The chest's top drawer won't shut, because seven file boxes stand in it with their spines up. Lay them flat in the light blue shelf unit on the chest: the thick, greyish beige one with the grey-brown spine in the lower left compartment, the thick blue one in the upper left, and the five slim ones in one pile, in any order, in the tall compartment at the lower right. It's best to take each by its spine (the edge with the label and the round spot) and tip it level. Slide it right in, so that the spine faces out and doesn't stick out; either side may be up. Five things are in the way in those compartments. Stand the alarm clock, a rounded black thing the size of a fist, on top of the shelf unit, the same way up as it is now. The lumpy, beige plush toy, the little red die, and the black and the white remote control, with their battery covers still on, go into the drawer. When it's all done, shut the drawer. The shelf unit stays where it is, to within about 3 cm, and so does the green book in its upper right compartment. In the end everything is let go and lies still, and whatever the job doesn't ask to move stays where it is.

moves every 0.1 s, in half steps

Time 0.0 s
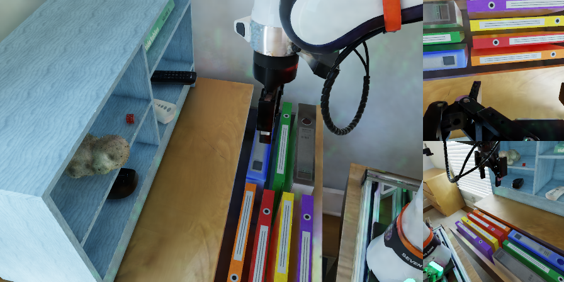C548 R527624368503599485470486406086e625525320

R479518511497500505500
R459538522494500510500
R441556532489500514500
R451550526491498511500
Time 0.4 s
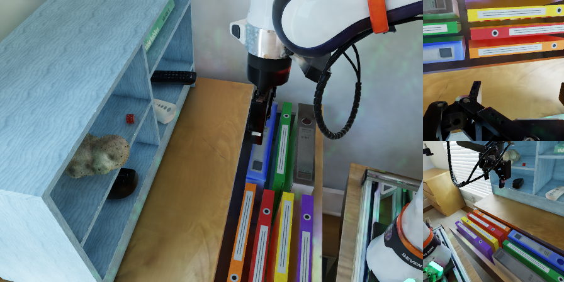C548 R523627370499599483470484406086e622524322

R446554531489496510500
R438552533490496513500
R427554540488496516500
R441542535491496511500
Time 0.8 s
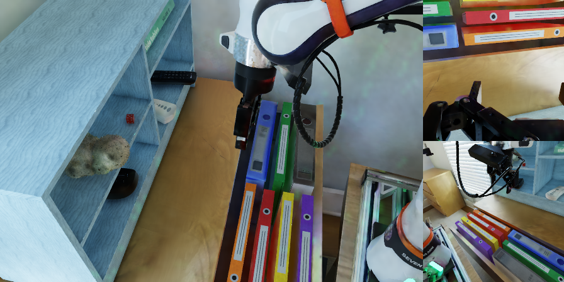C548 R515636374492597478472476407086e612522329

R439546538491496511500
R433548541492496514500
R424554545491498515500
R441544539493498512500
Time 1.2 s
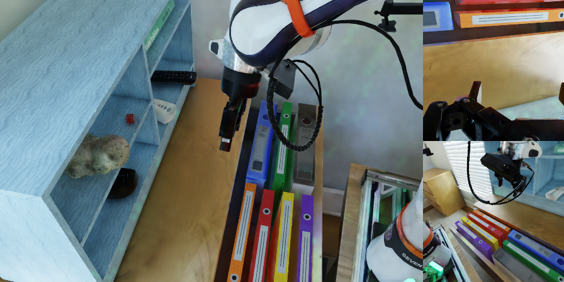C548 R507643377486595473473470408086e601521334

R438548540494496513500
R429550539497496517500
R419554540496494521500
R437542534498496515500
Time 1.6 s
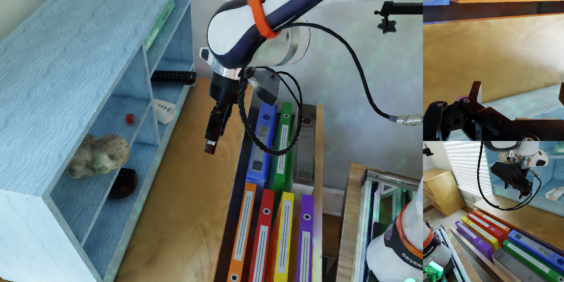C548 R499649380479593470476465409086e590522338

R432544531502494520500
R422544528505494526500
R418540523506494529500
R416536512512492533500
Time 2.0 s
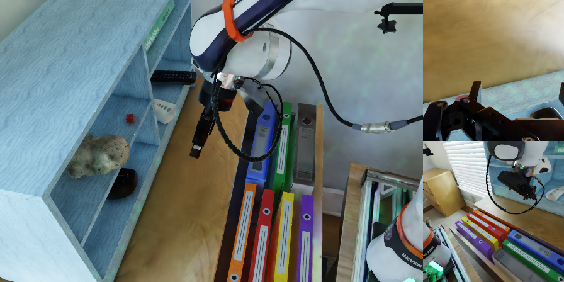C548 R489656383467589469483462409086e579524340

R411530500518492539500
R414516483525490543500
R424504470530490544500
R442492465532492540500
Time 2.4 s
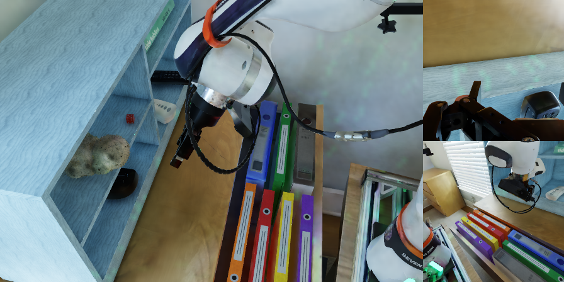C548 R476658379449583477493469405086e572526339

R457484460534492537500
R467480461533494534500
R473474463531494533500
R487476476523494523500
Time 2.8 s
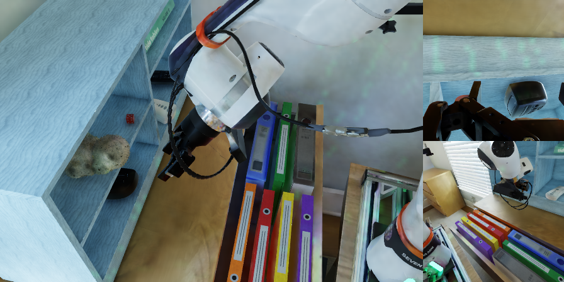C548 R469658373436576486499480402086e571526336

R489474479521494520500
R490472482521496520500
R488470481521498520500
R495474485517498515500
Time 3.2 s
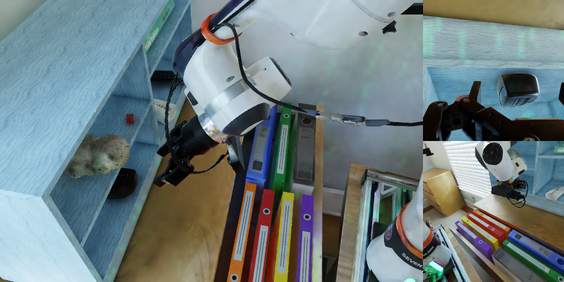C548 R466656369429569491502489401086e571526335

R497476486514498511500
R498476487513498510500
R497476486514498511500
R498476485513496513500
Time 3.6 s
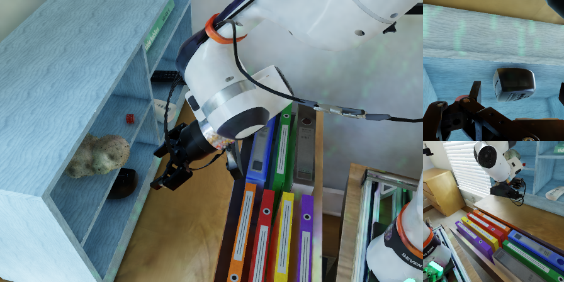C548 R465655368425566494503494400086e572526335

R496476484513496513500
R497478486512496512500
R499478490508498510500
R502480492505498508500
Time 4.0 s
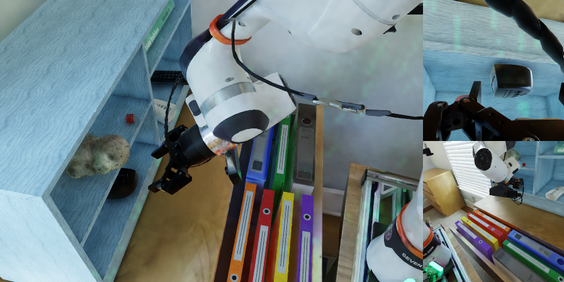C548 R464655366423564496504499400085e572526334

R503480495503498507500
R503480495503498507500
R503480495503498507500
R503482495
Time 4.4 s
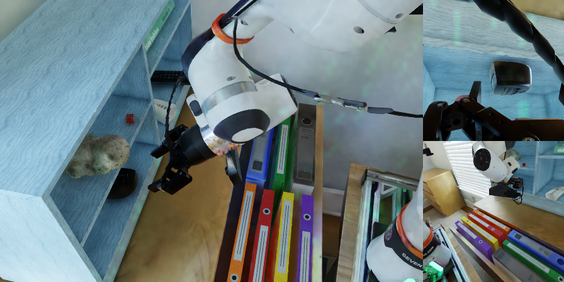C548 R464653366422563497504500400085e573525334

R504488498
R503492499
hold
hold
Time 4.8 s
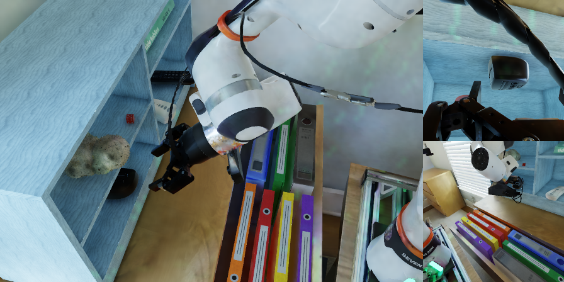C548 R464652365421562497505500400085e575525334

R498504503
R498506503
R498506503
R499506502
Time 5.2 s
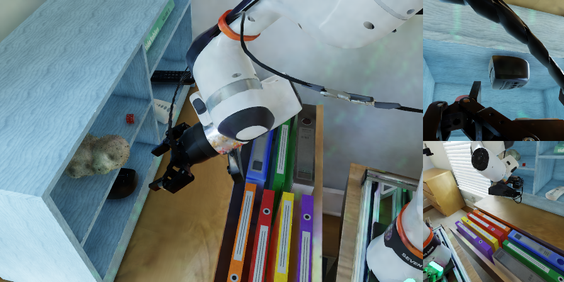C548 R464651365421562497504500400085e575525334

R497506501
R497506501
R497506501
R499506502
R499504502
R497504501
R496502502
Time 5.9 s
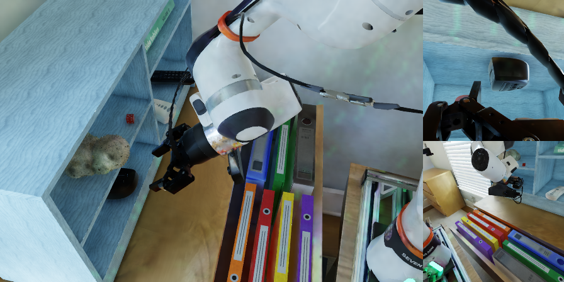C548 R465652365422562497504500400085e575525334

hold
R496500502
R496498502
R496498502
hold
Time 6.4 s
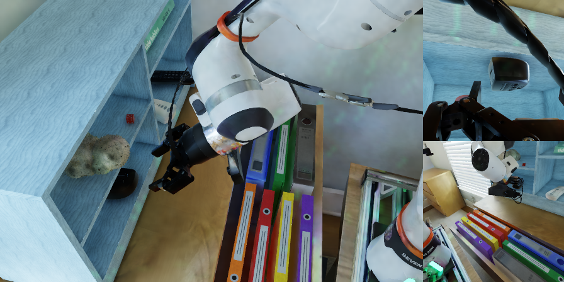C548 R464652365421562497504500400085e574525334

hold
hold
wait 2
R500504507499496497500
R500508512499492497500
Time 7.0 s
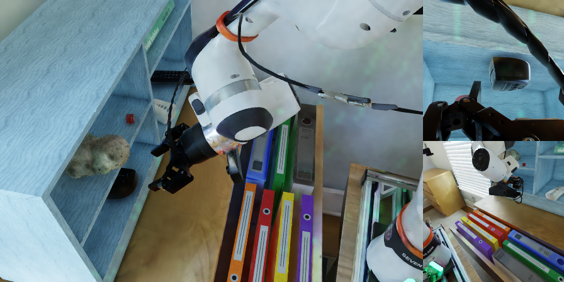C548 R464652366422562496505501400085e573525334

R472520516499490497500
R447530514499490497500
R447530510498494496500
R434540500497496498500
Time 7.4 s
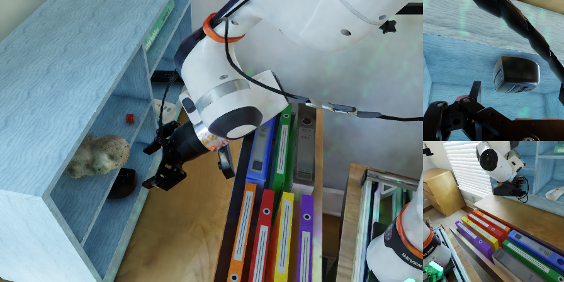C548 R459655368422562494510503401085e568527335

R424542491
R423540484
R423538481495500497500
R429534482494502499500
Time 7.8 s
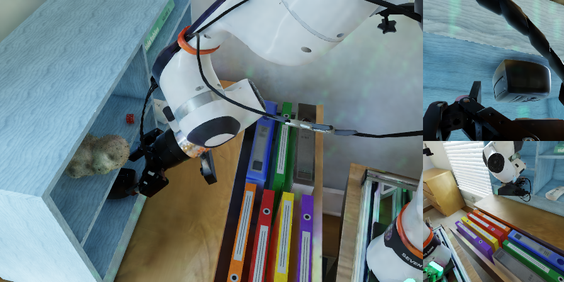C548 R449660367422562493512503401085e559532336

R434530486494502499500
R453520488494504499500
R471512490495504497500
R485504491495504497500
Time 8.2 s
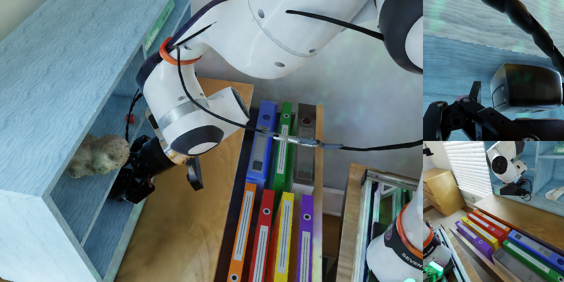C548 R443663366422562492512502401085e553536335

R492498493497504498500
R497496493
R499496495
R500496493497504498460
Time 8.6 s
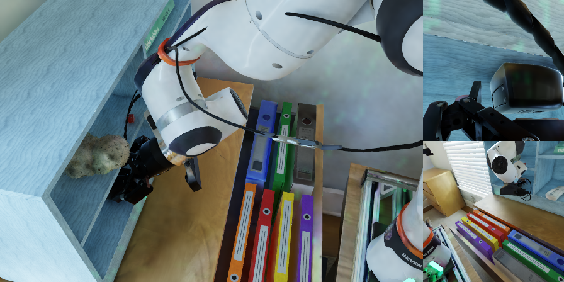C548 R442663366422562492511501401084e552536335

R500498493497502498460
R502498497499502497460
R502498501499502497460
R503498502501502498460
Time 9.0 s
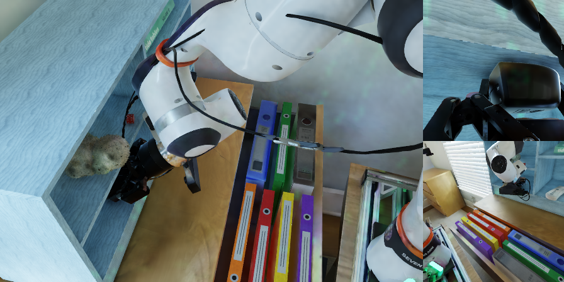C548 R442663365422562492510500401070e552536335

R502498504500500500460
R502498504500500500460
hold
hold
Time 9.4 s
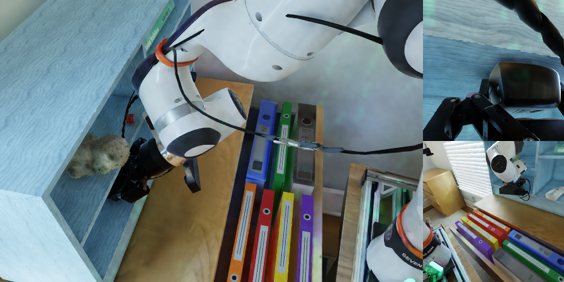C548 R442663365422563493509500400070e552536335

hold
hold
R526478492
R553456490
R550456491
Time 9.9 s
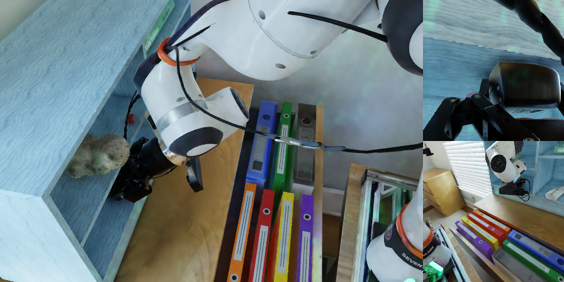C548 R444663365423563493509500400070e553535335

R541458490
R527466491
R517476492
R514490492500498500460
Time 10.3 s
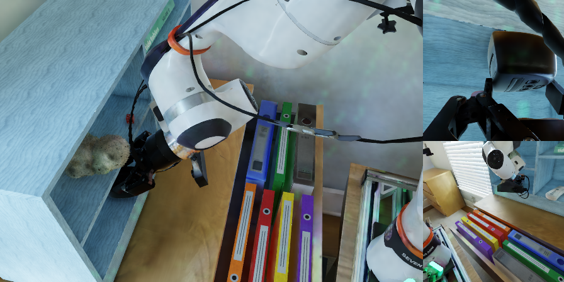C548 R446657365421561493509500400061e558532334

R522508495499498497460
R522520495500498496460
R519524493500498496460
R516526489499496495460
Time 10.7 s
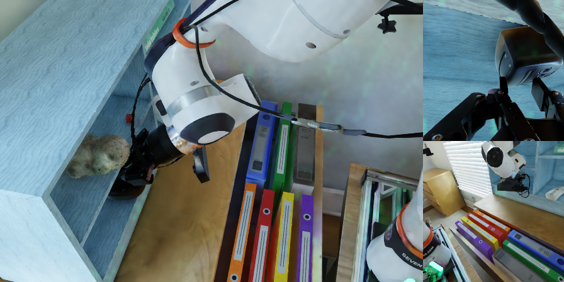C548 R447653367421560494508501400027e561530334

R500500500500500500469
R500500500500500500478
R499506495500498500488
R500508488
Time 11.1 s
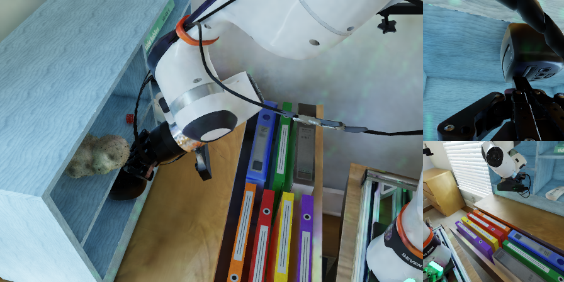C548 R448653368421561495507501400000e562530334

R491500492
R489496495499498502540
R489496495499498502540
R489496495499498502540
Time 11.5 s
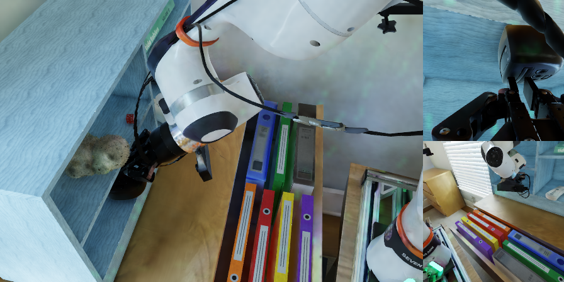C548 R448653367421561494508501400016e562530334

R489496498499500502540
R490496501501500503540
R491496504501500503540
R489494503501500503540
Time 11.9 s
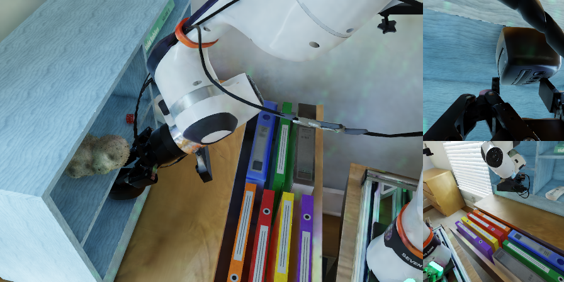C548 R448654367421561494508500400052e562530334

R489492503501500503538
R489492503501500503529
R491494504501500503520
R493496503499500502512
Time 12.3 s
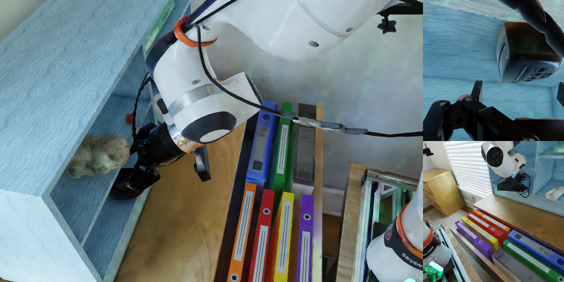C548 R447653367421561494508501400082e562530334

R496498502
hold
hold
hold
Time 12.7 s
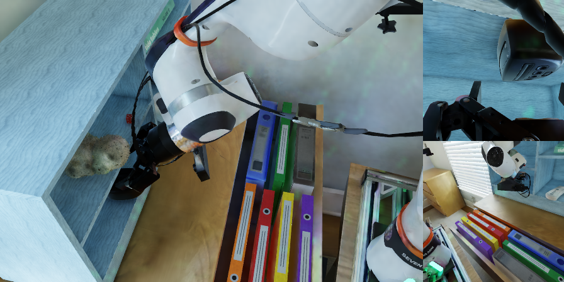C548 R447653367420560494508501400085e561530334

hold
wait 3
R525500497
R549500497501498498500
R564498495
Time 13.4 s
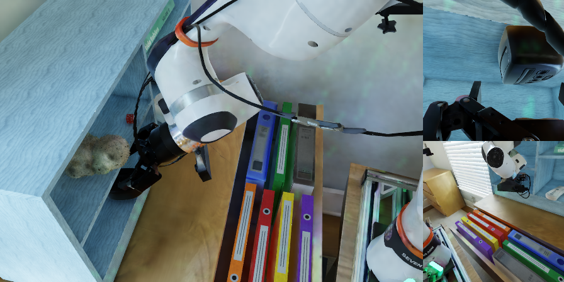C548 R448654367421561494508500400085e562530335

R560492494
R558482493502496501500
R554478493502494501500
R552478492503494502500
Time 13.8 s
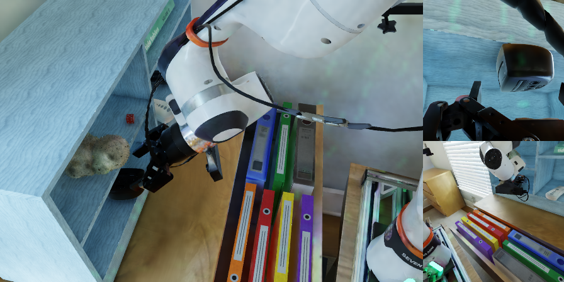C548 R453655367422562493508499400085e564529335

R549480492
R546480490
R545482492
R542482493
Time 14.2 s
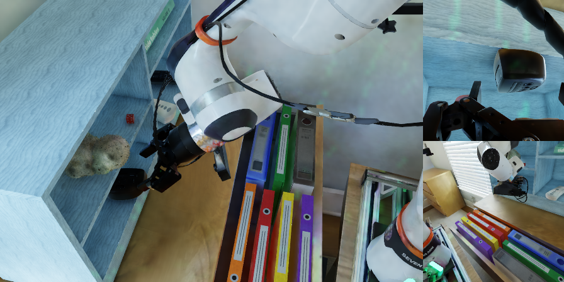C548 R458655367423563493508499400085e568527335

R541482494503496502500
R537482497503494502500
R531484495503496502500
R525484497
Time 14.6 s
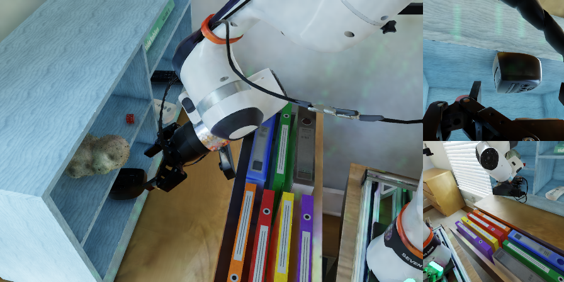C548 R460654367423563492509499400085e570527335

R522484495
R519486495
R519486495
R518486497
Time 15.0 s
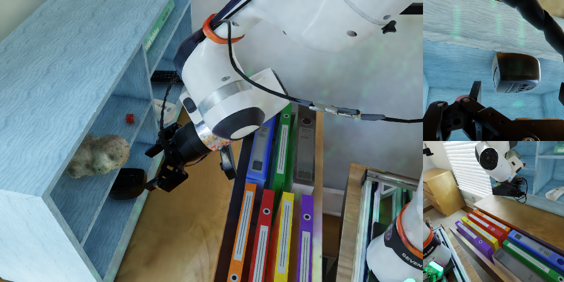C548 R461654367423563492509499400085e570526335

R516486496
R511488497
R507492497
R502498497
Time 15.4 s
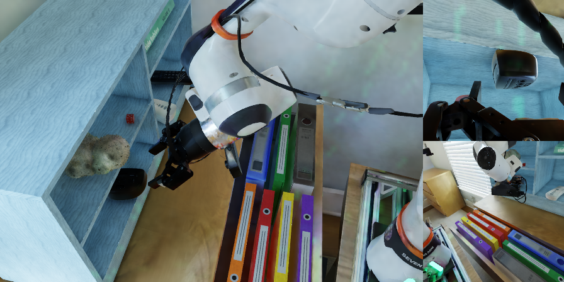C548 R463652367422562492510500400085e573525335

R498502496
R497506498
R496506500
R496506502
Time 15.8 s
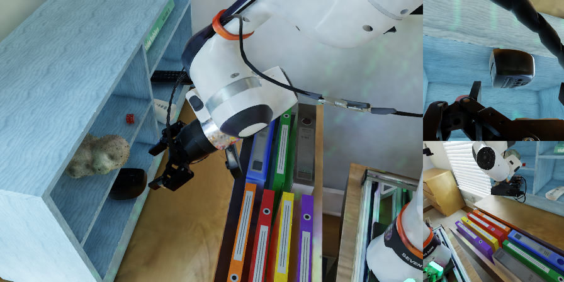C548 R463652366422562492510500401085e574525334

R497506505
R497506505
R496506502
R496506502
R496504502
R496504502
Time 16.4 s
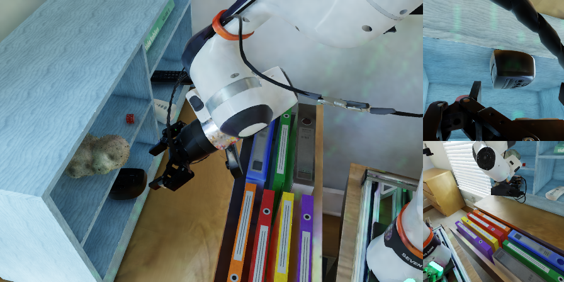C548 R464652366422562492510500401085e574525334

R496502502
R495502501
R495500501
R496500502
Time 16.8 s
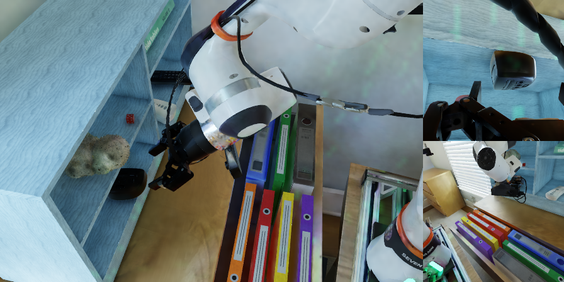C548 R463653366422562492510500401085e573525335

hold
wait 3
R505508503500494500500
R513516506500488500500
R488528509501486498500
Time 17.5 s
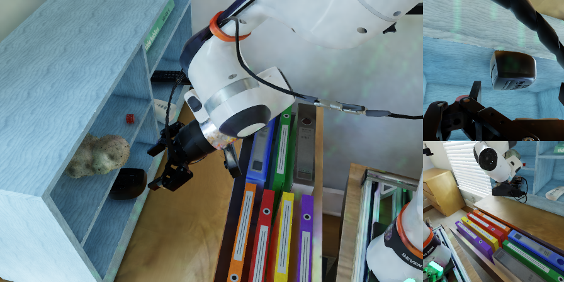C548 R463653366422562490513501401085e571526335

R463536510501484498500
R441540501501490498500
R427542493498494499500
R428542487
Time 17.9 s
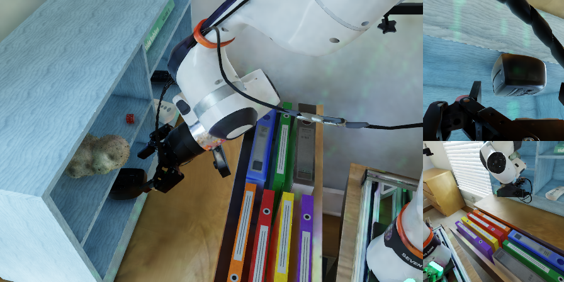C548 R456657367422562487518502402085e564529336

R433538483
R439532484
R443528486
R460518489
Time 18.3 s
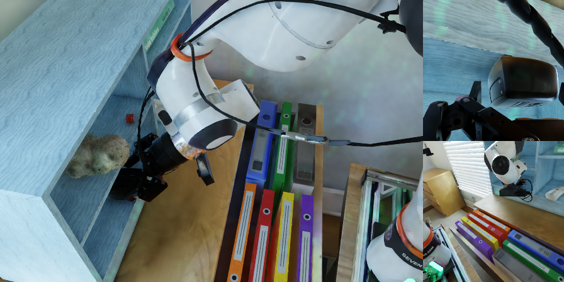C548 R447662364422562486520502402085e556533335

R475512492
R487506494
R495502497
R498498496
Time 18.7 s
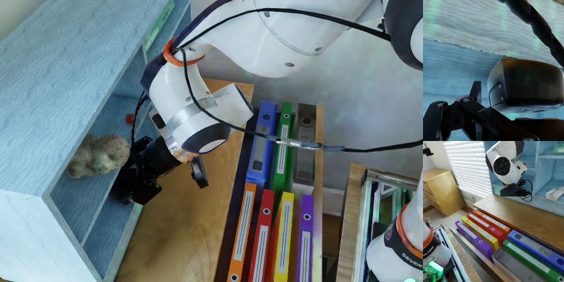C548 R445663364422561486520502402085e554535335

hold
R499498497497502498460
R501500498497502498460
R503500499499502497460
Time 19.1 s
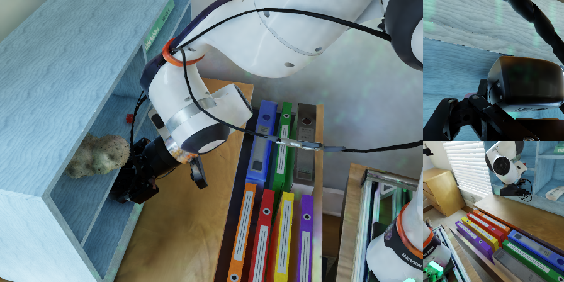C548 R445663364422561485519500402071e554535335

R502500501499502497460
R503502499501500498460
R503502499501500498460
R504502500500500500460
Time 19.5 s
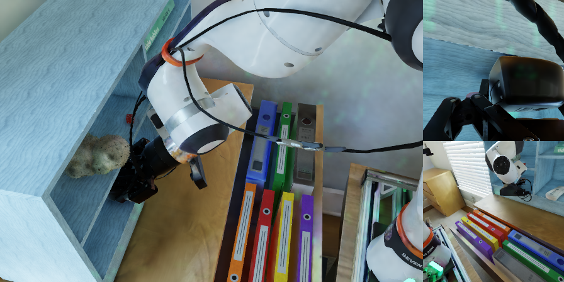C548 R445663364423562486518500402070e554534335

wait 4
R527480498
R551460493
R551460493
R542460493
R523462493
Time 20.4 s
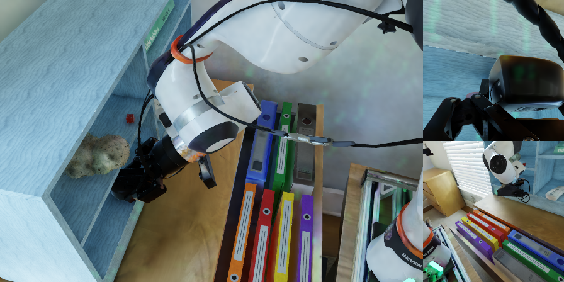C548 R450662363424563487517500401069e558532335

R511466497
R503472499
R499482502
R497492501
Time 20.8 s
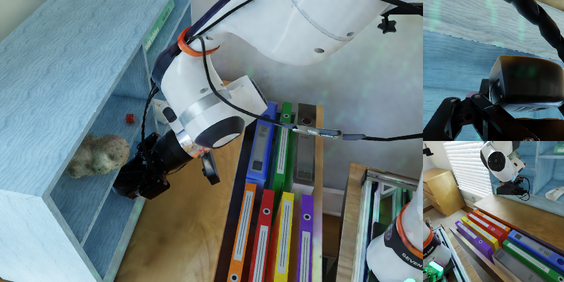C548 R451658363423562486518501402069e561530335

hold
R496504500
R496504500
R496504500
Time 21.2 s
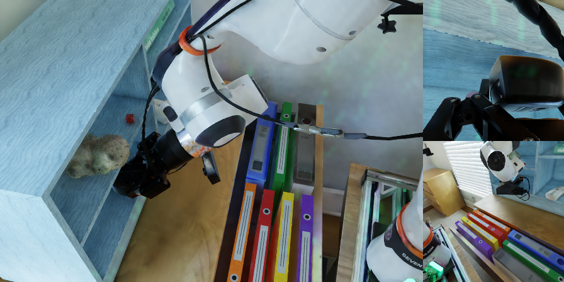C548 R452657363423562486518500402069e562530335

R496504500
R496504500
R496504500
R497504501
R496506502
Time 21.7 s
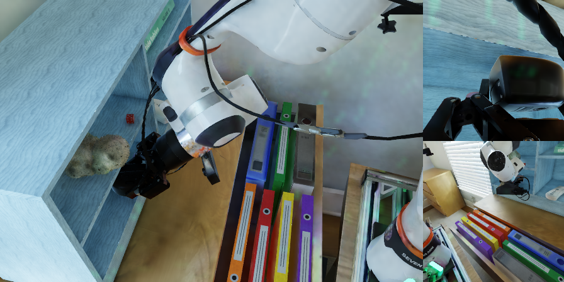C548 R451657363422562486518500402069e562530335

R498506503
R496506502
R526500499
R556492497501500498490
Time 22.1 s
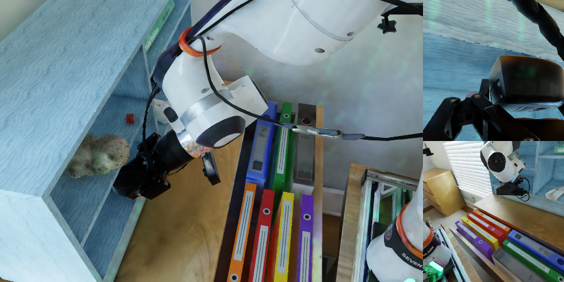C548 R452658363423562486518500402069e562530335

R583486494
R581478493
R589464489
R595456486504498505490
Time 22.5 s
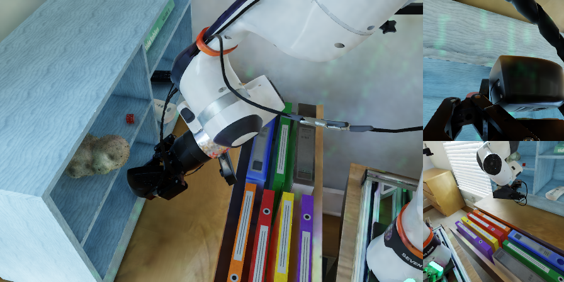C548 R461660363424564486517498401069e566528335

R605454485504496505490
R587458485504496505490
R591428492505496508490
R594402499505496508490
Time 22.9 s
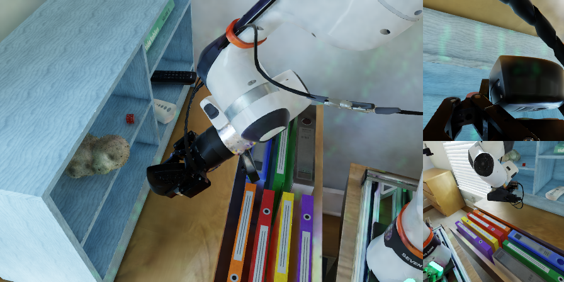C548 R473655362424564485518498402069e579524335

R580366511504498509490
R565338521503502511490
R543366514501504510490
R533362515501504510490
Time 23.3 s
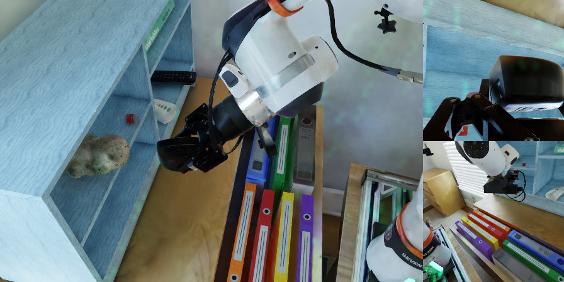C548 R480637365422561484519499402069e600521333

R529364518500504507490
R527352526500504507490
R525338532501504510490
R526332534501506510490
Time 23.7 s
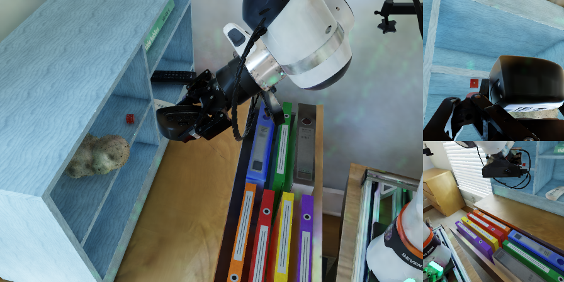C548 R481618370422560484519499402069e616523330

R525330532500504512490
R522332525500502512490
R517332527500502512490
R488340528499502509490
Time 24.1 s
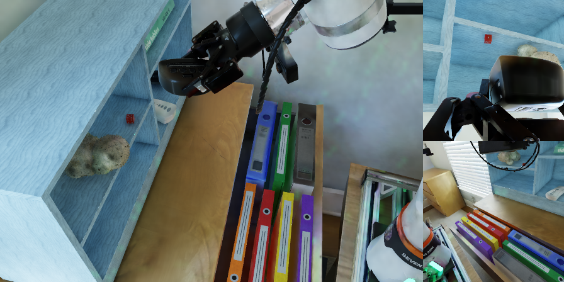C548 R484595376419557485518500402069e628526323

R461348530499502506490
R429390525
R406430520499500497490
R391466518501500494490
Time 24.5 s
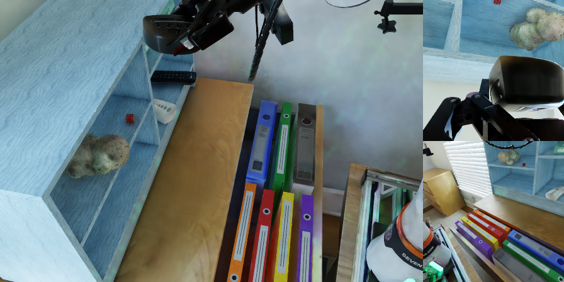C548 R478578378417555486517500402069e626526322

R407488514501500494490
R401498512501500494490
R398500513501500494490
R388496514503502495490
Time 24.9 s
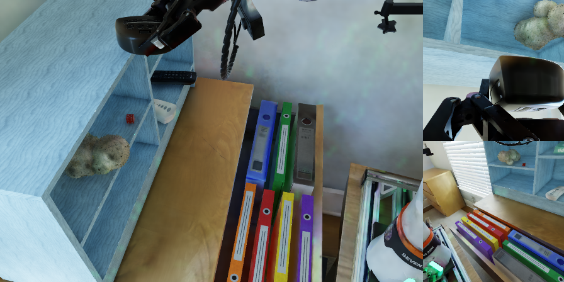C548 R468580379420558485518499402069e616523326

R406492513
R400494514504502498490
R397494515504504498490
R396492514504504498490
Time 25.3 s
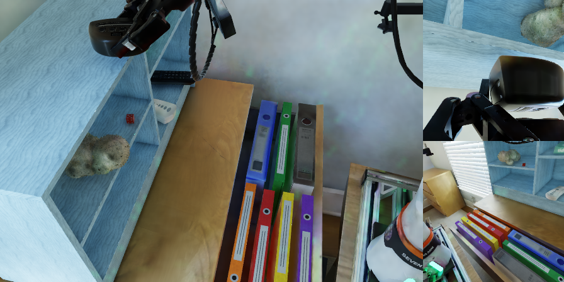C548 R455581380422561484519499402069e603521329

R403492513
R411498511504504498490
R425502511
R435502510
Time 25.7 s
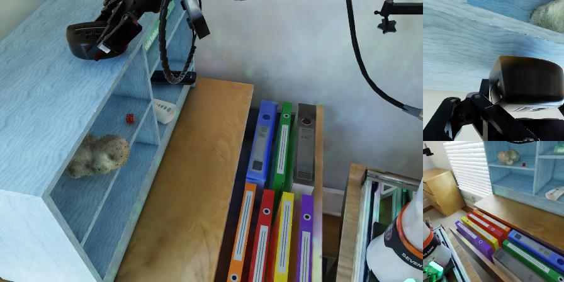C548 R446584381424563484519498402069e594521332

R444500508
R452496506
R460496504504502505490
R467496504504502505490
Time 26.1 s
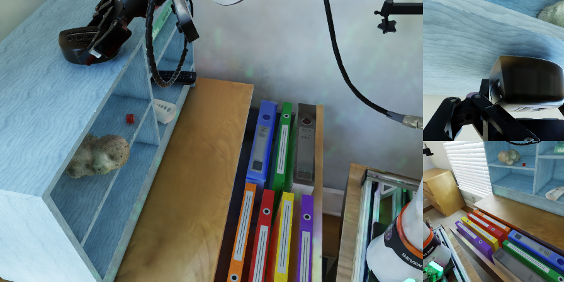C548 R442586382425564485519499402069e589521333

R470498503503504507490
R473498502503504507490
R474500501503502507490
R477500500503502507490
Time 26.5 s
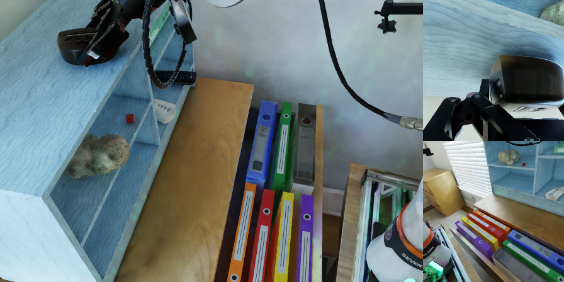C548 R441587382425564485518498402069e588522333

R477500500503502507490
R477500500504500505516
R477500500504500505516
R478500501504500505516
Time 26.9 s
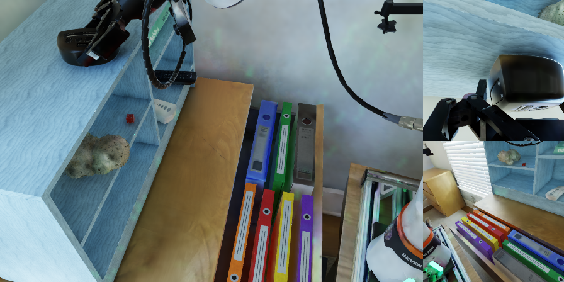C548 R441587382425564485518498402079e588522333

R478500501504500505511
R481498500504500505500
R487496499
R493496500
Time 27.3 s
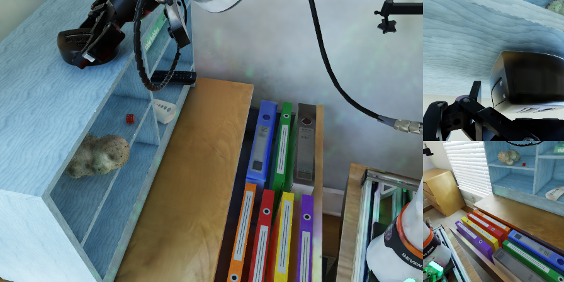C548 R438587382424563486518500402085e586522334

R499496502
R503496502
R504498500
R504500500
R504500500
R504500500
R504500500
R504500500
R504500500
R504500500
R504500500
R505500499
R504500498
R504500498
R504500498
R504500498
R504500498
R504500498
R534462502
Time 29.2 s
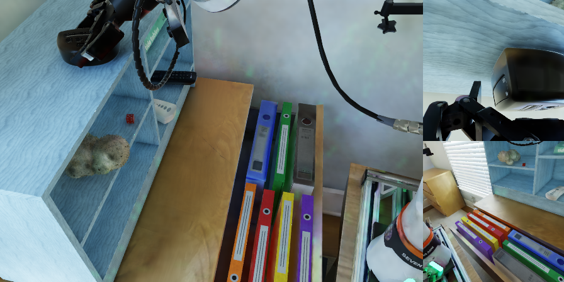C548 R438587382423563487517500402085e587522333

R563424504
R589420496
R605430485497498493500
R613454473497500489500
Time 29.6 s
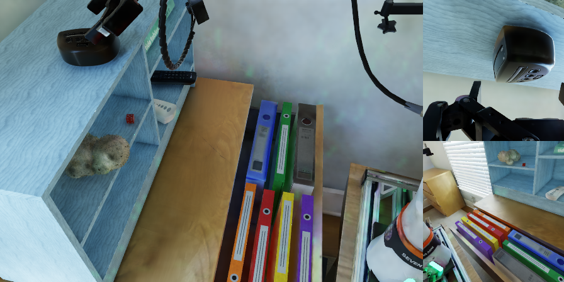C548 R448575384423562487518502402085e597521331

R584480474497500489500
R580500469497502486500
R580514465498502485500
R590522464498502480500
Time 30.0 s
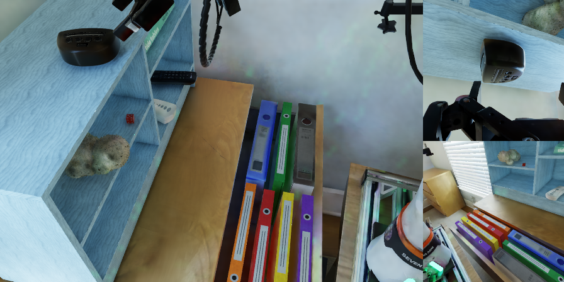C548 R460574380425565487519502402085e608521327

R576516467499502483500
R583518476497508482500
R589522481497512482500
R597530487496516479500
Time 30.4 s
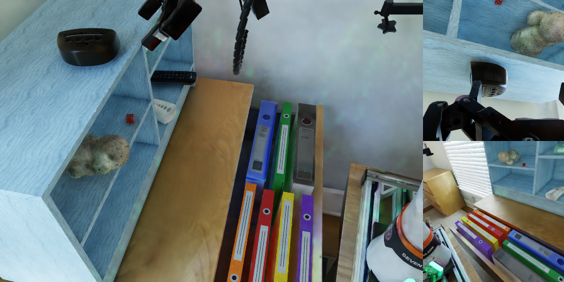C548 R471576377430570488517500402085e617523322

R580524488497514482500
R580530499494520482485
R581536509491528480485
R585546519490532478488
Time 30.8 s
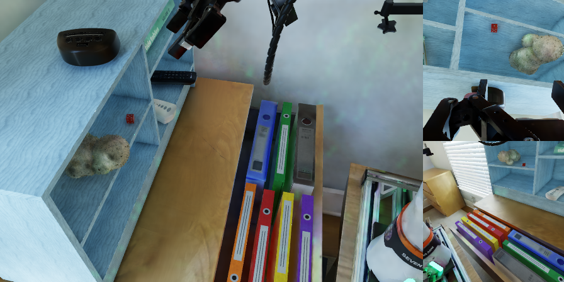C548 R482581377434575492509497400071e624525316

R590550522491536476500
R589550524491536476500
R587548523490536478500
R589546524490538478500
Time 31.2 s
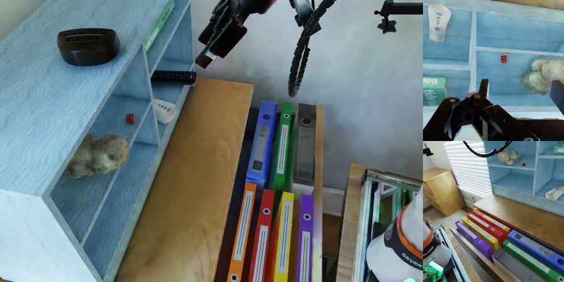C548 R493588381440580497495493400070e627527310

R590546525490538478500
R588544525490538478500
R588544525490538478500
R588546525490538478500
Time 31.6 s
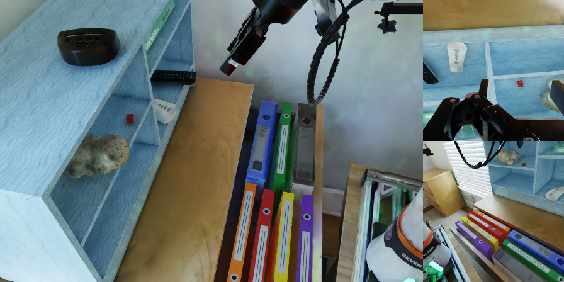C548 R507596385449586503476489404070e628530303

R583544525490538478500
R583546525491538476500
R584548528490538475500
R578544526490536478500
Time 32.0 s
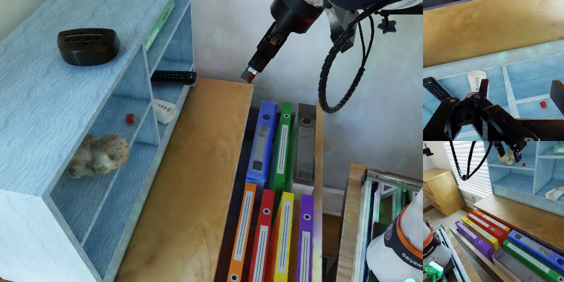C548 R519604389458591506460487409070e627532298

R578546529488538477500
R578550529486540477500
R572546525487536478500
R569550528486538477500
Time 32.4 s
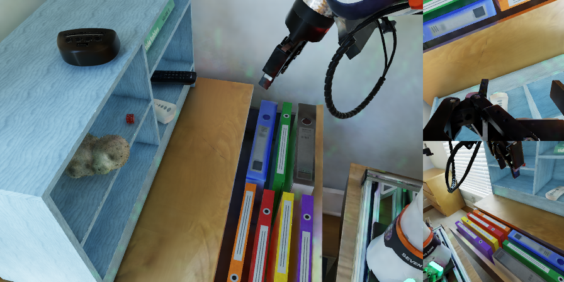C548 R528611392466594506446485417070e624532295

R568554530484538476500
R559550529484536476500
R558556531481536477500
R559560534478538475500
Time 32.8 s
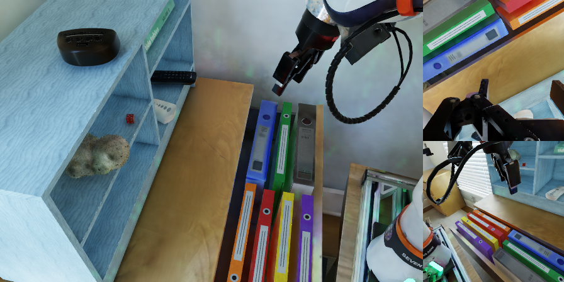C548 R539620395475597502431484429070e619530295

R550554530480534479500
R550560533479536478500
R549564535474538477500
R541552532477532479500
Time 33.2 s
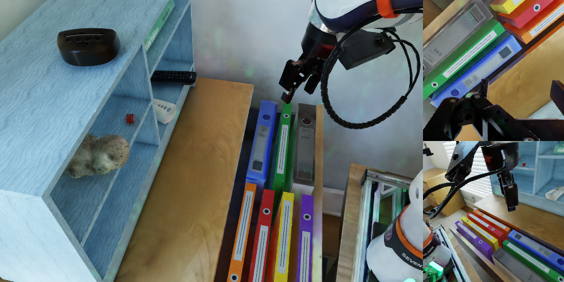C548 R545628397482598497421483441070e614527299

R541558537476534478500
R541560541471536478500
R533548539476530481500
R532556540472532481500
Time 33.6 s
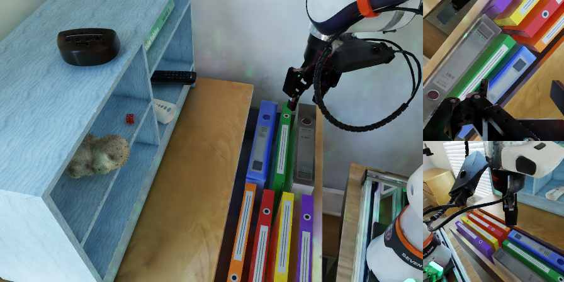C548 R552638400488598487412483456070e606523310

R533564541468536480500
R527552537474530482500
R527560540469532481500
R526568542467536482500
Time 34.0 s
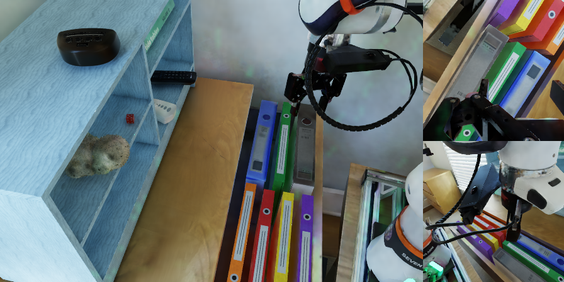C548 R556647403490597476406484471070e600521322

R520554536473528483500
R521562539468532483500
R521570539465536484500
R514554534471530487500
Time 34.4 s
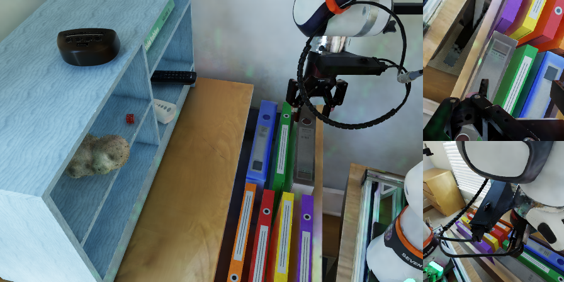C548 R560656405492593465402486486070e595521337

R517564538469532486500
R518572539465536484500
R511556535471530487500
R515566537467532485500
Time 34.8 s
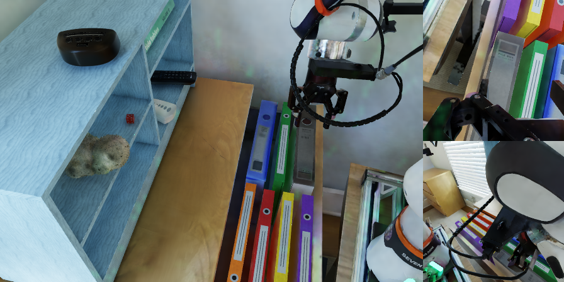C548 R563664408490588454401489501070e591525351

R517574538465536484500
R514560534472530485500
R512564533475524487500
R508562529478520489500
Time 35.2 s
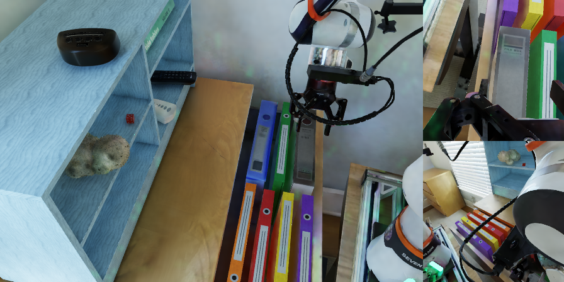C548 R566673411487583446401494514070e587531364

R503558525481518489500
R503550523483516490500
R500544519486512492500
R500536516491510492500
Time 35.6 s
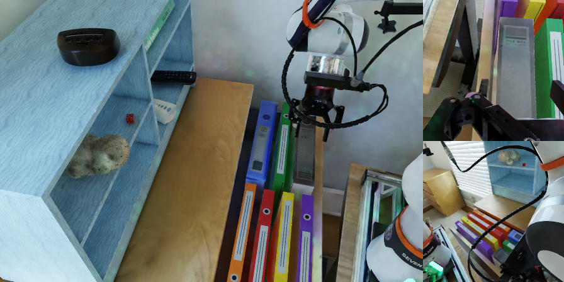C548 R567680412486580442402496518070e585535372

R501530514492508493500
R499528513494506494500
R500526516497506493500
R500528516497506493500
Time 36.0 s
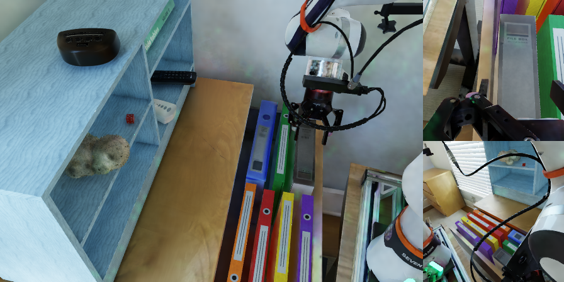C548 R567683412486579441402497519070e584537375

R500530516497506493500
R499526518499506495500
R499524518499506495500
R499518518500504496500
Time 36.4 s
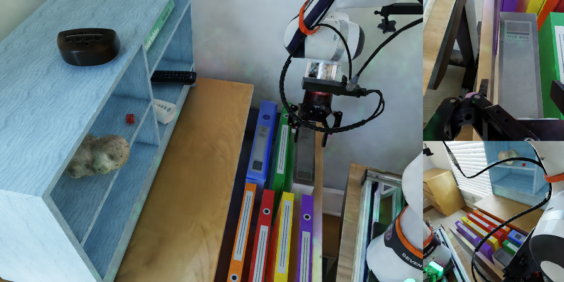C548 R567685411486579440402498520070e584539376

R499516518500504496500
R499514518500504496500
R499514518500504496500
R500512516500504496500
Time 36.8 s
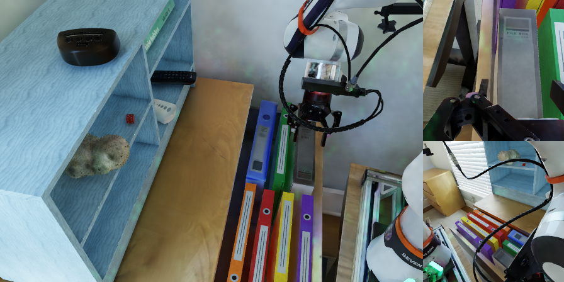C548 R567686413486579440402498520070e584539377

R501510510499504495500
R500506504
hold
hold
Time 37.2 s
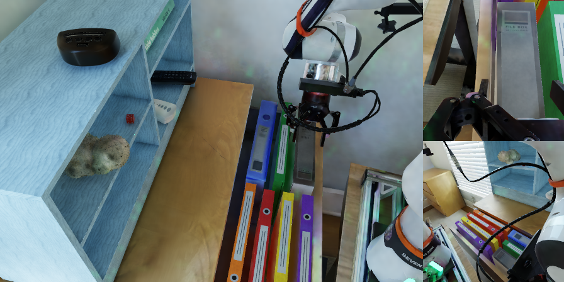C548 R567687414486579440402500522070e583541378

R501496498
R499496497
R499496497
R500496496
R502496497
R502496497
R502496497
R502496497
R502502504
R505508510
R506516518
R507522523
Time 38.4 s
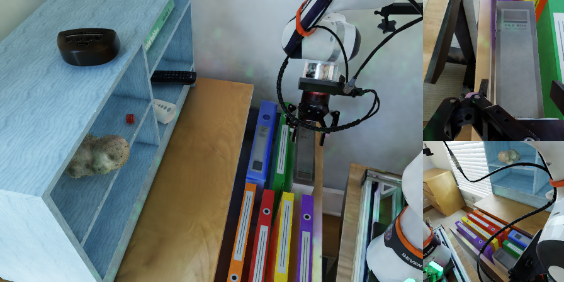C548 R567687415487579441402500522070e583541379

R508528526
R510534530
R510536530
R510536530
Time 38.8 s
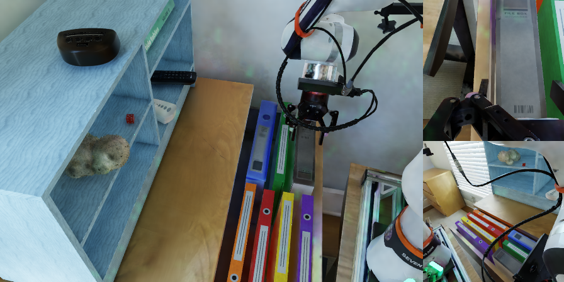C548 R567690418487579441403501523070e583543381

R510530522
R508522517
R507516511
R506510509
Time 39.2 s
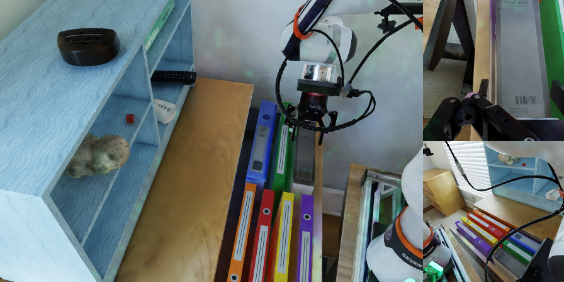C548 R568692420487579441403501523070e582546384

R506508506
R506508506
R505508503498498503460
R505506503498498503460
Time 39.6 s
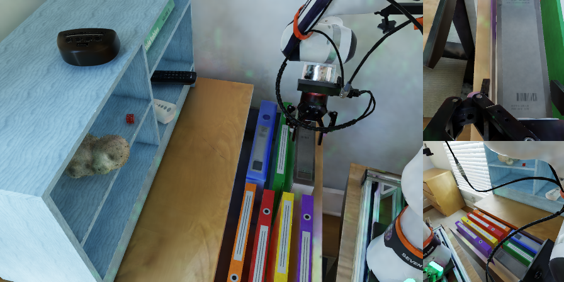C548 R568693420487579440403501523062e582546384

R503504502499498502460
R500500500499500502460
R500500500501500503460
R500500500502500501460
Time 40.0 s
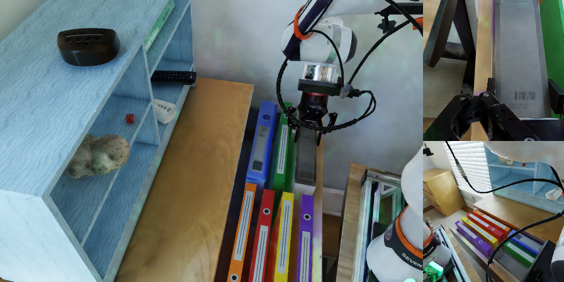C548 R569693420487579440402500522056e583547385

R500500500502500501460
hold
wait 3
R498454499
R498408499
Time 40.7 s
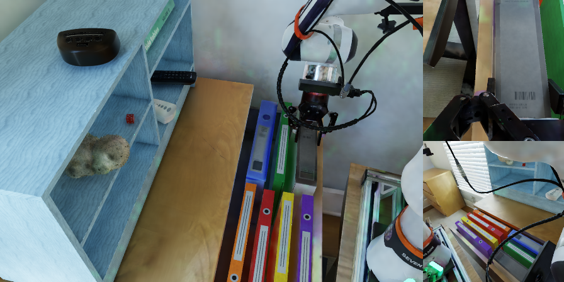C548 R569693421487579440402500522056e583547385

R497362498
R496326495
R496354491
R500352484
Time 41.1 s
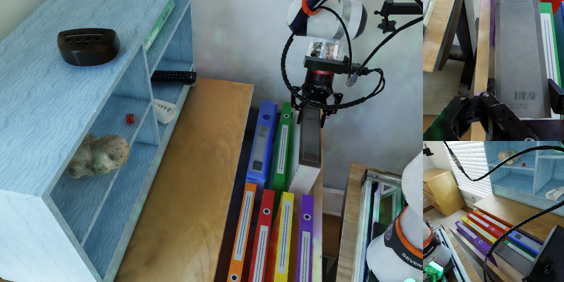C548 R568677423485579441402497521056e585539377

R502352478497502493490
R503340472496502491490
R501328475498504492490
R495322469501504491490
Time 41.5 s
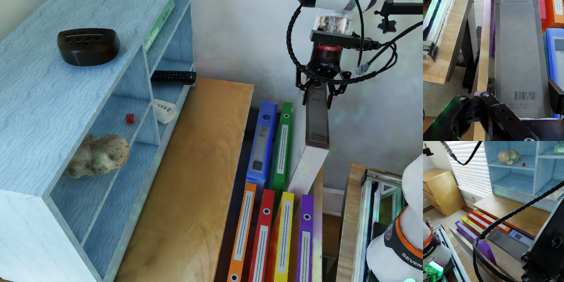C548 R568655422484578440402496520056e588531366

R491320462501504491490
R480330444500504493490
R472340427500504496490
R461376418503504499490
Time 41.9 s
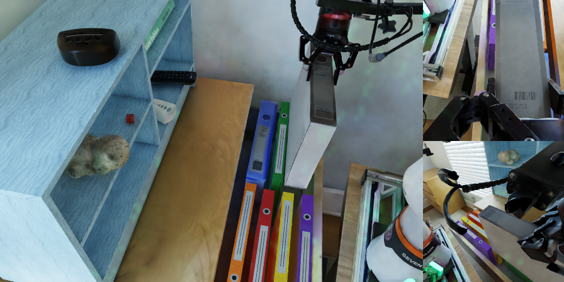C548 R564632417484578440402495520056e592525352

R454410411502504504490
R446436404502506508490
R457458420501508505490
R456468419502508508490
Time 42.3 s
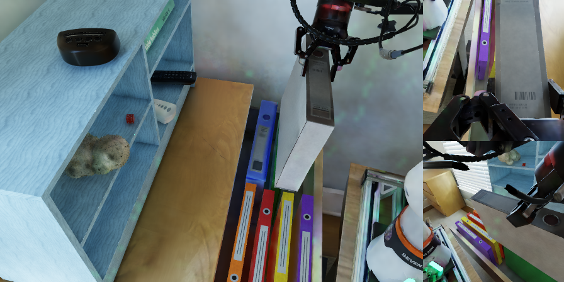C548 R558624408480578441402490519056e596522342

R448474419503508511490
R438476413505508515490
R449482429507508511490
R448482428509506512490
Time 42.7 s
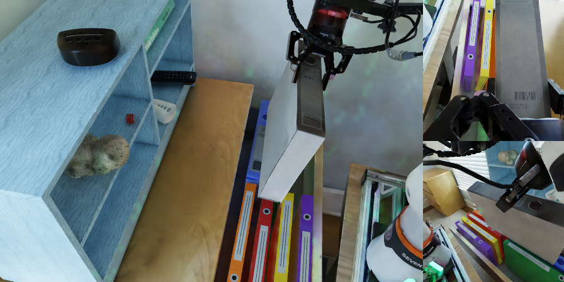C548 R550621398473576441404481519056e599521333

R447482426508508514490
R437480419508508517490
R452484433509506512490
R451484430509506512490
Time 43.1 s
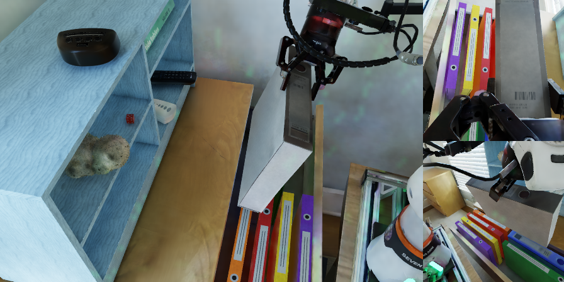C548 R542620389467575442406473519056e602521325

R448484428510506515490
R438482420509506520490
R453486434508506514490
R454486432510506515490
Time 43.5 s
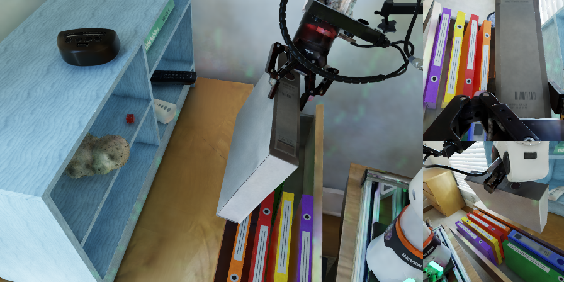C548 R534618380460573444408465519056e606522317

R451484430508506517490
R442482422509506520490
R455486435508504517490
R454486432508504517490
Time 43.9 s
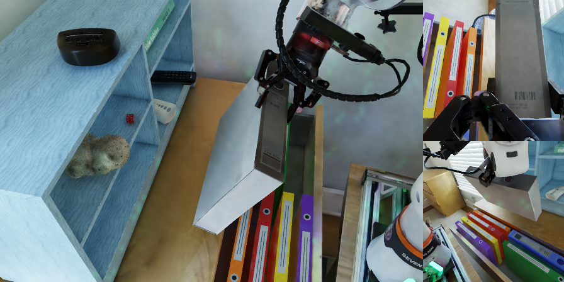C548 R526616371454570445412456518056e610523310

R451486430510506518490
R443486425509506520490
R458488439508506514490
R457488436508504517490
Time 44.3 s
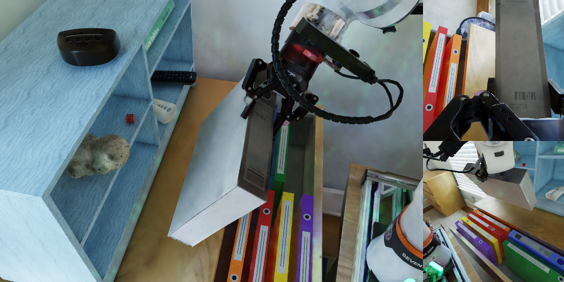C548 R519615363448567447416449517056e615525305

R453486434507506519490
R448486431508506521490
R459488440507506516490
R467490447508506514490
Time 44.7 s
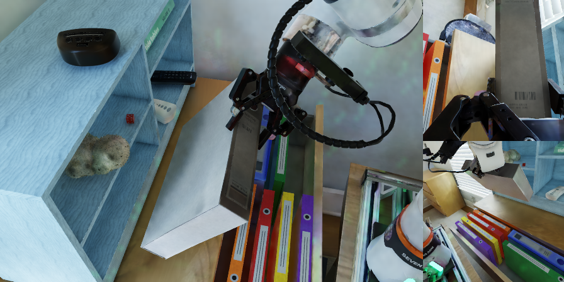C548 R511613353442562448421440516056e620528301

R470490456507506511490
R473490460507506511490
R477492465505504510490
R480492471504504509490e520520470
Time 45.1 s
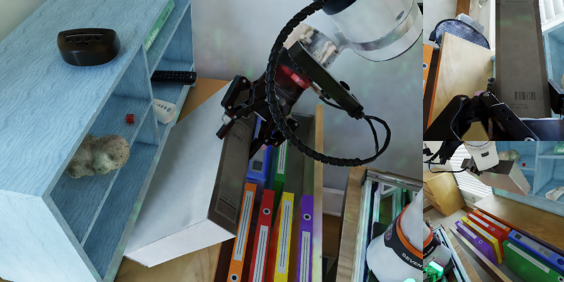C548 R506612348438560449425436515056e623530299

R484494476503504507490e515518472
R485494482503506507490
R488494486504506505490
R489494487504506505490
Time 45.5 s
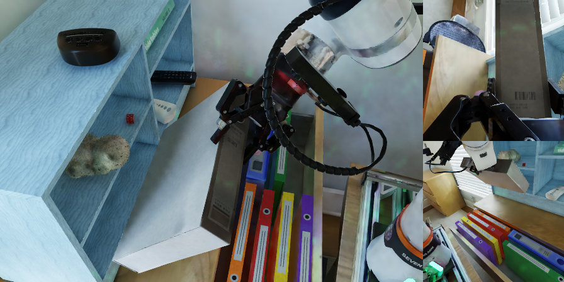C548 R504612345437558449427434515056e624530297

R489494484504506505490
R492494486504506505490
R496496491503506502490
R500496496503506502490
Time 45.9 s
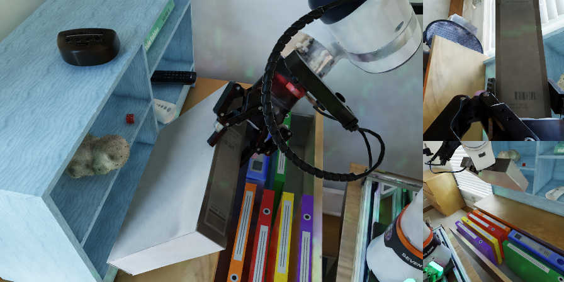C548 R502612343436558450428432515056e624531297

R501496498
R501496498
R499496497
R500496496
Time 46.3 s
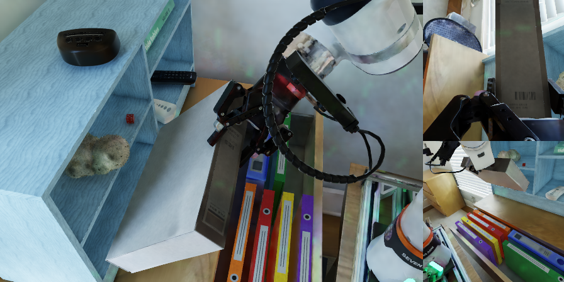C548 R502611343435558451429432515056e625532296

R502496497
hold
hold
hold
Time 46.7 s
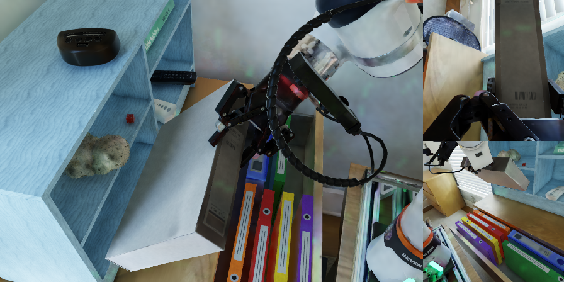C548 R503611343434558452429431515056e627533294

hold
hold
hold
hold
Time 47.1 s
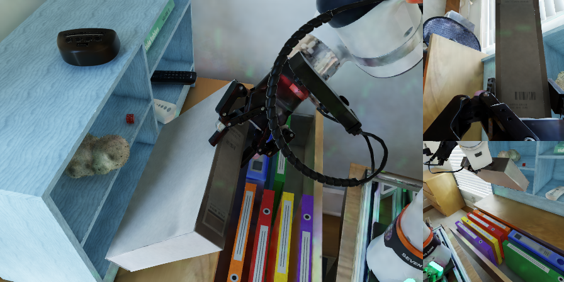C548 R503611343434558452429432516056e627533294

hold
R475514506500498504490
R452528510500498507490
R431538514502496513490
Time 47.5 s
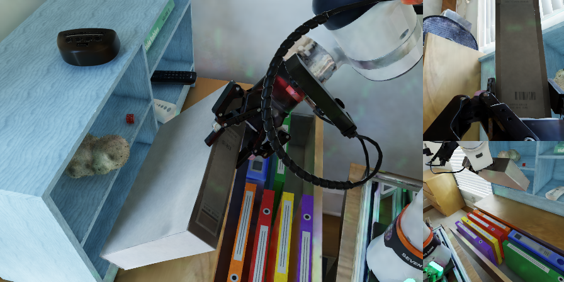C548 R500612343432556454431430517056e625532296

R420548519503494518490
R425548522504494521490
R434550523505494522490
R444548522507494523490
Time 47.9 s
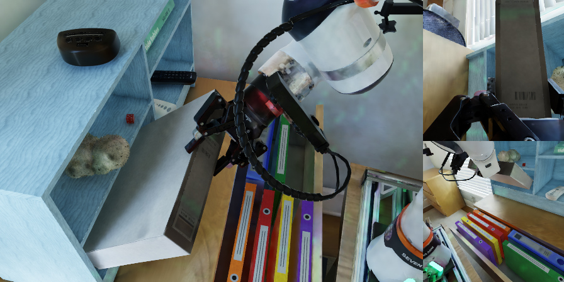C548 R491618344427550454437424517056e617526306

R454546519509494524490
R459544517509496527490
R462542517509496527490
R464544518509496527490
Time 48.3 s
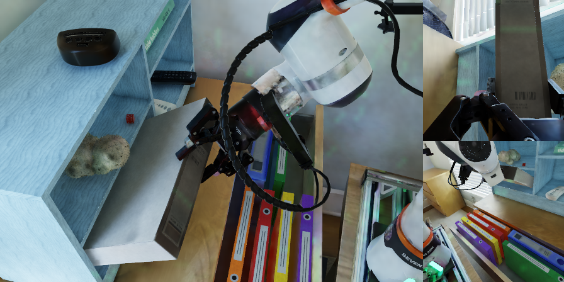C548 R487624345422543455446417514056e608522314

R465544516510496525490
R465544516509496527490
R463542515508496529490
R456542515506496529490
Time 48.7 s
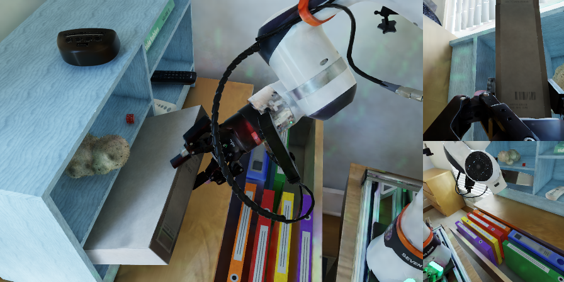C548 R483630346418536457455411511056e600521321

R449544518506496529490
R444546520507496530490
R442550523507496530490
R444552522507496530490
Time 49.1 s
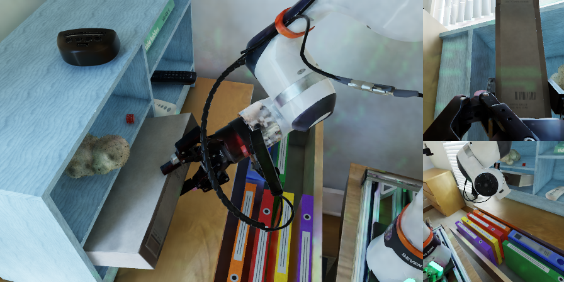C548 R477636347414528457465407509056e588522332

R448556524508496533490
R450558524508498533490
R455560524509500536490
R455560524509500536490
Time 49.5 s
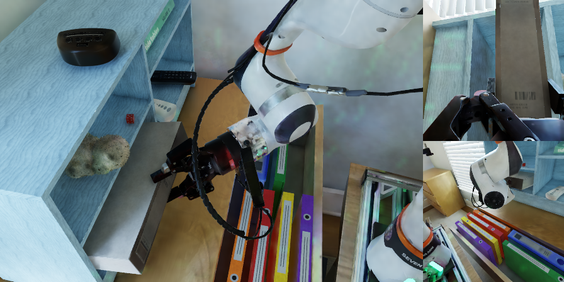C548 R470643348412518456477403506056e575526343

R457560525509500536490
R458560526509500536490
R458560526510500537490
R453558527508502533490
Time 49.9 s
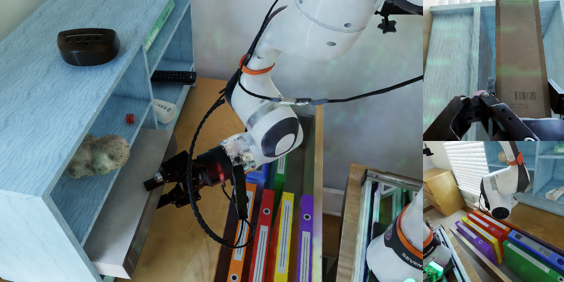C548 R465650349411509456488401504056e564534354

R450554528507502527490
R462538524505502522490
R477522519506502518490
R490510513504502512518
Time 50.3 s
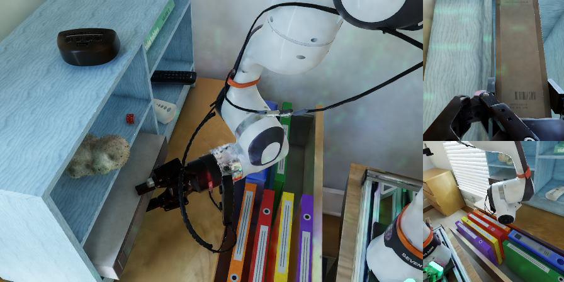C548 R459657351410502457497400502056e555543361

R498502511504502509518
R502500508502502508518
R505500508503500507512
R508506507
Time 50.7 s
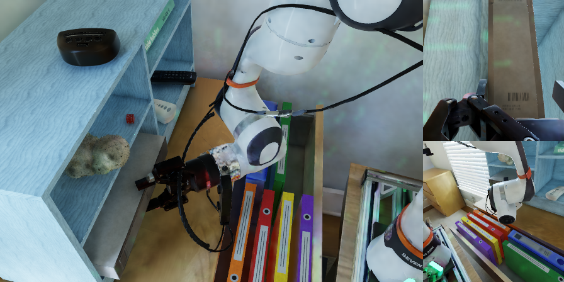C548 R458656352410500457500400501074e555543362

R508508507
R507508504
R504506500
R502504497
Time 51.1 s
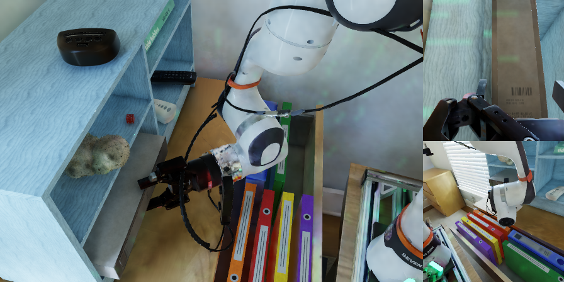C548 R459657353409499458501400500074e554544363

R500500496
R500500496
hold
R520500494
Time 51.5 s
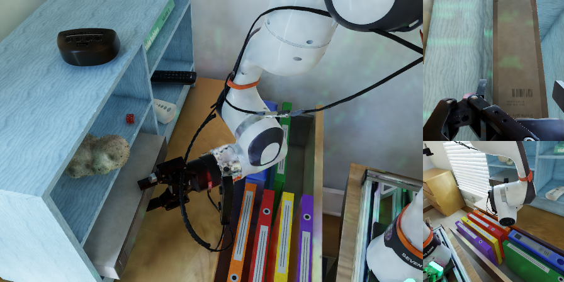C548 R459657353410499457501400500074e554544363

R541500490
R558500486
R570496484
R556492489
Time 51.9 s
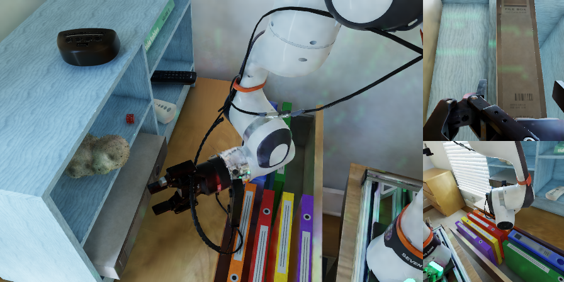C548 R465659351410499456500400501074e555544364

R539488493
R521484496500502500460
R512482496502502501460
R510482495502502501460
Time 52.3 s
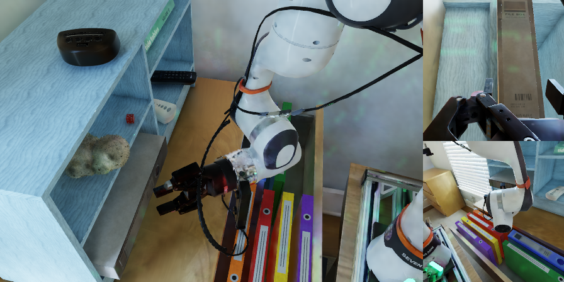C548 R468659351410499456501400501057e556544365

R510482495503502499460
R509484496501502498460
R505488499501502498460
R503494502501502498467
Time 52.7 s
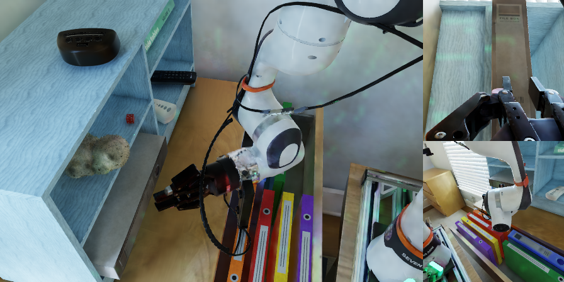C548 R469657350410499456501400500024e557542364

R501500503499502497476
R498506503499502497485
R497508505499502497495
R495508504
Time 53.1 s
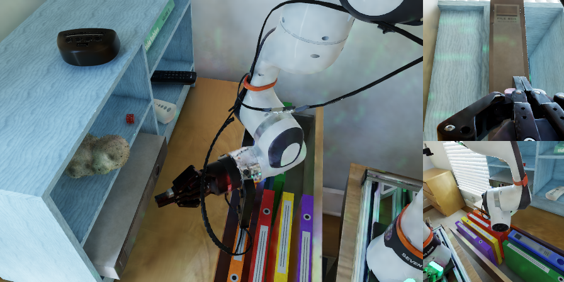C548 R470656350410499457501400500000e558541363

R495508504
R496506502
R496504500
R496504500
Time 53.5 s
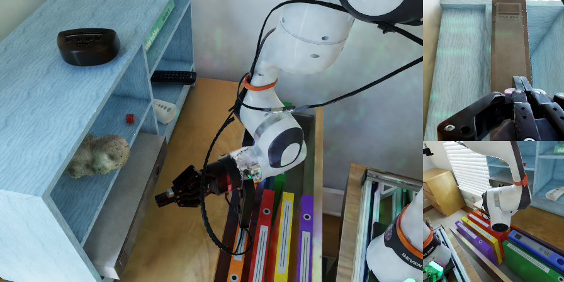C548 R470657350410500457501400500000e558542363

R496502500
R496502500
R469506505
R450508509
R438510509
R439512505
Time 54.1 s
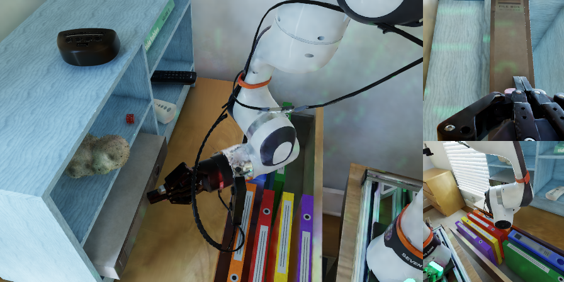C548 R464656352409500458500400500000e557542363

R444514503
R453514504
R465514504
R470514503
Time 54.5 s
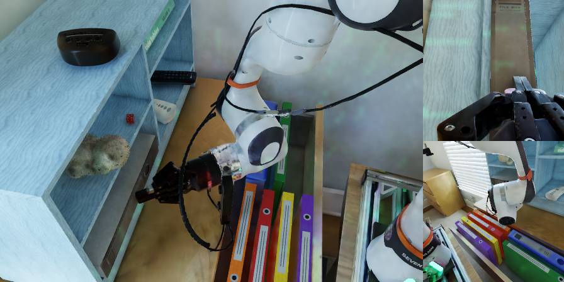C548 R459657353410500457500400500000e555544363

R472512504
R472512504
R472512504
R470512503
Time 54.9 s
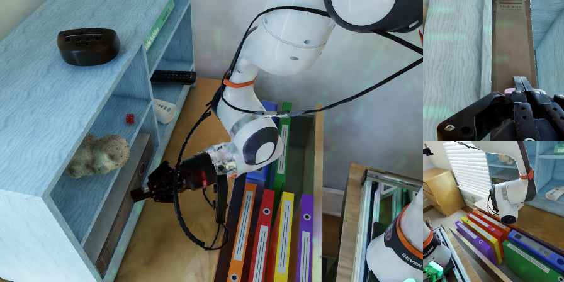C548 R456657354410500457500400500000e554545363

R474510501
R479510499
R485510498
R488510500
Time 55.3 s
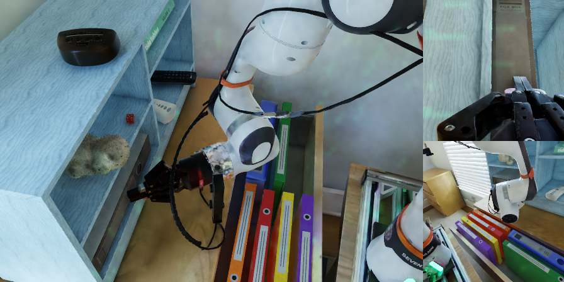C548 R454657354410500457500400500000e553545363

R488510500
R490510501
R490508501
R492504502
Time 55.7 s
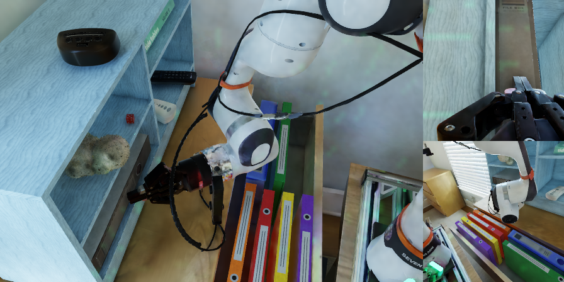C548 R454658353410500457500400501000e552546363

R492502502
R491500504
R491498504
R491498504
R492498502
R492498502
R493498503
R492498502
R493498503
R521490496
R548484490
R578476484
R583474483
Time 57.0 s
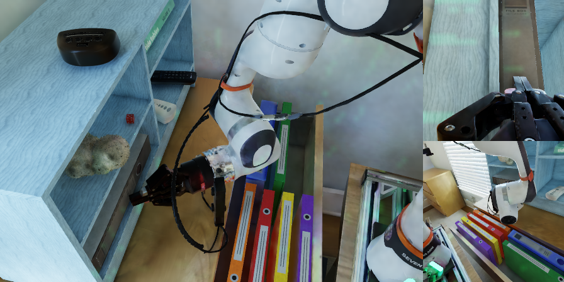C548 R456659353410501457498400502000e553545363

R599440483516498500540
R609410482530494497540
R593384486545490492540
R576372490553488486540
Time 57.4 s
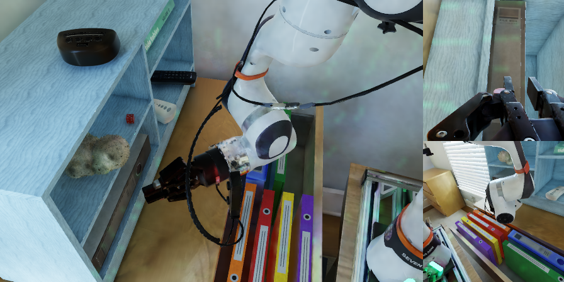C548 R464653353410508457495401490025e561537357

R560368490559488484540
R552372487558488482540
R550382484556488480540
R551394482556486478538
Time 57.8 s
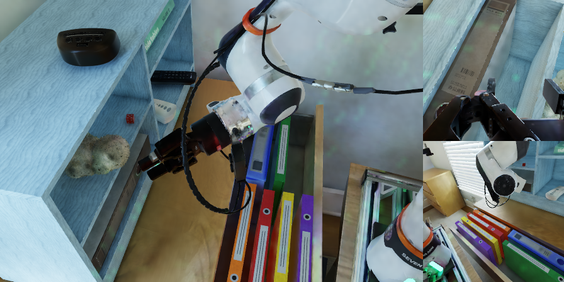C548 R465636355414528457488408463060e579524339

R548406482556488478529
R546416486556488478521
R542426486555488479512
R537436485555488479500
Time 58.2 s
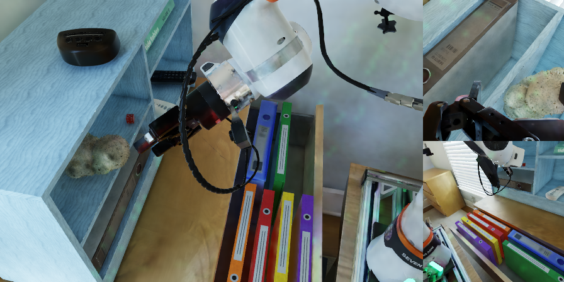C548 R466622354420548463482423439086e594521325

R528444484556488478500
R523452486556488478500
R517460484556488478500
R513468482556490478500
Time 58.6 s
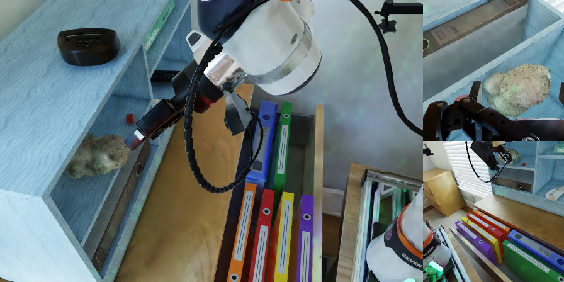C548 R464613351427564475479444420086e602522316

R509478482556490478500
R507486481557490476500
R505490484557490476500
R505494489555490475500
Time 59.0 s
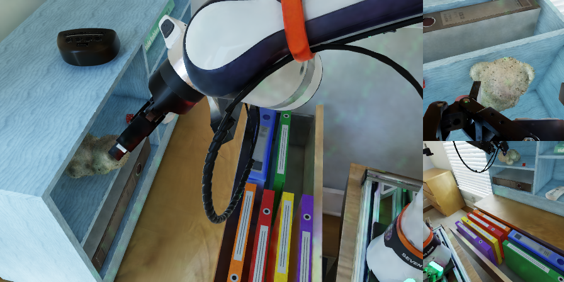C548 R461607345435575490480470407086e603523310

R506496494556492473500
R505496499556492473500
R514504511543496479500e499516448
R524512522528498484500
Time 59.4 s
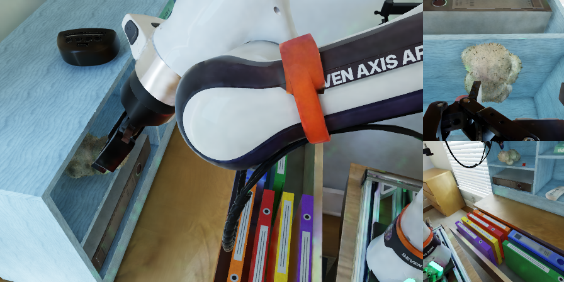C548 R457604340441581505482493402086e602524303

R532518531516500489500
R534522537511502490500
R533524534509502489500
R532524531509502489500
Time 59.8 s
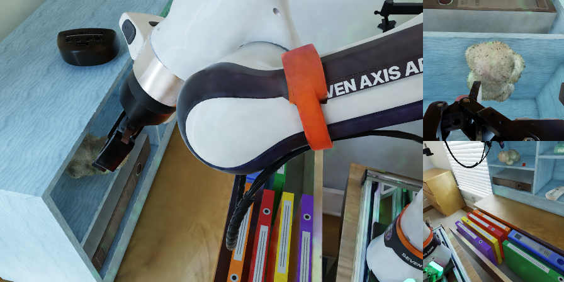C548 R457604341442581507482496402086e602525303

R531522526508502491500
R527518514505502491500
R520510503503500495500
R512502496
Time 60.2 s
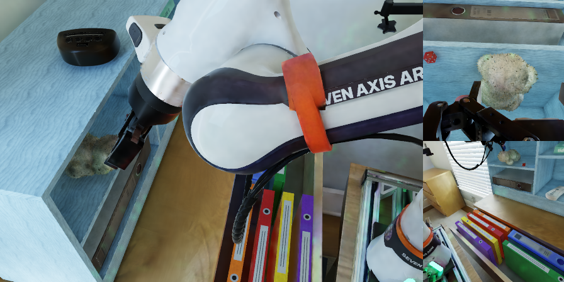C548 R460607345445583510482500402086e602525301

R505498496
hold
hold
hold
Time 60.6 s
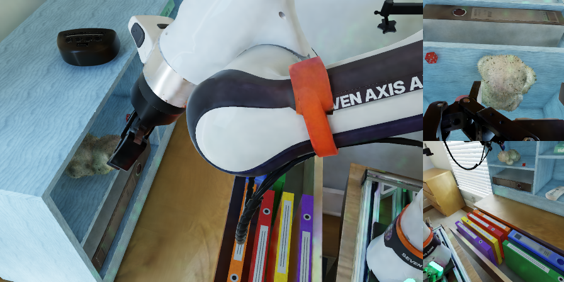C548 R461606345445583511482501402086e603525300

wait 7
R492504505497498501500
R488508512496494500500
R483518516496494500500
R479526515496492500500
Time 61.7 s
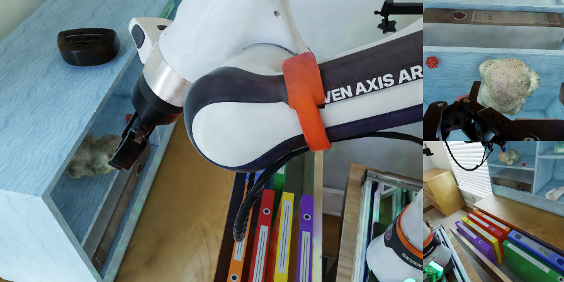C548 R461609346446584509481499402086e602525302

R470530510497492501500
R464528509501492503500
R463526508502492504500
R464524506504494505500
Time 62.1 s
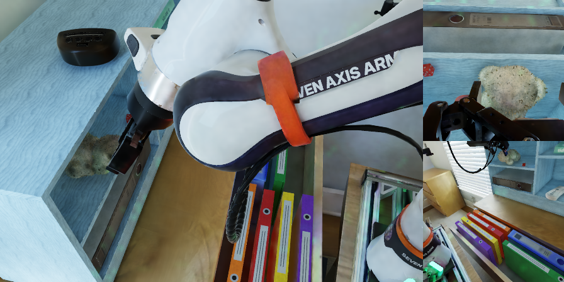C548 R459613347447585507482497402086e598523306

R464524506505494503500
R466524505505494503500
R466522505505494503500
R466522505505496503500
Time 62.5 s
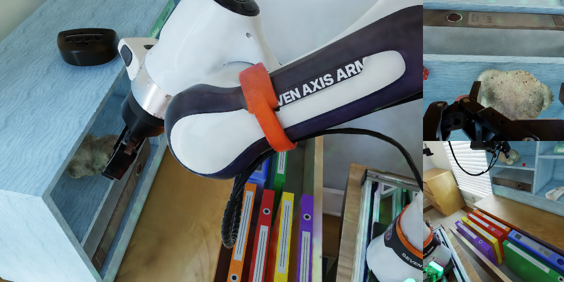C548 R456618347447584507483497401086e593523310

R466524505502496504500
R465524504
R469514505504498505500
R472504504506498506500
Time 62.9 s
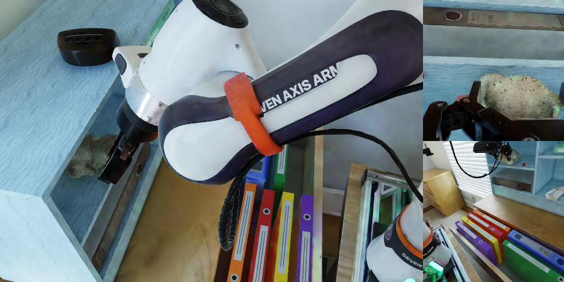C548 R453621348447584507484498401085e589522314

R478496501506498506500
R484492500504498505500
R487492499
R488494500
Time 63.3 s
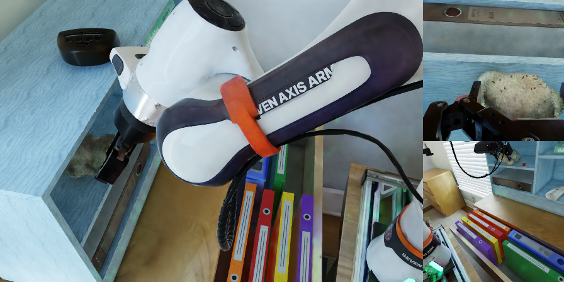C548 R452621348446584507484498401085e588522315

R488494500503498502460
R489496498503498502460
R491496499502500504460
R494500499501500503460
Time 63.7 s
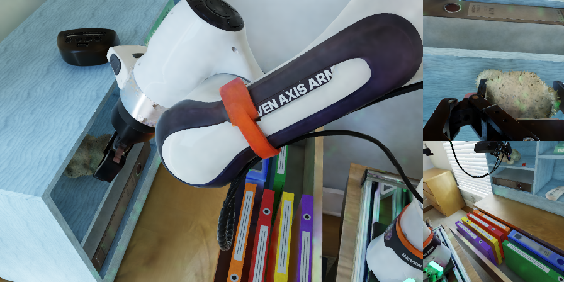C548 R451620348445583508485499401073e587522315

R497502501502500501460
R499502502500500500460
hold
hold
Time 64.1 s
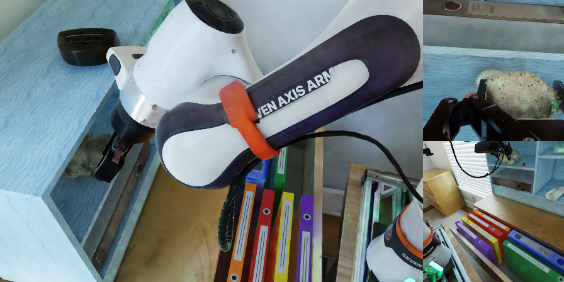C548 R451621348445583508485499401073e587522315

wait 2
R525482494
R549462488
R549462488
R546466490
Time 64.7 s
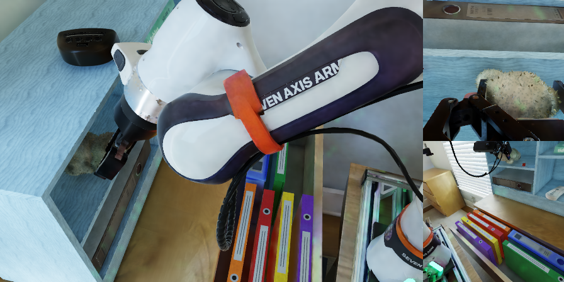C548 R453618348445583507483497401073e589522314

R537474490505496499490
R530484493505496499490
R526488495
R524490496
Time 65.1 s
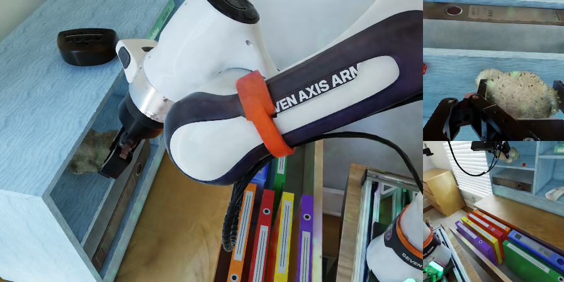C548 R455617347445583508484499401073e592523311

R519490495
R514492497
R508494498
hold
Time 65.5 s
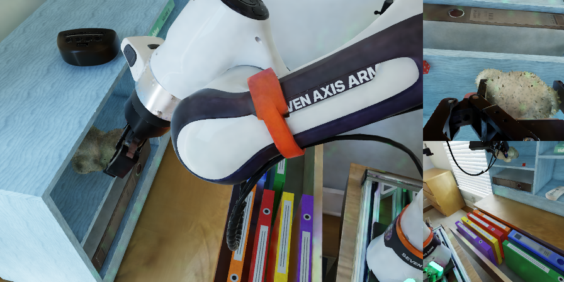C548 R457615347445583508485500401073e595523308

hold
R496504502
R495504501
R495504501
R494502499
R494502499
R494502499
R494502499
R494502499
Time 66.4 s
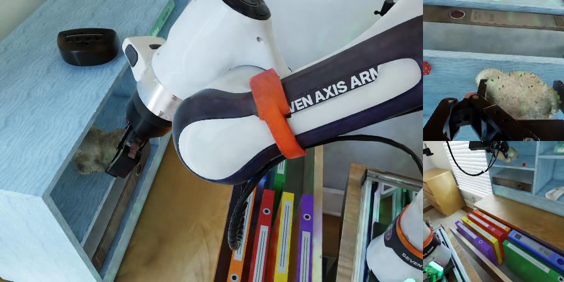C548 R458616347445583508485500401073e595523308

R493500500
R493498500
R493496500
R495496501
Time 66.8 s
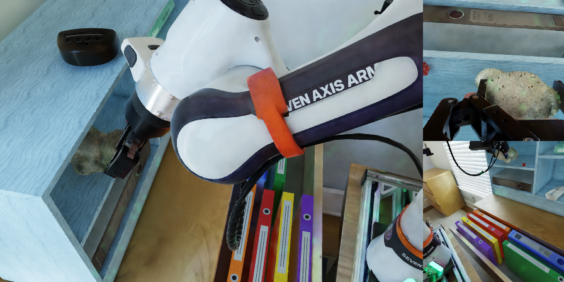C548 R457616347445583508485499401073e595523308

R526496495
R558496489
R588494483
R587492485
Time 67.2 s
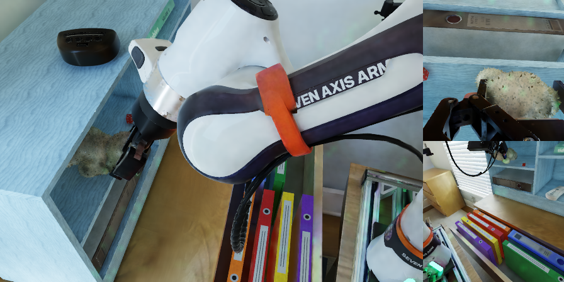C548 R461616345445583506486498401073e599523307

R600488481
R609486482
R620486480
R603488485
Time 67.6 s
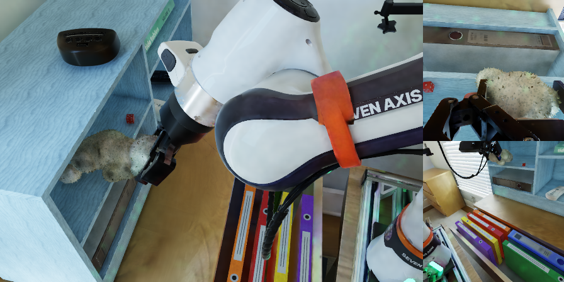C548 R472615342445583507486498401073e610526301

R607490486
R610494485502498501490
R620498484
R599498488
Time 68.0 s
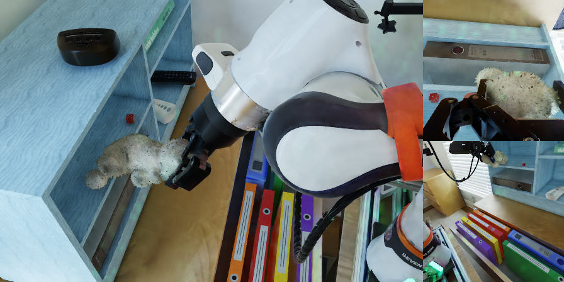C548 R484615340446584506487499401073e623531296

R586520489502484504490
R576544490502468504490
R555566494499458502490
R533576499499456502490
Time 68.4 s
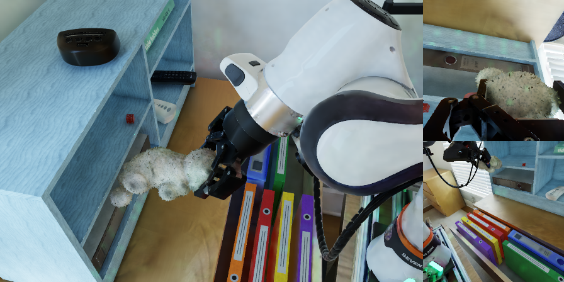C548 R492619338445584500499500400073e633534297

R512576503499456502490
R500580504499458502490
R492582505500458500490
R491582504500460500490
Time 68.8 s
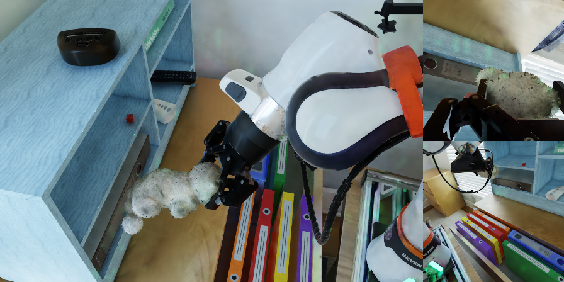C548 R494630337446583485525499403073e627527312

R488580504500458500490
R484576504500458500490
R482576506502458501490e389470559
R482580503500456500490
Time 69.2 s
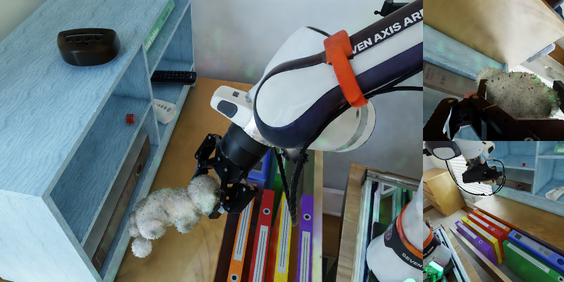C548 R493640338450583475546500411073e614523322

R482586499498452499490
R483590497498448499490
R480592497498446499490
R480596497498446499490
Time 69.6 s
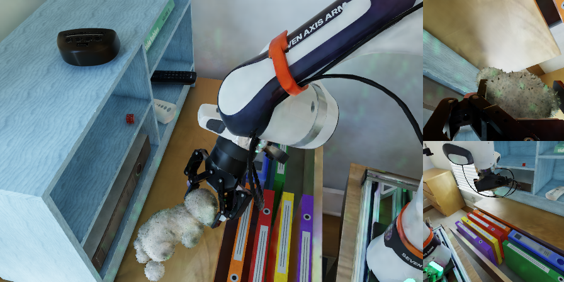C548 R492652338458583463567501426073e598521328

R480596497498446499490
R482598496498444499490
R483598497497444498490
R487596499498446496490
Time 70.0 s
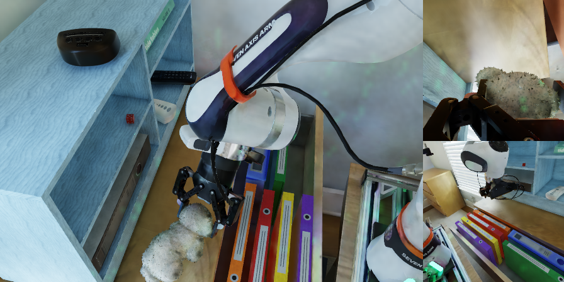C548 R490663337468583454583501444073e581523332

R490574501498460496490
R493564503498470499490
R496554502498476499490
R499546502497480498490
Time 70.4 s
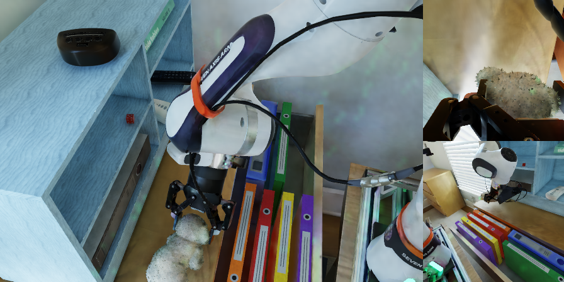C548 R488675338477583449592501461073e566528336

R500538500497484498490
R503528499497488498490
R503522499497492498490
R505518499497494498490
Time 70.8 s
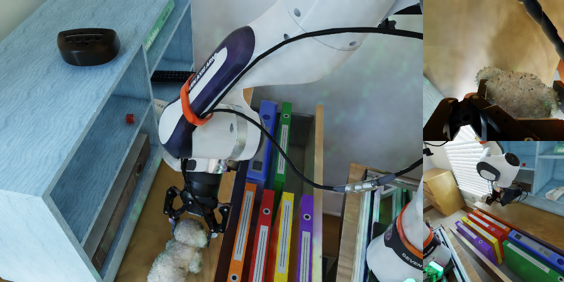C548 R487679338480583448594501465073e561531338

R505518499
R505518499
R504518498
R505518496
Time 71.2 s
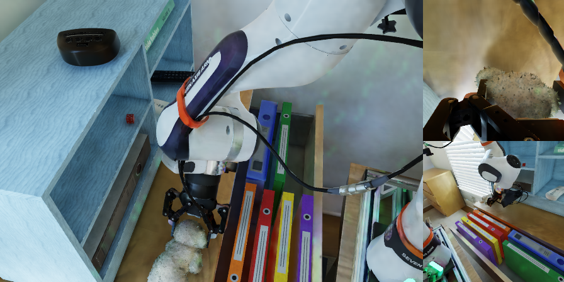C548 R486681339481583448594500467073e558532338

R505514496
R506510494
R506506494498500499514
R506504494497502501513
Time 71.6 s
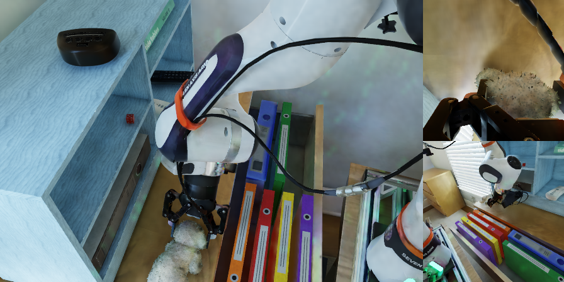C548 R486683339482583448594500467075e557533339

R506504494497502501513
R506502494498500499507
R508502495
R506500494
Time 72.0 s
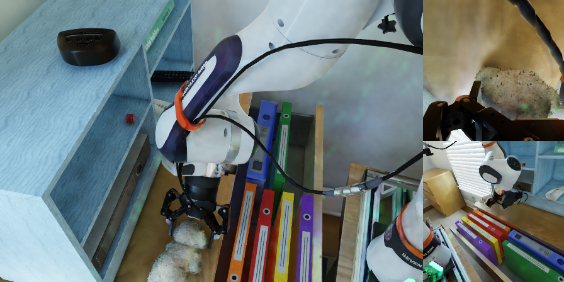C548 R486683338481583447594500467085e557533339

R507498497
R505498499
R505498499
R504498500
R504498500
R503498499
R503498499
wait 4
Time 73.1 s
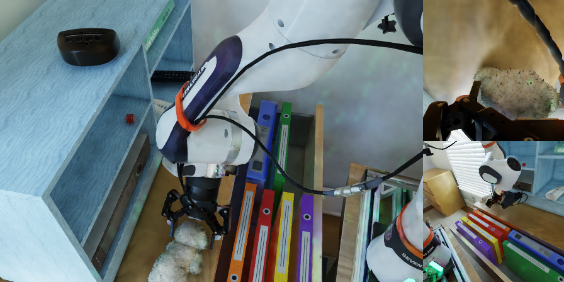C548 R487684338482583447594499467085e557533339

hold
hold
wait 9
R504452500
R508406498
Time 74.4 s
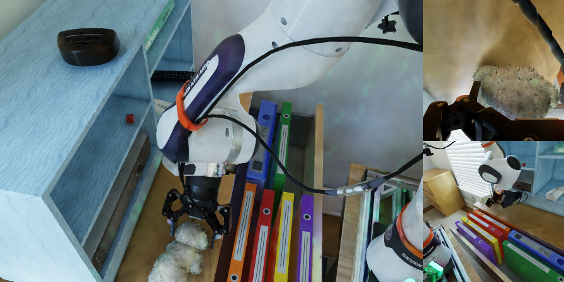C548 R487683338482583447595499467085e558533339

R513362498500504500500
R515334498
R512334514497518498460
R508344529492528493460
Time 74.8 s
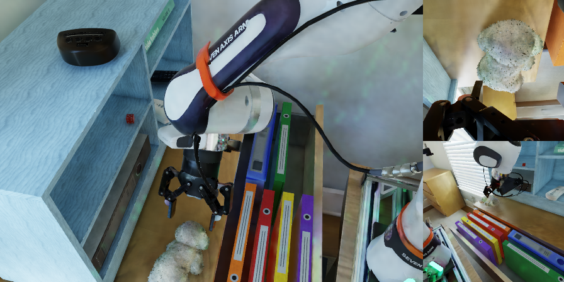C548 R487660339482583448593498464077e576525335

R501366548488540488463
R492386559485546486472
R487400564484550483482
R477406565484550483491
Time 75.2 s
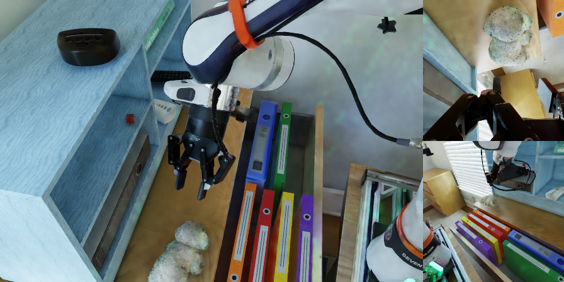C548 R487642348475582448582489444045e589521333

R468410565486550484500
R463414561489550487500
R459424559492552490500
R458430557495552492500
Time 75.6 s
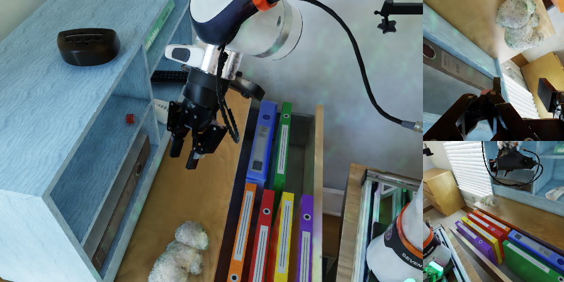C548 R484630356467581451563481425045e595521332

R457440556500554496500
R454448556504556498500
R452458553507556500500
R452464548511556502500
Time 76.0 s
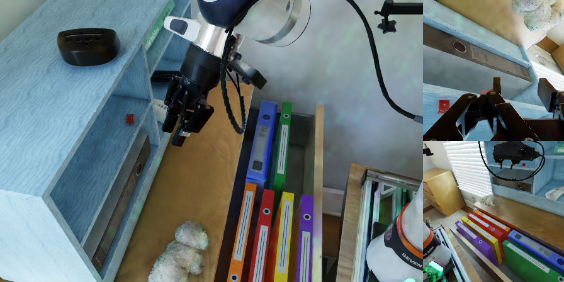C548 R478622364456582463540481410045e599521330

R452474544512554503500
R456480541514554504500
R459484541516554505500
R459486541516554505500
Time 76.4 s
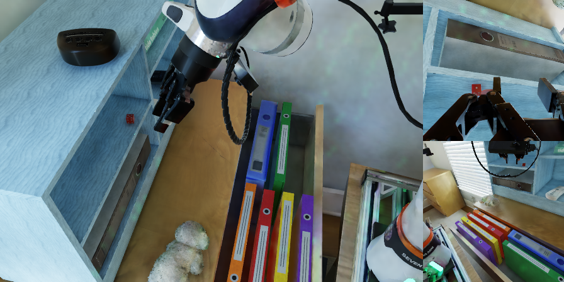C548 R472618370447583482514488402045e601521327

R471492529511538505500
R472492527511534505500
R475494529510534503500
R474494531510534503500
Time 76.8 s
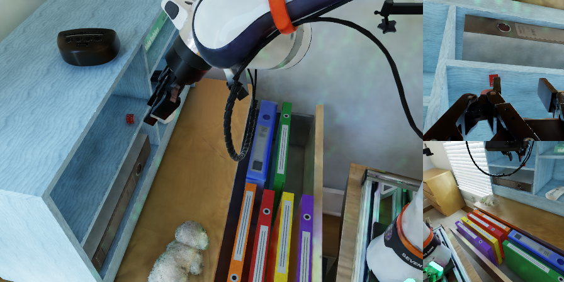C548 R468616374444583497496494400045e600521325

R479498520508524502500
R480500518508520502500
R479500520506520501500
R478500521506522501500
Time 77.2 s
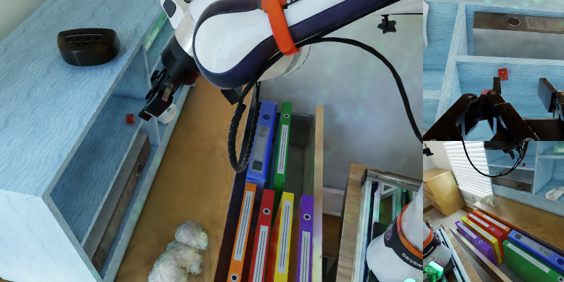C548 R467614376443582506486497401045e599521324

R476500520505522503500
R474502519507520504500
R475506518505516503500
R478508513503510502500
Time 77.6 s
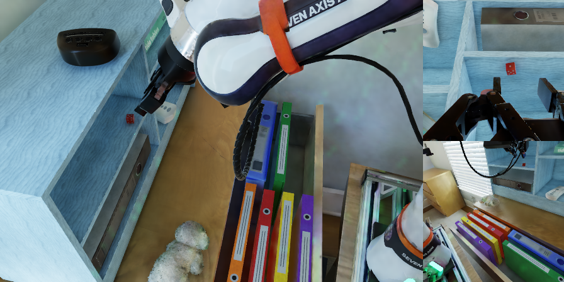C548 R466613378443581513477500403045e598521322

R480510509501506503500
R480510509
R481510507
R481510507
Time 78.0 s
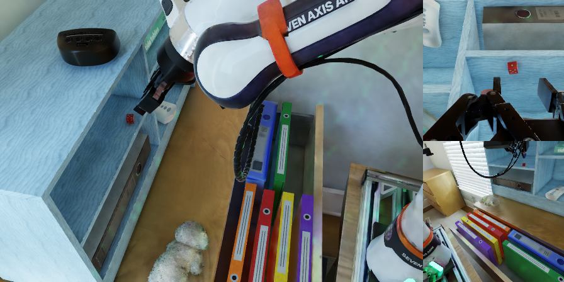C548 R465613379443581515475500403045e598521322

R482510506
R485506502
R487500502
R490496501
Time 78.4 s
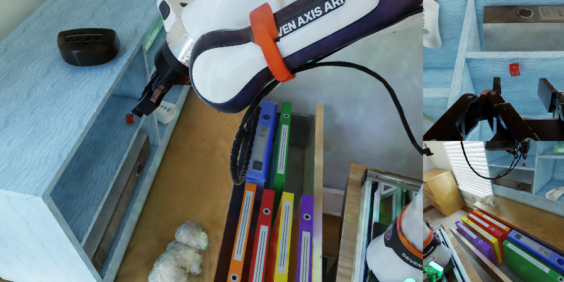C548 R464615379443581515475500403045e595521323

R494494499
R498496499
hold
hold
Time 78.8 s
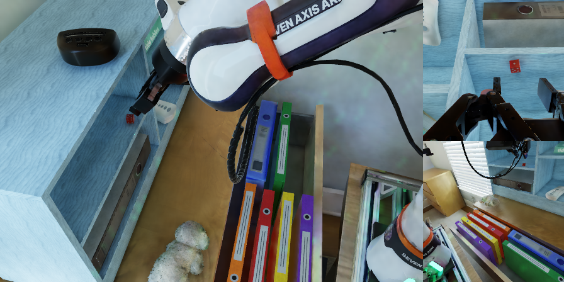C548 R463614379443581515475500403045e595521323

hold
hold
hold
hold
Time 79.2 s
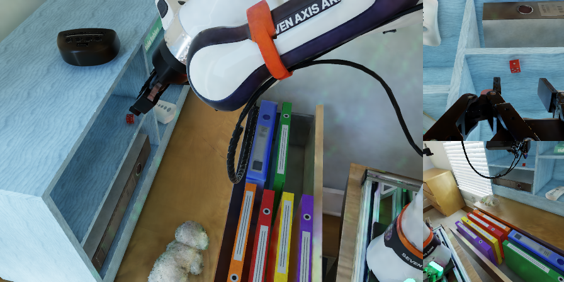C548 R463614379443581515474500403045e595521323

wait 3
R502502497501504498500
R502506497499508497500
R502508497499512497500
R503510502499516497500
R494530506500516496500
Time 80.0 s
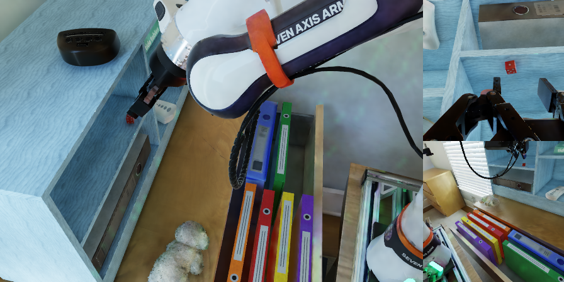C548 R462615378444581516470499405045e594521323

R485548510500516496500
R476552516501512498500
R470550519502508501500
R468542522
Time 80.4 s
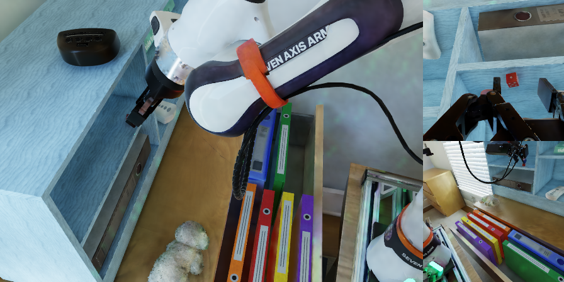C548 R461621378446582519466499406045e590521324

R466534521
R470516519
R473504517502502504500
R478496513
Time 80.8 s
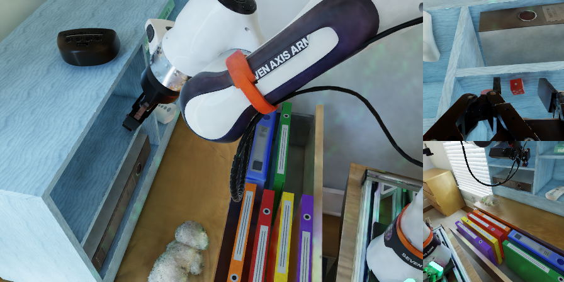C548 R458625380447582519465499406045e585522328

R485494510
R489496507502502504460
R489498507503502502460
R490498508503502502460
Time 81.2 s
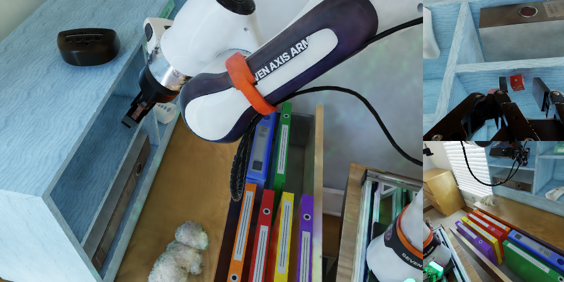C548 R457624380446582520465500406027e585522328

R493500508502502501468
R494500506499500502477
R496500502499500502483
R497500501500500500483
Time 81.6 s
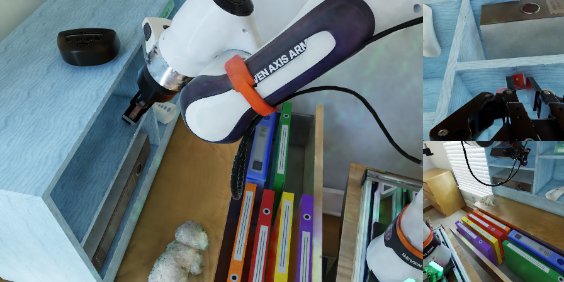C548 R456624381445581521464500407017e584522328

R500500500500500500483
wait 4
R525478494
R549456488
R549456488
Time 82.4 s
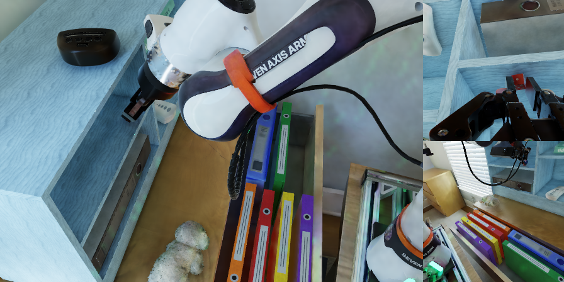C548 R457622381445581521463499407017e585522328

R547464484
R540478484
R532492486500496496490
R528498489500496496490
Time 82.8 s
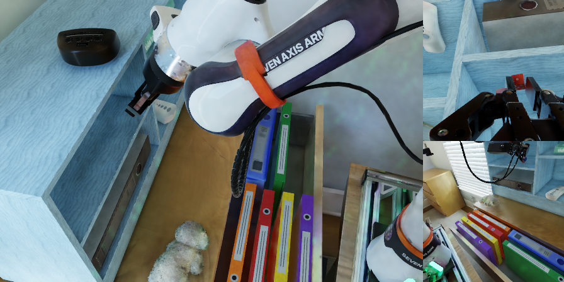C548 R459619381444580522463499407017e589521324

R524500491500496496490
R521498492
R515496495
R508496495
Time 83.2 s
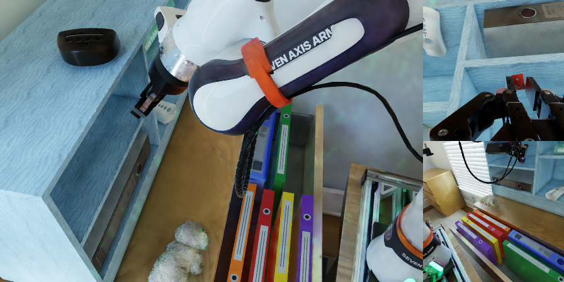C548 R462619380445581521464500407017e591521323

R504498498
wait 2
R496502502
R496502502
R496502502
R496502502
R496502502
R495502501
R495502501
R522506514500504500490
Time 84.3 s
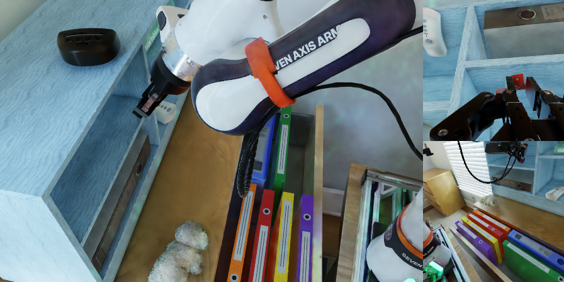C548 R463619379445581521464500407017e592521322

R551510524500506500490
R572512532500510500490
R572520546502512501490
R563524557503516502490
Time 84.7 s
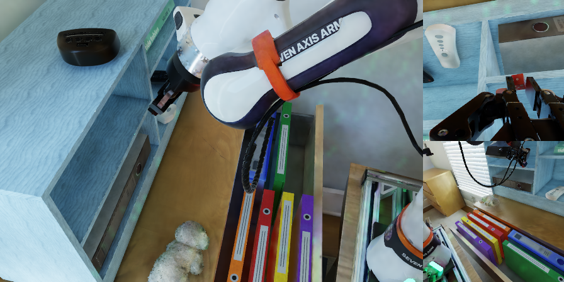C548 R471622385448582522460499408017e594521322

R551530566505518503490
R536526557505514503490
R529532564503516502490
R525538571503516502490
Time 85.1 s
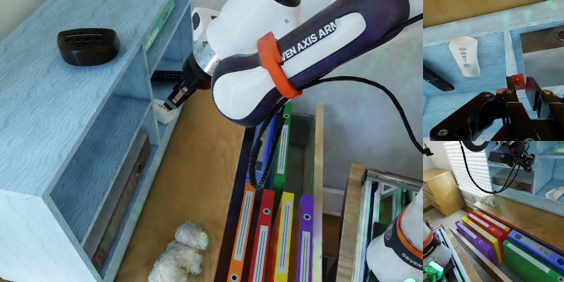C548 R477626393449582526454500411017e593521323

R524544583503518502490
R518538570503516502490
R517540571503516502490
R518540574503516502490
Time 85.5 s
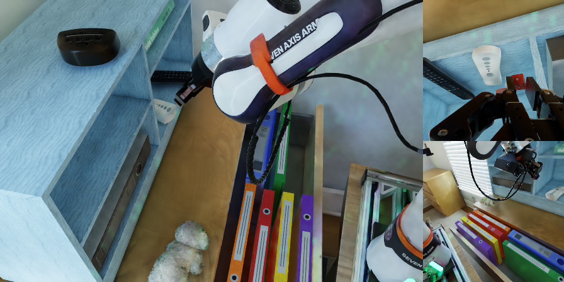C548 R482633404452582531446500416017e588521329

R517542583505518503490
R509534569503514502490
R507536572502516504490
R505538573501518505490
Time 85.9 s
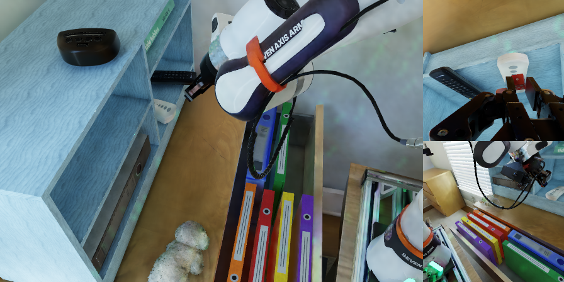C548 R487638414455582535440501420017e584522335

R508540580501520505490
R502534567501516505490
R504536570501518505490
R504538575502518504490
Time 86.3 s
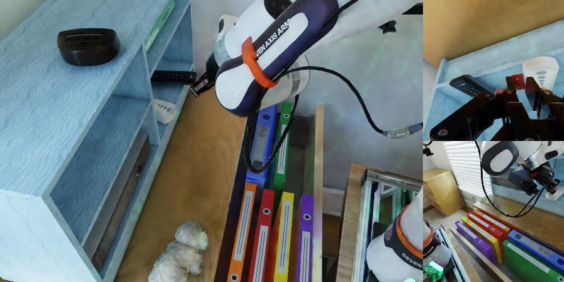C548 R491644424458582538434501425017e580524342

R507542581502520504490
R500536566502516504490
R501538571504516505490
R505540576504516505490
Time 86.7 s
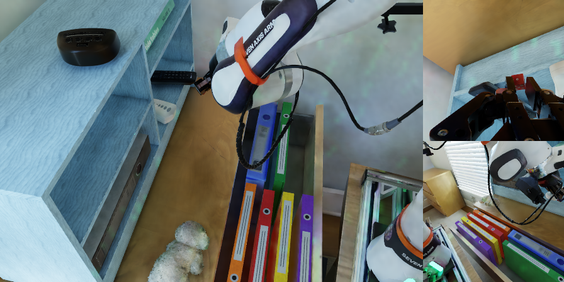C548 R494650433461582541428501430016e575527348

R512542587504520505490
R509536573502516504490
R508538575502518504490
R508538580504518505490
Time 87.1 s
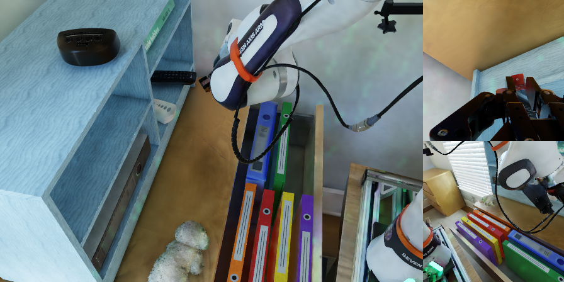C548 R498656443465583544423501436016e571531355

R511542589504520505490
R508536575504516505490
R509540578504518505490
R511540582504518505490
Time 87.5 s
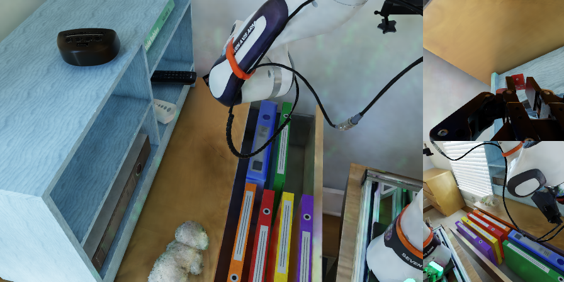C548 R501662453468582547419501442016e567535362

R514544588504520505490
R508536575504518505490
R505548569504516505490
R501560564504516505490
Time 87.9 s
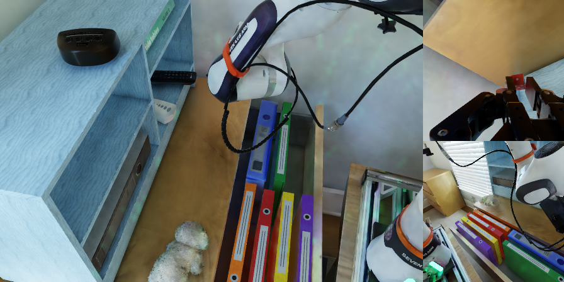C548 R505668462472583549415502448016e564541368

R498552550504512505490
R494556541504510505490
R491554530503508507490
R488538520503506507490
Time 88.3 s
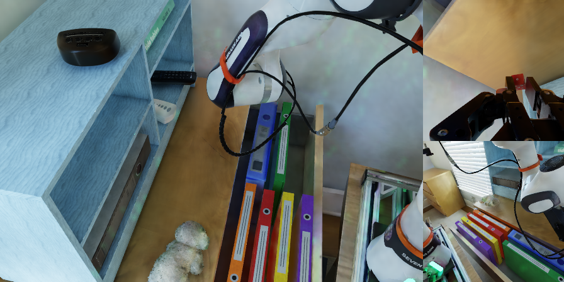C548 R506676467474583550413502450016e561547373

R483538516505506508490e485536528
R483534513505504508490
R482532510505504508490
R487524511503504507490
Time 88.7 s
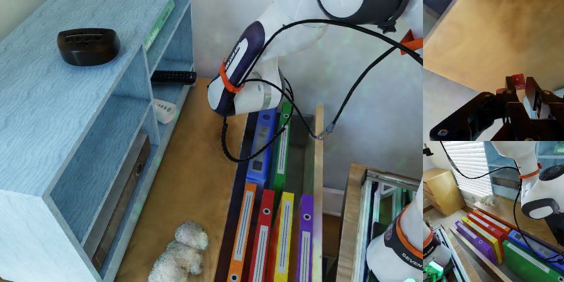C548 R506682467474583550413502451016e559551376

R487520511503504507490
R486516512503504507490
R487516511503504507490
R487518511503502507490
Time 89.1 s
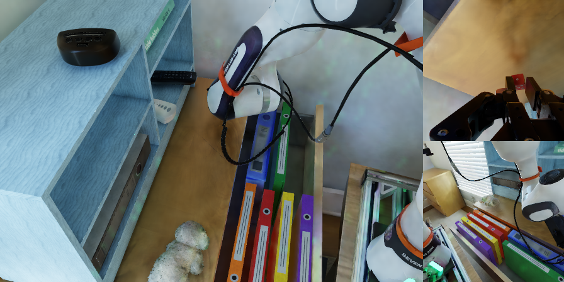C548 R506684467474583550413502451016e558553378

R487518511503502507490
R487518511505502508490
R486512508505504508490
R484506507505504508490
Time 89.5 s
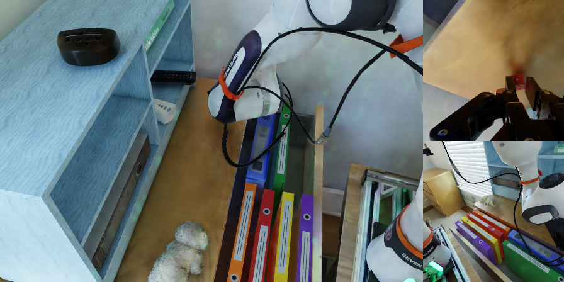C548 R506687468475583550413503451016e557555379

R482502506502502508524
R482498506502502508524
R482498506502502508524
R485498505502502508515
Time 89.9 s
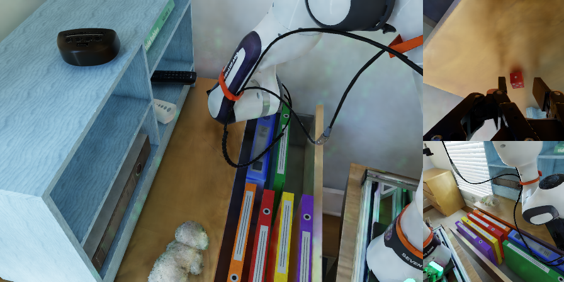C548 R505687468474582551413502452037e557555379

R488500504501502505506
R493502503
R496502502
hold
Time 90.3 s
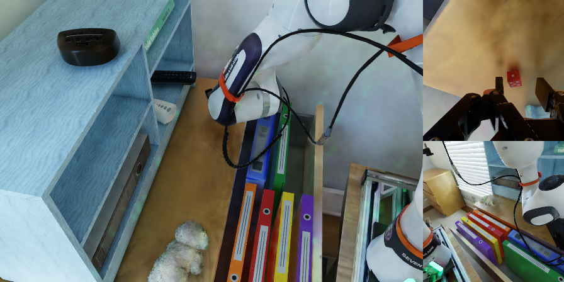C548 R504687469473581551412500452040e558556380

hold
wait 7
R515462495495504501500
R526424492489508503500
R534428486476516504523
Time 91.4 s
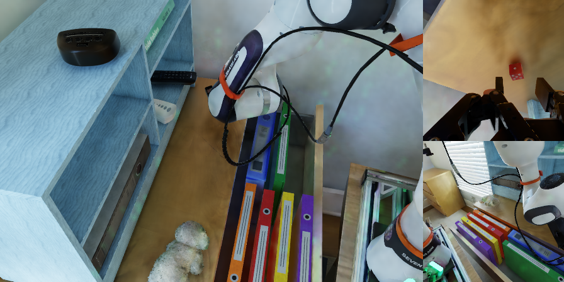C548 R504685470472581552412500453040e558555380

R543444475462522505523
R547468465453526504520
R546486463450528505511
R543496460449530507500
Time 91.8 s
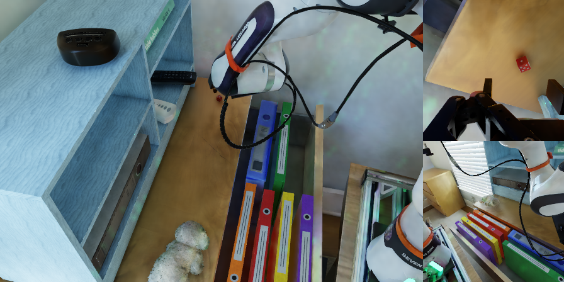C548 R509680469475589539407490464063e564547376

R538498465449532507500
R532498466449530507500
R531496465449530507500
R529492459447528505500
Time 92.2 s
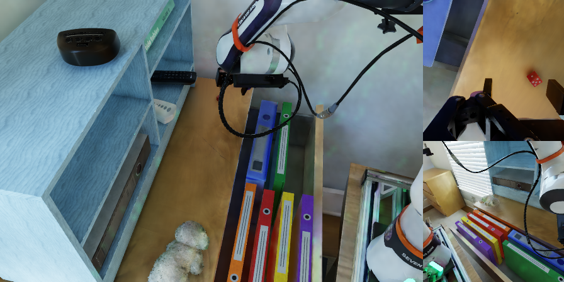C548 R516682465478596518403480484063e568545376

R529490452447528503500
R530486443447526503500
R528484435445524502500
R530480424444522499500
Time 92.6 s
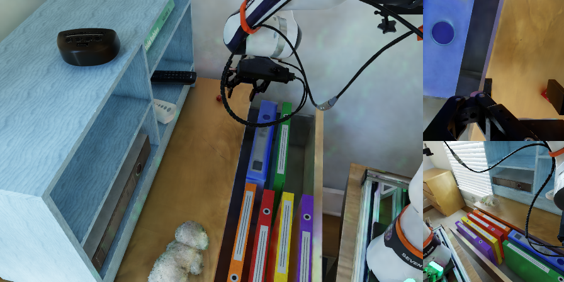C548 R522682458479598496402479501063e571544377

R529476417444520499500
R530472408444518496500
R530470401444516496500
R519472423460512497500
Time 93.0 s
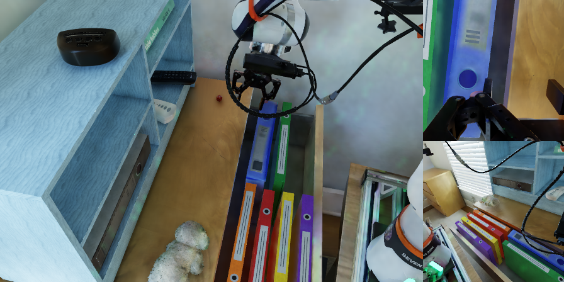C548 R528681447481594472402484514063e573544378

R517470422461508495500
R519468411458508496500
R516470421463506496500
R521468419461506495500
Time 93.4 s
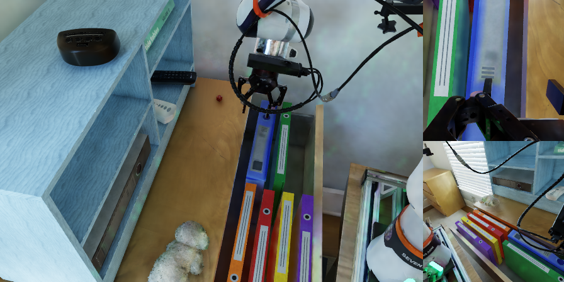C548 R531680437482588457402489519063e574544378

R526466415458506493500
R521468424462506493500
R519484434466506494500
R515498441471504494500
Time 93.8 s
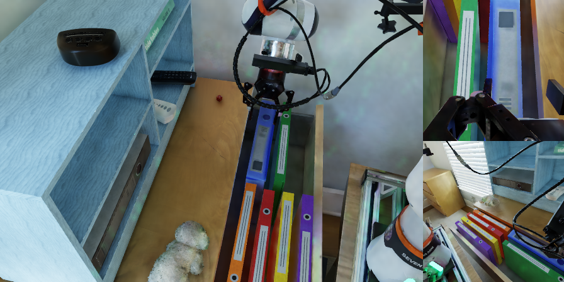C548 R535678427483581443403495522063e575544379

R512508446474504493500
R508512456477502495500
R503514469483502497500
R500514481488502497500
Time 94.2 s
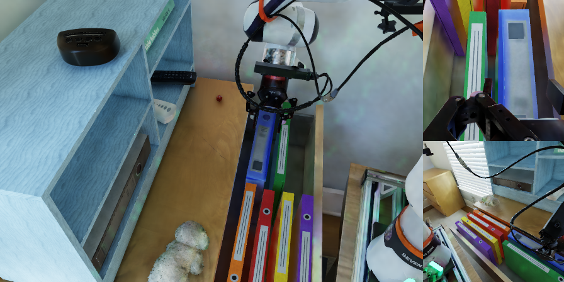C548 R538681422484576437403499523063e575546381

R496510488491502499500
R492510493493502500500
R491510495493502500500
R490510497
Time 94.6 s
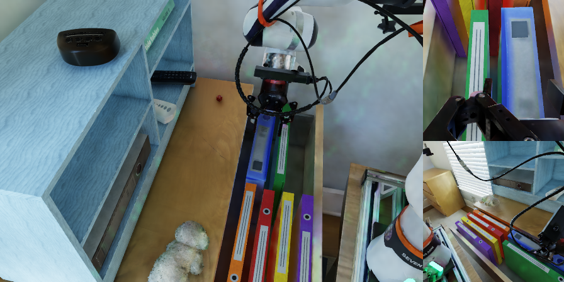C548 R538684421485575436403500523063e574548383

R490512497
R490506497
R488502497
R488498497
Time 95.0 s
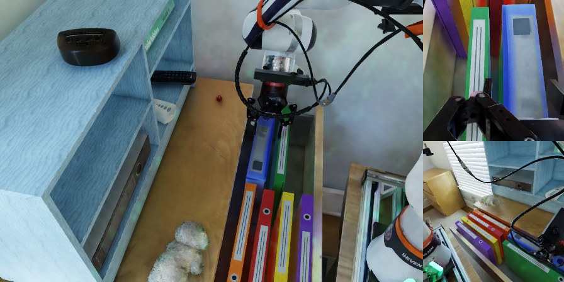C548 R538685421485575435403501523063e574549384

R488494497
R488494497
R488494497
R488494497
R489494495
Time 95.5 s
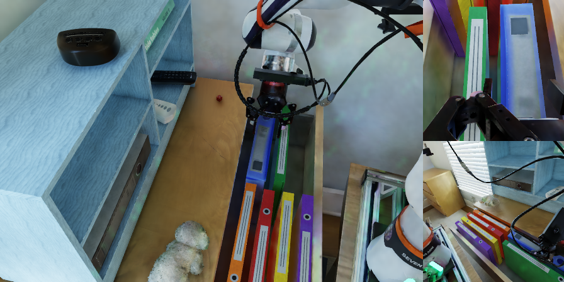C548 R538685421485575435403500523063e574549384

R491496495
R496498495
hold
hold
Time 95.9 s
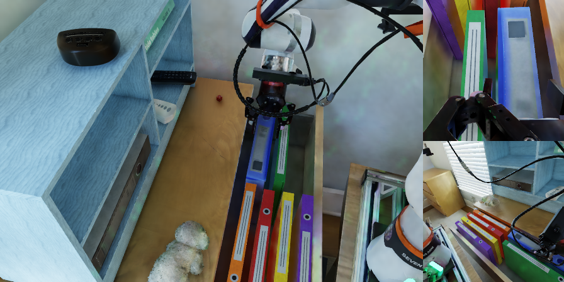C548 R537685421484574434403500524063e574549384

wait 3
R499496502
R497492505503500499500
R496502507
R498512508
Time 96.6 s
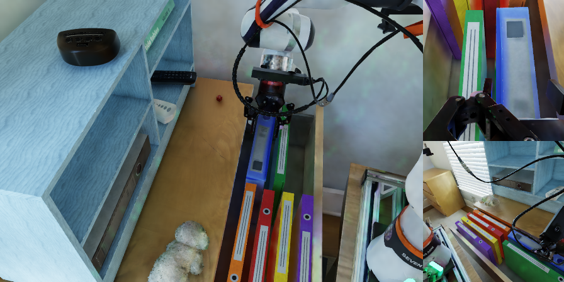C548 R536685421484574434403500523063e573549384

R501522510
R503530514
R504536516
R506538520
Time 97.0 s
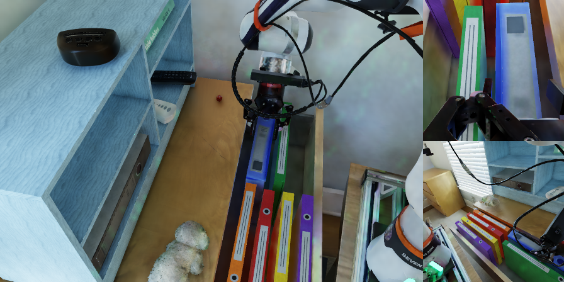C548 R536687421485573434403500523063e572552386

R507540523
R506540525
R505530522
R506522520
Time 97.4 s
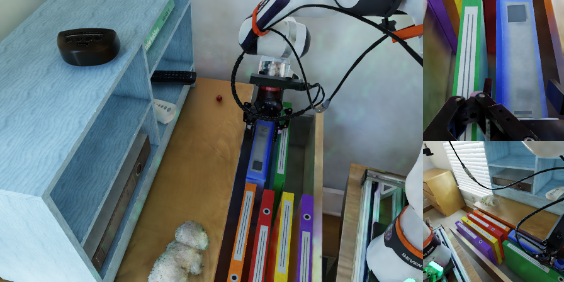C548 R536691423485573433403502523063e572555388

R506514518
R505510515
R504508512
R504508512
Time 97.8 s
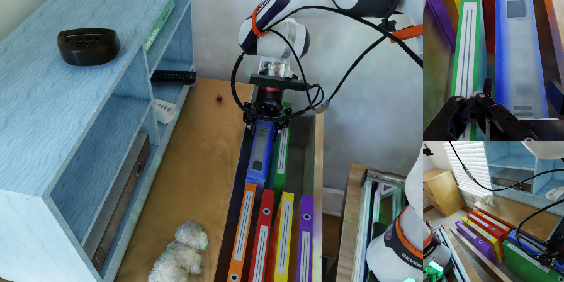C548 R536692424485573434403501524063e571556388

R504506509
R504504505
R502504501501498503460
R501502498499498502460
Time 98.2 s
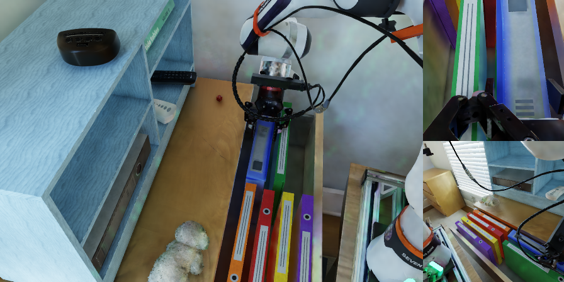C548 R537693425484574435403500524055e572556389

R499502497500500500460
R499500497500500500460
R499502497500500500460
R499502497500500500460
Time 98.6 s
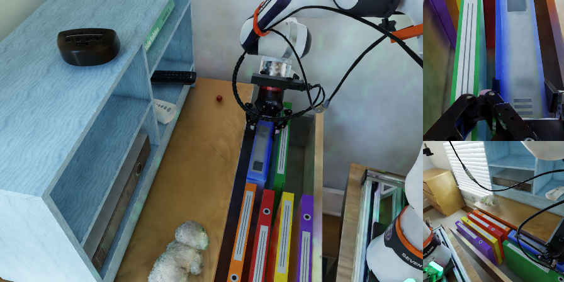C548 R537693425484574435403500524047e572556389

R499502497500500500460
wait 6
R503452499
R504404500501500503490
R510358503501500505490
R514316504501500510490
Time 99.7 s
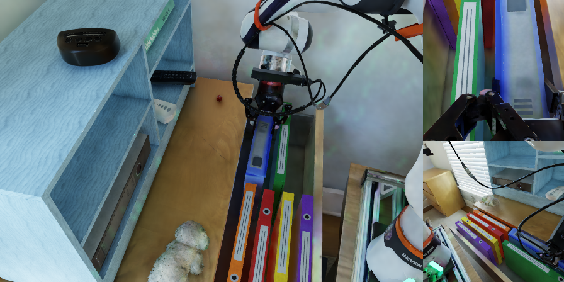C548 R536686427483575436403498524047e573553387

R517340499500500507490
R520384491
R519432484
R518464478495498497490
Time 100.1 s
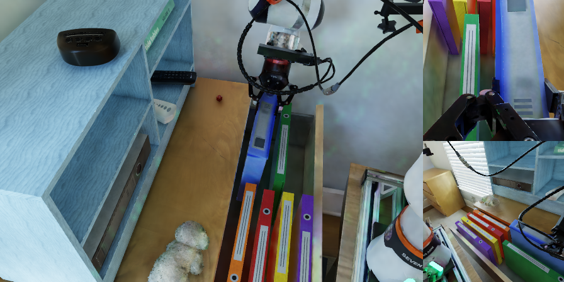C548 R537672428479575438403494525047e577545381

R515476479495496497490
R512474484495496497490
R511474490
R507474497
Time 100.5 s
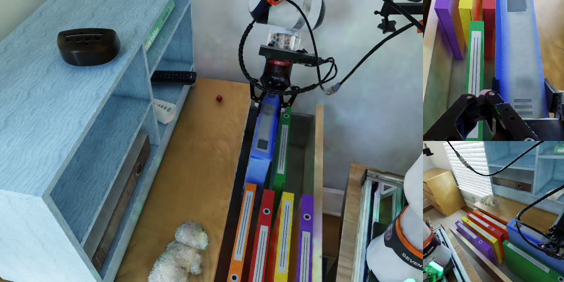C548 R538671426481574435403495523047e577544380

R504480500
R502490501
hold
R499504497
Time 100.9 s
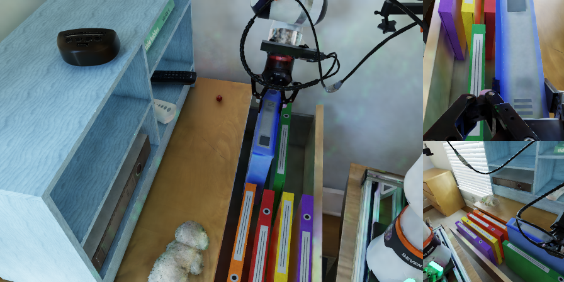C548 R539668426481574436403495523047e578543379

R499506497
R500506500
R499504502
R500504504
R500504504
R500504504
R498504503
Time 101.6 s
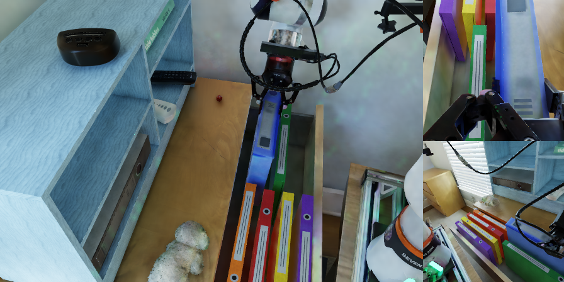C548 R539668426481574435403496523047e578543379

R498504503
R503456507501502503490
R507408511503502507490
R512362514503500511490
R515328514503500514490
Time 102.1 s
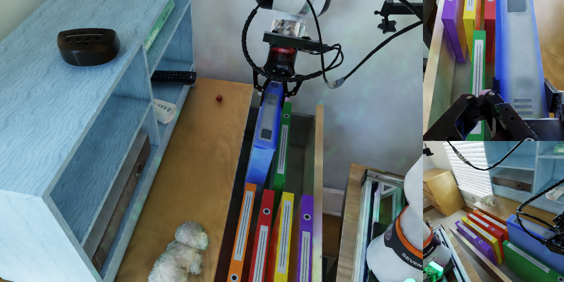C548 R539662427480574436403494523047e579541377

R517314510503500514490
R517316506505500515490
R507330481505500519490
R497342456504500524490
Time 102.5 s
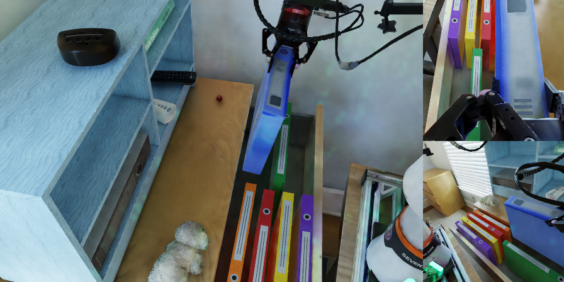C548 R542633428475574438404486523047e586532366

R482378433505500526490
R472410415504500528490
R468434403506500529490
R473458418503498525490
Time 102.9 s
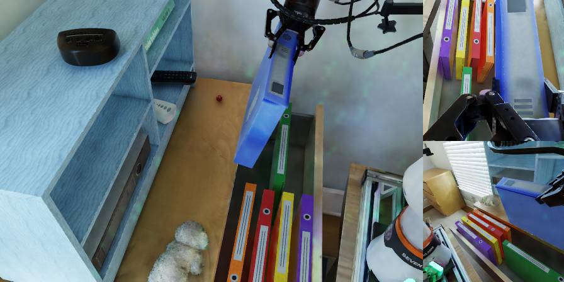C548 R539619419467572439405477523047e590526354

R471462417505498526490
R467462419507498527490
R463460414509500531490
R467466431509500527490
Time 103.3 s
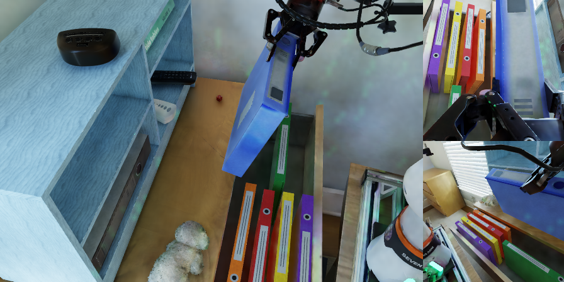C548 R535614407461569438408468523047e593523343

R467464428512500526490
R466462425514500527490
R461460418515502530490
R468466434512502526490
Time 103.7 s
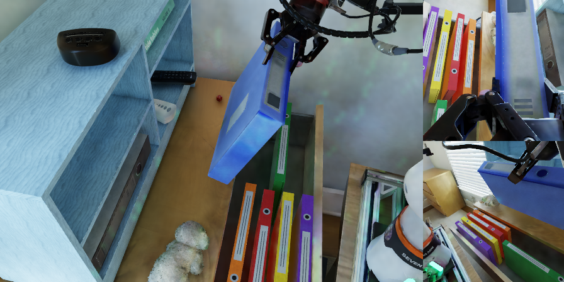C548 R532609398456566439411461522047e597521334

R469466432512502526490
R467464428514502527490
R461460422513502529490
R469468436512502526490
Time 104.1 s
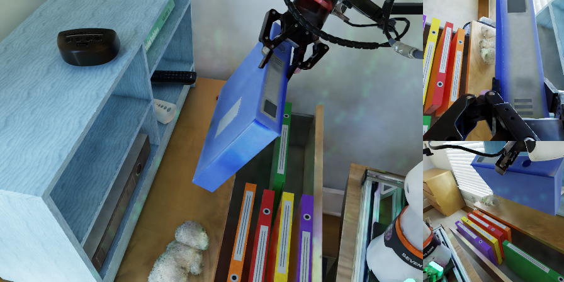C548 R527604386450563441415451521047e602521321

R468466434512502526490
R467464431514502527490
R462458423515502530490e557526403
R467466438513504524490e550524418
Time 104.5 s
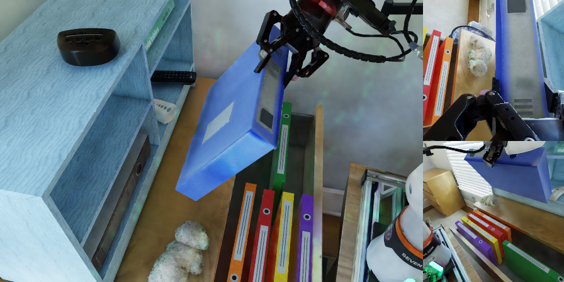C548 R523599376444559442420443519047e607523311

R469464436514504527490
R468460434511504528490
R465454427512504531490
R470462442510504525490
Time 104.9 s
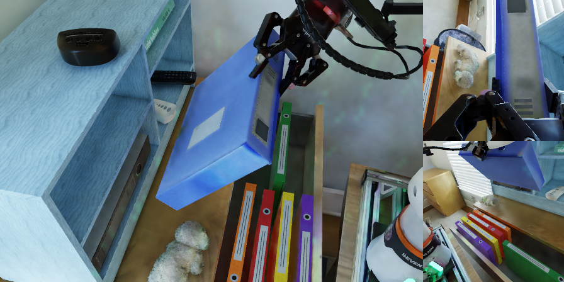C548 R519594365439555443426435517047e614527301

R469462439512506526490
R467462435512506526490
R465458430511506528490
R470464442512506523490
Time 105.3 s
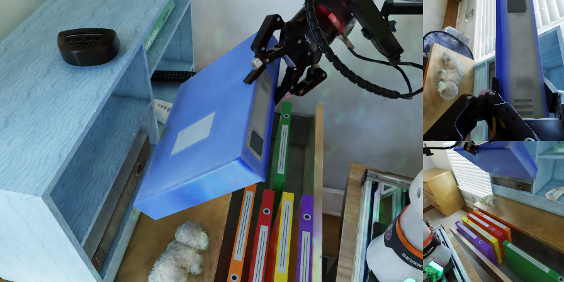C548 R516589355434550444433428514047e620532291

R473466448510506522490
R475470457509508520490
R475472464506508518490
R477474469505508515490
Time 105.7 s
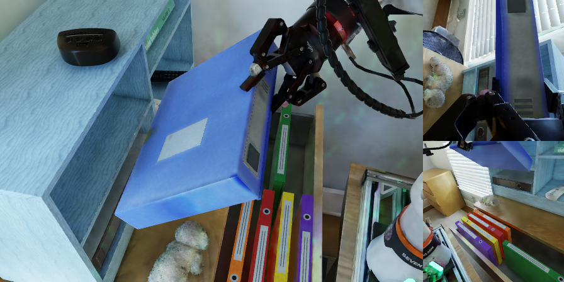C548 R513585347431547445438423512047e625538284

R480476476503508514490
R480478483504508512490
R482480487504508512490
R483480490503508511490
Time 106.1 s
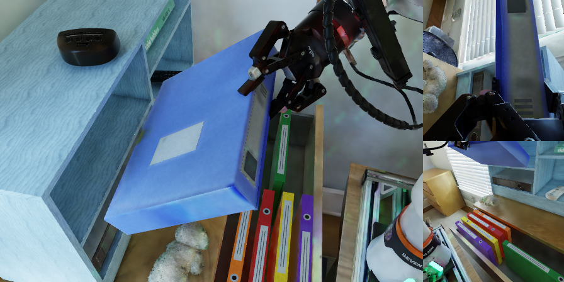C548 R512584343429545445441420511047e627541281

R482480491503508511490
R482480491503508511490
R482482496502506508490
R484484500503506507490
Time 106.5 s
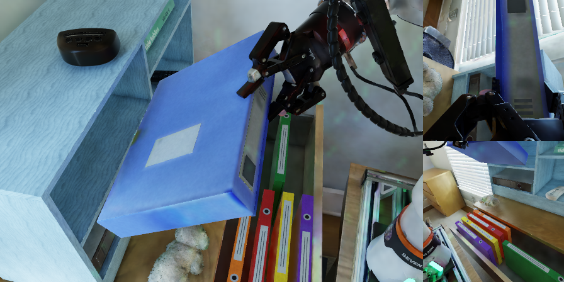C548 R511583340428544446442419511047e629543279

R485486505501508505490
R486486508501508505490
R488486509501508505490
R488486509501506505490
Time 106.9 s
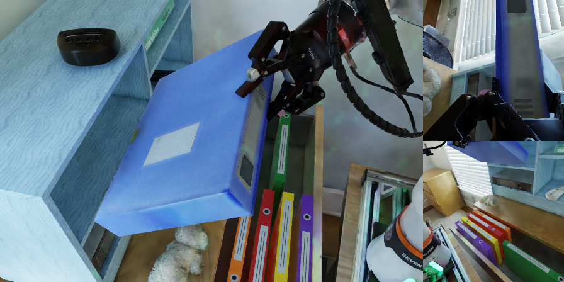C548 R511582341427543447443418511047e629544279

R490488505501506505490
R493492503
R496498502
hold
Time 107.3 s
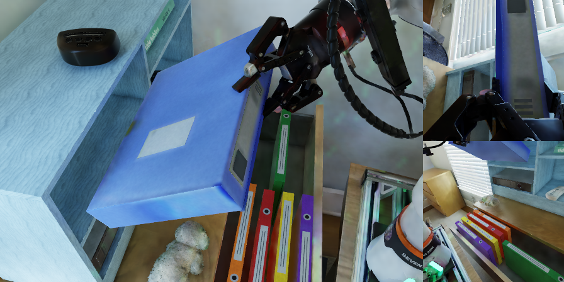C548 R510581341425542448445417512047e630545278

hold
hold
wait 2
R481506507501498503490
R463514515501498505490
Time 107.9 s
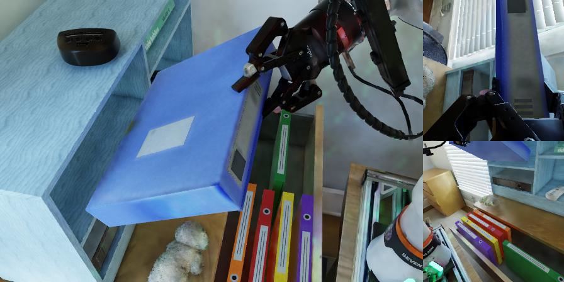C548 R509581341425542449446417513047e629544278

R439522519500498507490
R425528522501496510490
R413536524503494514490
R406542527506492518490
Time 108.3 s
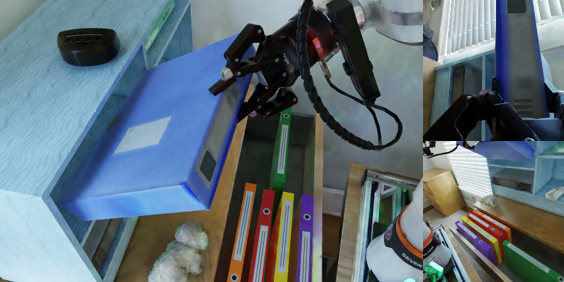C548 R500584343421538451450414514047e626539283

R427530524505492515490
R429534525505492515490
R426536525507492519490
R419540526508494521490
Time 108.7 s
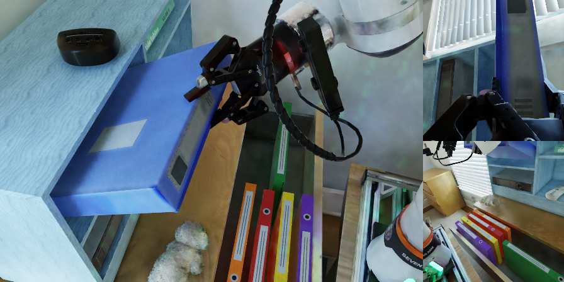C548 R491589346419532451457410512047e620532292

R415548523508494521490
R423550523508494521490
R431550521508494521490
R436548520509494524490
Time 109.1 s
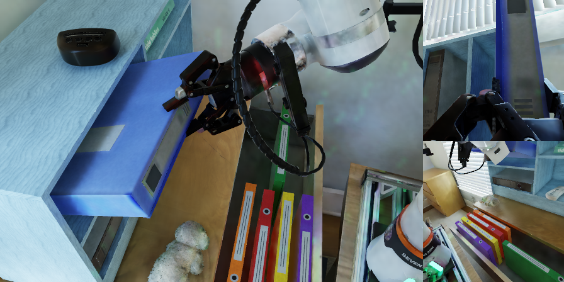C548 R483595347417526451465407510047e613526302

R439546519509494524490
R443546517509494524490
R446546516509494524490
R449546514509494524490
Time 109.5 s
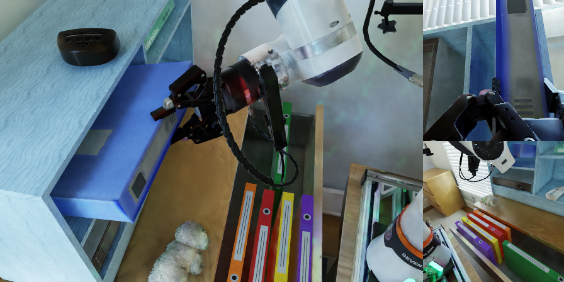C548 R476603350414518452475403507047e603522313

R452544510508494526490
R453542509508494526490
R454540507508494529490
R454542507508494529490
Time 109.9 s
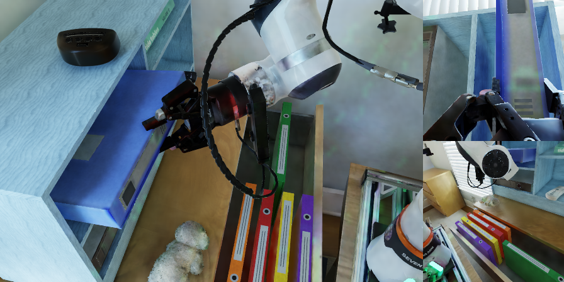C548 R471609351412512453485401504047e595521323

R455542508507494530490
R454544510507494530490
R454544510506494529490
R451542512506494525490
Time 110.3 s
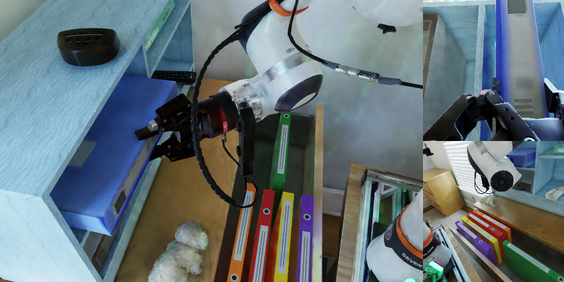C548 R466615352412504453495400501047e586522334

R445538513505494522490
R456524511504496516490
R468512506503496514490
R481504500503496511526
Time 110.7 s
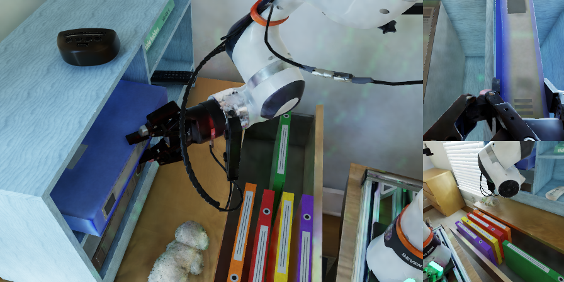C548 R461620354412500452499400501047e579524342

R489500498504496509526
R493498496504496509526
R496500495504496509520
R498504496503496507511
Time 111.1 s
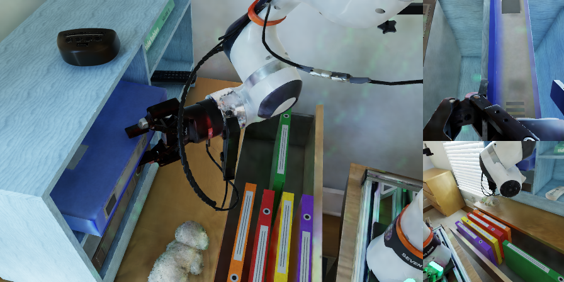C548 R460618353413498452502400500072e578525343

R498508499
R500510500
R502508501
R503504499
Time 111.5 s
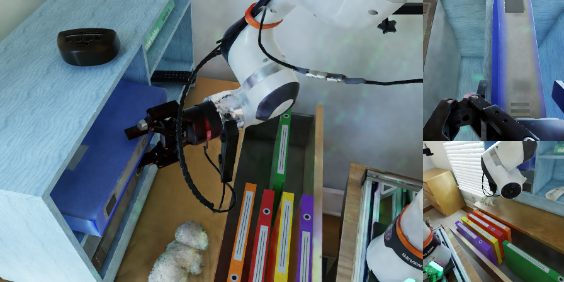C548 R459620353413497451504400499073e577526344

R504500500
R504498500
R504498500
R504498500
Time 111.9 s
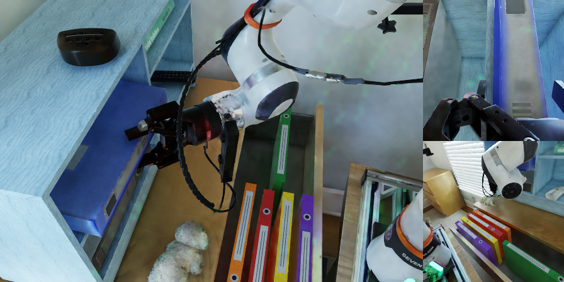C548 R459620353413498451504400499073e577526344

R534498495
R561498488
R570496484
R559494487
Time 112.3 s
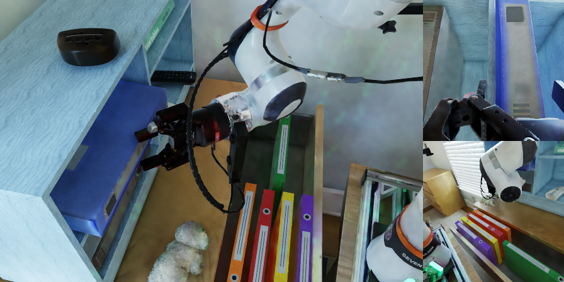C548 R464621353414497450503400500073e578525344

R540490489
R525488490502502501460
R517490492502502501460
R514492492500502500460
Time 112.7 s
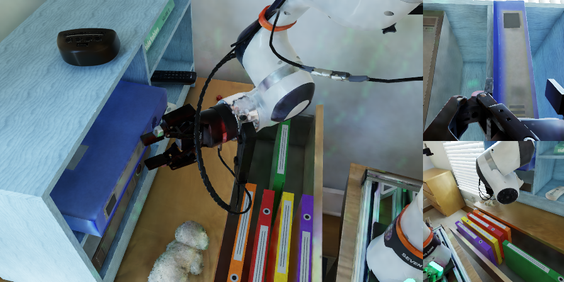C548 R467620352413497450504400500056e580524342

R513494494501502498460
R510494495501502498460
R508494498500502500460
R504496500500502500467
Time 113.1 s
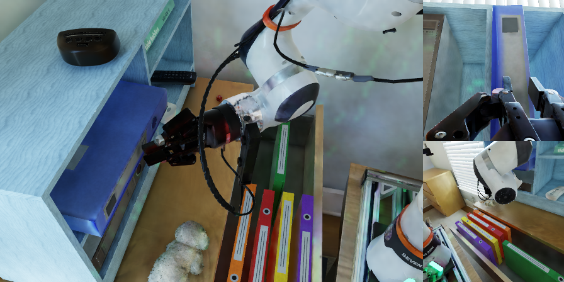C548 R469620351413497450503400499018e581524341

R501498503500502500477
R496500502500502500486
R495502504498502499495
R493502503
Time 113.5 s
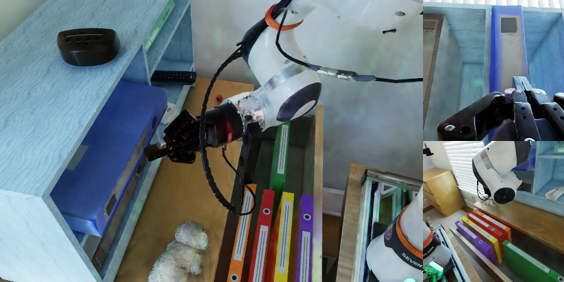C548 R469619351413497450504400499000e582524340

R495502501
R496504500
R496504500
R497504498
R497504498
R497504498
R471508501
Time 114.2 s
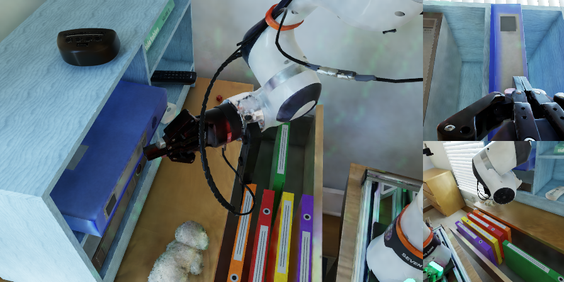C548 R469619351413497451504400499000e581524340

R453510504
R440512506
R435512510
R441512513
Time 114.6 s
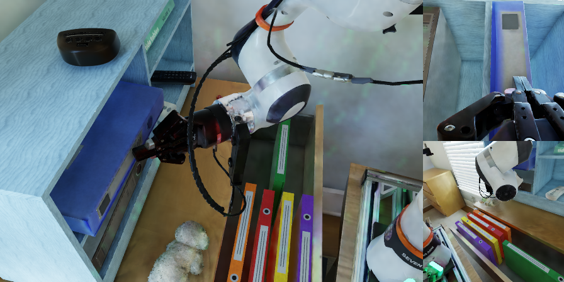C548 R463619351413497451504400499000e579524342

R446510516
R458510514
R461510514
R465508511
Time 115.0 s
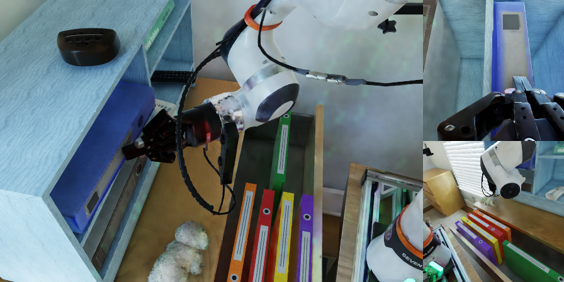C548 R459619352413497451504400500000e576526344

R465508511
R465508511
R465508511
R468508511
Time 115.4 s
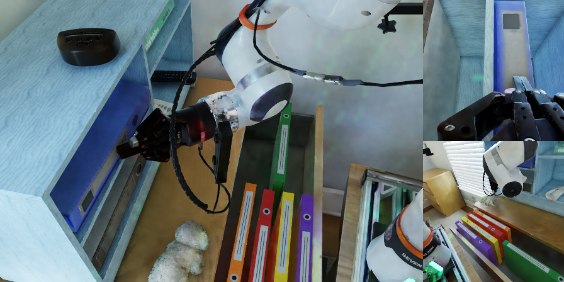C548 R456620353413497451504400500000e575526345

R473508509
R474508508
R478508505
R478508505
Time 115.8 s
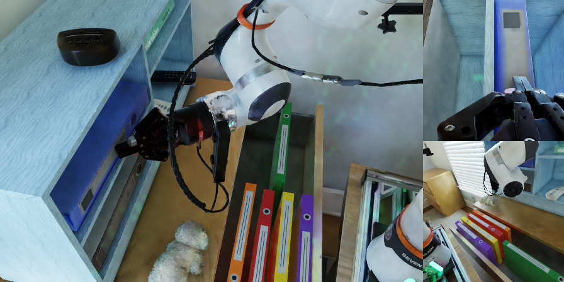C548 R456620353413497451504400500000e575527346

R479508504
R479508504
R482506503
R485506502
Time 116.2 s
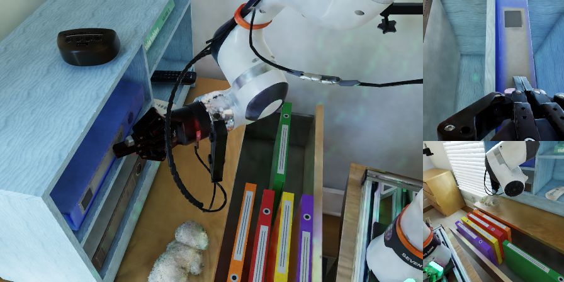C548 R454620354413497451503400500000e574527346

R489504503
R491504504
R491504504
R491504504
R491504504
R491504504
R491504504
R491504504
R491504504
R491504504
R491504504
R520498498
R550492491
R578486484
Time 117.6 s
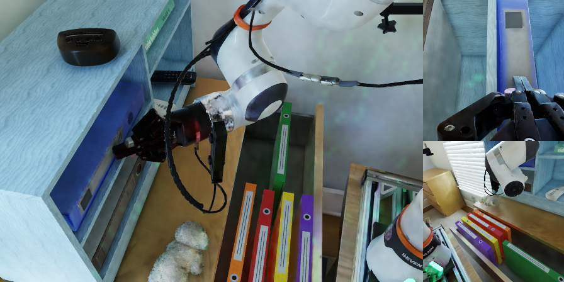C548 R455621353413498451503400500000e574527346

R582482484
R592492507514496497540
R596506528522494495540
R591514539526492492540
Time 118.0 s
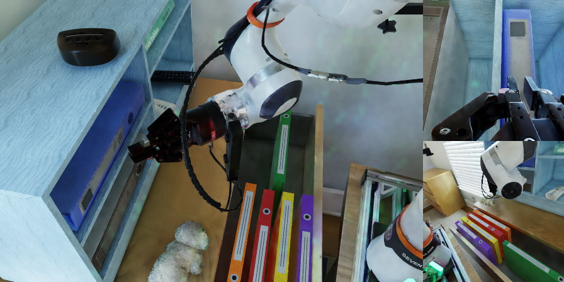C548 R463622355414503450499400496016e578525344

R574532552531494491540
R555544557534492490540
R539554559537490490540
R527538544529490494540
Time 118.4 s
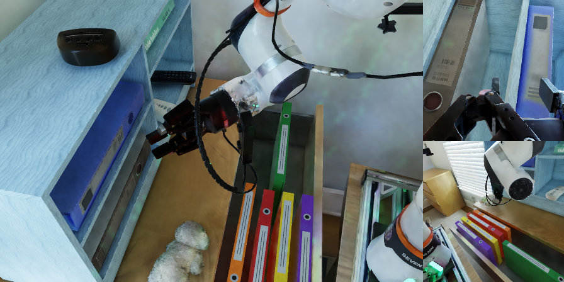C548 R469629363415516450493402482052e579525345

R521544550530490493532
R518554558533490492524
R520560564534490490515
R521560574538490488506
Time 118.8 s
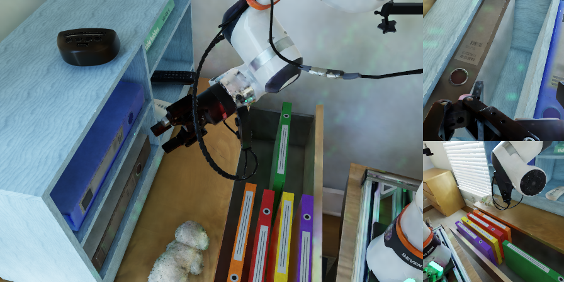C548 R469636372418529451487406467081e578526348

R522562579542488486500
R521548562536490487500
R522542565539490486500
R522542567545492483500
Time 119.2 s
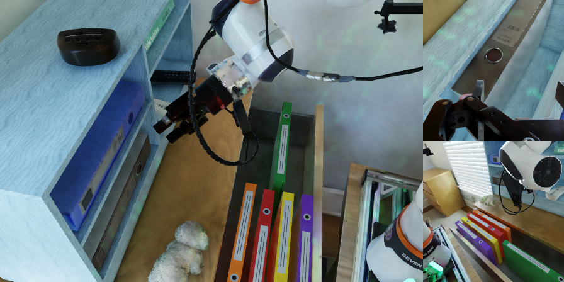C548 R470643383422545456479415451080e576527350

R525540571550492479500
R525534571553492478500
R525526567554492477500
R526520565554494477500
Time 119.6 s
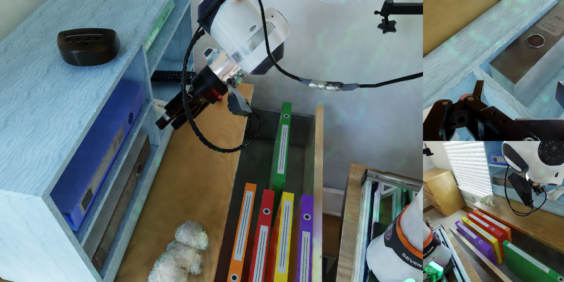C548 R470648395429563470470433432080e575528349

R528514562554494477500
R530508558552496476500
R533502557552496476500
R533498557551498475500
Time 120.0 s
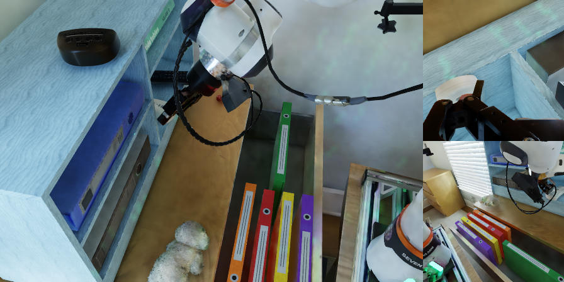C548 R471650405437577490462458417080e573528348

R533496553548500475500
R533494546541500478500
R531498538535500481500
R531502521523498486500
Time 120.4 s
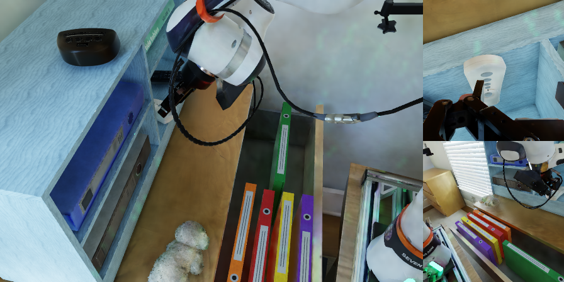C548 R472648413444583508458480412080e572528346

R535508516518498485500
R535512516516498486500
R536514517516498486500
R535516516516498486500
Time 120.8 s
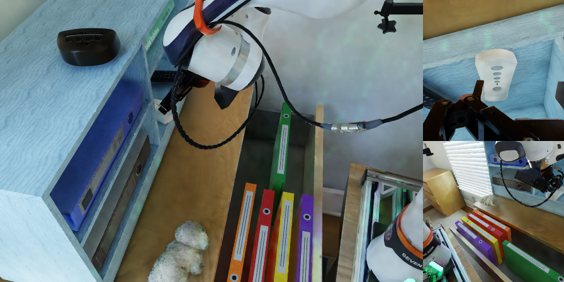C548 R472648416448584516456490411080e571528346

R535516516516498486500
R533516518516498486500
R534516514512498488500
R534516506506498490500
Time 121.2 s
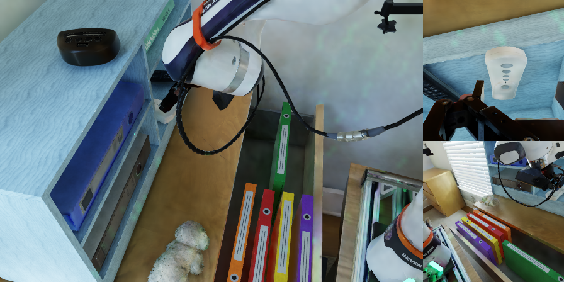C548 R472648419451584522456497410080e570528346

R534516502502498492500
R532514501502498492500
R532514501501496494500
R532514501500496493500
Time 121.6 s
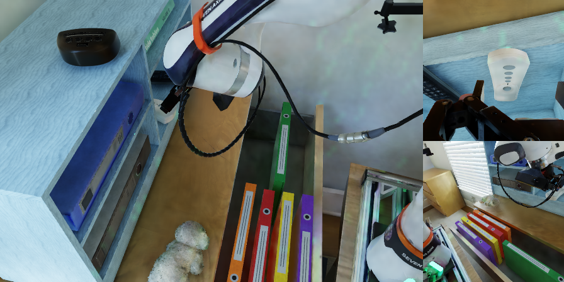C548 R474649419452585523455499411080e570528346

R529510499501496494500
R522504499
R512498496
R504494493
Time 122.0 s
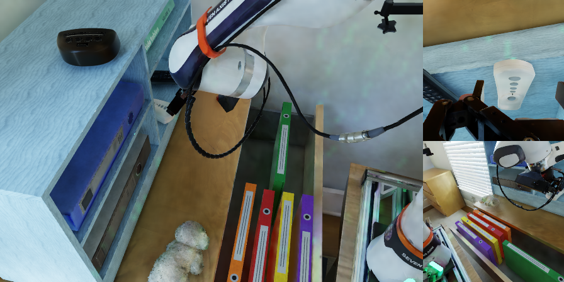C548 R477651419454586523456500410080e570528346

R500490496
R500492496
R500494496
R500498496
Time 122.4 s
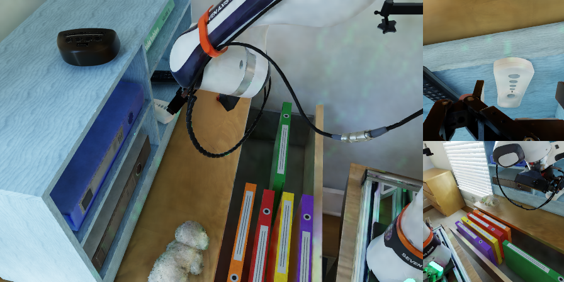C548 R477650419453585523456501410080e571528346

hold
R498502496
hold
hold
hold
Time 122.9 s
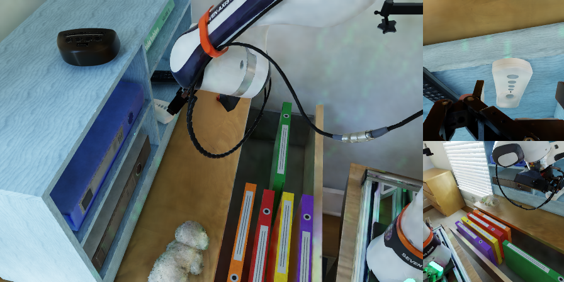C548 R477650419454586523457501410080e571528345

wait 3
R488516509
R476532516
R466546521497500501500
R458558531
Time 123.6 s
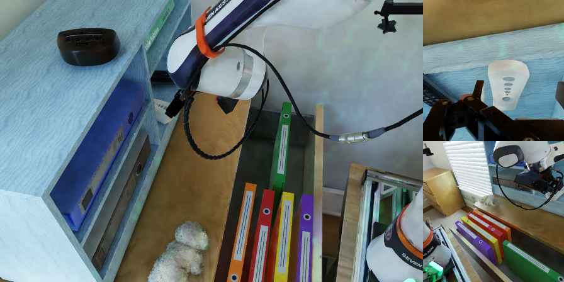C548 R475652418453586521458499409080e569529347

R457564537
R458564538
R461562537
R461558537
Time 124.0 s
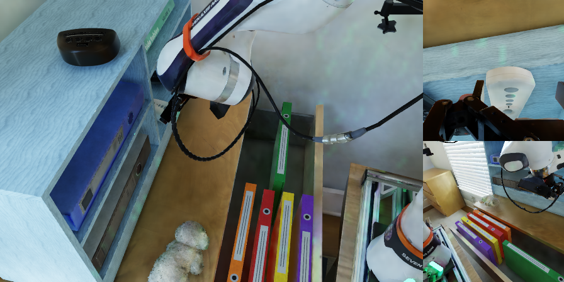C548 R471659420453586519458498409080e564533352

R470544533
R477530530506504501500
R484518526506504501500
R488510523506504501500
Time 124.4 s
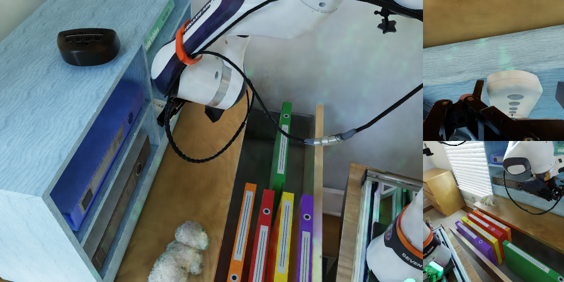C548 R469663421453586519458498409080e561536355

R492508521504504500500
R493510519
R495512516504504500460
R497510512502502501460
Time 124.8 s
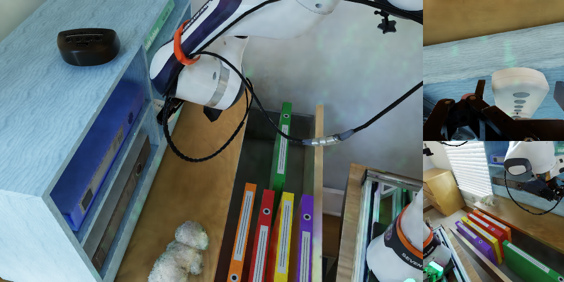C548 R468663423453586521457499410072e560536356

R497508505502502501460
R496502502500500500460
R500498500500500500460
R500500500500500500460
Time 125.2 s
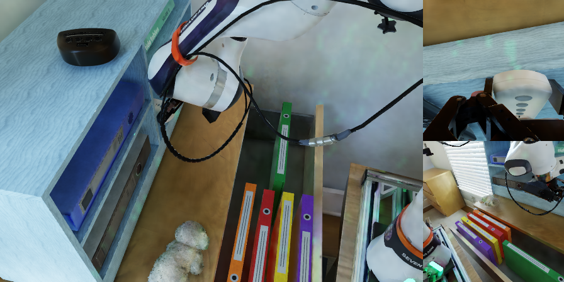C548 R467664424453586522456499410061e559537357

R501500498500500500460
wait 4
R525480494
R549460488
R549460488
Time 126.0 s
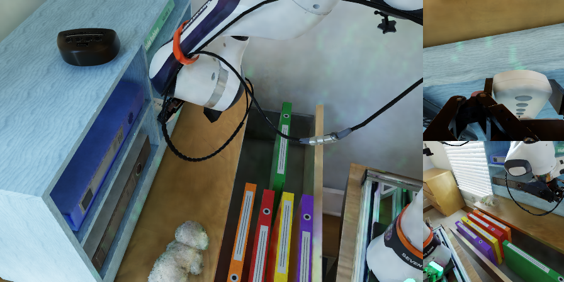C548 R469663424454586522456500410061e560537357

R542460486
R528466482
R520476479
R514482481
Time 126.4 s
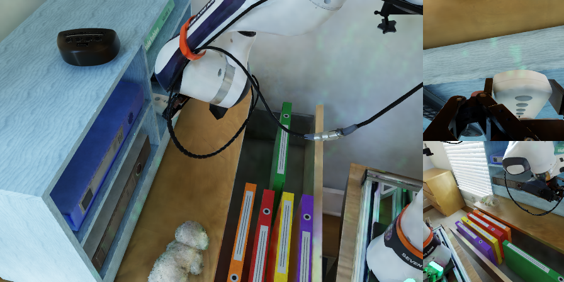C548 R472661424454585523456500410061e563535355

R515484483
R513484487
R509486489
R504490493
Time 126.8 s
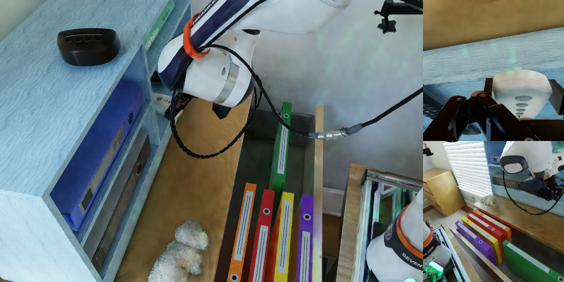C548 R473659423453586523456500410061e564533354

R502496497
hold
R499504502
R498506503
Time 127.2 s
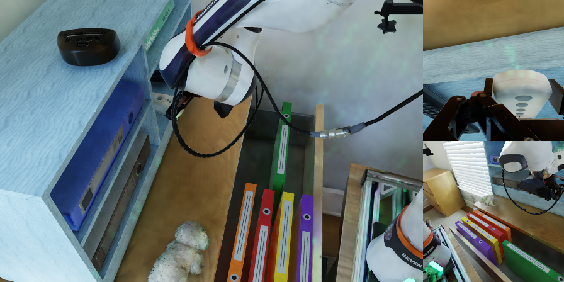C548 R474658422453586522457499410061e566532353

R496504502
R496504502
R496504502
R495504504
R495504504
R495504504
R525502497
R555498491
R582494484
R577488486
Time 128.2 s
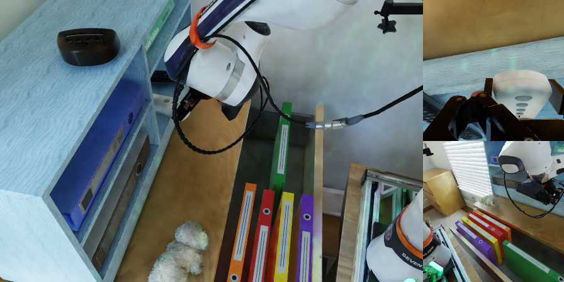C548 R480660421453586521456498410061e568532353

R584480481
R587476476503496499490
R598476470
R581478474
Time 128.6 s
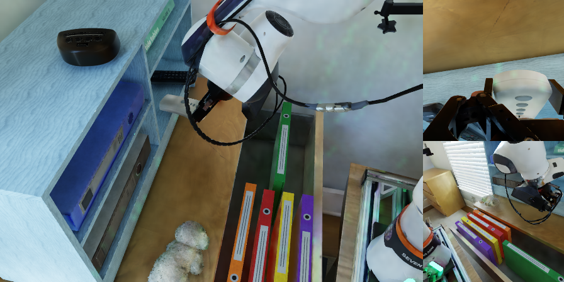C548 R491660420453586521457499410061e573528350

R583488490502486501490
R583500502502474501490
R576506509502474501490
R563520531502466501490
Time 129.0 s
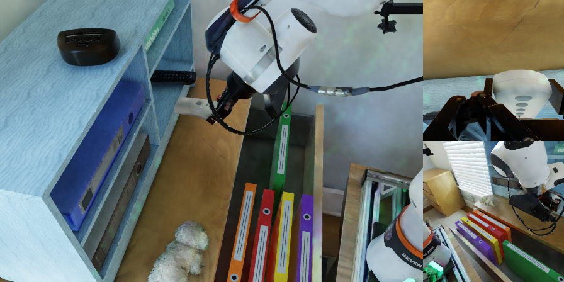C548 R501661420451586516467499406061e577527349

R544530543502460501490
R531540554502452501490
R523552563501448498490
R515572563501454498490
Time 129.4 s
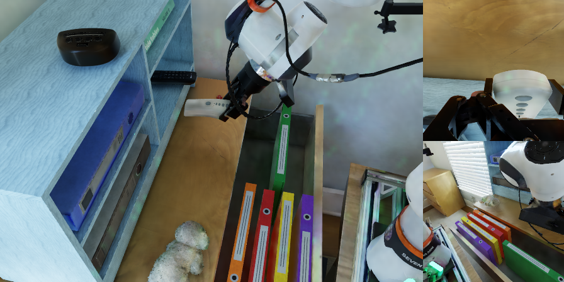C548 R507665427448585505490499400061e579528355

R510588557499462497490
R501574540498474499490
R496570526498484499490
R492562516500490500490
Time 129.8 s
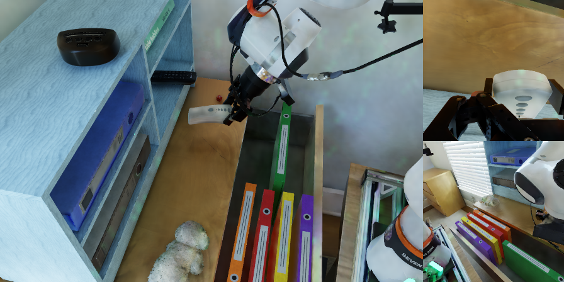C548 R508674432448585498502499400061e577533365

R494544510
R495542509
R497538510
R498538511
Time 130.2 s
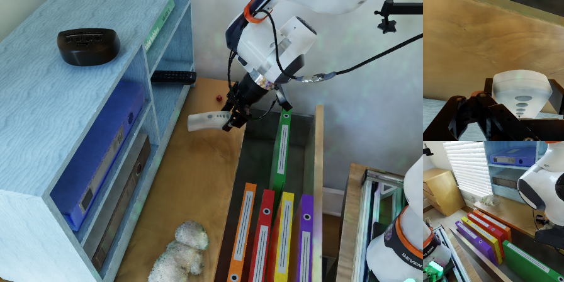C548 R507681431447585495506498400061e575537370

R500530512
R499528513
R499526513
R500526512
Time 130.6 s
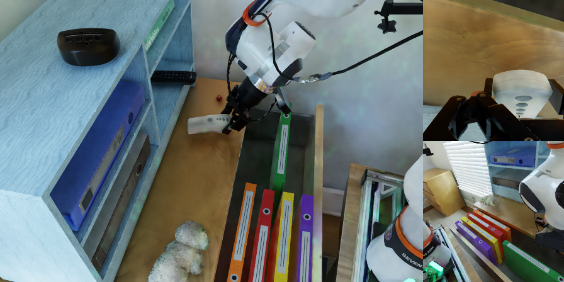C548 R507684432447585495506498400061e574539372

R500528512
R501530510
R503528511
R503522511
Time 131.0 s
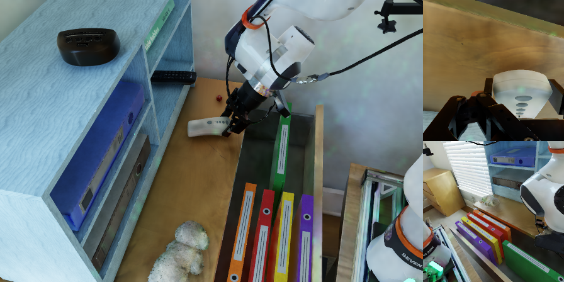C548 R507686432447585495506498400061e574541374

R503516511
R501510510502504497523
R501508510502504497523
R500506507502504497523
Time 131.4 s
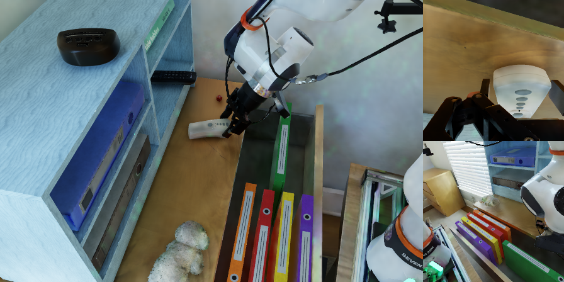C548 R507687433448585496506499400072e573541375

R500506504501502498516
R502506501499502497507
R503504499
hold
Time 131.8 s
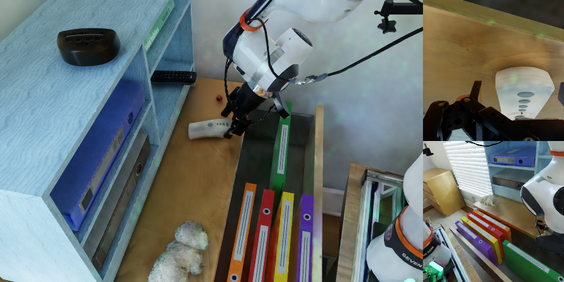C548 R507688433448585497505500400084e573542376

hold
hold
hold
hold
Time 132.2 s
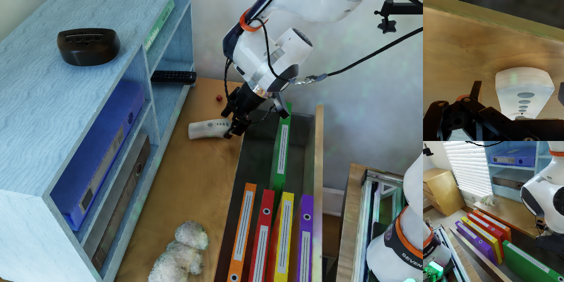C548 R507688433448585497505499400084e573542376

hold
hold
hold
hold
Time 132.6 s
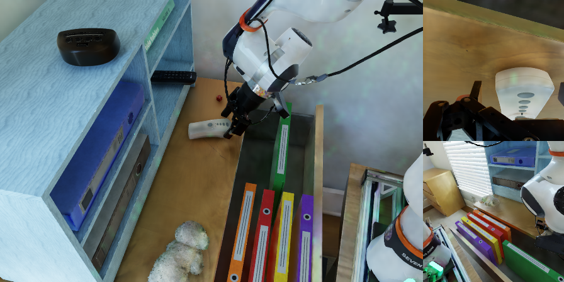C548 R507688433449586497505499400084e573542376

hold
R505454499
R513408498
R490378517498506508489
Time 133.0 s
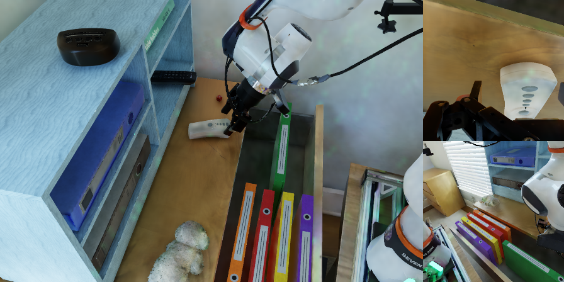C548 R507684435449586497504499400083e574540374

R469360528496510514489
R452382532492510516492
R442410537491510518500
R436436543490508517500
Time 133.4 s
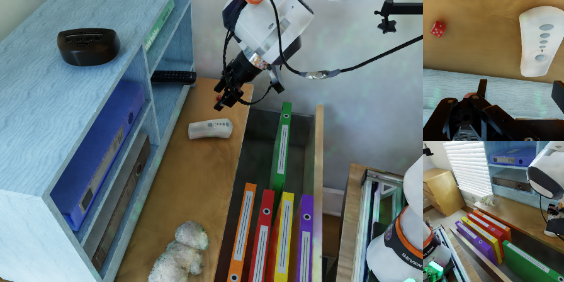C548 R501667442443582500498499400073e576535368

R453464530490506513500
R444460546494504510500
R431452563497504510500
R417436583500500507500
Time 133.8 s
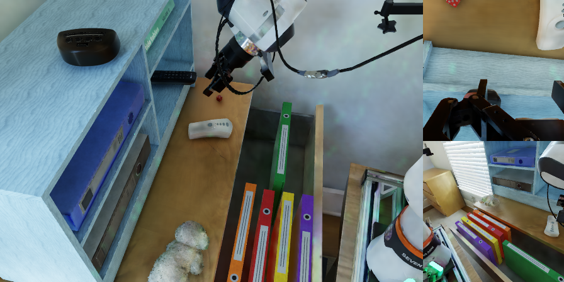C548 R493659450440580502494498400073e576536369

R412424594507496504500
R435448568503496502500
R460474539
R480500514
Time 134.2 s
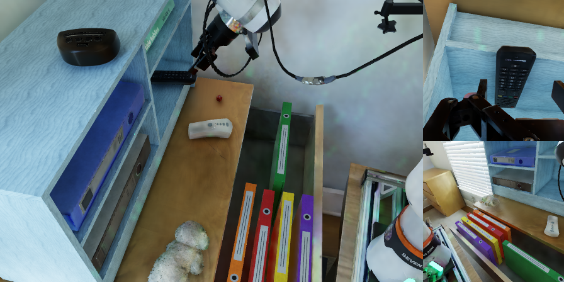C548 R484650460439579505494502400073e573538370

R492510502
R494510499
R495506497
R494502499
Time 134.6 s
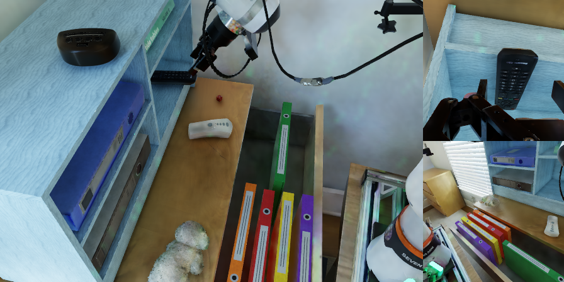C548 R484651460439579503495500400073e573539372

R496500500
hold
hold
hold
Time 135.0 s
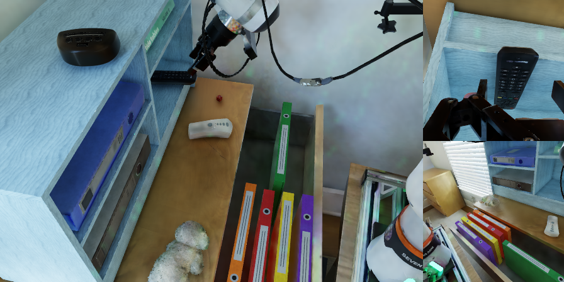C548 R483651460439579502495499400073e572540372

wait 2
R491518499
R480538502
R469552505
R460558508502504501500
R455556512503504502500
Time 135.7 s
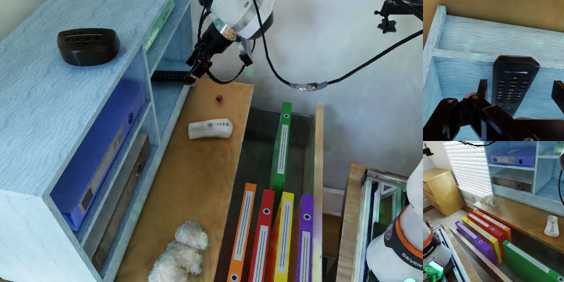C548 R480658459439579500496497400073e570543375

R453552516505506503500
R461532514507506504500
R470516515507504504500
R481502512507504504500
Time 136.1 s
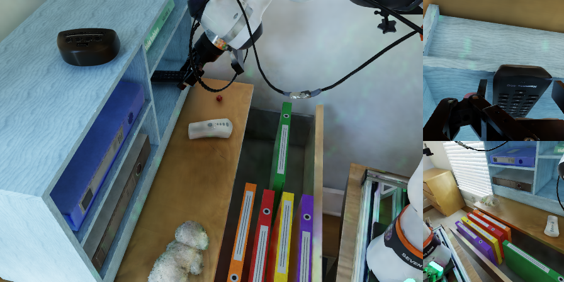C548 R475664459439580501496498400073e567547378

R488494512507504504500
R494494510507504504500
R495496509505504503500
R496498507505504503460
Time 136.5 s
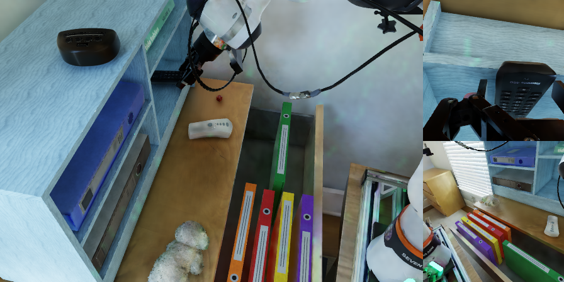C548 R475663460439579501495498400072e566547378

R496498507505504503460
R497500505505502503460
R499500502504500500460
R502502501503498499460
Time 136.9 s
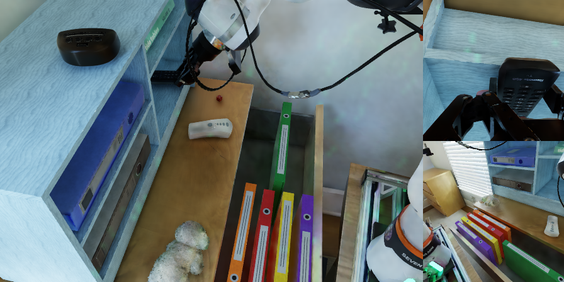C548 R474663461438579504494500400052e566547378

R503502499500498500460
R503502499500498500460
R504502500
R504502500
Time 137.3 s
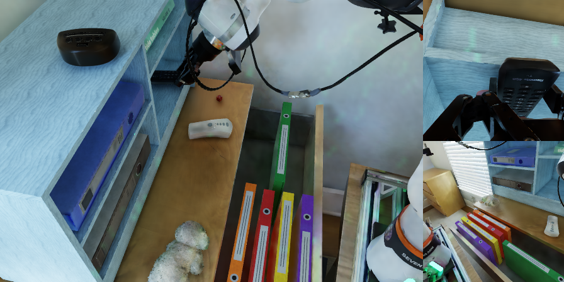C548 R474663461438578504494500400052e566547378

R503502499
R504502498
R529482492
R555464487
R553464486
R542464481
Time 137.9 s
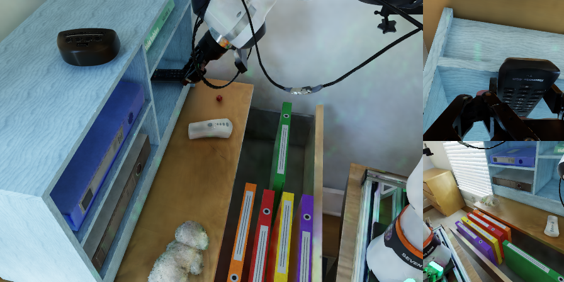C548 R479662462439579505494501400052e568546378

R521466477
R504468474
R499472478
R498480487
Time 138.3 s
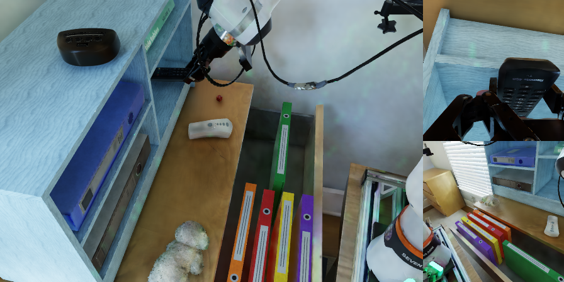C548 R481659459438579503495500400052e570543375

R499490495
hold
R498504503
R499506506
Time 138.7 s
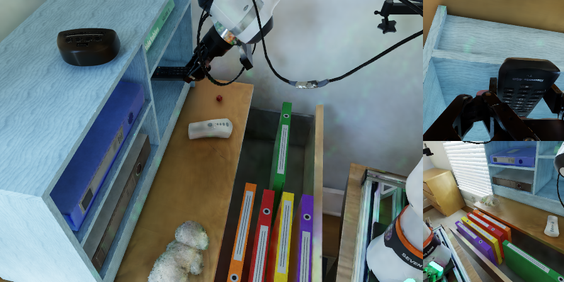C548 R481658458438578503495500400052e571542374

R499506506
R498506508
R498506508
R496504507
R496504507
R496504507
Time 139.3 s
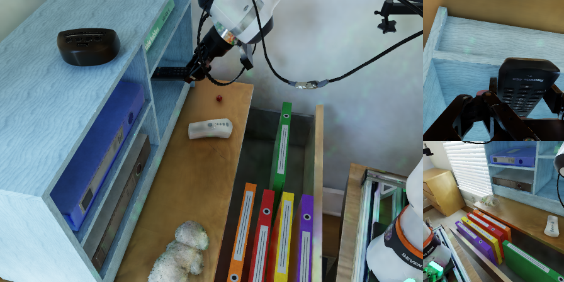C548 R481658458438579503495500400052e570542374

R496504507
R496502507
R495500504
R496500502
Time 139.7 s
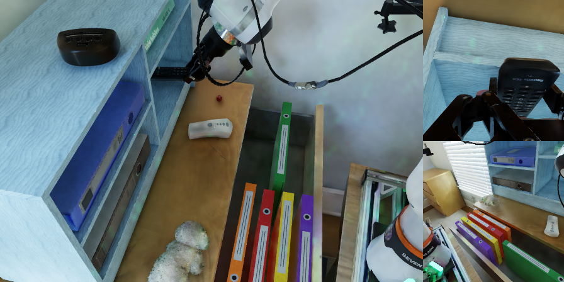C548 R481658459438579503495500400052e570542375

hold
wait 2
R530498493
R559496487
R588494479
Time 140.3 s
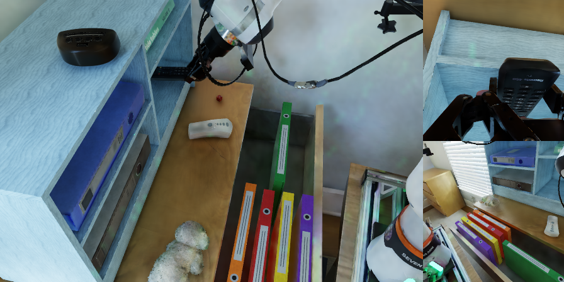C548 R483659460438579504493500400052e571542375

R586490475
R596482465
R600478458
R608476453
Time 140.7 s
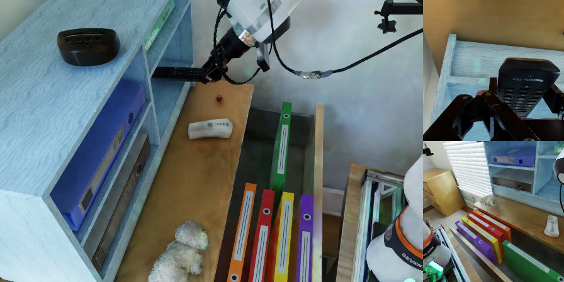C548 R494659459438579504492499400052e575539373

R593478456
R595478452
R597480452503496499490
R606480450503496499490
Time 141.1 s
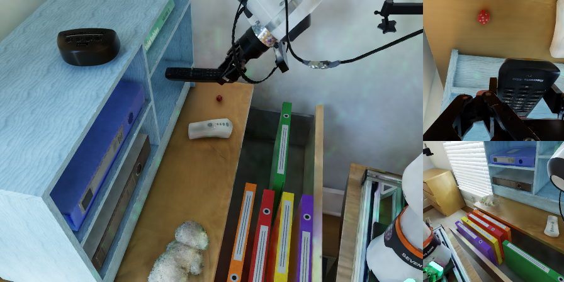C548 R505658457438579504492499400052e579535370

R591482455504494500490
R588484441504488500490
R585486430504480500490
R585490423503476499490
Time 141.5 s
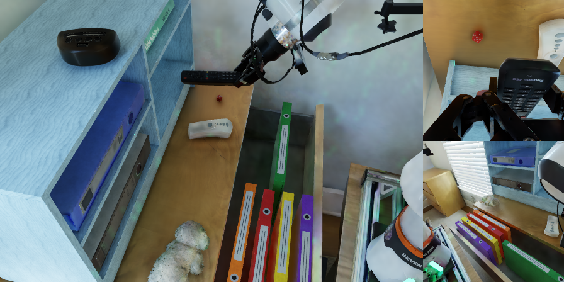C548 R517658452438578502496499400052e584532365

R553496408503464499490
R523504397503452499490
R507504415504460498490
R491508415504458498490
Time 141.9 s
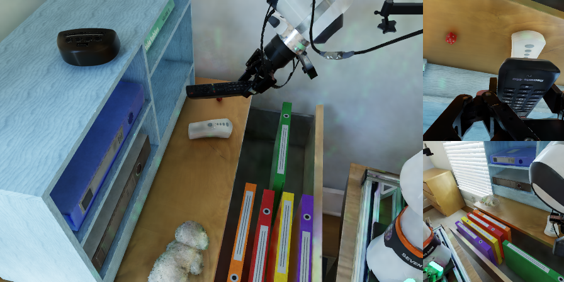C548 R520659442438578491513498401052e585530363

R481512409505452499490
R486508423505460499490
R482514419505456499490
R479518415504450498490
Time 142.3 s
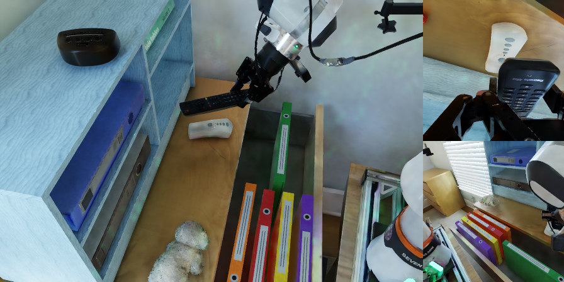C548 R515661432441578480532499405052e584530362

R487516429503460499490
R482520426503456499490
R478524421503450499490
R486522435503458499490
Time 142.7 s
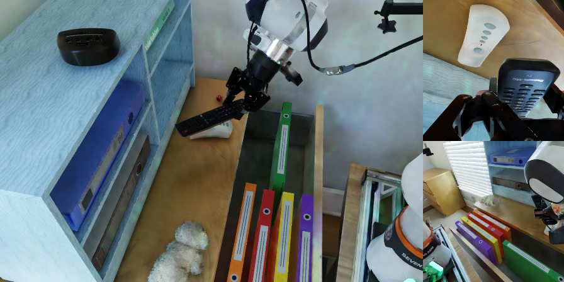C548 R511663422447579469550499413052e582531363

R478522433502456501490
R473524430502450501490
R480518444502460501490
R476522439502456501490
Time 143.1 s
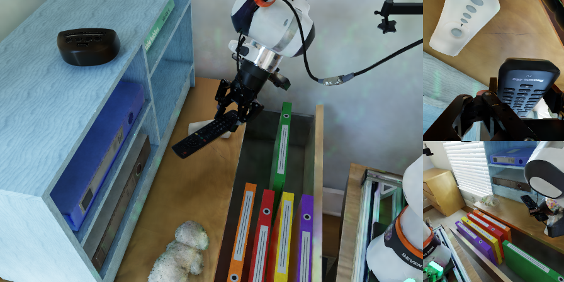C548 R506666412454579459565499424052e579532364

R473522432502450501490
R480518444501458503490
R479534445501460503490
R480548448501460503490
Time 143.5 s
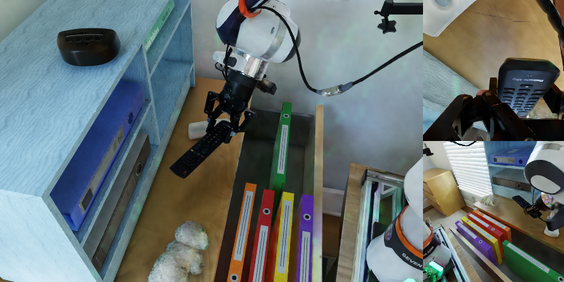C548 R502669404462579452578500437052e576534366

R489542460501468503490
R493550473499476502490
R498554487501484503490
R502542497502488501490
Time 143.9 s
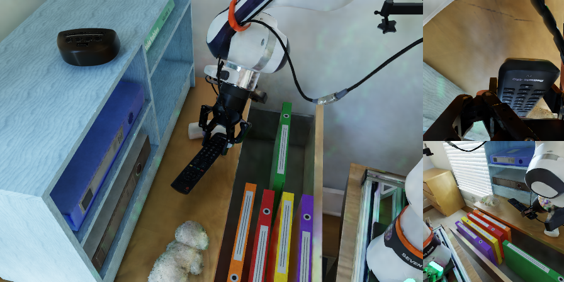C548 R500675399466578447583499445052e573537369

R504544500503490502490
R503542502503492502490
R503542502505492503490
R502532501505494503490
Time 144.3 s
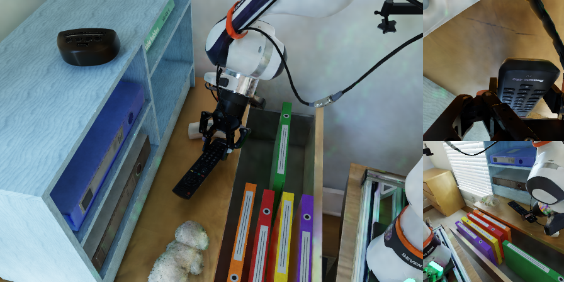C548 R500681400467578447584498445052e572540373

R502530501505494503490
R500524500505494503490
R500524500505494503490
R498524499505494503490
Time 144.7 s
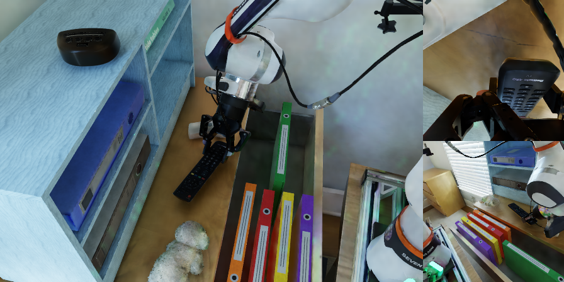C548 R500684400467578447584498446052e571542375

R499526497505494503490
R499524497505494503490
R499518497505494503490
R499512497503494502490
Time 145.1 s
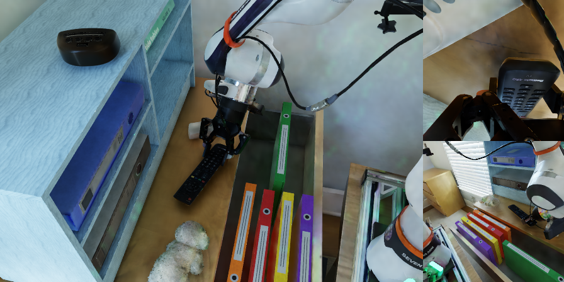C548 R500687400467578447584498446052e570544376

R499508497503494502525
R501506498505494503525
R501504498505494503525
R504504498503494502518
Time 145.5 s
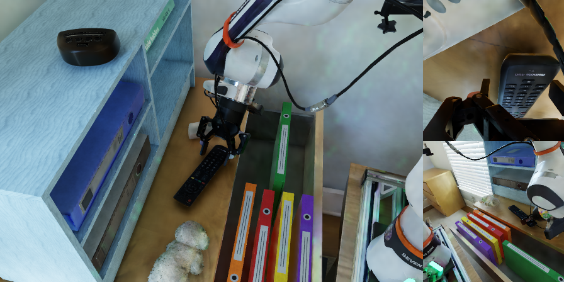C548 R500687400467578447584499446072e570544376

R504504498503496502509
R505506499
R507506497
R508504498
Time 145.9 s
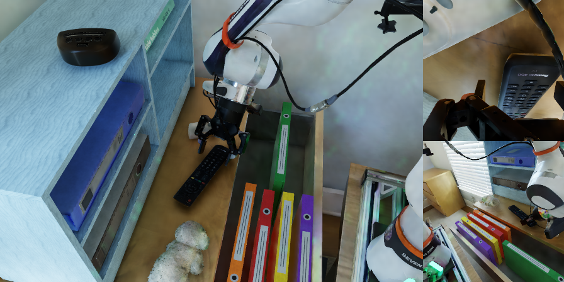C548 R499687400467579448585500448077e570544376

R508502498
R505500499
hold
hold
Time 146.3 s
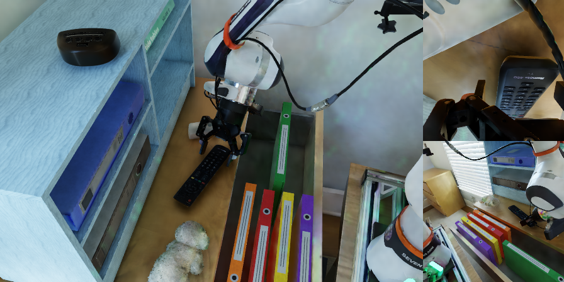C548 R500687400467579447585500448077e570544377

hold
hold
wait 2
R511452497501500498476
R521406496505500496476
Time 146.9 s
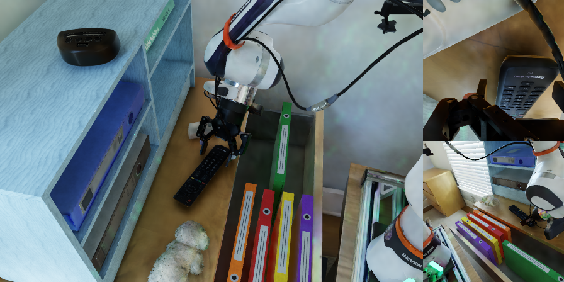C548 R500687400468579448586501448069e571543375

R529398499519496488479
R534402497529496480489
R535424496537496473500
R532450494544496470500
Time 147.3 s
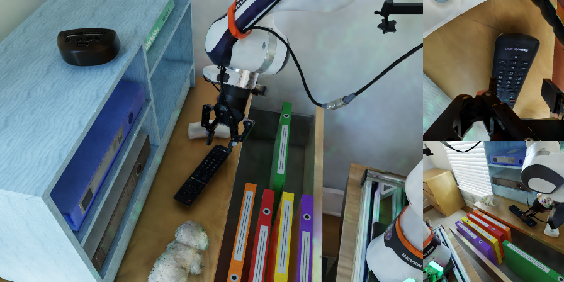C548 R504675403476588459588502452052e574535365

R531466495547496470500
R532476498548496471500
R531476503547498473500
R532476505549498474500
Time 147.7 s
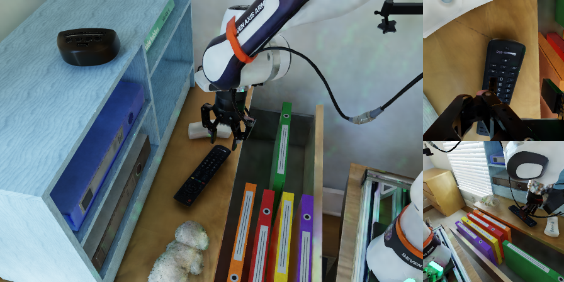C548 R507673403491598481591500458052e574530355

R533474508548500475500
R531472510548500475500
R533472511547500477500
R534474514547500480500
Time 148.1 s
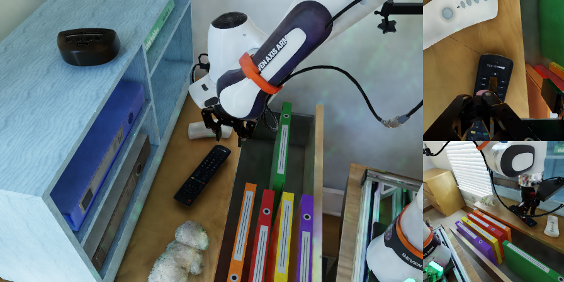C548 R512671405506600505593497463052e576527349

R536476517547500480500
R540478519546500481500
R545480525548500482500
R554480531548498482500
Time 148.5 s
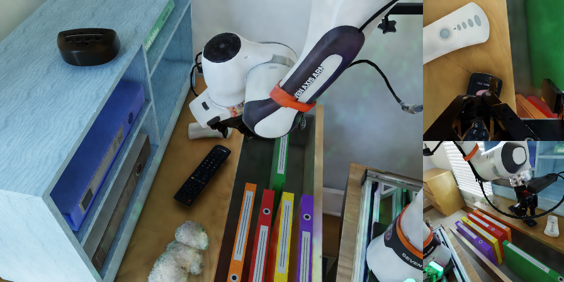C548 R516670408514595527594495467052e576526346

R572484539547498484500
R584486547546498486500
R568484539534502490500
R569488540529502494500
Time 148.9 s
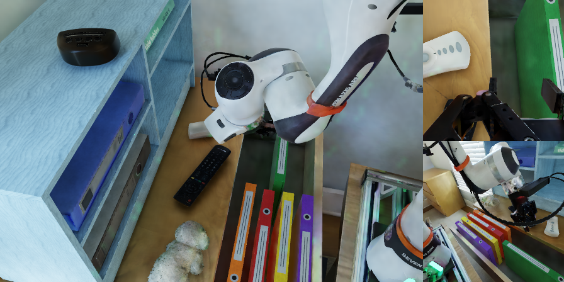C548 R527672413520586548596494472052e578526346

R571488545527500498500
R573490549524500498500
R584496551522500502500
R584498554518500504500
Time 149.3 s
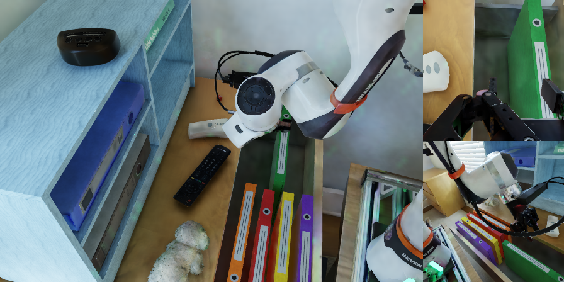C548 R537673420519580557597494476052e579526347

R574498547515502507500
R571506545514502508500
R563512543512500507500
R547512534509502508500
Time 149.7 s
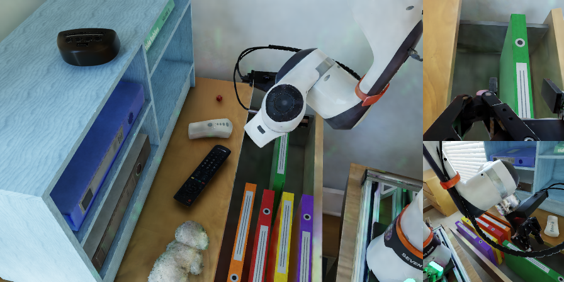C548 R548674426517576563598496479052e581526349

R539524528506502509500
R529528525505504508500
R525532525505504508500
R515534521503506507500
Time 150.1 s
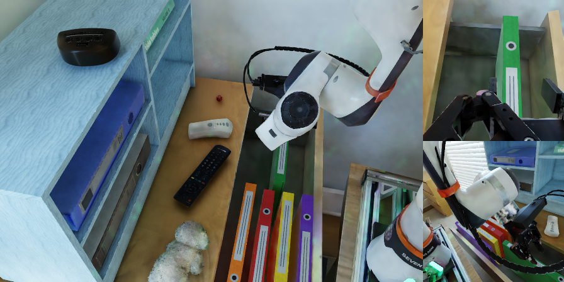C548 R554678427515575565598497480052e580527352

R506532520503506507500
R499528521503506507500
R497524524504506505500
R497522524504506505500
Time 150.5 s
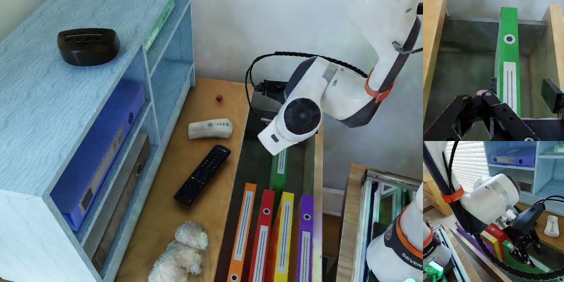C548 R555682427515575564598498481052e578529355

R497520524504506505500
R497520524505506503500
R496514526505506503500
R496508526507506504500
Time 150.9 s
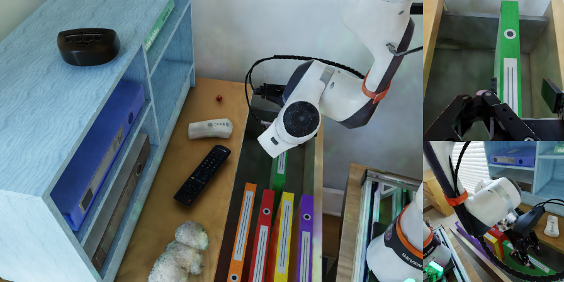C548 R555684427515576564598497481052e577530357

R496502526507506504500
R494500525507506504500
R497498524507506504500
R495498523507506504500
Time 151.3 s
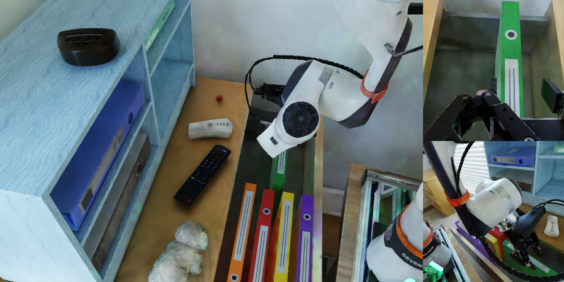C548 R555685428515575564598498480052e576530358

R497498520505506503500
R499500513
R500500507
hold
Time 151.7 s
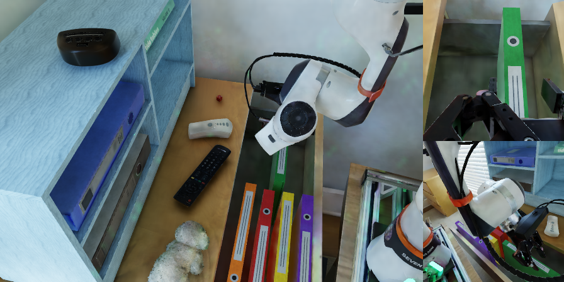C548 R554685430515574565598500478052e575531359

hold
hold
hold
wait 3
R497506498
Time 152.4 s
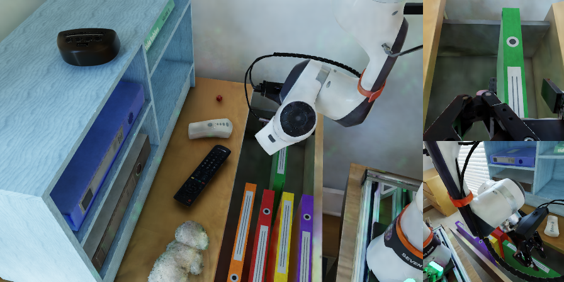C548 R554685430515574565597500478052e575531359

R497512498
R499520495
R498528492
R498532492
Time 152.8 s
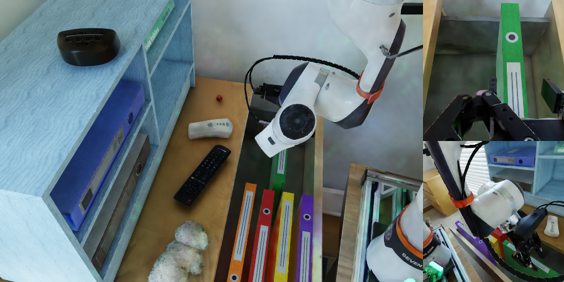C548 R554686429516575565597500477052e574532360

R495532490
R492532490
R489532491
R488532493
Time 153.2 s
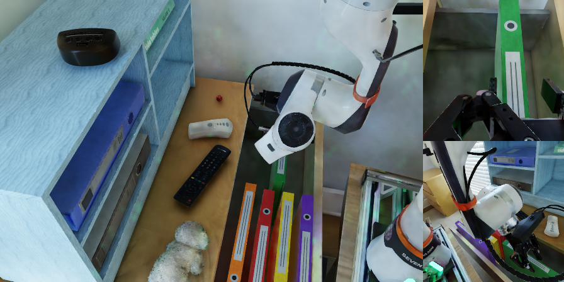C548 R555690427516575565597499477052e572534362

R488532493
R489524495
R488516500
R489510503
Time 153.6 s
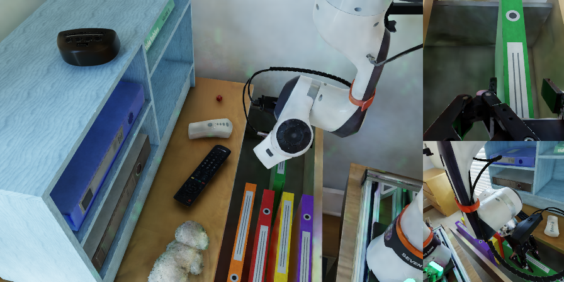C548 R554693426516575565597499477052e569536364

R489506503
R492504502
R493504500
R495504501502498501460
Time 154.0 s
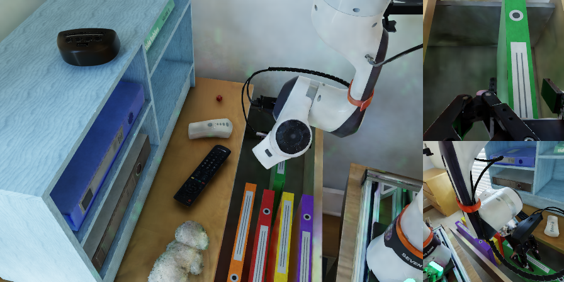C548 R553694426516574565597499477051e569536364

R497504501502498501460
R499502502500500500460
R502502501500500500460
R503500502500500500470
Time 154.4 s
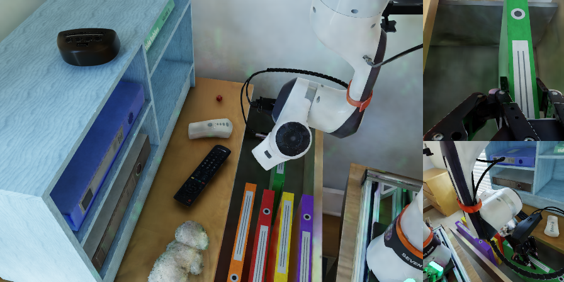C548 R553694426515574566598500478029e569536364

R503500502500500500471
R503500502500500500471
R503500502500500500471
hold
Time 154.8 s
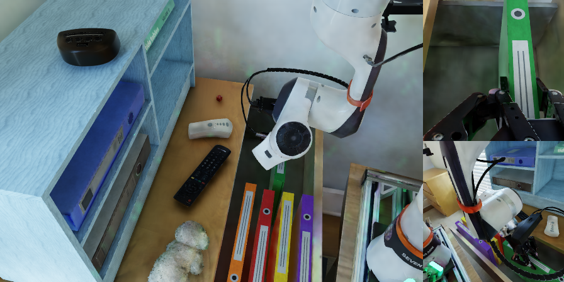C548 R553694426515574566598500478029e569536364

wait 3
R501454498
R501408498
R501362498
R501324494
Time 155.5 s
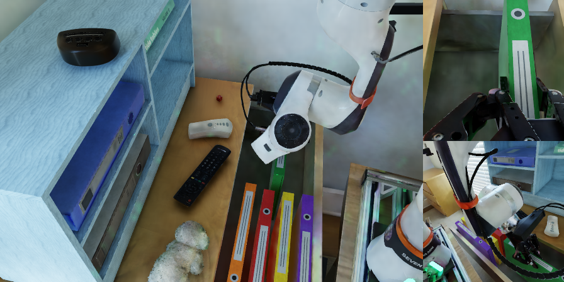C548 R552687428516574566597499477029e573533360

R503350488
R506348483
R507350476
R511340478497498505490
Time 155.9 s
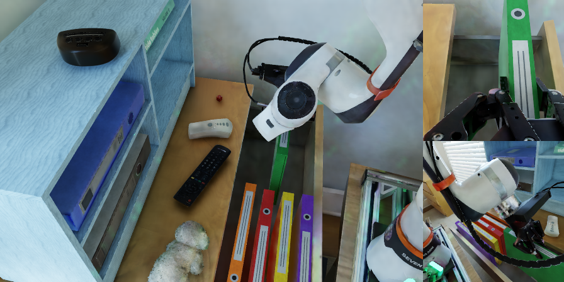C548 R552668429517573566597499476029e586524345

R512326484499496509490
R520318491502494515490
R526318492504494521490
R513322494506494529490
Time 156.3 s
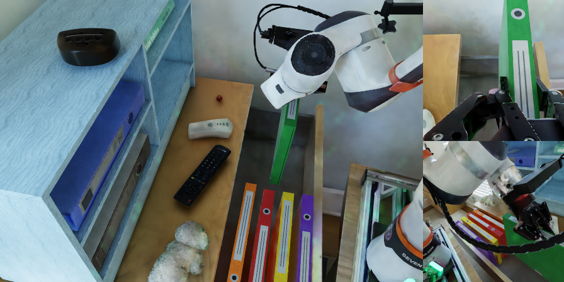C548 R554648432515574566597503475029e599521329

R494330494508492537490
R459362491511492544490e605528400
R432396489510490548490e571520440
R430434483507492539490
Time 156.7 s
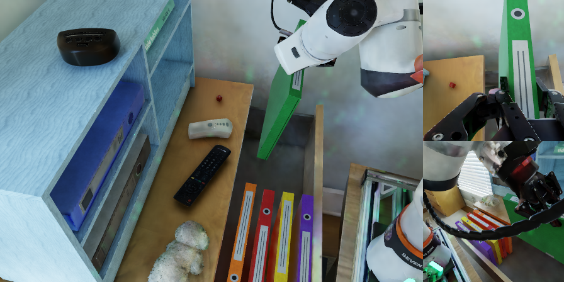C548 R552626434500571570594523477029e613523313

R416456484506494541490
R403462490508494545490
R417466494508494537490
R416466500506496536490
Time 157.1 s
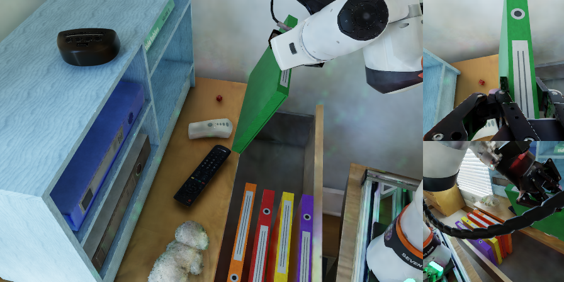C548 R543623433488567573589539479029e613523314

R411466504506496536490
R405464506507496539490
R407466507506496536490
R415468505504496533490
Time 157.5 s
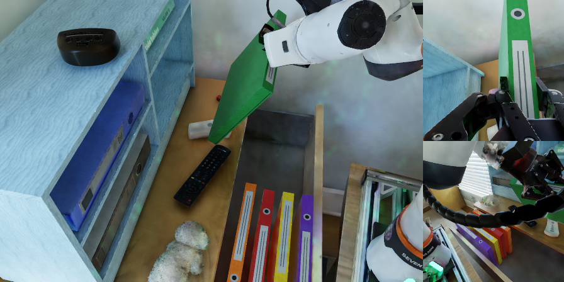C548 R534620433478561576583553481029e612522317

R433474502499494525490
R443476501498494522490
R451476500499496521490
R453476500500496519490
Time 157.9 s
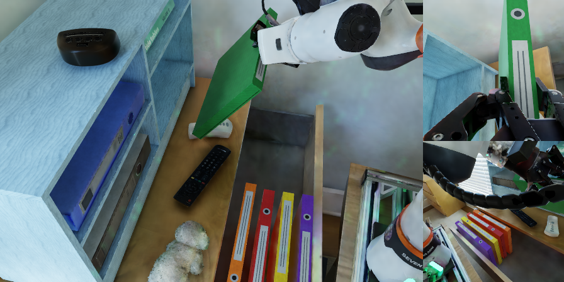C548 R529619434473558577578560482029e611522321

R454476498500496519490
R456476499500496516490
R458476500500496516490
R458476500502496515490
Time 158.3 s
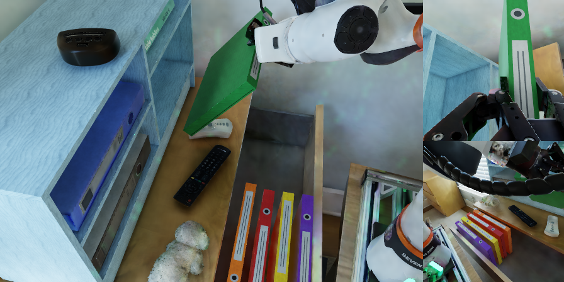C548 R525618434470556577575564483029e610522322

R463478499502496513490
R471480498501498510490
R477482500499498509490
R479482499500498507490
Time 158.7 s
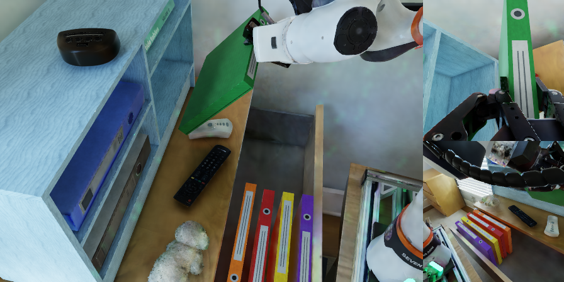C548 R524618434468556577574565484029e610522324

R479482499500498507490
R479482499500498507490
R482484499
R489488498
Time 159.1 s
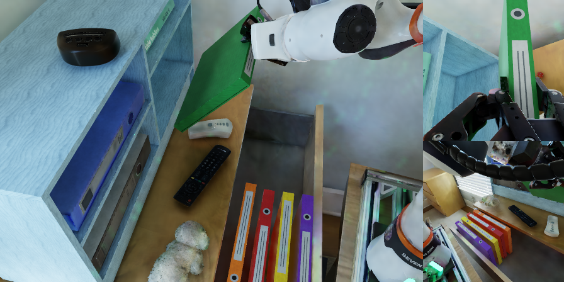C548 R522616434466555577572567484029e611522324

R497494498
hold
hold
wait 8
R481504500501500503490
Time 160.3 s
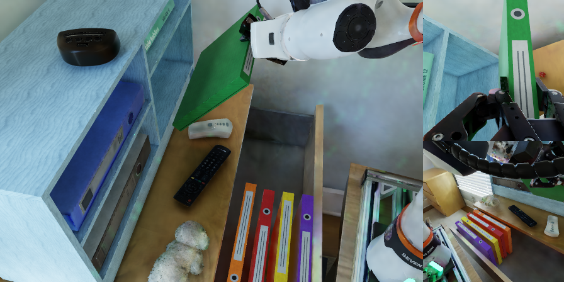C548 R521615434466554577572568484029e611522324

R462508505500500507490
R447514510503500511490
R439520519504502512490
R437528527504502512490
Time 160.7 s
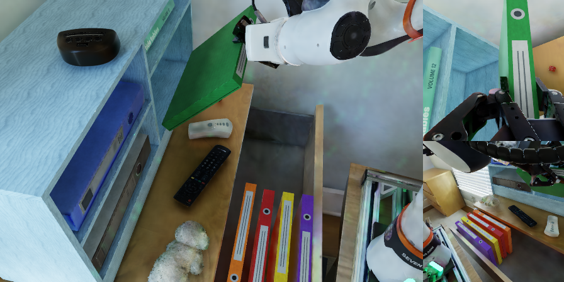C548 R517616433462552576568572485029e610521326

R436532529504502512490
R440536529504502512490
R442538530503504514490
R446538528505504515490
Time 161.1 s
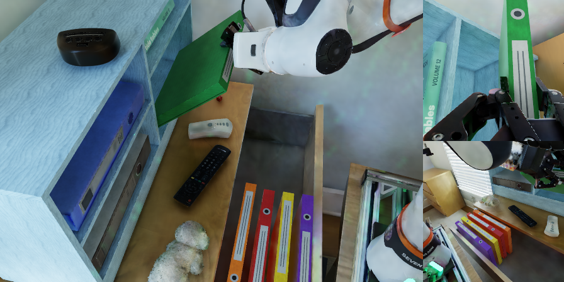C548 R508620435458547577562577486029e603521333

R448540527505504515490
R449540525507502516490
R449542525507502516490
R449544525506502518490
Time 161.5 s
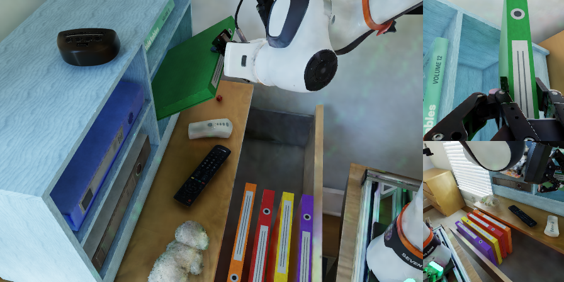C548 R502625436454542578555583488029e596521337

R450548524506502518490
R452550525506502520490
R452552525506502520490
R453556523506502520490
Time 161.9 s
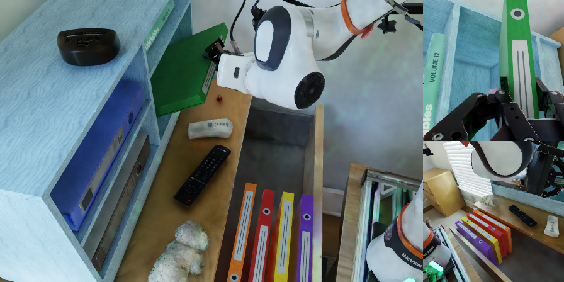C548 R497630438450535579546588489029e587523340

R454558521508502521490
R456562518509500524490
R459564517508500526490
R463568515508500526490
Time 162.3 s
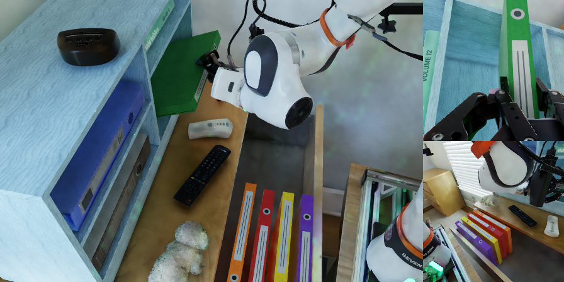C548 R492637440447526580534594492029e577526343

R467570512509500527490
R467570512509500527490
R468570511508500529490
R470572510508500529490
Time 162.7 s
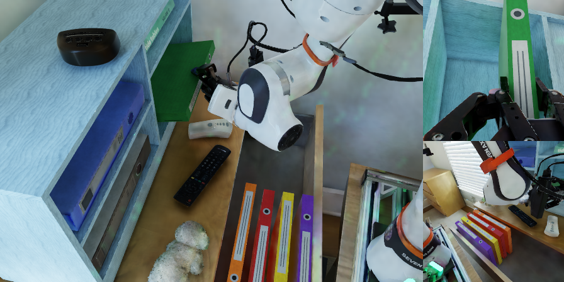C548 R488645440444516581520598495029e565531347

R471572513508500529490
R470572515509500527490
R473574517509502527490e385590519
R469572521509504524490e391592513
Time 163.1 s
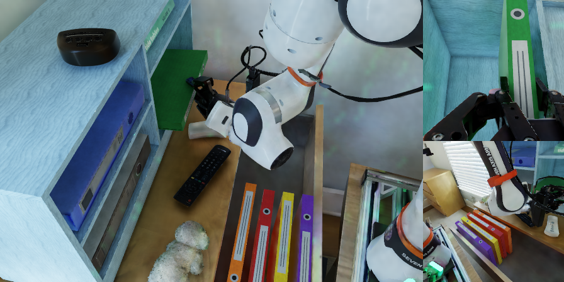C548 R484653441441506580506600497029e553539350

R463568522507504519490
R470550519507504511490
R485532521508506507490
R499518518507506504517
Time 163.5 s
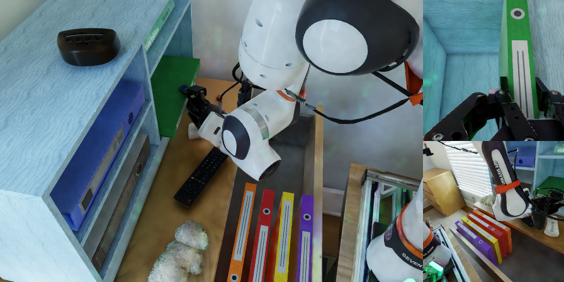C548 R478659442440501580499600498030e544547351

R508510514506506501517
R512508512504506500517
R514510511505506499510
R514514508504506498500
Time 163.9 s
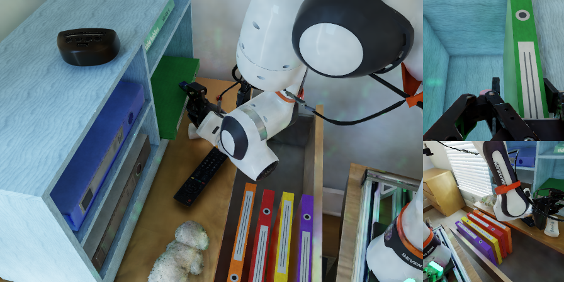C548 R478659443441499581497600499047e543548351

R511514505504504498500
R506512501
R501506498
R497504498
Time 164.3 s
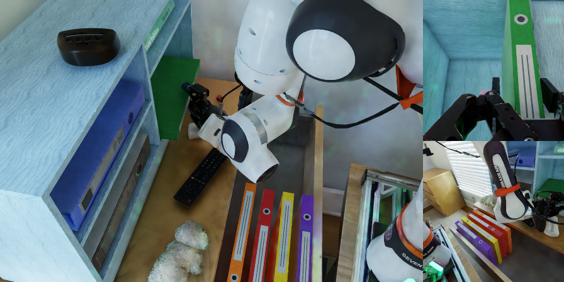C548 R480660444442498582498600501047e541550351

R497502498
R498500496
hold
R520502494
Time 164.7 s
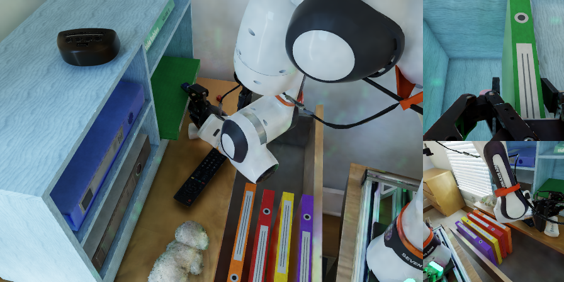C548 R479660443442498582498600501047e541550351

R541502490
R560500485e506486483
R574496482e506484478
R557492483499498502460
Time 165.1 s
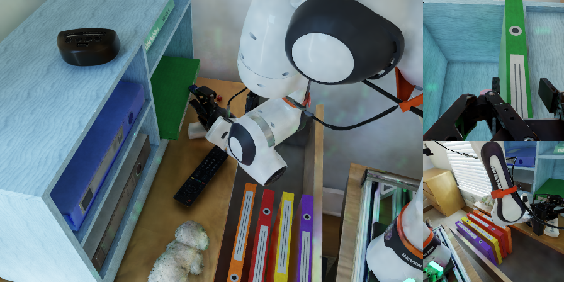C548 R486662443443499582501600502045e541550350

R537490485498498503460
R519488488497498505460
R512486491496498507467
R510486495496498507476
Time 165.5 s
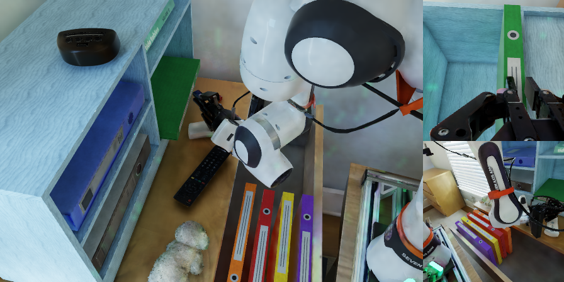C548 R488662442443499582501600502010e541549349

R510486495496498507485
R510486495495498504494
R506488494
R501490494
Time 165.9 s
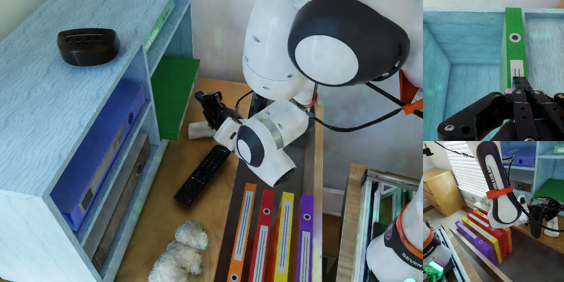C548 R490661441443499582499600501000e542548349

R499496497
hold
R497504501
R499506502
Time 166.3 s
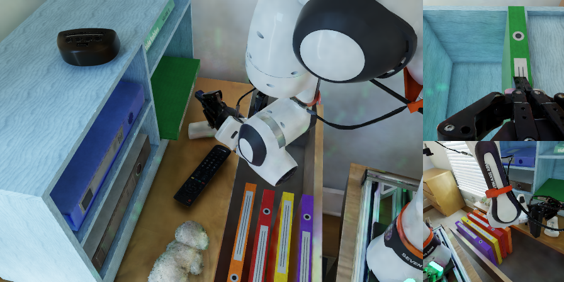C548 R490659441442499581498600501000e543547348

R499506502
R473506509
R454506514
R440504517
R436506517e472526488
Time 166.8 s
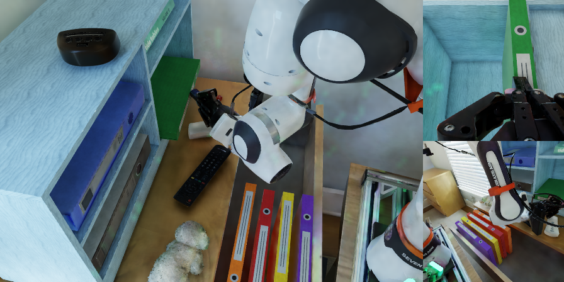C548 R486659442442499581498600499000e543547348

R443510517e467528485
R449514514
R459516513505504496500
R466518514505504496500
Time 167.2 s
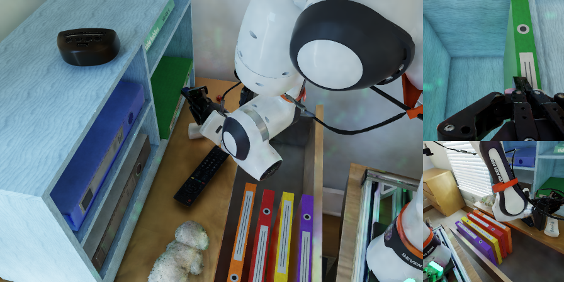C548 R480658442441500581497600498000e541548346

R470520515505504496500
R470518515505504496500e467534485
R470518515505504496500e467534482
R467516512505502496500
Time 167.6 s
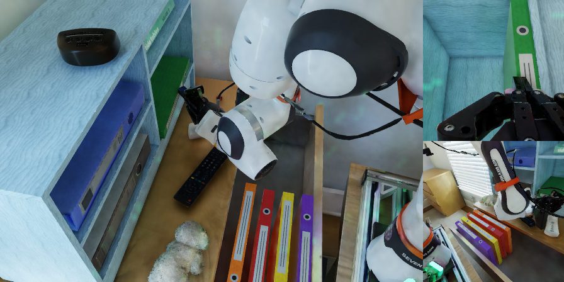C548 R477658443442499581498600499000e539549345

R468518511
R475518510
R482518510
R484516511
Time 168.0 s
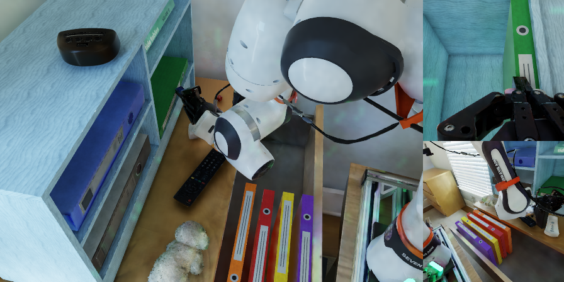C548 R476658444441499581498600499000e538551345

R483514508
R484514507
R488510504
R491506504
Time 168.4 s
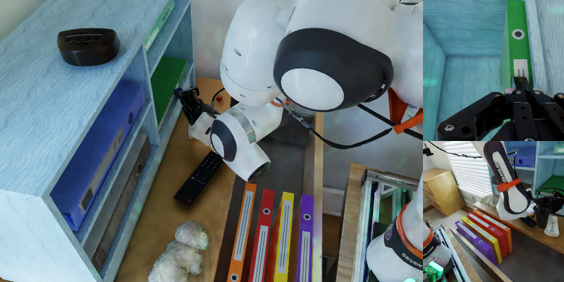C548 R475660445442499582499600500000e536553344

R492500502
R491496499
R491494499
R491494499
R491494499
R491494499
R491494499
R491494499
R491494499
R520488494
R548480487
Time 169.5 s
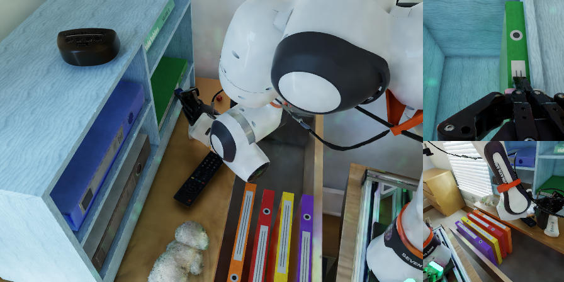C548 R475661445443499582499600500000e536553344

R578474480500500500500
R577476477
R593472477491508495540
R601468477483516490540e571418480
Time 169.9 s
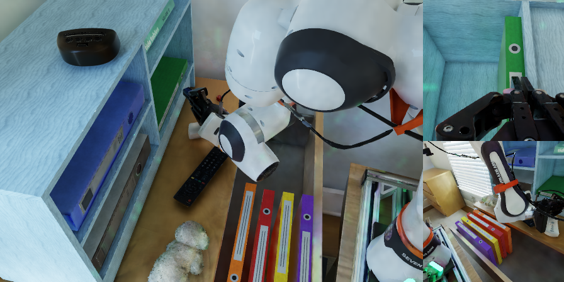C548 R481661445444500583502600501003e537552344

R593470482475526483540e582410480
R583474487471532478540
R568478488469536474540
R561484493469538474540
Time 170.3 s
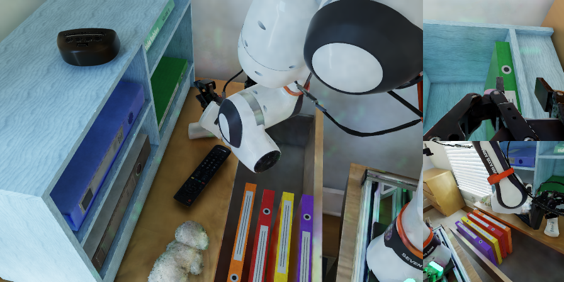C548 R490660446459518589513598487043e544543341

R558488498467538473540
R553494502467536473533
R551498501464534474524
R550502502463532475515
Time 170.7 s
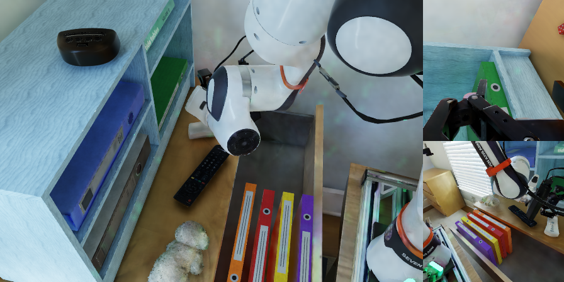C548 R494659447479536591521592468077e549539341

R549508500460530478506
R549512497458528481500
R548514494453526485500
R547516491451522489500
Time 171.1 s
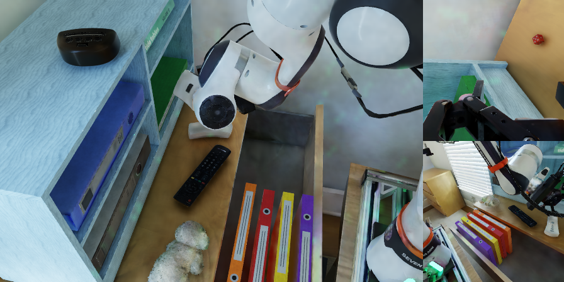C548 R496661447494553584524583449080e551538343

R546518486449518492500
R545518483449516495500
R542520477451514500500
R539522470451512503500
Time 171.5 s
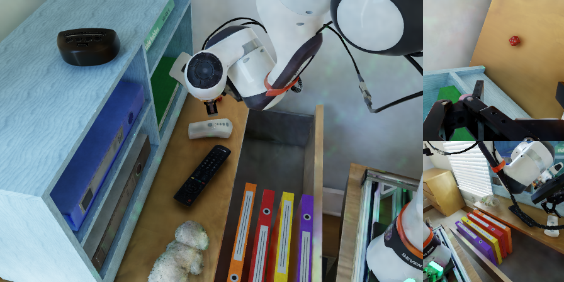C548 R497664447502574567519565427080e554537348

R538524465450510505500
R541526459450508505500
R541526455452508506500
R543526449451506508500
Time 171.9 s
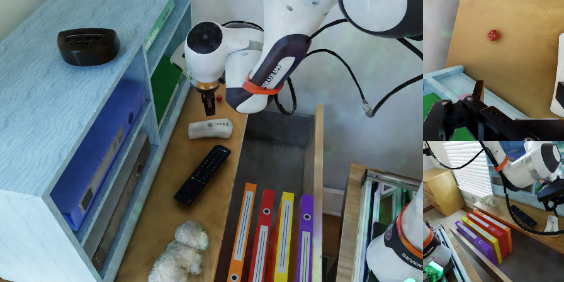C548 R496668445500588548513548413080e558537354

R543526444450506509500
R543524442450504509500
R544522443451504508500
R545520441455504505500
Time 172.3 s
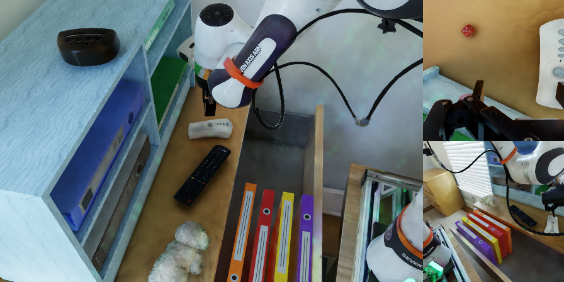C548 R496672442493596528507529404080e562537361

R543518442457502502500
R538512448469500497500
R535510451471500498500
R531514449468502499500
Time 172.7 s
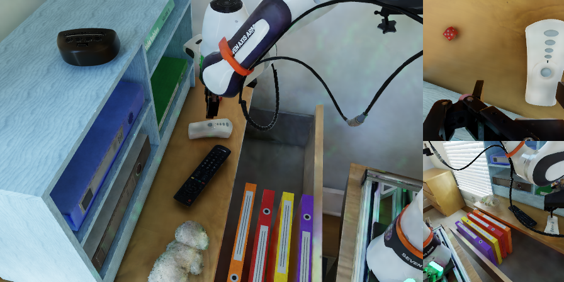C548 R497673440489598517505518402080e566537364

R529518448465502500500
R531518453466500498500
R529516459473500498500
R527516463480498495500
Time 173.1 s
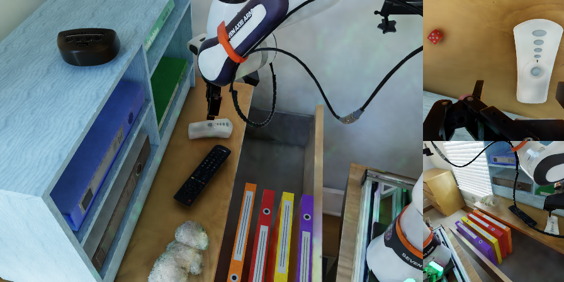C548 R498674438486599506503507400080e568538366

R525514463484498495500
R524514461485498493500
R526512462487498494500
R527512463488498493500
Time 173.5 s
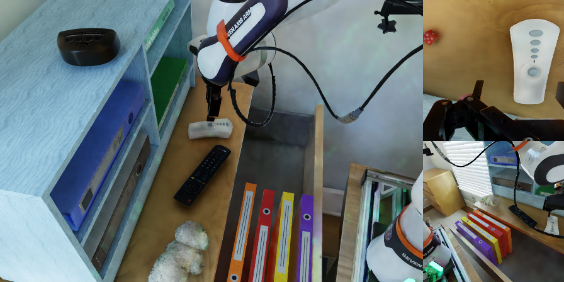C548 R498675436486599503504504400080e568538367

R525510471490498494500
R521506477493498496500
R514502485
R511498490
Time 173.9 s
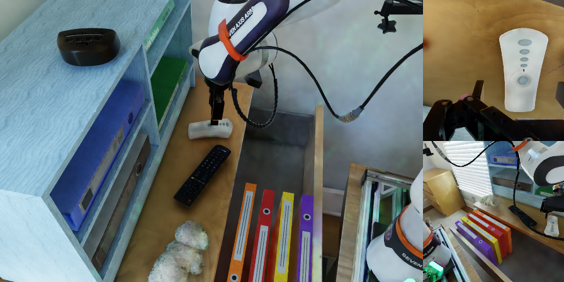C548 R500676434488599499505500400080e569538367

R506496494
R502494497
R501492498
R501492498
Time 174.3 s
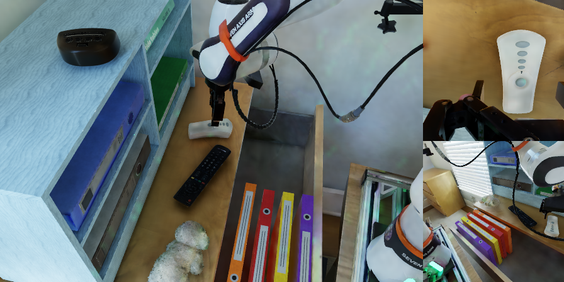C548 R501676433489599499505500400080e569538367

R503494499
R501496498
hold
hold
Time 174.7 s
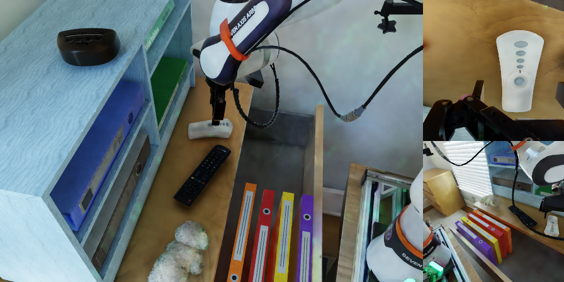C548 R501675433488599499505500400080e570537366

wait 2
R497512498500496500500
R497520493498492499500
R495540490498492499500
R492558490497492498500
R489570495498494499500
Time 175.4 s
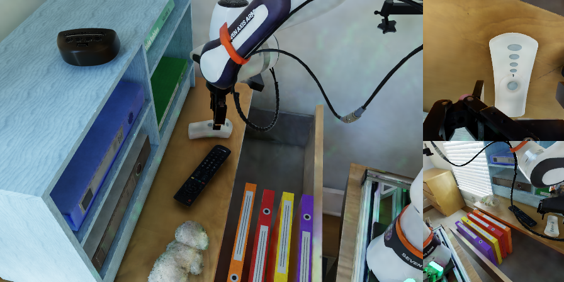C548 R501679430490599497508498400080e569538367

R485576505
R483574513
R480570518
R477550523506498501500
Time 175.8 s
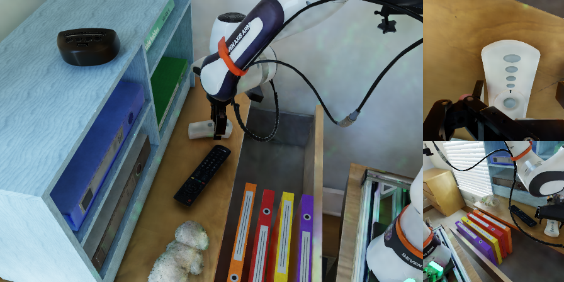C548 R502687429490599496508497400080e567541371

R474534527508498502500
R475522525508498502500
R479516523506498501500
R483514520
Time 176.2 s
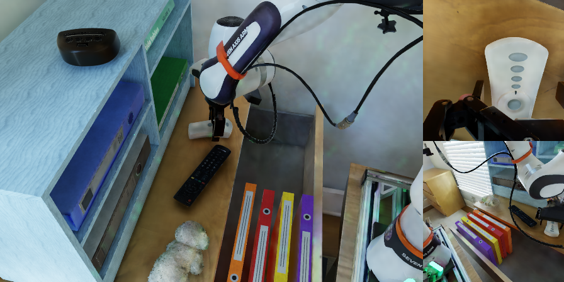C548 R500688430489599497509498400080e566543372

R486516519
R487516518504498500460
R488516516504500500460
R491514511503502499460
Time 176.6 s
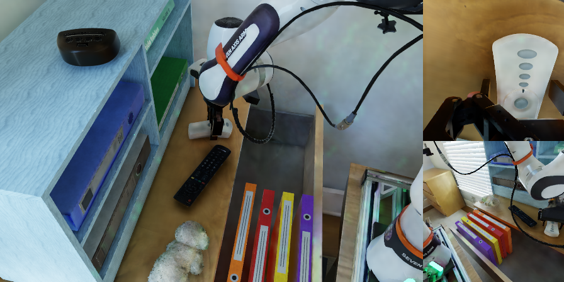C548 R499689431489599498510500401063e565544373

R496510507501502498460
R498504503500502500460
R501498503500502500460
R503498499500502500460
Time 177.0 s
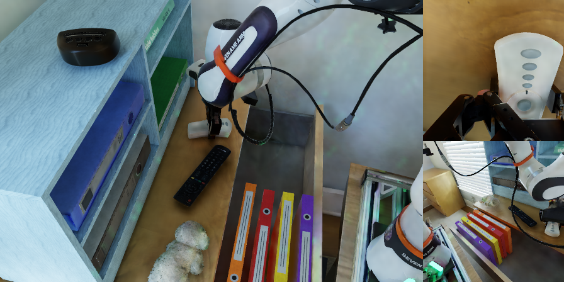C548 R498690432489599499510500401050e564545374

R503498499500502500460
hold
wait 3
R513464501500502500490
R524428503500506500490
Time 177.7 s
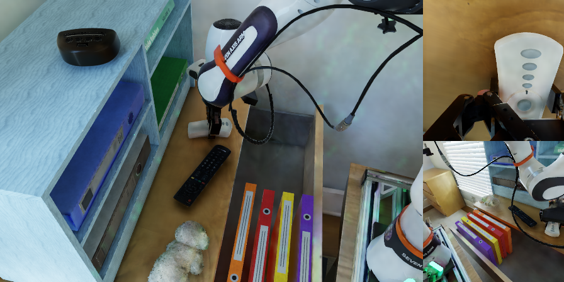C548 R498690433489599499509500400050e565545374

R525430501
R525438494
R522456483
R516474477
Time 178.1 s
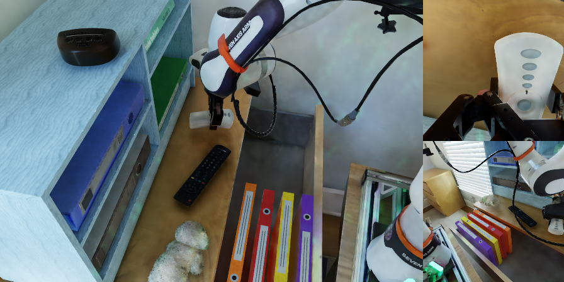C548 R500684435488599501507502400050e567542371

R515482476495500497490
R510484480
R505486489
R503490495
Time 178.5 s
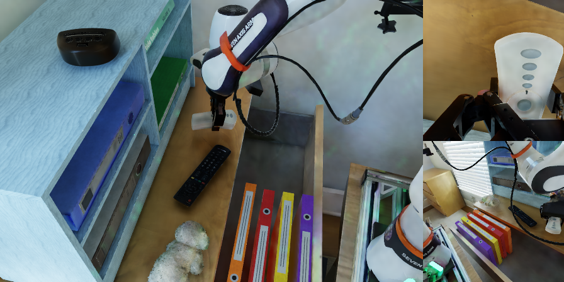C548 R501682432489599499507500400050e568540370

R500496500
hold
R497504501
R497504501
R496504502
R496504502
R496504502
R496504502
R496504502
R496504502
R525502508500508500490
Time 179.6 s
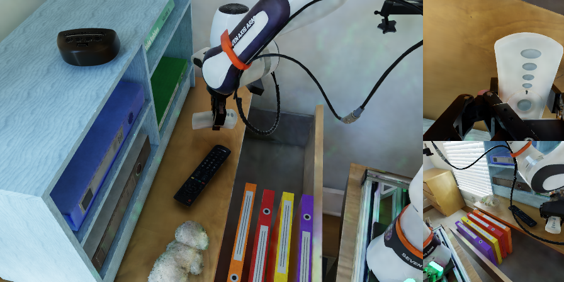C548 R502681432489599499506500400050e569539370

R555502513498516499490
R585500519499522497490
R577496516501518498490
R582492515504520498490
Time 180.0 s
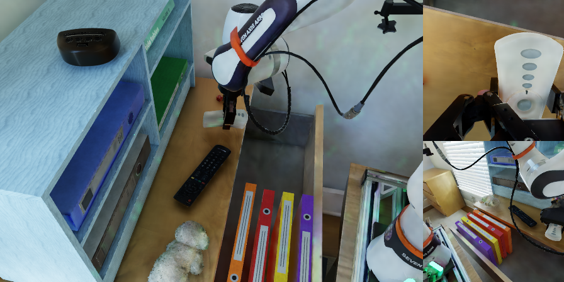C548 R511683435490600498498497400050e572539370

R584488512504522498490
R593488512505526499490
R576488509505520499490
R580488511505522499490
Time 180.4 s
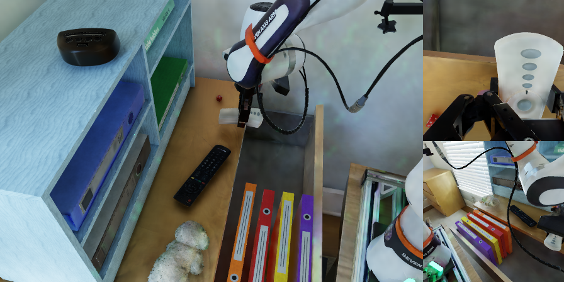C548 R523683437492600498487497401050e575537370

R583488510505524499490
R593490512505526499490
R575488511505520499490
R580490511505522499490
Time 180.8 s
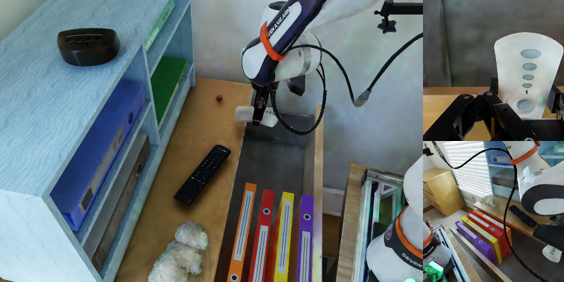C548 R534683439493600499477497403050e579535369

R583490513505524499490
R592492514507526497490
R575490511505520499490
R564514513505520499490
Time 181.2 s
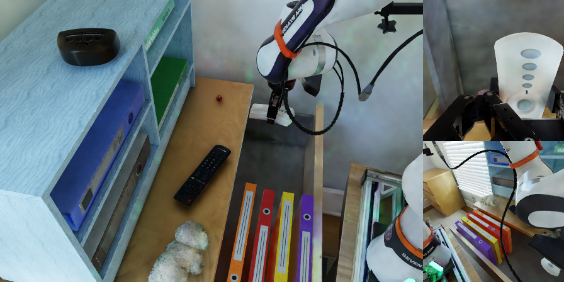C548 R546684441494600499466497406050e581535369

R553536516505520499490
R550554519505522499490e487526532
R532578520505518499490e473542552
R513594522504512498490
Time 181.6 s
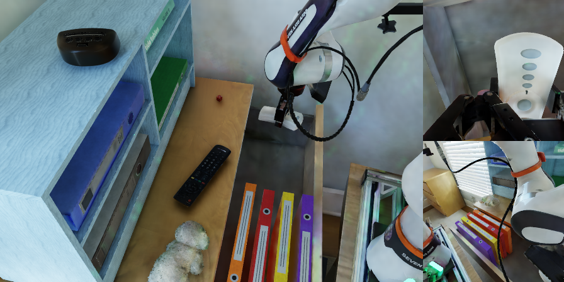C548 R553691442494600500456498410050e581537373

R495606523504506498490
R490584524505504499490
R488586530505504499490
R489588533505504499490
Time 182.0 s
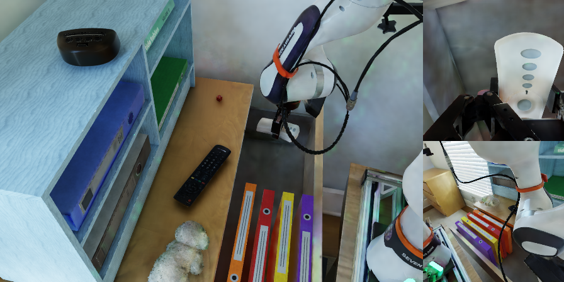C548 R552703442495600500454497411050e577545381

R488592535505504499490
R486602534505504499490
R487608532505502499490
R487602529505502499490
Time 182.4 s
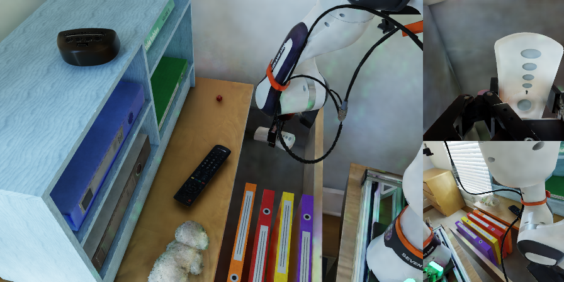C548 R551716444495600500453497412050e574555389

R488602530505502499490
R487604532507502500490
R488594530507502500490
R490588529507502500490
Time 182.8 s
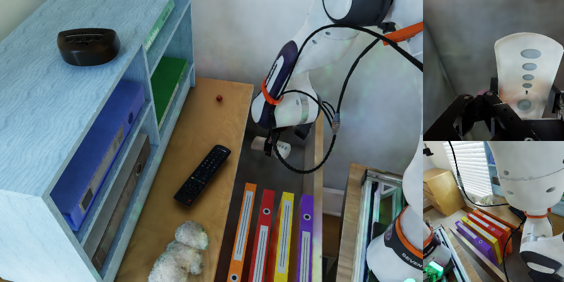C548 R550729445496600500453498412050e572566395

R491578527507502500490
R491568527507500500490
R492558525507500500490
R492544521
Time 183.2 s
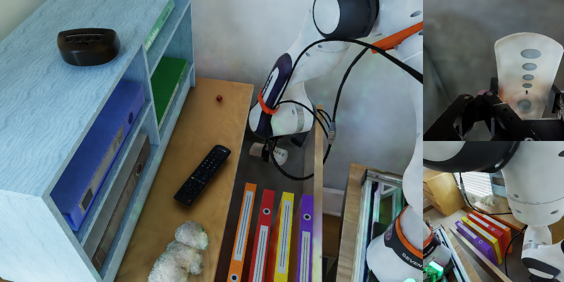C548 R549738447496600500453498412050e571574399

R495538520
R496532518
R497528517
R498528515
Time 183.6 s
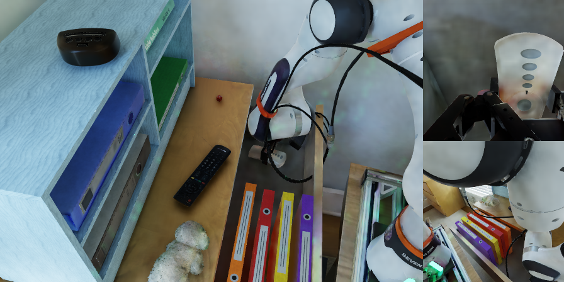C548 R549742447496600500453498412050e570578400

R497528512
R497528512
R497522512
R499518513
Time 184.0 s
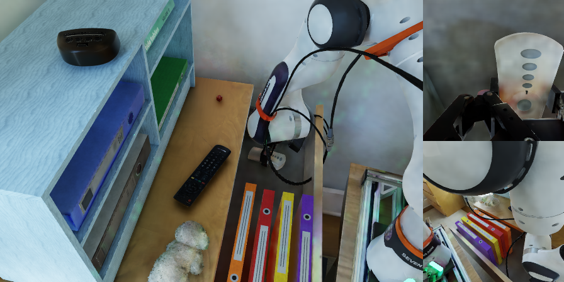C548 R549744447495600500452498412050e570580400

R499512513505500499530
R499508513505500499530
R499508513505500499530
R500508512505500499522
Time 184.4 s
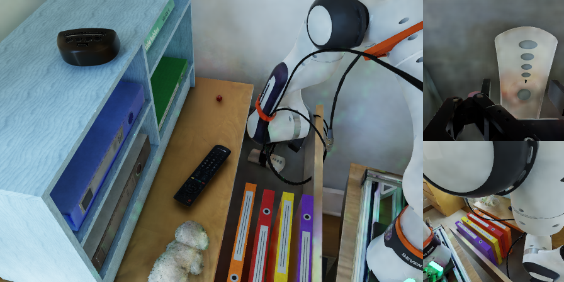C548 R549744448495600501452498412071e570581401

R502508508504500500513
R504508505503500499505
R505506503
R503502502
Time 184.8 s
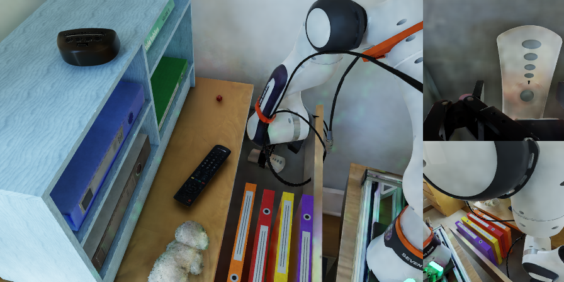C548 R549746449495600502452500412080e570582401

hold
hold
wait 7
R502460497
R502422497
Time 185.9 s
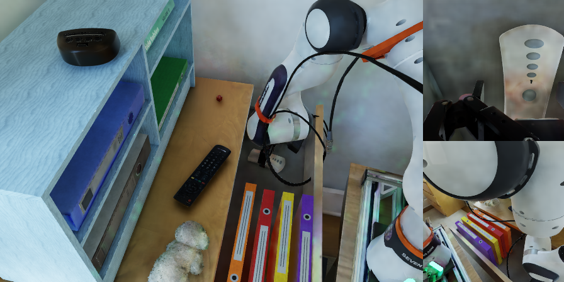C548 R549745450495600503452500412080e570581400

R505376489
R510340476
R517318461
R517358457494498499500
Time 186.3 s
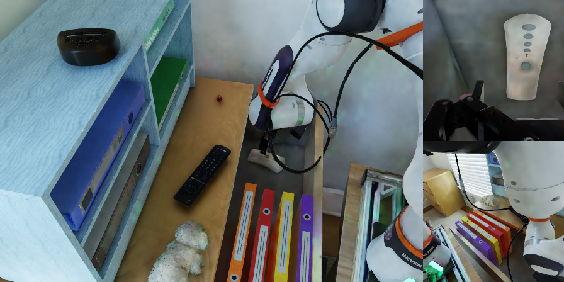C548 R548727451495600506452502412080e571567395

R521356450492498498500
R528356447492498498500
R531342446492498498500
R518328455496502500500
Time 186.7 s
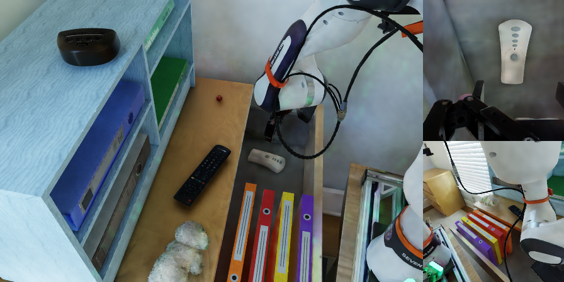C548 R550708449495600505452502412080e574551386

R503322460497504501500
R472358476498510503465
R449398488500512504465
R432436501500514504468
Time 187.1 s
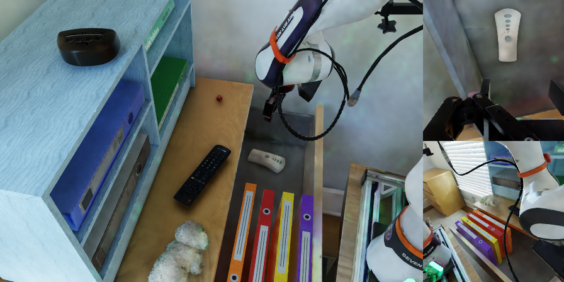C548 R545688449493599507448502415062e577539373

R446468500498512503478
R443480512498512503487
R438482525499514506500
R426482537500518507500
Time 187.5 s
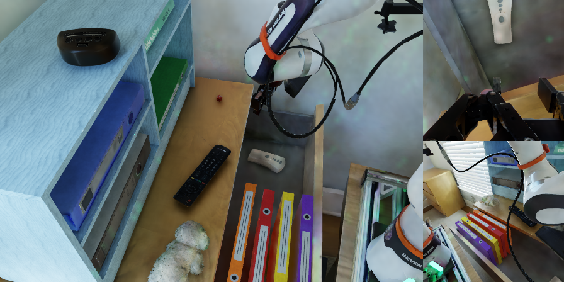C548 R536684451491599510442503419045e575538371

R436490531499514506500
R433492534499516506500
R428492538500518507500
R423490542502520508500
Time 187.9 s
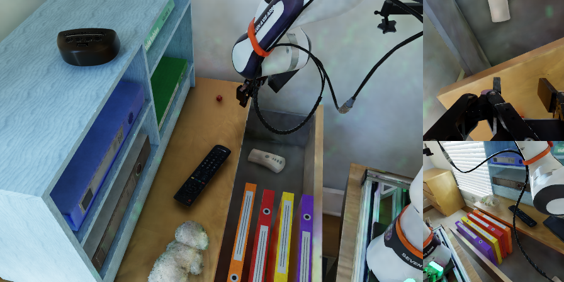C548 R526681456488598514435503424045e572539372

R432492536500518507500
R438492533500516507500
R449494530500514507500
R456496530499514506500
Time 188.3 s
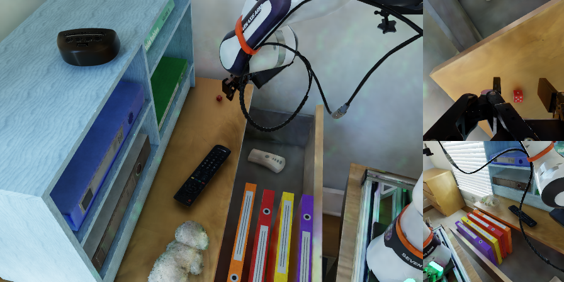C548 R517678461486597517429502429045e568541372

R461496525500512504500
R466498521500510504500
R471500517498508503500
R476502513498506503500
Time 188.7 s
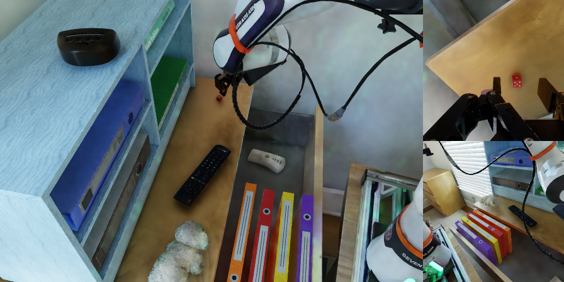C548 R512677463485597519426502432045e566542372

R480502514498506503500
R480502514499506502500
R478502513499506502500
R482504510
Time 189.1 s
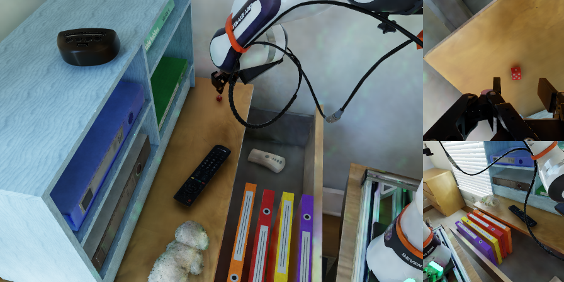C548 R510676465484597521424501435045e565543372

R487506506
R492506505
R495506504
R497506505
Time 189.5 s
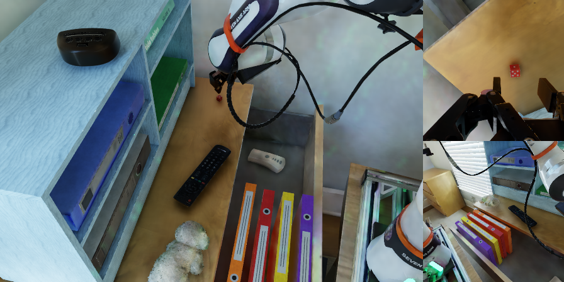C548 R509676465484596521424501435045e564544372

R496506502
R496506502
R497506501
hold
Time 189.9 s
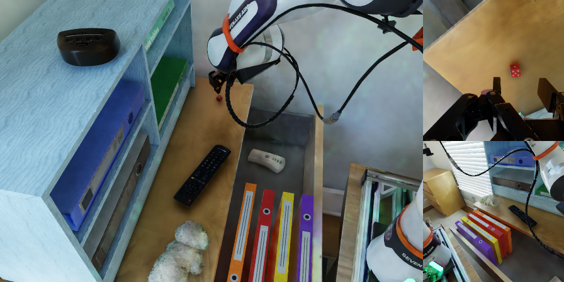C548 R508676466484597520423501436045e564544373

hold
hold
hold
hold
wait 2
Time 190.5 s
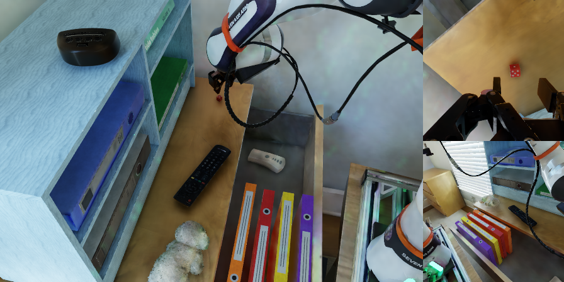C548 R508677466484597520423500436045e564545373

hold
hold
hold
R500498500500490500500
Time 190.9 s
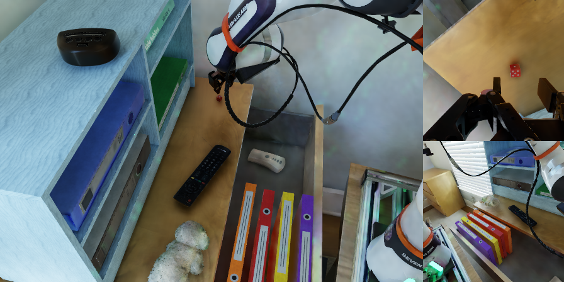C548 R508677466484597520424501436045e564545373

R501496503500480500500
R501496503499468502500
R498496503498462503500
R498520503498466503500
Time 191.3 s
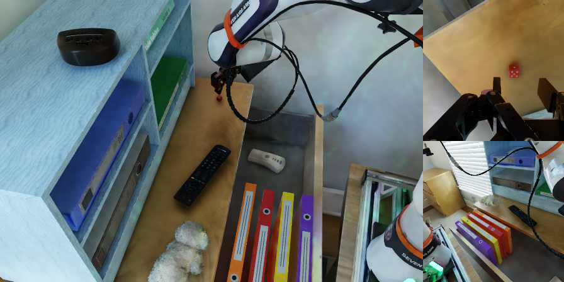C548 R509677466482597517435501424045e566545375

R496546502496472502500
R490560505497482501500
R480566509499490502500
R477558514
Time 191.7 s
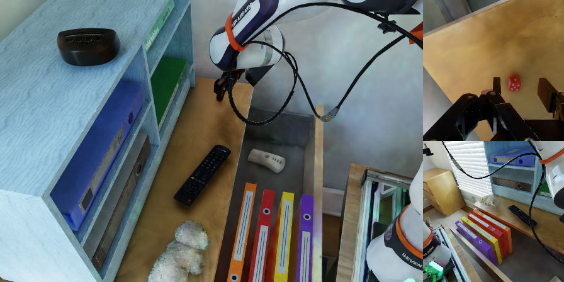C548 R509684465481597513442499418045e566548379

R475548518
R480530521504500505500
R483514520506500506500
R487504518506500506500
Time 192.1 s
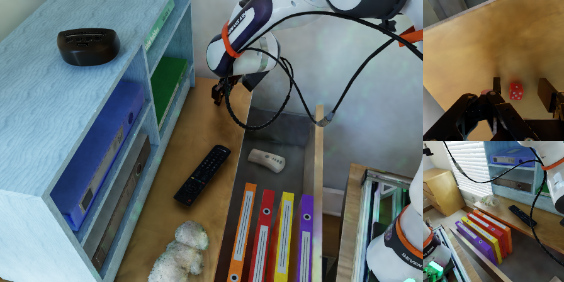C548 R507689466481597512443499418045e565552382

R489500514506500506500
R490498513504502505460
R491500511504502505460
R492502509504502505460
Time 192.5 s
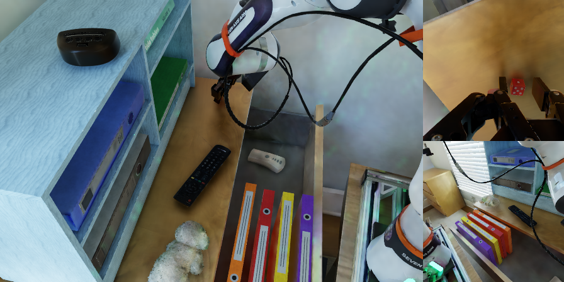C548 R506688467480597514443499418027e565552382

R496502507503500502468
R499504502502500501477
R500502500500500500486
R501502498500500500486
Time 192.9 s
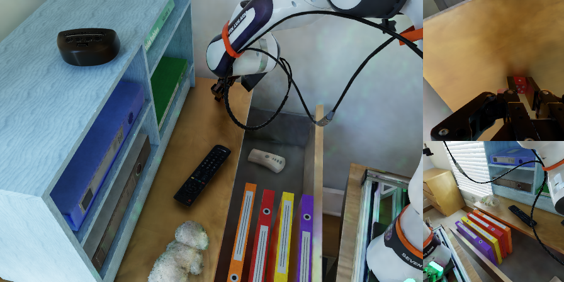C548 R506688468478597515443500418014e565552383

R501502498500500500486
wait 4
R514472485499500497490
R528444473
R527444472
R526448473
R522458476
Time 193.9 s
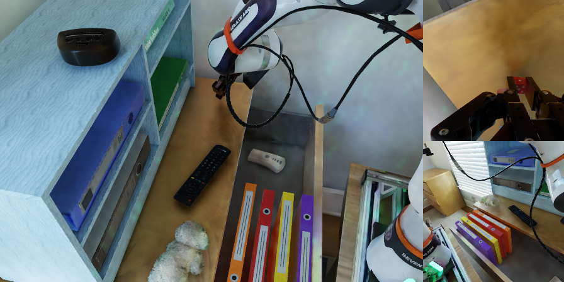C548 R507684467478596516443500418014e567550381

R521470477
R519478481
R518480483
R516480486
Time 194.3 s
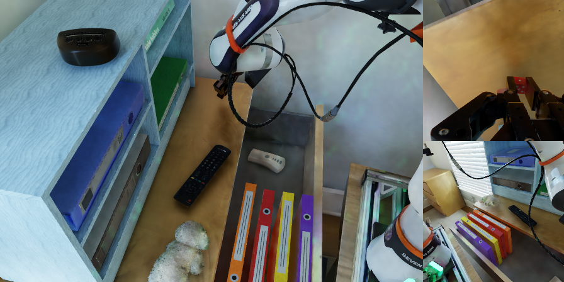C548 R508683466479596515442500418014e567548380

R512484488
R507490492
R502496497
hold
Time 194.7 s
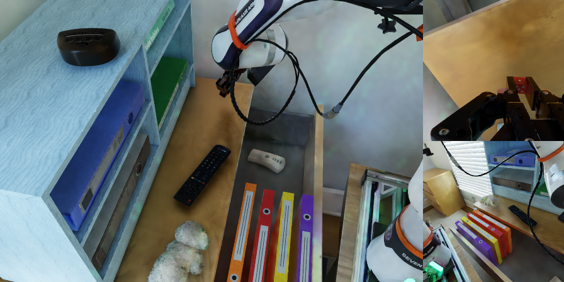C548 R510681464479597514443500418014e568546378

R497506501
R496506502
R495506504
R497504505
R497504505
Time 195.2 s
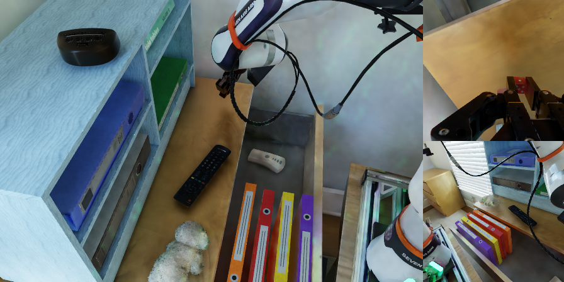C548 R510681464480597514443500418014e568546378

R497504505
R497504505
R497504505
R519504484498500499490
R541506464498500496490
R560504443496500495490
R556498447
R561486441499498497490
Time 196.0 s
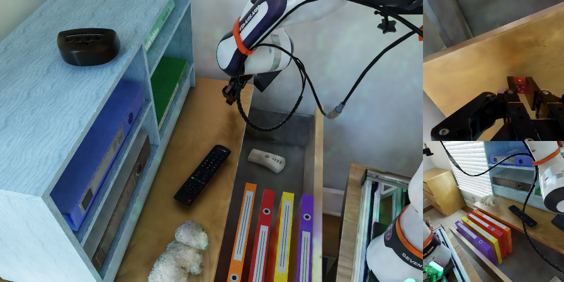C548 R516684459483598511442499418014e569544376

R566480437499498497490
R576480429500496496490
R564480441
R565482439502496497490
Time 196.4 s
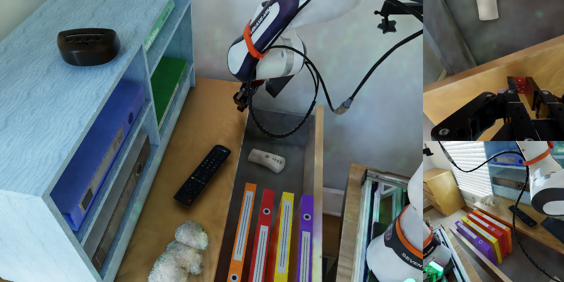C548 R524684451485599509442499418014e572540373

R568484434
R577486427502496497490
R563486442
R557504445501496498490
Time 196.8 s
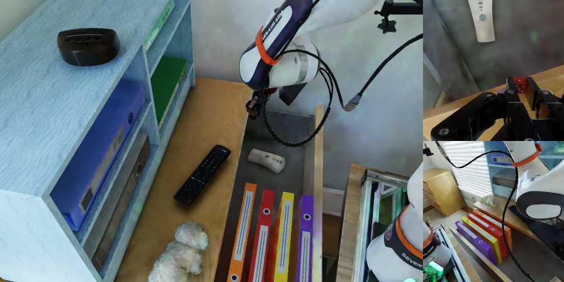C548 R533685442488599507443499418014e575537369

R553522448
R553540448501496498490
R539560458
R523576474
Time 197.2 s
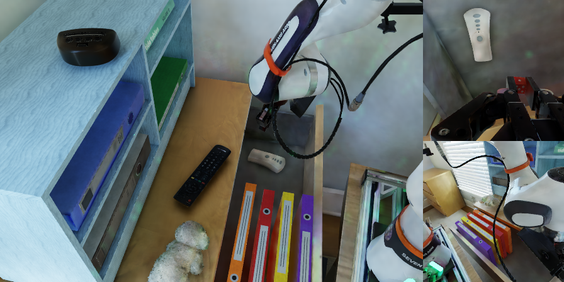C548 R539691435490599506444499417014e576537370

R507592488
R500576496
R497580501
R494584506
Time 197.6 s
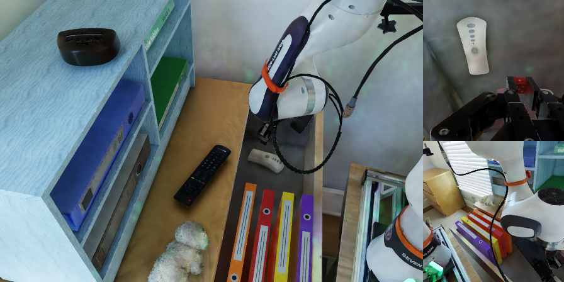C548 R541703432491599505444499417014e573543377

R492588509
R492598509
R494604510
R494596510
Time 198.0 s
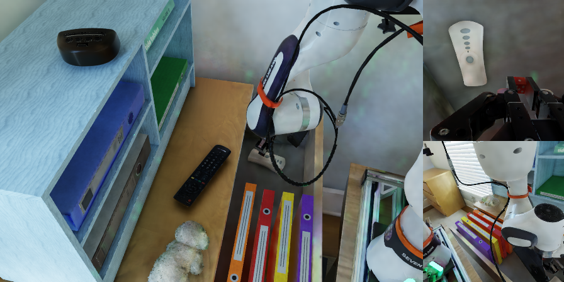C548 R540715431491599505444499417014e570553386

R492596509
R492598509
R491588511
R491582511
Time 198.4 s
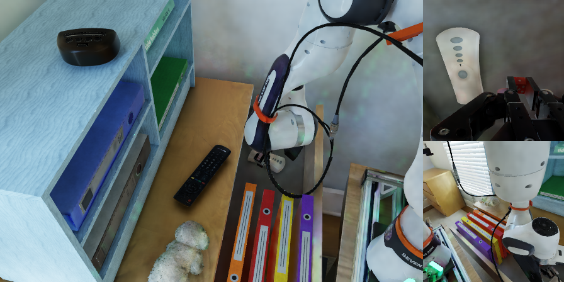C548 R540729430491599505444499417014e568564392

R491572511
R493560512
R493550512
R493536512
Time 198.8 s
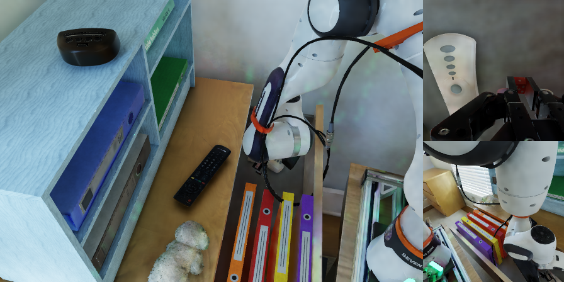C548 R540738430491599505444499417014e567573396

R493528512
R493524512
R494522510
R494522510
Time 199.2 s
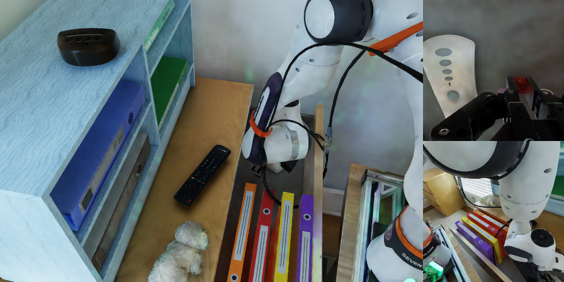C548 R540741430491599505444499417014e566576397

R495522509
R495520509
R495514509
R495508509
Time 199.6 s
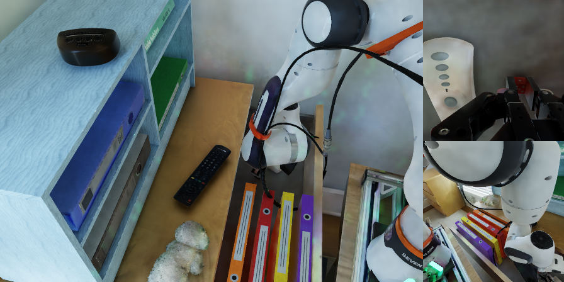C548 R540744430491599505443499418014e566579398

R494504510505498503516
R495500509503498502516
R496500507503500502516
R500500504501500503508
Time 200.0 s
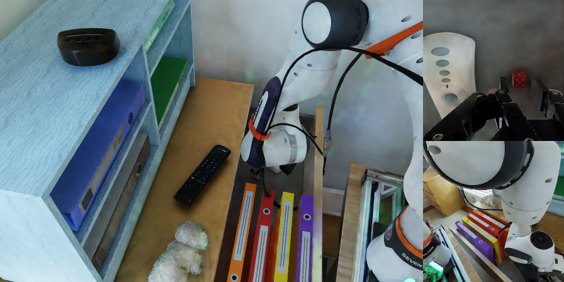C548 R539744431490599507444500417030e566580399

hold
hold
hold
hold
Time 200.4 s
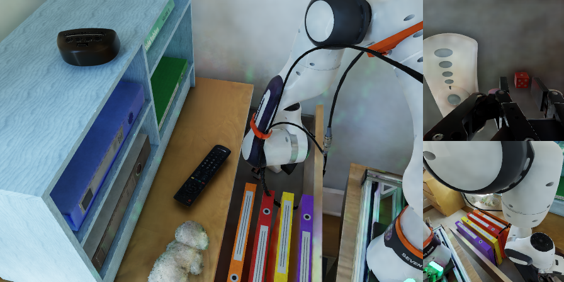C548 R540744432489599507444499417030e568580399

R497500498
hold
hold
hold
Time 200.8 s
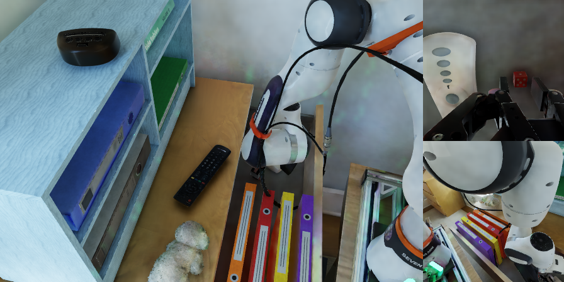C548 R539744432489599507444499417030e568580399

hold
hold
hold
hold
hold
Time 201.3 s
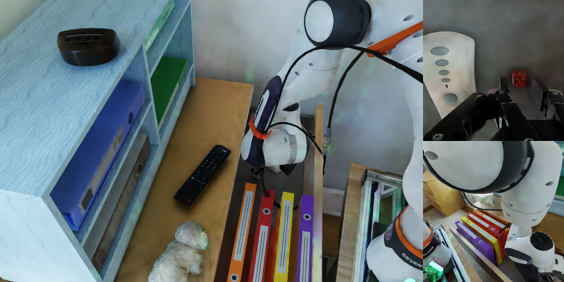C548 R539744431489599507444499417030e567579399

hold
R504500500
R503458502
R502418504
R503370507
R506330501
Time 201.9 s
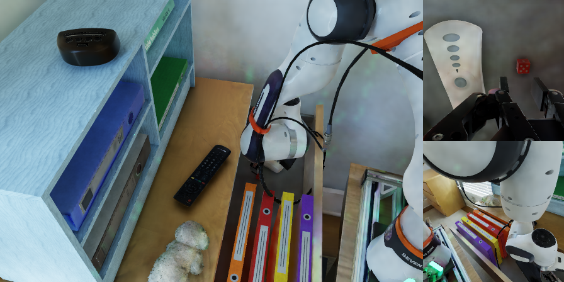C548 R538737435488599509444501417030e568574397

R511356490
R515346483
R519344476496500495500
R521332477496502495500
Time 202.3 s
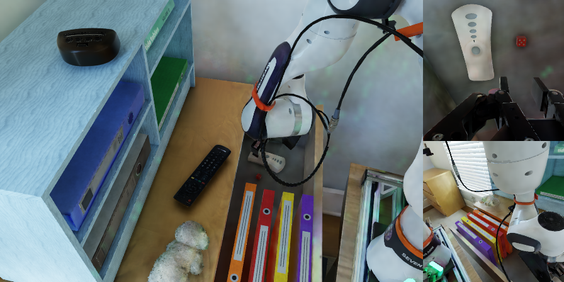C548 R538718437488599509445501417030e570557388

R518318478495502497500
R516358474495504497500
R515362456491516499500
R515366437487526499500
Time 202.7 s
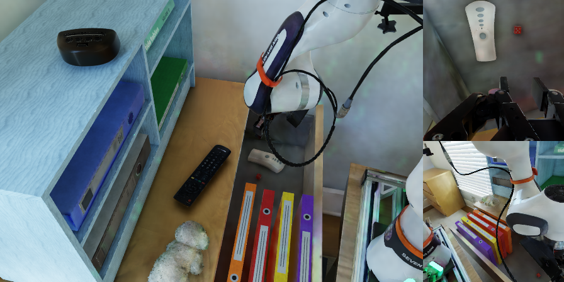C548 R538698438489599508444501417030e573542375

R512388411482540499540
R506404394481550500540
R504426383479556499540
R505442377479558499531
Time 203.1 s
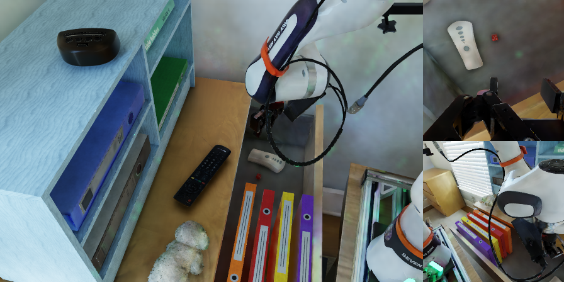C548 R537687429490599503430495429051e575533363

R504452383479558499522
R502456389479560499513
R494458398480560497505
R486460405482562499500
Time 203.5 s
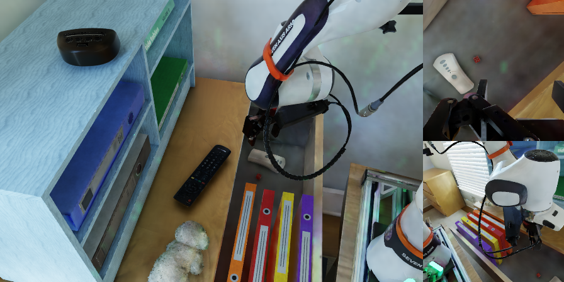C548 R534682413490599496412489454073e577528354

R475464414483562497500
R467468419484562495500
R456474426484562495500
R448478431485562493500
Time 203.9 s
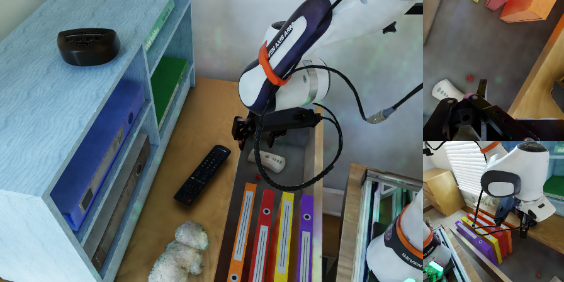C548 R528679405489599493403488478073e578526349

R440484440485562493500
R433488448486562492500
R423490458486562492500
R416496465486562489500
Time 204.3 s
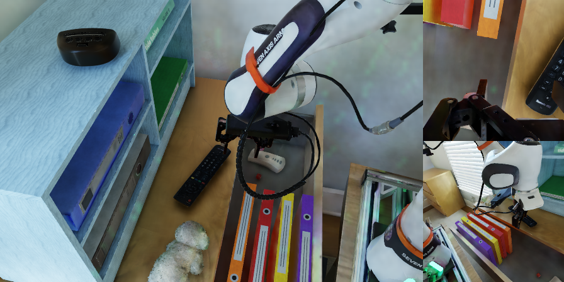C548 R515677397489599491401490511073e576526347

R419502472486558489500
R429510478488552488500
R442512484489544487500
R467512489491532488500
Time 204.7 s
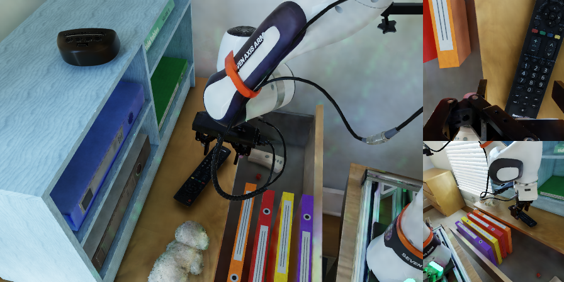C548 R504676394488599490406492533073e572528347

R475510492492526490500
R481508493494524491500
R482506491494522491500
R483504490494520491500
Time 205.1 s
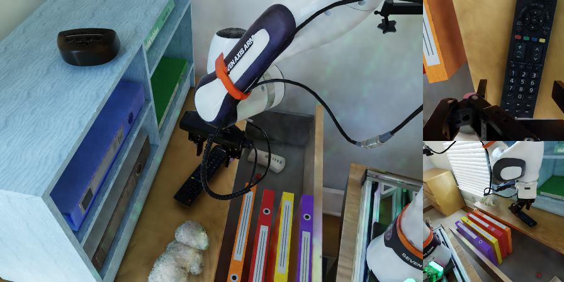C548 R499677393489599489410495544073e569530348

R486504489494518491500
R487504490494518491500
R489504491495516490500
R489504491496516491500
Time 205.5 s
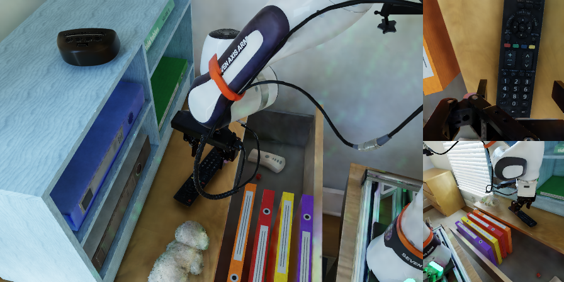C548 R496678392489599488413496549073e567530349

R494504494496512491500
R500504496495510492500
R508504498497508493500
R510504499497506493500
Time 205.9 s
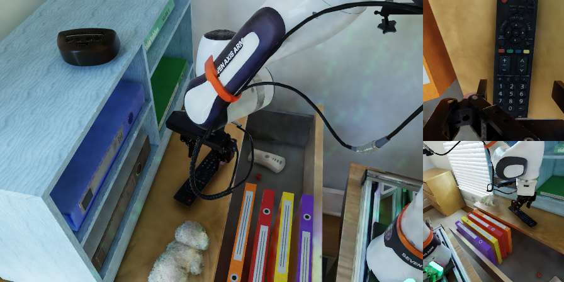C548 R494678392489599488414497551073e566531349

R511502497497506493500
R511502497497506493500
R510500499497504493500
R508500502
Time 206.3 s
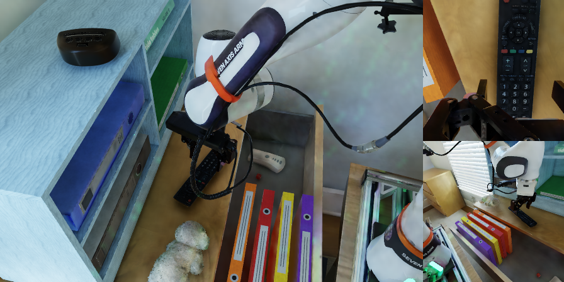C548 R495678391491599487415500553073e566531349

R505500503
hold
hold
hold
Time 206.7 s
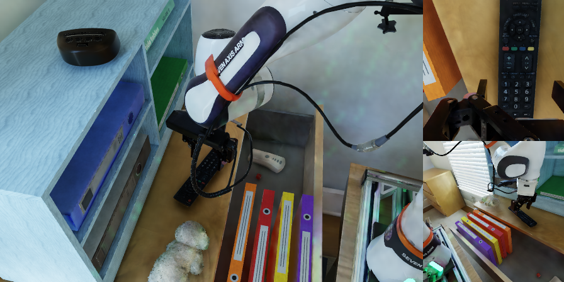C548 R496678392492599486416501554073e566531349

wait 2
R498506496
R496512495
R497536489498500499500
R498558485
R494570487
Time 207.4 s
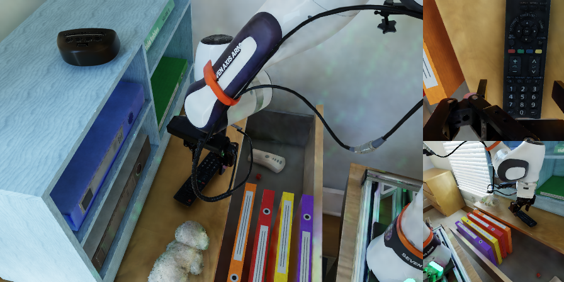C548 R497682390494599485415503553073e564533351

R486574492
R479552499504502505500
R475530506505502508500
R481514505505502508500
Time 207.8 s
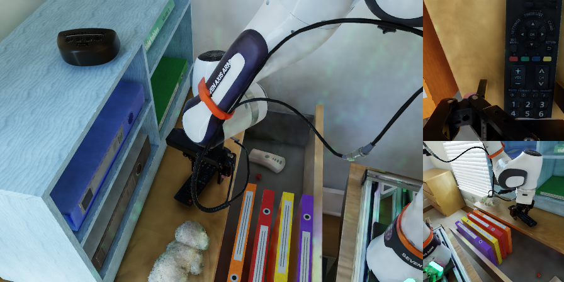C548 R495690389495599485416503553073e559536354

R484504504505502508500
R487498502503502507500
R490498501503500507500
R490498501503500507460
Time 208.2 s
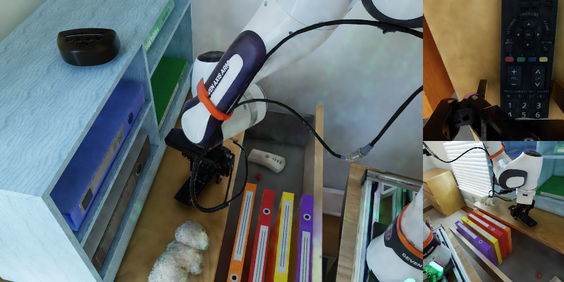C548 R495690390494599486416502554072e558537354

R491500499503500507460
R496500500501500505460
R500502500501498503460
R504502500502498501460
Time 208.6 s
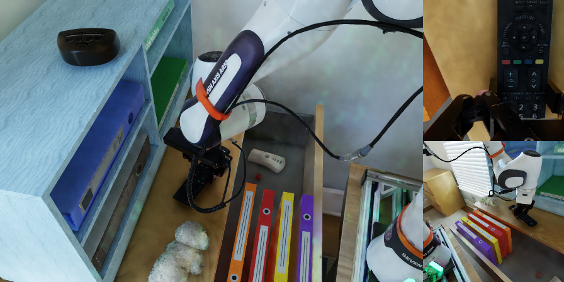C548 R493690390492599486416500555052e558537354

R504502500502498501460
R505502499502498501460
R505502499
R505502499
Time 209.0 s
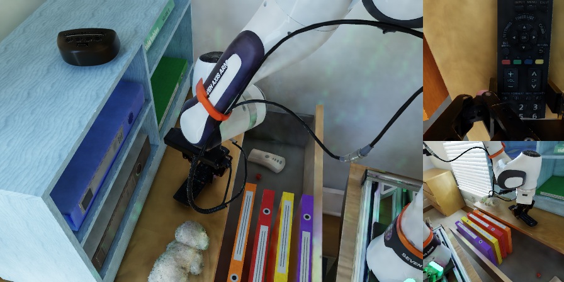C548 R493690390491599487416499554052e559537354

R505502499
R505502499
R515466502
R525428508
R526430507
R524434503
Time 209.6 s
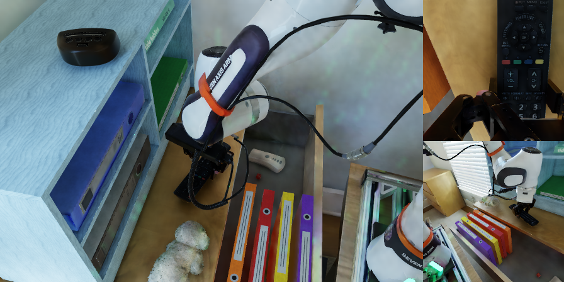C548 R493687391490599488416498554052e560535353

R521452496
R518466494498496496490
R518476494496496495490
R515480495496498495490
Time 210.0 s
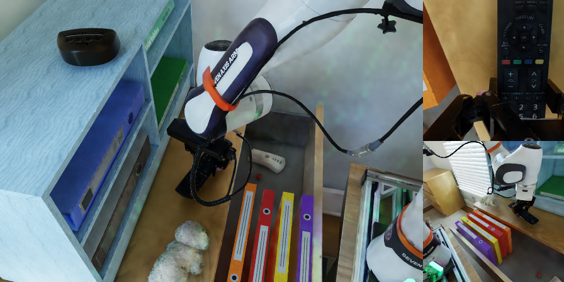C548 R495683391490599488416498554052e563533351

R511480497
R507484500
R504490500
R503496499
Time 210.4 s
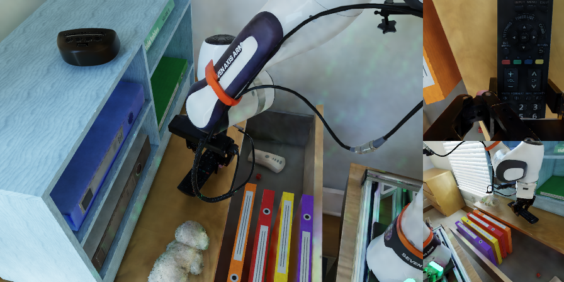C548 R496681391491599486415500553052e565532350

hold
R498504499
R497504501
R497504501
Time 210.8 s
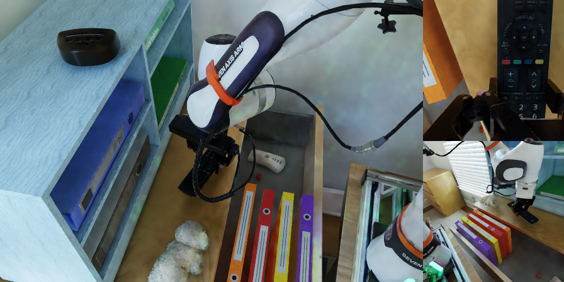C548 R497680391491599486415500553052e565531350

R497504501
R496504500
R496504500
R496502500
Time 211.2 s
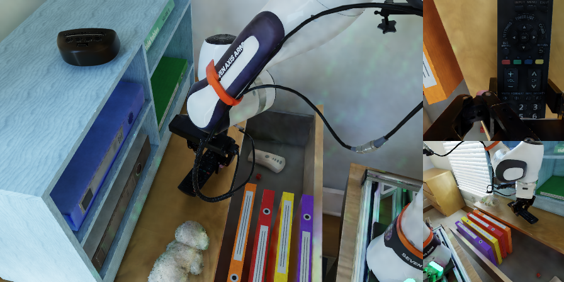C548 R497680391491599486416500554052e565531350

R496504500
R522502514500498500490
R550500526500496500490
R577500540500492500490
R571496536502492501490
R579492536501490503490
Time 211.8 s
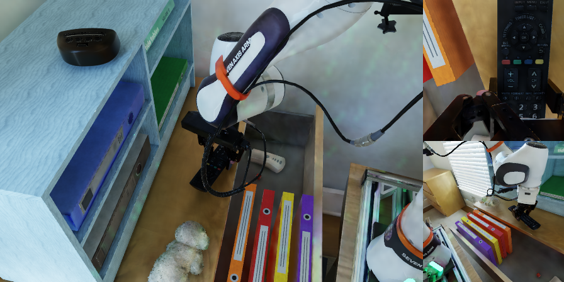C548 R505682396493599486416501554052e567531352

R581488533501488503490
R587488534501488503490
R573488526501490503490
R577488528501490503490
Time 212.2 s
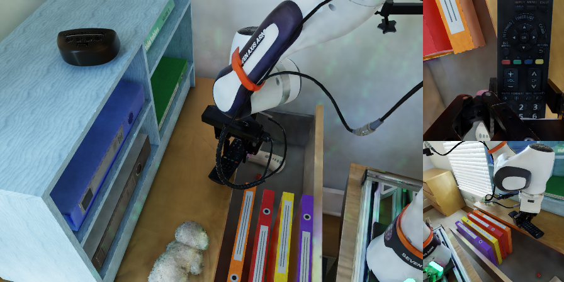C548 R516682401493599486414502552052e571530353

R578490529500488504490
R588490532500488504490
R573490526500488504490
R575490527500490504490
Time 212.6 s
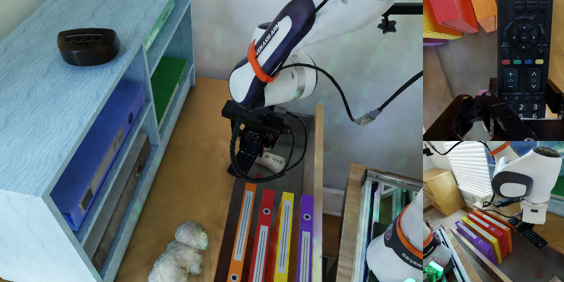C548 R527683406494599486413501549052e574529354

R577490528500488504490
R583490532500488504490
R572490525500490504490
R565508523500490504490
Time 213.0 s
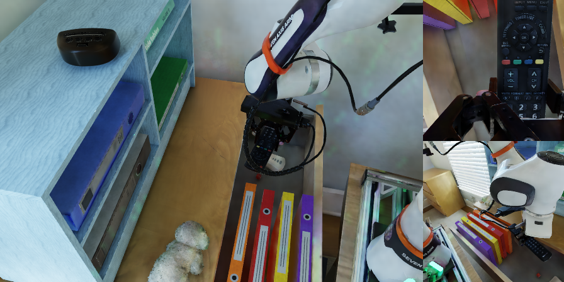C548 R538683411494599486412501547052e577529355

R562528521500488504490
R562546521500488504490
R543572517501490503490
R522592514501492503490
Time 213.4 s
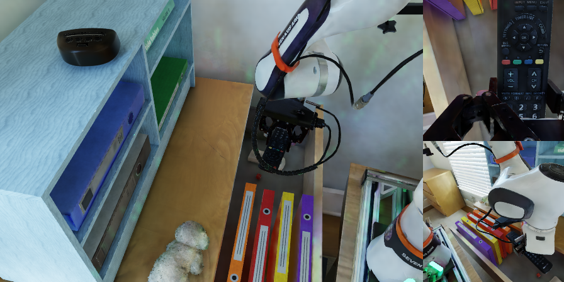C548 R546688413493599484410501544052e577531359

R504608509502494501490
R492592509503494502490
R487594513503494502490
R489596514502494504490
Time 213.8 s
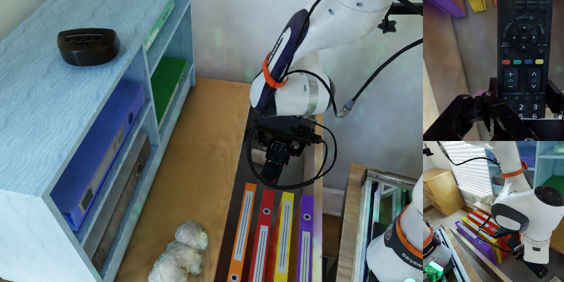C548 R547699411495599484410502543052e572536367

R489604514502496504490
R492612514502496504490
R493616515503496502490
R494612513505496503490
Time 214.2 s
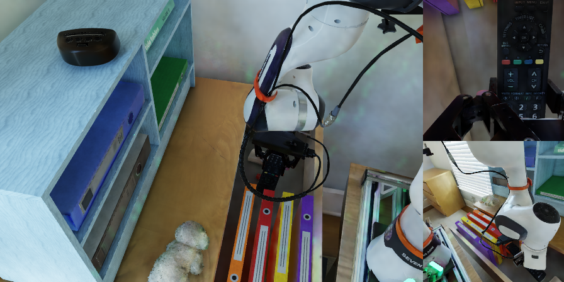C548 R545712411494598483409502542052e567546377

R493612512505498503490
R494612510
R495604511
R497598512
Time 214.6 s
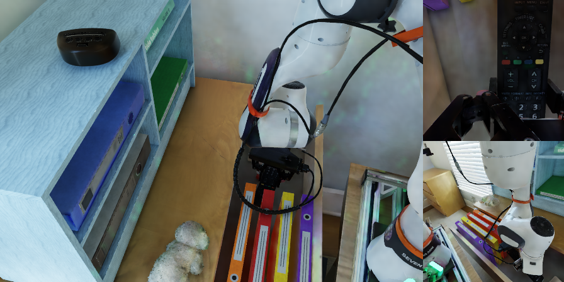C548 R544728410494598484409502542052e564559387

R498586511
R498576511
R500564512
R500550512
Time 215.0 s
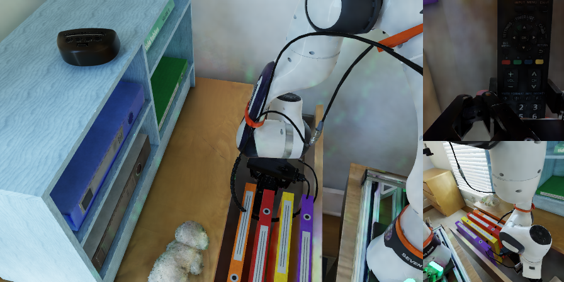C548 R543737410494598483409502542052e563568392

R503542511
R503536511
R505534510
R506532509
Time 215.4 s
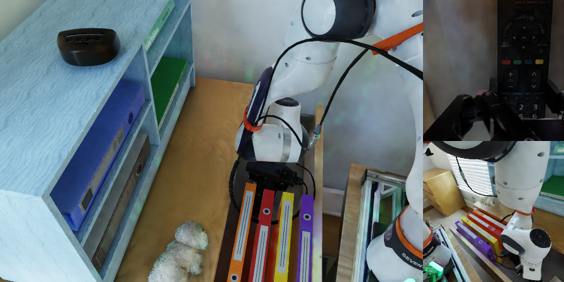C548 R543741410494598483409501542052e563572394

R506532509
R508532507
R506528509
R508522507
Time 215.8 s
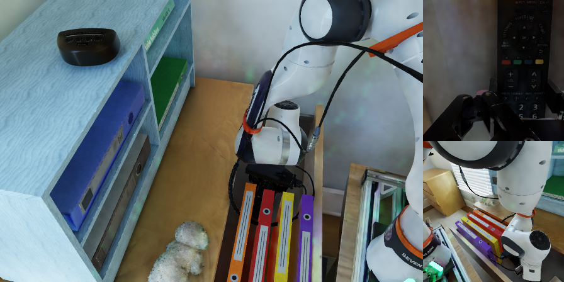C548 R543744410494598483410501543052e563574395

R508516507
R508512507503496502521
R508510507503496502521
R508510507503496502521
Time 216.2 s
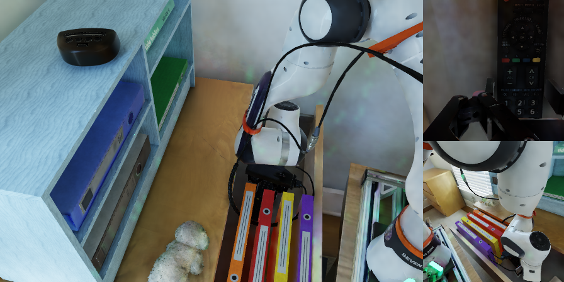C548 R543744411493598484409501542063e563575395

R509510505503496502514
R505510503502498501505
R503508499e494508499
R500504500
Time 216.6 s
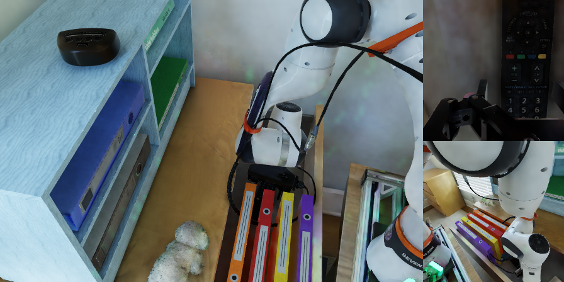C548 R544746411492599485409500542073e564576396

hold
hold
hold
hold
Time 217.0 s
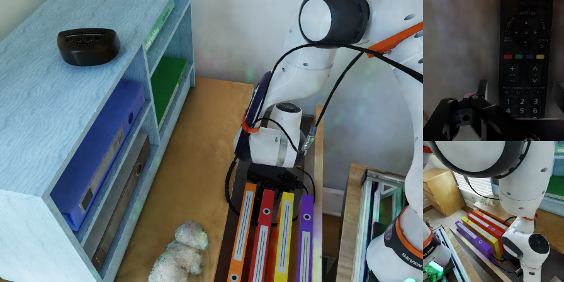C548 R543746411492599485409499541073e563577396

hold
R504498500
R506498501
R505498503
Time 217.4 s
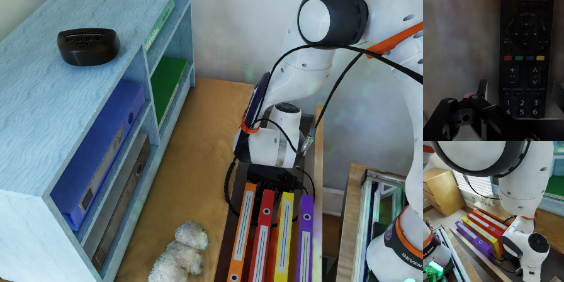C548 R544746411493599485409499541073e563577396

R503498502
hold
hold
R498496496
R498496496
R499496497
R499496497
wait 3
R500460500
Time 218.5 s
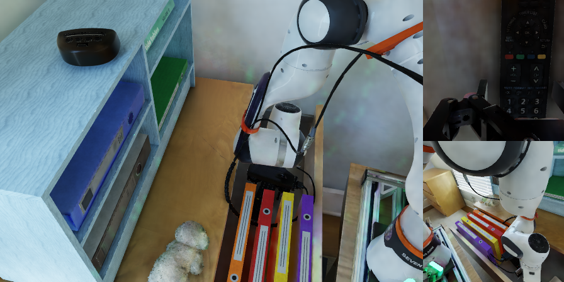C548 R544746411493599485409500541073e562575395

R502422501
R505378503
R510344503
R513326501
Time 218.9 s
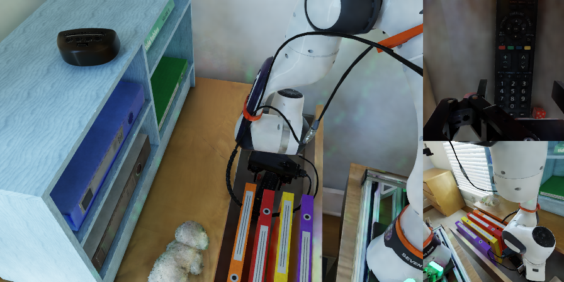C548 R544733414492599485408499540073e563564389

R515318498
R519318493
R522322490
R516328477499500495500
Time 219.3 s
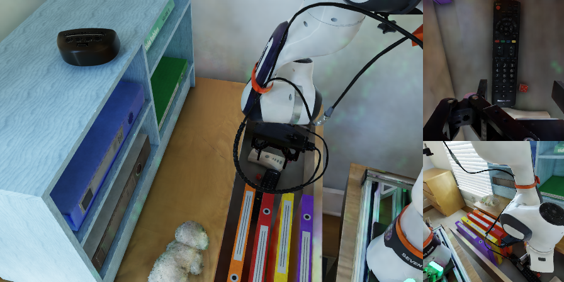C548 R544708416492598484408499540073e567544374

R511334467
R488370446500500496512
R471406428500498496512
R460436419501498494510
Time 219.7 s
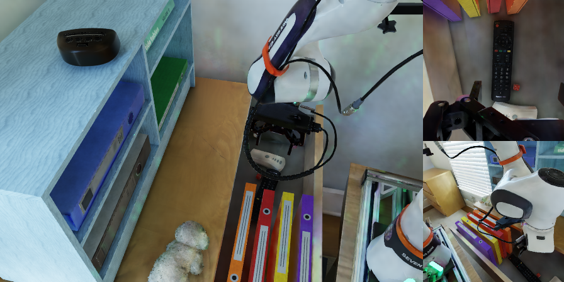C548 R541689410492598483408499538085e574531358

R474464439501498494500
R470476442501498494500
R467482443501498494500
R457482436501496494500
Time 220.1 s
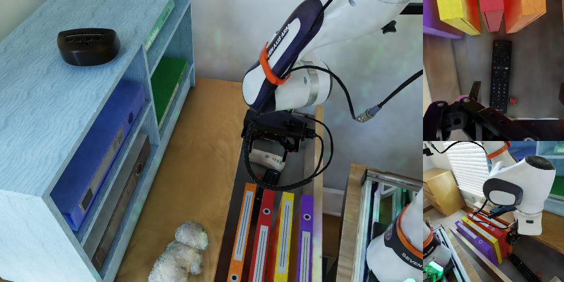C548 R535685400495598482407501536085e575528352

R464484448
R459482445
R455480442502498497500
R451478435503498495500
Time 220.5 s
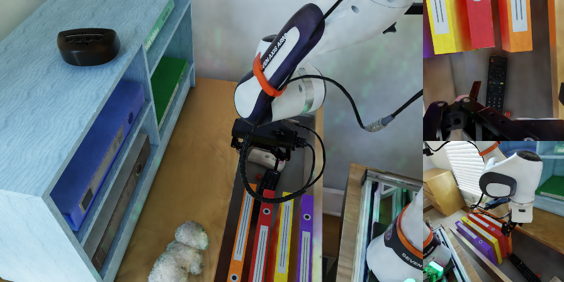C548 R529684392496598482406502534085e575527348

R461482448
R458480446
R457480443502500497500
R451478438
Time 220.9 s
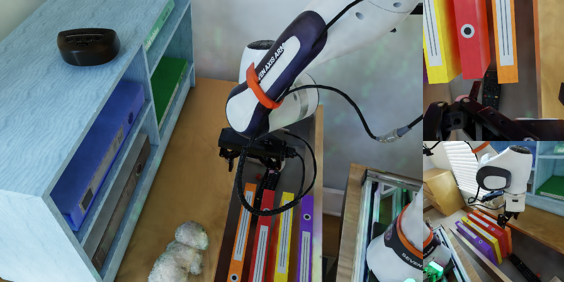C548 R521681382497598481405503532085e576526344

R462482451
R458480449
R456480445507502497500
R450476437507502497500
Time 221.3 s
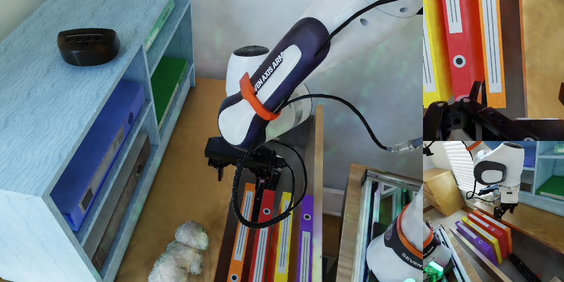C548 R515679375498598481405504532085e576525341

R458480449507502497500
R455478447505504499500
R453478446505506499500
R448476440507506500500
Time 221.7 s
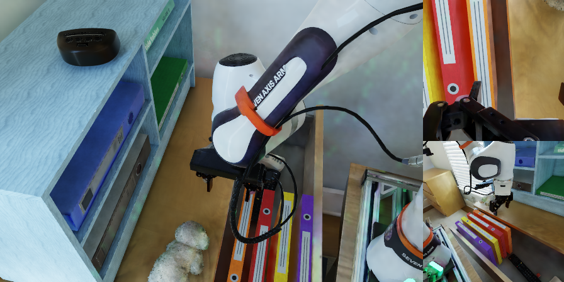C548 R507676364498598483405504532085e576524337

R455480454505504499500
R450478451507506500500
R446476451507508500500
R440476445507508500500
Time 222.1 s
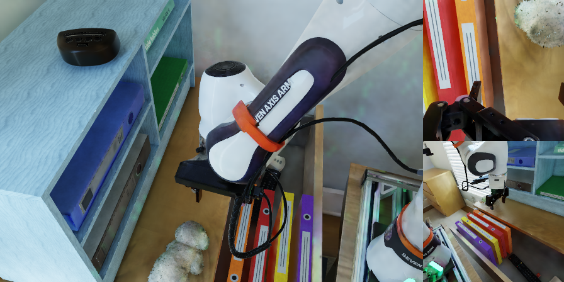C548 R501673355497599485406503534085e577524334

R448478454506506501500
R452480459506506501500
R459482468506506501500
R461484472506506501500
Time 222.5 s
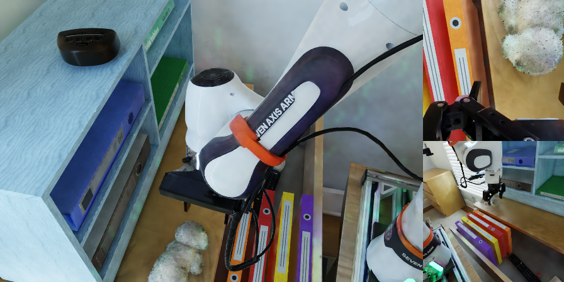C548 R495671348496599486407502536085e577524332

R464486474504506500500
R469488479504506500500
R473490483504504500500
R475492487505504499500
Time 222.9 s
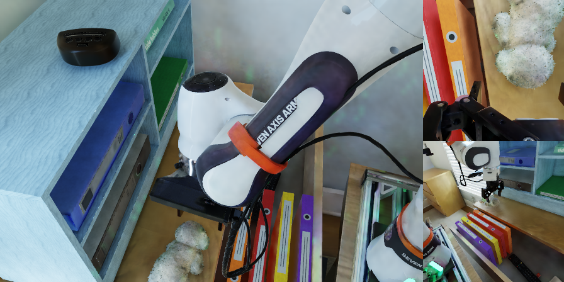C548 R492670344496599487407501537085e576524332

R475492487505504499500
R475492487
R476494485
R478496489
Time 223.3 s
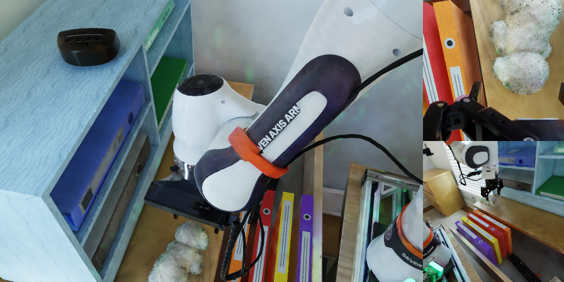C548 R490669342496599488407501538085e576524331

R483498494
R485500498
R487500499
R488500500
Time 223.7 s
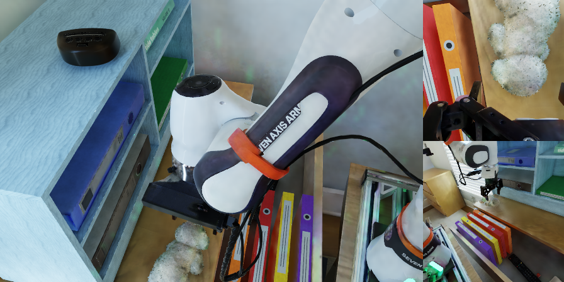C548 R489668341496599488408500538085e576524331

R488502500
R490504501
R495506501
R498506503
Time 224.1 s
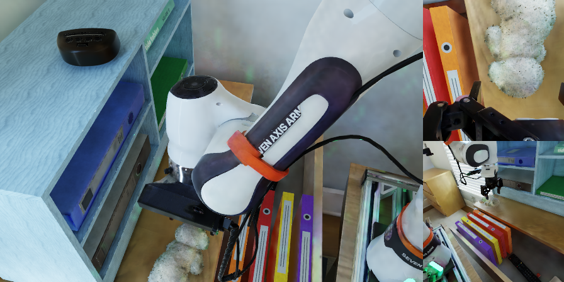C548 R488668341496599489408500539085e576524331

R500504504
R500502504
hold
hold
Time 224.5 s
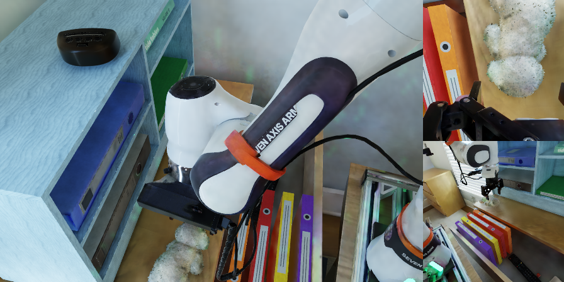C548 R488669341496599489408501539085e575525332

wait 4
R501506498500498500500
R499514497500494500500
R501530494
R504542493
R499548495
R494550499
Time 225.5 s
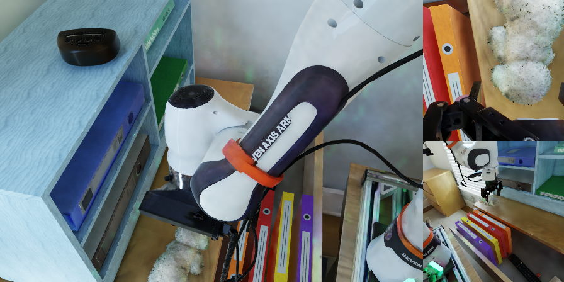C548 R489673340498599488407503538085e572526333

R491548499
R491546499
R489544498
R488542497
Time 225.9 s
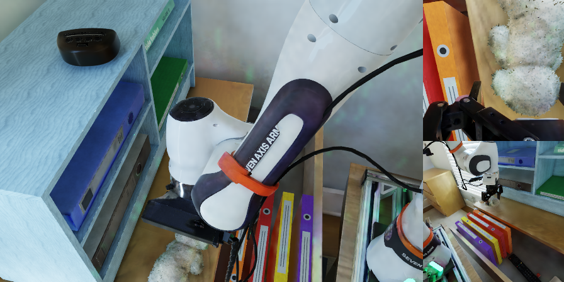C548 R489679340498599488407503538085e567528335

R488542497
R490544497
R488534497
R484522500501498505500
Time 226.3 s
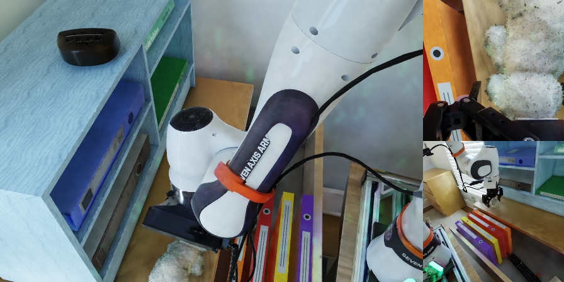C548 R489684339498599488407503537085e563530336

R483510501502498508500
R486504501503498507500
R490502501501498505500
R493502500501498505500
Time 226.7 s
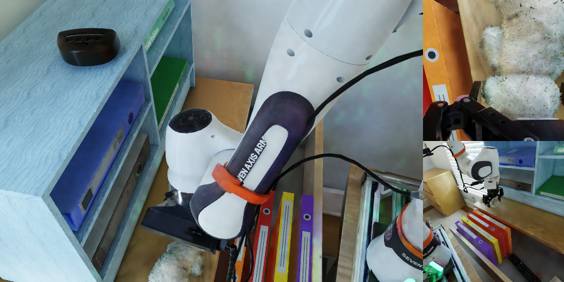C548 R488684340497599488407502537085e562530337

R493504500501498505460
R493504500501498505460
R496504500502498504460
R501506498501498503460
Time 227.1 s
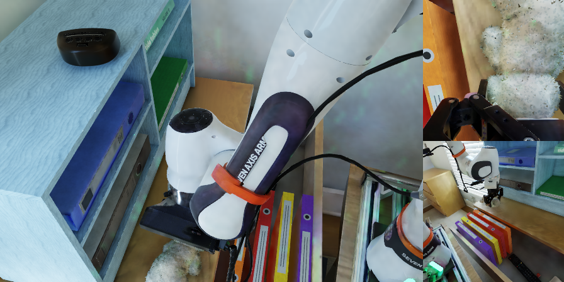C548 R486684340495599489407500537072e561530337

R504506498500498500460
R507506500500498500460
R507504500
R507504500
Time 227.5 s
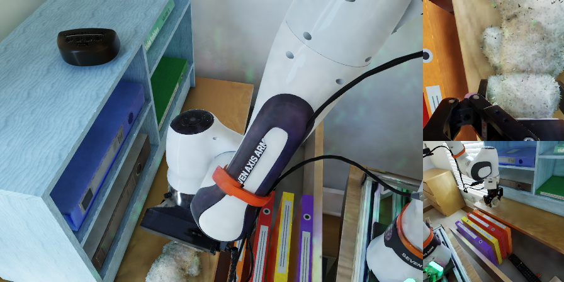C548 R486684340495599489407499536072e561531337

R507504500
R507504500
R517472515
R526442530
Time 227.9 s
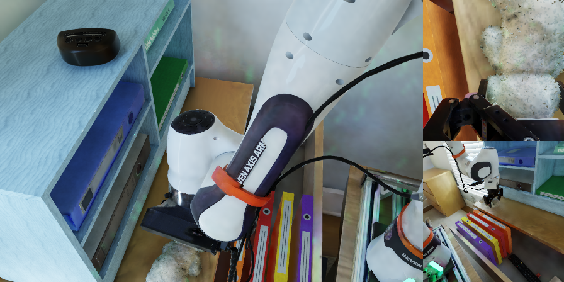C548 R486684340494599489407499536072e561531336

R526442530
R522446525
R512454514
R506462506
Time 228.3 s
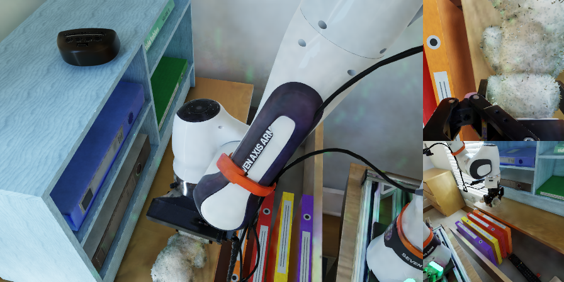C548 R489681343495599489407499536072e565528336

R502468504
R502468504
R500472504
R500478504
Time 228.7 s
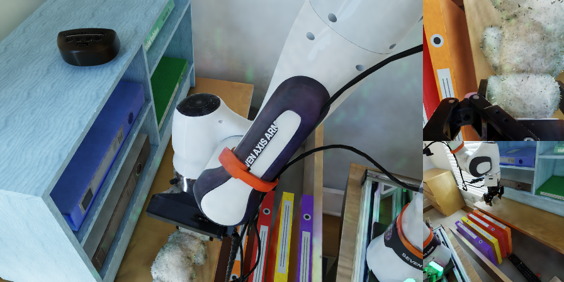C548 R489679343495599489407500536072e567527335

R502488501
hold
R501504498
R499506497
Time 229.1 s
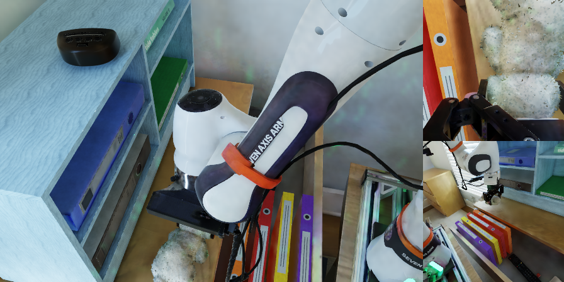C548 R490676343495599489407499536072e570526334

R497506501
R496504500
R496504500
R496504500
R496504500
R496504500
R496504500
R512504526500498500490
R530504551500496500490
R544502574500494500490
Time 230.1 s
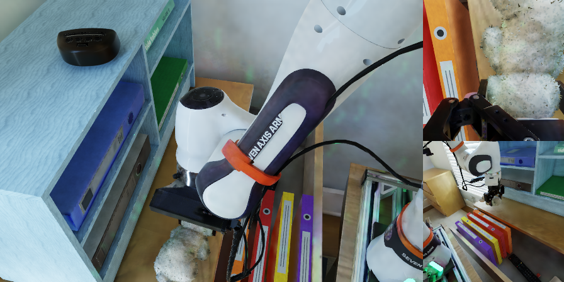C548 R491677347496599489406500535072e570527335

R543502564
R547498566500494500490
R549494565500494500490
R557492572500494500490
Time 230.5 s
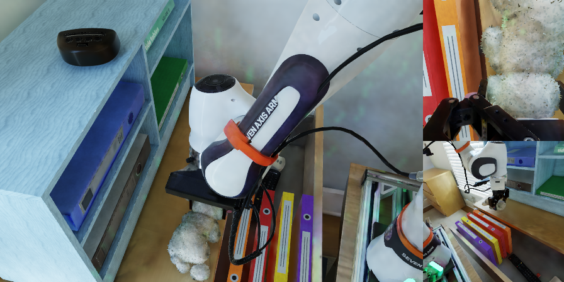C548 R496679356496599488406500533072e570527338

R549488558
R552486560500494500490
R554484561500494500490
R561484570500494500490
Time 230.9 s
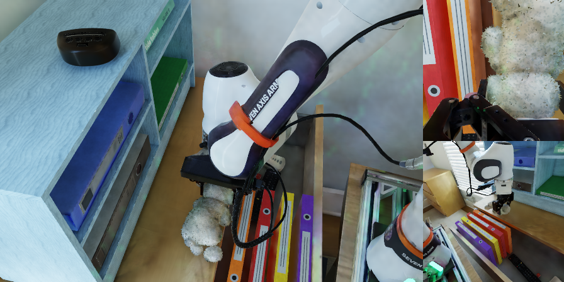C548 R503679367496599488405500530072e572526340

R553486556
R553486558499494502490
R555486559499494502490
R560486567500492500490
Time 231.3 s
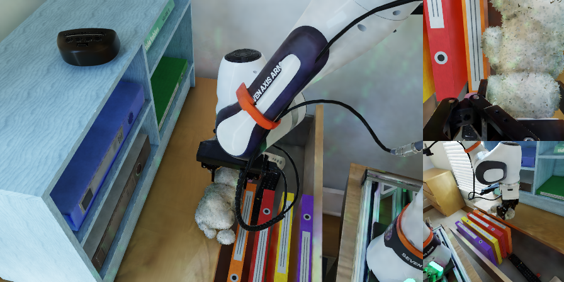C548 R510679377496599488404500528072e574526342

R549486553
R550486556
R552486560500494500490
R558486570498492499490
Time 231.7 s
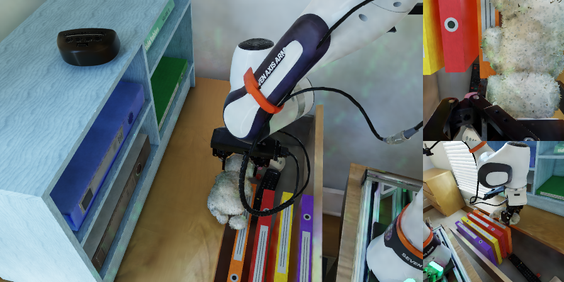C548 R517679387496599488404499526072e576526344

R548486560498492499490
R546486563498492499490
R546488568500492500490
R550490575501492498490
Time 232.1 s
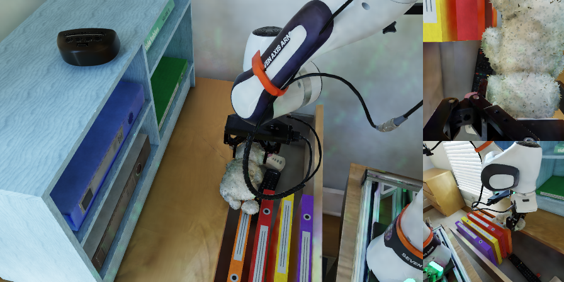C548 R524678396495599488403499524072e578526347

R544492562499492497490
R545496565499492497490
R546500570499492497490
R552502581499492497490
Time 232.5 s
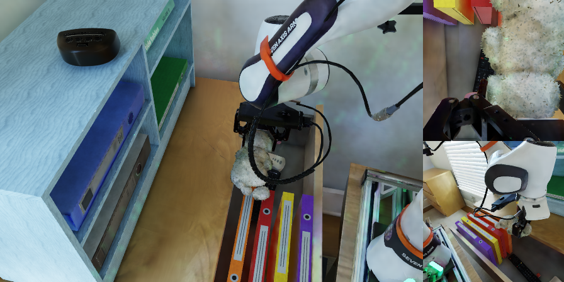C548 R531677405495599488402498522072e579526349

R542504565498494496490
R544504569498492496490
R545504572498492496490
R551504582498490496490
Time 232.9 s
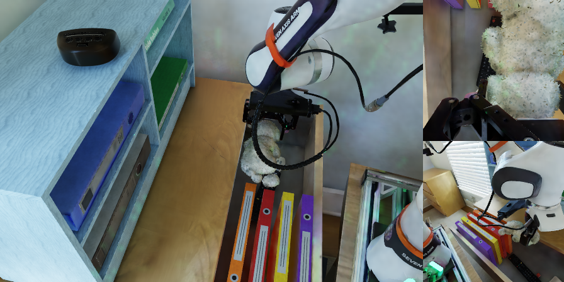C548 R536678414495599488402498520072e580527352

R543502568498492496490
R545504572498492496490
R547506573500492496490
R553506582500492496490
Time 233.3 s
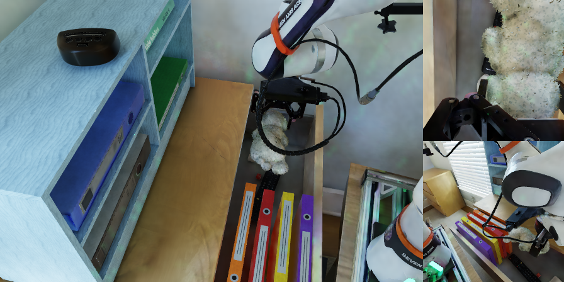C548 R544678425496599488401498517072e580529358

R544506566498492496490
R540526562498492496490
R537548558498492496490
R536566557498492496490e463546564
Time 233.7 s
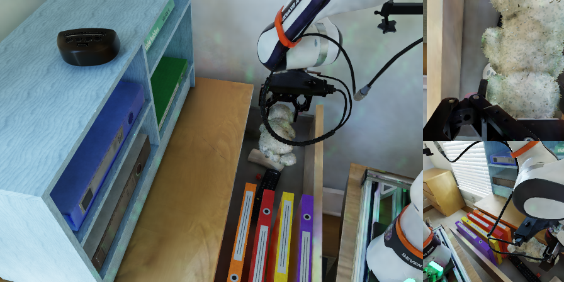C548 R550681433496599487401498514072e579532363

R529586545498492496490e457556570
R516598535499494497490
R505606526502494497490
R499582521504496498490
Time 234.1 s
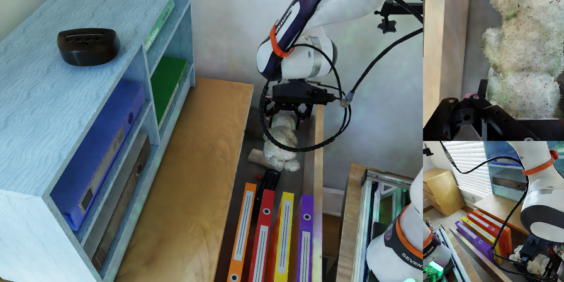C548 R553693436498599485401500512072e574539372

R496582518
R495582520
R496586521
R499596521
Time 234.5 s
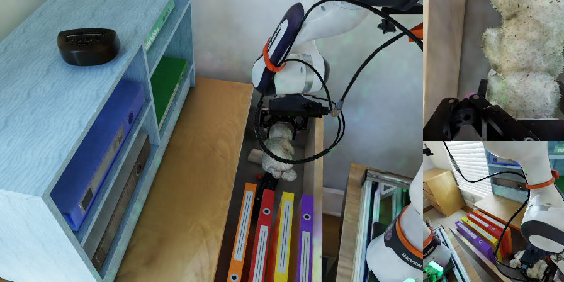C548 R553705436498599485401500511072e570546379

R502602520
R502594520
R499588521
R499576521
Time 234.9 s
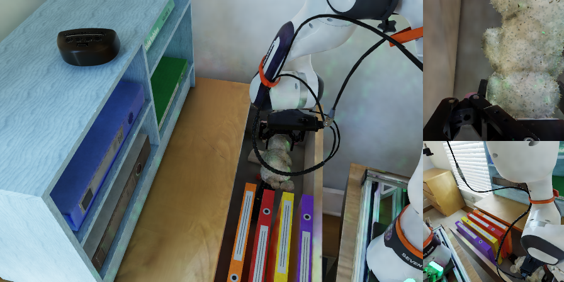C548 R553718436499599485401500511072e568555386

R496564521
R497552520
R497540520
R499532518
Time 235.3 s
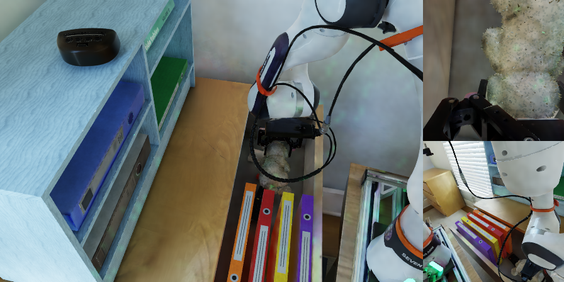C548 R553725436499599484401500511072e567562390

R499526518
R500524516
R501524514
R501524514
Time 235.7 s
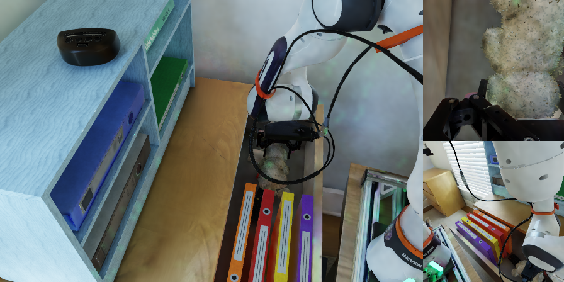C548 R553728437498599484401500511072e566564392

R502526515
R502520515
R501514514
R501508514504498500514
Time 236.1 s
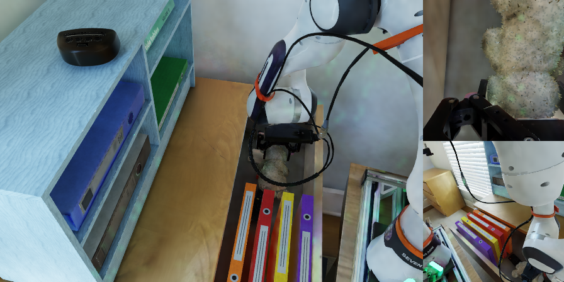C548 R553731437499599484401500511072e566566393

R501504514504498500514
R502502513504498500514
R502502513504498500508
R502504508
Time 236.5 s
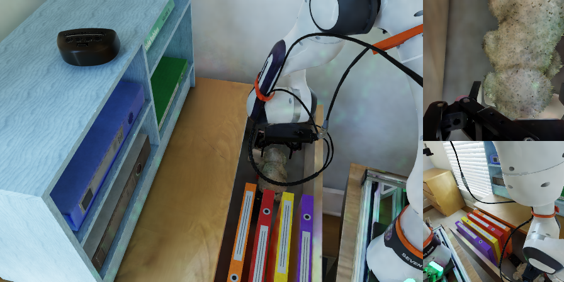C548 R553731438498599486401500510085e566566393

R501504505
R501504503
hold
hold
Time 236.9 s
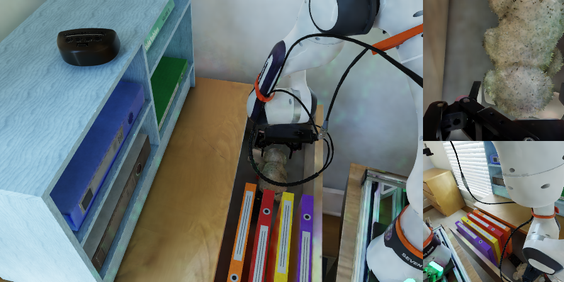C548 R553731438498599486400500510085e566567393

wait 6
R501464498
R501428498
R501390498
R503358490
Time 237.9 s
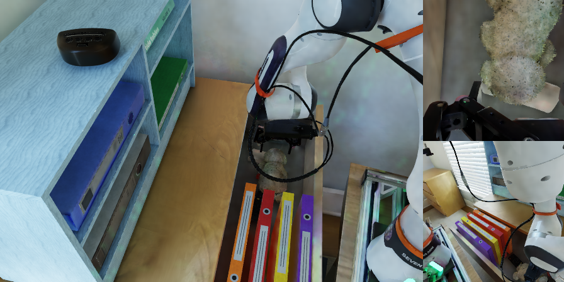C548 R552726441497599488401499510085e567563391

R505330480
R508362472495500497500
R510356464494500494500
R506354452489504495500
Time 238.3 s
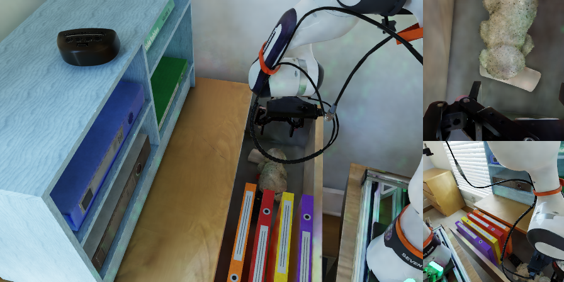C548 R551707442496599488400497508085e570549382

R500344446485506498500
R482368426473512502460
R472398408461518507460
R482438419467516504460
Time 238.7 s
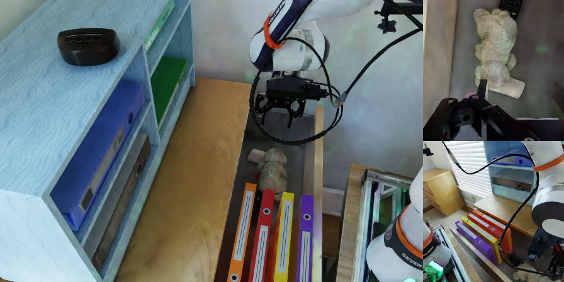C548 R547690435492597477401495512068e574540373

R476466417464518506469
R469482413457520509479
R458482404452520510488
R453480408452520510500
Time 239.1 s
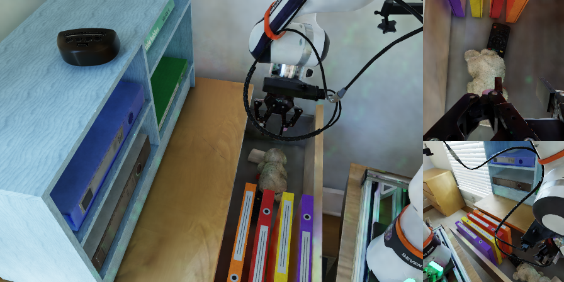C548 R541687423484590460402492520042e575539373

R460484424460516508500
R462486423465514504500
R464488417468512502500
R463484407468512502500
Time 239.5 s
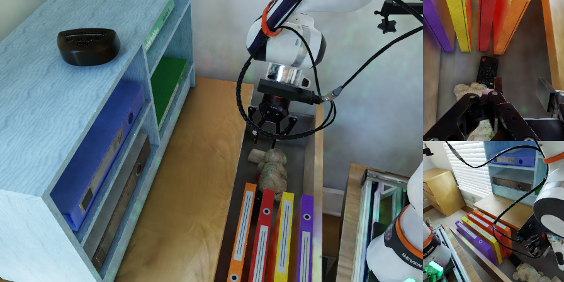C548 R535686412477582447404490526042e575540374

R472486422475510499500
R478484417479508496500
R481480409480506495500
R479476396480506495500
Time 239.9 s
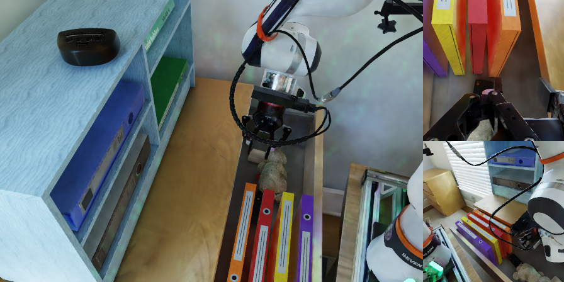C548 R530686404474577442405490529042e574540374

R484474411484506495500
R486470407488504493500
R488464404489504491500
R486462393492504490500
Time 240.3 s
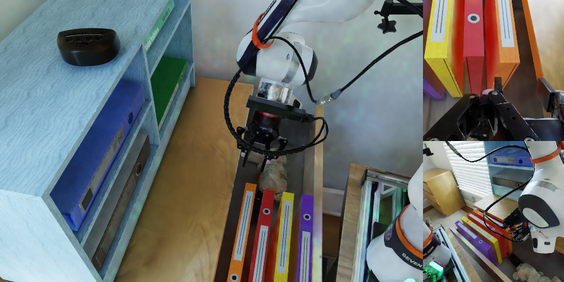C548 R525685391474573437405491529042e573538371

R492466409494504491500
R493468407497502489500
R496470406500502488500
R493470400501502487500
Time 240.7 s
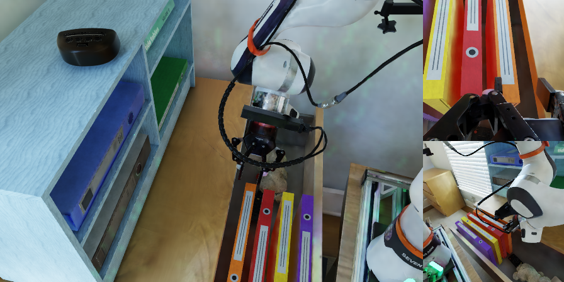C548 R521682379475571434404492528042e573535366

R498474415501502487500
R497474412503502488500
R497474409503502488500
R497474402503500488500
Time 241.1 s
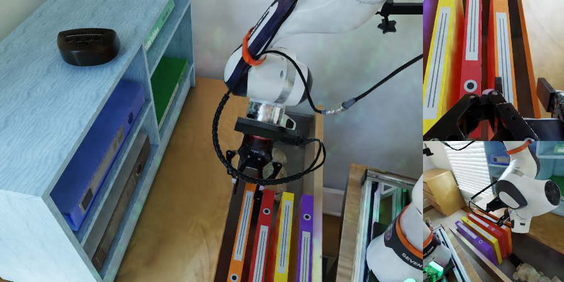C548 R518680367477571434404493526042e572532360

R502476417503500488500
R500476416503500488500
R499474413505502489500
R497474405506502487500
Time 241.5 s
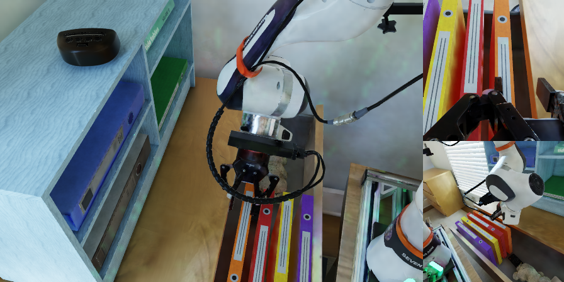C548 R515679355480572433403495524042e572530354

R502478419506502487500
R505490426506502487500
R508500437505502489500
R509508442502502489500
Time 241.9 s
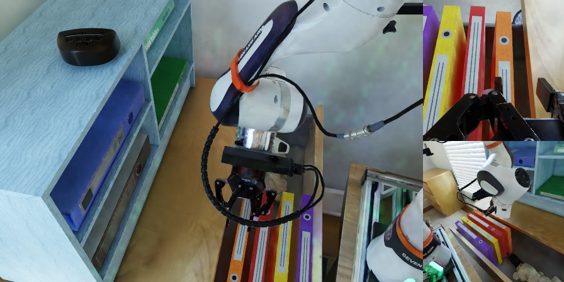C548 R513678344482573434402496522042e572528348

R510510452502502489500
R511514467502504489500
R512520480502504489500
R514524488501504491500
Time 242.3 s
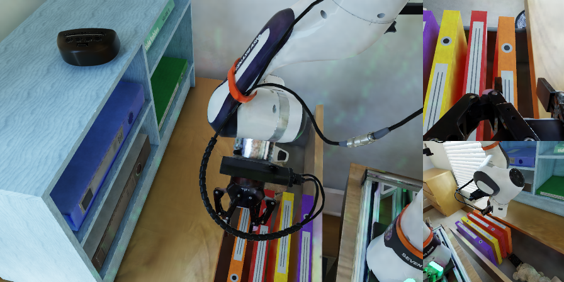C548 R512680340483574435402497521042e571528347

R515526490501504491500
R512526491500504493500
R511526490500502493500
R508526491
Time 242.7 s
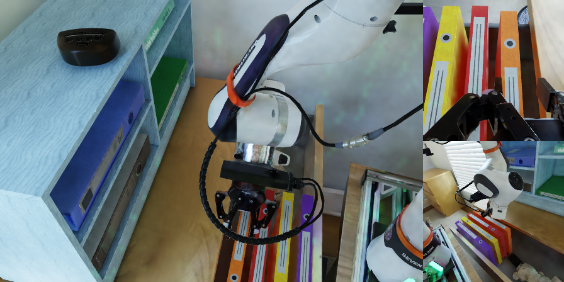C548 R513682340483574435403498523042e570529349

R507520492
R504514493
R504508493
R503506495
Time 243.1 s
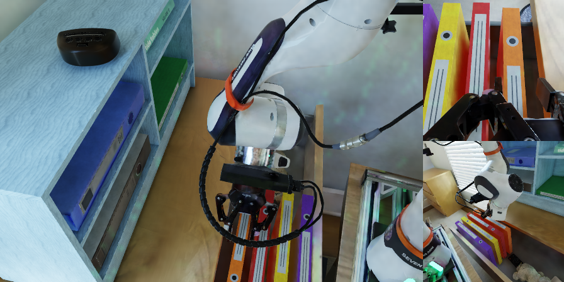C548 R514685340484574435403499523042e568530350

R503504495
R502502497
hold
hold
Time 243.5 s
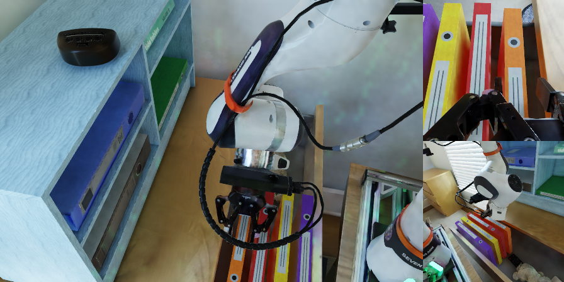C548 R514685339485575435402499522042e568531350

hold
hold
hold
hold
hold
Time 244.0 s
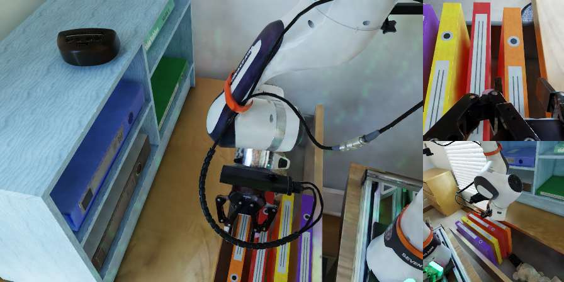C548 R514685339485575435403500523042e568531350

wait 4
R502506501
R503514502
R504520505
R505526508498500499500
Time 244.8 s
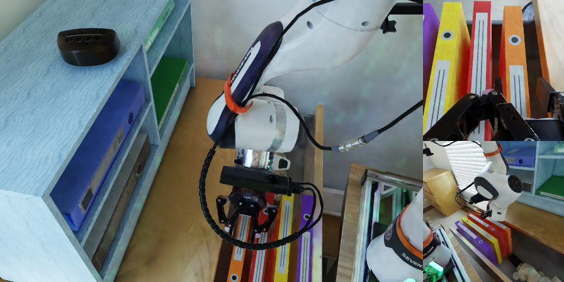C548 R514686339485575435403501523042e567531351

R503530511
R502532513
R501534514
R501534514501498503500
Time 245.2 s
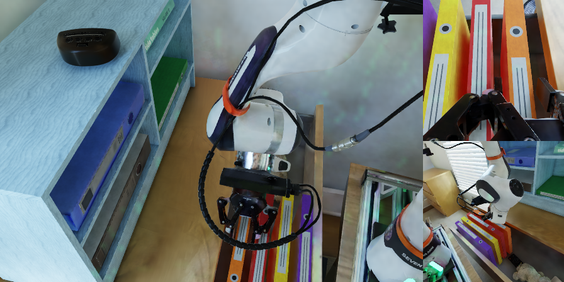C548 R515689341485575435403503525042e565533354

R501534514
R501534514
R501526514501496505500
R501520514501496505500
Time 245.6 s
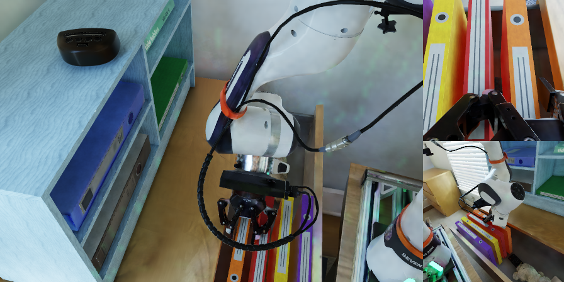C548 R515693342486575436403504526042e562535356

R500514512500498507500
R499508509500496507500
R499506506500496507500
R499504506500498507500
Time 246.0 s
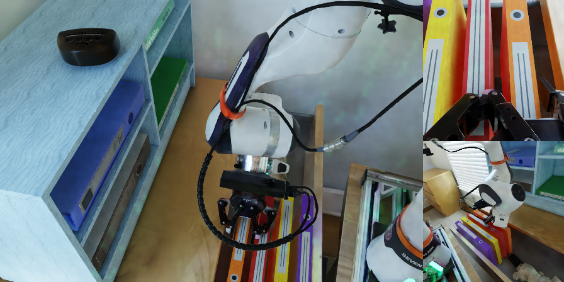C548 R515694343486575436403503525042e562536357

R500504504501498505460
R500504504501498505460
R501504503500498504461
R499504502498498503471
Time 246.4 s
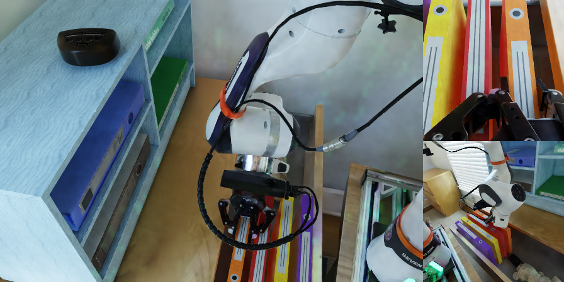C548 R515694343485575436403502525029e562536357

R499504502498498503471
R499504502499498502471
hold
R499504502
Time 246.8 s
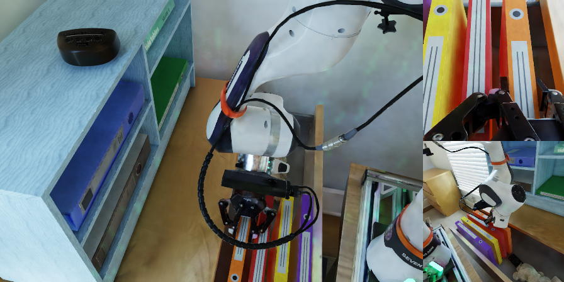C548 R515694343485575436403501525030e563535357

R499504502
R499504502
R498454499501498503490
R499406497501498505490
R502358492502498508490
R510316483503500511490
R520344479503500507490
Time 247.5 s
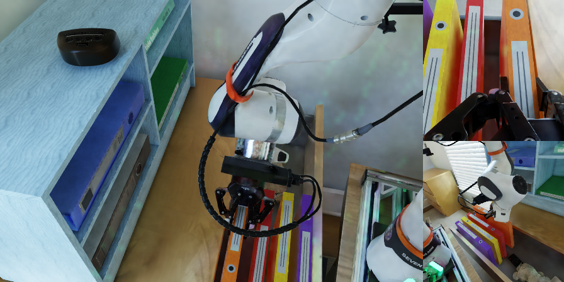C548 R512681345480574436403494524030e570530350

R531338472505502503490
R537336466505502503490
R536322464503502502490
R535358470
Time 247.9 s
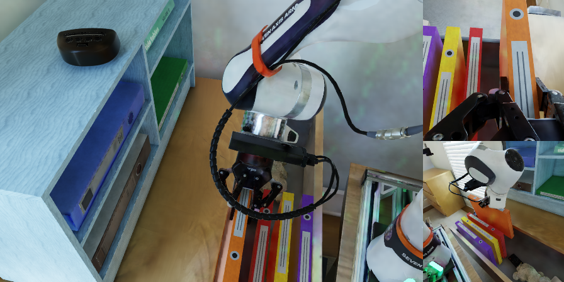C548 R513661342476573436403489523030e586522333

R537354471503504502490
R538348472505504503490
R536330472503504507490
R530364478504504505490
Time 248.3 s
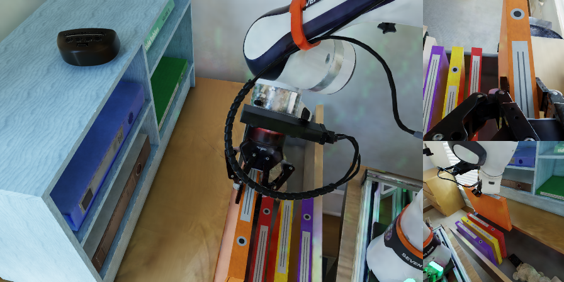C548 R515643341473573437404484522030e601522317

R528372512507504511490
R528380543507504516490
R527402570506504518490
R524424583504502516490
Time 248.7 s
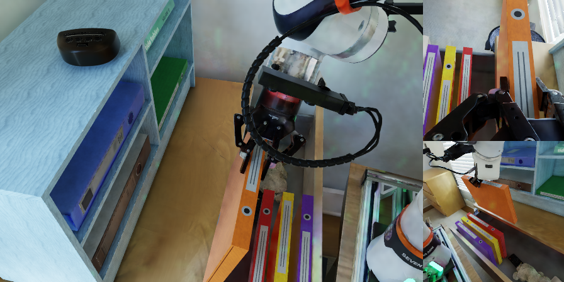C548 R517628349465573442406474524030e611524308

R520446582502498515490
R516462559499496509490
R511470558497494510490
R509472566497494510490
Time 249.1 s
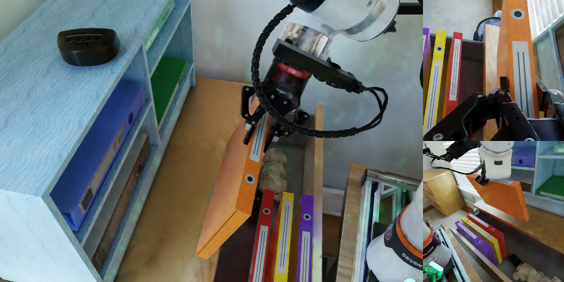C548 R518624361458572445409465523030e610523310

R509470578497494512490
R507472565497494510490
R508470568497494510490
R507468570497494510490
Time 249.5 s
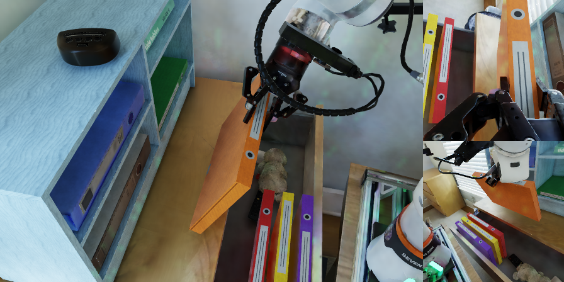C548 R519623371453570446412459523030e607522316

R509466578498494511490
R508468564497494510490
R507470565497494510490
R507468570498492511490
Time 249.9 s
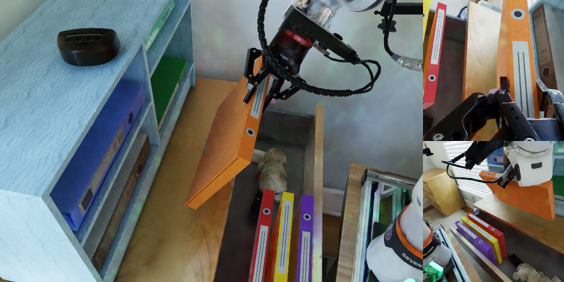C548 R520621385448567447415451522030e603521325

R504466578499492513490
R504468563497494510490
R502468567495494511490
R500466570496494514490
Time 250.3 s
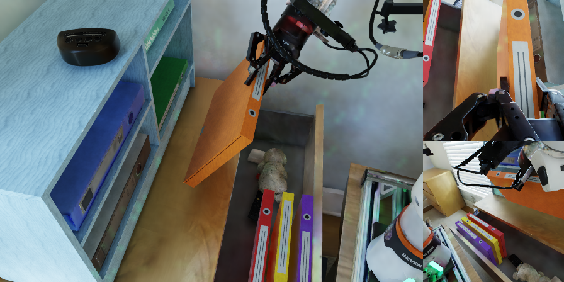C548 R521619396445565448418446519030e599521331

R497462578497494517490
R496462563496496514490
R496462568495496516490
R495460570495494516490
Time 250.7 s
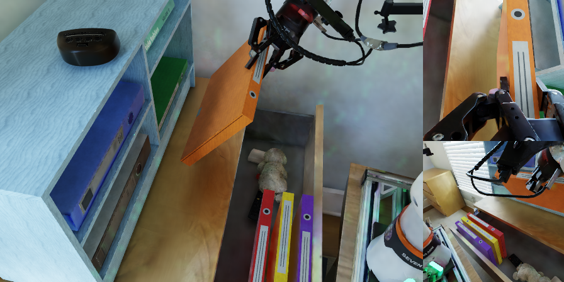C548 R522617409440562449423439518030e595522341

R495458577497494517490
R495462565496494514490
R494464560494494513490
R491464549495494511490
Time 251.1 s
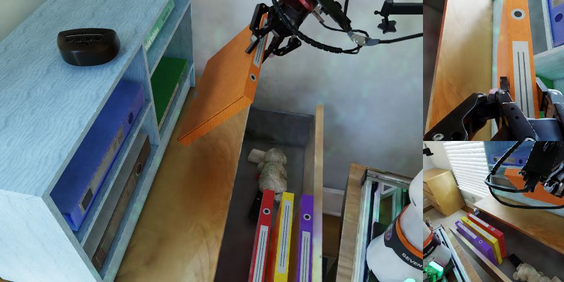C548 R522616420436558450427434516030e592524349

R491464541495494511490
R492464533495496509490
R493464524495496509490
R494464517493496508490
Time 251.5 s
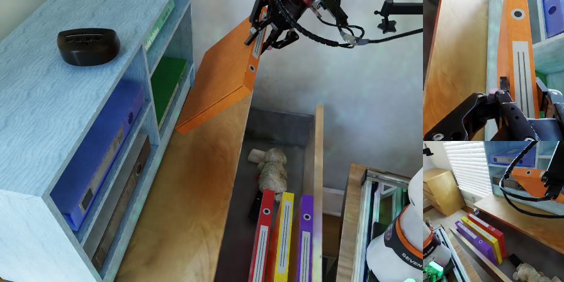C548 R522615427434556450430431515030e589526355

R493464512494496506490
R494464510494496506490
R493464508494496506490
R493464508494496506490
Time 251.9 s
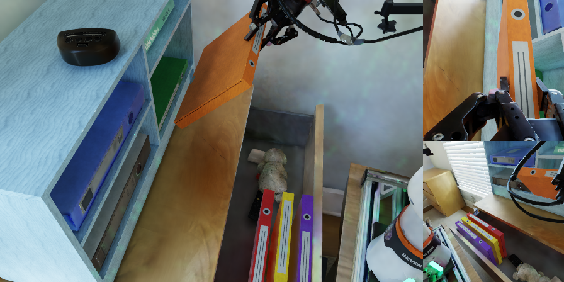C548 R522614431433555450431429515030e588527357

R493466503494496506490
R493466496493496503490
R494468491493496503490
R493466489493496503490
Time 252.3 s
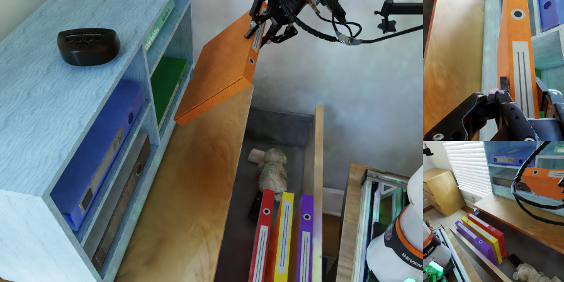C548 R522614432432555450432429515030e588528359

R494466487493496503490
R494466487493496503490
R495472490495498501490
R495480492
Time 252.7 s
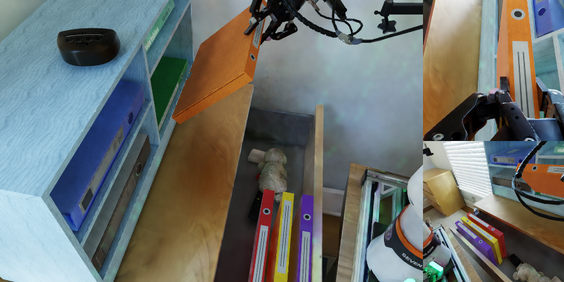C548 R522611431432552448433427514030e588528359

R497488493
R496494495
R498498496
R498498496
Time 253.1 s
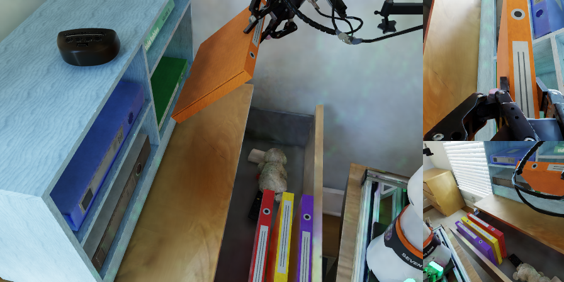C548 R522610431433552448432428515030e588528359

hold
hold
hold
hold
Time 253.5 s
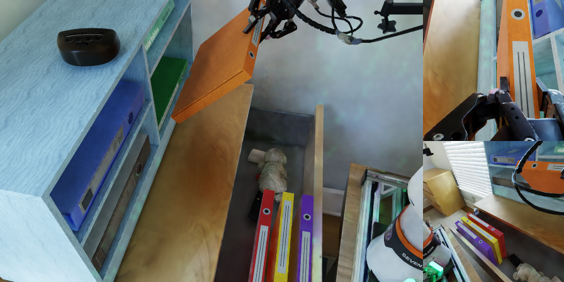C548 R521610431433552447432428516030e588528359

hold
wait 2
R501504498
R501504498
R481510500501498505490
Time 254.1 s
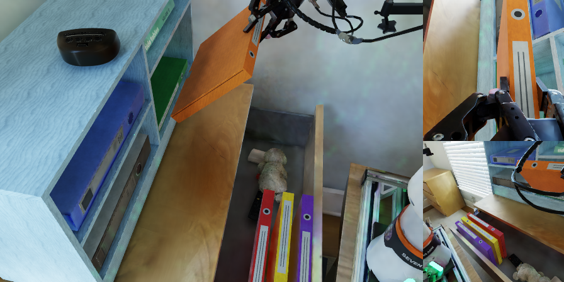C548 R521610431432552448432428516029e588528359

R463518503503496514490
R443532510505496522490
R430550518508496526490
R423570526510498530490
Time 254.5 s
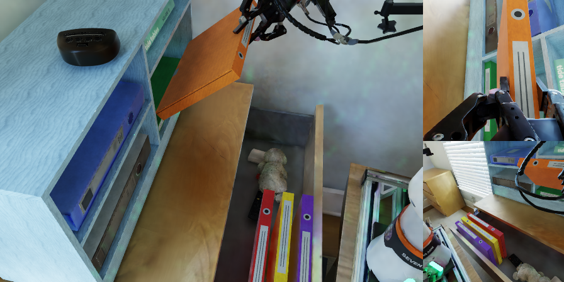C548 R514611430428546448439422516029e586529361

R421582529511498532490
R432578527511496528490
R432578527511496528490
R430576530513496529490
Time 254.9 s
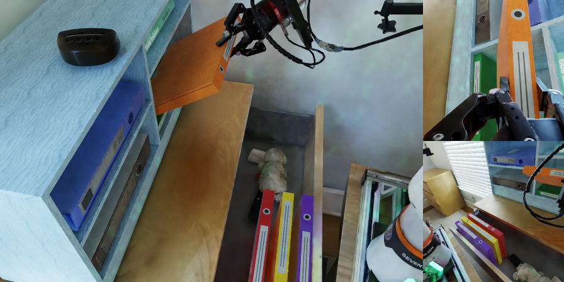C548 R504621432422537449451414514029e581533367

R431568533513498529490
R433576534514498532490
R435584533513498536490
R455568531513496529490
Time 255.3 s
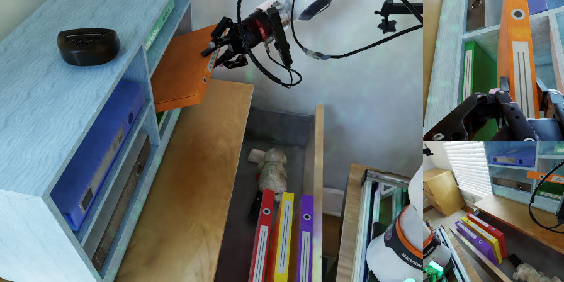C548 R494629434417527451463408511029e577539374

R458574531512496531490
R460574532513496536490
R456578530513496543490
R454584526511496547490
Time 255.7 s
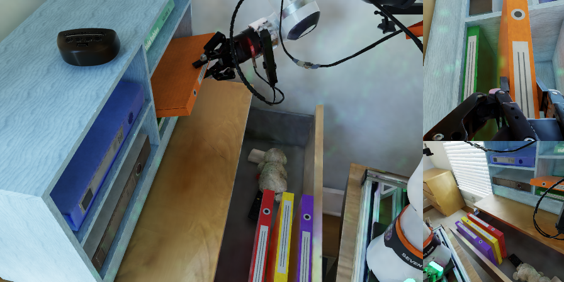C548 R488639436414518452476403506029e573548382

R455588524511496547490
R455586524511496547490
R454572526511496540490
R454558526509496531490
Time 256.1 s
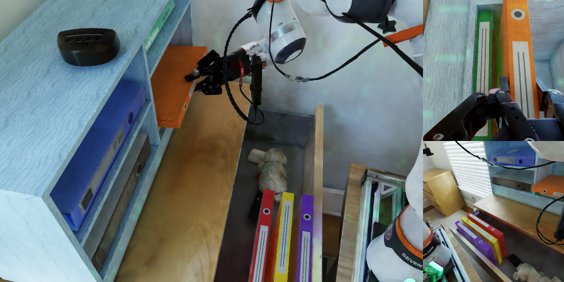C548 R482650437412505453493400502030e570560391

R468538522505496522490
R480524518505496515490
R492516514503496511517
R498512511504498509517
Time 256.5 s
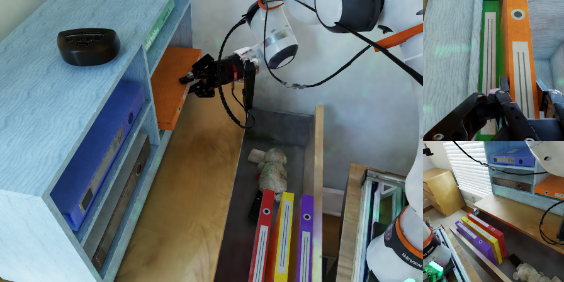C548 R478652439412502452498400501033e569566394

R502512508502498508517
R503514507502498508510
R504516505500498507500
R503514502
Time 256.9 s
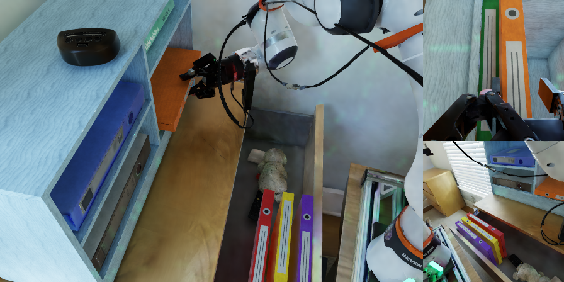C548 R478653440412499452501400500047e570568395

R503510499
R499508497
R499504495
R499500495
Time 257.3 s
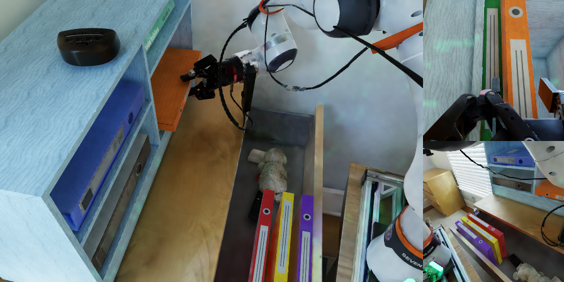C548 R478654440413497452503400501047e570570396

R500500496
R500502496
R531502488
R560500483
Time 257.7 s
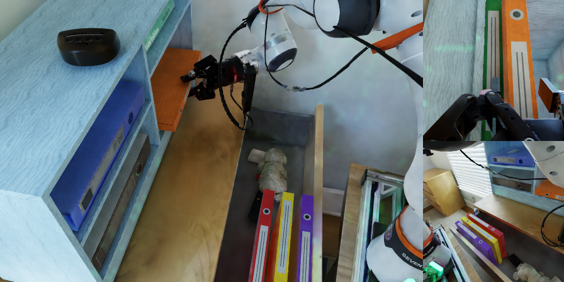C548 R479654440413498451502400500047e570570396

R569498483
R559492487501504498460
R538488488500504500460
R519484488501502498460
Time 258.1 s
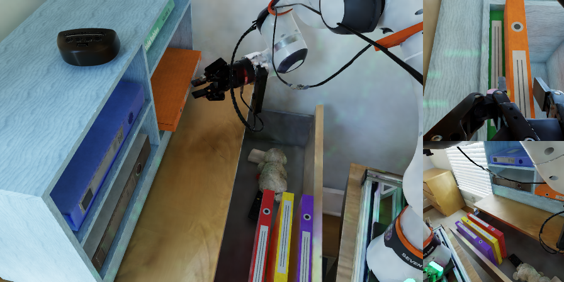C548 R486656440413498451502400500029e573569397

R509486485501502498467
R507486485501502498476
R506488487501502498485
R505490489501502498494
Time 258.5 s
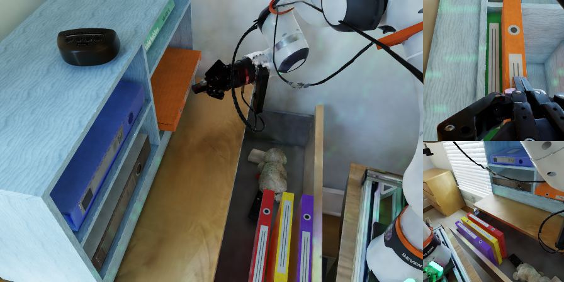C548 R487654438413498451502400500000e573567396

R502494492
hold
hold
R498506503
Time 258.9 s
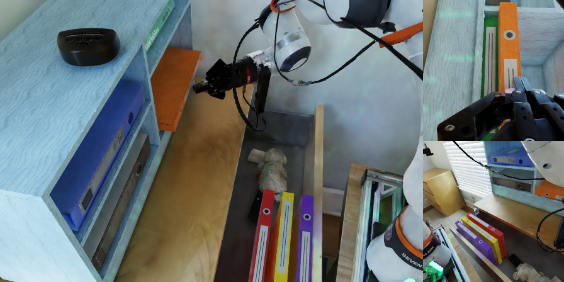C548 R488653437413499451502400500000e573565395

R496506507
R496506507
R496506507
R472504511
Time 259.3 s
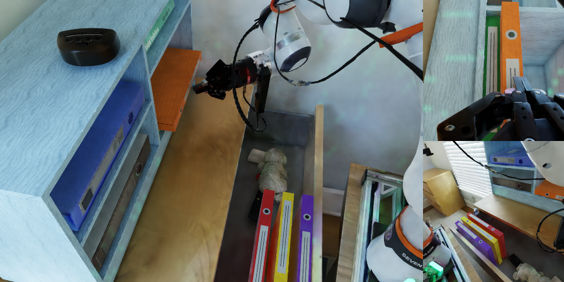C548 R488654437413500451501400499000e573565395

R454502514
R444500515
R441500516
R447502517
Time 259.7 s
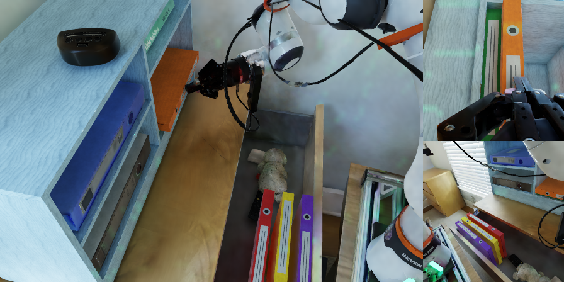C548 R481653437413501451501400497000e571565394

R454504521495498501500
R466506521493500500500
R470508522493500500500
R472508523491500499500
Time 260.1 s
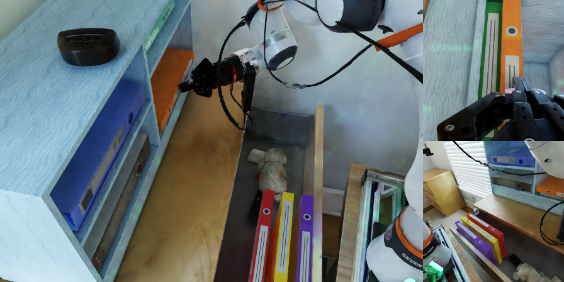C548 R478653438413501451501400496000e569566394

R470508522491500499500
R469508521493500500500
R467508520493500500500
R471508517493500500500
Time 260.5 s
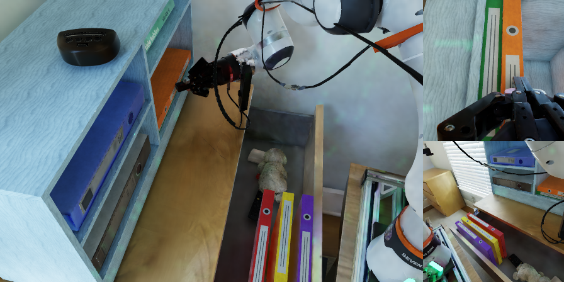C548 R475653439413501451501400496000e569567395

R476506516493500500500
R482506517493500500500
R485506517493500500500
R488506516490500501500
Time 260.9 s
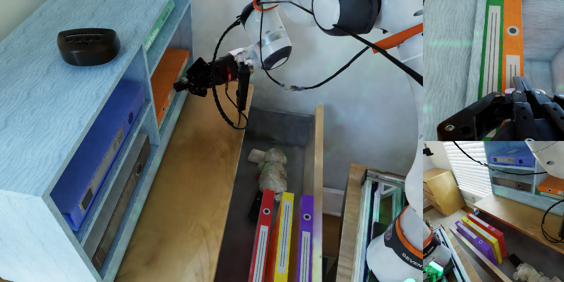C548 R474653439413501451501400496000e568568395

R488506516490500501500
R489506514493500500500
R492502509
R491500506
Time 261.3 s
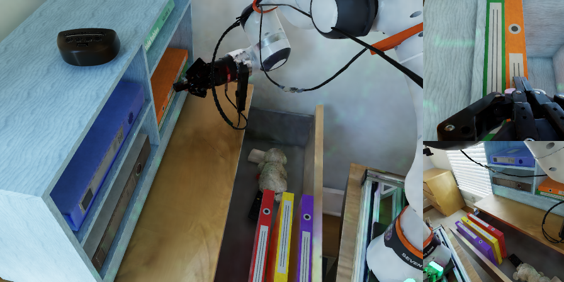C548 R474654440413500451500400499000e568570396

R491496506
R491494504
R491494504
R491494504
R491494504
R491494504
R491494504
R491494504
R520488498
R547482491
R576476483
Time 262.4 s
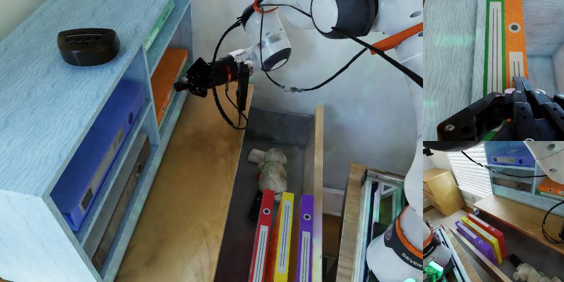C548 R475654441412500452500400500000e569570396

R579474478
R587466453500498496500
R589458430502500489500
R591452408503500483500
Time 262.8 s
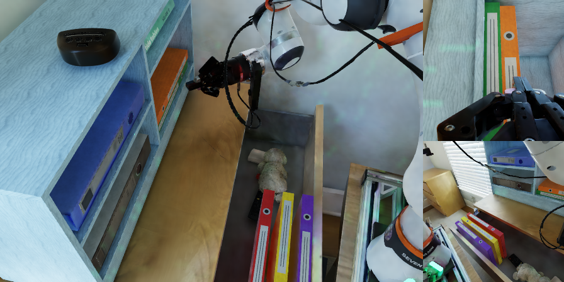C548 R484653440412501453498400503000e573565395

R575454415505498484500
R570456404506500478540
R563460396507502474540
R562462383505504468539
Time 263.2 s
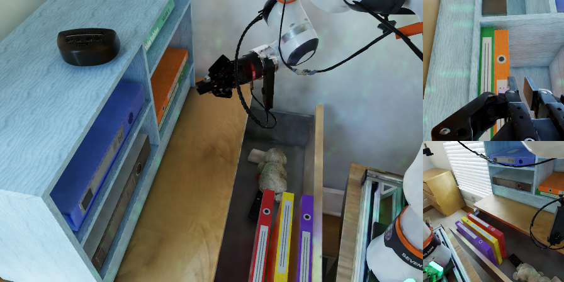C548 R490649433412507453491400503012e575555389

R553466394503504472530
R555462391503504469521
R559462388502504466512
R565462382501504463500
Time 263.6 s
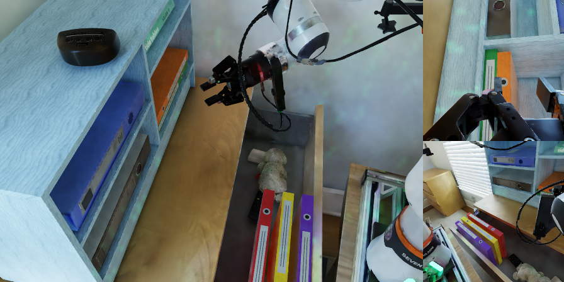C548 R495646420413521455475403502042e577541376

R558464397502504471500
R560464394502504471500
R563470389501504468500
R566474381501504463500
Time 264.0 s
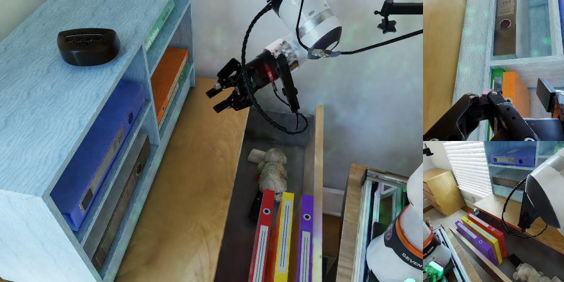C548 R499643410416533456461408503042e581531363

R558476397502504471500
R557478392500504469500
R559484388496504467500
R563490381496504465500
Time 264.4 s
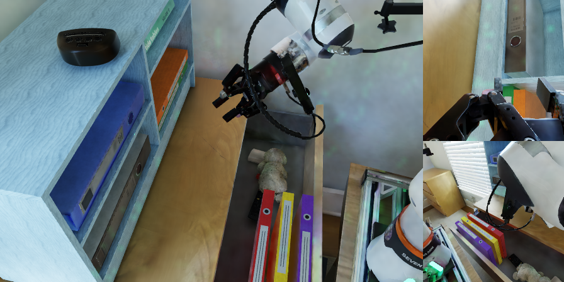C548 R504641399422545458448415506042e587525349

R563498374495502462500
R562504371494502459500
R559508377495502462500
R559518379493502461500
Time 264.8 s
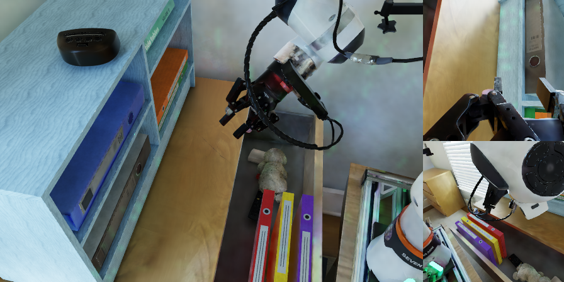C548 R508642385431557456433426510042e593521336

R558526381493502461500
R558532390492502463500
R557540392492500463500
R556548393491500462500
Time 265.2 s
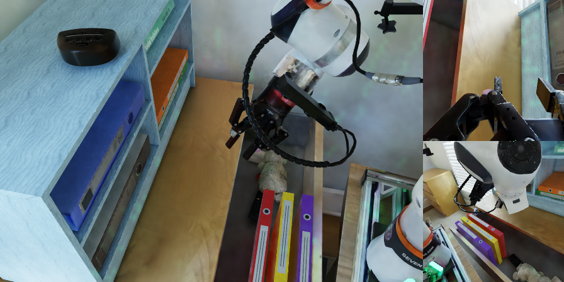C548 R512646372441566454421440515042e596521328

R553550401491500462500
R552556403489500460500
R553560406488498462500
R552560410487498464500
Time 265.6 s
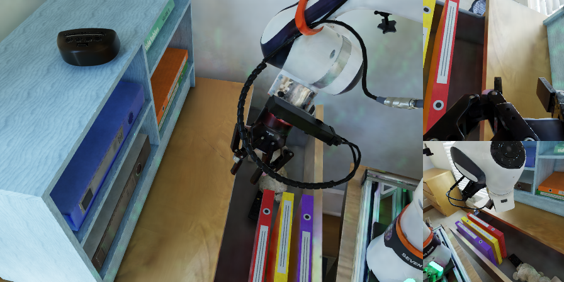C548 R515653360453572449412456519042e595521325

R551566412488498462500
R551572412486498461500
R549574415486498461500
R549576415484498460500
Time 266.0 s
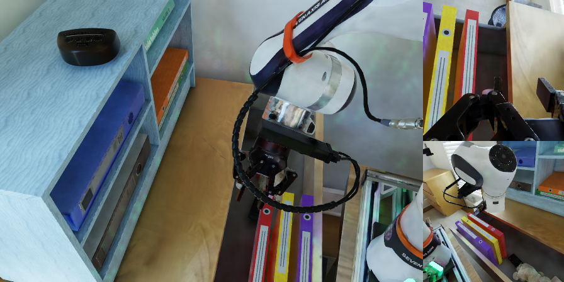C548 R518661349465575444406473522042e592521327

R549578415484498460500
R549576420483498462500
R547576430485496467500
R542572446488496474500
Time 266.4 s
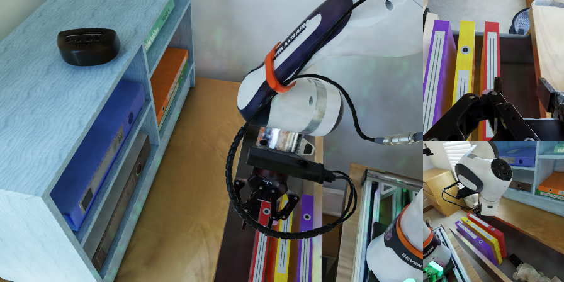C548 R521669339476576439404489524042e586522332

R536566461492496479500
R530556469493498484500
R525548478496498488500
R522540483495498492500
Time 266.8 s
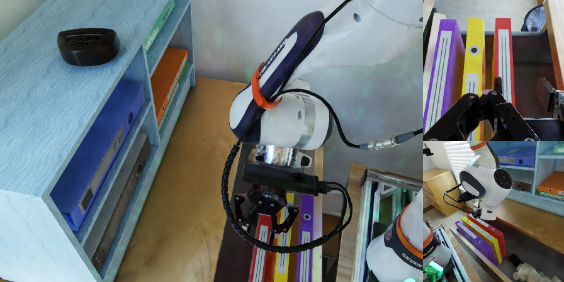C548 R523678335483575437403498523042e578524339

R520534486
R519530488
R521528489
R522526487
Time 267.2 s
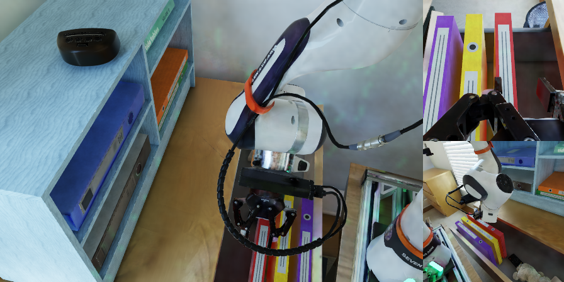C548 R523682335484575436403501525042e574526344

R522526487
R523520488
R523514488501494503500
R523510488501494503500
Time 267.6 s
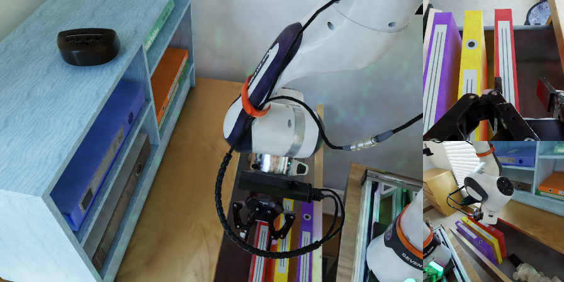C548 R522684335484575436403501525042e572528346

R522506490501494503500
R523504488501494503500
R525504490
R524504491
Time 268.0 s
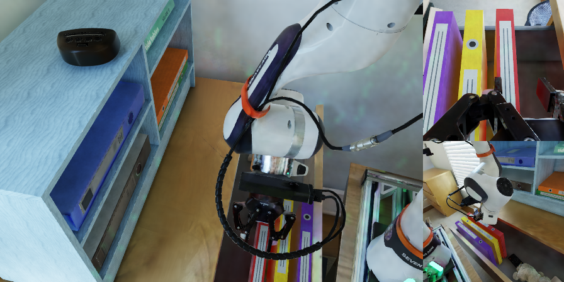C548 R523685334484575436403500524042e572528346

R521502492
R514500497
R507498500
R503496502
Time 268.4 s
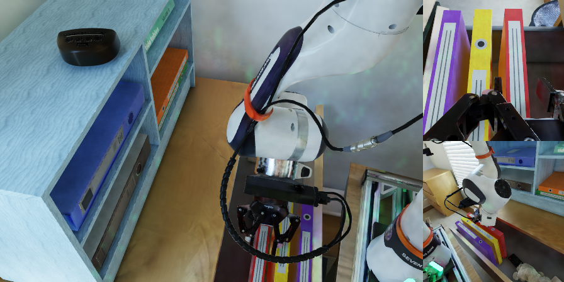C548 R525685333485575435403500522042e572528346

R501496503
R501496503
R499496502
R499496502
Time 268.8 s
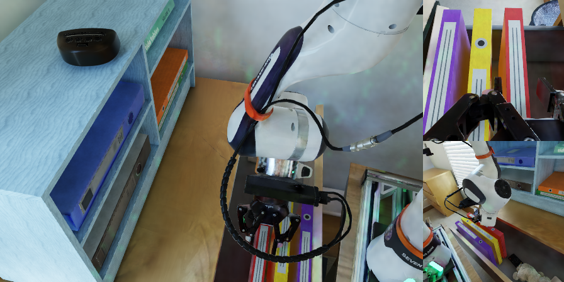C548 R525685333485575435403500523042e572528346

R499496502
R500496500
hold
hold
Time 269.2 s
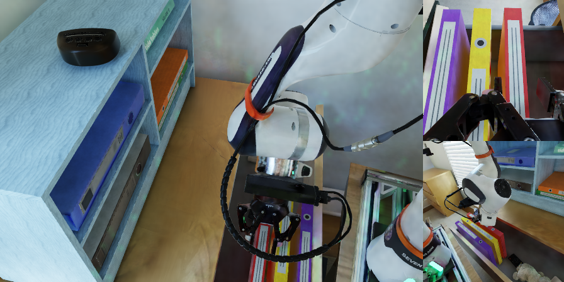C548 R525685334485575436403499522042e572527346

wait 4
R499506502
R501514503
R501522505
R502528508499500497500
R503536511
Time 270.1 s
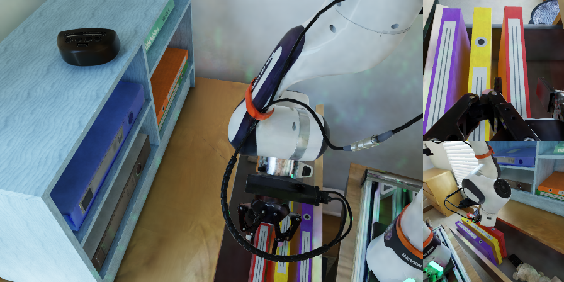C548 R526685334485575436403500523042e572528346

R502540513
R501544514
R497546517
R496546518
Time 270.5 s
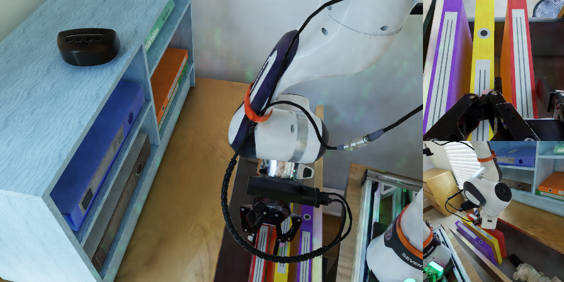C548 R527689335485576436403501523042e570529349

R493546519
R494540517
R494534517
R496526514
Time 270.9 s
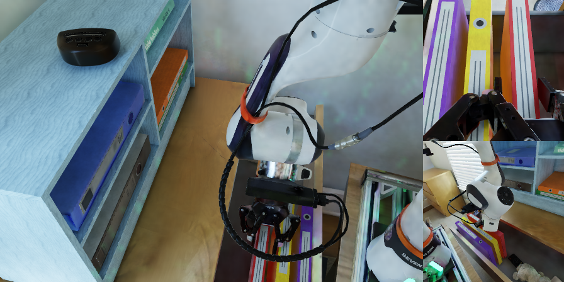C548 R527692337485576436403501523042e567531352

R495522511
R497520510
R497518510
R497518510499500502460
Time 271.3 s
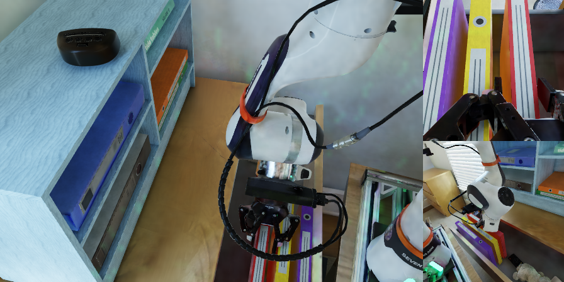C548 R527692337485576436403501523042e567532353

R497518510499500502460
R498516508500500500461
R498514503500500500471
R497508505500500500471e495506509
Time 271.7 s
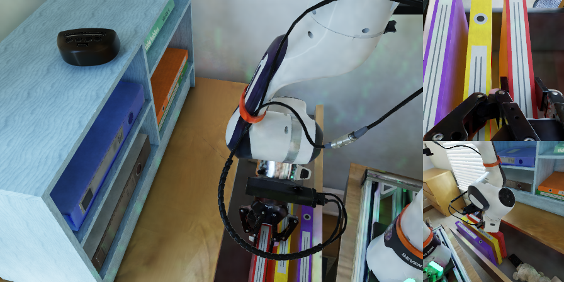C548 R527693338485576436403500523029e567532353

R497508505500500500471
R497508505
R497508505
R497508505
R497508505
R500460512501500503490
R501412517502500508490
R506366529504500516490
R510326534505500526490
R518350520505502519490
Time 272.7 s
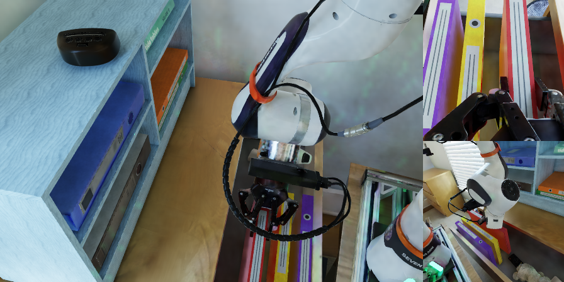C548 R525681344479575437403491522029e576527346

R527344517506502520490
R533342511507502523490
R533330515506502525490
R533320523508502529490
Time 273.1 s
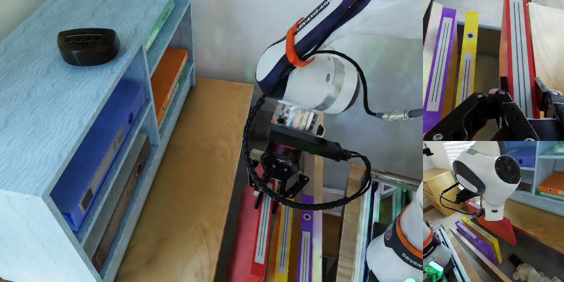C548 R527661350469573439405478522029e593521328

R530362509506502520490
R528366512506502520490
R526366516505502522490
R517364545504500524490
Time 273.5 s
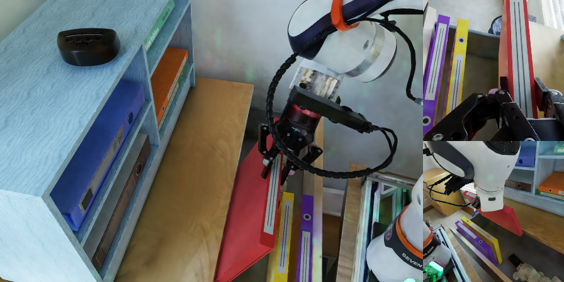C548 R529643356460571443409465521030e605522313

R505364576505500526490
R493384589504500524490
R488410589502498520490
R488434582499494513490
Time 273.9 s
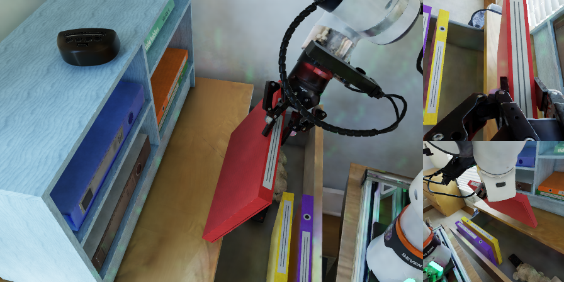C548 R528629368450569447414454522030e609523310

R491458558497492510490
R490462559495492509490
R489460564495492509490
R488454574495492511490
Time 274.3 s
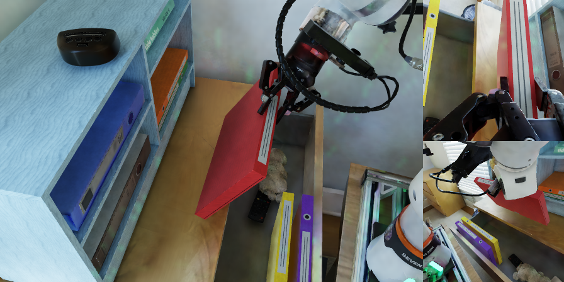C548 R527624381446567448416449521030e605521318

R489456561497492510490
R488456563497492510490
R484454565495492511490
R481448573497492512490
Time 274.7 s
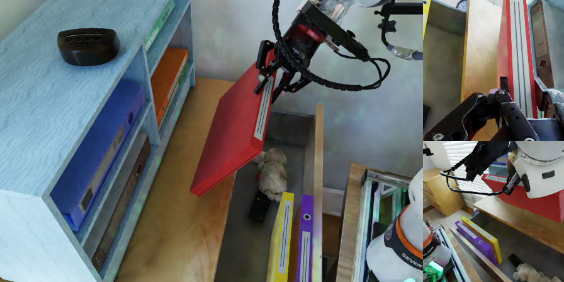C548 R525620392444565449418445520030e601521327

R484452558495492511490
R480450563494492513490
R478448566496494514490
R476444574495494516490
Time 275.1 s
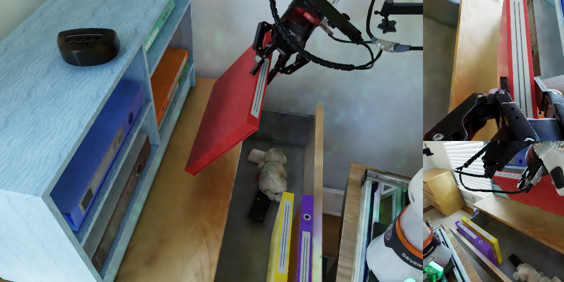C548 R524616403442564449421442518030e598521335

R478448559496494514490
R479448562496494514490
R476446567496494514490
R475442572497494517490
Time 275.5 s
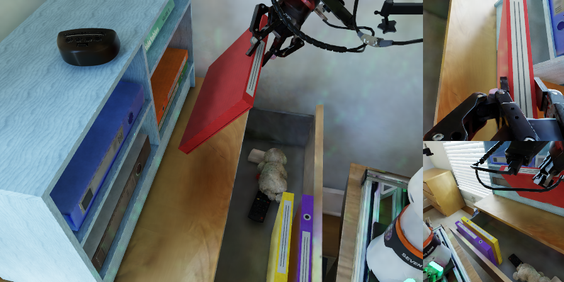C548 R522612414439561450424438517030e594522343

R477446561496494514490
R478450555496492514490
R480454544495492511490
R480454537495494511490
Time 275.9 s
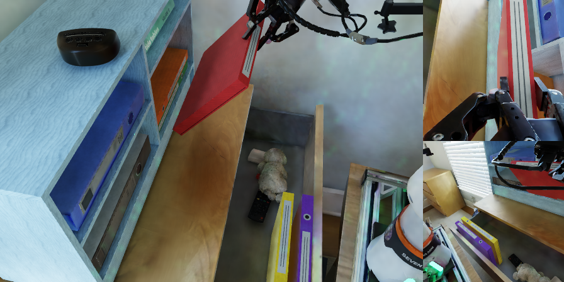C548 R520609424437559450426435517030e591524350

R481456531495494511490
R482456522495494511490
R483458516497494510490
R487460511497494510490
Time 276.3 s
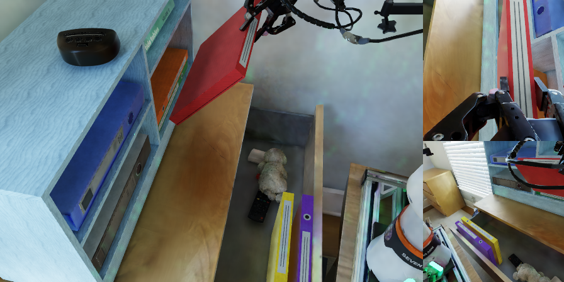C548 R519607429435558450428433516030e590526354

R486460508497494510490
R487460506495494509490
R487460506495494509490
R489462503496494507490
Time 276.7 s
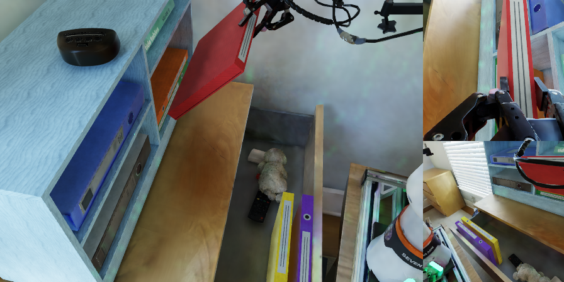C548 R519606432435557450429432516030e589527356

R488464497496494507490
R489466491496494507490
R489466487496494507490
R489466487496496507490
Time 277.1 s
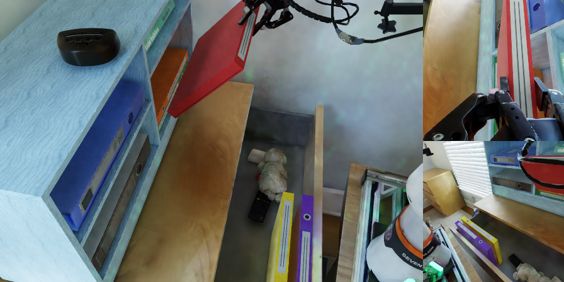C548 R518606433435556450429431516030e588527357

R490466485496496507490
R493472489497496505490
R495480492
R499488495
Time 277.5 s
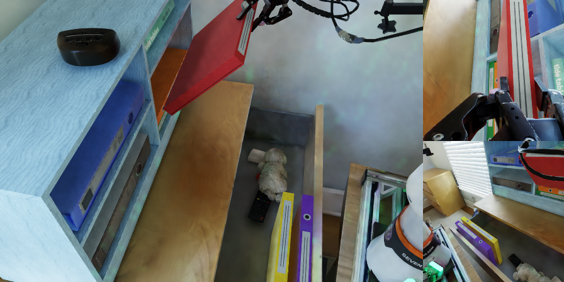C548 R517602432434554448430430515030e588527357

R499496497
hold
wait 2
R484516500501502510490
R467530504502502520490
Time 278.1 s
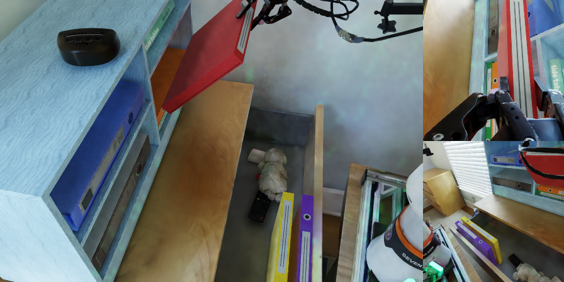C548 R516601432433552447432428515030e588527358

R450552509505500531490
R438574514507500535490
R440578517510502530490
R436582520509502527490
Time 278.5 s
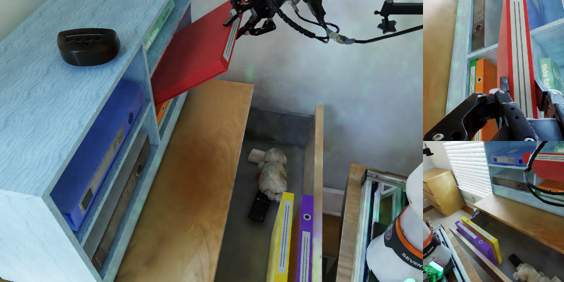C548 R508608433425541448445418514029e585530363

R434578520512502526490
R428576522511502528490
R446560519509502520490
R451566519510502522490
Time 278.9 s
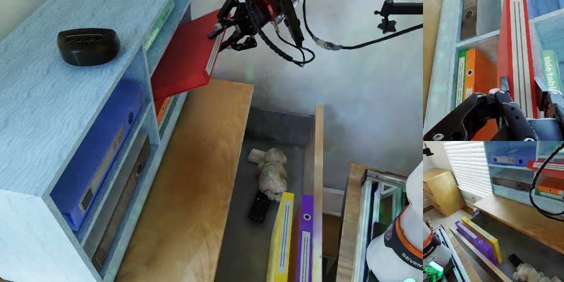C548 R499617434420532449457411513029e582534369

R450572521512502526490
R461558521511502521490
R459570522512500523490
R456578522511500528490
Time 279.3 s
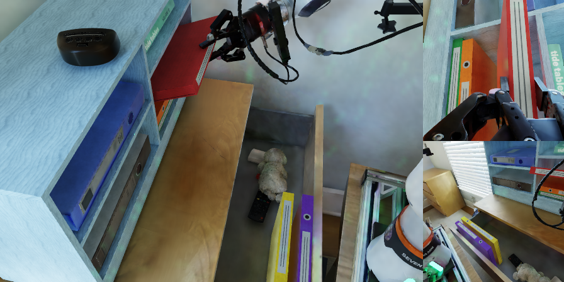C548 R494623435416524451467406510029e579539374

R450586521512500533490
R449596518512500538490
R448600515513498541490
R448600515512498542490
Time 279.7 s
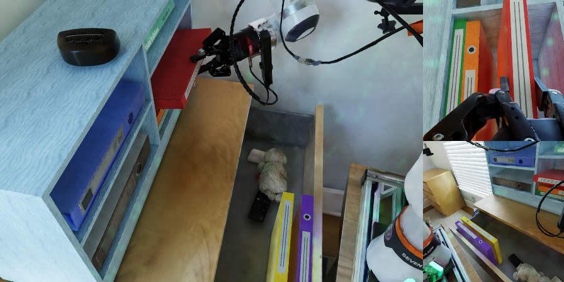C548 R486636438412510454486401504029e575549384

R464574513509496531490
R461560514507496523490
R457548513506496518490
R463530510506496513490
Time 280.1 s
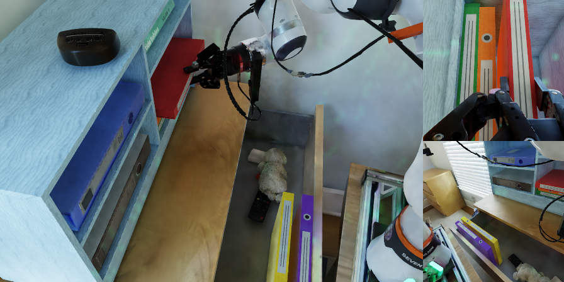C548 R481644440411501454498400502029e573560392

R475520503505496508490
R487516499504496505517
R495512497502498504517
R498510496501498503517
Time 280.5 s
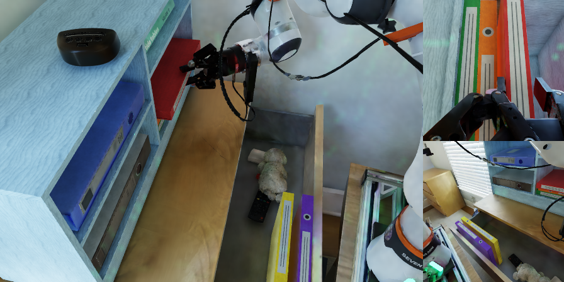C548 R479645441412499453501400501036e572562393

R499516495502498501510
R499518495
R499516495
R499512495
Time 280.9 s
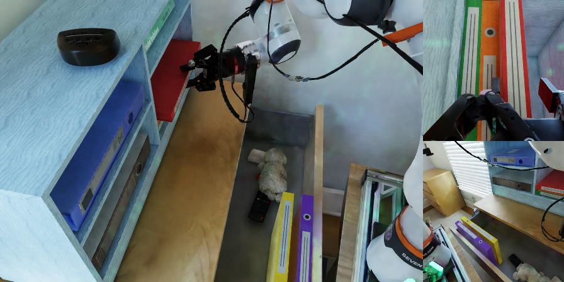C548 R478646440412498453502400500047e572563394

R500508496
R501506498
R503504499
R503504499
R503504499
R531504491
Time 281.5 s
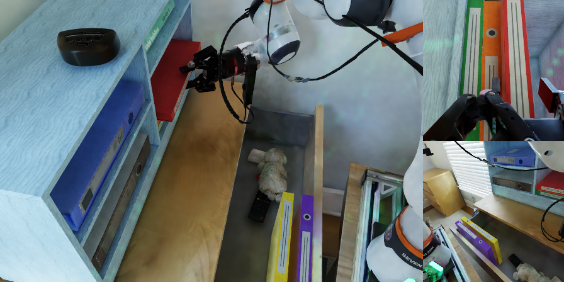C548 R479647440412498453502400500047e572564394

R560502485
R563500485
R551494486498502499460
R530490485498502499460
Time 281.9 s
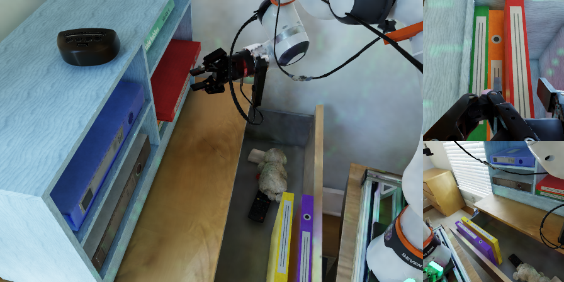C548 R486648440412498452502400500038e575564395

R513486482500500500460
R505486480501500498467
R504486482501500498476
R504486482501500498485
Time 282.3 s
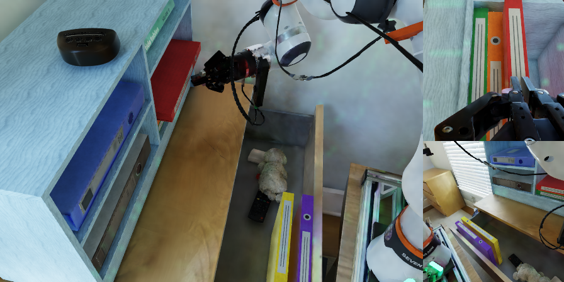C548 R486648440412498452502400501003e575563395

R503488483501500498494
R502492489
R503496495
hold
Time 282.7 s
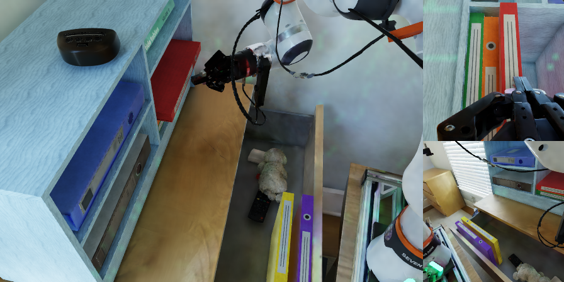C548 R487646438412499452502400500000e575561393

R501504503
R500506504
R498506503
R497504505
R474504508
R456504511
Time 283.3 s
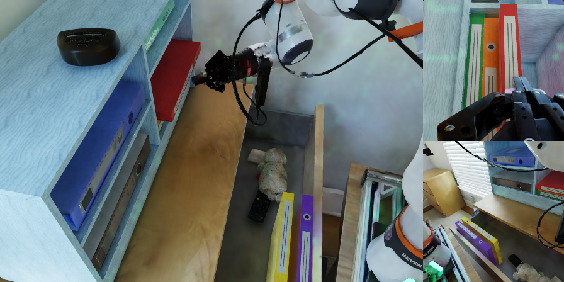C548 R487646437412499452501400500000e575560393

R445504513
R441504520
R443504524
R450506528
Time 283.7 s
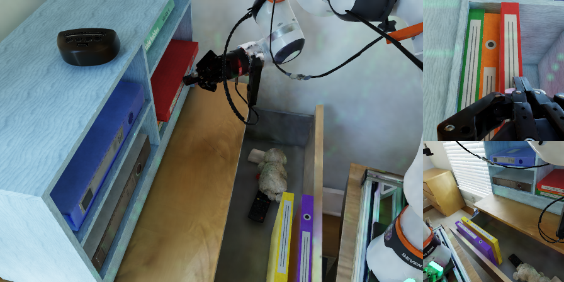C548 R481645437413500451501400497000e572561392

R462508528494504499500
R466510529494504499500
R466510529494504499500
R464508528493504500500
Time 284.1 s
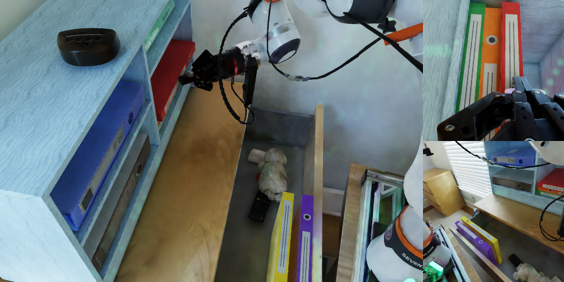C548 R478646437413500451501400497000e571562392

R462508528491504499500
R460508527491504499500
R466508526493502500500
R472508523494502499500
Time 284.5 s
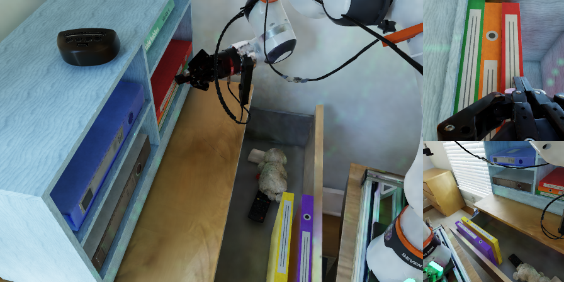C548 R476646438413500451501400497000e571563393

R477506523494504499500
R479506523492504498500
R482506522492504498500
R482506522493504500500
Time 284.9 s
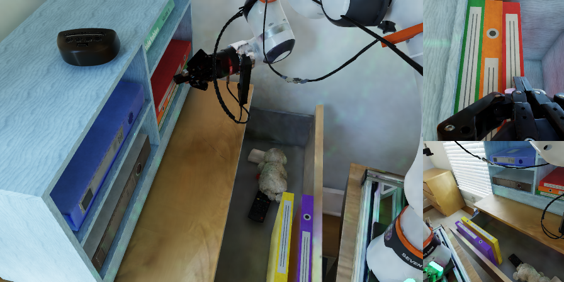C548 R475646439412500452501400498000e570563393

R484504518495502501500
R489504514
R492502509
R492500505
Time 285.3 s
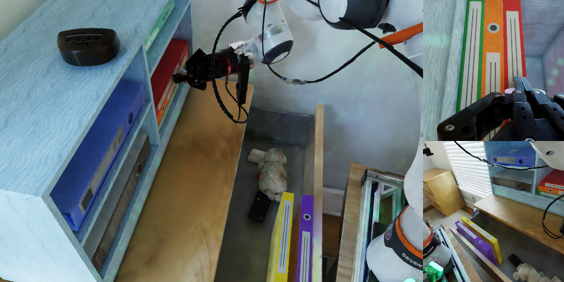C548 R474647440412499452501400500000e570565394

R492500505
R492500505
R492500505
R492500505
R492500505
R492500505
R492500505
R492500505
R492500505
R520492498
R549484492
R578476484500500500500
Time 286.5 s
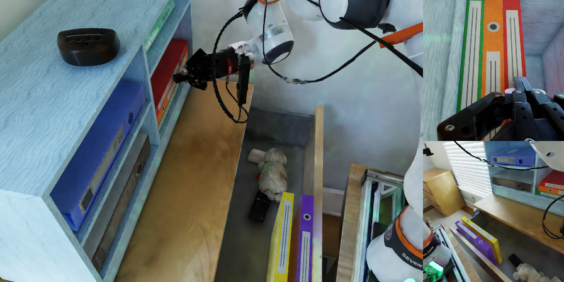C548 R474647441412499453501400500000e570565394

R581474479
R587464450495500492540
R585456423492502486540
R583448398491504480539
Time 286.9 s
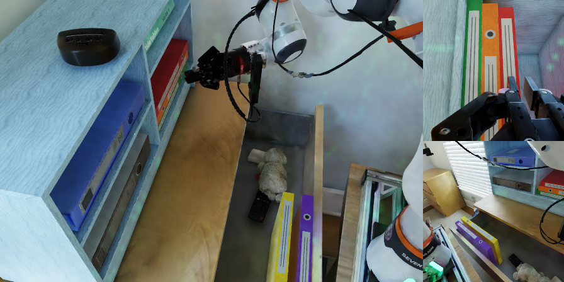C548 R483645440411500455499400504017e575560393

R568452408493504481530
R558454402491508476521
R549458392487510471512
R544462386485510467500
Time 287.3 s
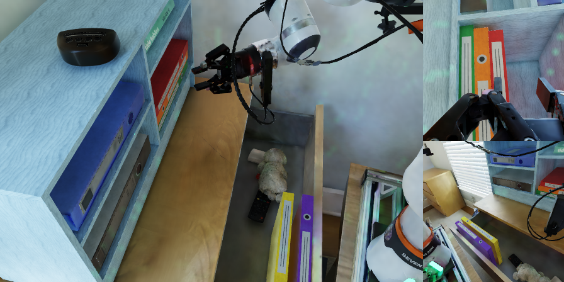C548 R488641430410505458489401510042e577548384

R543462376484512465500
R545460373482514464500
R546460378484516465500
R552466377484514465500
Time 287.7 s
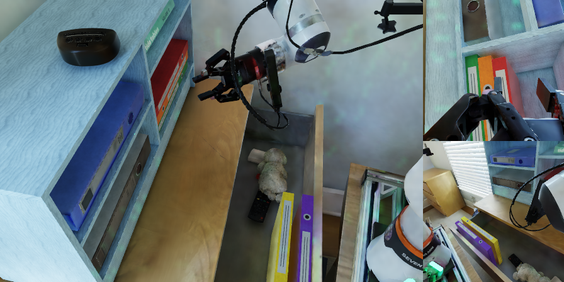C548 R490638417410517461473406520042e580536370

R557474376485514463500
R558482378486512466500
R562492376487508464500
R564500375487504464500
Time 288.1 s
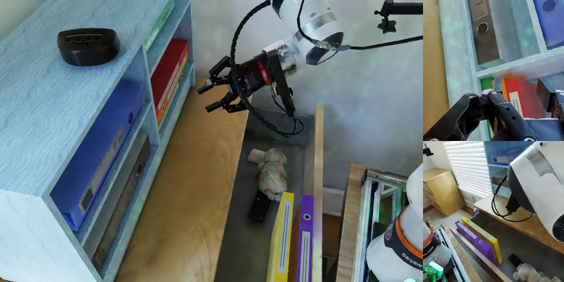C548 R494637404412529464459413529042e584527356

R567506375488502462500
R570514377488500462500
R572518378491498462500
R574524379491496462500
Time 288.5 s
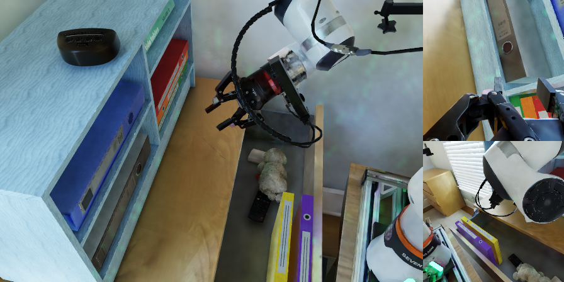C548 R499640391418542461445424535042e588523344

R561516404493496473500
R562520406493494473500
R566528407493494470500
R571538398493492465500
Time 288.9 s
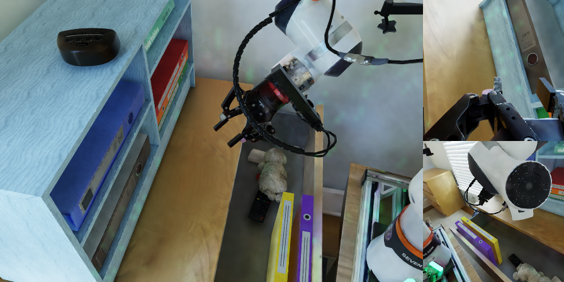C548 R505644381426552458434435537042e591522337

R561528411495492474500
R564530410495492474500
R567534410494490471500
R575544403494490468500
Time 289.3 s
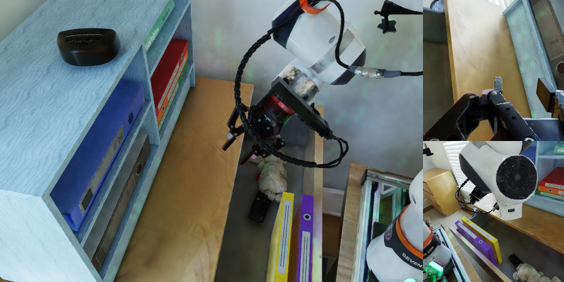C548 R510649372435559453425445536042e592521332

R565536416495490474500
R566538414496490472500
R569540413494490471500
R576546406494488468500
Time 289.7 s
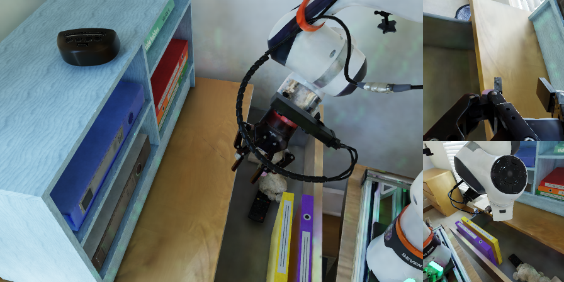C548 R515655362445565448417457535042e592521330

R569538418495490474500
R571540419496488472500
R574544416495488469500
R578548410495486466500
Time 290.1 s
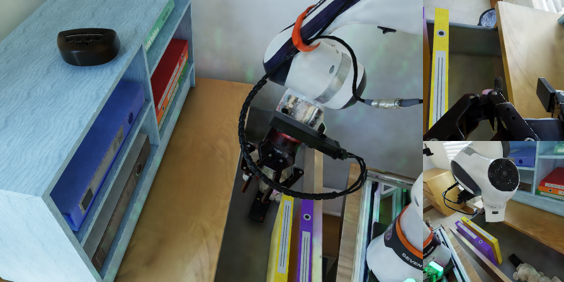C548 R521661353456570443410470532042e592521329

R571540422495488474500
R571542422494488471500
R574546421493488470500
R581554413492486467500
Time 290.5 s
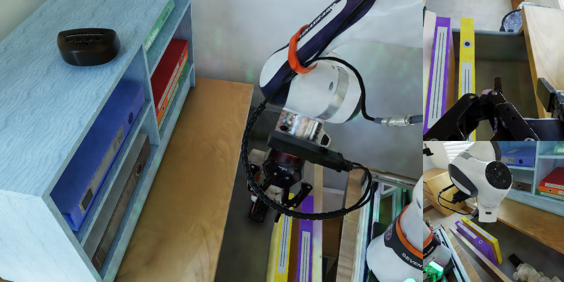C548 R526665345467573440406481529042e591521328

R571548426493488473500
R566554437494490475500
R560554448495492478500
R557554453495492481500
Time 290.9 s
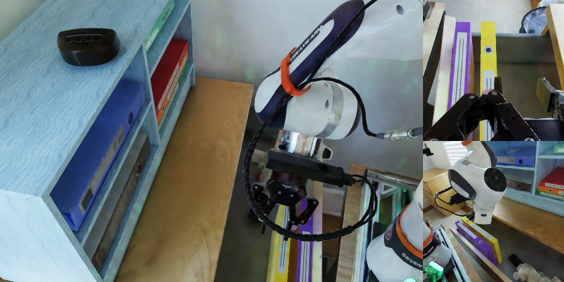C548 R531673337478575437404493526042e587522331

R554550458493492484500
R547546465496494488500
R539540475495494492500
R531534479496496495500
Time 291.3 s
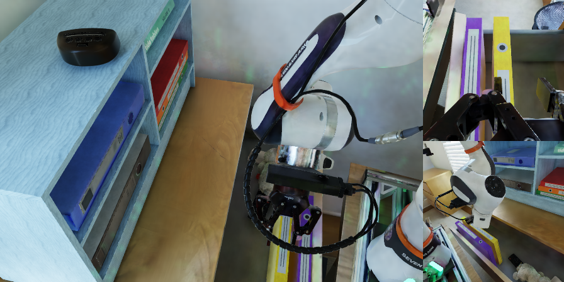C548 R535678334483575436403499525042e582523337

R525528482
R524526484
R524526484497494501500
R525526482499494502500
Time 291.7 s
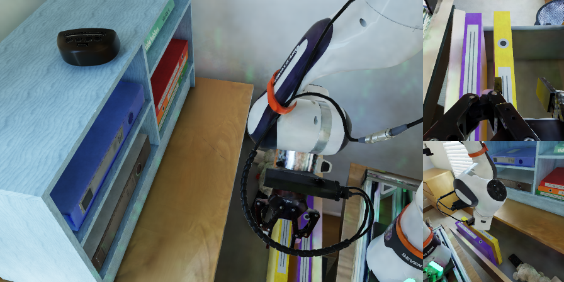C548 R535682334484575436403501525042e579524341

R525520482498494503500
R525514482498494503500
R527508483498494503500
R525504485498494503500
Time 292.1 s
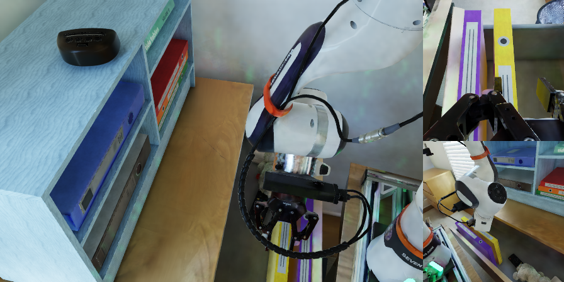C548 R534684334484575435403501525042e577525343

R525502485499494502500
R525502485
R525502485
R523502488
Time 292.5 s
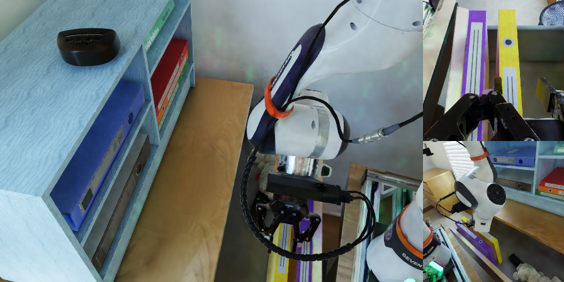C548 R536684332485574435403501523042e577525344

R516500493
R507498500
R501496503
R498496503
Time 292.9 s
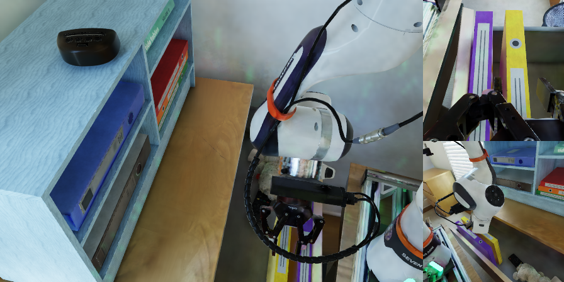C548 R538684331486574434403501522042e577525344

R498496503
R498496503
R498496503
R499496502
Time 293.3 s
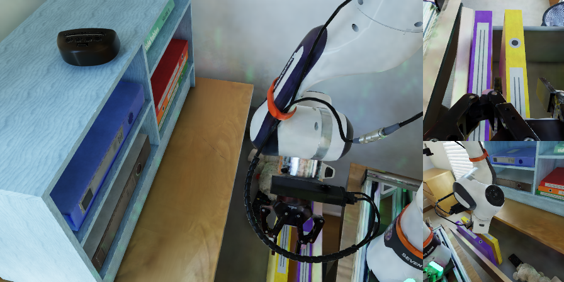C548 R538684332485574434403500522042e577525343

hold
hold
hold
hold
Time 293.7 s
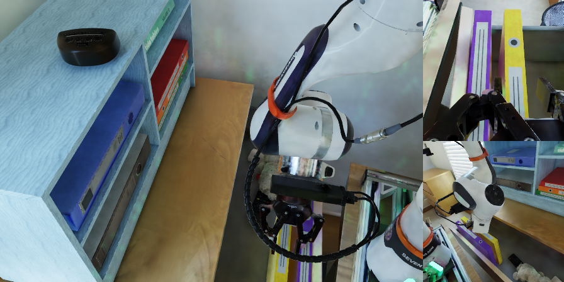C548 R538684332485574435403500522042e577525343

hold
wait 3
R500506500
R500514500
R501522503498500499500
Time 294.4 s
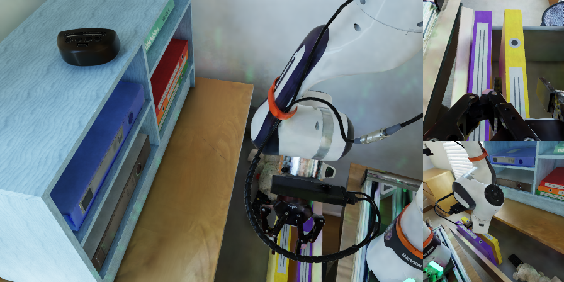C548 R538684332485574435403500523042e577525343

R501530505498500499500
R502538508
R500542512
R499546513
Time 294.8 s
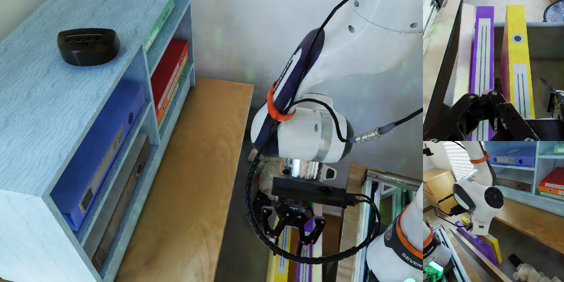C548 R539686332485575435403501523042e576526345

R495548516
R495548516
R494548517
R496542518
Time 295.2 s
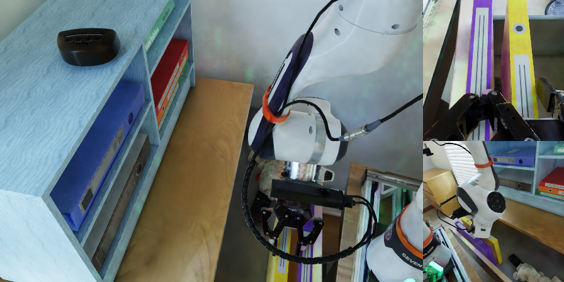C548 R539690334486575435403501523042e573528350

R496536518499500502500
R496528514
R497522512
R497520510
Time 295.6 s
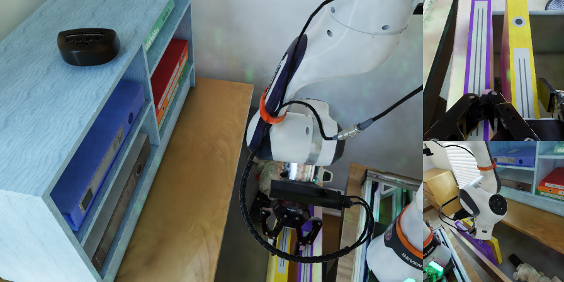C548 R539692335486575435403502523042e571530353

R497518510
R498518508500500504460
R498518508500500504460
R499516506499500502461
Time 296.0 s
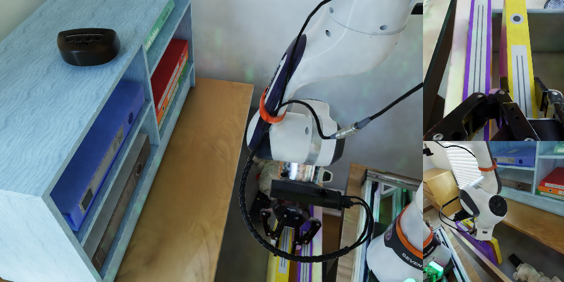C548 R539692335484575435403500524029e571530353

R498512503497500501471
R498512503500500500471
R498512503500500500471
R498512503
R498512503
R498512503
R498512503
R495464511501500503490
R492416516500500507490
R487370529502500515490
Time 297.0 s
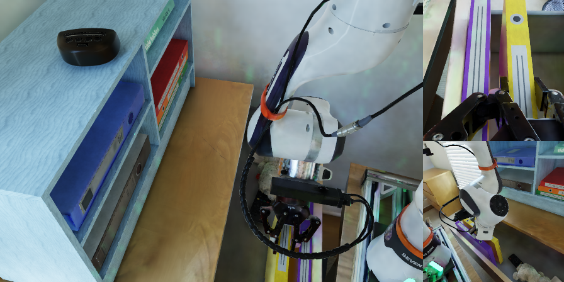C548 R538690337483574435403498523029e573529351

R484332537505500522490
R495360527507502516490
R503354525508502517490
R506352520507500516490
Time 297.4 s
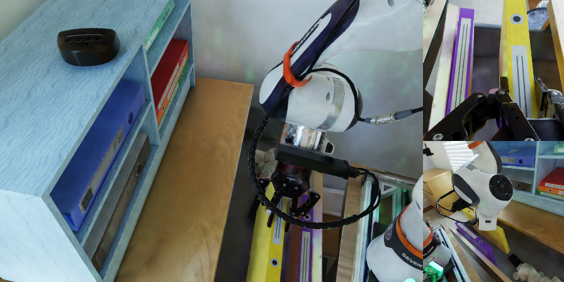C548 R534671343474573437404486523029e588522333

R503338525506500520490
R498328534507502523490
R497324540509502524490
R496326545509502524490
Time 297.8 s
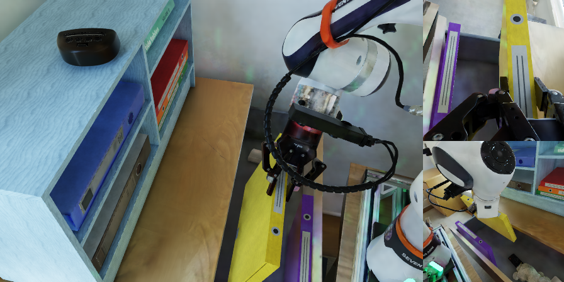C548 R531649350464570439407471522029e602522315

R494340567509500524490
R494356587509500524490
R497388594505500519490
R498418592501498517490
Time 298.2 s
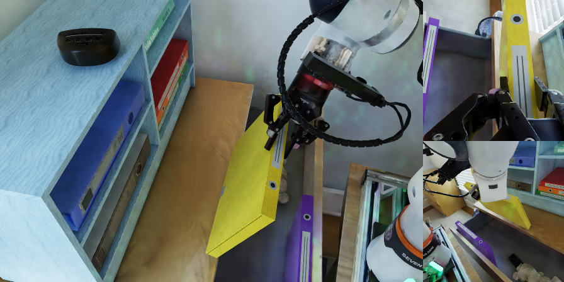C548 R529630363453569445412458523029e608524307

R498440588500494516490
R499460567497492512490
R498464569497492512490
R496462575497492512490
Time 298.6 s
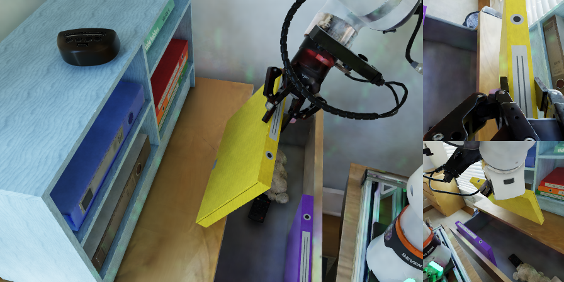C548 R528624374447566446416450522029e606522313

R496456584499492513490
R497460571498492511490
R496458572497492512490
R494458576499492513490
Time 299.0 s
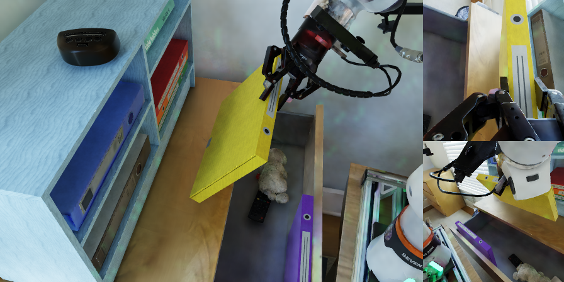C548 R528620386443563447419444520029e603521321

R491452584500492516490
R492458570498492515490
R490456574498494515490
R488454577497494517490
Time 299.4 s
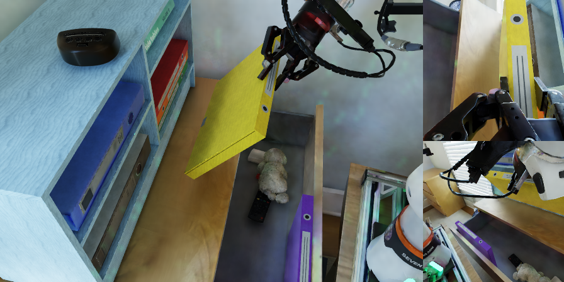C548 R527615397439560448423439518029e600521329

R486450585499494518490
R487456572498494515490
R488456574498492515490
R486454576497492517490
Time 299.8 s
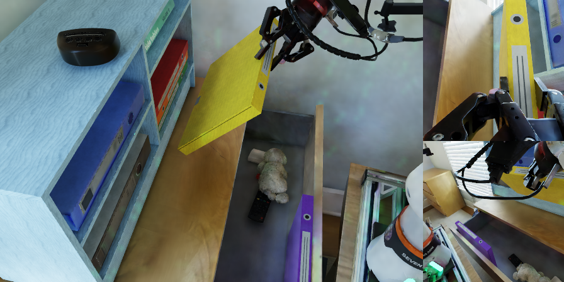C548 R526611407436557449427434517029e598521336

R485450582499492518490
R489456573498494515490
R490460566498494515490
R490462555499494513490
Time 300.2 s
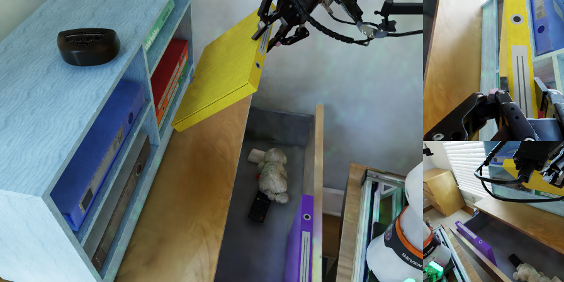C548 R525606419432553450432428516029e594523346

R490464548497492512490
R489466540498492511490
R492468533497492510490
R493472526498494508490
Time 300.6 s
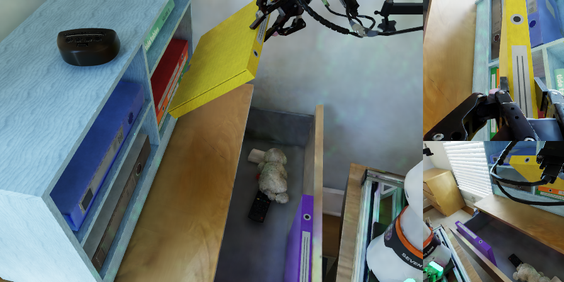C548 R524604425430551450435425515029e593524351

R494472522498494508490
R494472517498494508490
R494472517498494508490
R495472516498494508490
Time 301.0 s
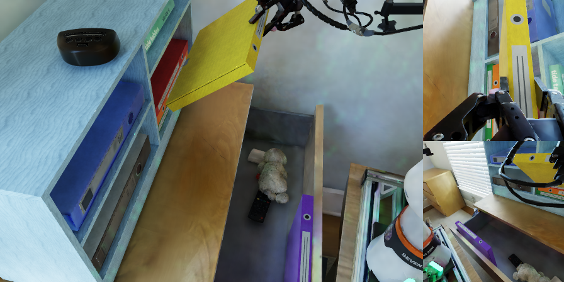C548 R524603429429549450437424514029e592525353

R494476513496494507490
R496478507497494505490
R496480502495494504490
R497480498496494502490
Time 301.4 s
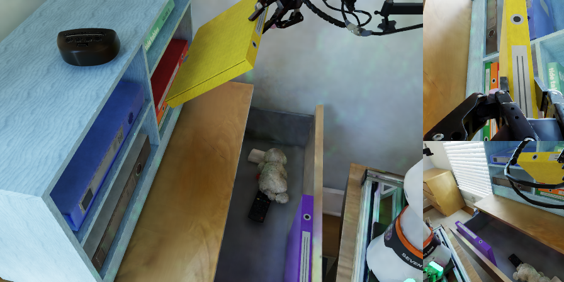C548 R524602430429549450437423514029e591526355

R496480495496496502490
R496480495496496502490
R497484498
R498488499
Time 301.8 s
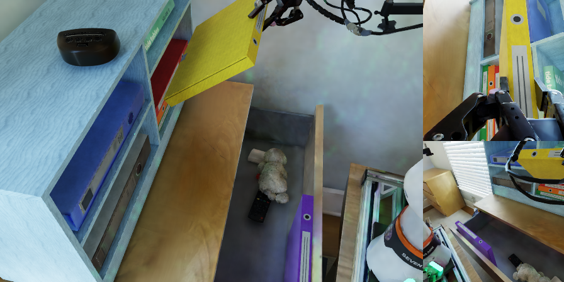C548 R523600430429547448438423514029e591526355

R497496501
R499500502
hold
hold
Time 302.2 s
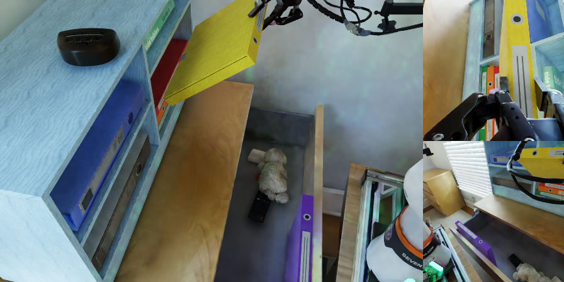C548 R523600430429547447438422514029e591526356

hold
hold
hold
hold
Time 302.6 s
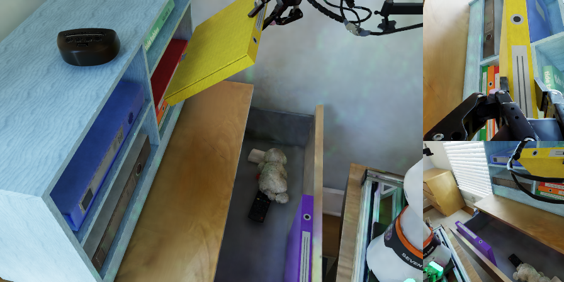C548 R523600430429547447438423514029e591526356

hold
hold
R479504499502500508490
R458510500503498514490
R437530504505498522490
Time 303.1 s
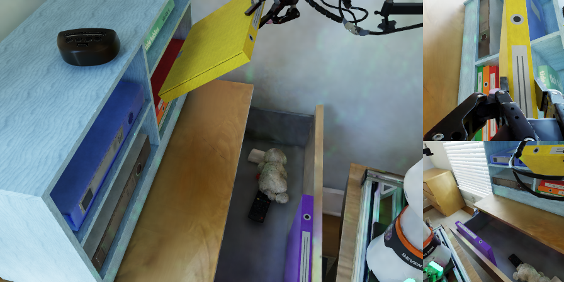C548 R520599430427544447441421515029e591527357

R425552508508498526490
R436558513510498522490
R436568517510500522490
R433570518512500523490
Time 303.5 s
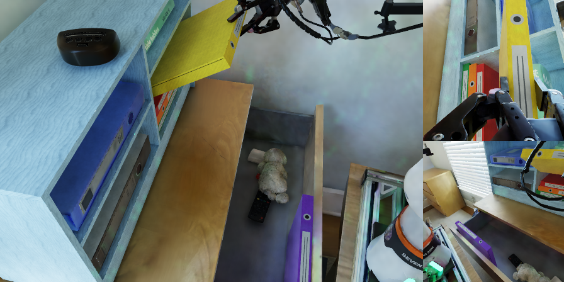C548 R510604431423535447451414515029e587530362

R426570521513500524490
R424576521515500525490
R424580521516500528490
R434574520515500525490
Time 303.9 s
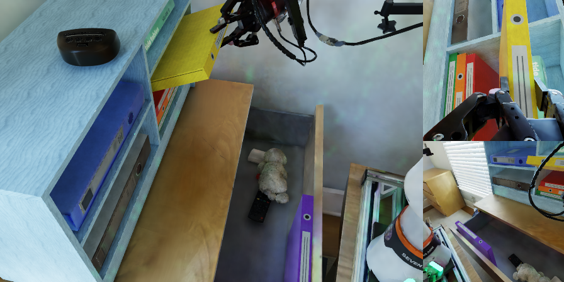C548 R500613433418525448463408513029e583534369

R438578521516500528490
R440582522517500529490
R454568519516500524490
R452574518515500525490
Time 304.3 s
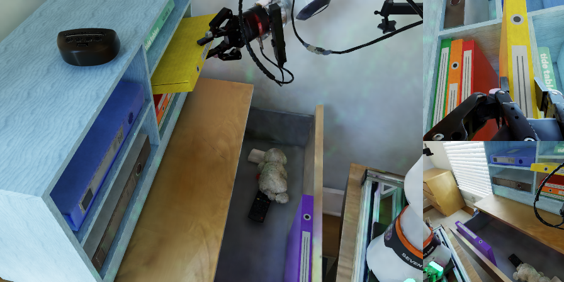C548 R492622435415516450476403510029e579541377

R450578516516500531490
R462562512513500524490
R460570511514500527490
R458572512514500532490
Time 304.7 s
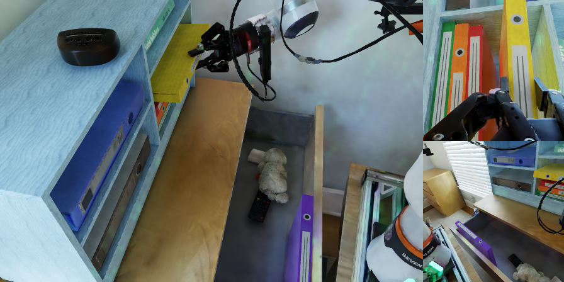C548 R486630437413509451487401506029e576548383

R467556508512498526490
R464552509510498522490
R460548508508498517490
R469532505509498512490
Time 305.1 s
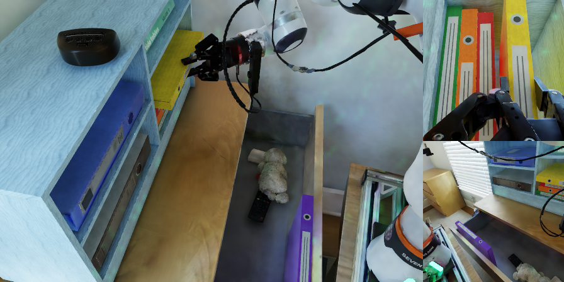C548 R480637439412500452498400504029e574556390

R479522499508496510490
R490514497509496505517
R498510496507498504517
R500510493507498504517
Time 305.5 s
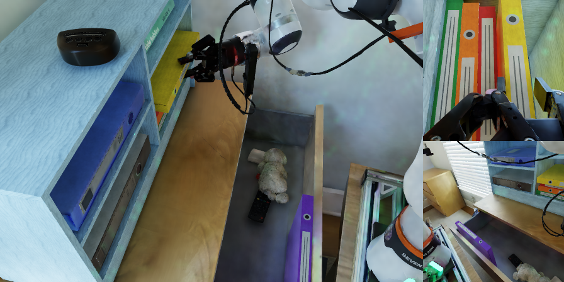C548 R478638440413498451501400503040e573559391

R501514491506498501510
R501516491
R502516492
R501512494
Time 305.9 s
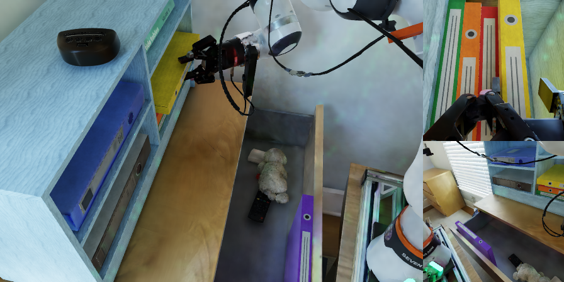C548 R478639440413498451502400501047e573560392

R501510494
R502508497
R502506497
R502506497
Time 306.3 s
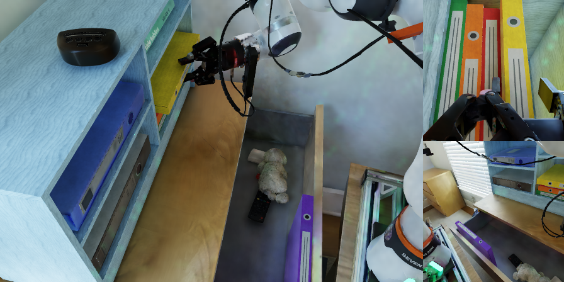C548 R478639439413498451502400501047e572560392

R501504498
R529502494
R558502489
R561500488
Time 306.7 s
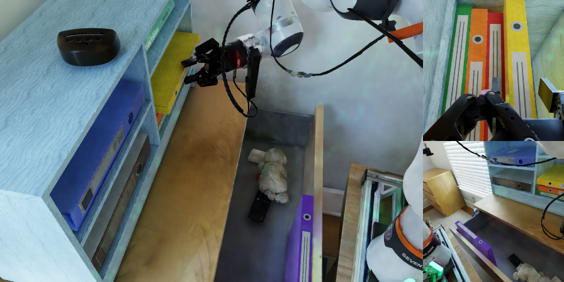C548 R481641439413499450501400500047e573560392

R549492488499502502460
R531486488500502500460
R514484485500502500460
R505482484501500498467
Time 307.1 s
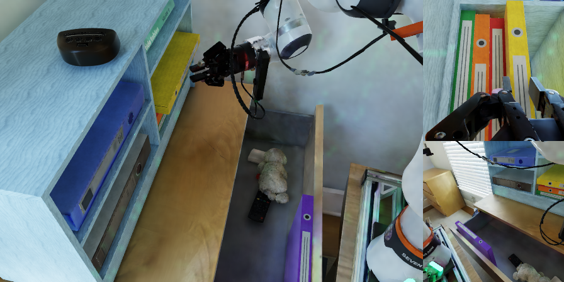C548 R486642439413498451502400500020e576559393

R504482486501500498476
R504484486501500498485
R503486488501500498494
R503492490
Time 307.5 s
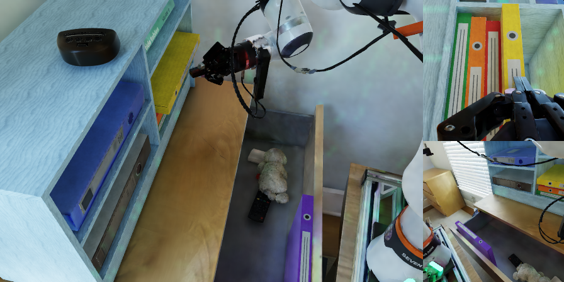C548 R486640437413499451501400500000e576557391

R503498495
hold
R501504503
R500504504
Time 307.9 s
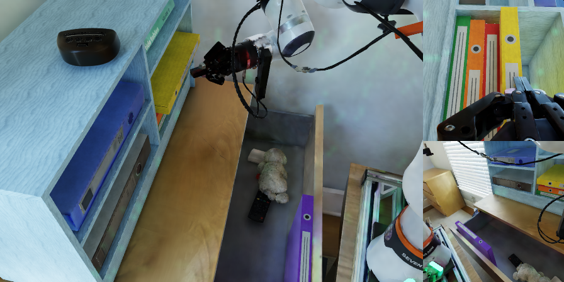C548 R487639437413499451501400500000e575556390

R497504505
R497502505
R475502510
R459502517
R449502523
R442504526
R446508528
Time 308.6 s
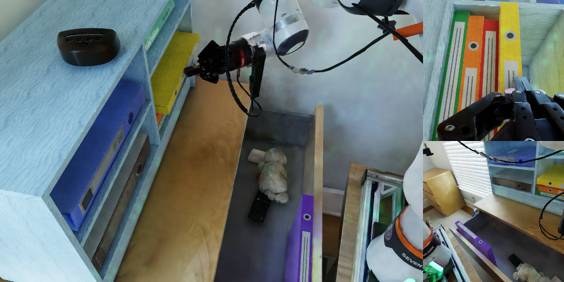C548 R483638436413500450501400498000e574556390

R450510528494502499500
R461510530493504500500
R463510529493504500500
R466510529494504499500
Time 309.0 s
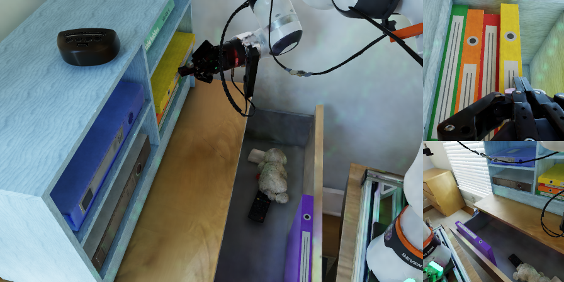C548 R479638437414500449502400497000e572558391

R463510529492504498500
R462508528492504498500
R460508527492504498500
R466508526494504499500
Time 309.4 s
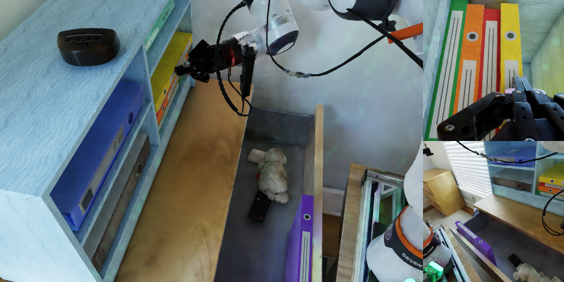C548 R476639438414499450502400498000e572559391

R471508525494504499500
R477508523494504499500
R479508523494504499500
R479508523492504498500
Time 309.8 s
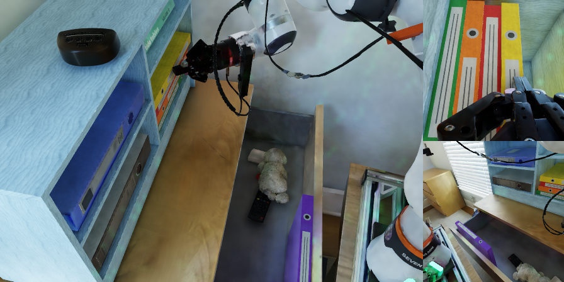C548 R475639439413500450502400498000e571560391

R483508520494502499500
R487506513
R492502509
R491502506
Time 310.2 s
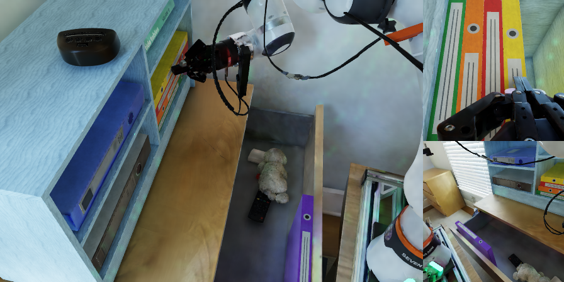C548 R474640440413499451501400501000e571562392

R491500506
R491500504
R491500504
R491500504
R491500504
R491500504
R491500504
R491500504
R520492498
R549486492
R577478486
R578478480
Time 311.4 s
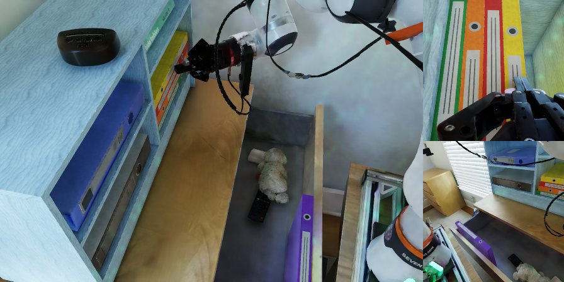C548 R477640442412499452501400501000e572561393

R595480464506496494500
R605486451512492488500
R614490440517490484500
R595486443513492489500
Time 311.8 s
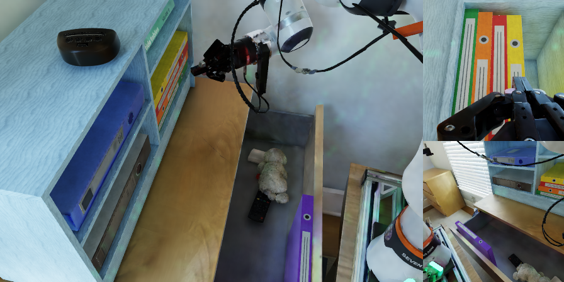C548 R488641441413506451494400499000e576557391

R592496441517492484500
R594510438520490479500
R595522436522488476500
R599530438524488472500
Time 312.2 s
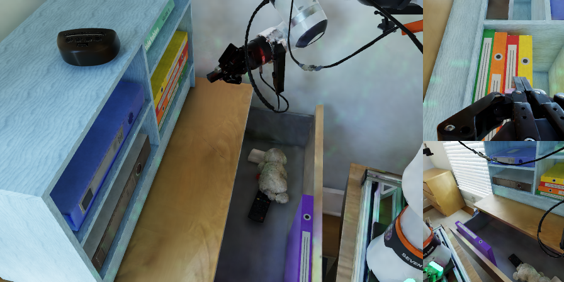C548 R499645437417517448484402492000e578552388

R600532437526488469500
R597530437525488471500
R597530437525488471500
R598530435526488469500
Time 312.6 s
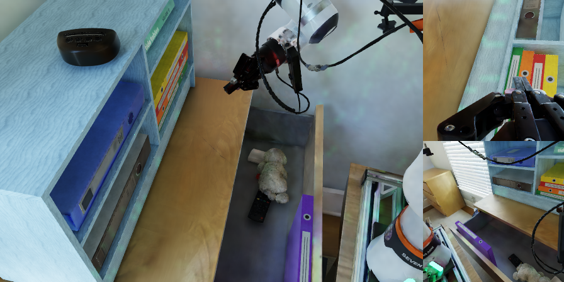C548 R510652433423536447469407482000e579546383

R597530437525488471500
R600528437527486472500
R603528439527486472500
R599526441526486473500
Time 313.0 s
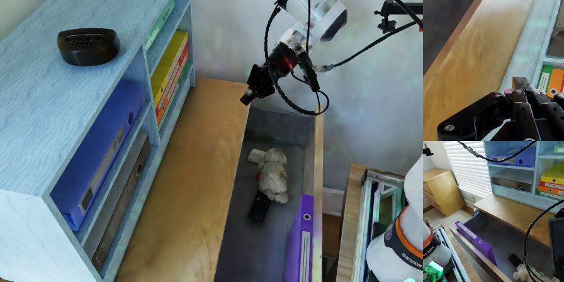C548 R521659430432551448457414472000e580542379

R603528443526486473500
R605528447526486473500
R602526448525486475500
R605526451525486475500
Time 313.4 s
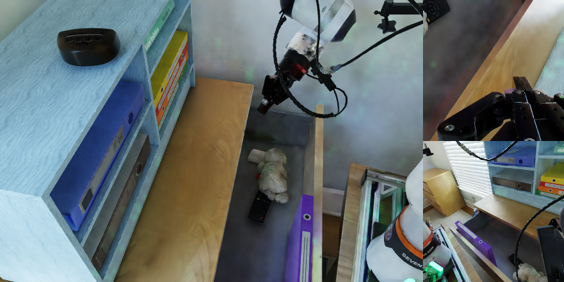C548 R534667427445568452444427460000e581537373

R605528454526484476500
R604526456526484476500
R605526458525484478500
R606526461525484478500
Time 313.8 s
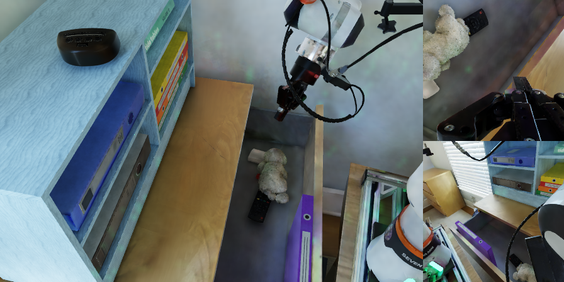C548 R547674427457581460437441450000e582535370

R605526463525484478500
R604526467525482478500
R605526470527482479500
R605526473527482479500
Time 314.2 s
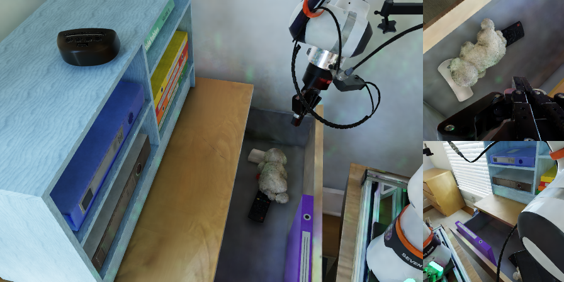C548 R561680429470591470432458440000e583533368

R606526476526482481500
R605526477524482480500
R603526481524482480500
R577514474517484487500
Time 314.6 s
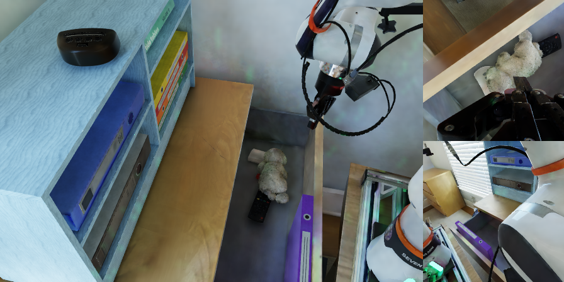C548 R574686432482597481430474433000e583533368

R577518474517484487500
R588524479519482484500
R601530484521482480500
R580526476514484485500
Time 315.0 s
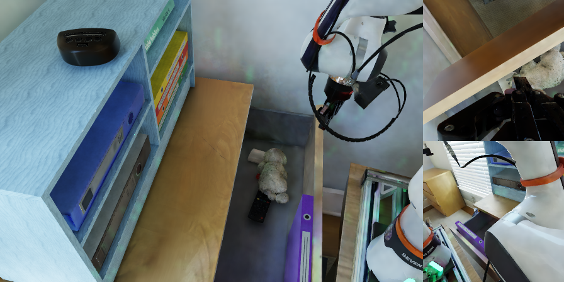C548 R584690434491599493431488429000e583534368

R573540476511484486500
R570554482512484484500
R563554482511484486500e486528538
R540572477505488491500
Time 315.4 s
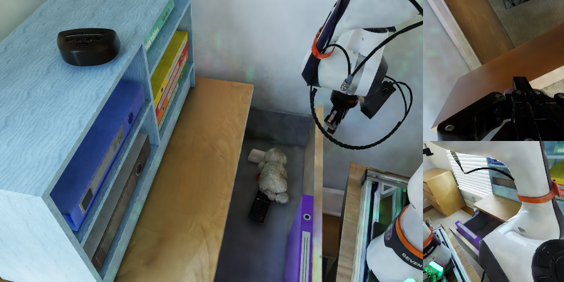C548 R592696435499600500433499426000e581537373

R519582476500488496500
R500564481497490498500
R493542489496490500500
R487518494497492501500
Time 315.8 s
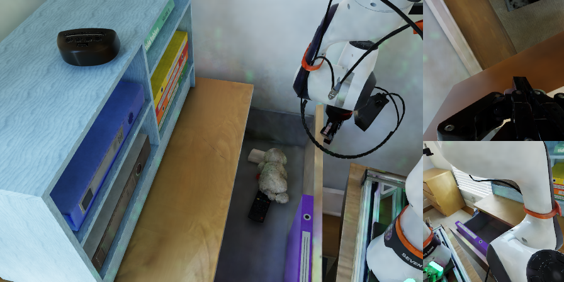C548 R590705434501600500434500425000e578543380

R483502497499492502500
R478496494501494503500
R468494495502494504500
R457494497503494507500
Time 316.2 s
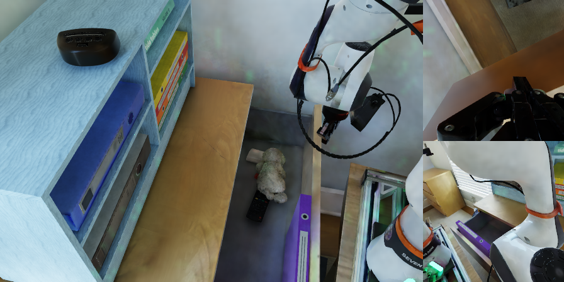C548 R588706435500600501434501425000e577544381

R449494499505494508500
R446494500505494510500
R446494500505492510500
R452492499504492512500
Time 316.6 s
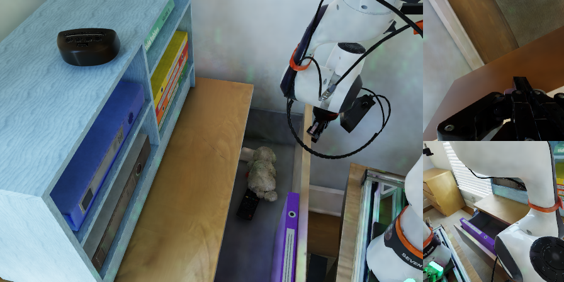C548 R580706437497600505433501426000e577545381

R456492499504490512500
R459494498505490510500
R463494499506490509500
R476494497503490507500
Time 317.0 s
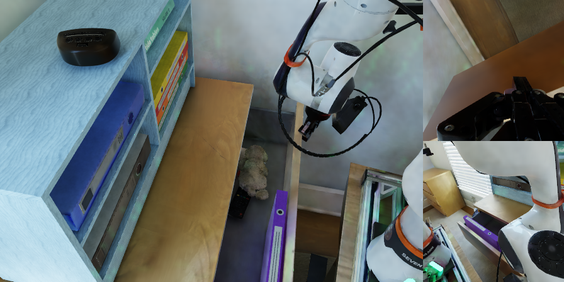C548 R574706438492599508433500426000e579545382

R479494496502490504500
R483494494501490503500
R483494494499490502500
R488494493500490500500
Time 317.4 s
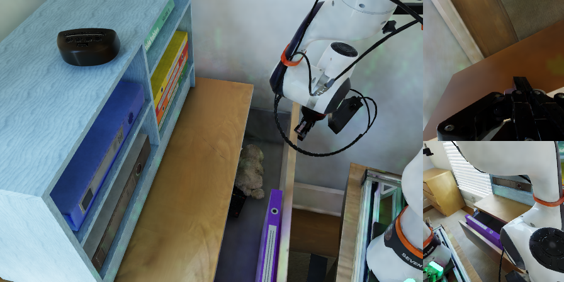C548 R570706439491599509433500425000e579545382

R485494493500490500500
R485494493500492500500
R483494494500492500500
R483494494498494499500
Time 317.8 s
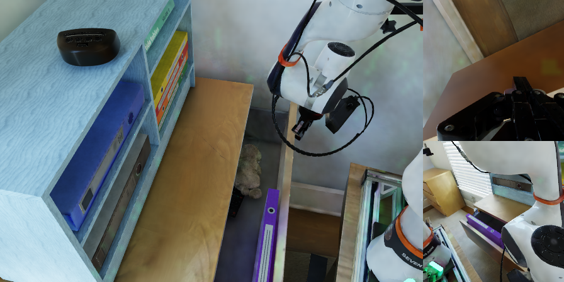C548 R568706440490599509434500424000e578546382

R488494493
R492494490
R496494491497494501500
R502494489497494501500
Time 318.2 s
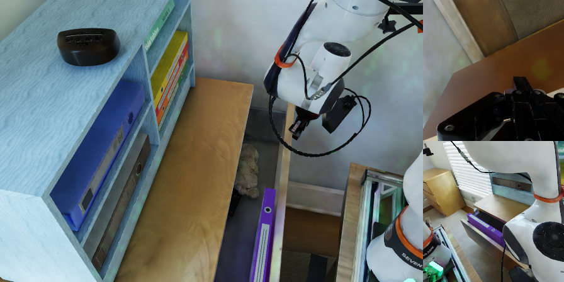C548 R566706440491599509434501425000e576546382

R503494488497494501500
R505494489497494501500
R505494489497494501500
R505494489497494501500
R505494489
R503494490
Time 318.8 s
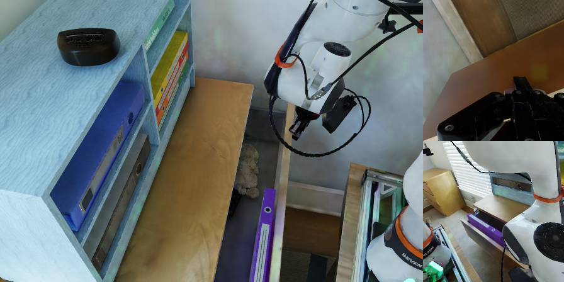C548 R566706440490599508435500424000e576546382

R504492493
R504492493
R504494493
R506496494
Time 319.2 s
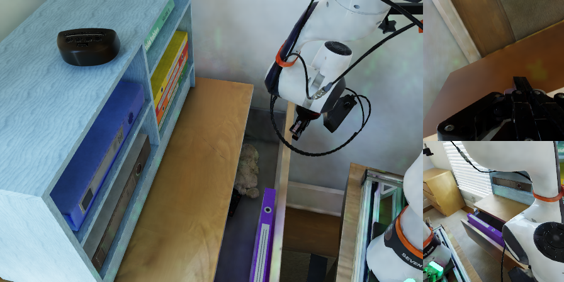C548 R566706439490599508437500423000e576545381

R505498496
hold
hold
hold
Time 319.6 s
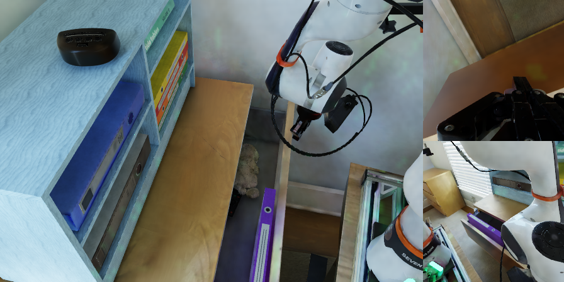C548 R567705438490599508437500423000e577544380

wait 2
R517470499
R534440495
R536400491
R532368486
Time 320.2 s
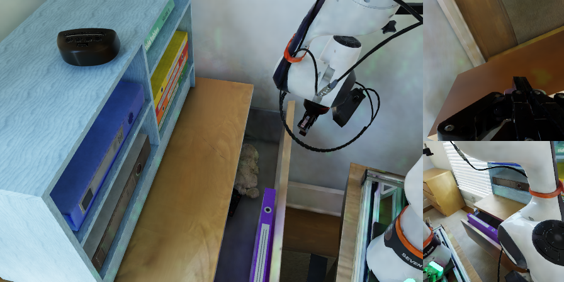C548 R571701439491599508438501422000e578541377

R500378458499508509500
R473400430498512515500
R462436423495512516500
R458474418495514516540
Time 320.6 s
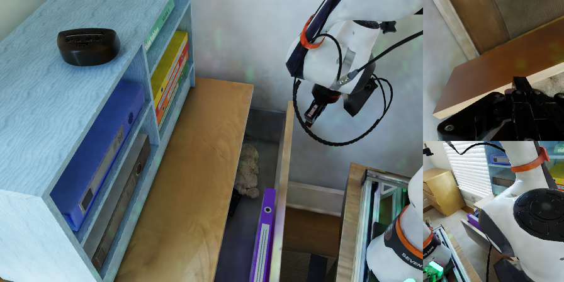C548 R571685432486599507436496423002e583530362

R452502421494516517540
R461512441496512514540
R462522444497508512540
R462526447499510513532
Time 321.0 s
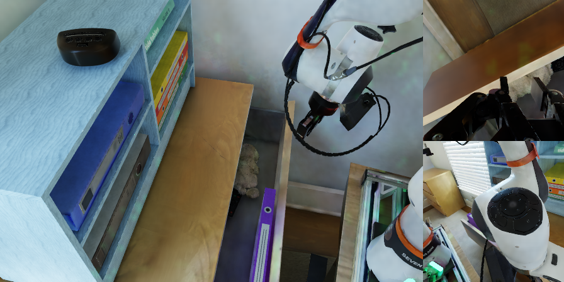C548 R564686421478598505433489427034e583529358

R469522458500508512523
R469526451498510511514
R468530445495512509506
R468530448496512507500
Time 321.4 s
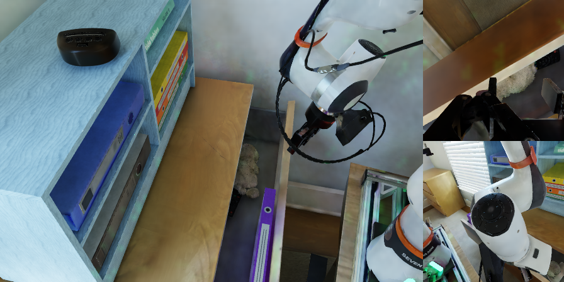C548 R558689412472596504430483430053e581529358

R465530439490514505500
R462528432488516504500
R458526423485518502500
R469522444488514500500
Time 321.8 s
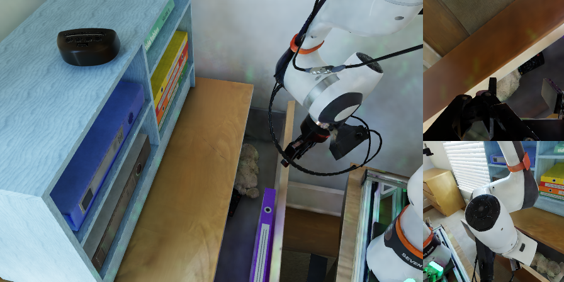C548 R553691402469595501427477436053e579529357

R467516438485518498500
R466510433480524495500
R462508423478528494500
R460500415475528492500
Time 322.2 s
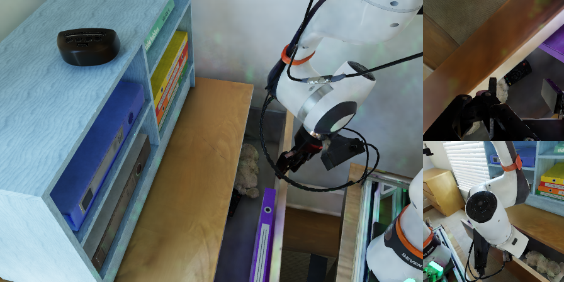C548 R549693394470595496422473443053e578529356

R461492413474528489500
R464484417472530488500
R466478418473530486500
R469472420473530486500
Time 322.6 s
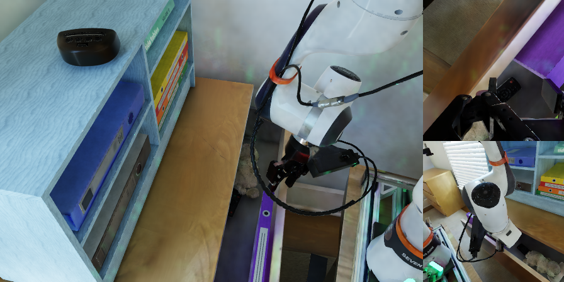C548 R543692382474596486415471456053e576528351

R471472417472530485500
R471470412470532484500
R472468415469532481500
R469464416468534480500
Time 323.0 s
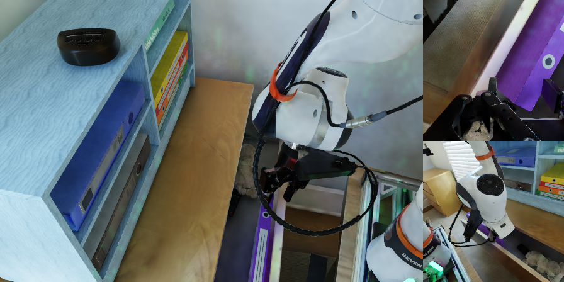C548 R539689370479594474409471471053e578525344

R468460415467536477500
R467458412465538476500
R465458411463536475500
R465460411463536475500
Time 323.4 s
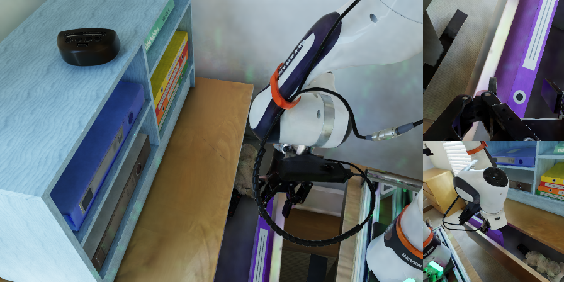C548 R534683355483589458403479493053e582523338

R464460413463536475500
R460460415463536475500
R459464421466534475500
R463472442475526480500
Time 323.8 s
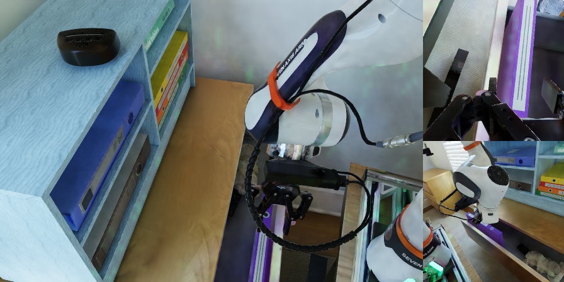C548 R531678342486582445401490510053e583523335

R464490452477524484500
R465502458481522486500
R466512460482522487500
R469514470486516489500
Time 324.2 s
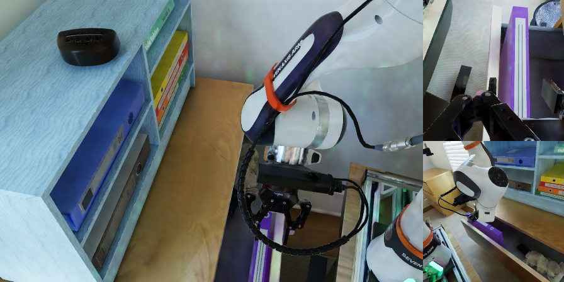C548 R529677336486578440402496518053e582523336

R470522480489512491500
R472526488491510492500
R474528493494510494500
R474532496496508495500
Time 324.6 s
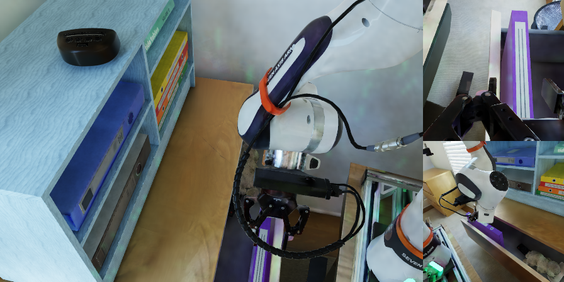C548 R529679334486576437402498520053e579524338

R475534499498506496500
R477536503499506497500
R477534503
R477530503
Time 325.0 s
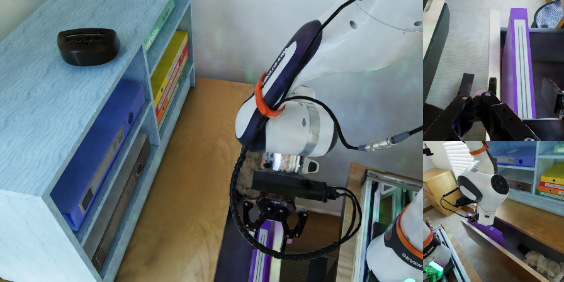C548 R529682334486576436402500522053e577525341

R479524504
R479520504
R479518504
R479516504
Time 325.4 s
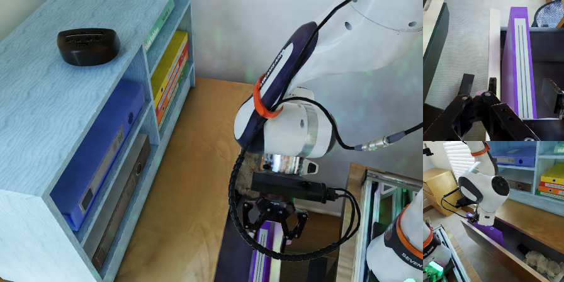C548 R528682334486576436402500522053e575526342

R479516504
R482514503
R487512502
R495508501
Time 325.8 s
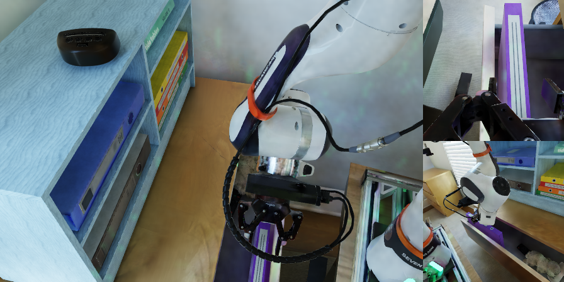C548 R526684334485576437403500523053e573527344

hold
hold
R502496501
R502496501
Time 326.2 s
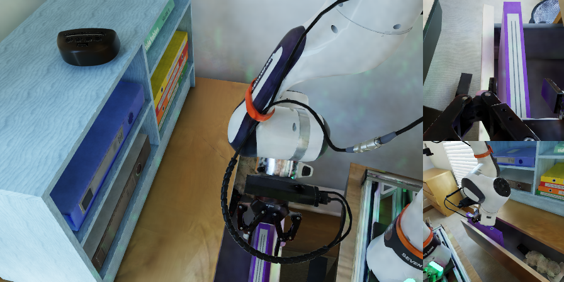C548 R526685334485576437403500523053e572527345

R502496501
R502496501
R502496501
R502496501
R502496501
R502496501
R502504501
R504512500498498499500
R503522502
R505530503
R506538506
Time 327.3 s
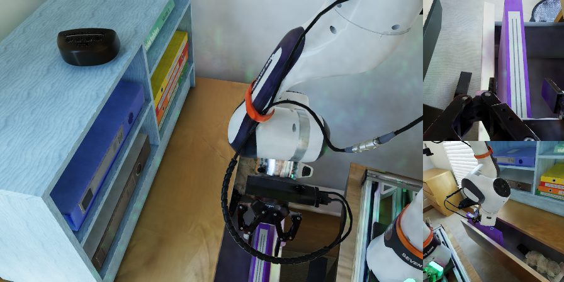C548 R526686334485577437403500522053e572528346

R502544508
R501546510
R498548511
R497540512
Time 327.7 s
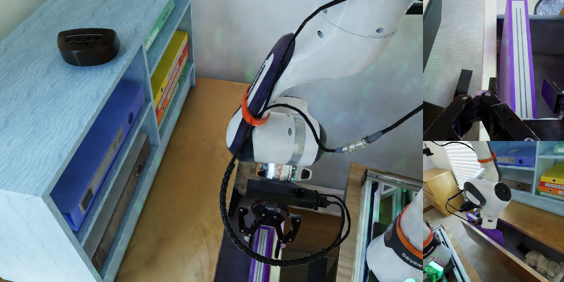C548 R527690335486577437402500522053e569530350

R497532512497500501500
R498524511
R498518508
R499514506
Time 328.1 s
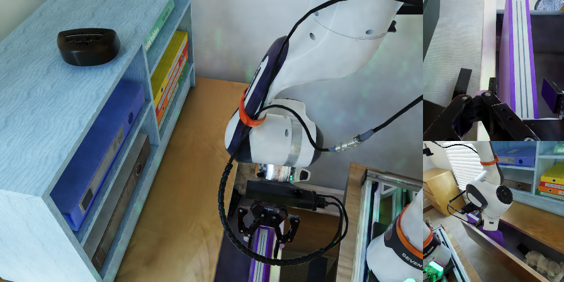C548 R526692336486577437402500522053e567531352

R498512503
R500512504498502499460
R501512503498502499460
R501512503498502499460
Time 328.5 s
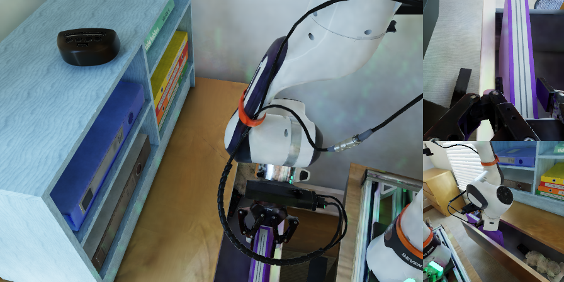C548 R526693336486577437402500522036e566532352

R499510502498500499460
R499506502498500499469
R499506502500500500471
R499506502500500500471
R499506502500500500471
R499506502
R499506502
R499506502
R499506502
R504458509500500504490
R506412518502500508490
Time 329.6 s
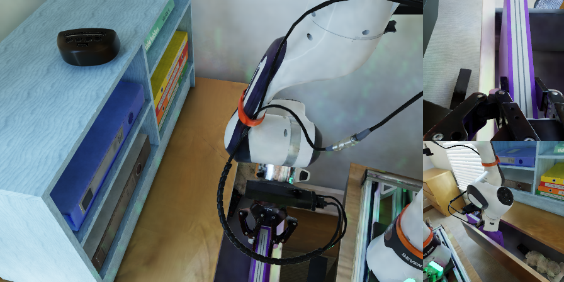C548 R526693337485576437403499522029e568531352

R513368536503500518490
R522330549505500526490
R527356533506500520490
R537352532509500524490
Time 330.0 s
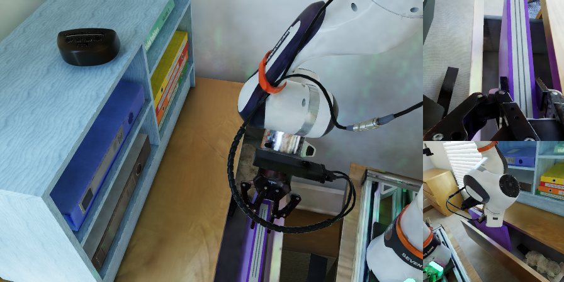C548 R525677346476575439404488523029e581524341

R542350528508498526490
R543338533507496530490
R542328542510498534490
R542326547511498535490
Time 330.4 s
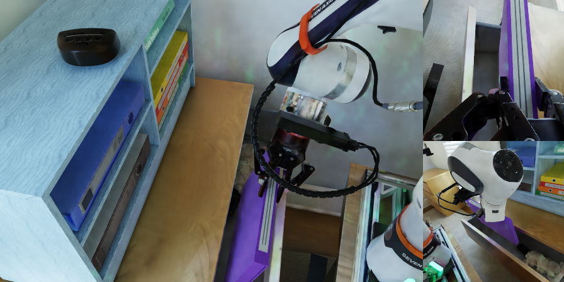C548 R529657355465573441406473523029e596521325

R540328546511498535490
R532340555510496534490
R520350566508496533490
R501366590507496530490
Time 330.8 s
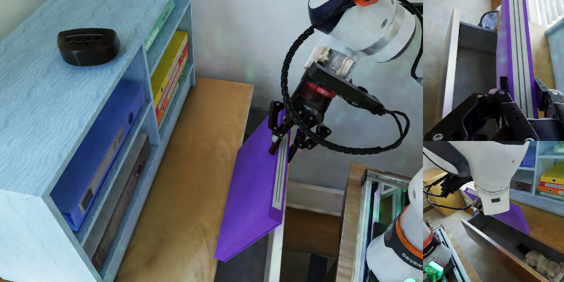C548 R532636366451569446413456522030e607522313

R490380609507496527490
R487404602504494521490
R487424590500492516490
R486438581497490512490
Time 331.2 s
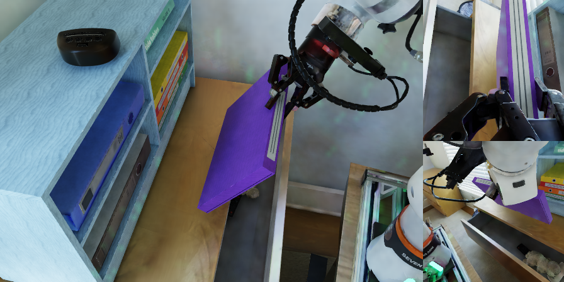C548 R530622383442565451420444520030e606522316

R489454557495490509490
R486452557497490510490
R485446559495492511490
R482438568496492514490
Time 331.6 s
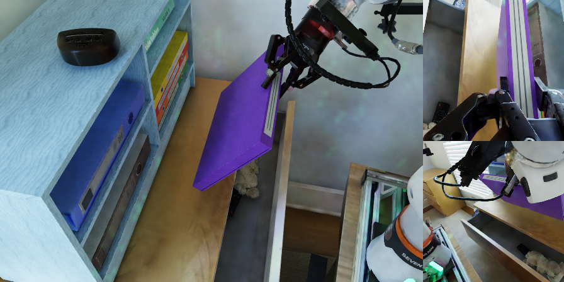C548 R529618393441563450422440518030e603521325

R483442555497494512490
R482440557496494514490
R481438559496494514490
R478434566497494517490
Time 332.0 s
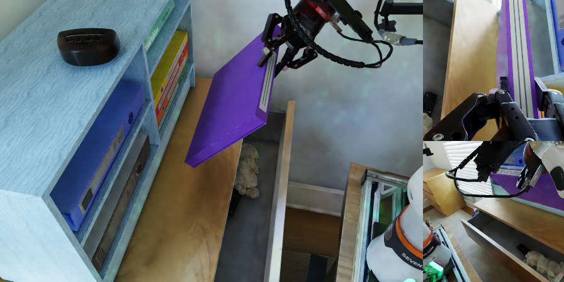C548 R527612404437560451426436517030e600521332

R483442555497494512490
R482440557497492512490
R480438560496492514490
R479432565498492515490
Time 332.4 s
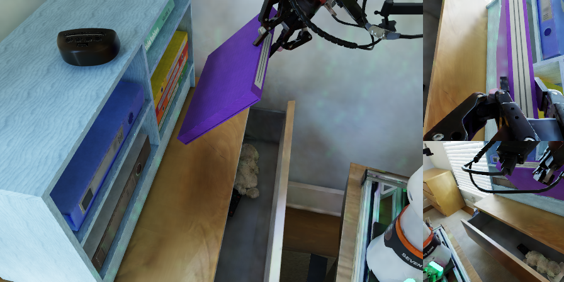C548 R525606414434557452429431516030e597522340

R481440554496494514490
R484444549497494512490
R485448540495492511490
R485450533497492510490
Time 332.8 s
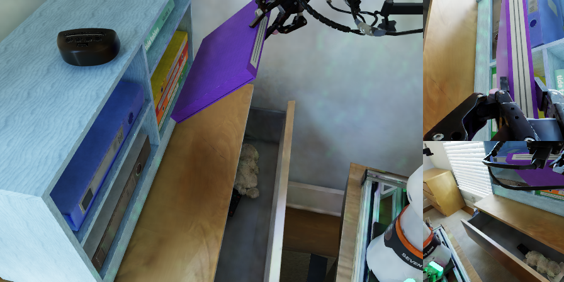C548 R523602424431554452433427515030e594523347

R486452527497492510490
R486454519498494508490
R488458512496494507490
R491458506496494507490
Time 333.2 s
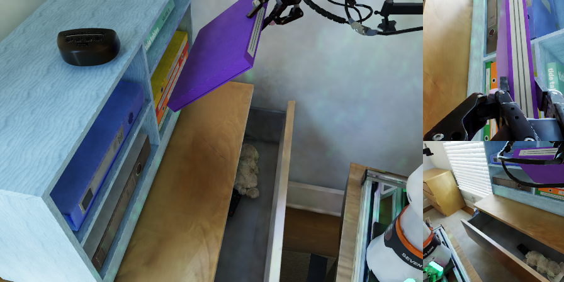C548 R522599429430552452435426515030e592524350

R491460504496494507490
R492460502497494505490
R492460502497494505490
R492462498497494505490
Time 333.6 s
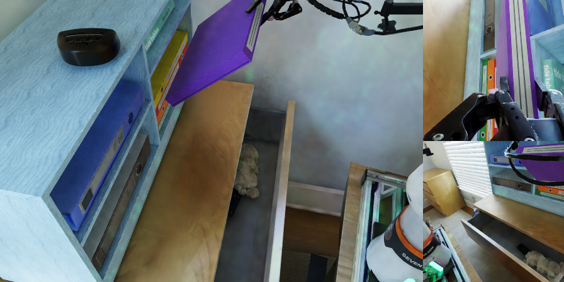C548 R522598431429552452436425514030e592525353

R492464493497494505490
R495468490495494504490
R494468487495494504490
R495470485495494504490
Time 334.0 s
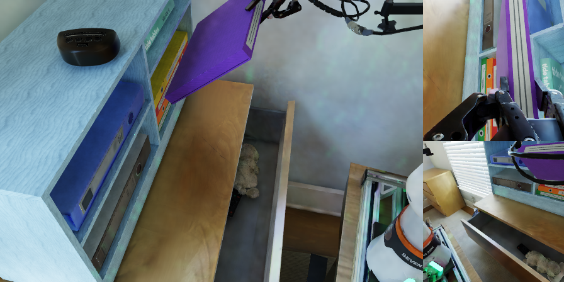C548 R522597432429551452436424514030e591525353

R495470485495494504490
R496474488496496502490
R498482492
R499490495
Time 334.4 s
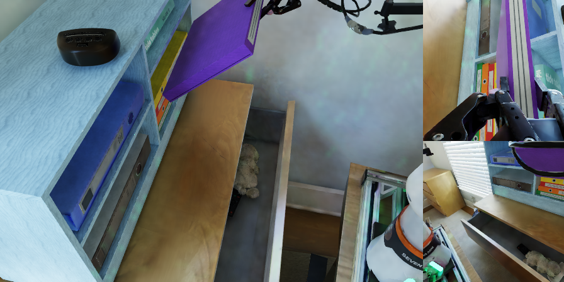C548 R521594431429549450437423513030e591525353

R499496497
hold
hold
hold
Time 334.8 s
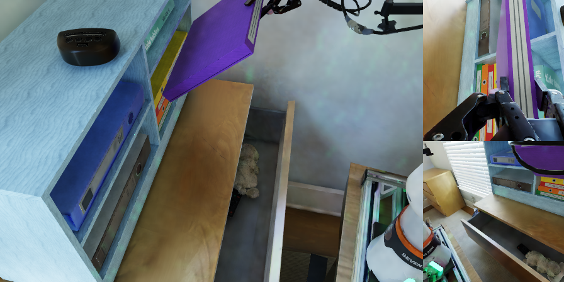C548 R521594431429549449437423513030e591525354

R482516503501502510490
R462532509504502521490
R448556513506500532490
R441580513510500537490
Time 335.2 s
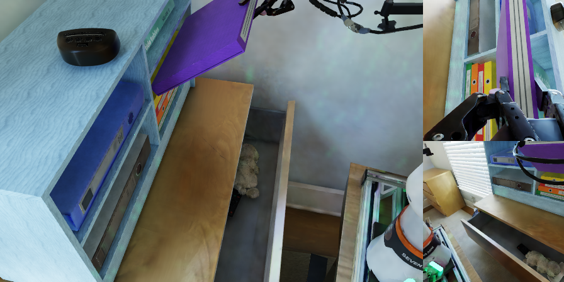C548 R516595432424541450445418515030e590526356

R440594515514500539490
R442598514516500540490
R437594515517500538490
R434590516517502538490
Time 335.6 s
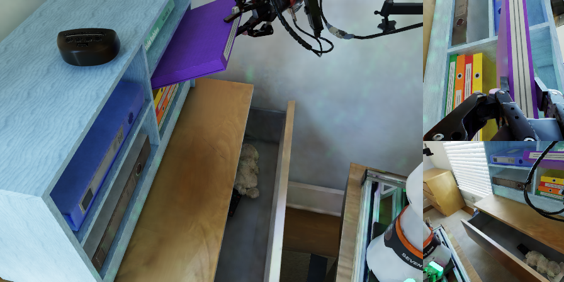C548 R508606434417527451463408512030e586531364

R447572514514502527490
R442568514513502524490
R438566516515502525490
R435560519515500525490
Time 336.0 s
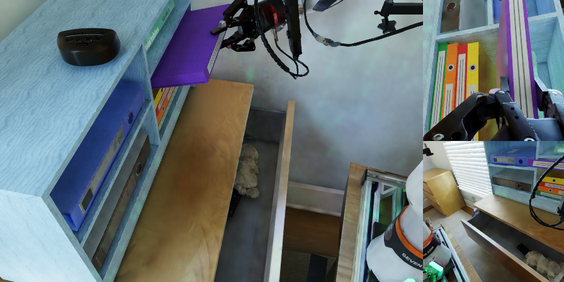C548 R499615435413516453477403510030e581536372

R429568520515500525490
R425574522514500527490
R436568520513500524490
R435570519513498524490
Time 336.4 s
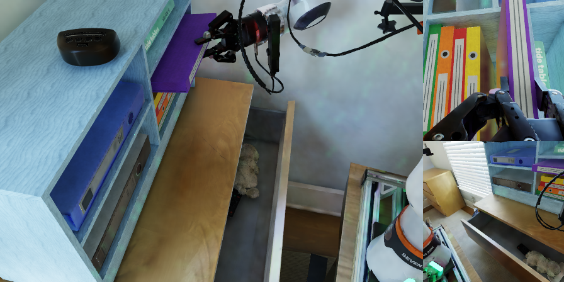C548 R489623437411507454489401506030e577543379

R434570520512498526490
R448554515511498521490
R453546511510498515490
R459538510509498512490
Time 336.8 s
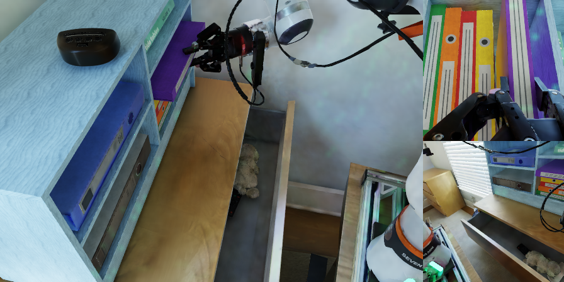C548 R481630440411500455498400504030e573551385

R471524506508498510490
R480518502506498506490
R489514498507498504517
R495512497505498503517
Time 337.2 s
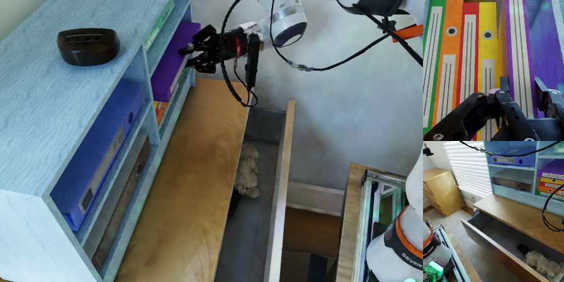C548 R479631441411499455500400503030e572554387

R497512493505498503517
R497514493506498501510
R500518493
R499516495
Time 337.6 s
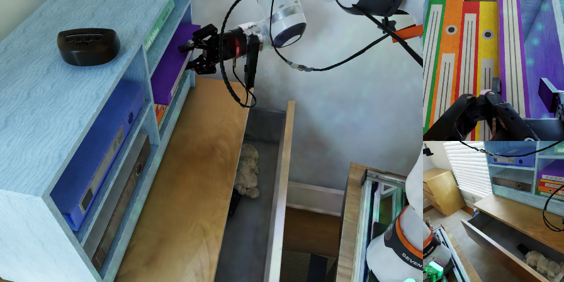C548 R478631441411498454502400501047e572554387

R500512496
R499508497
R501508498
R503506499
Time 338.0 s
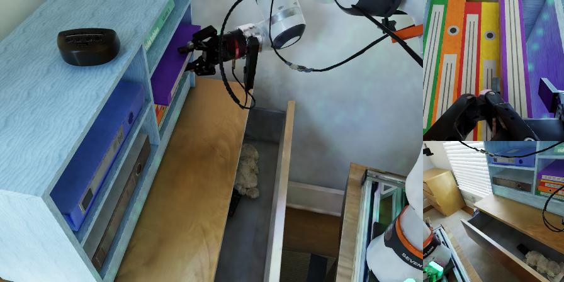C548 R478632440411498454502400501047e572555388

R503506499
R500506500
R529504494
R557504488
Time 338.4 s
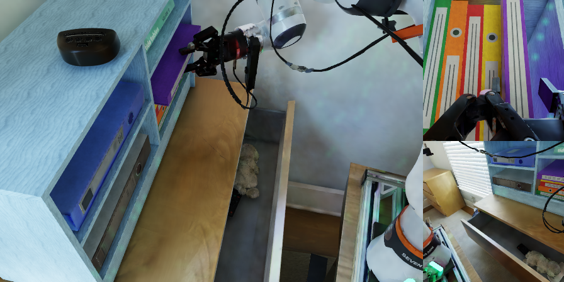C548 R479632440412499453501400500047e572555388

R564502487
R552494485497502501460
R534486483496502502460
R517482480499500502460
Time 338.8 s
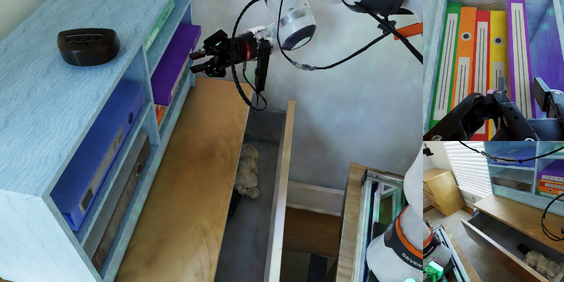C548 R486635441411500454500400500029e575555389

R509480477499500502467
R506480478499500502476
R506480478499500502485
R506484483500500500494
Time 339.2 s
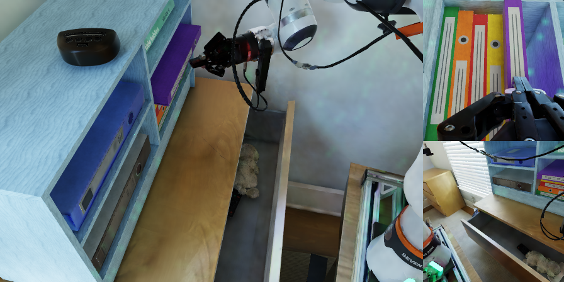C548 R486634439411499454501400501000e575553388

R505488489
R503494495
hold
hold
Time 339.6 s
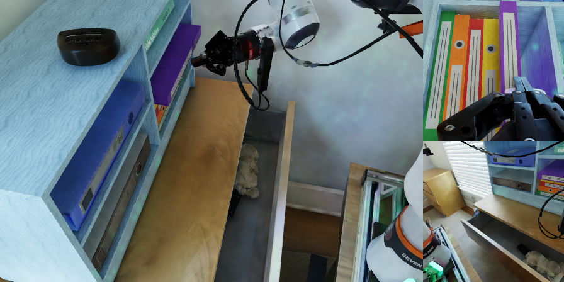C548 R487632438411499454501400500000e575551386

R498504503
R497504505
R497504505
R474502508
R454502510
R443502512
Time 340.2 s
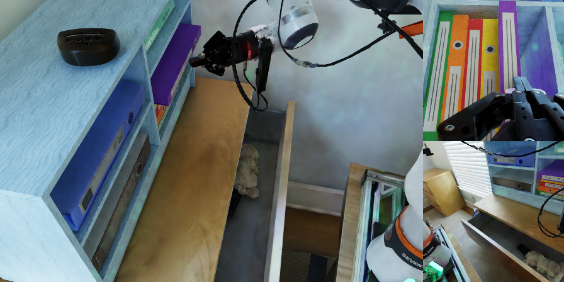C548 R485631437411499453501400500000e574551386

R440506517
R444510522
R451512526
R462514528
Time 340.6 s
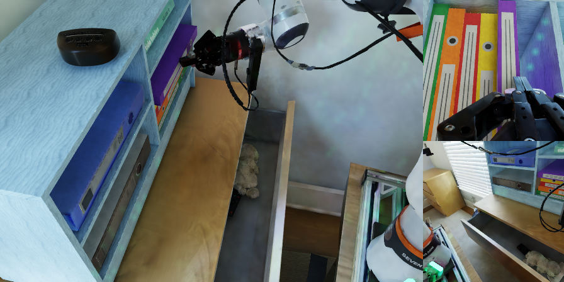C548 R480631437412499453502400498000e572552386

R464514528495502497500
R464512528495502497500
R462512528495504497500
R460512527495504497500
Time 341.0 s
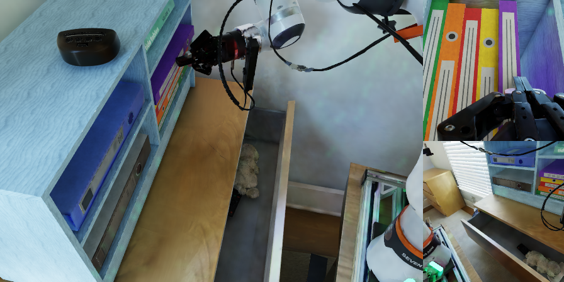C548 R478631437412499453503400498000e571553386

R460512527493504496500
R466510526493502496500
R471510525493502496500
R477510523495502497500
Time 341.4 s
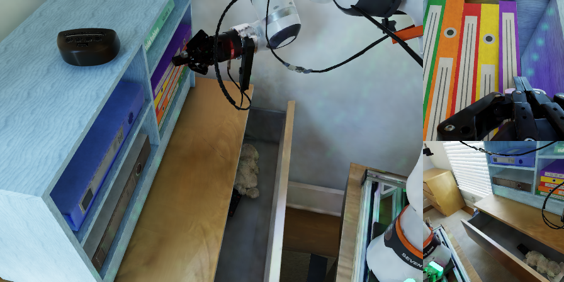C548 R475631438412499453503400498000e570554387

R479510523495502497500
R480510521495502497500
R480510521495502497500
R481510519495502497500
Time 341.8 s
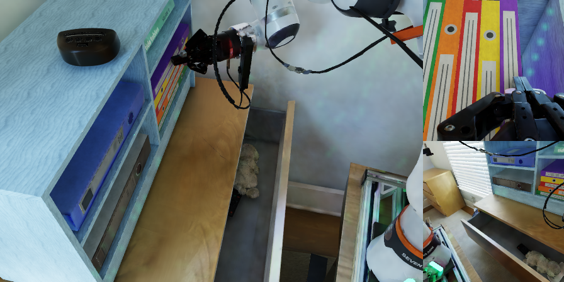C548 R474632440412499453501400499000e570555387

R484508514
R490504508
R490504505
R490504505
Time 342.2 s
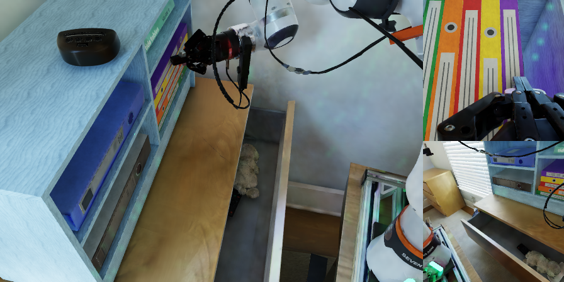C548 R474632440412498453501400501000e570556388

R490504505
R490504505
R490504505
R490504505
R490504505
R490504505
R490504505
R519496500
R548490494503502499500
R576484487
R580482483
R599488471510496495500
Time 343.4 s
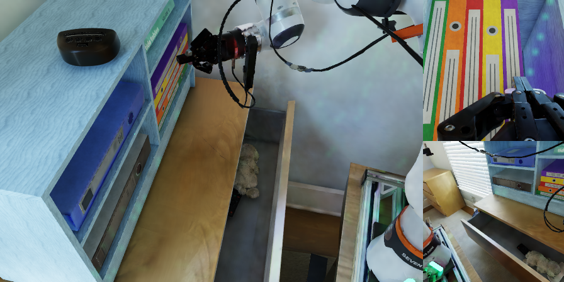C548 R479633442411499455500400502000e572555388

R608496461518492490500
R617502454524490487500
R615514453530488481500
R611528455535486477500
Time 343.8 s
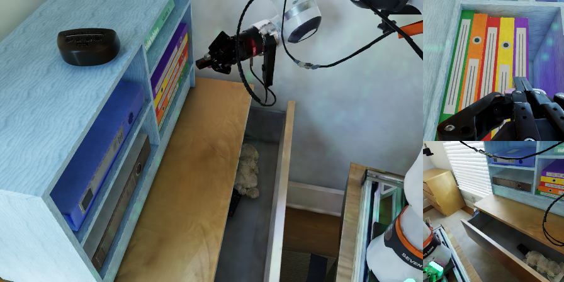C548 R490636441413509452493400494000e575552387

R590528459533488480500
R586534463534490479500
R587542461538488476500
R578538461534488479500
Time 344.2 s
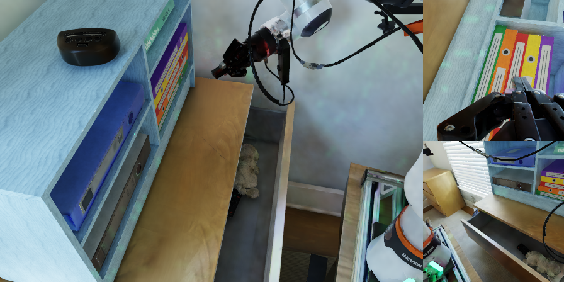C548 R502644440418529451480405477000e577548384

R582538461534488479500
R588542463535486477500
R581536463531488479500
R586536463534486479500
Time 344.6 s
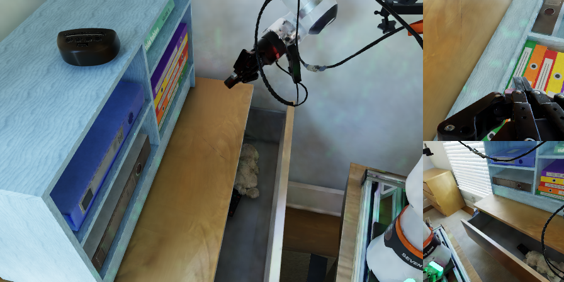C548 R511653440425545452470412463000e577545381

R591540462537484478500
R584532462533484480500
R588532463533482480500
R593536463534482479500
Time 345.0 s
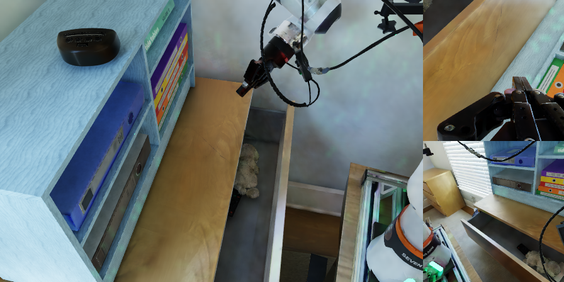C548 R520661440434561457463423448000e577542378

R586530463530482481500
R589532461533480480500
R594536461534478479500
R584528462529480483500
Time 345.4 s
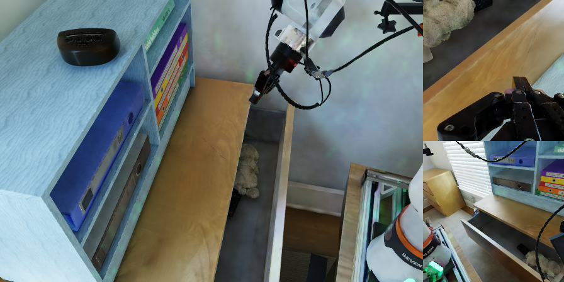C548 R530669440444575463458437435000e577540375

R589530461530478481500
R595534464531476479500
R586526463528476482500
R588528463529474483500
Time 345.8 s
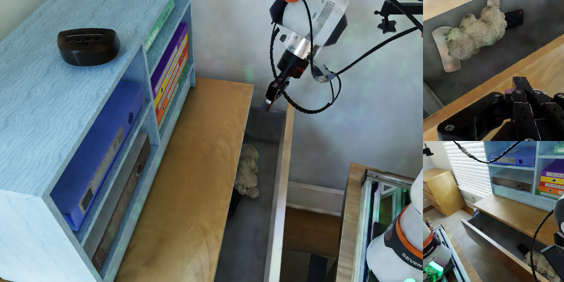C548 R539676440456585471458452423000e576538373

R595532464530472481500
R586526463527474483500
R591528462527474483500
R595530464528472482500
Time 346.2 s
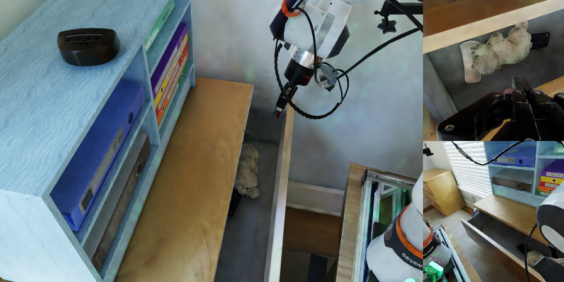C548 R548683441466592479460466415000e576538372

R585524465524474484500
R588528463526472481500
R592532465529470480500
R582526466523472481500
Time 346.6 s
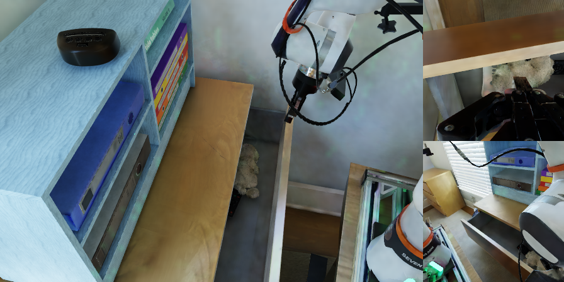C548 R558689442477597490466483408000e575538371

R580538465522472483500
R575552469523474481500
R566552472518476485500
R545568471509482489500
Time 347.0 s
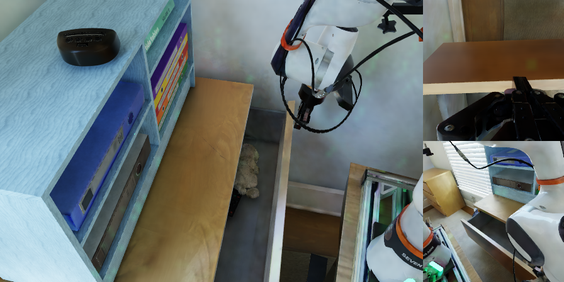C548 R566697441487599502474499403000e573540373

R526578476504486493500
R519560481502490497500
R508538491499490497500
R500516496498492499500
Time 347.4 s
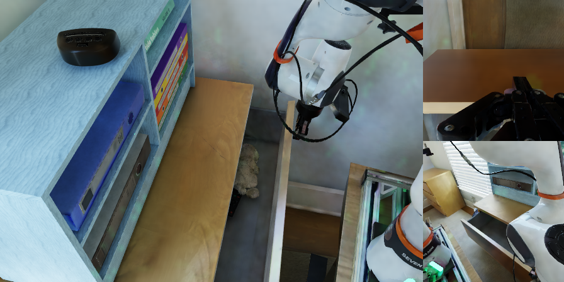C548 R566706439490599503476500403000e570546378

R491500499500492500500
R485494498500492500500
R462492500500494507500
R440494506502494513500
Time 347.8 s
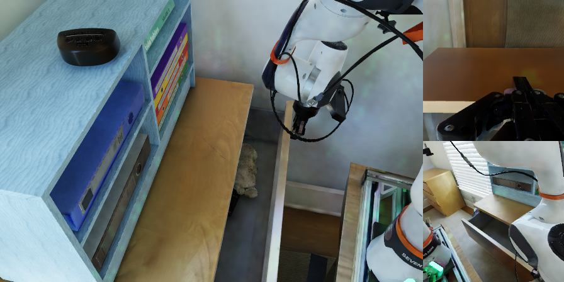C548 R564706440489599503477500403000e569547379

R417494510504494521500
R402494515505494526500
R395492515506492529500
R396492516506490529500
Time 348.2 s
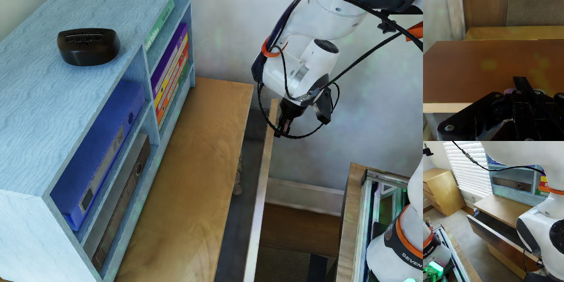C548 R550706443478597506475500403000e570548381

R428492510504490521500
R438494509505490519500
R449494507504490516500
R454496507504490516500
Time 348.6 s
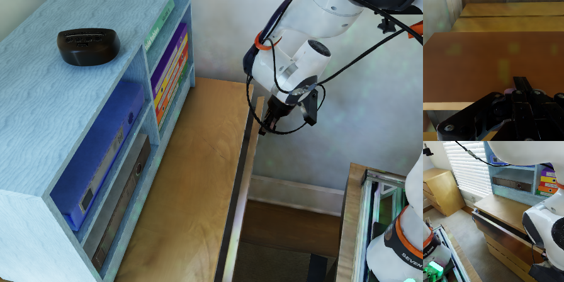C548 R539706445469595508475500403000e571550383

R467496504503490514500
R470496503503490511500
R475496503502490508500
R481494500501490505500
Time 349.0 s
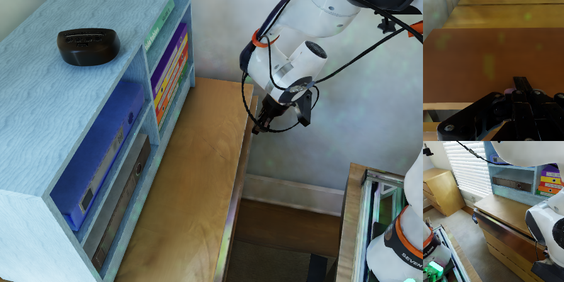C548 R534706447466594508475500403000e571551385

R481494500501490505500
R482494499502492504500
R484494500502492504500
R484494500501492503500
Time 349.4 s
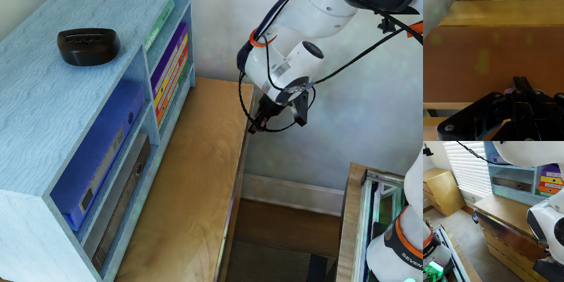C548 R531706447465593508476500403000e571552385

R481494500502492501500
R482494499502492501500
R487494499502492501500
R492494498500494500500
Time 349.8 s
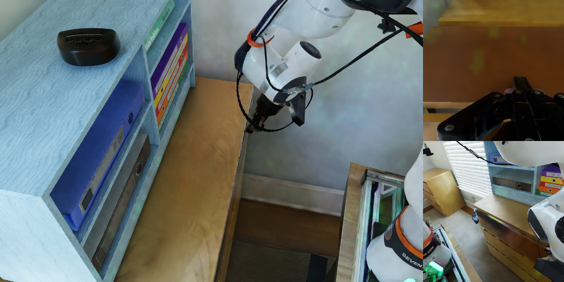C548 R530706448464593509476500403000e570552385

R492494498500494500500
R492494498500494500500
R492494498500494500500
R492494498500494500500
R492494498502492501500
R492494498502492501500
R492494498502492501500
R492494498502492501500
R492494498502492501500
R492494498502492501500
R492494498502492501500
R514468492502492501500
R536442487502494501500
R553418483499494502540
R569396474499494502540
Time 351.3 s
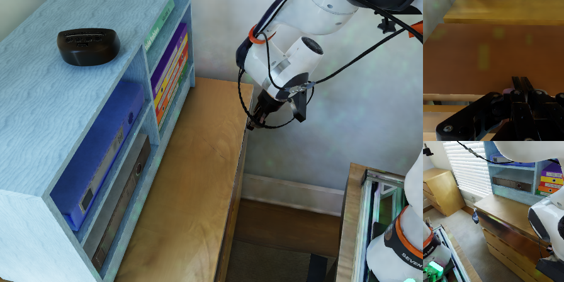C548 R531702450464593510478501403007e571550383

R578386463497496501540
R583384452496498500540
R583388445496498500540
R580392441496498500540
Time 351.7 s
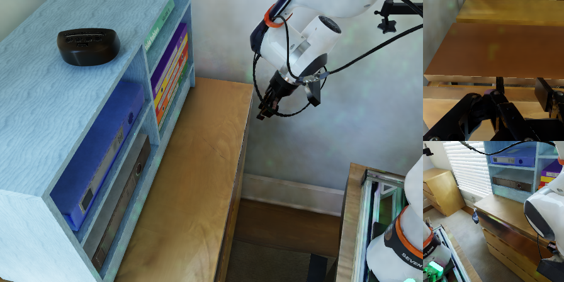C548 R538688450464593510478502402043e576540375

R566420442496498500540
R549448446493498500538
R537474450493498500529
R532490456494498499520
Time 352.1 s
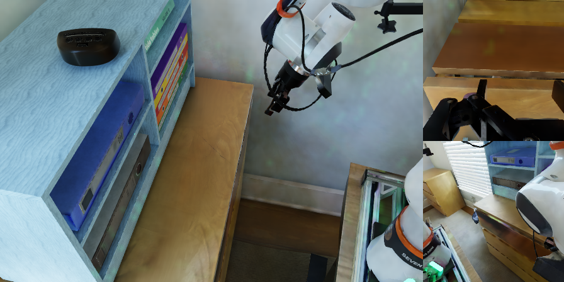C548 R542680448463592510479502402078e580534368

R529496459494500499512
R527496463
R524492468
R518490478
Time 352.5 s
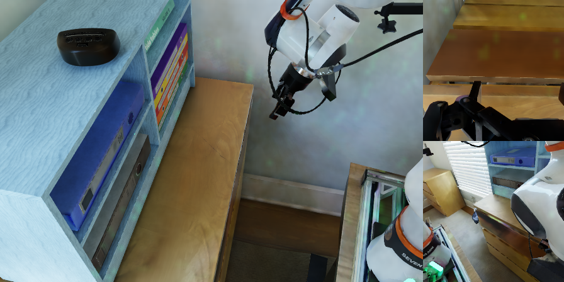C548 R545681445464593508479500402085e581533367

R509490489
R502494497
hold
R498504503
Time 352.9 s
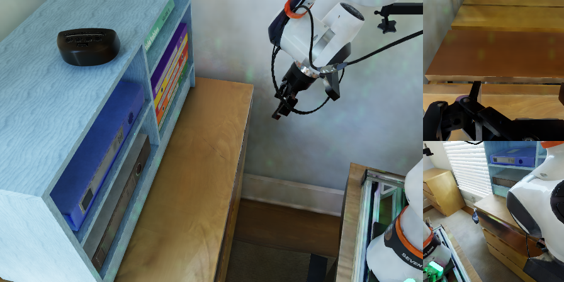C548 R546679443464593508479500402085e582532365

R498506503
R498506503
R498506503
R498506503
R498506503
R498506503
R498506503
R498506503
R498504503
R499502506
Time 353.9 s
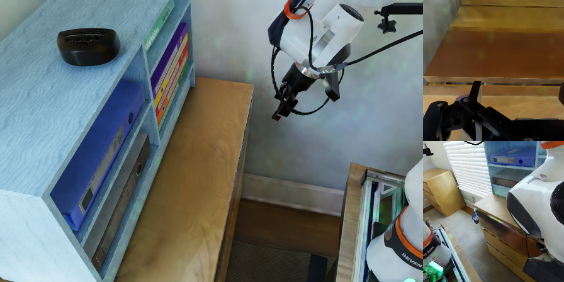C548 R546679443464593507479499402085e582532365

R499500506
R499500506
R500500504
hold
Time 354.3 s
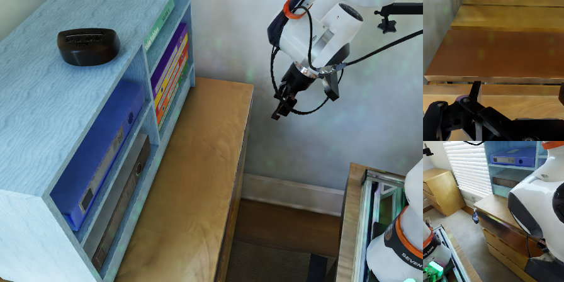C548 R546679443464593508479500402085e581532365

hold
hold
hold
hold
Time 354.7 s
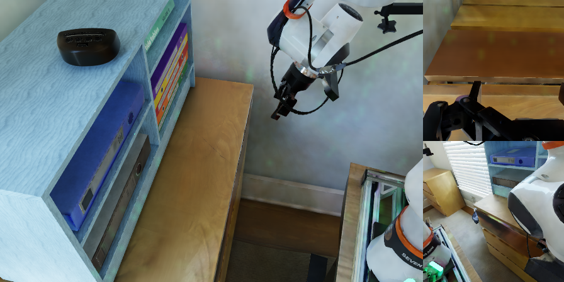C548 R545679443464593508479500402085e581532365

done
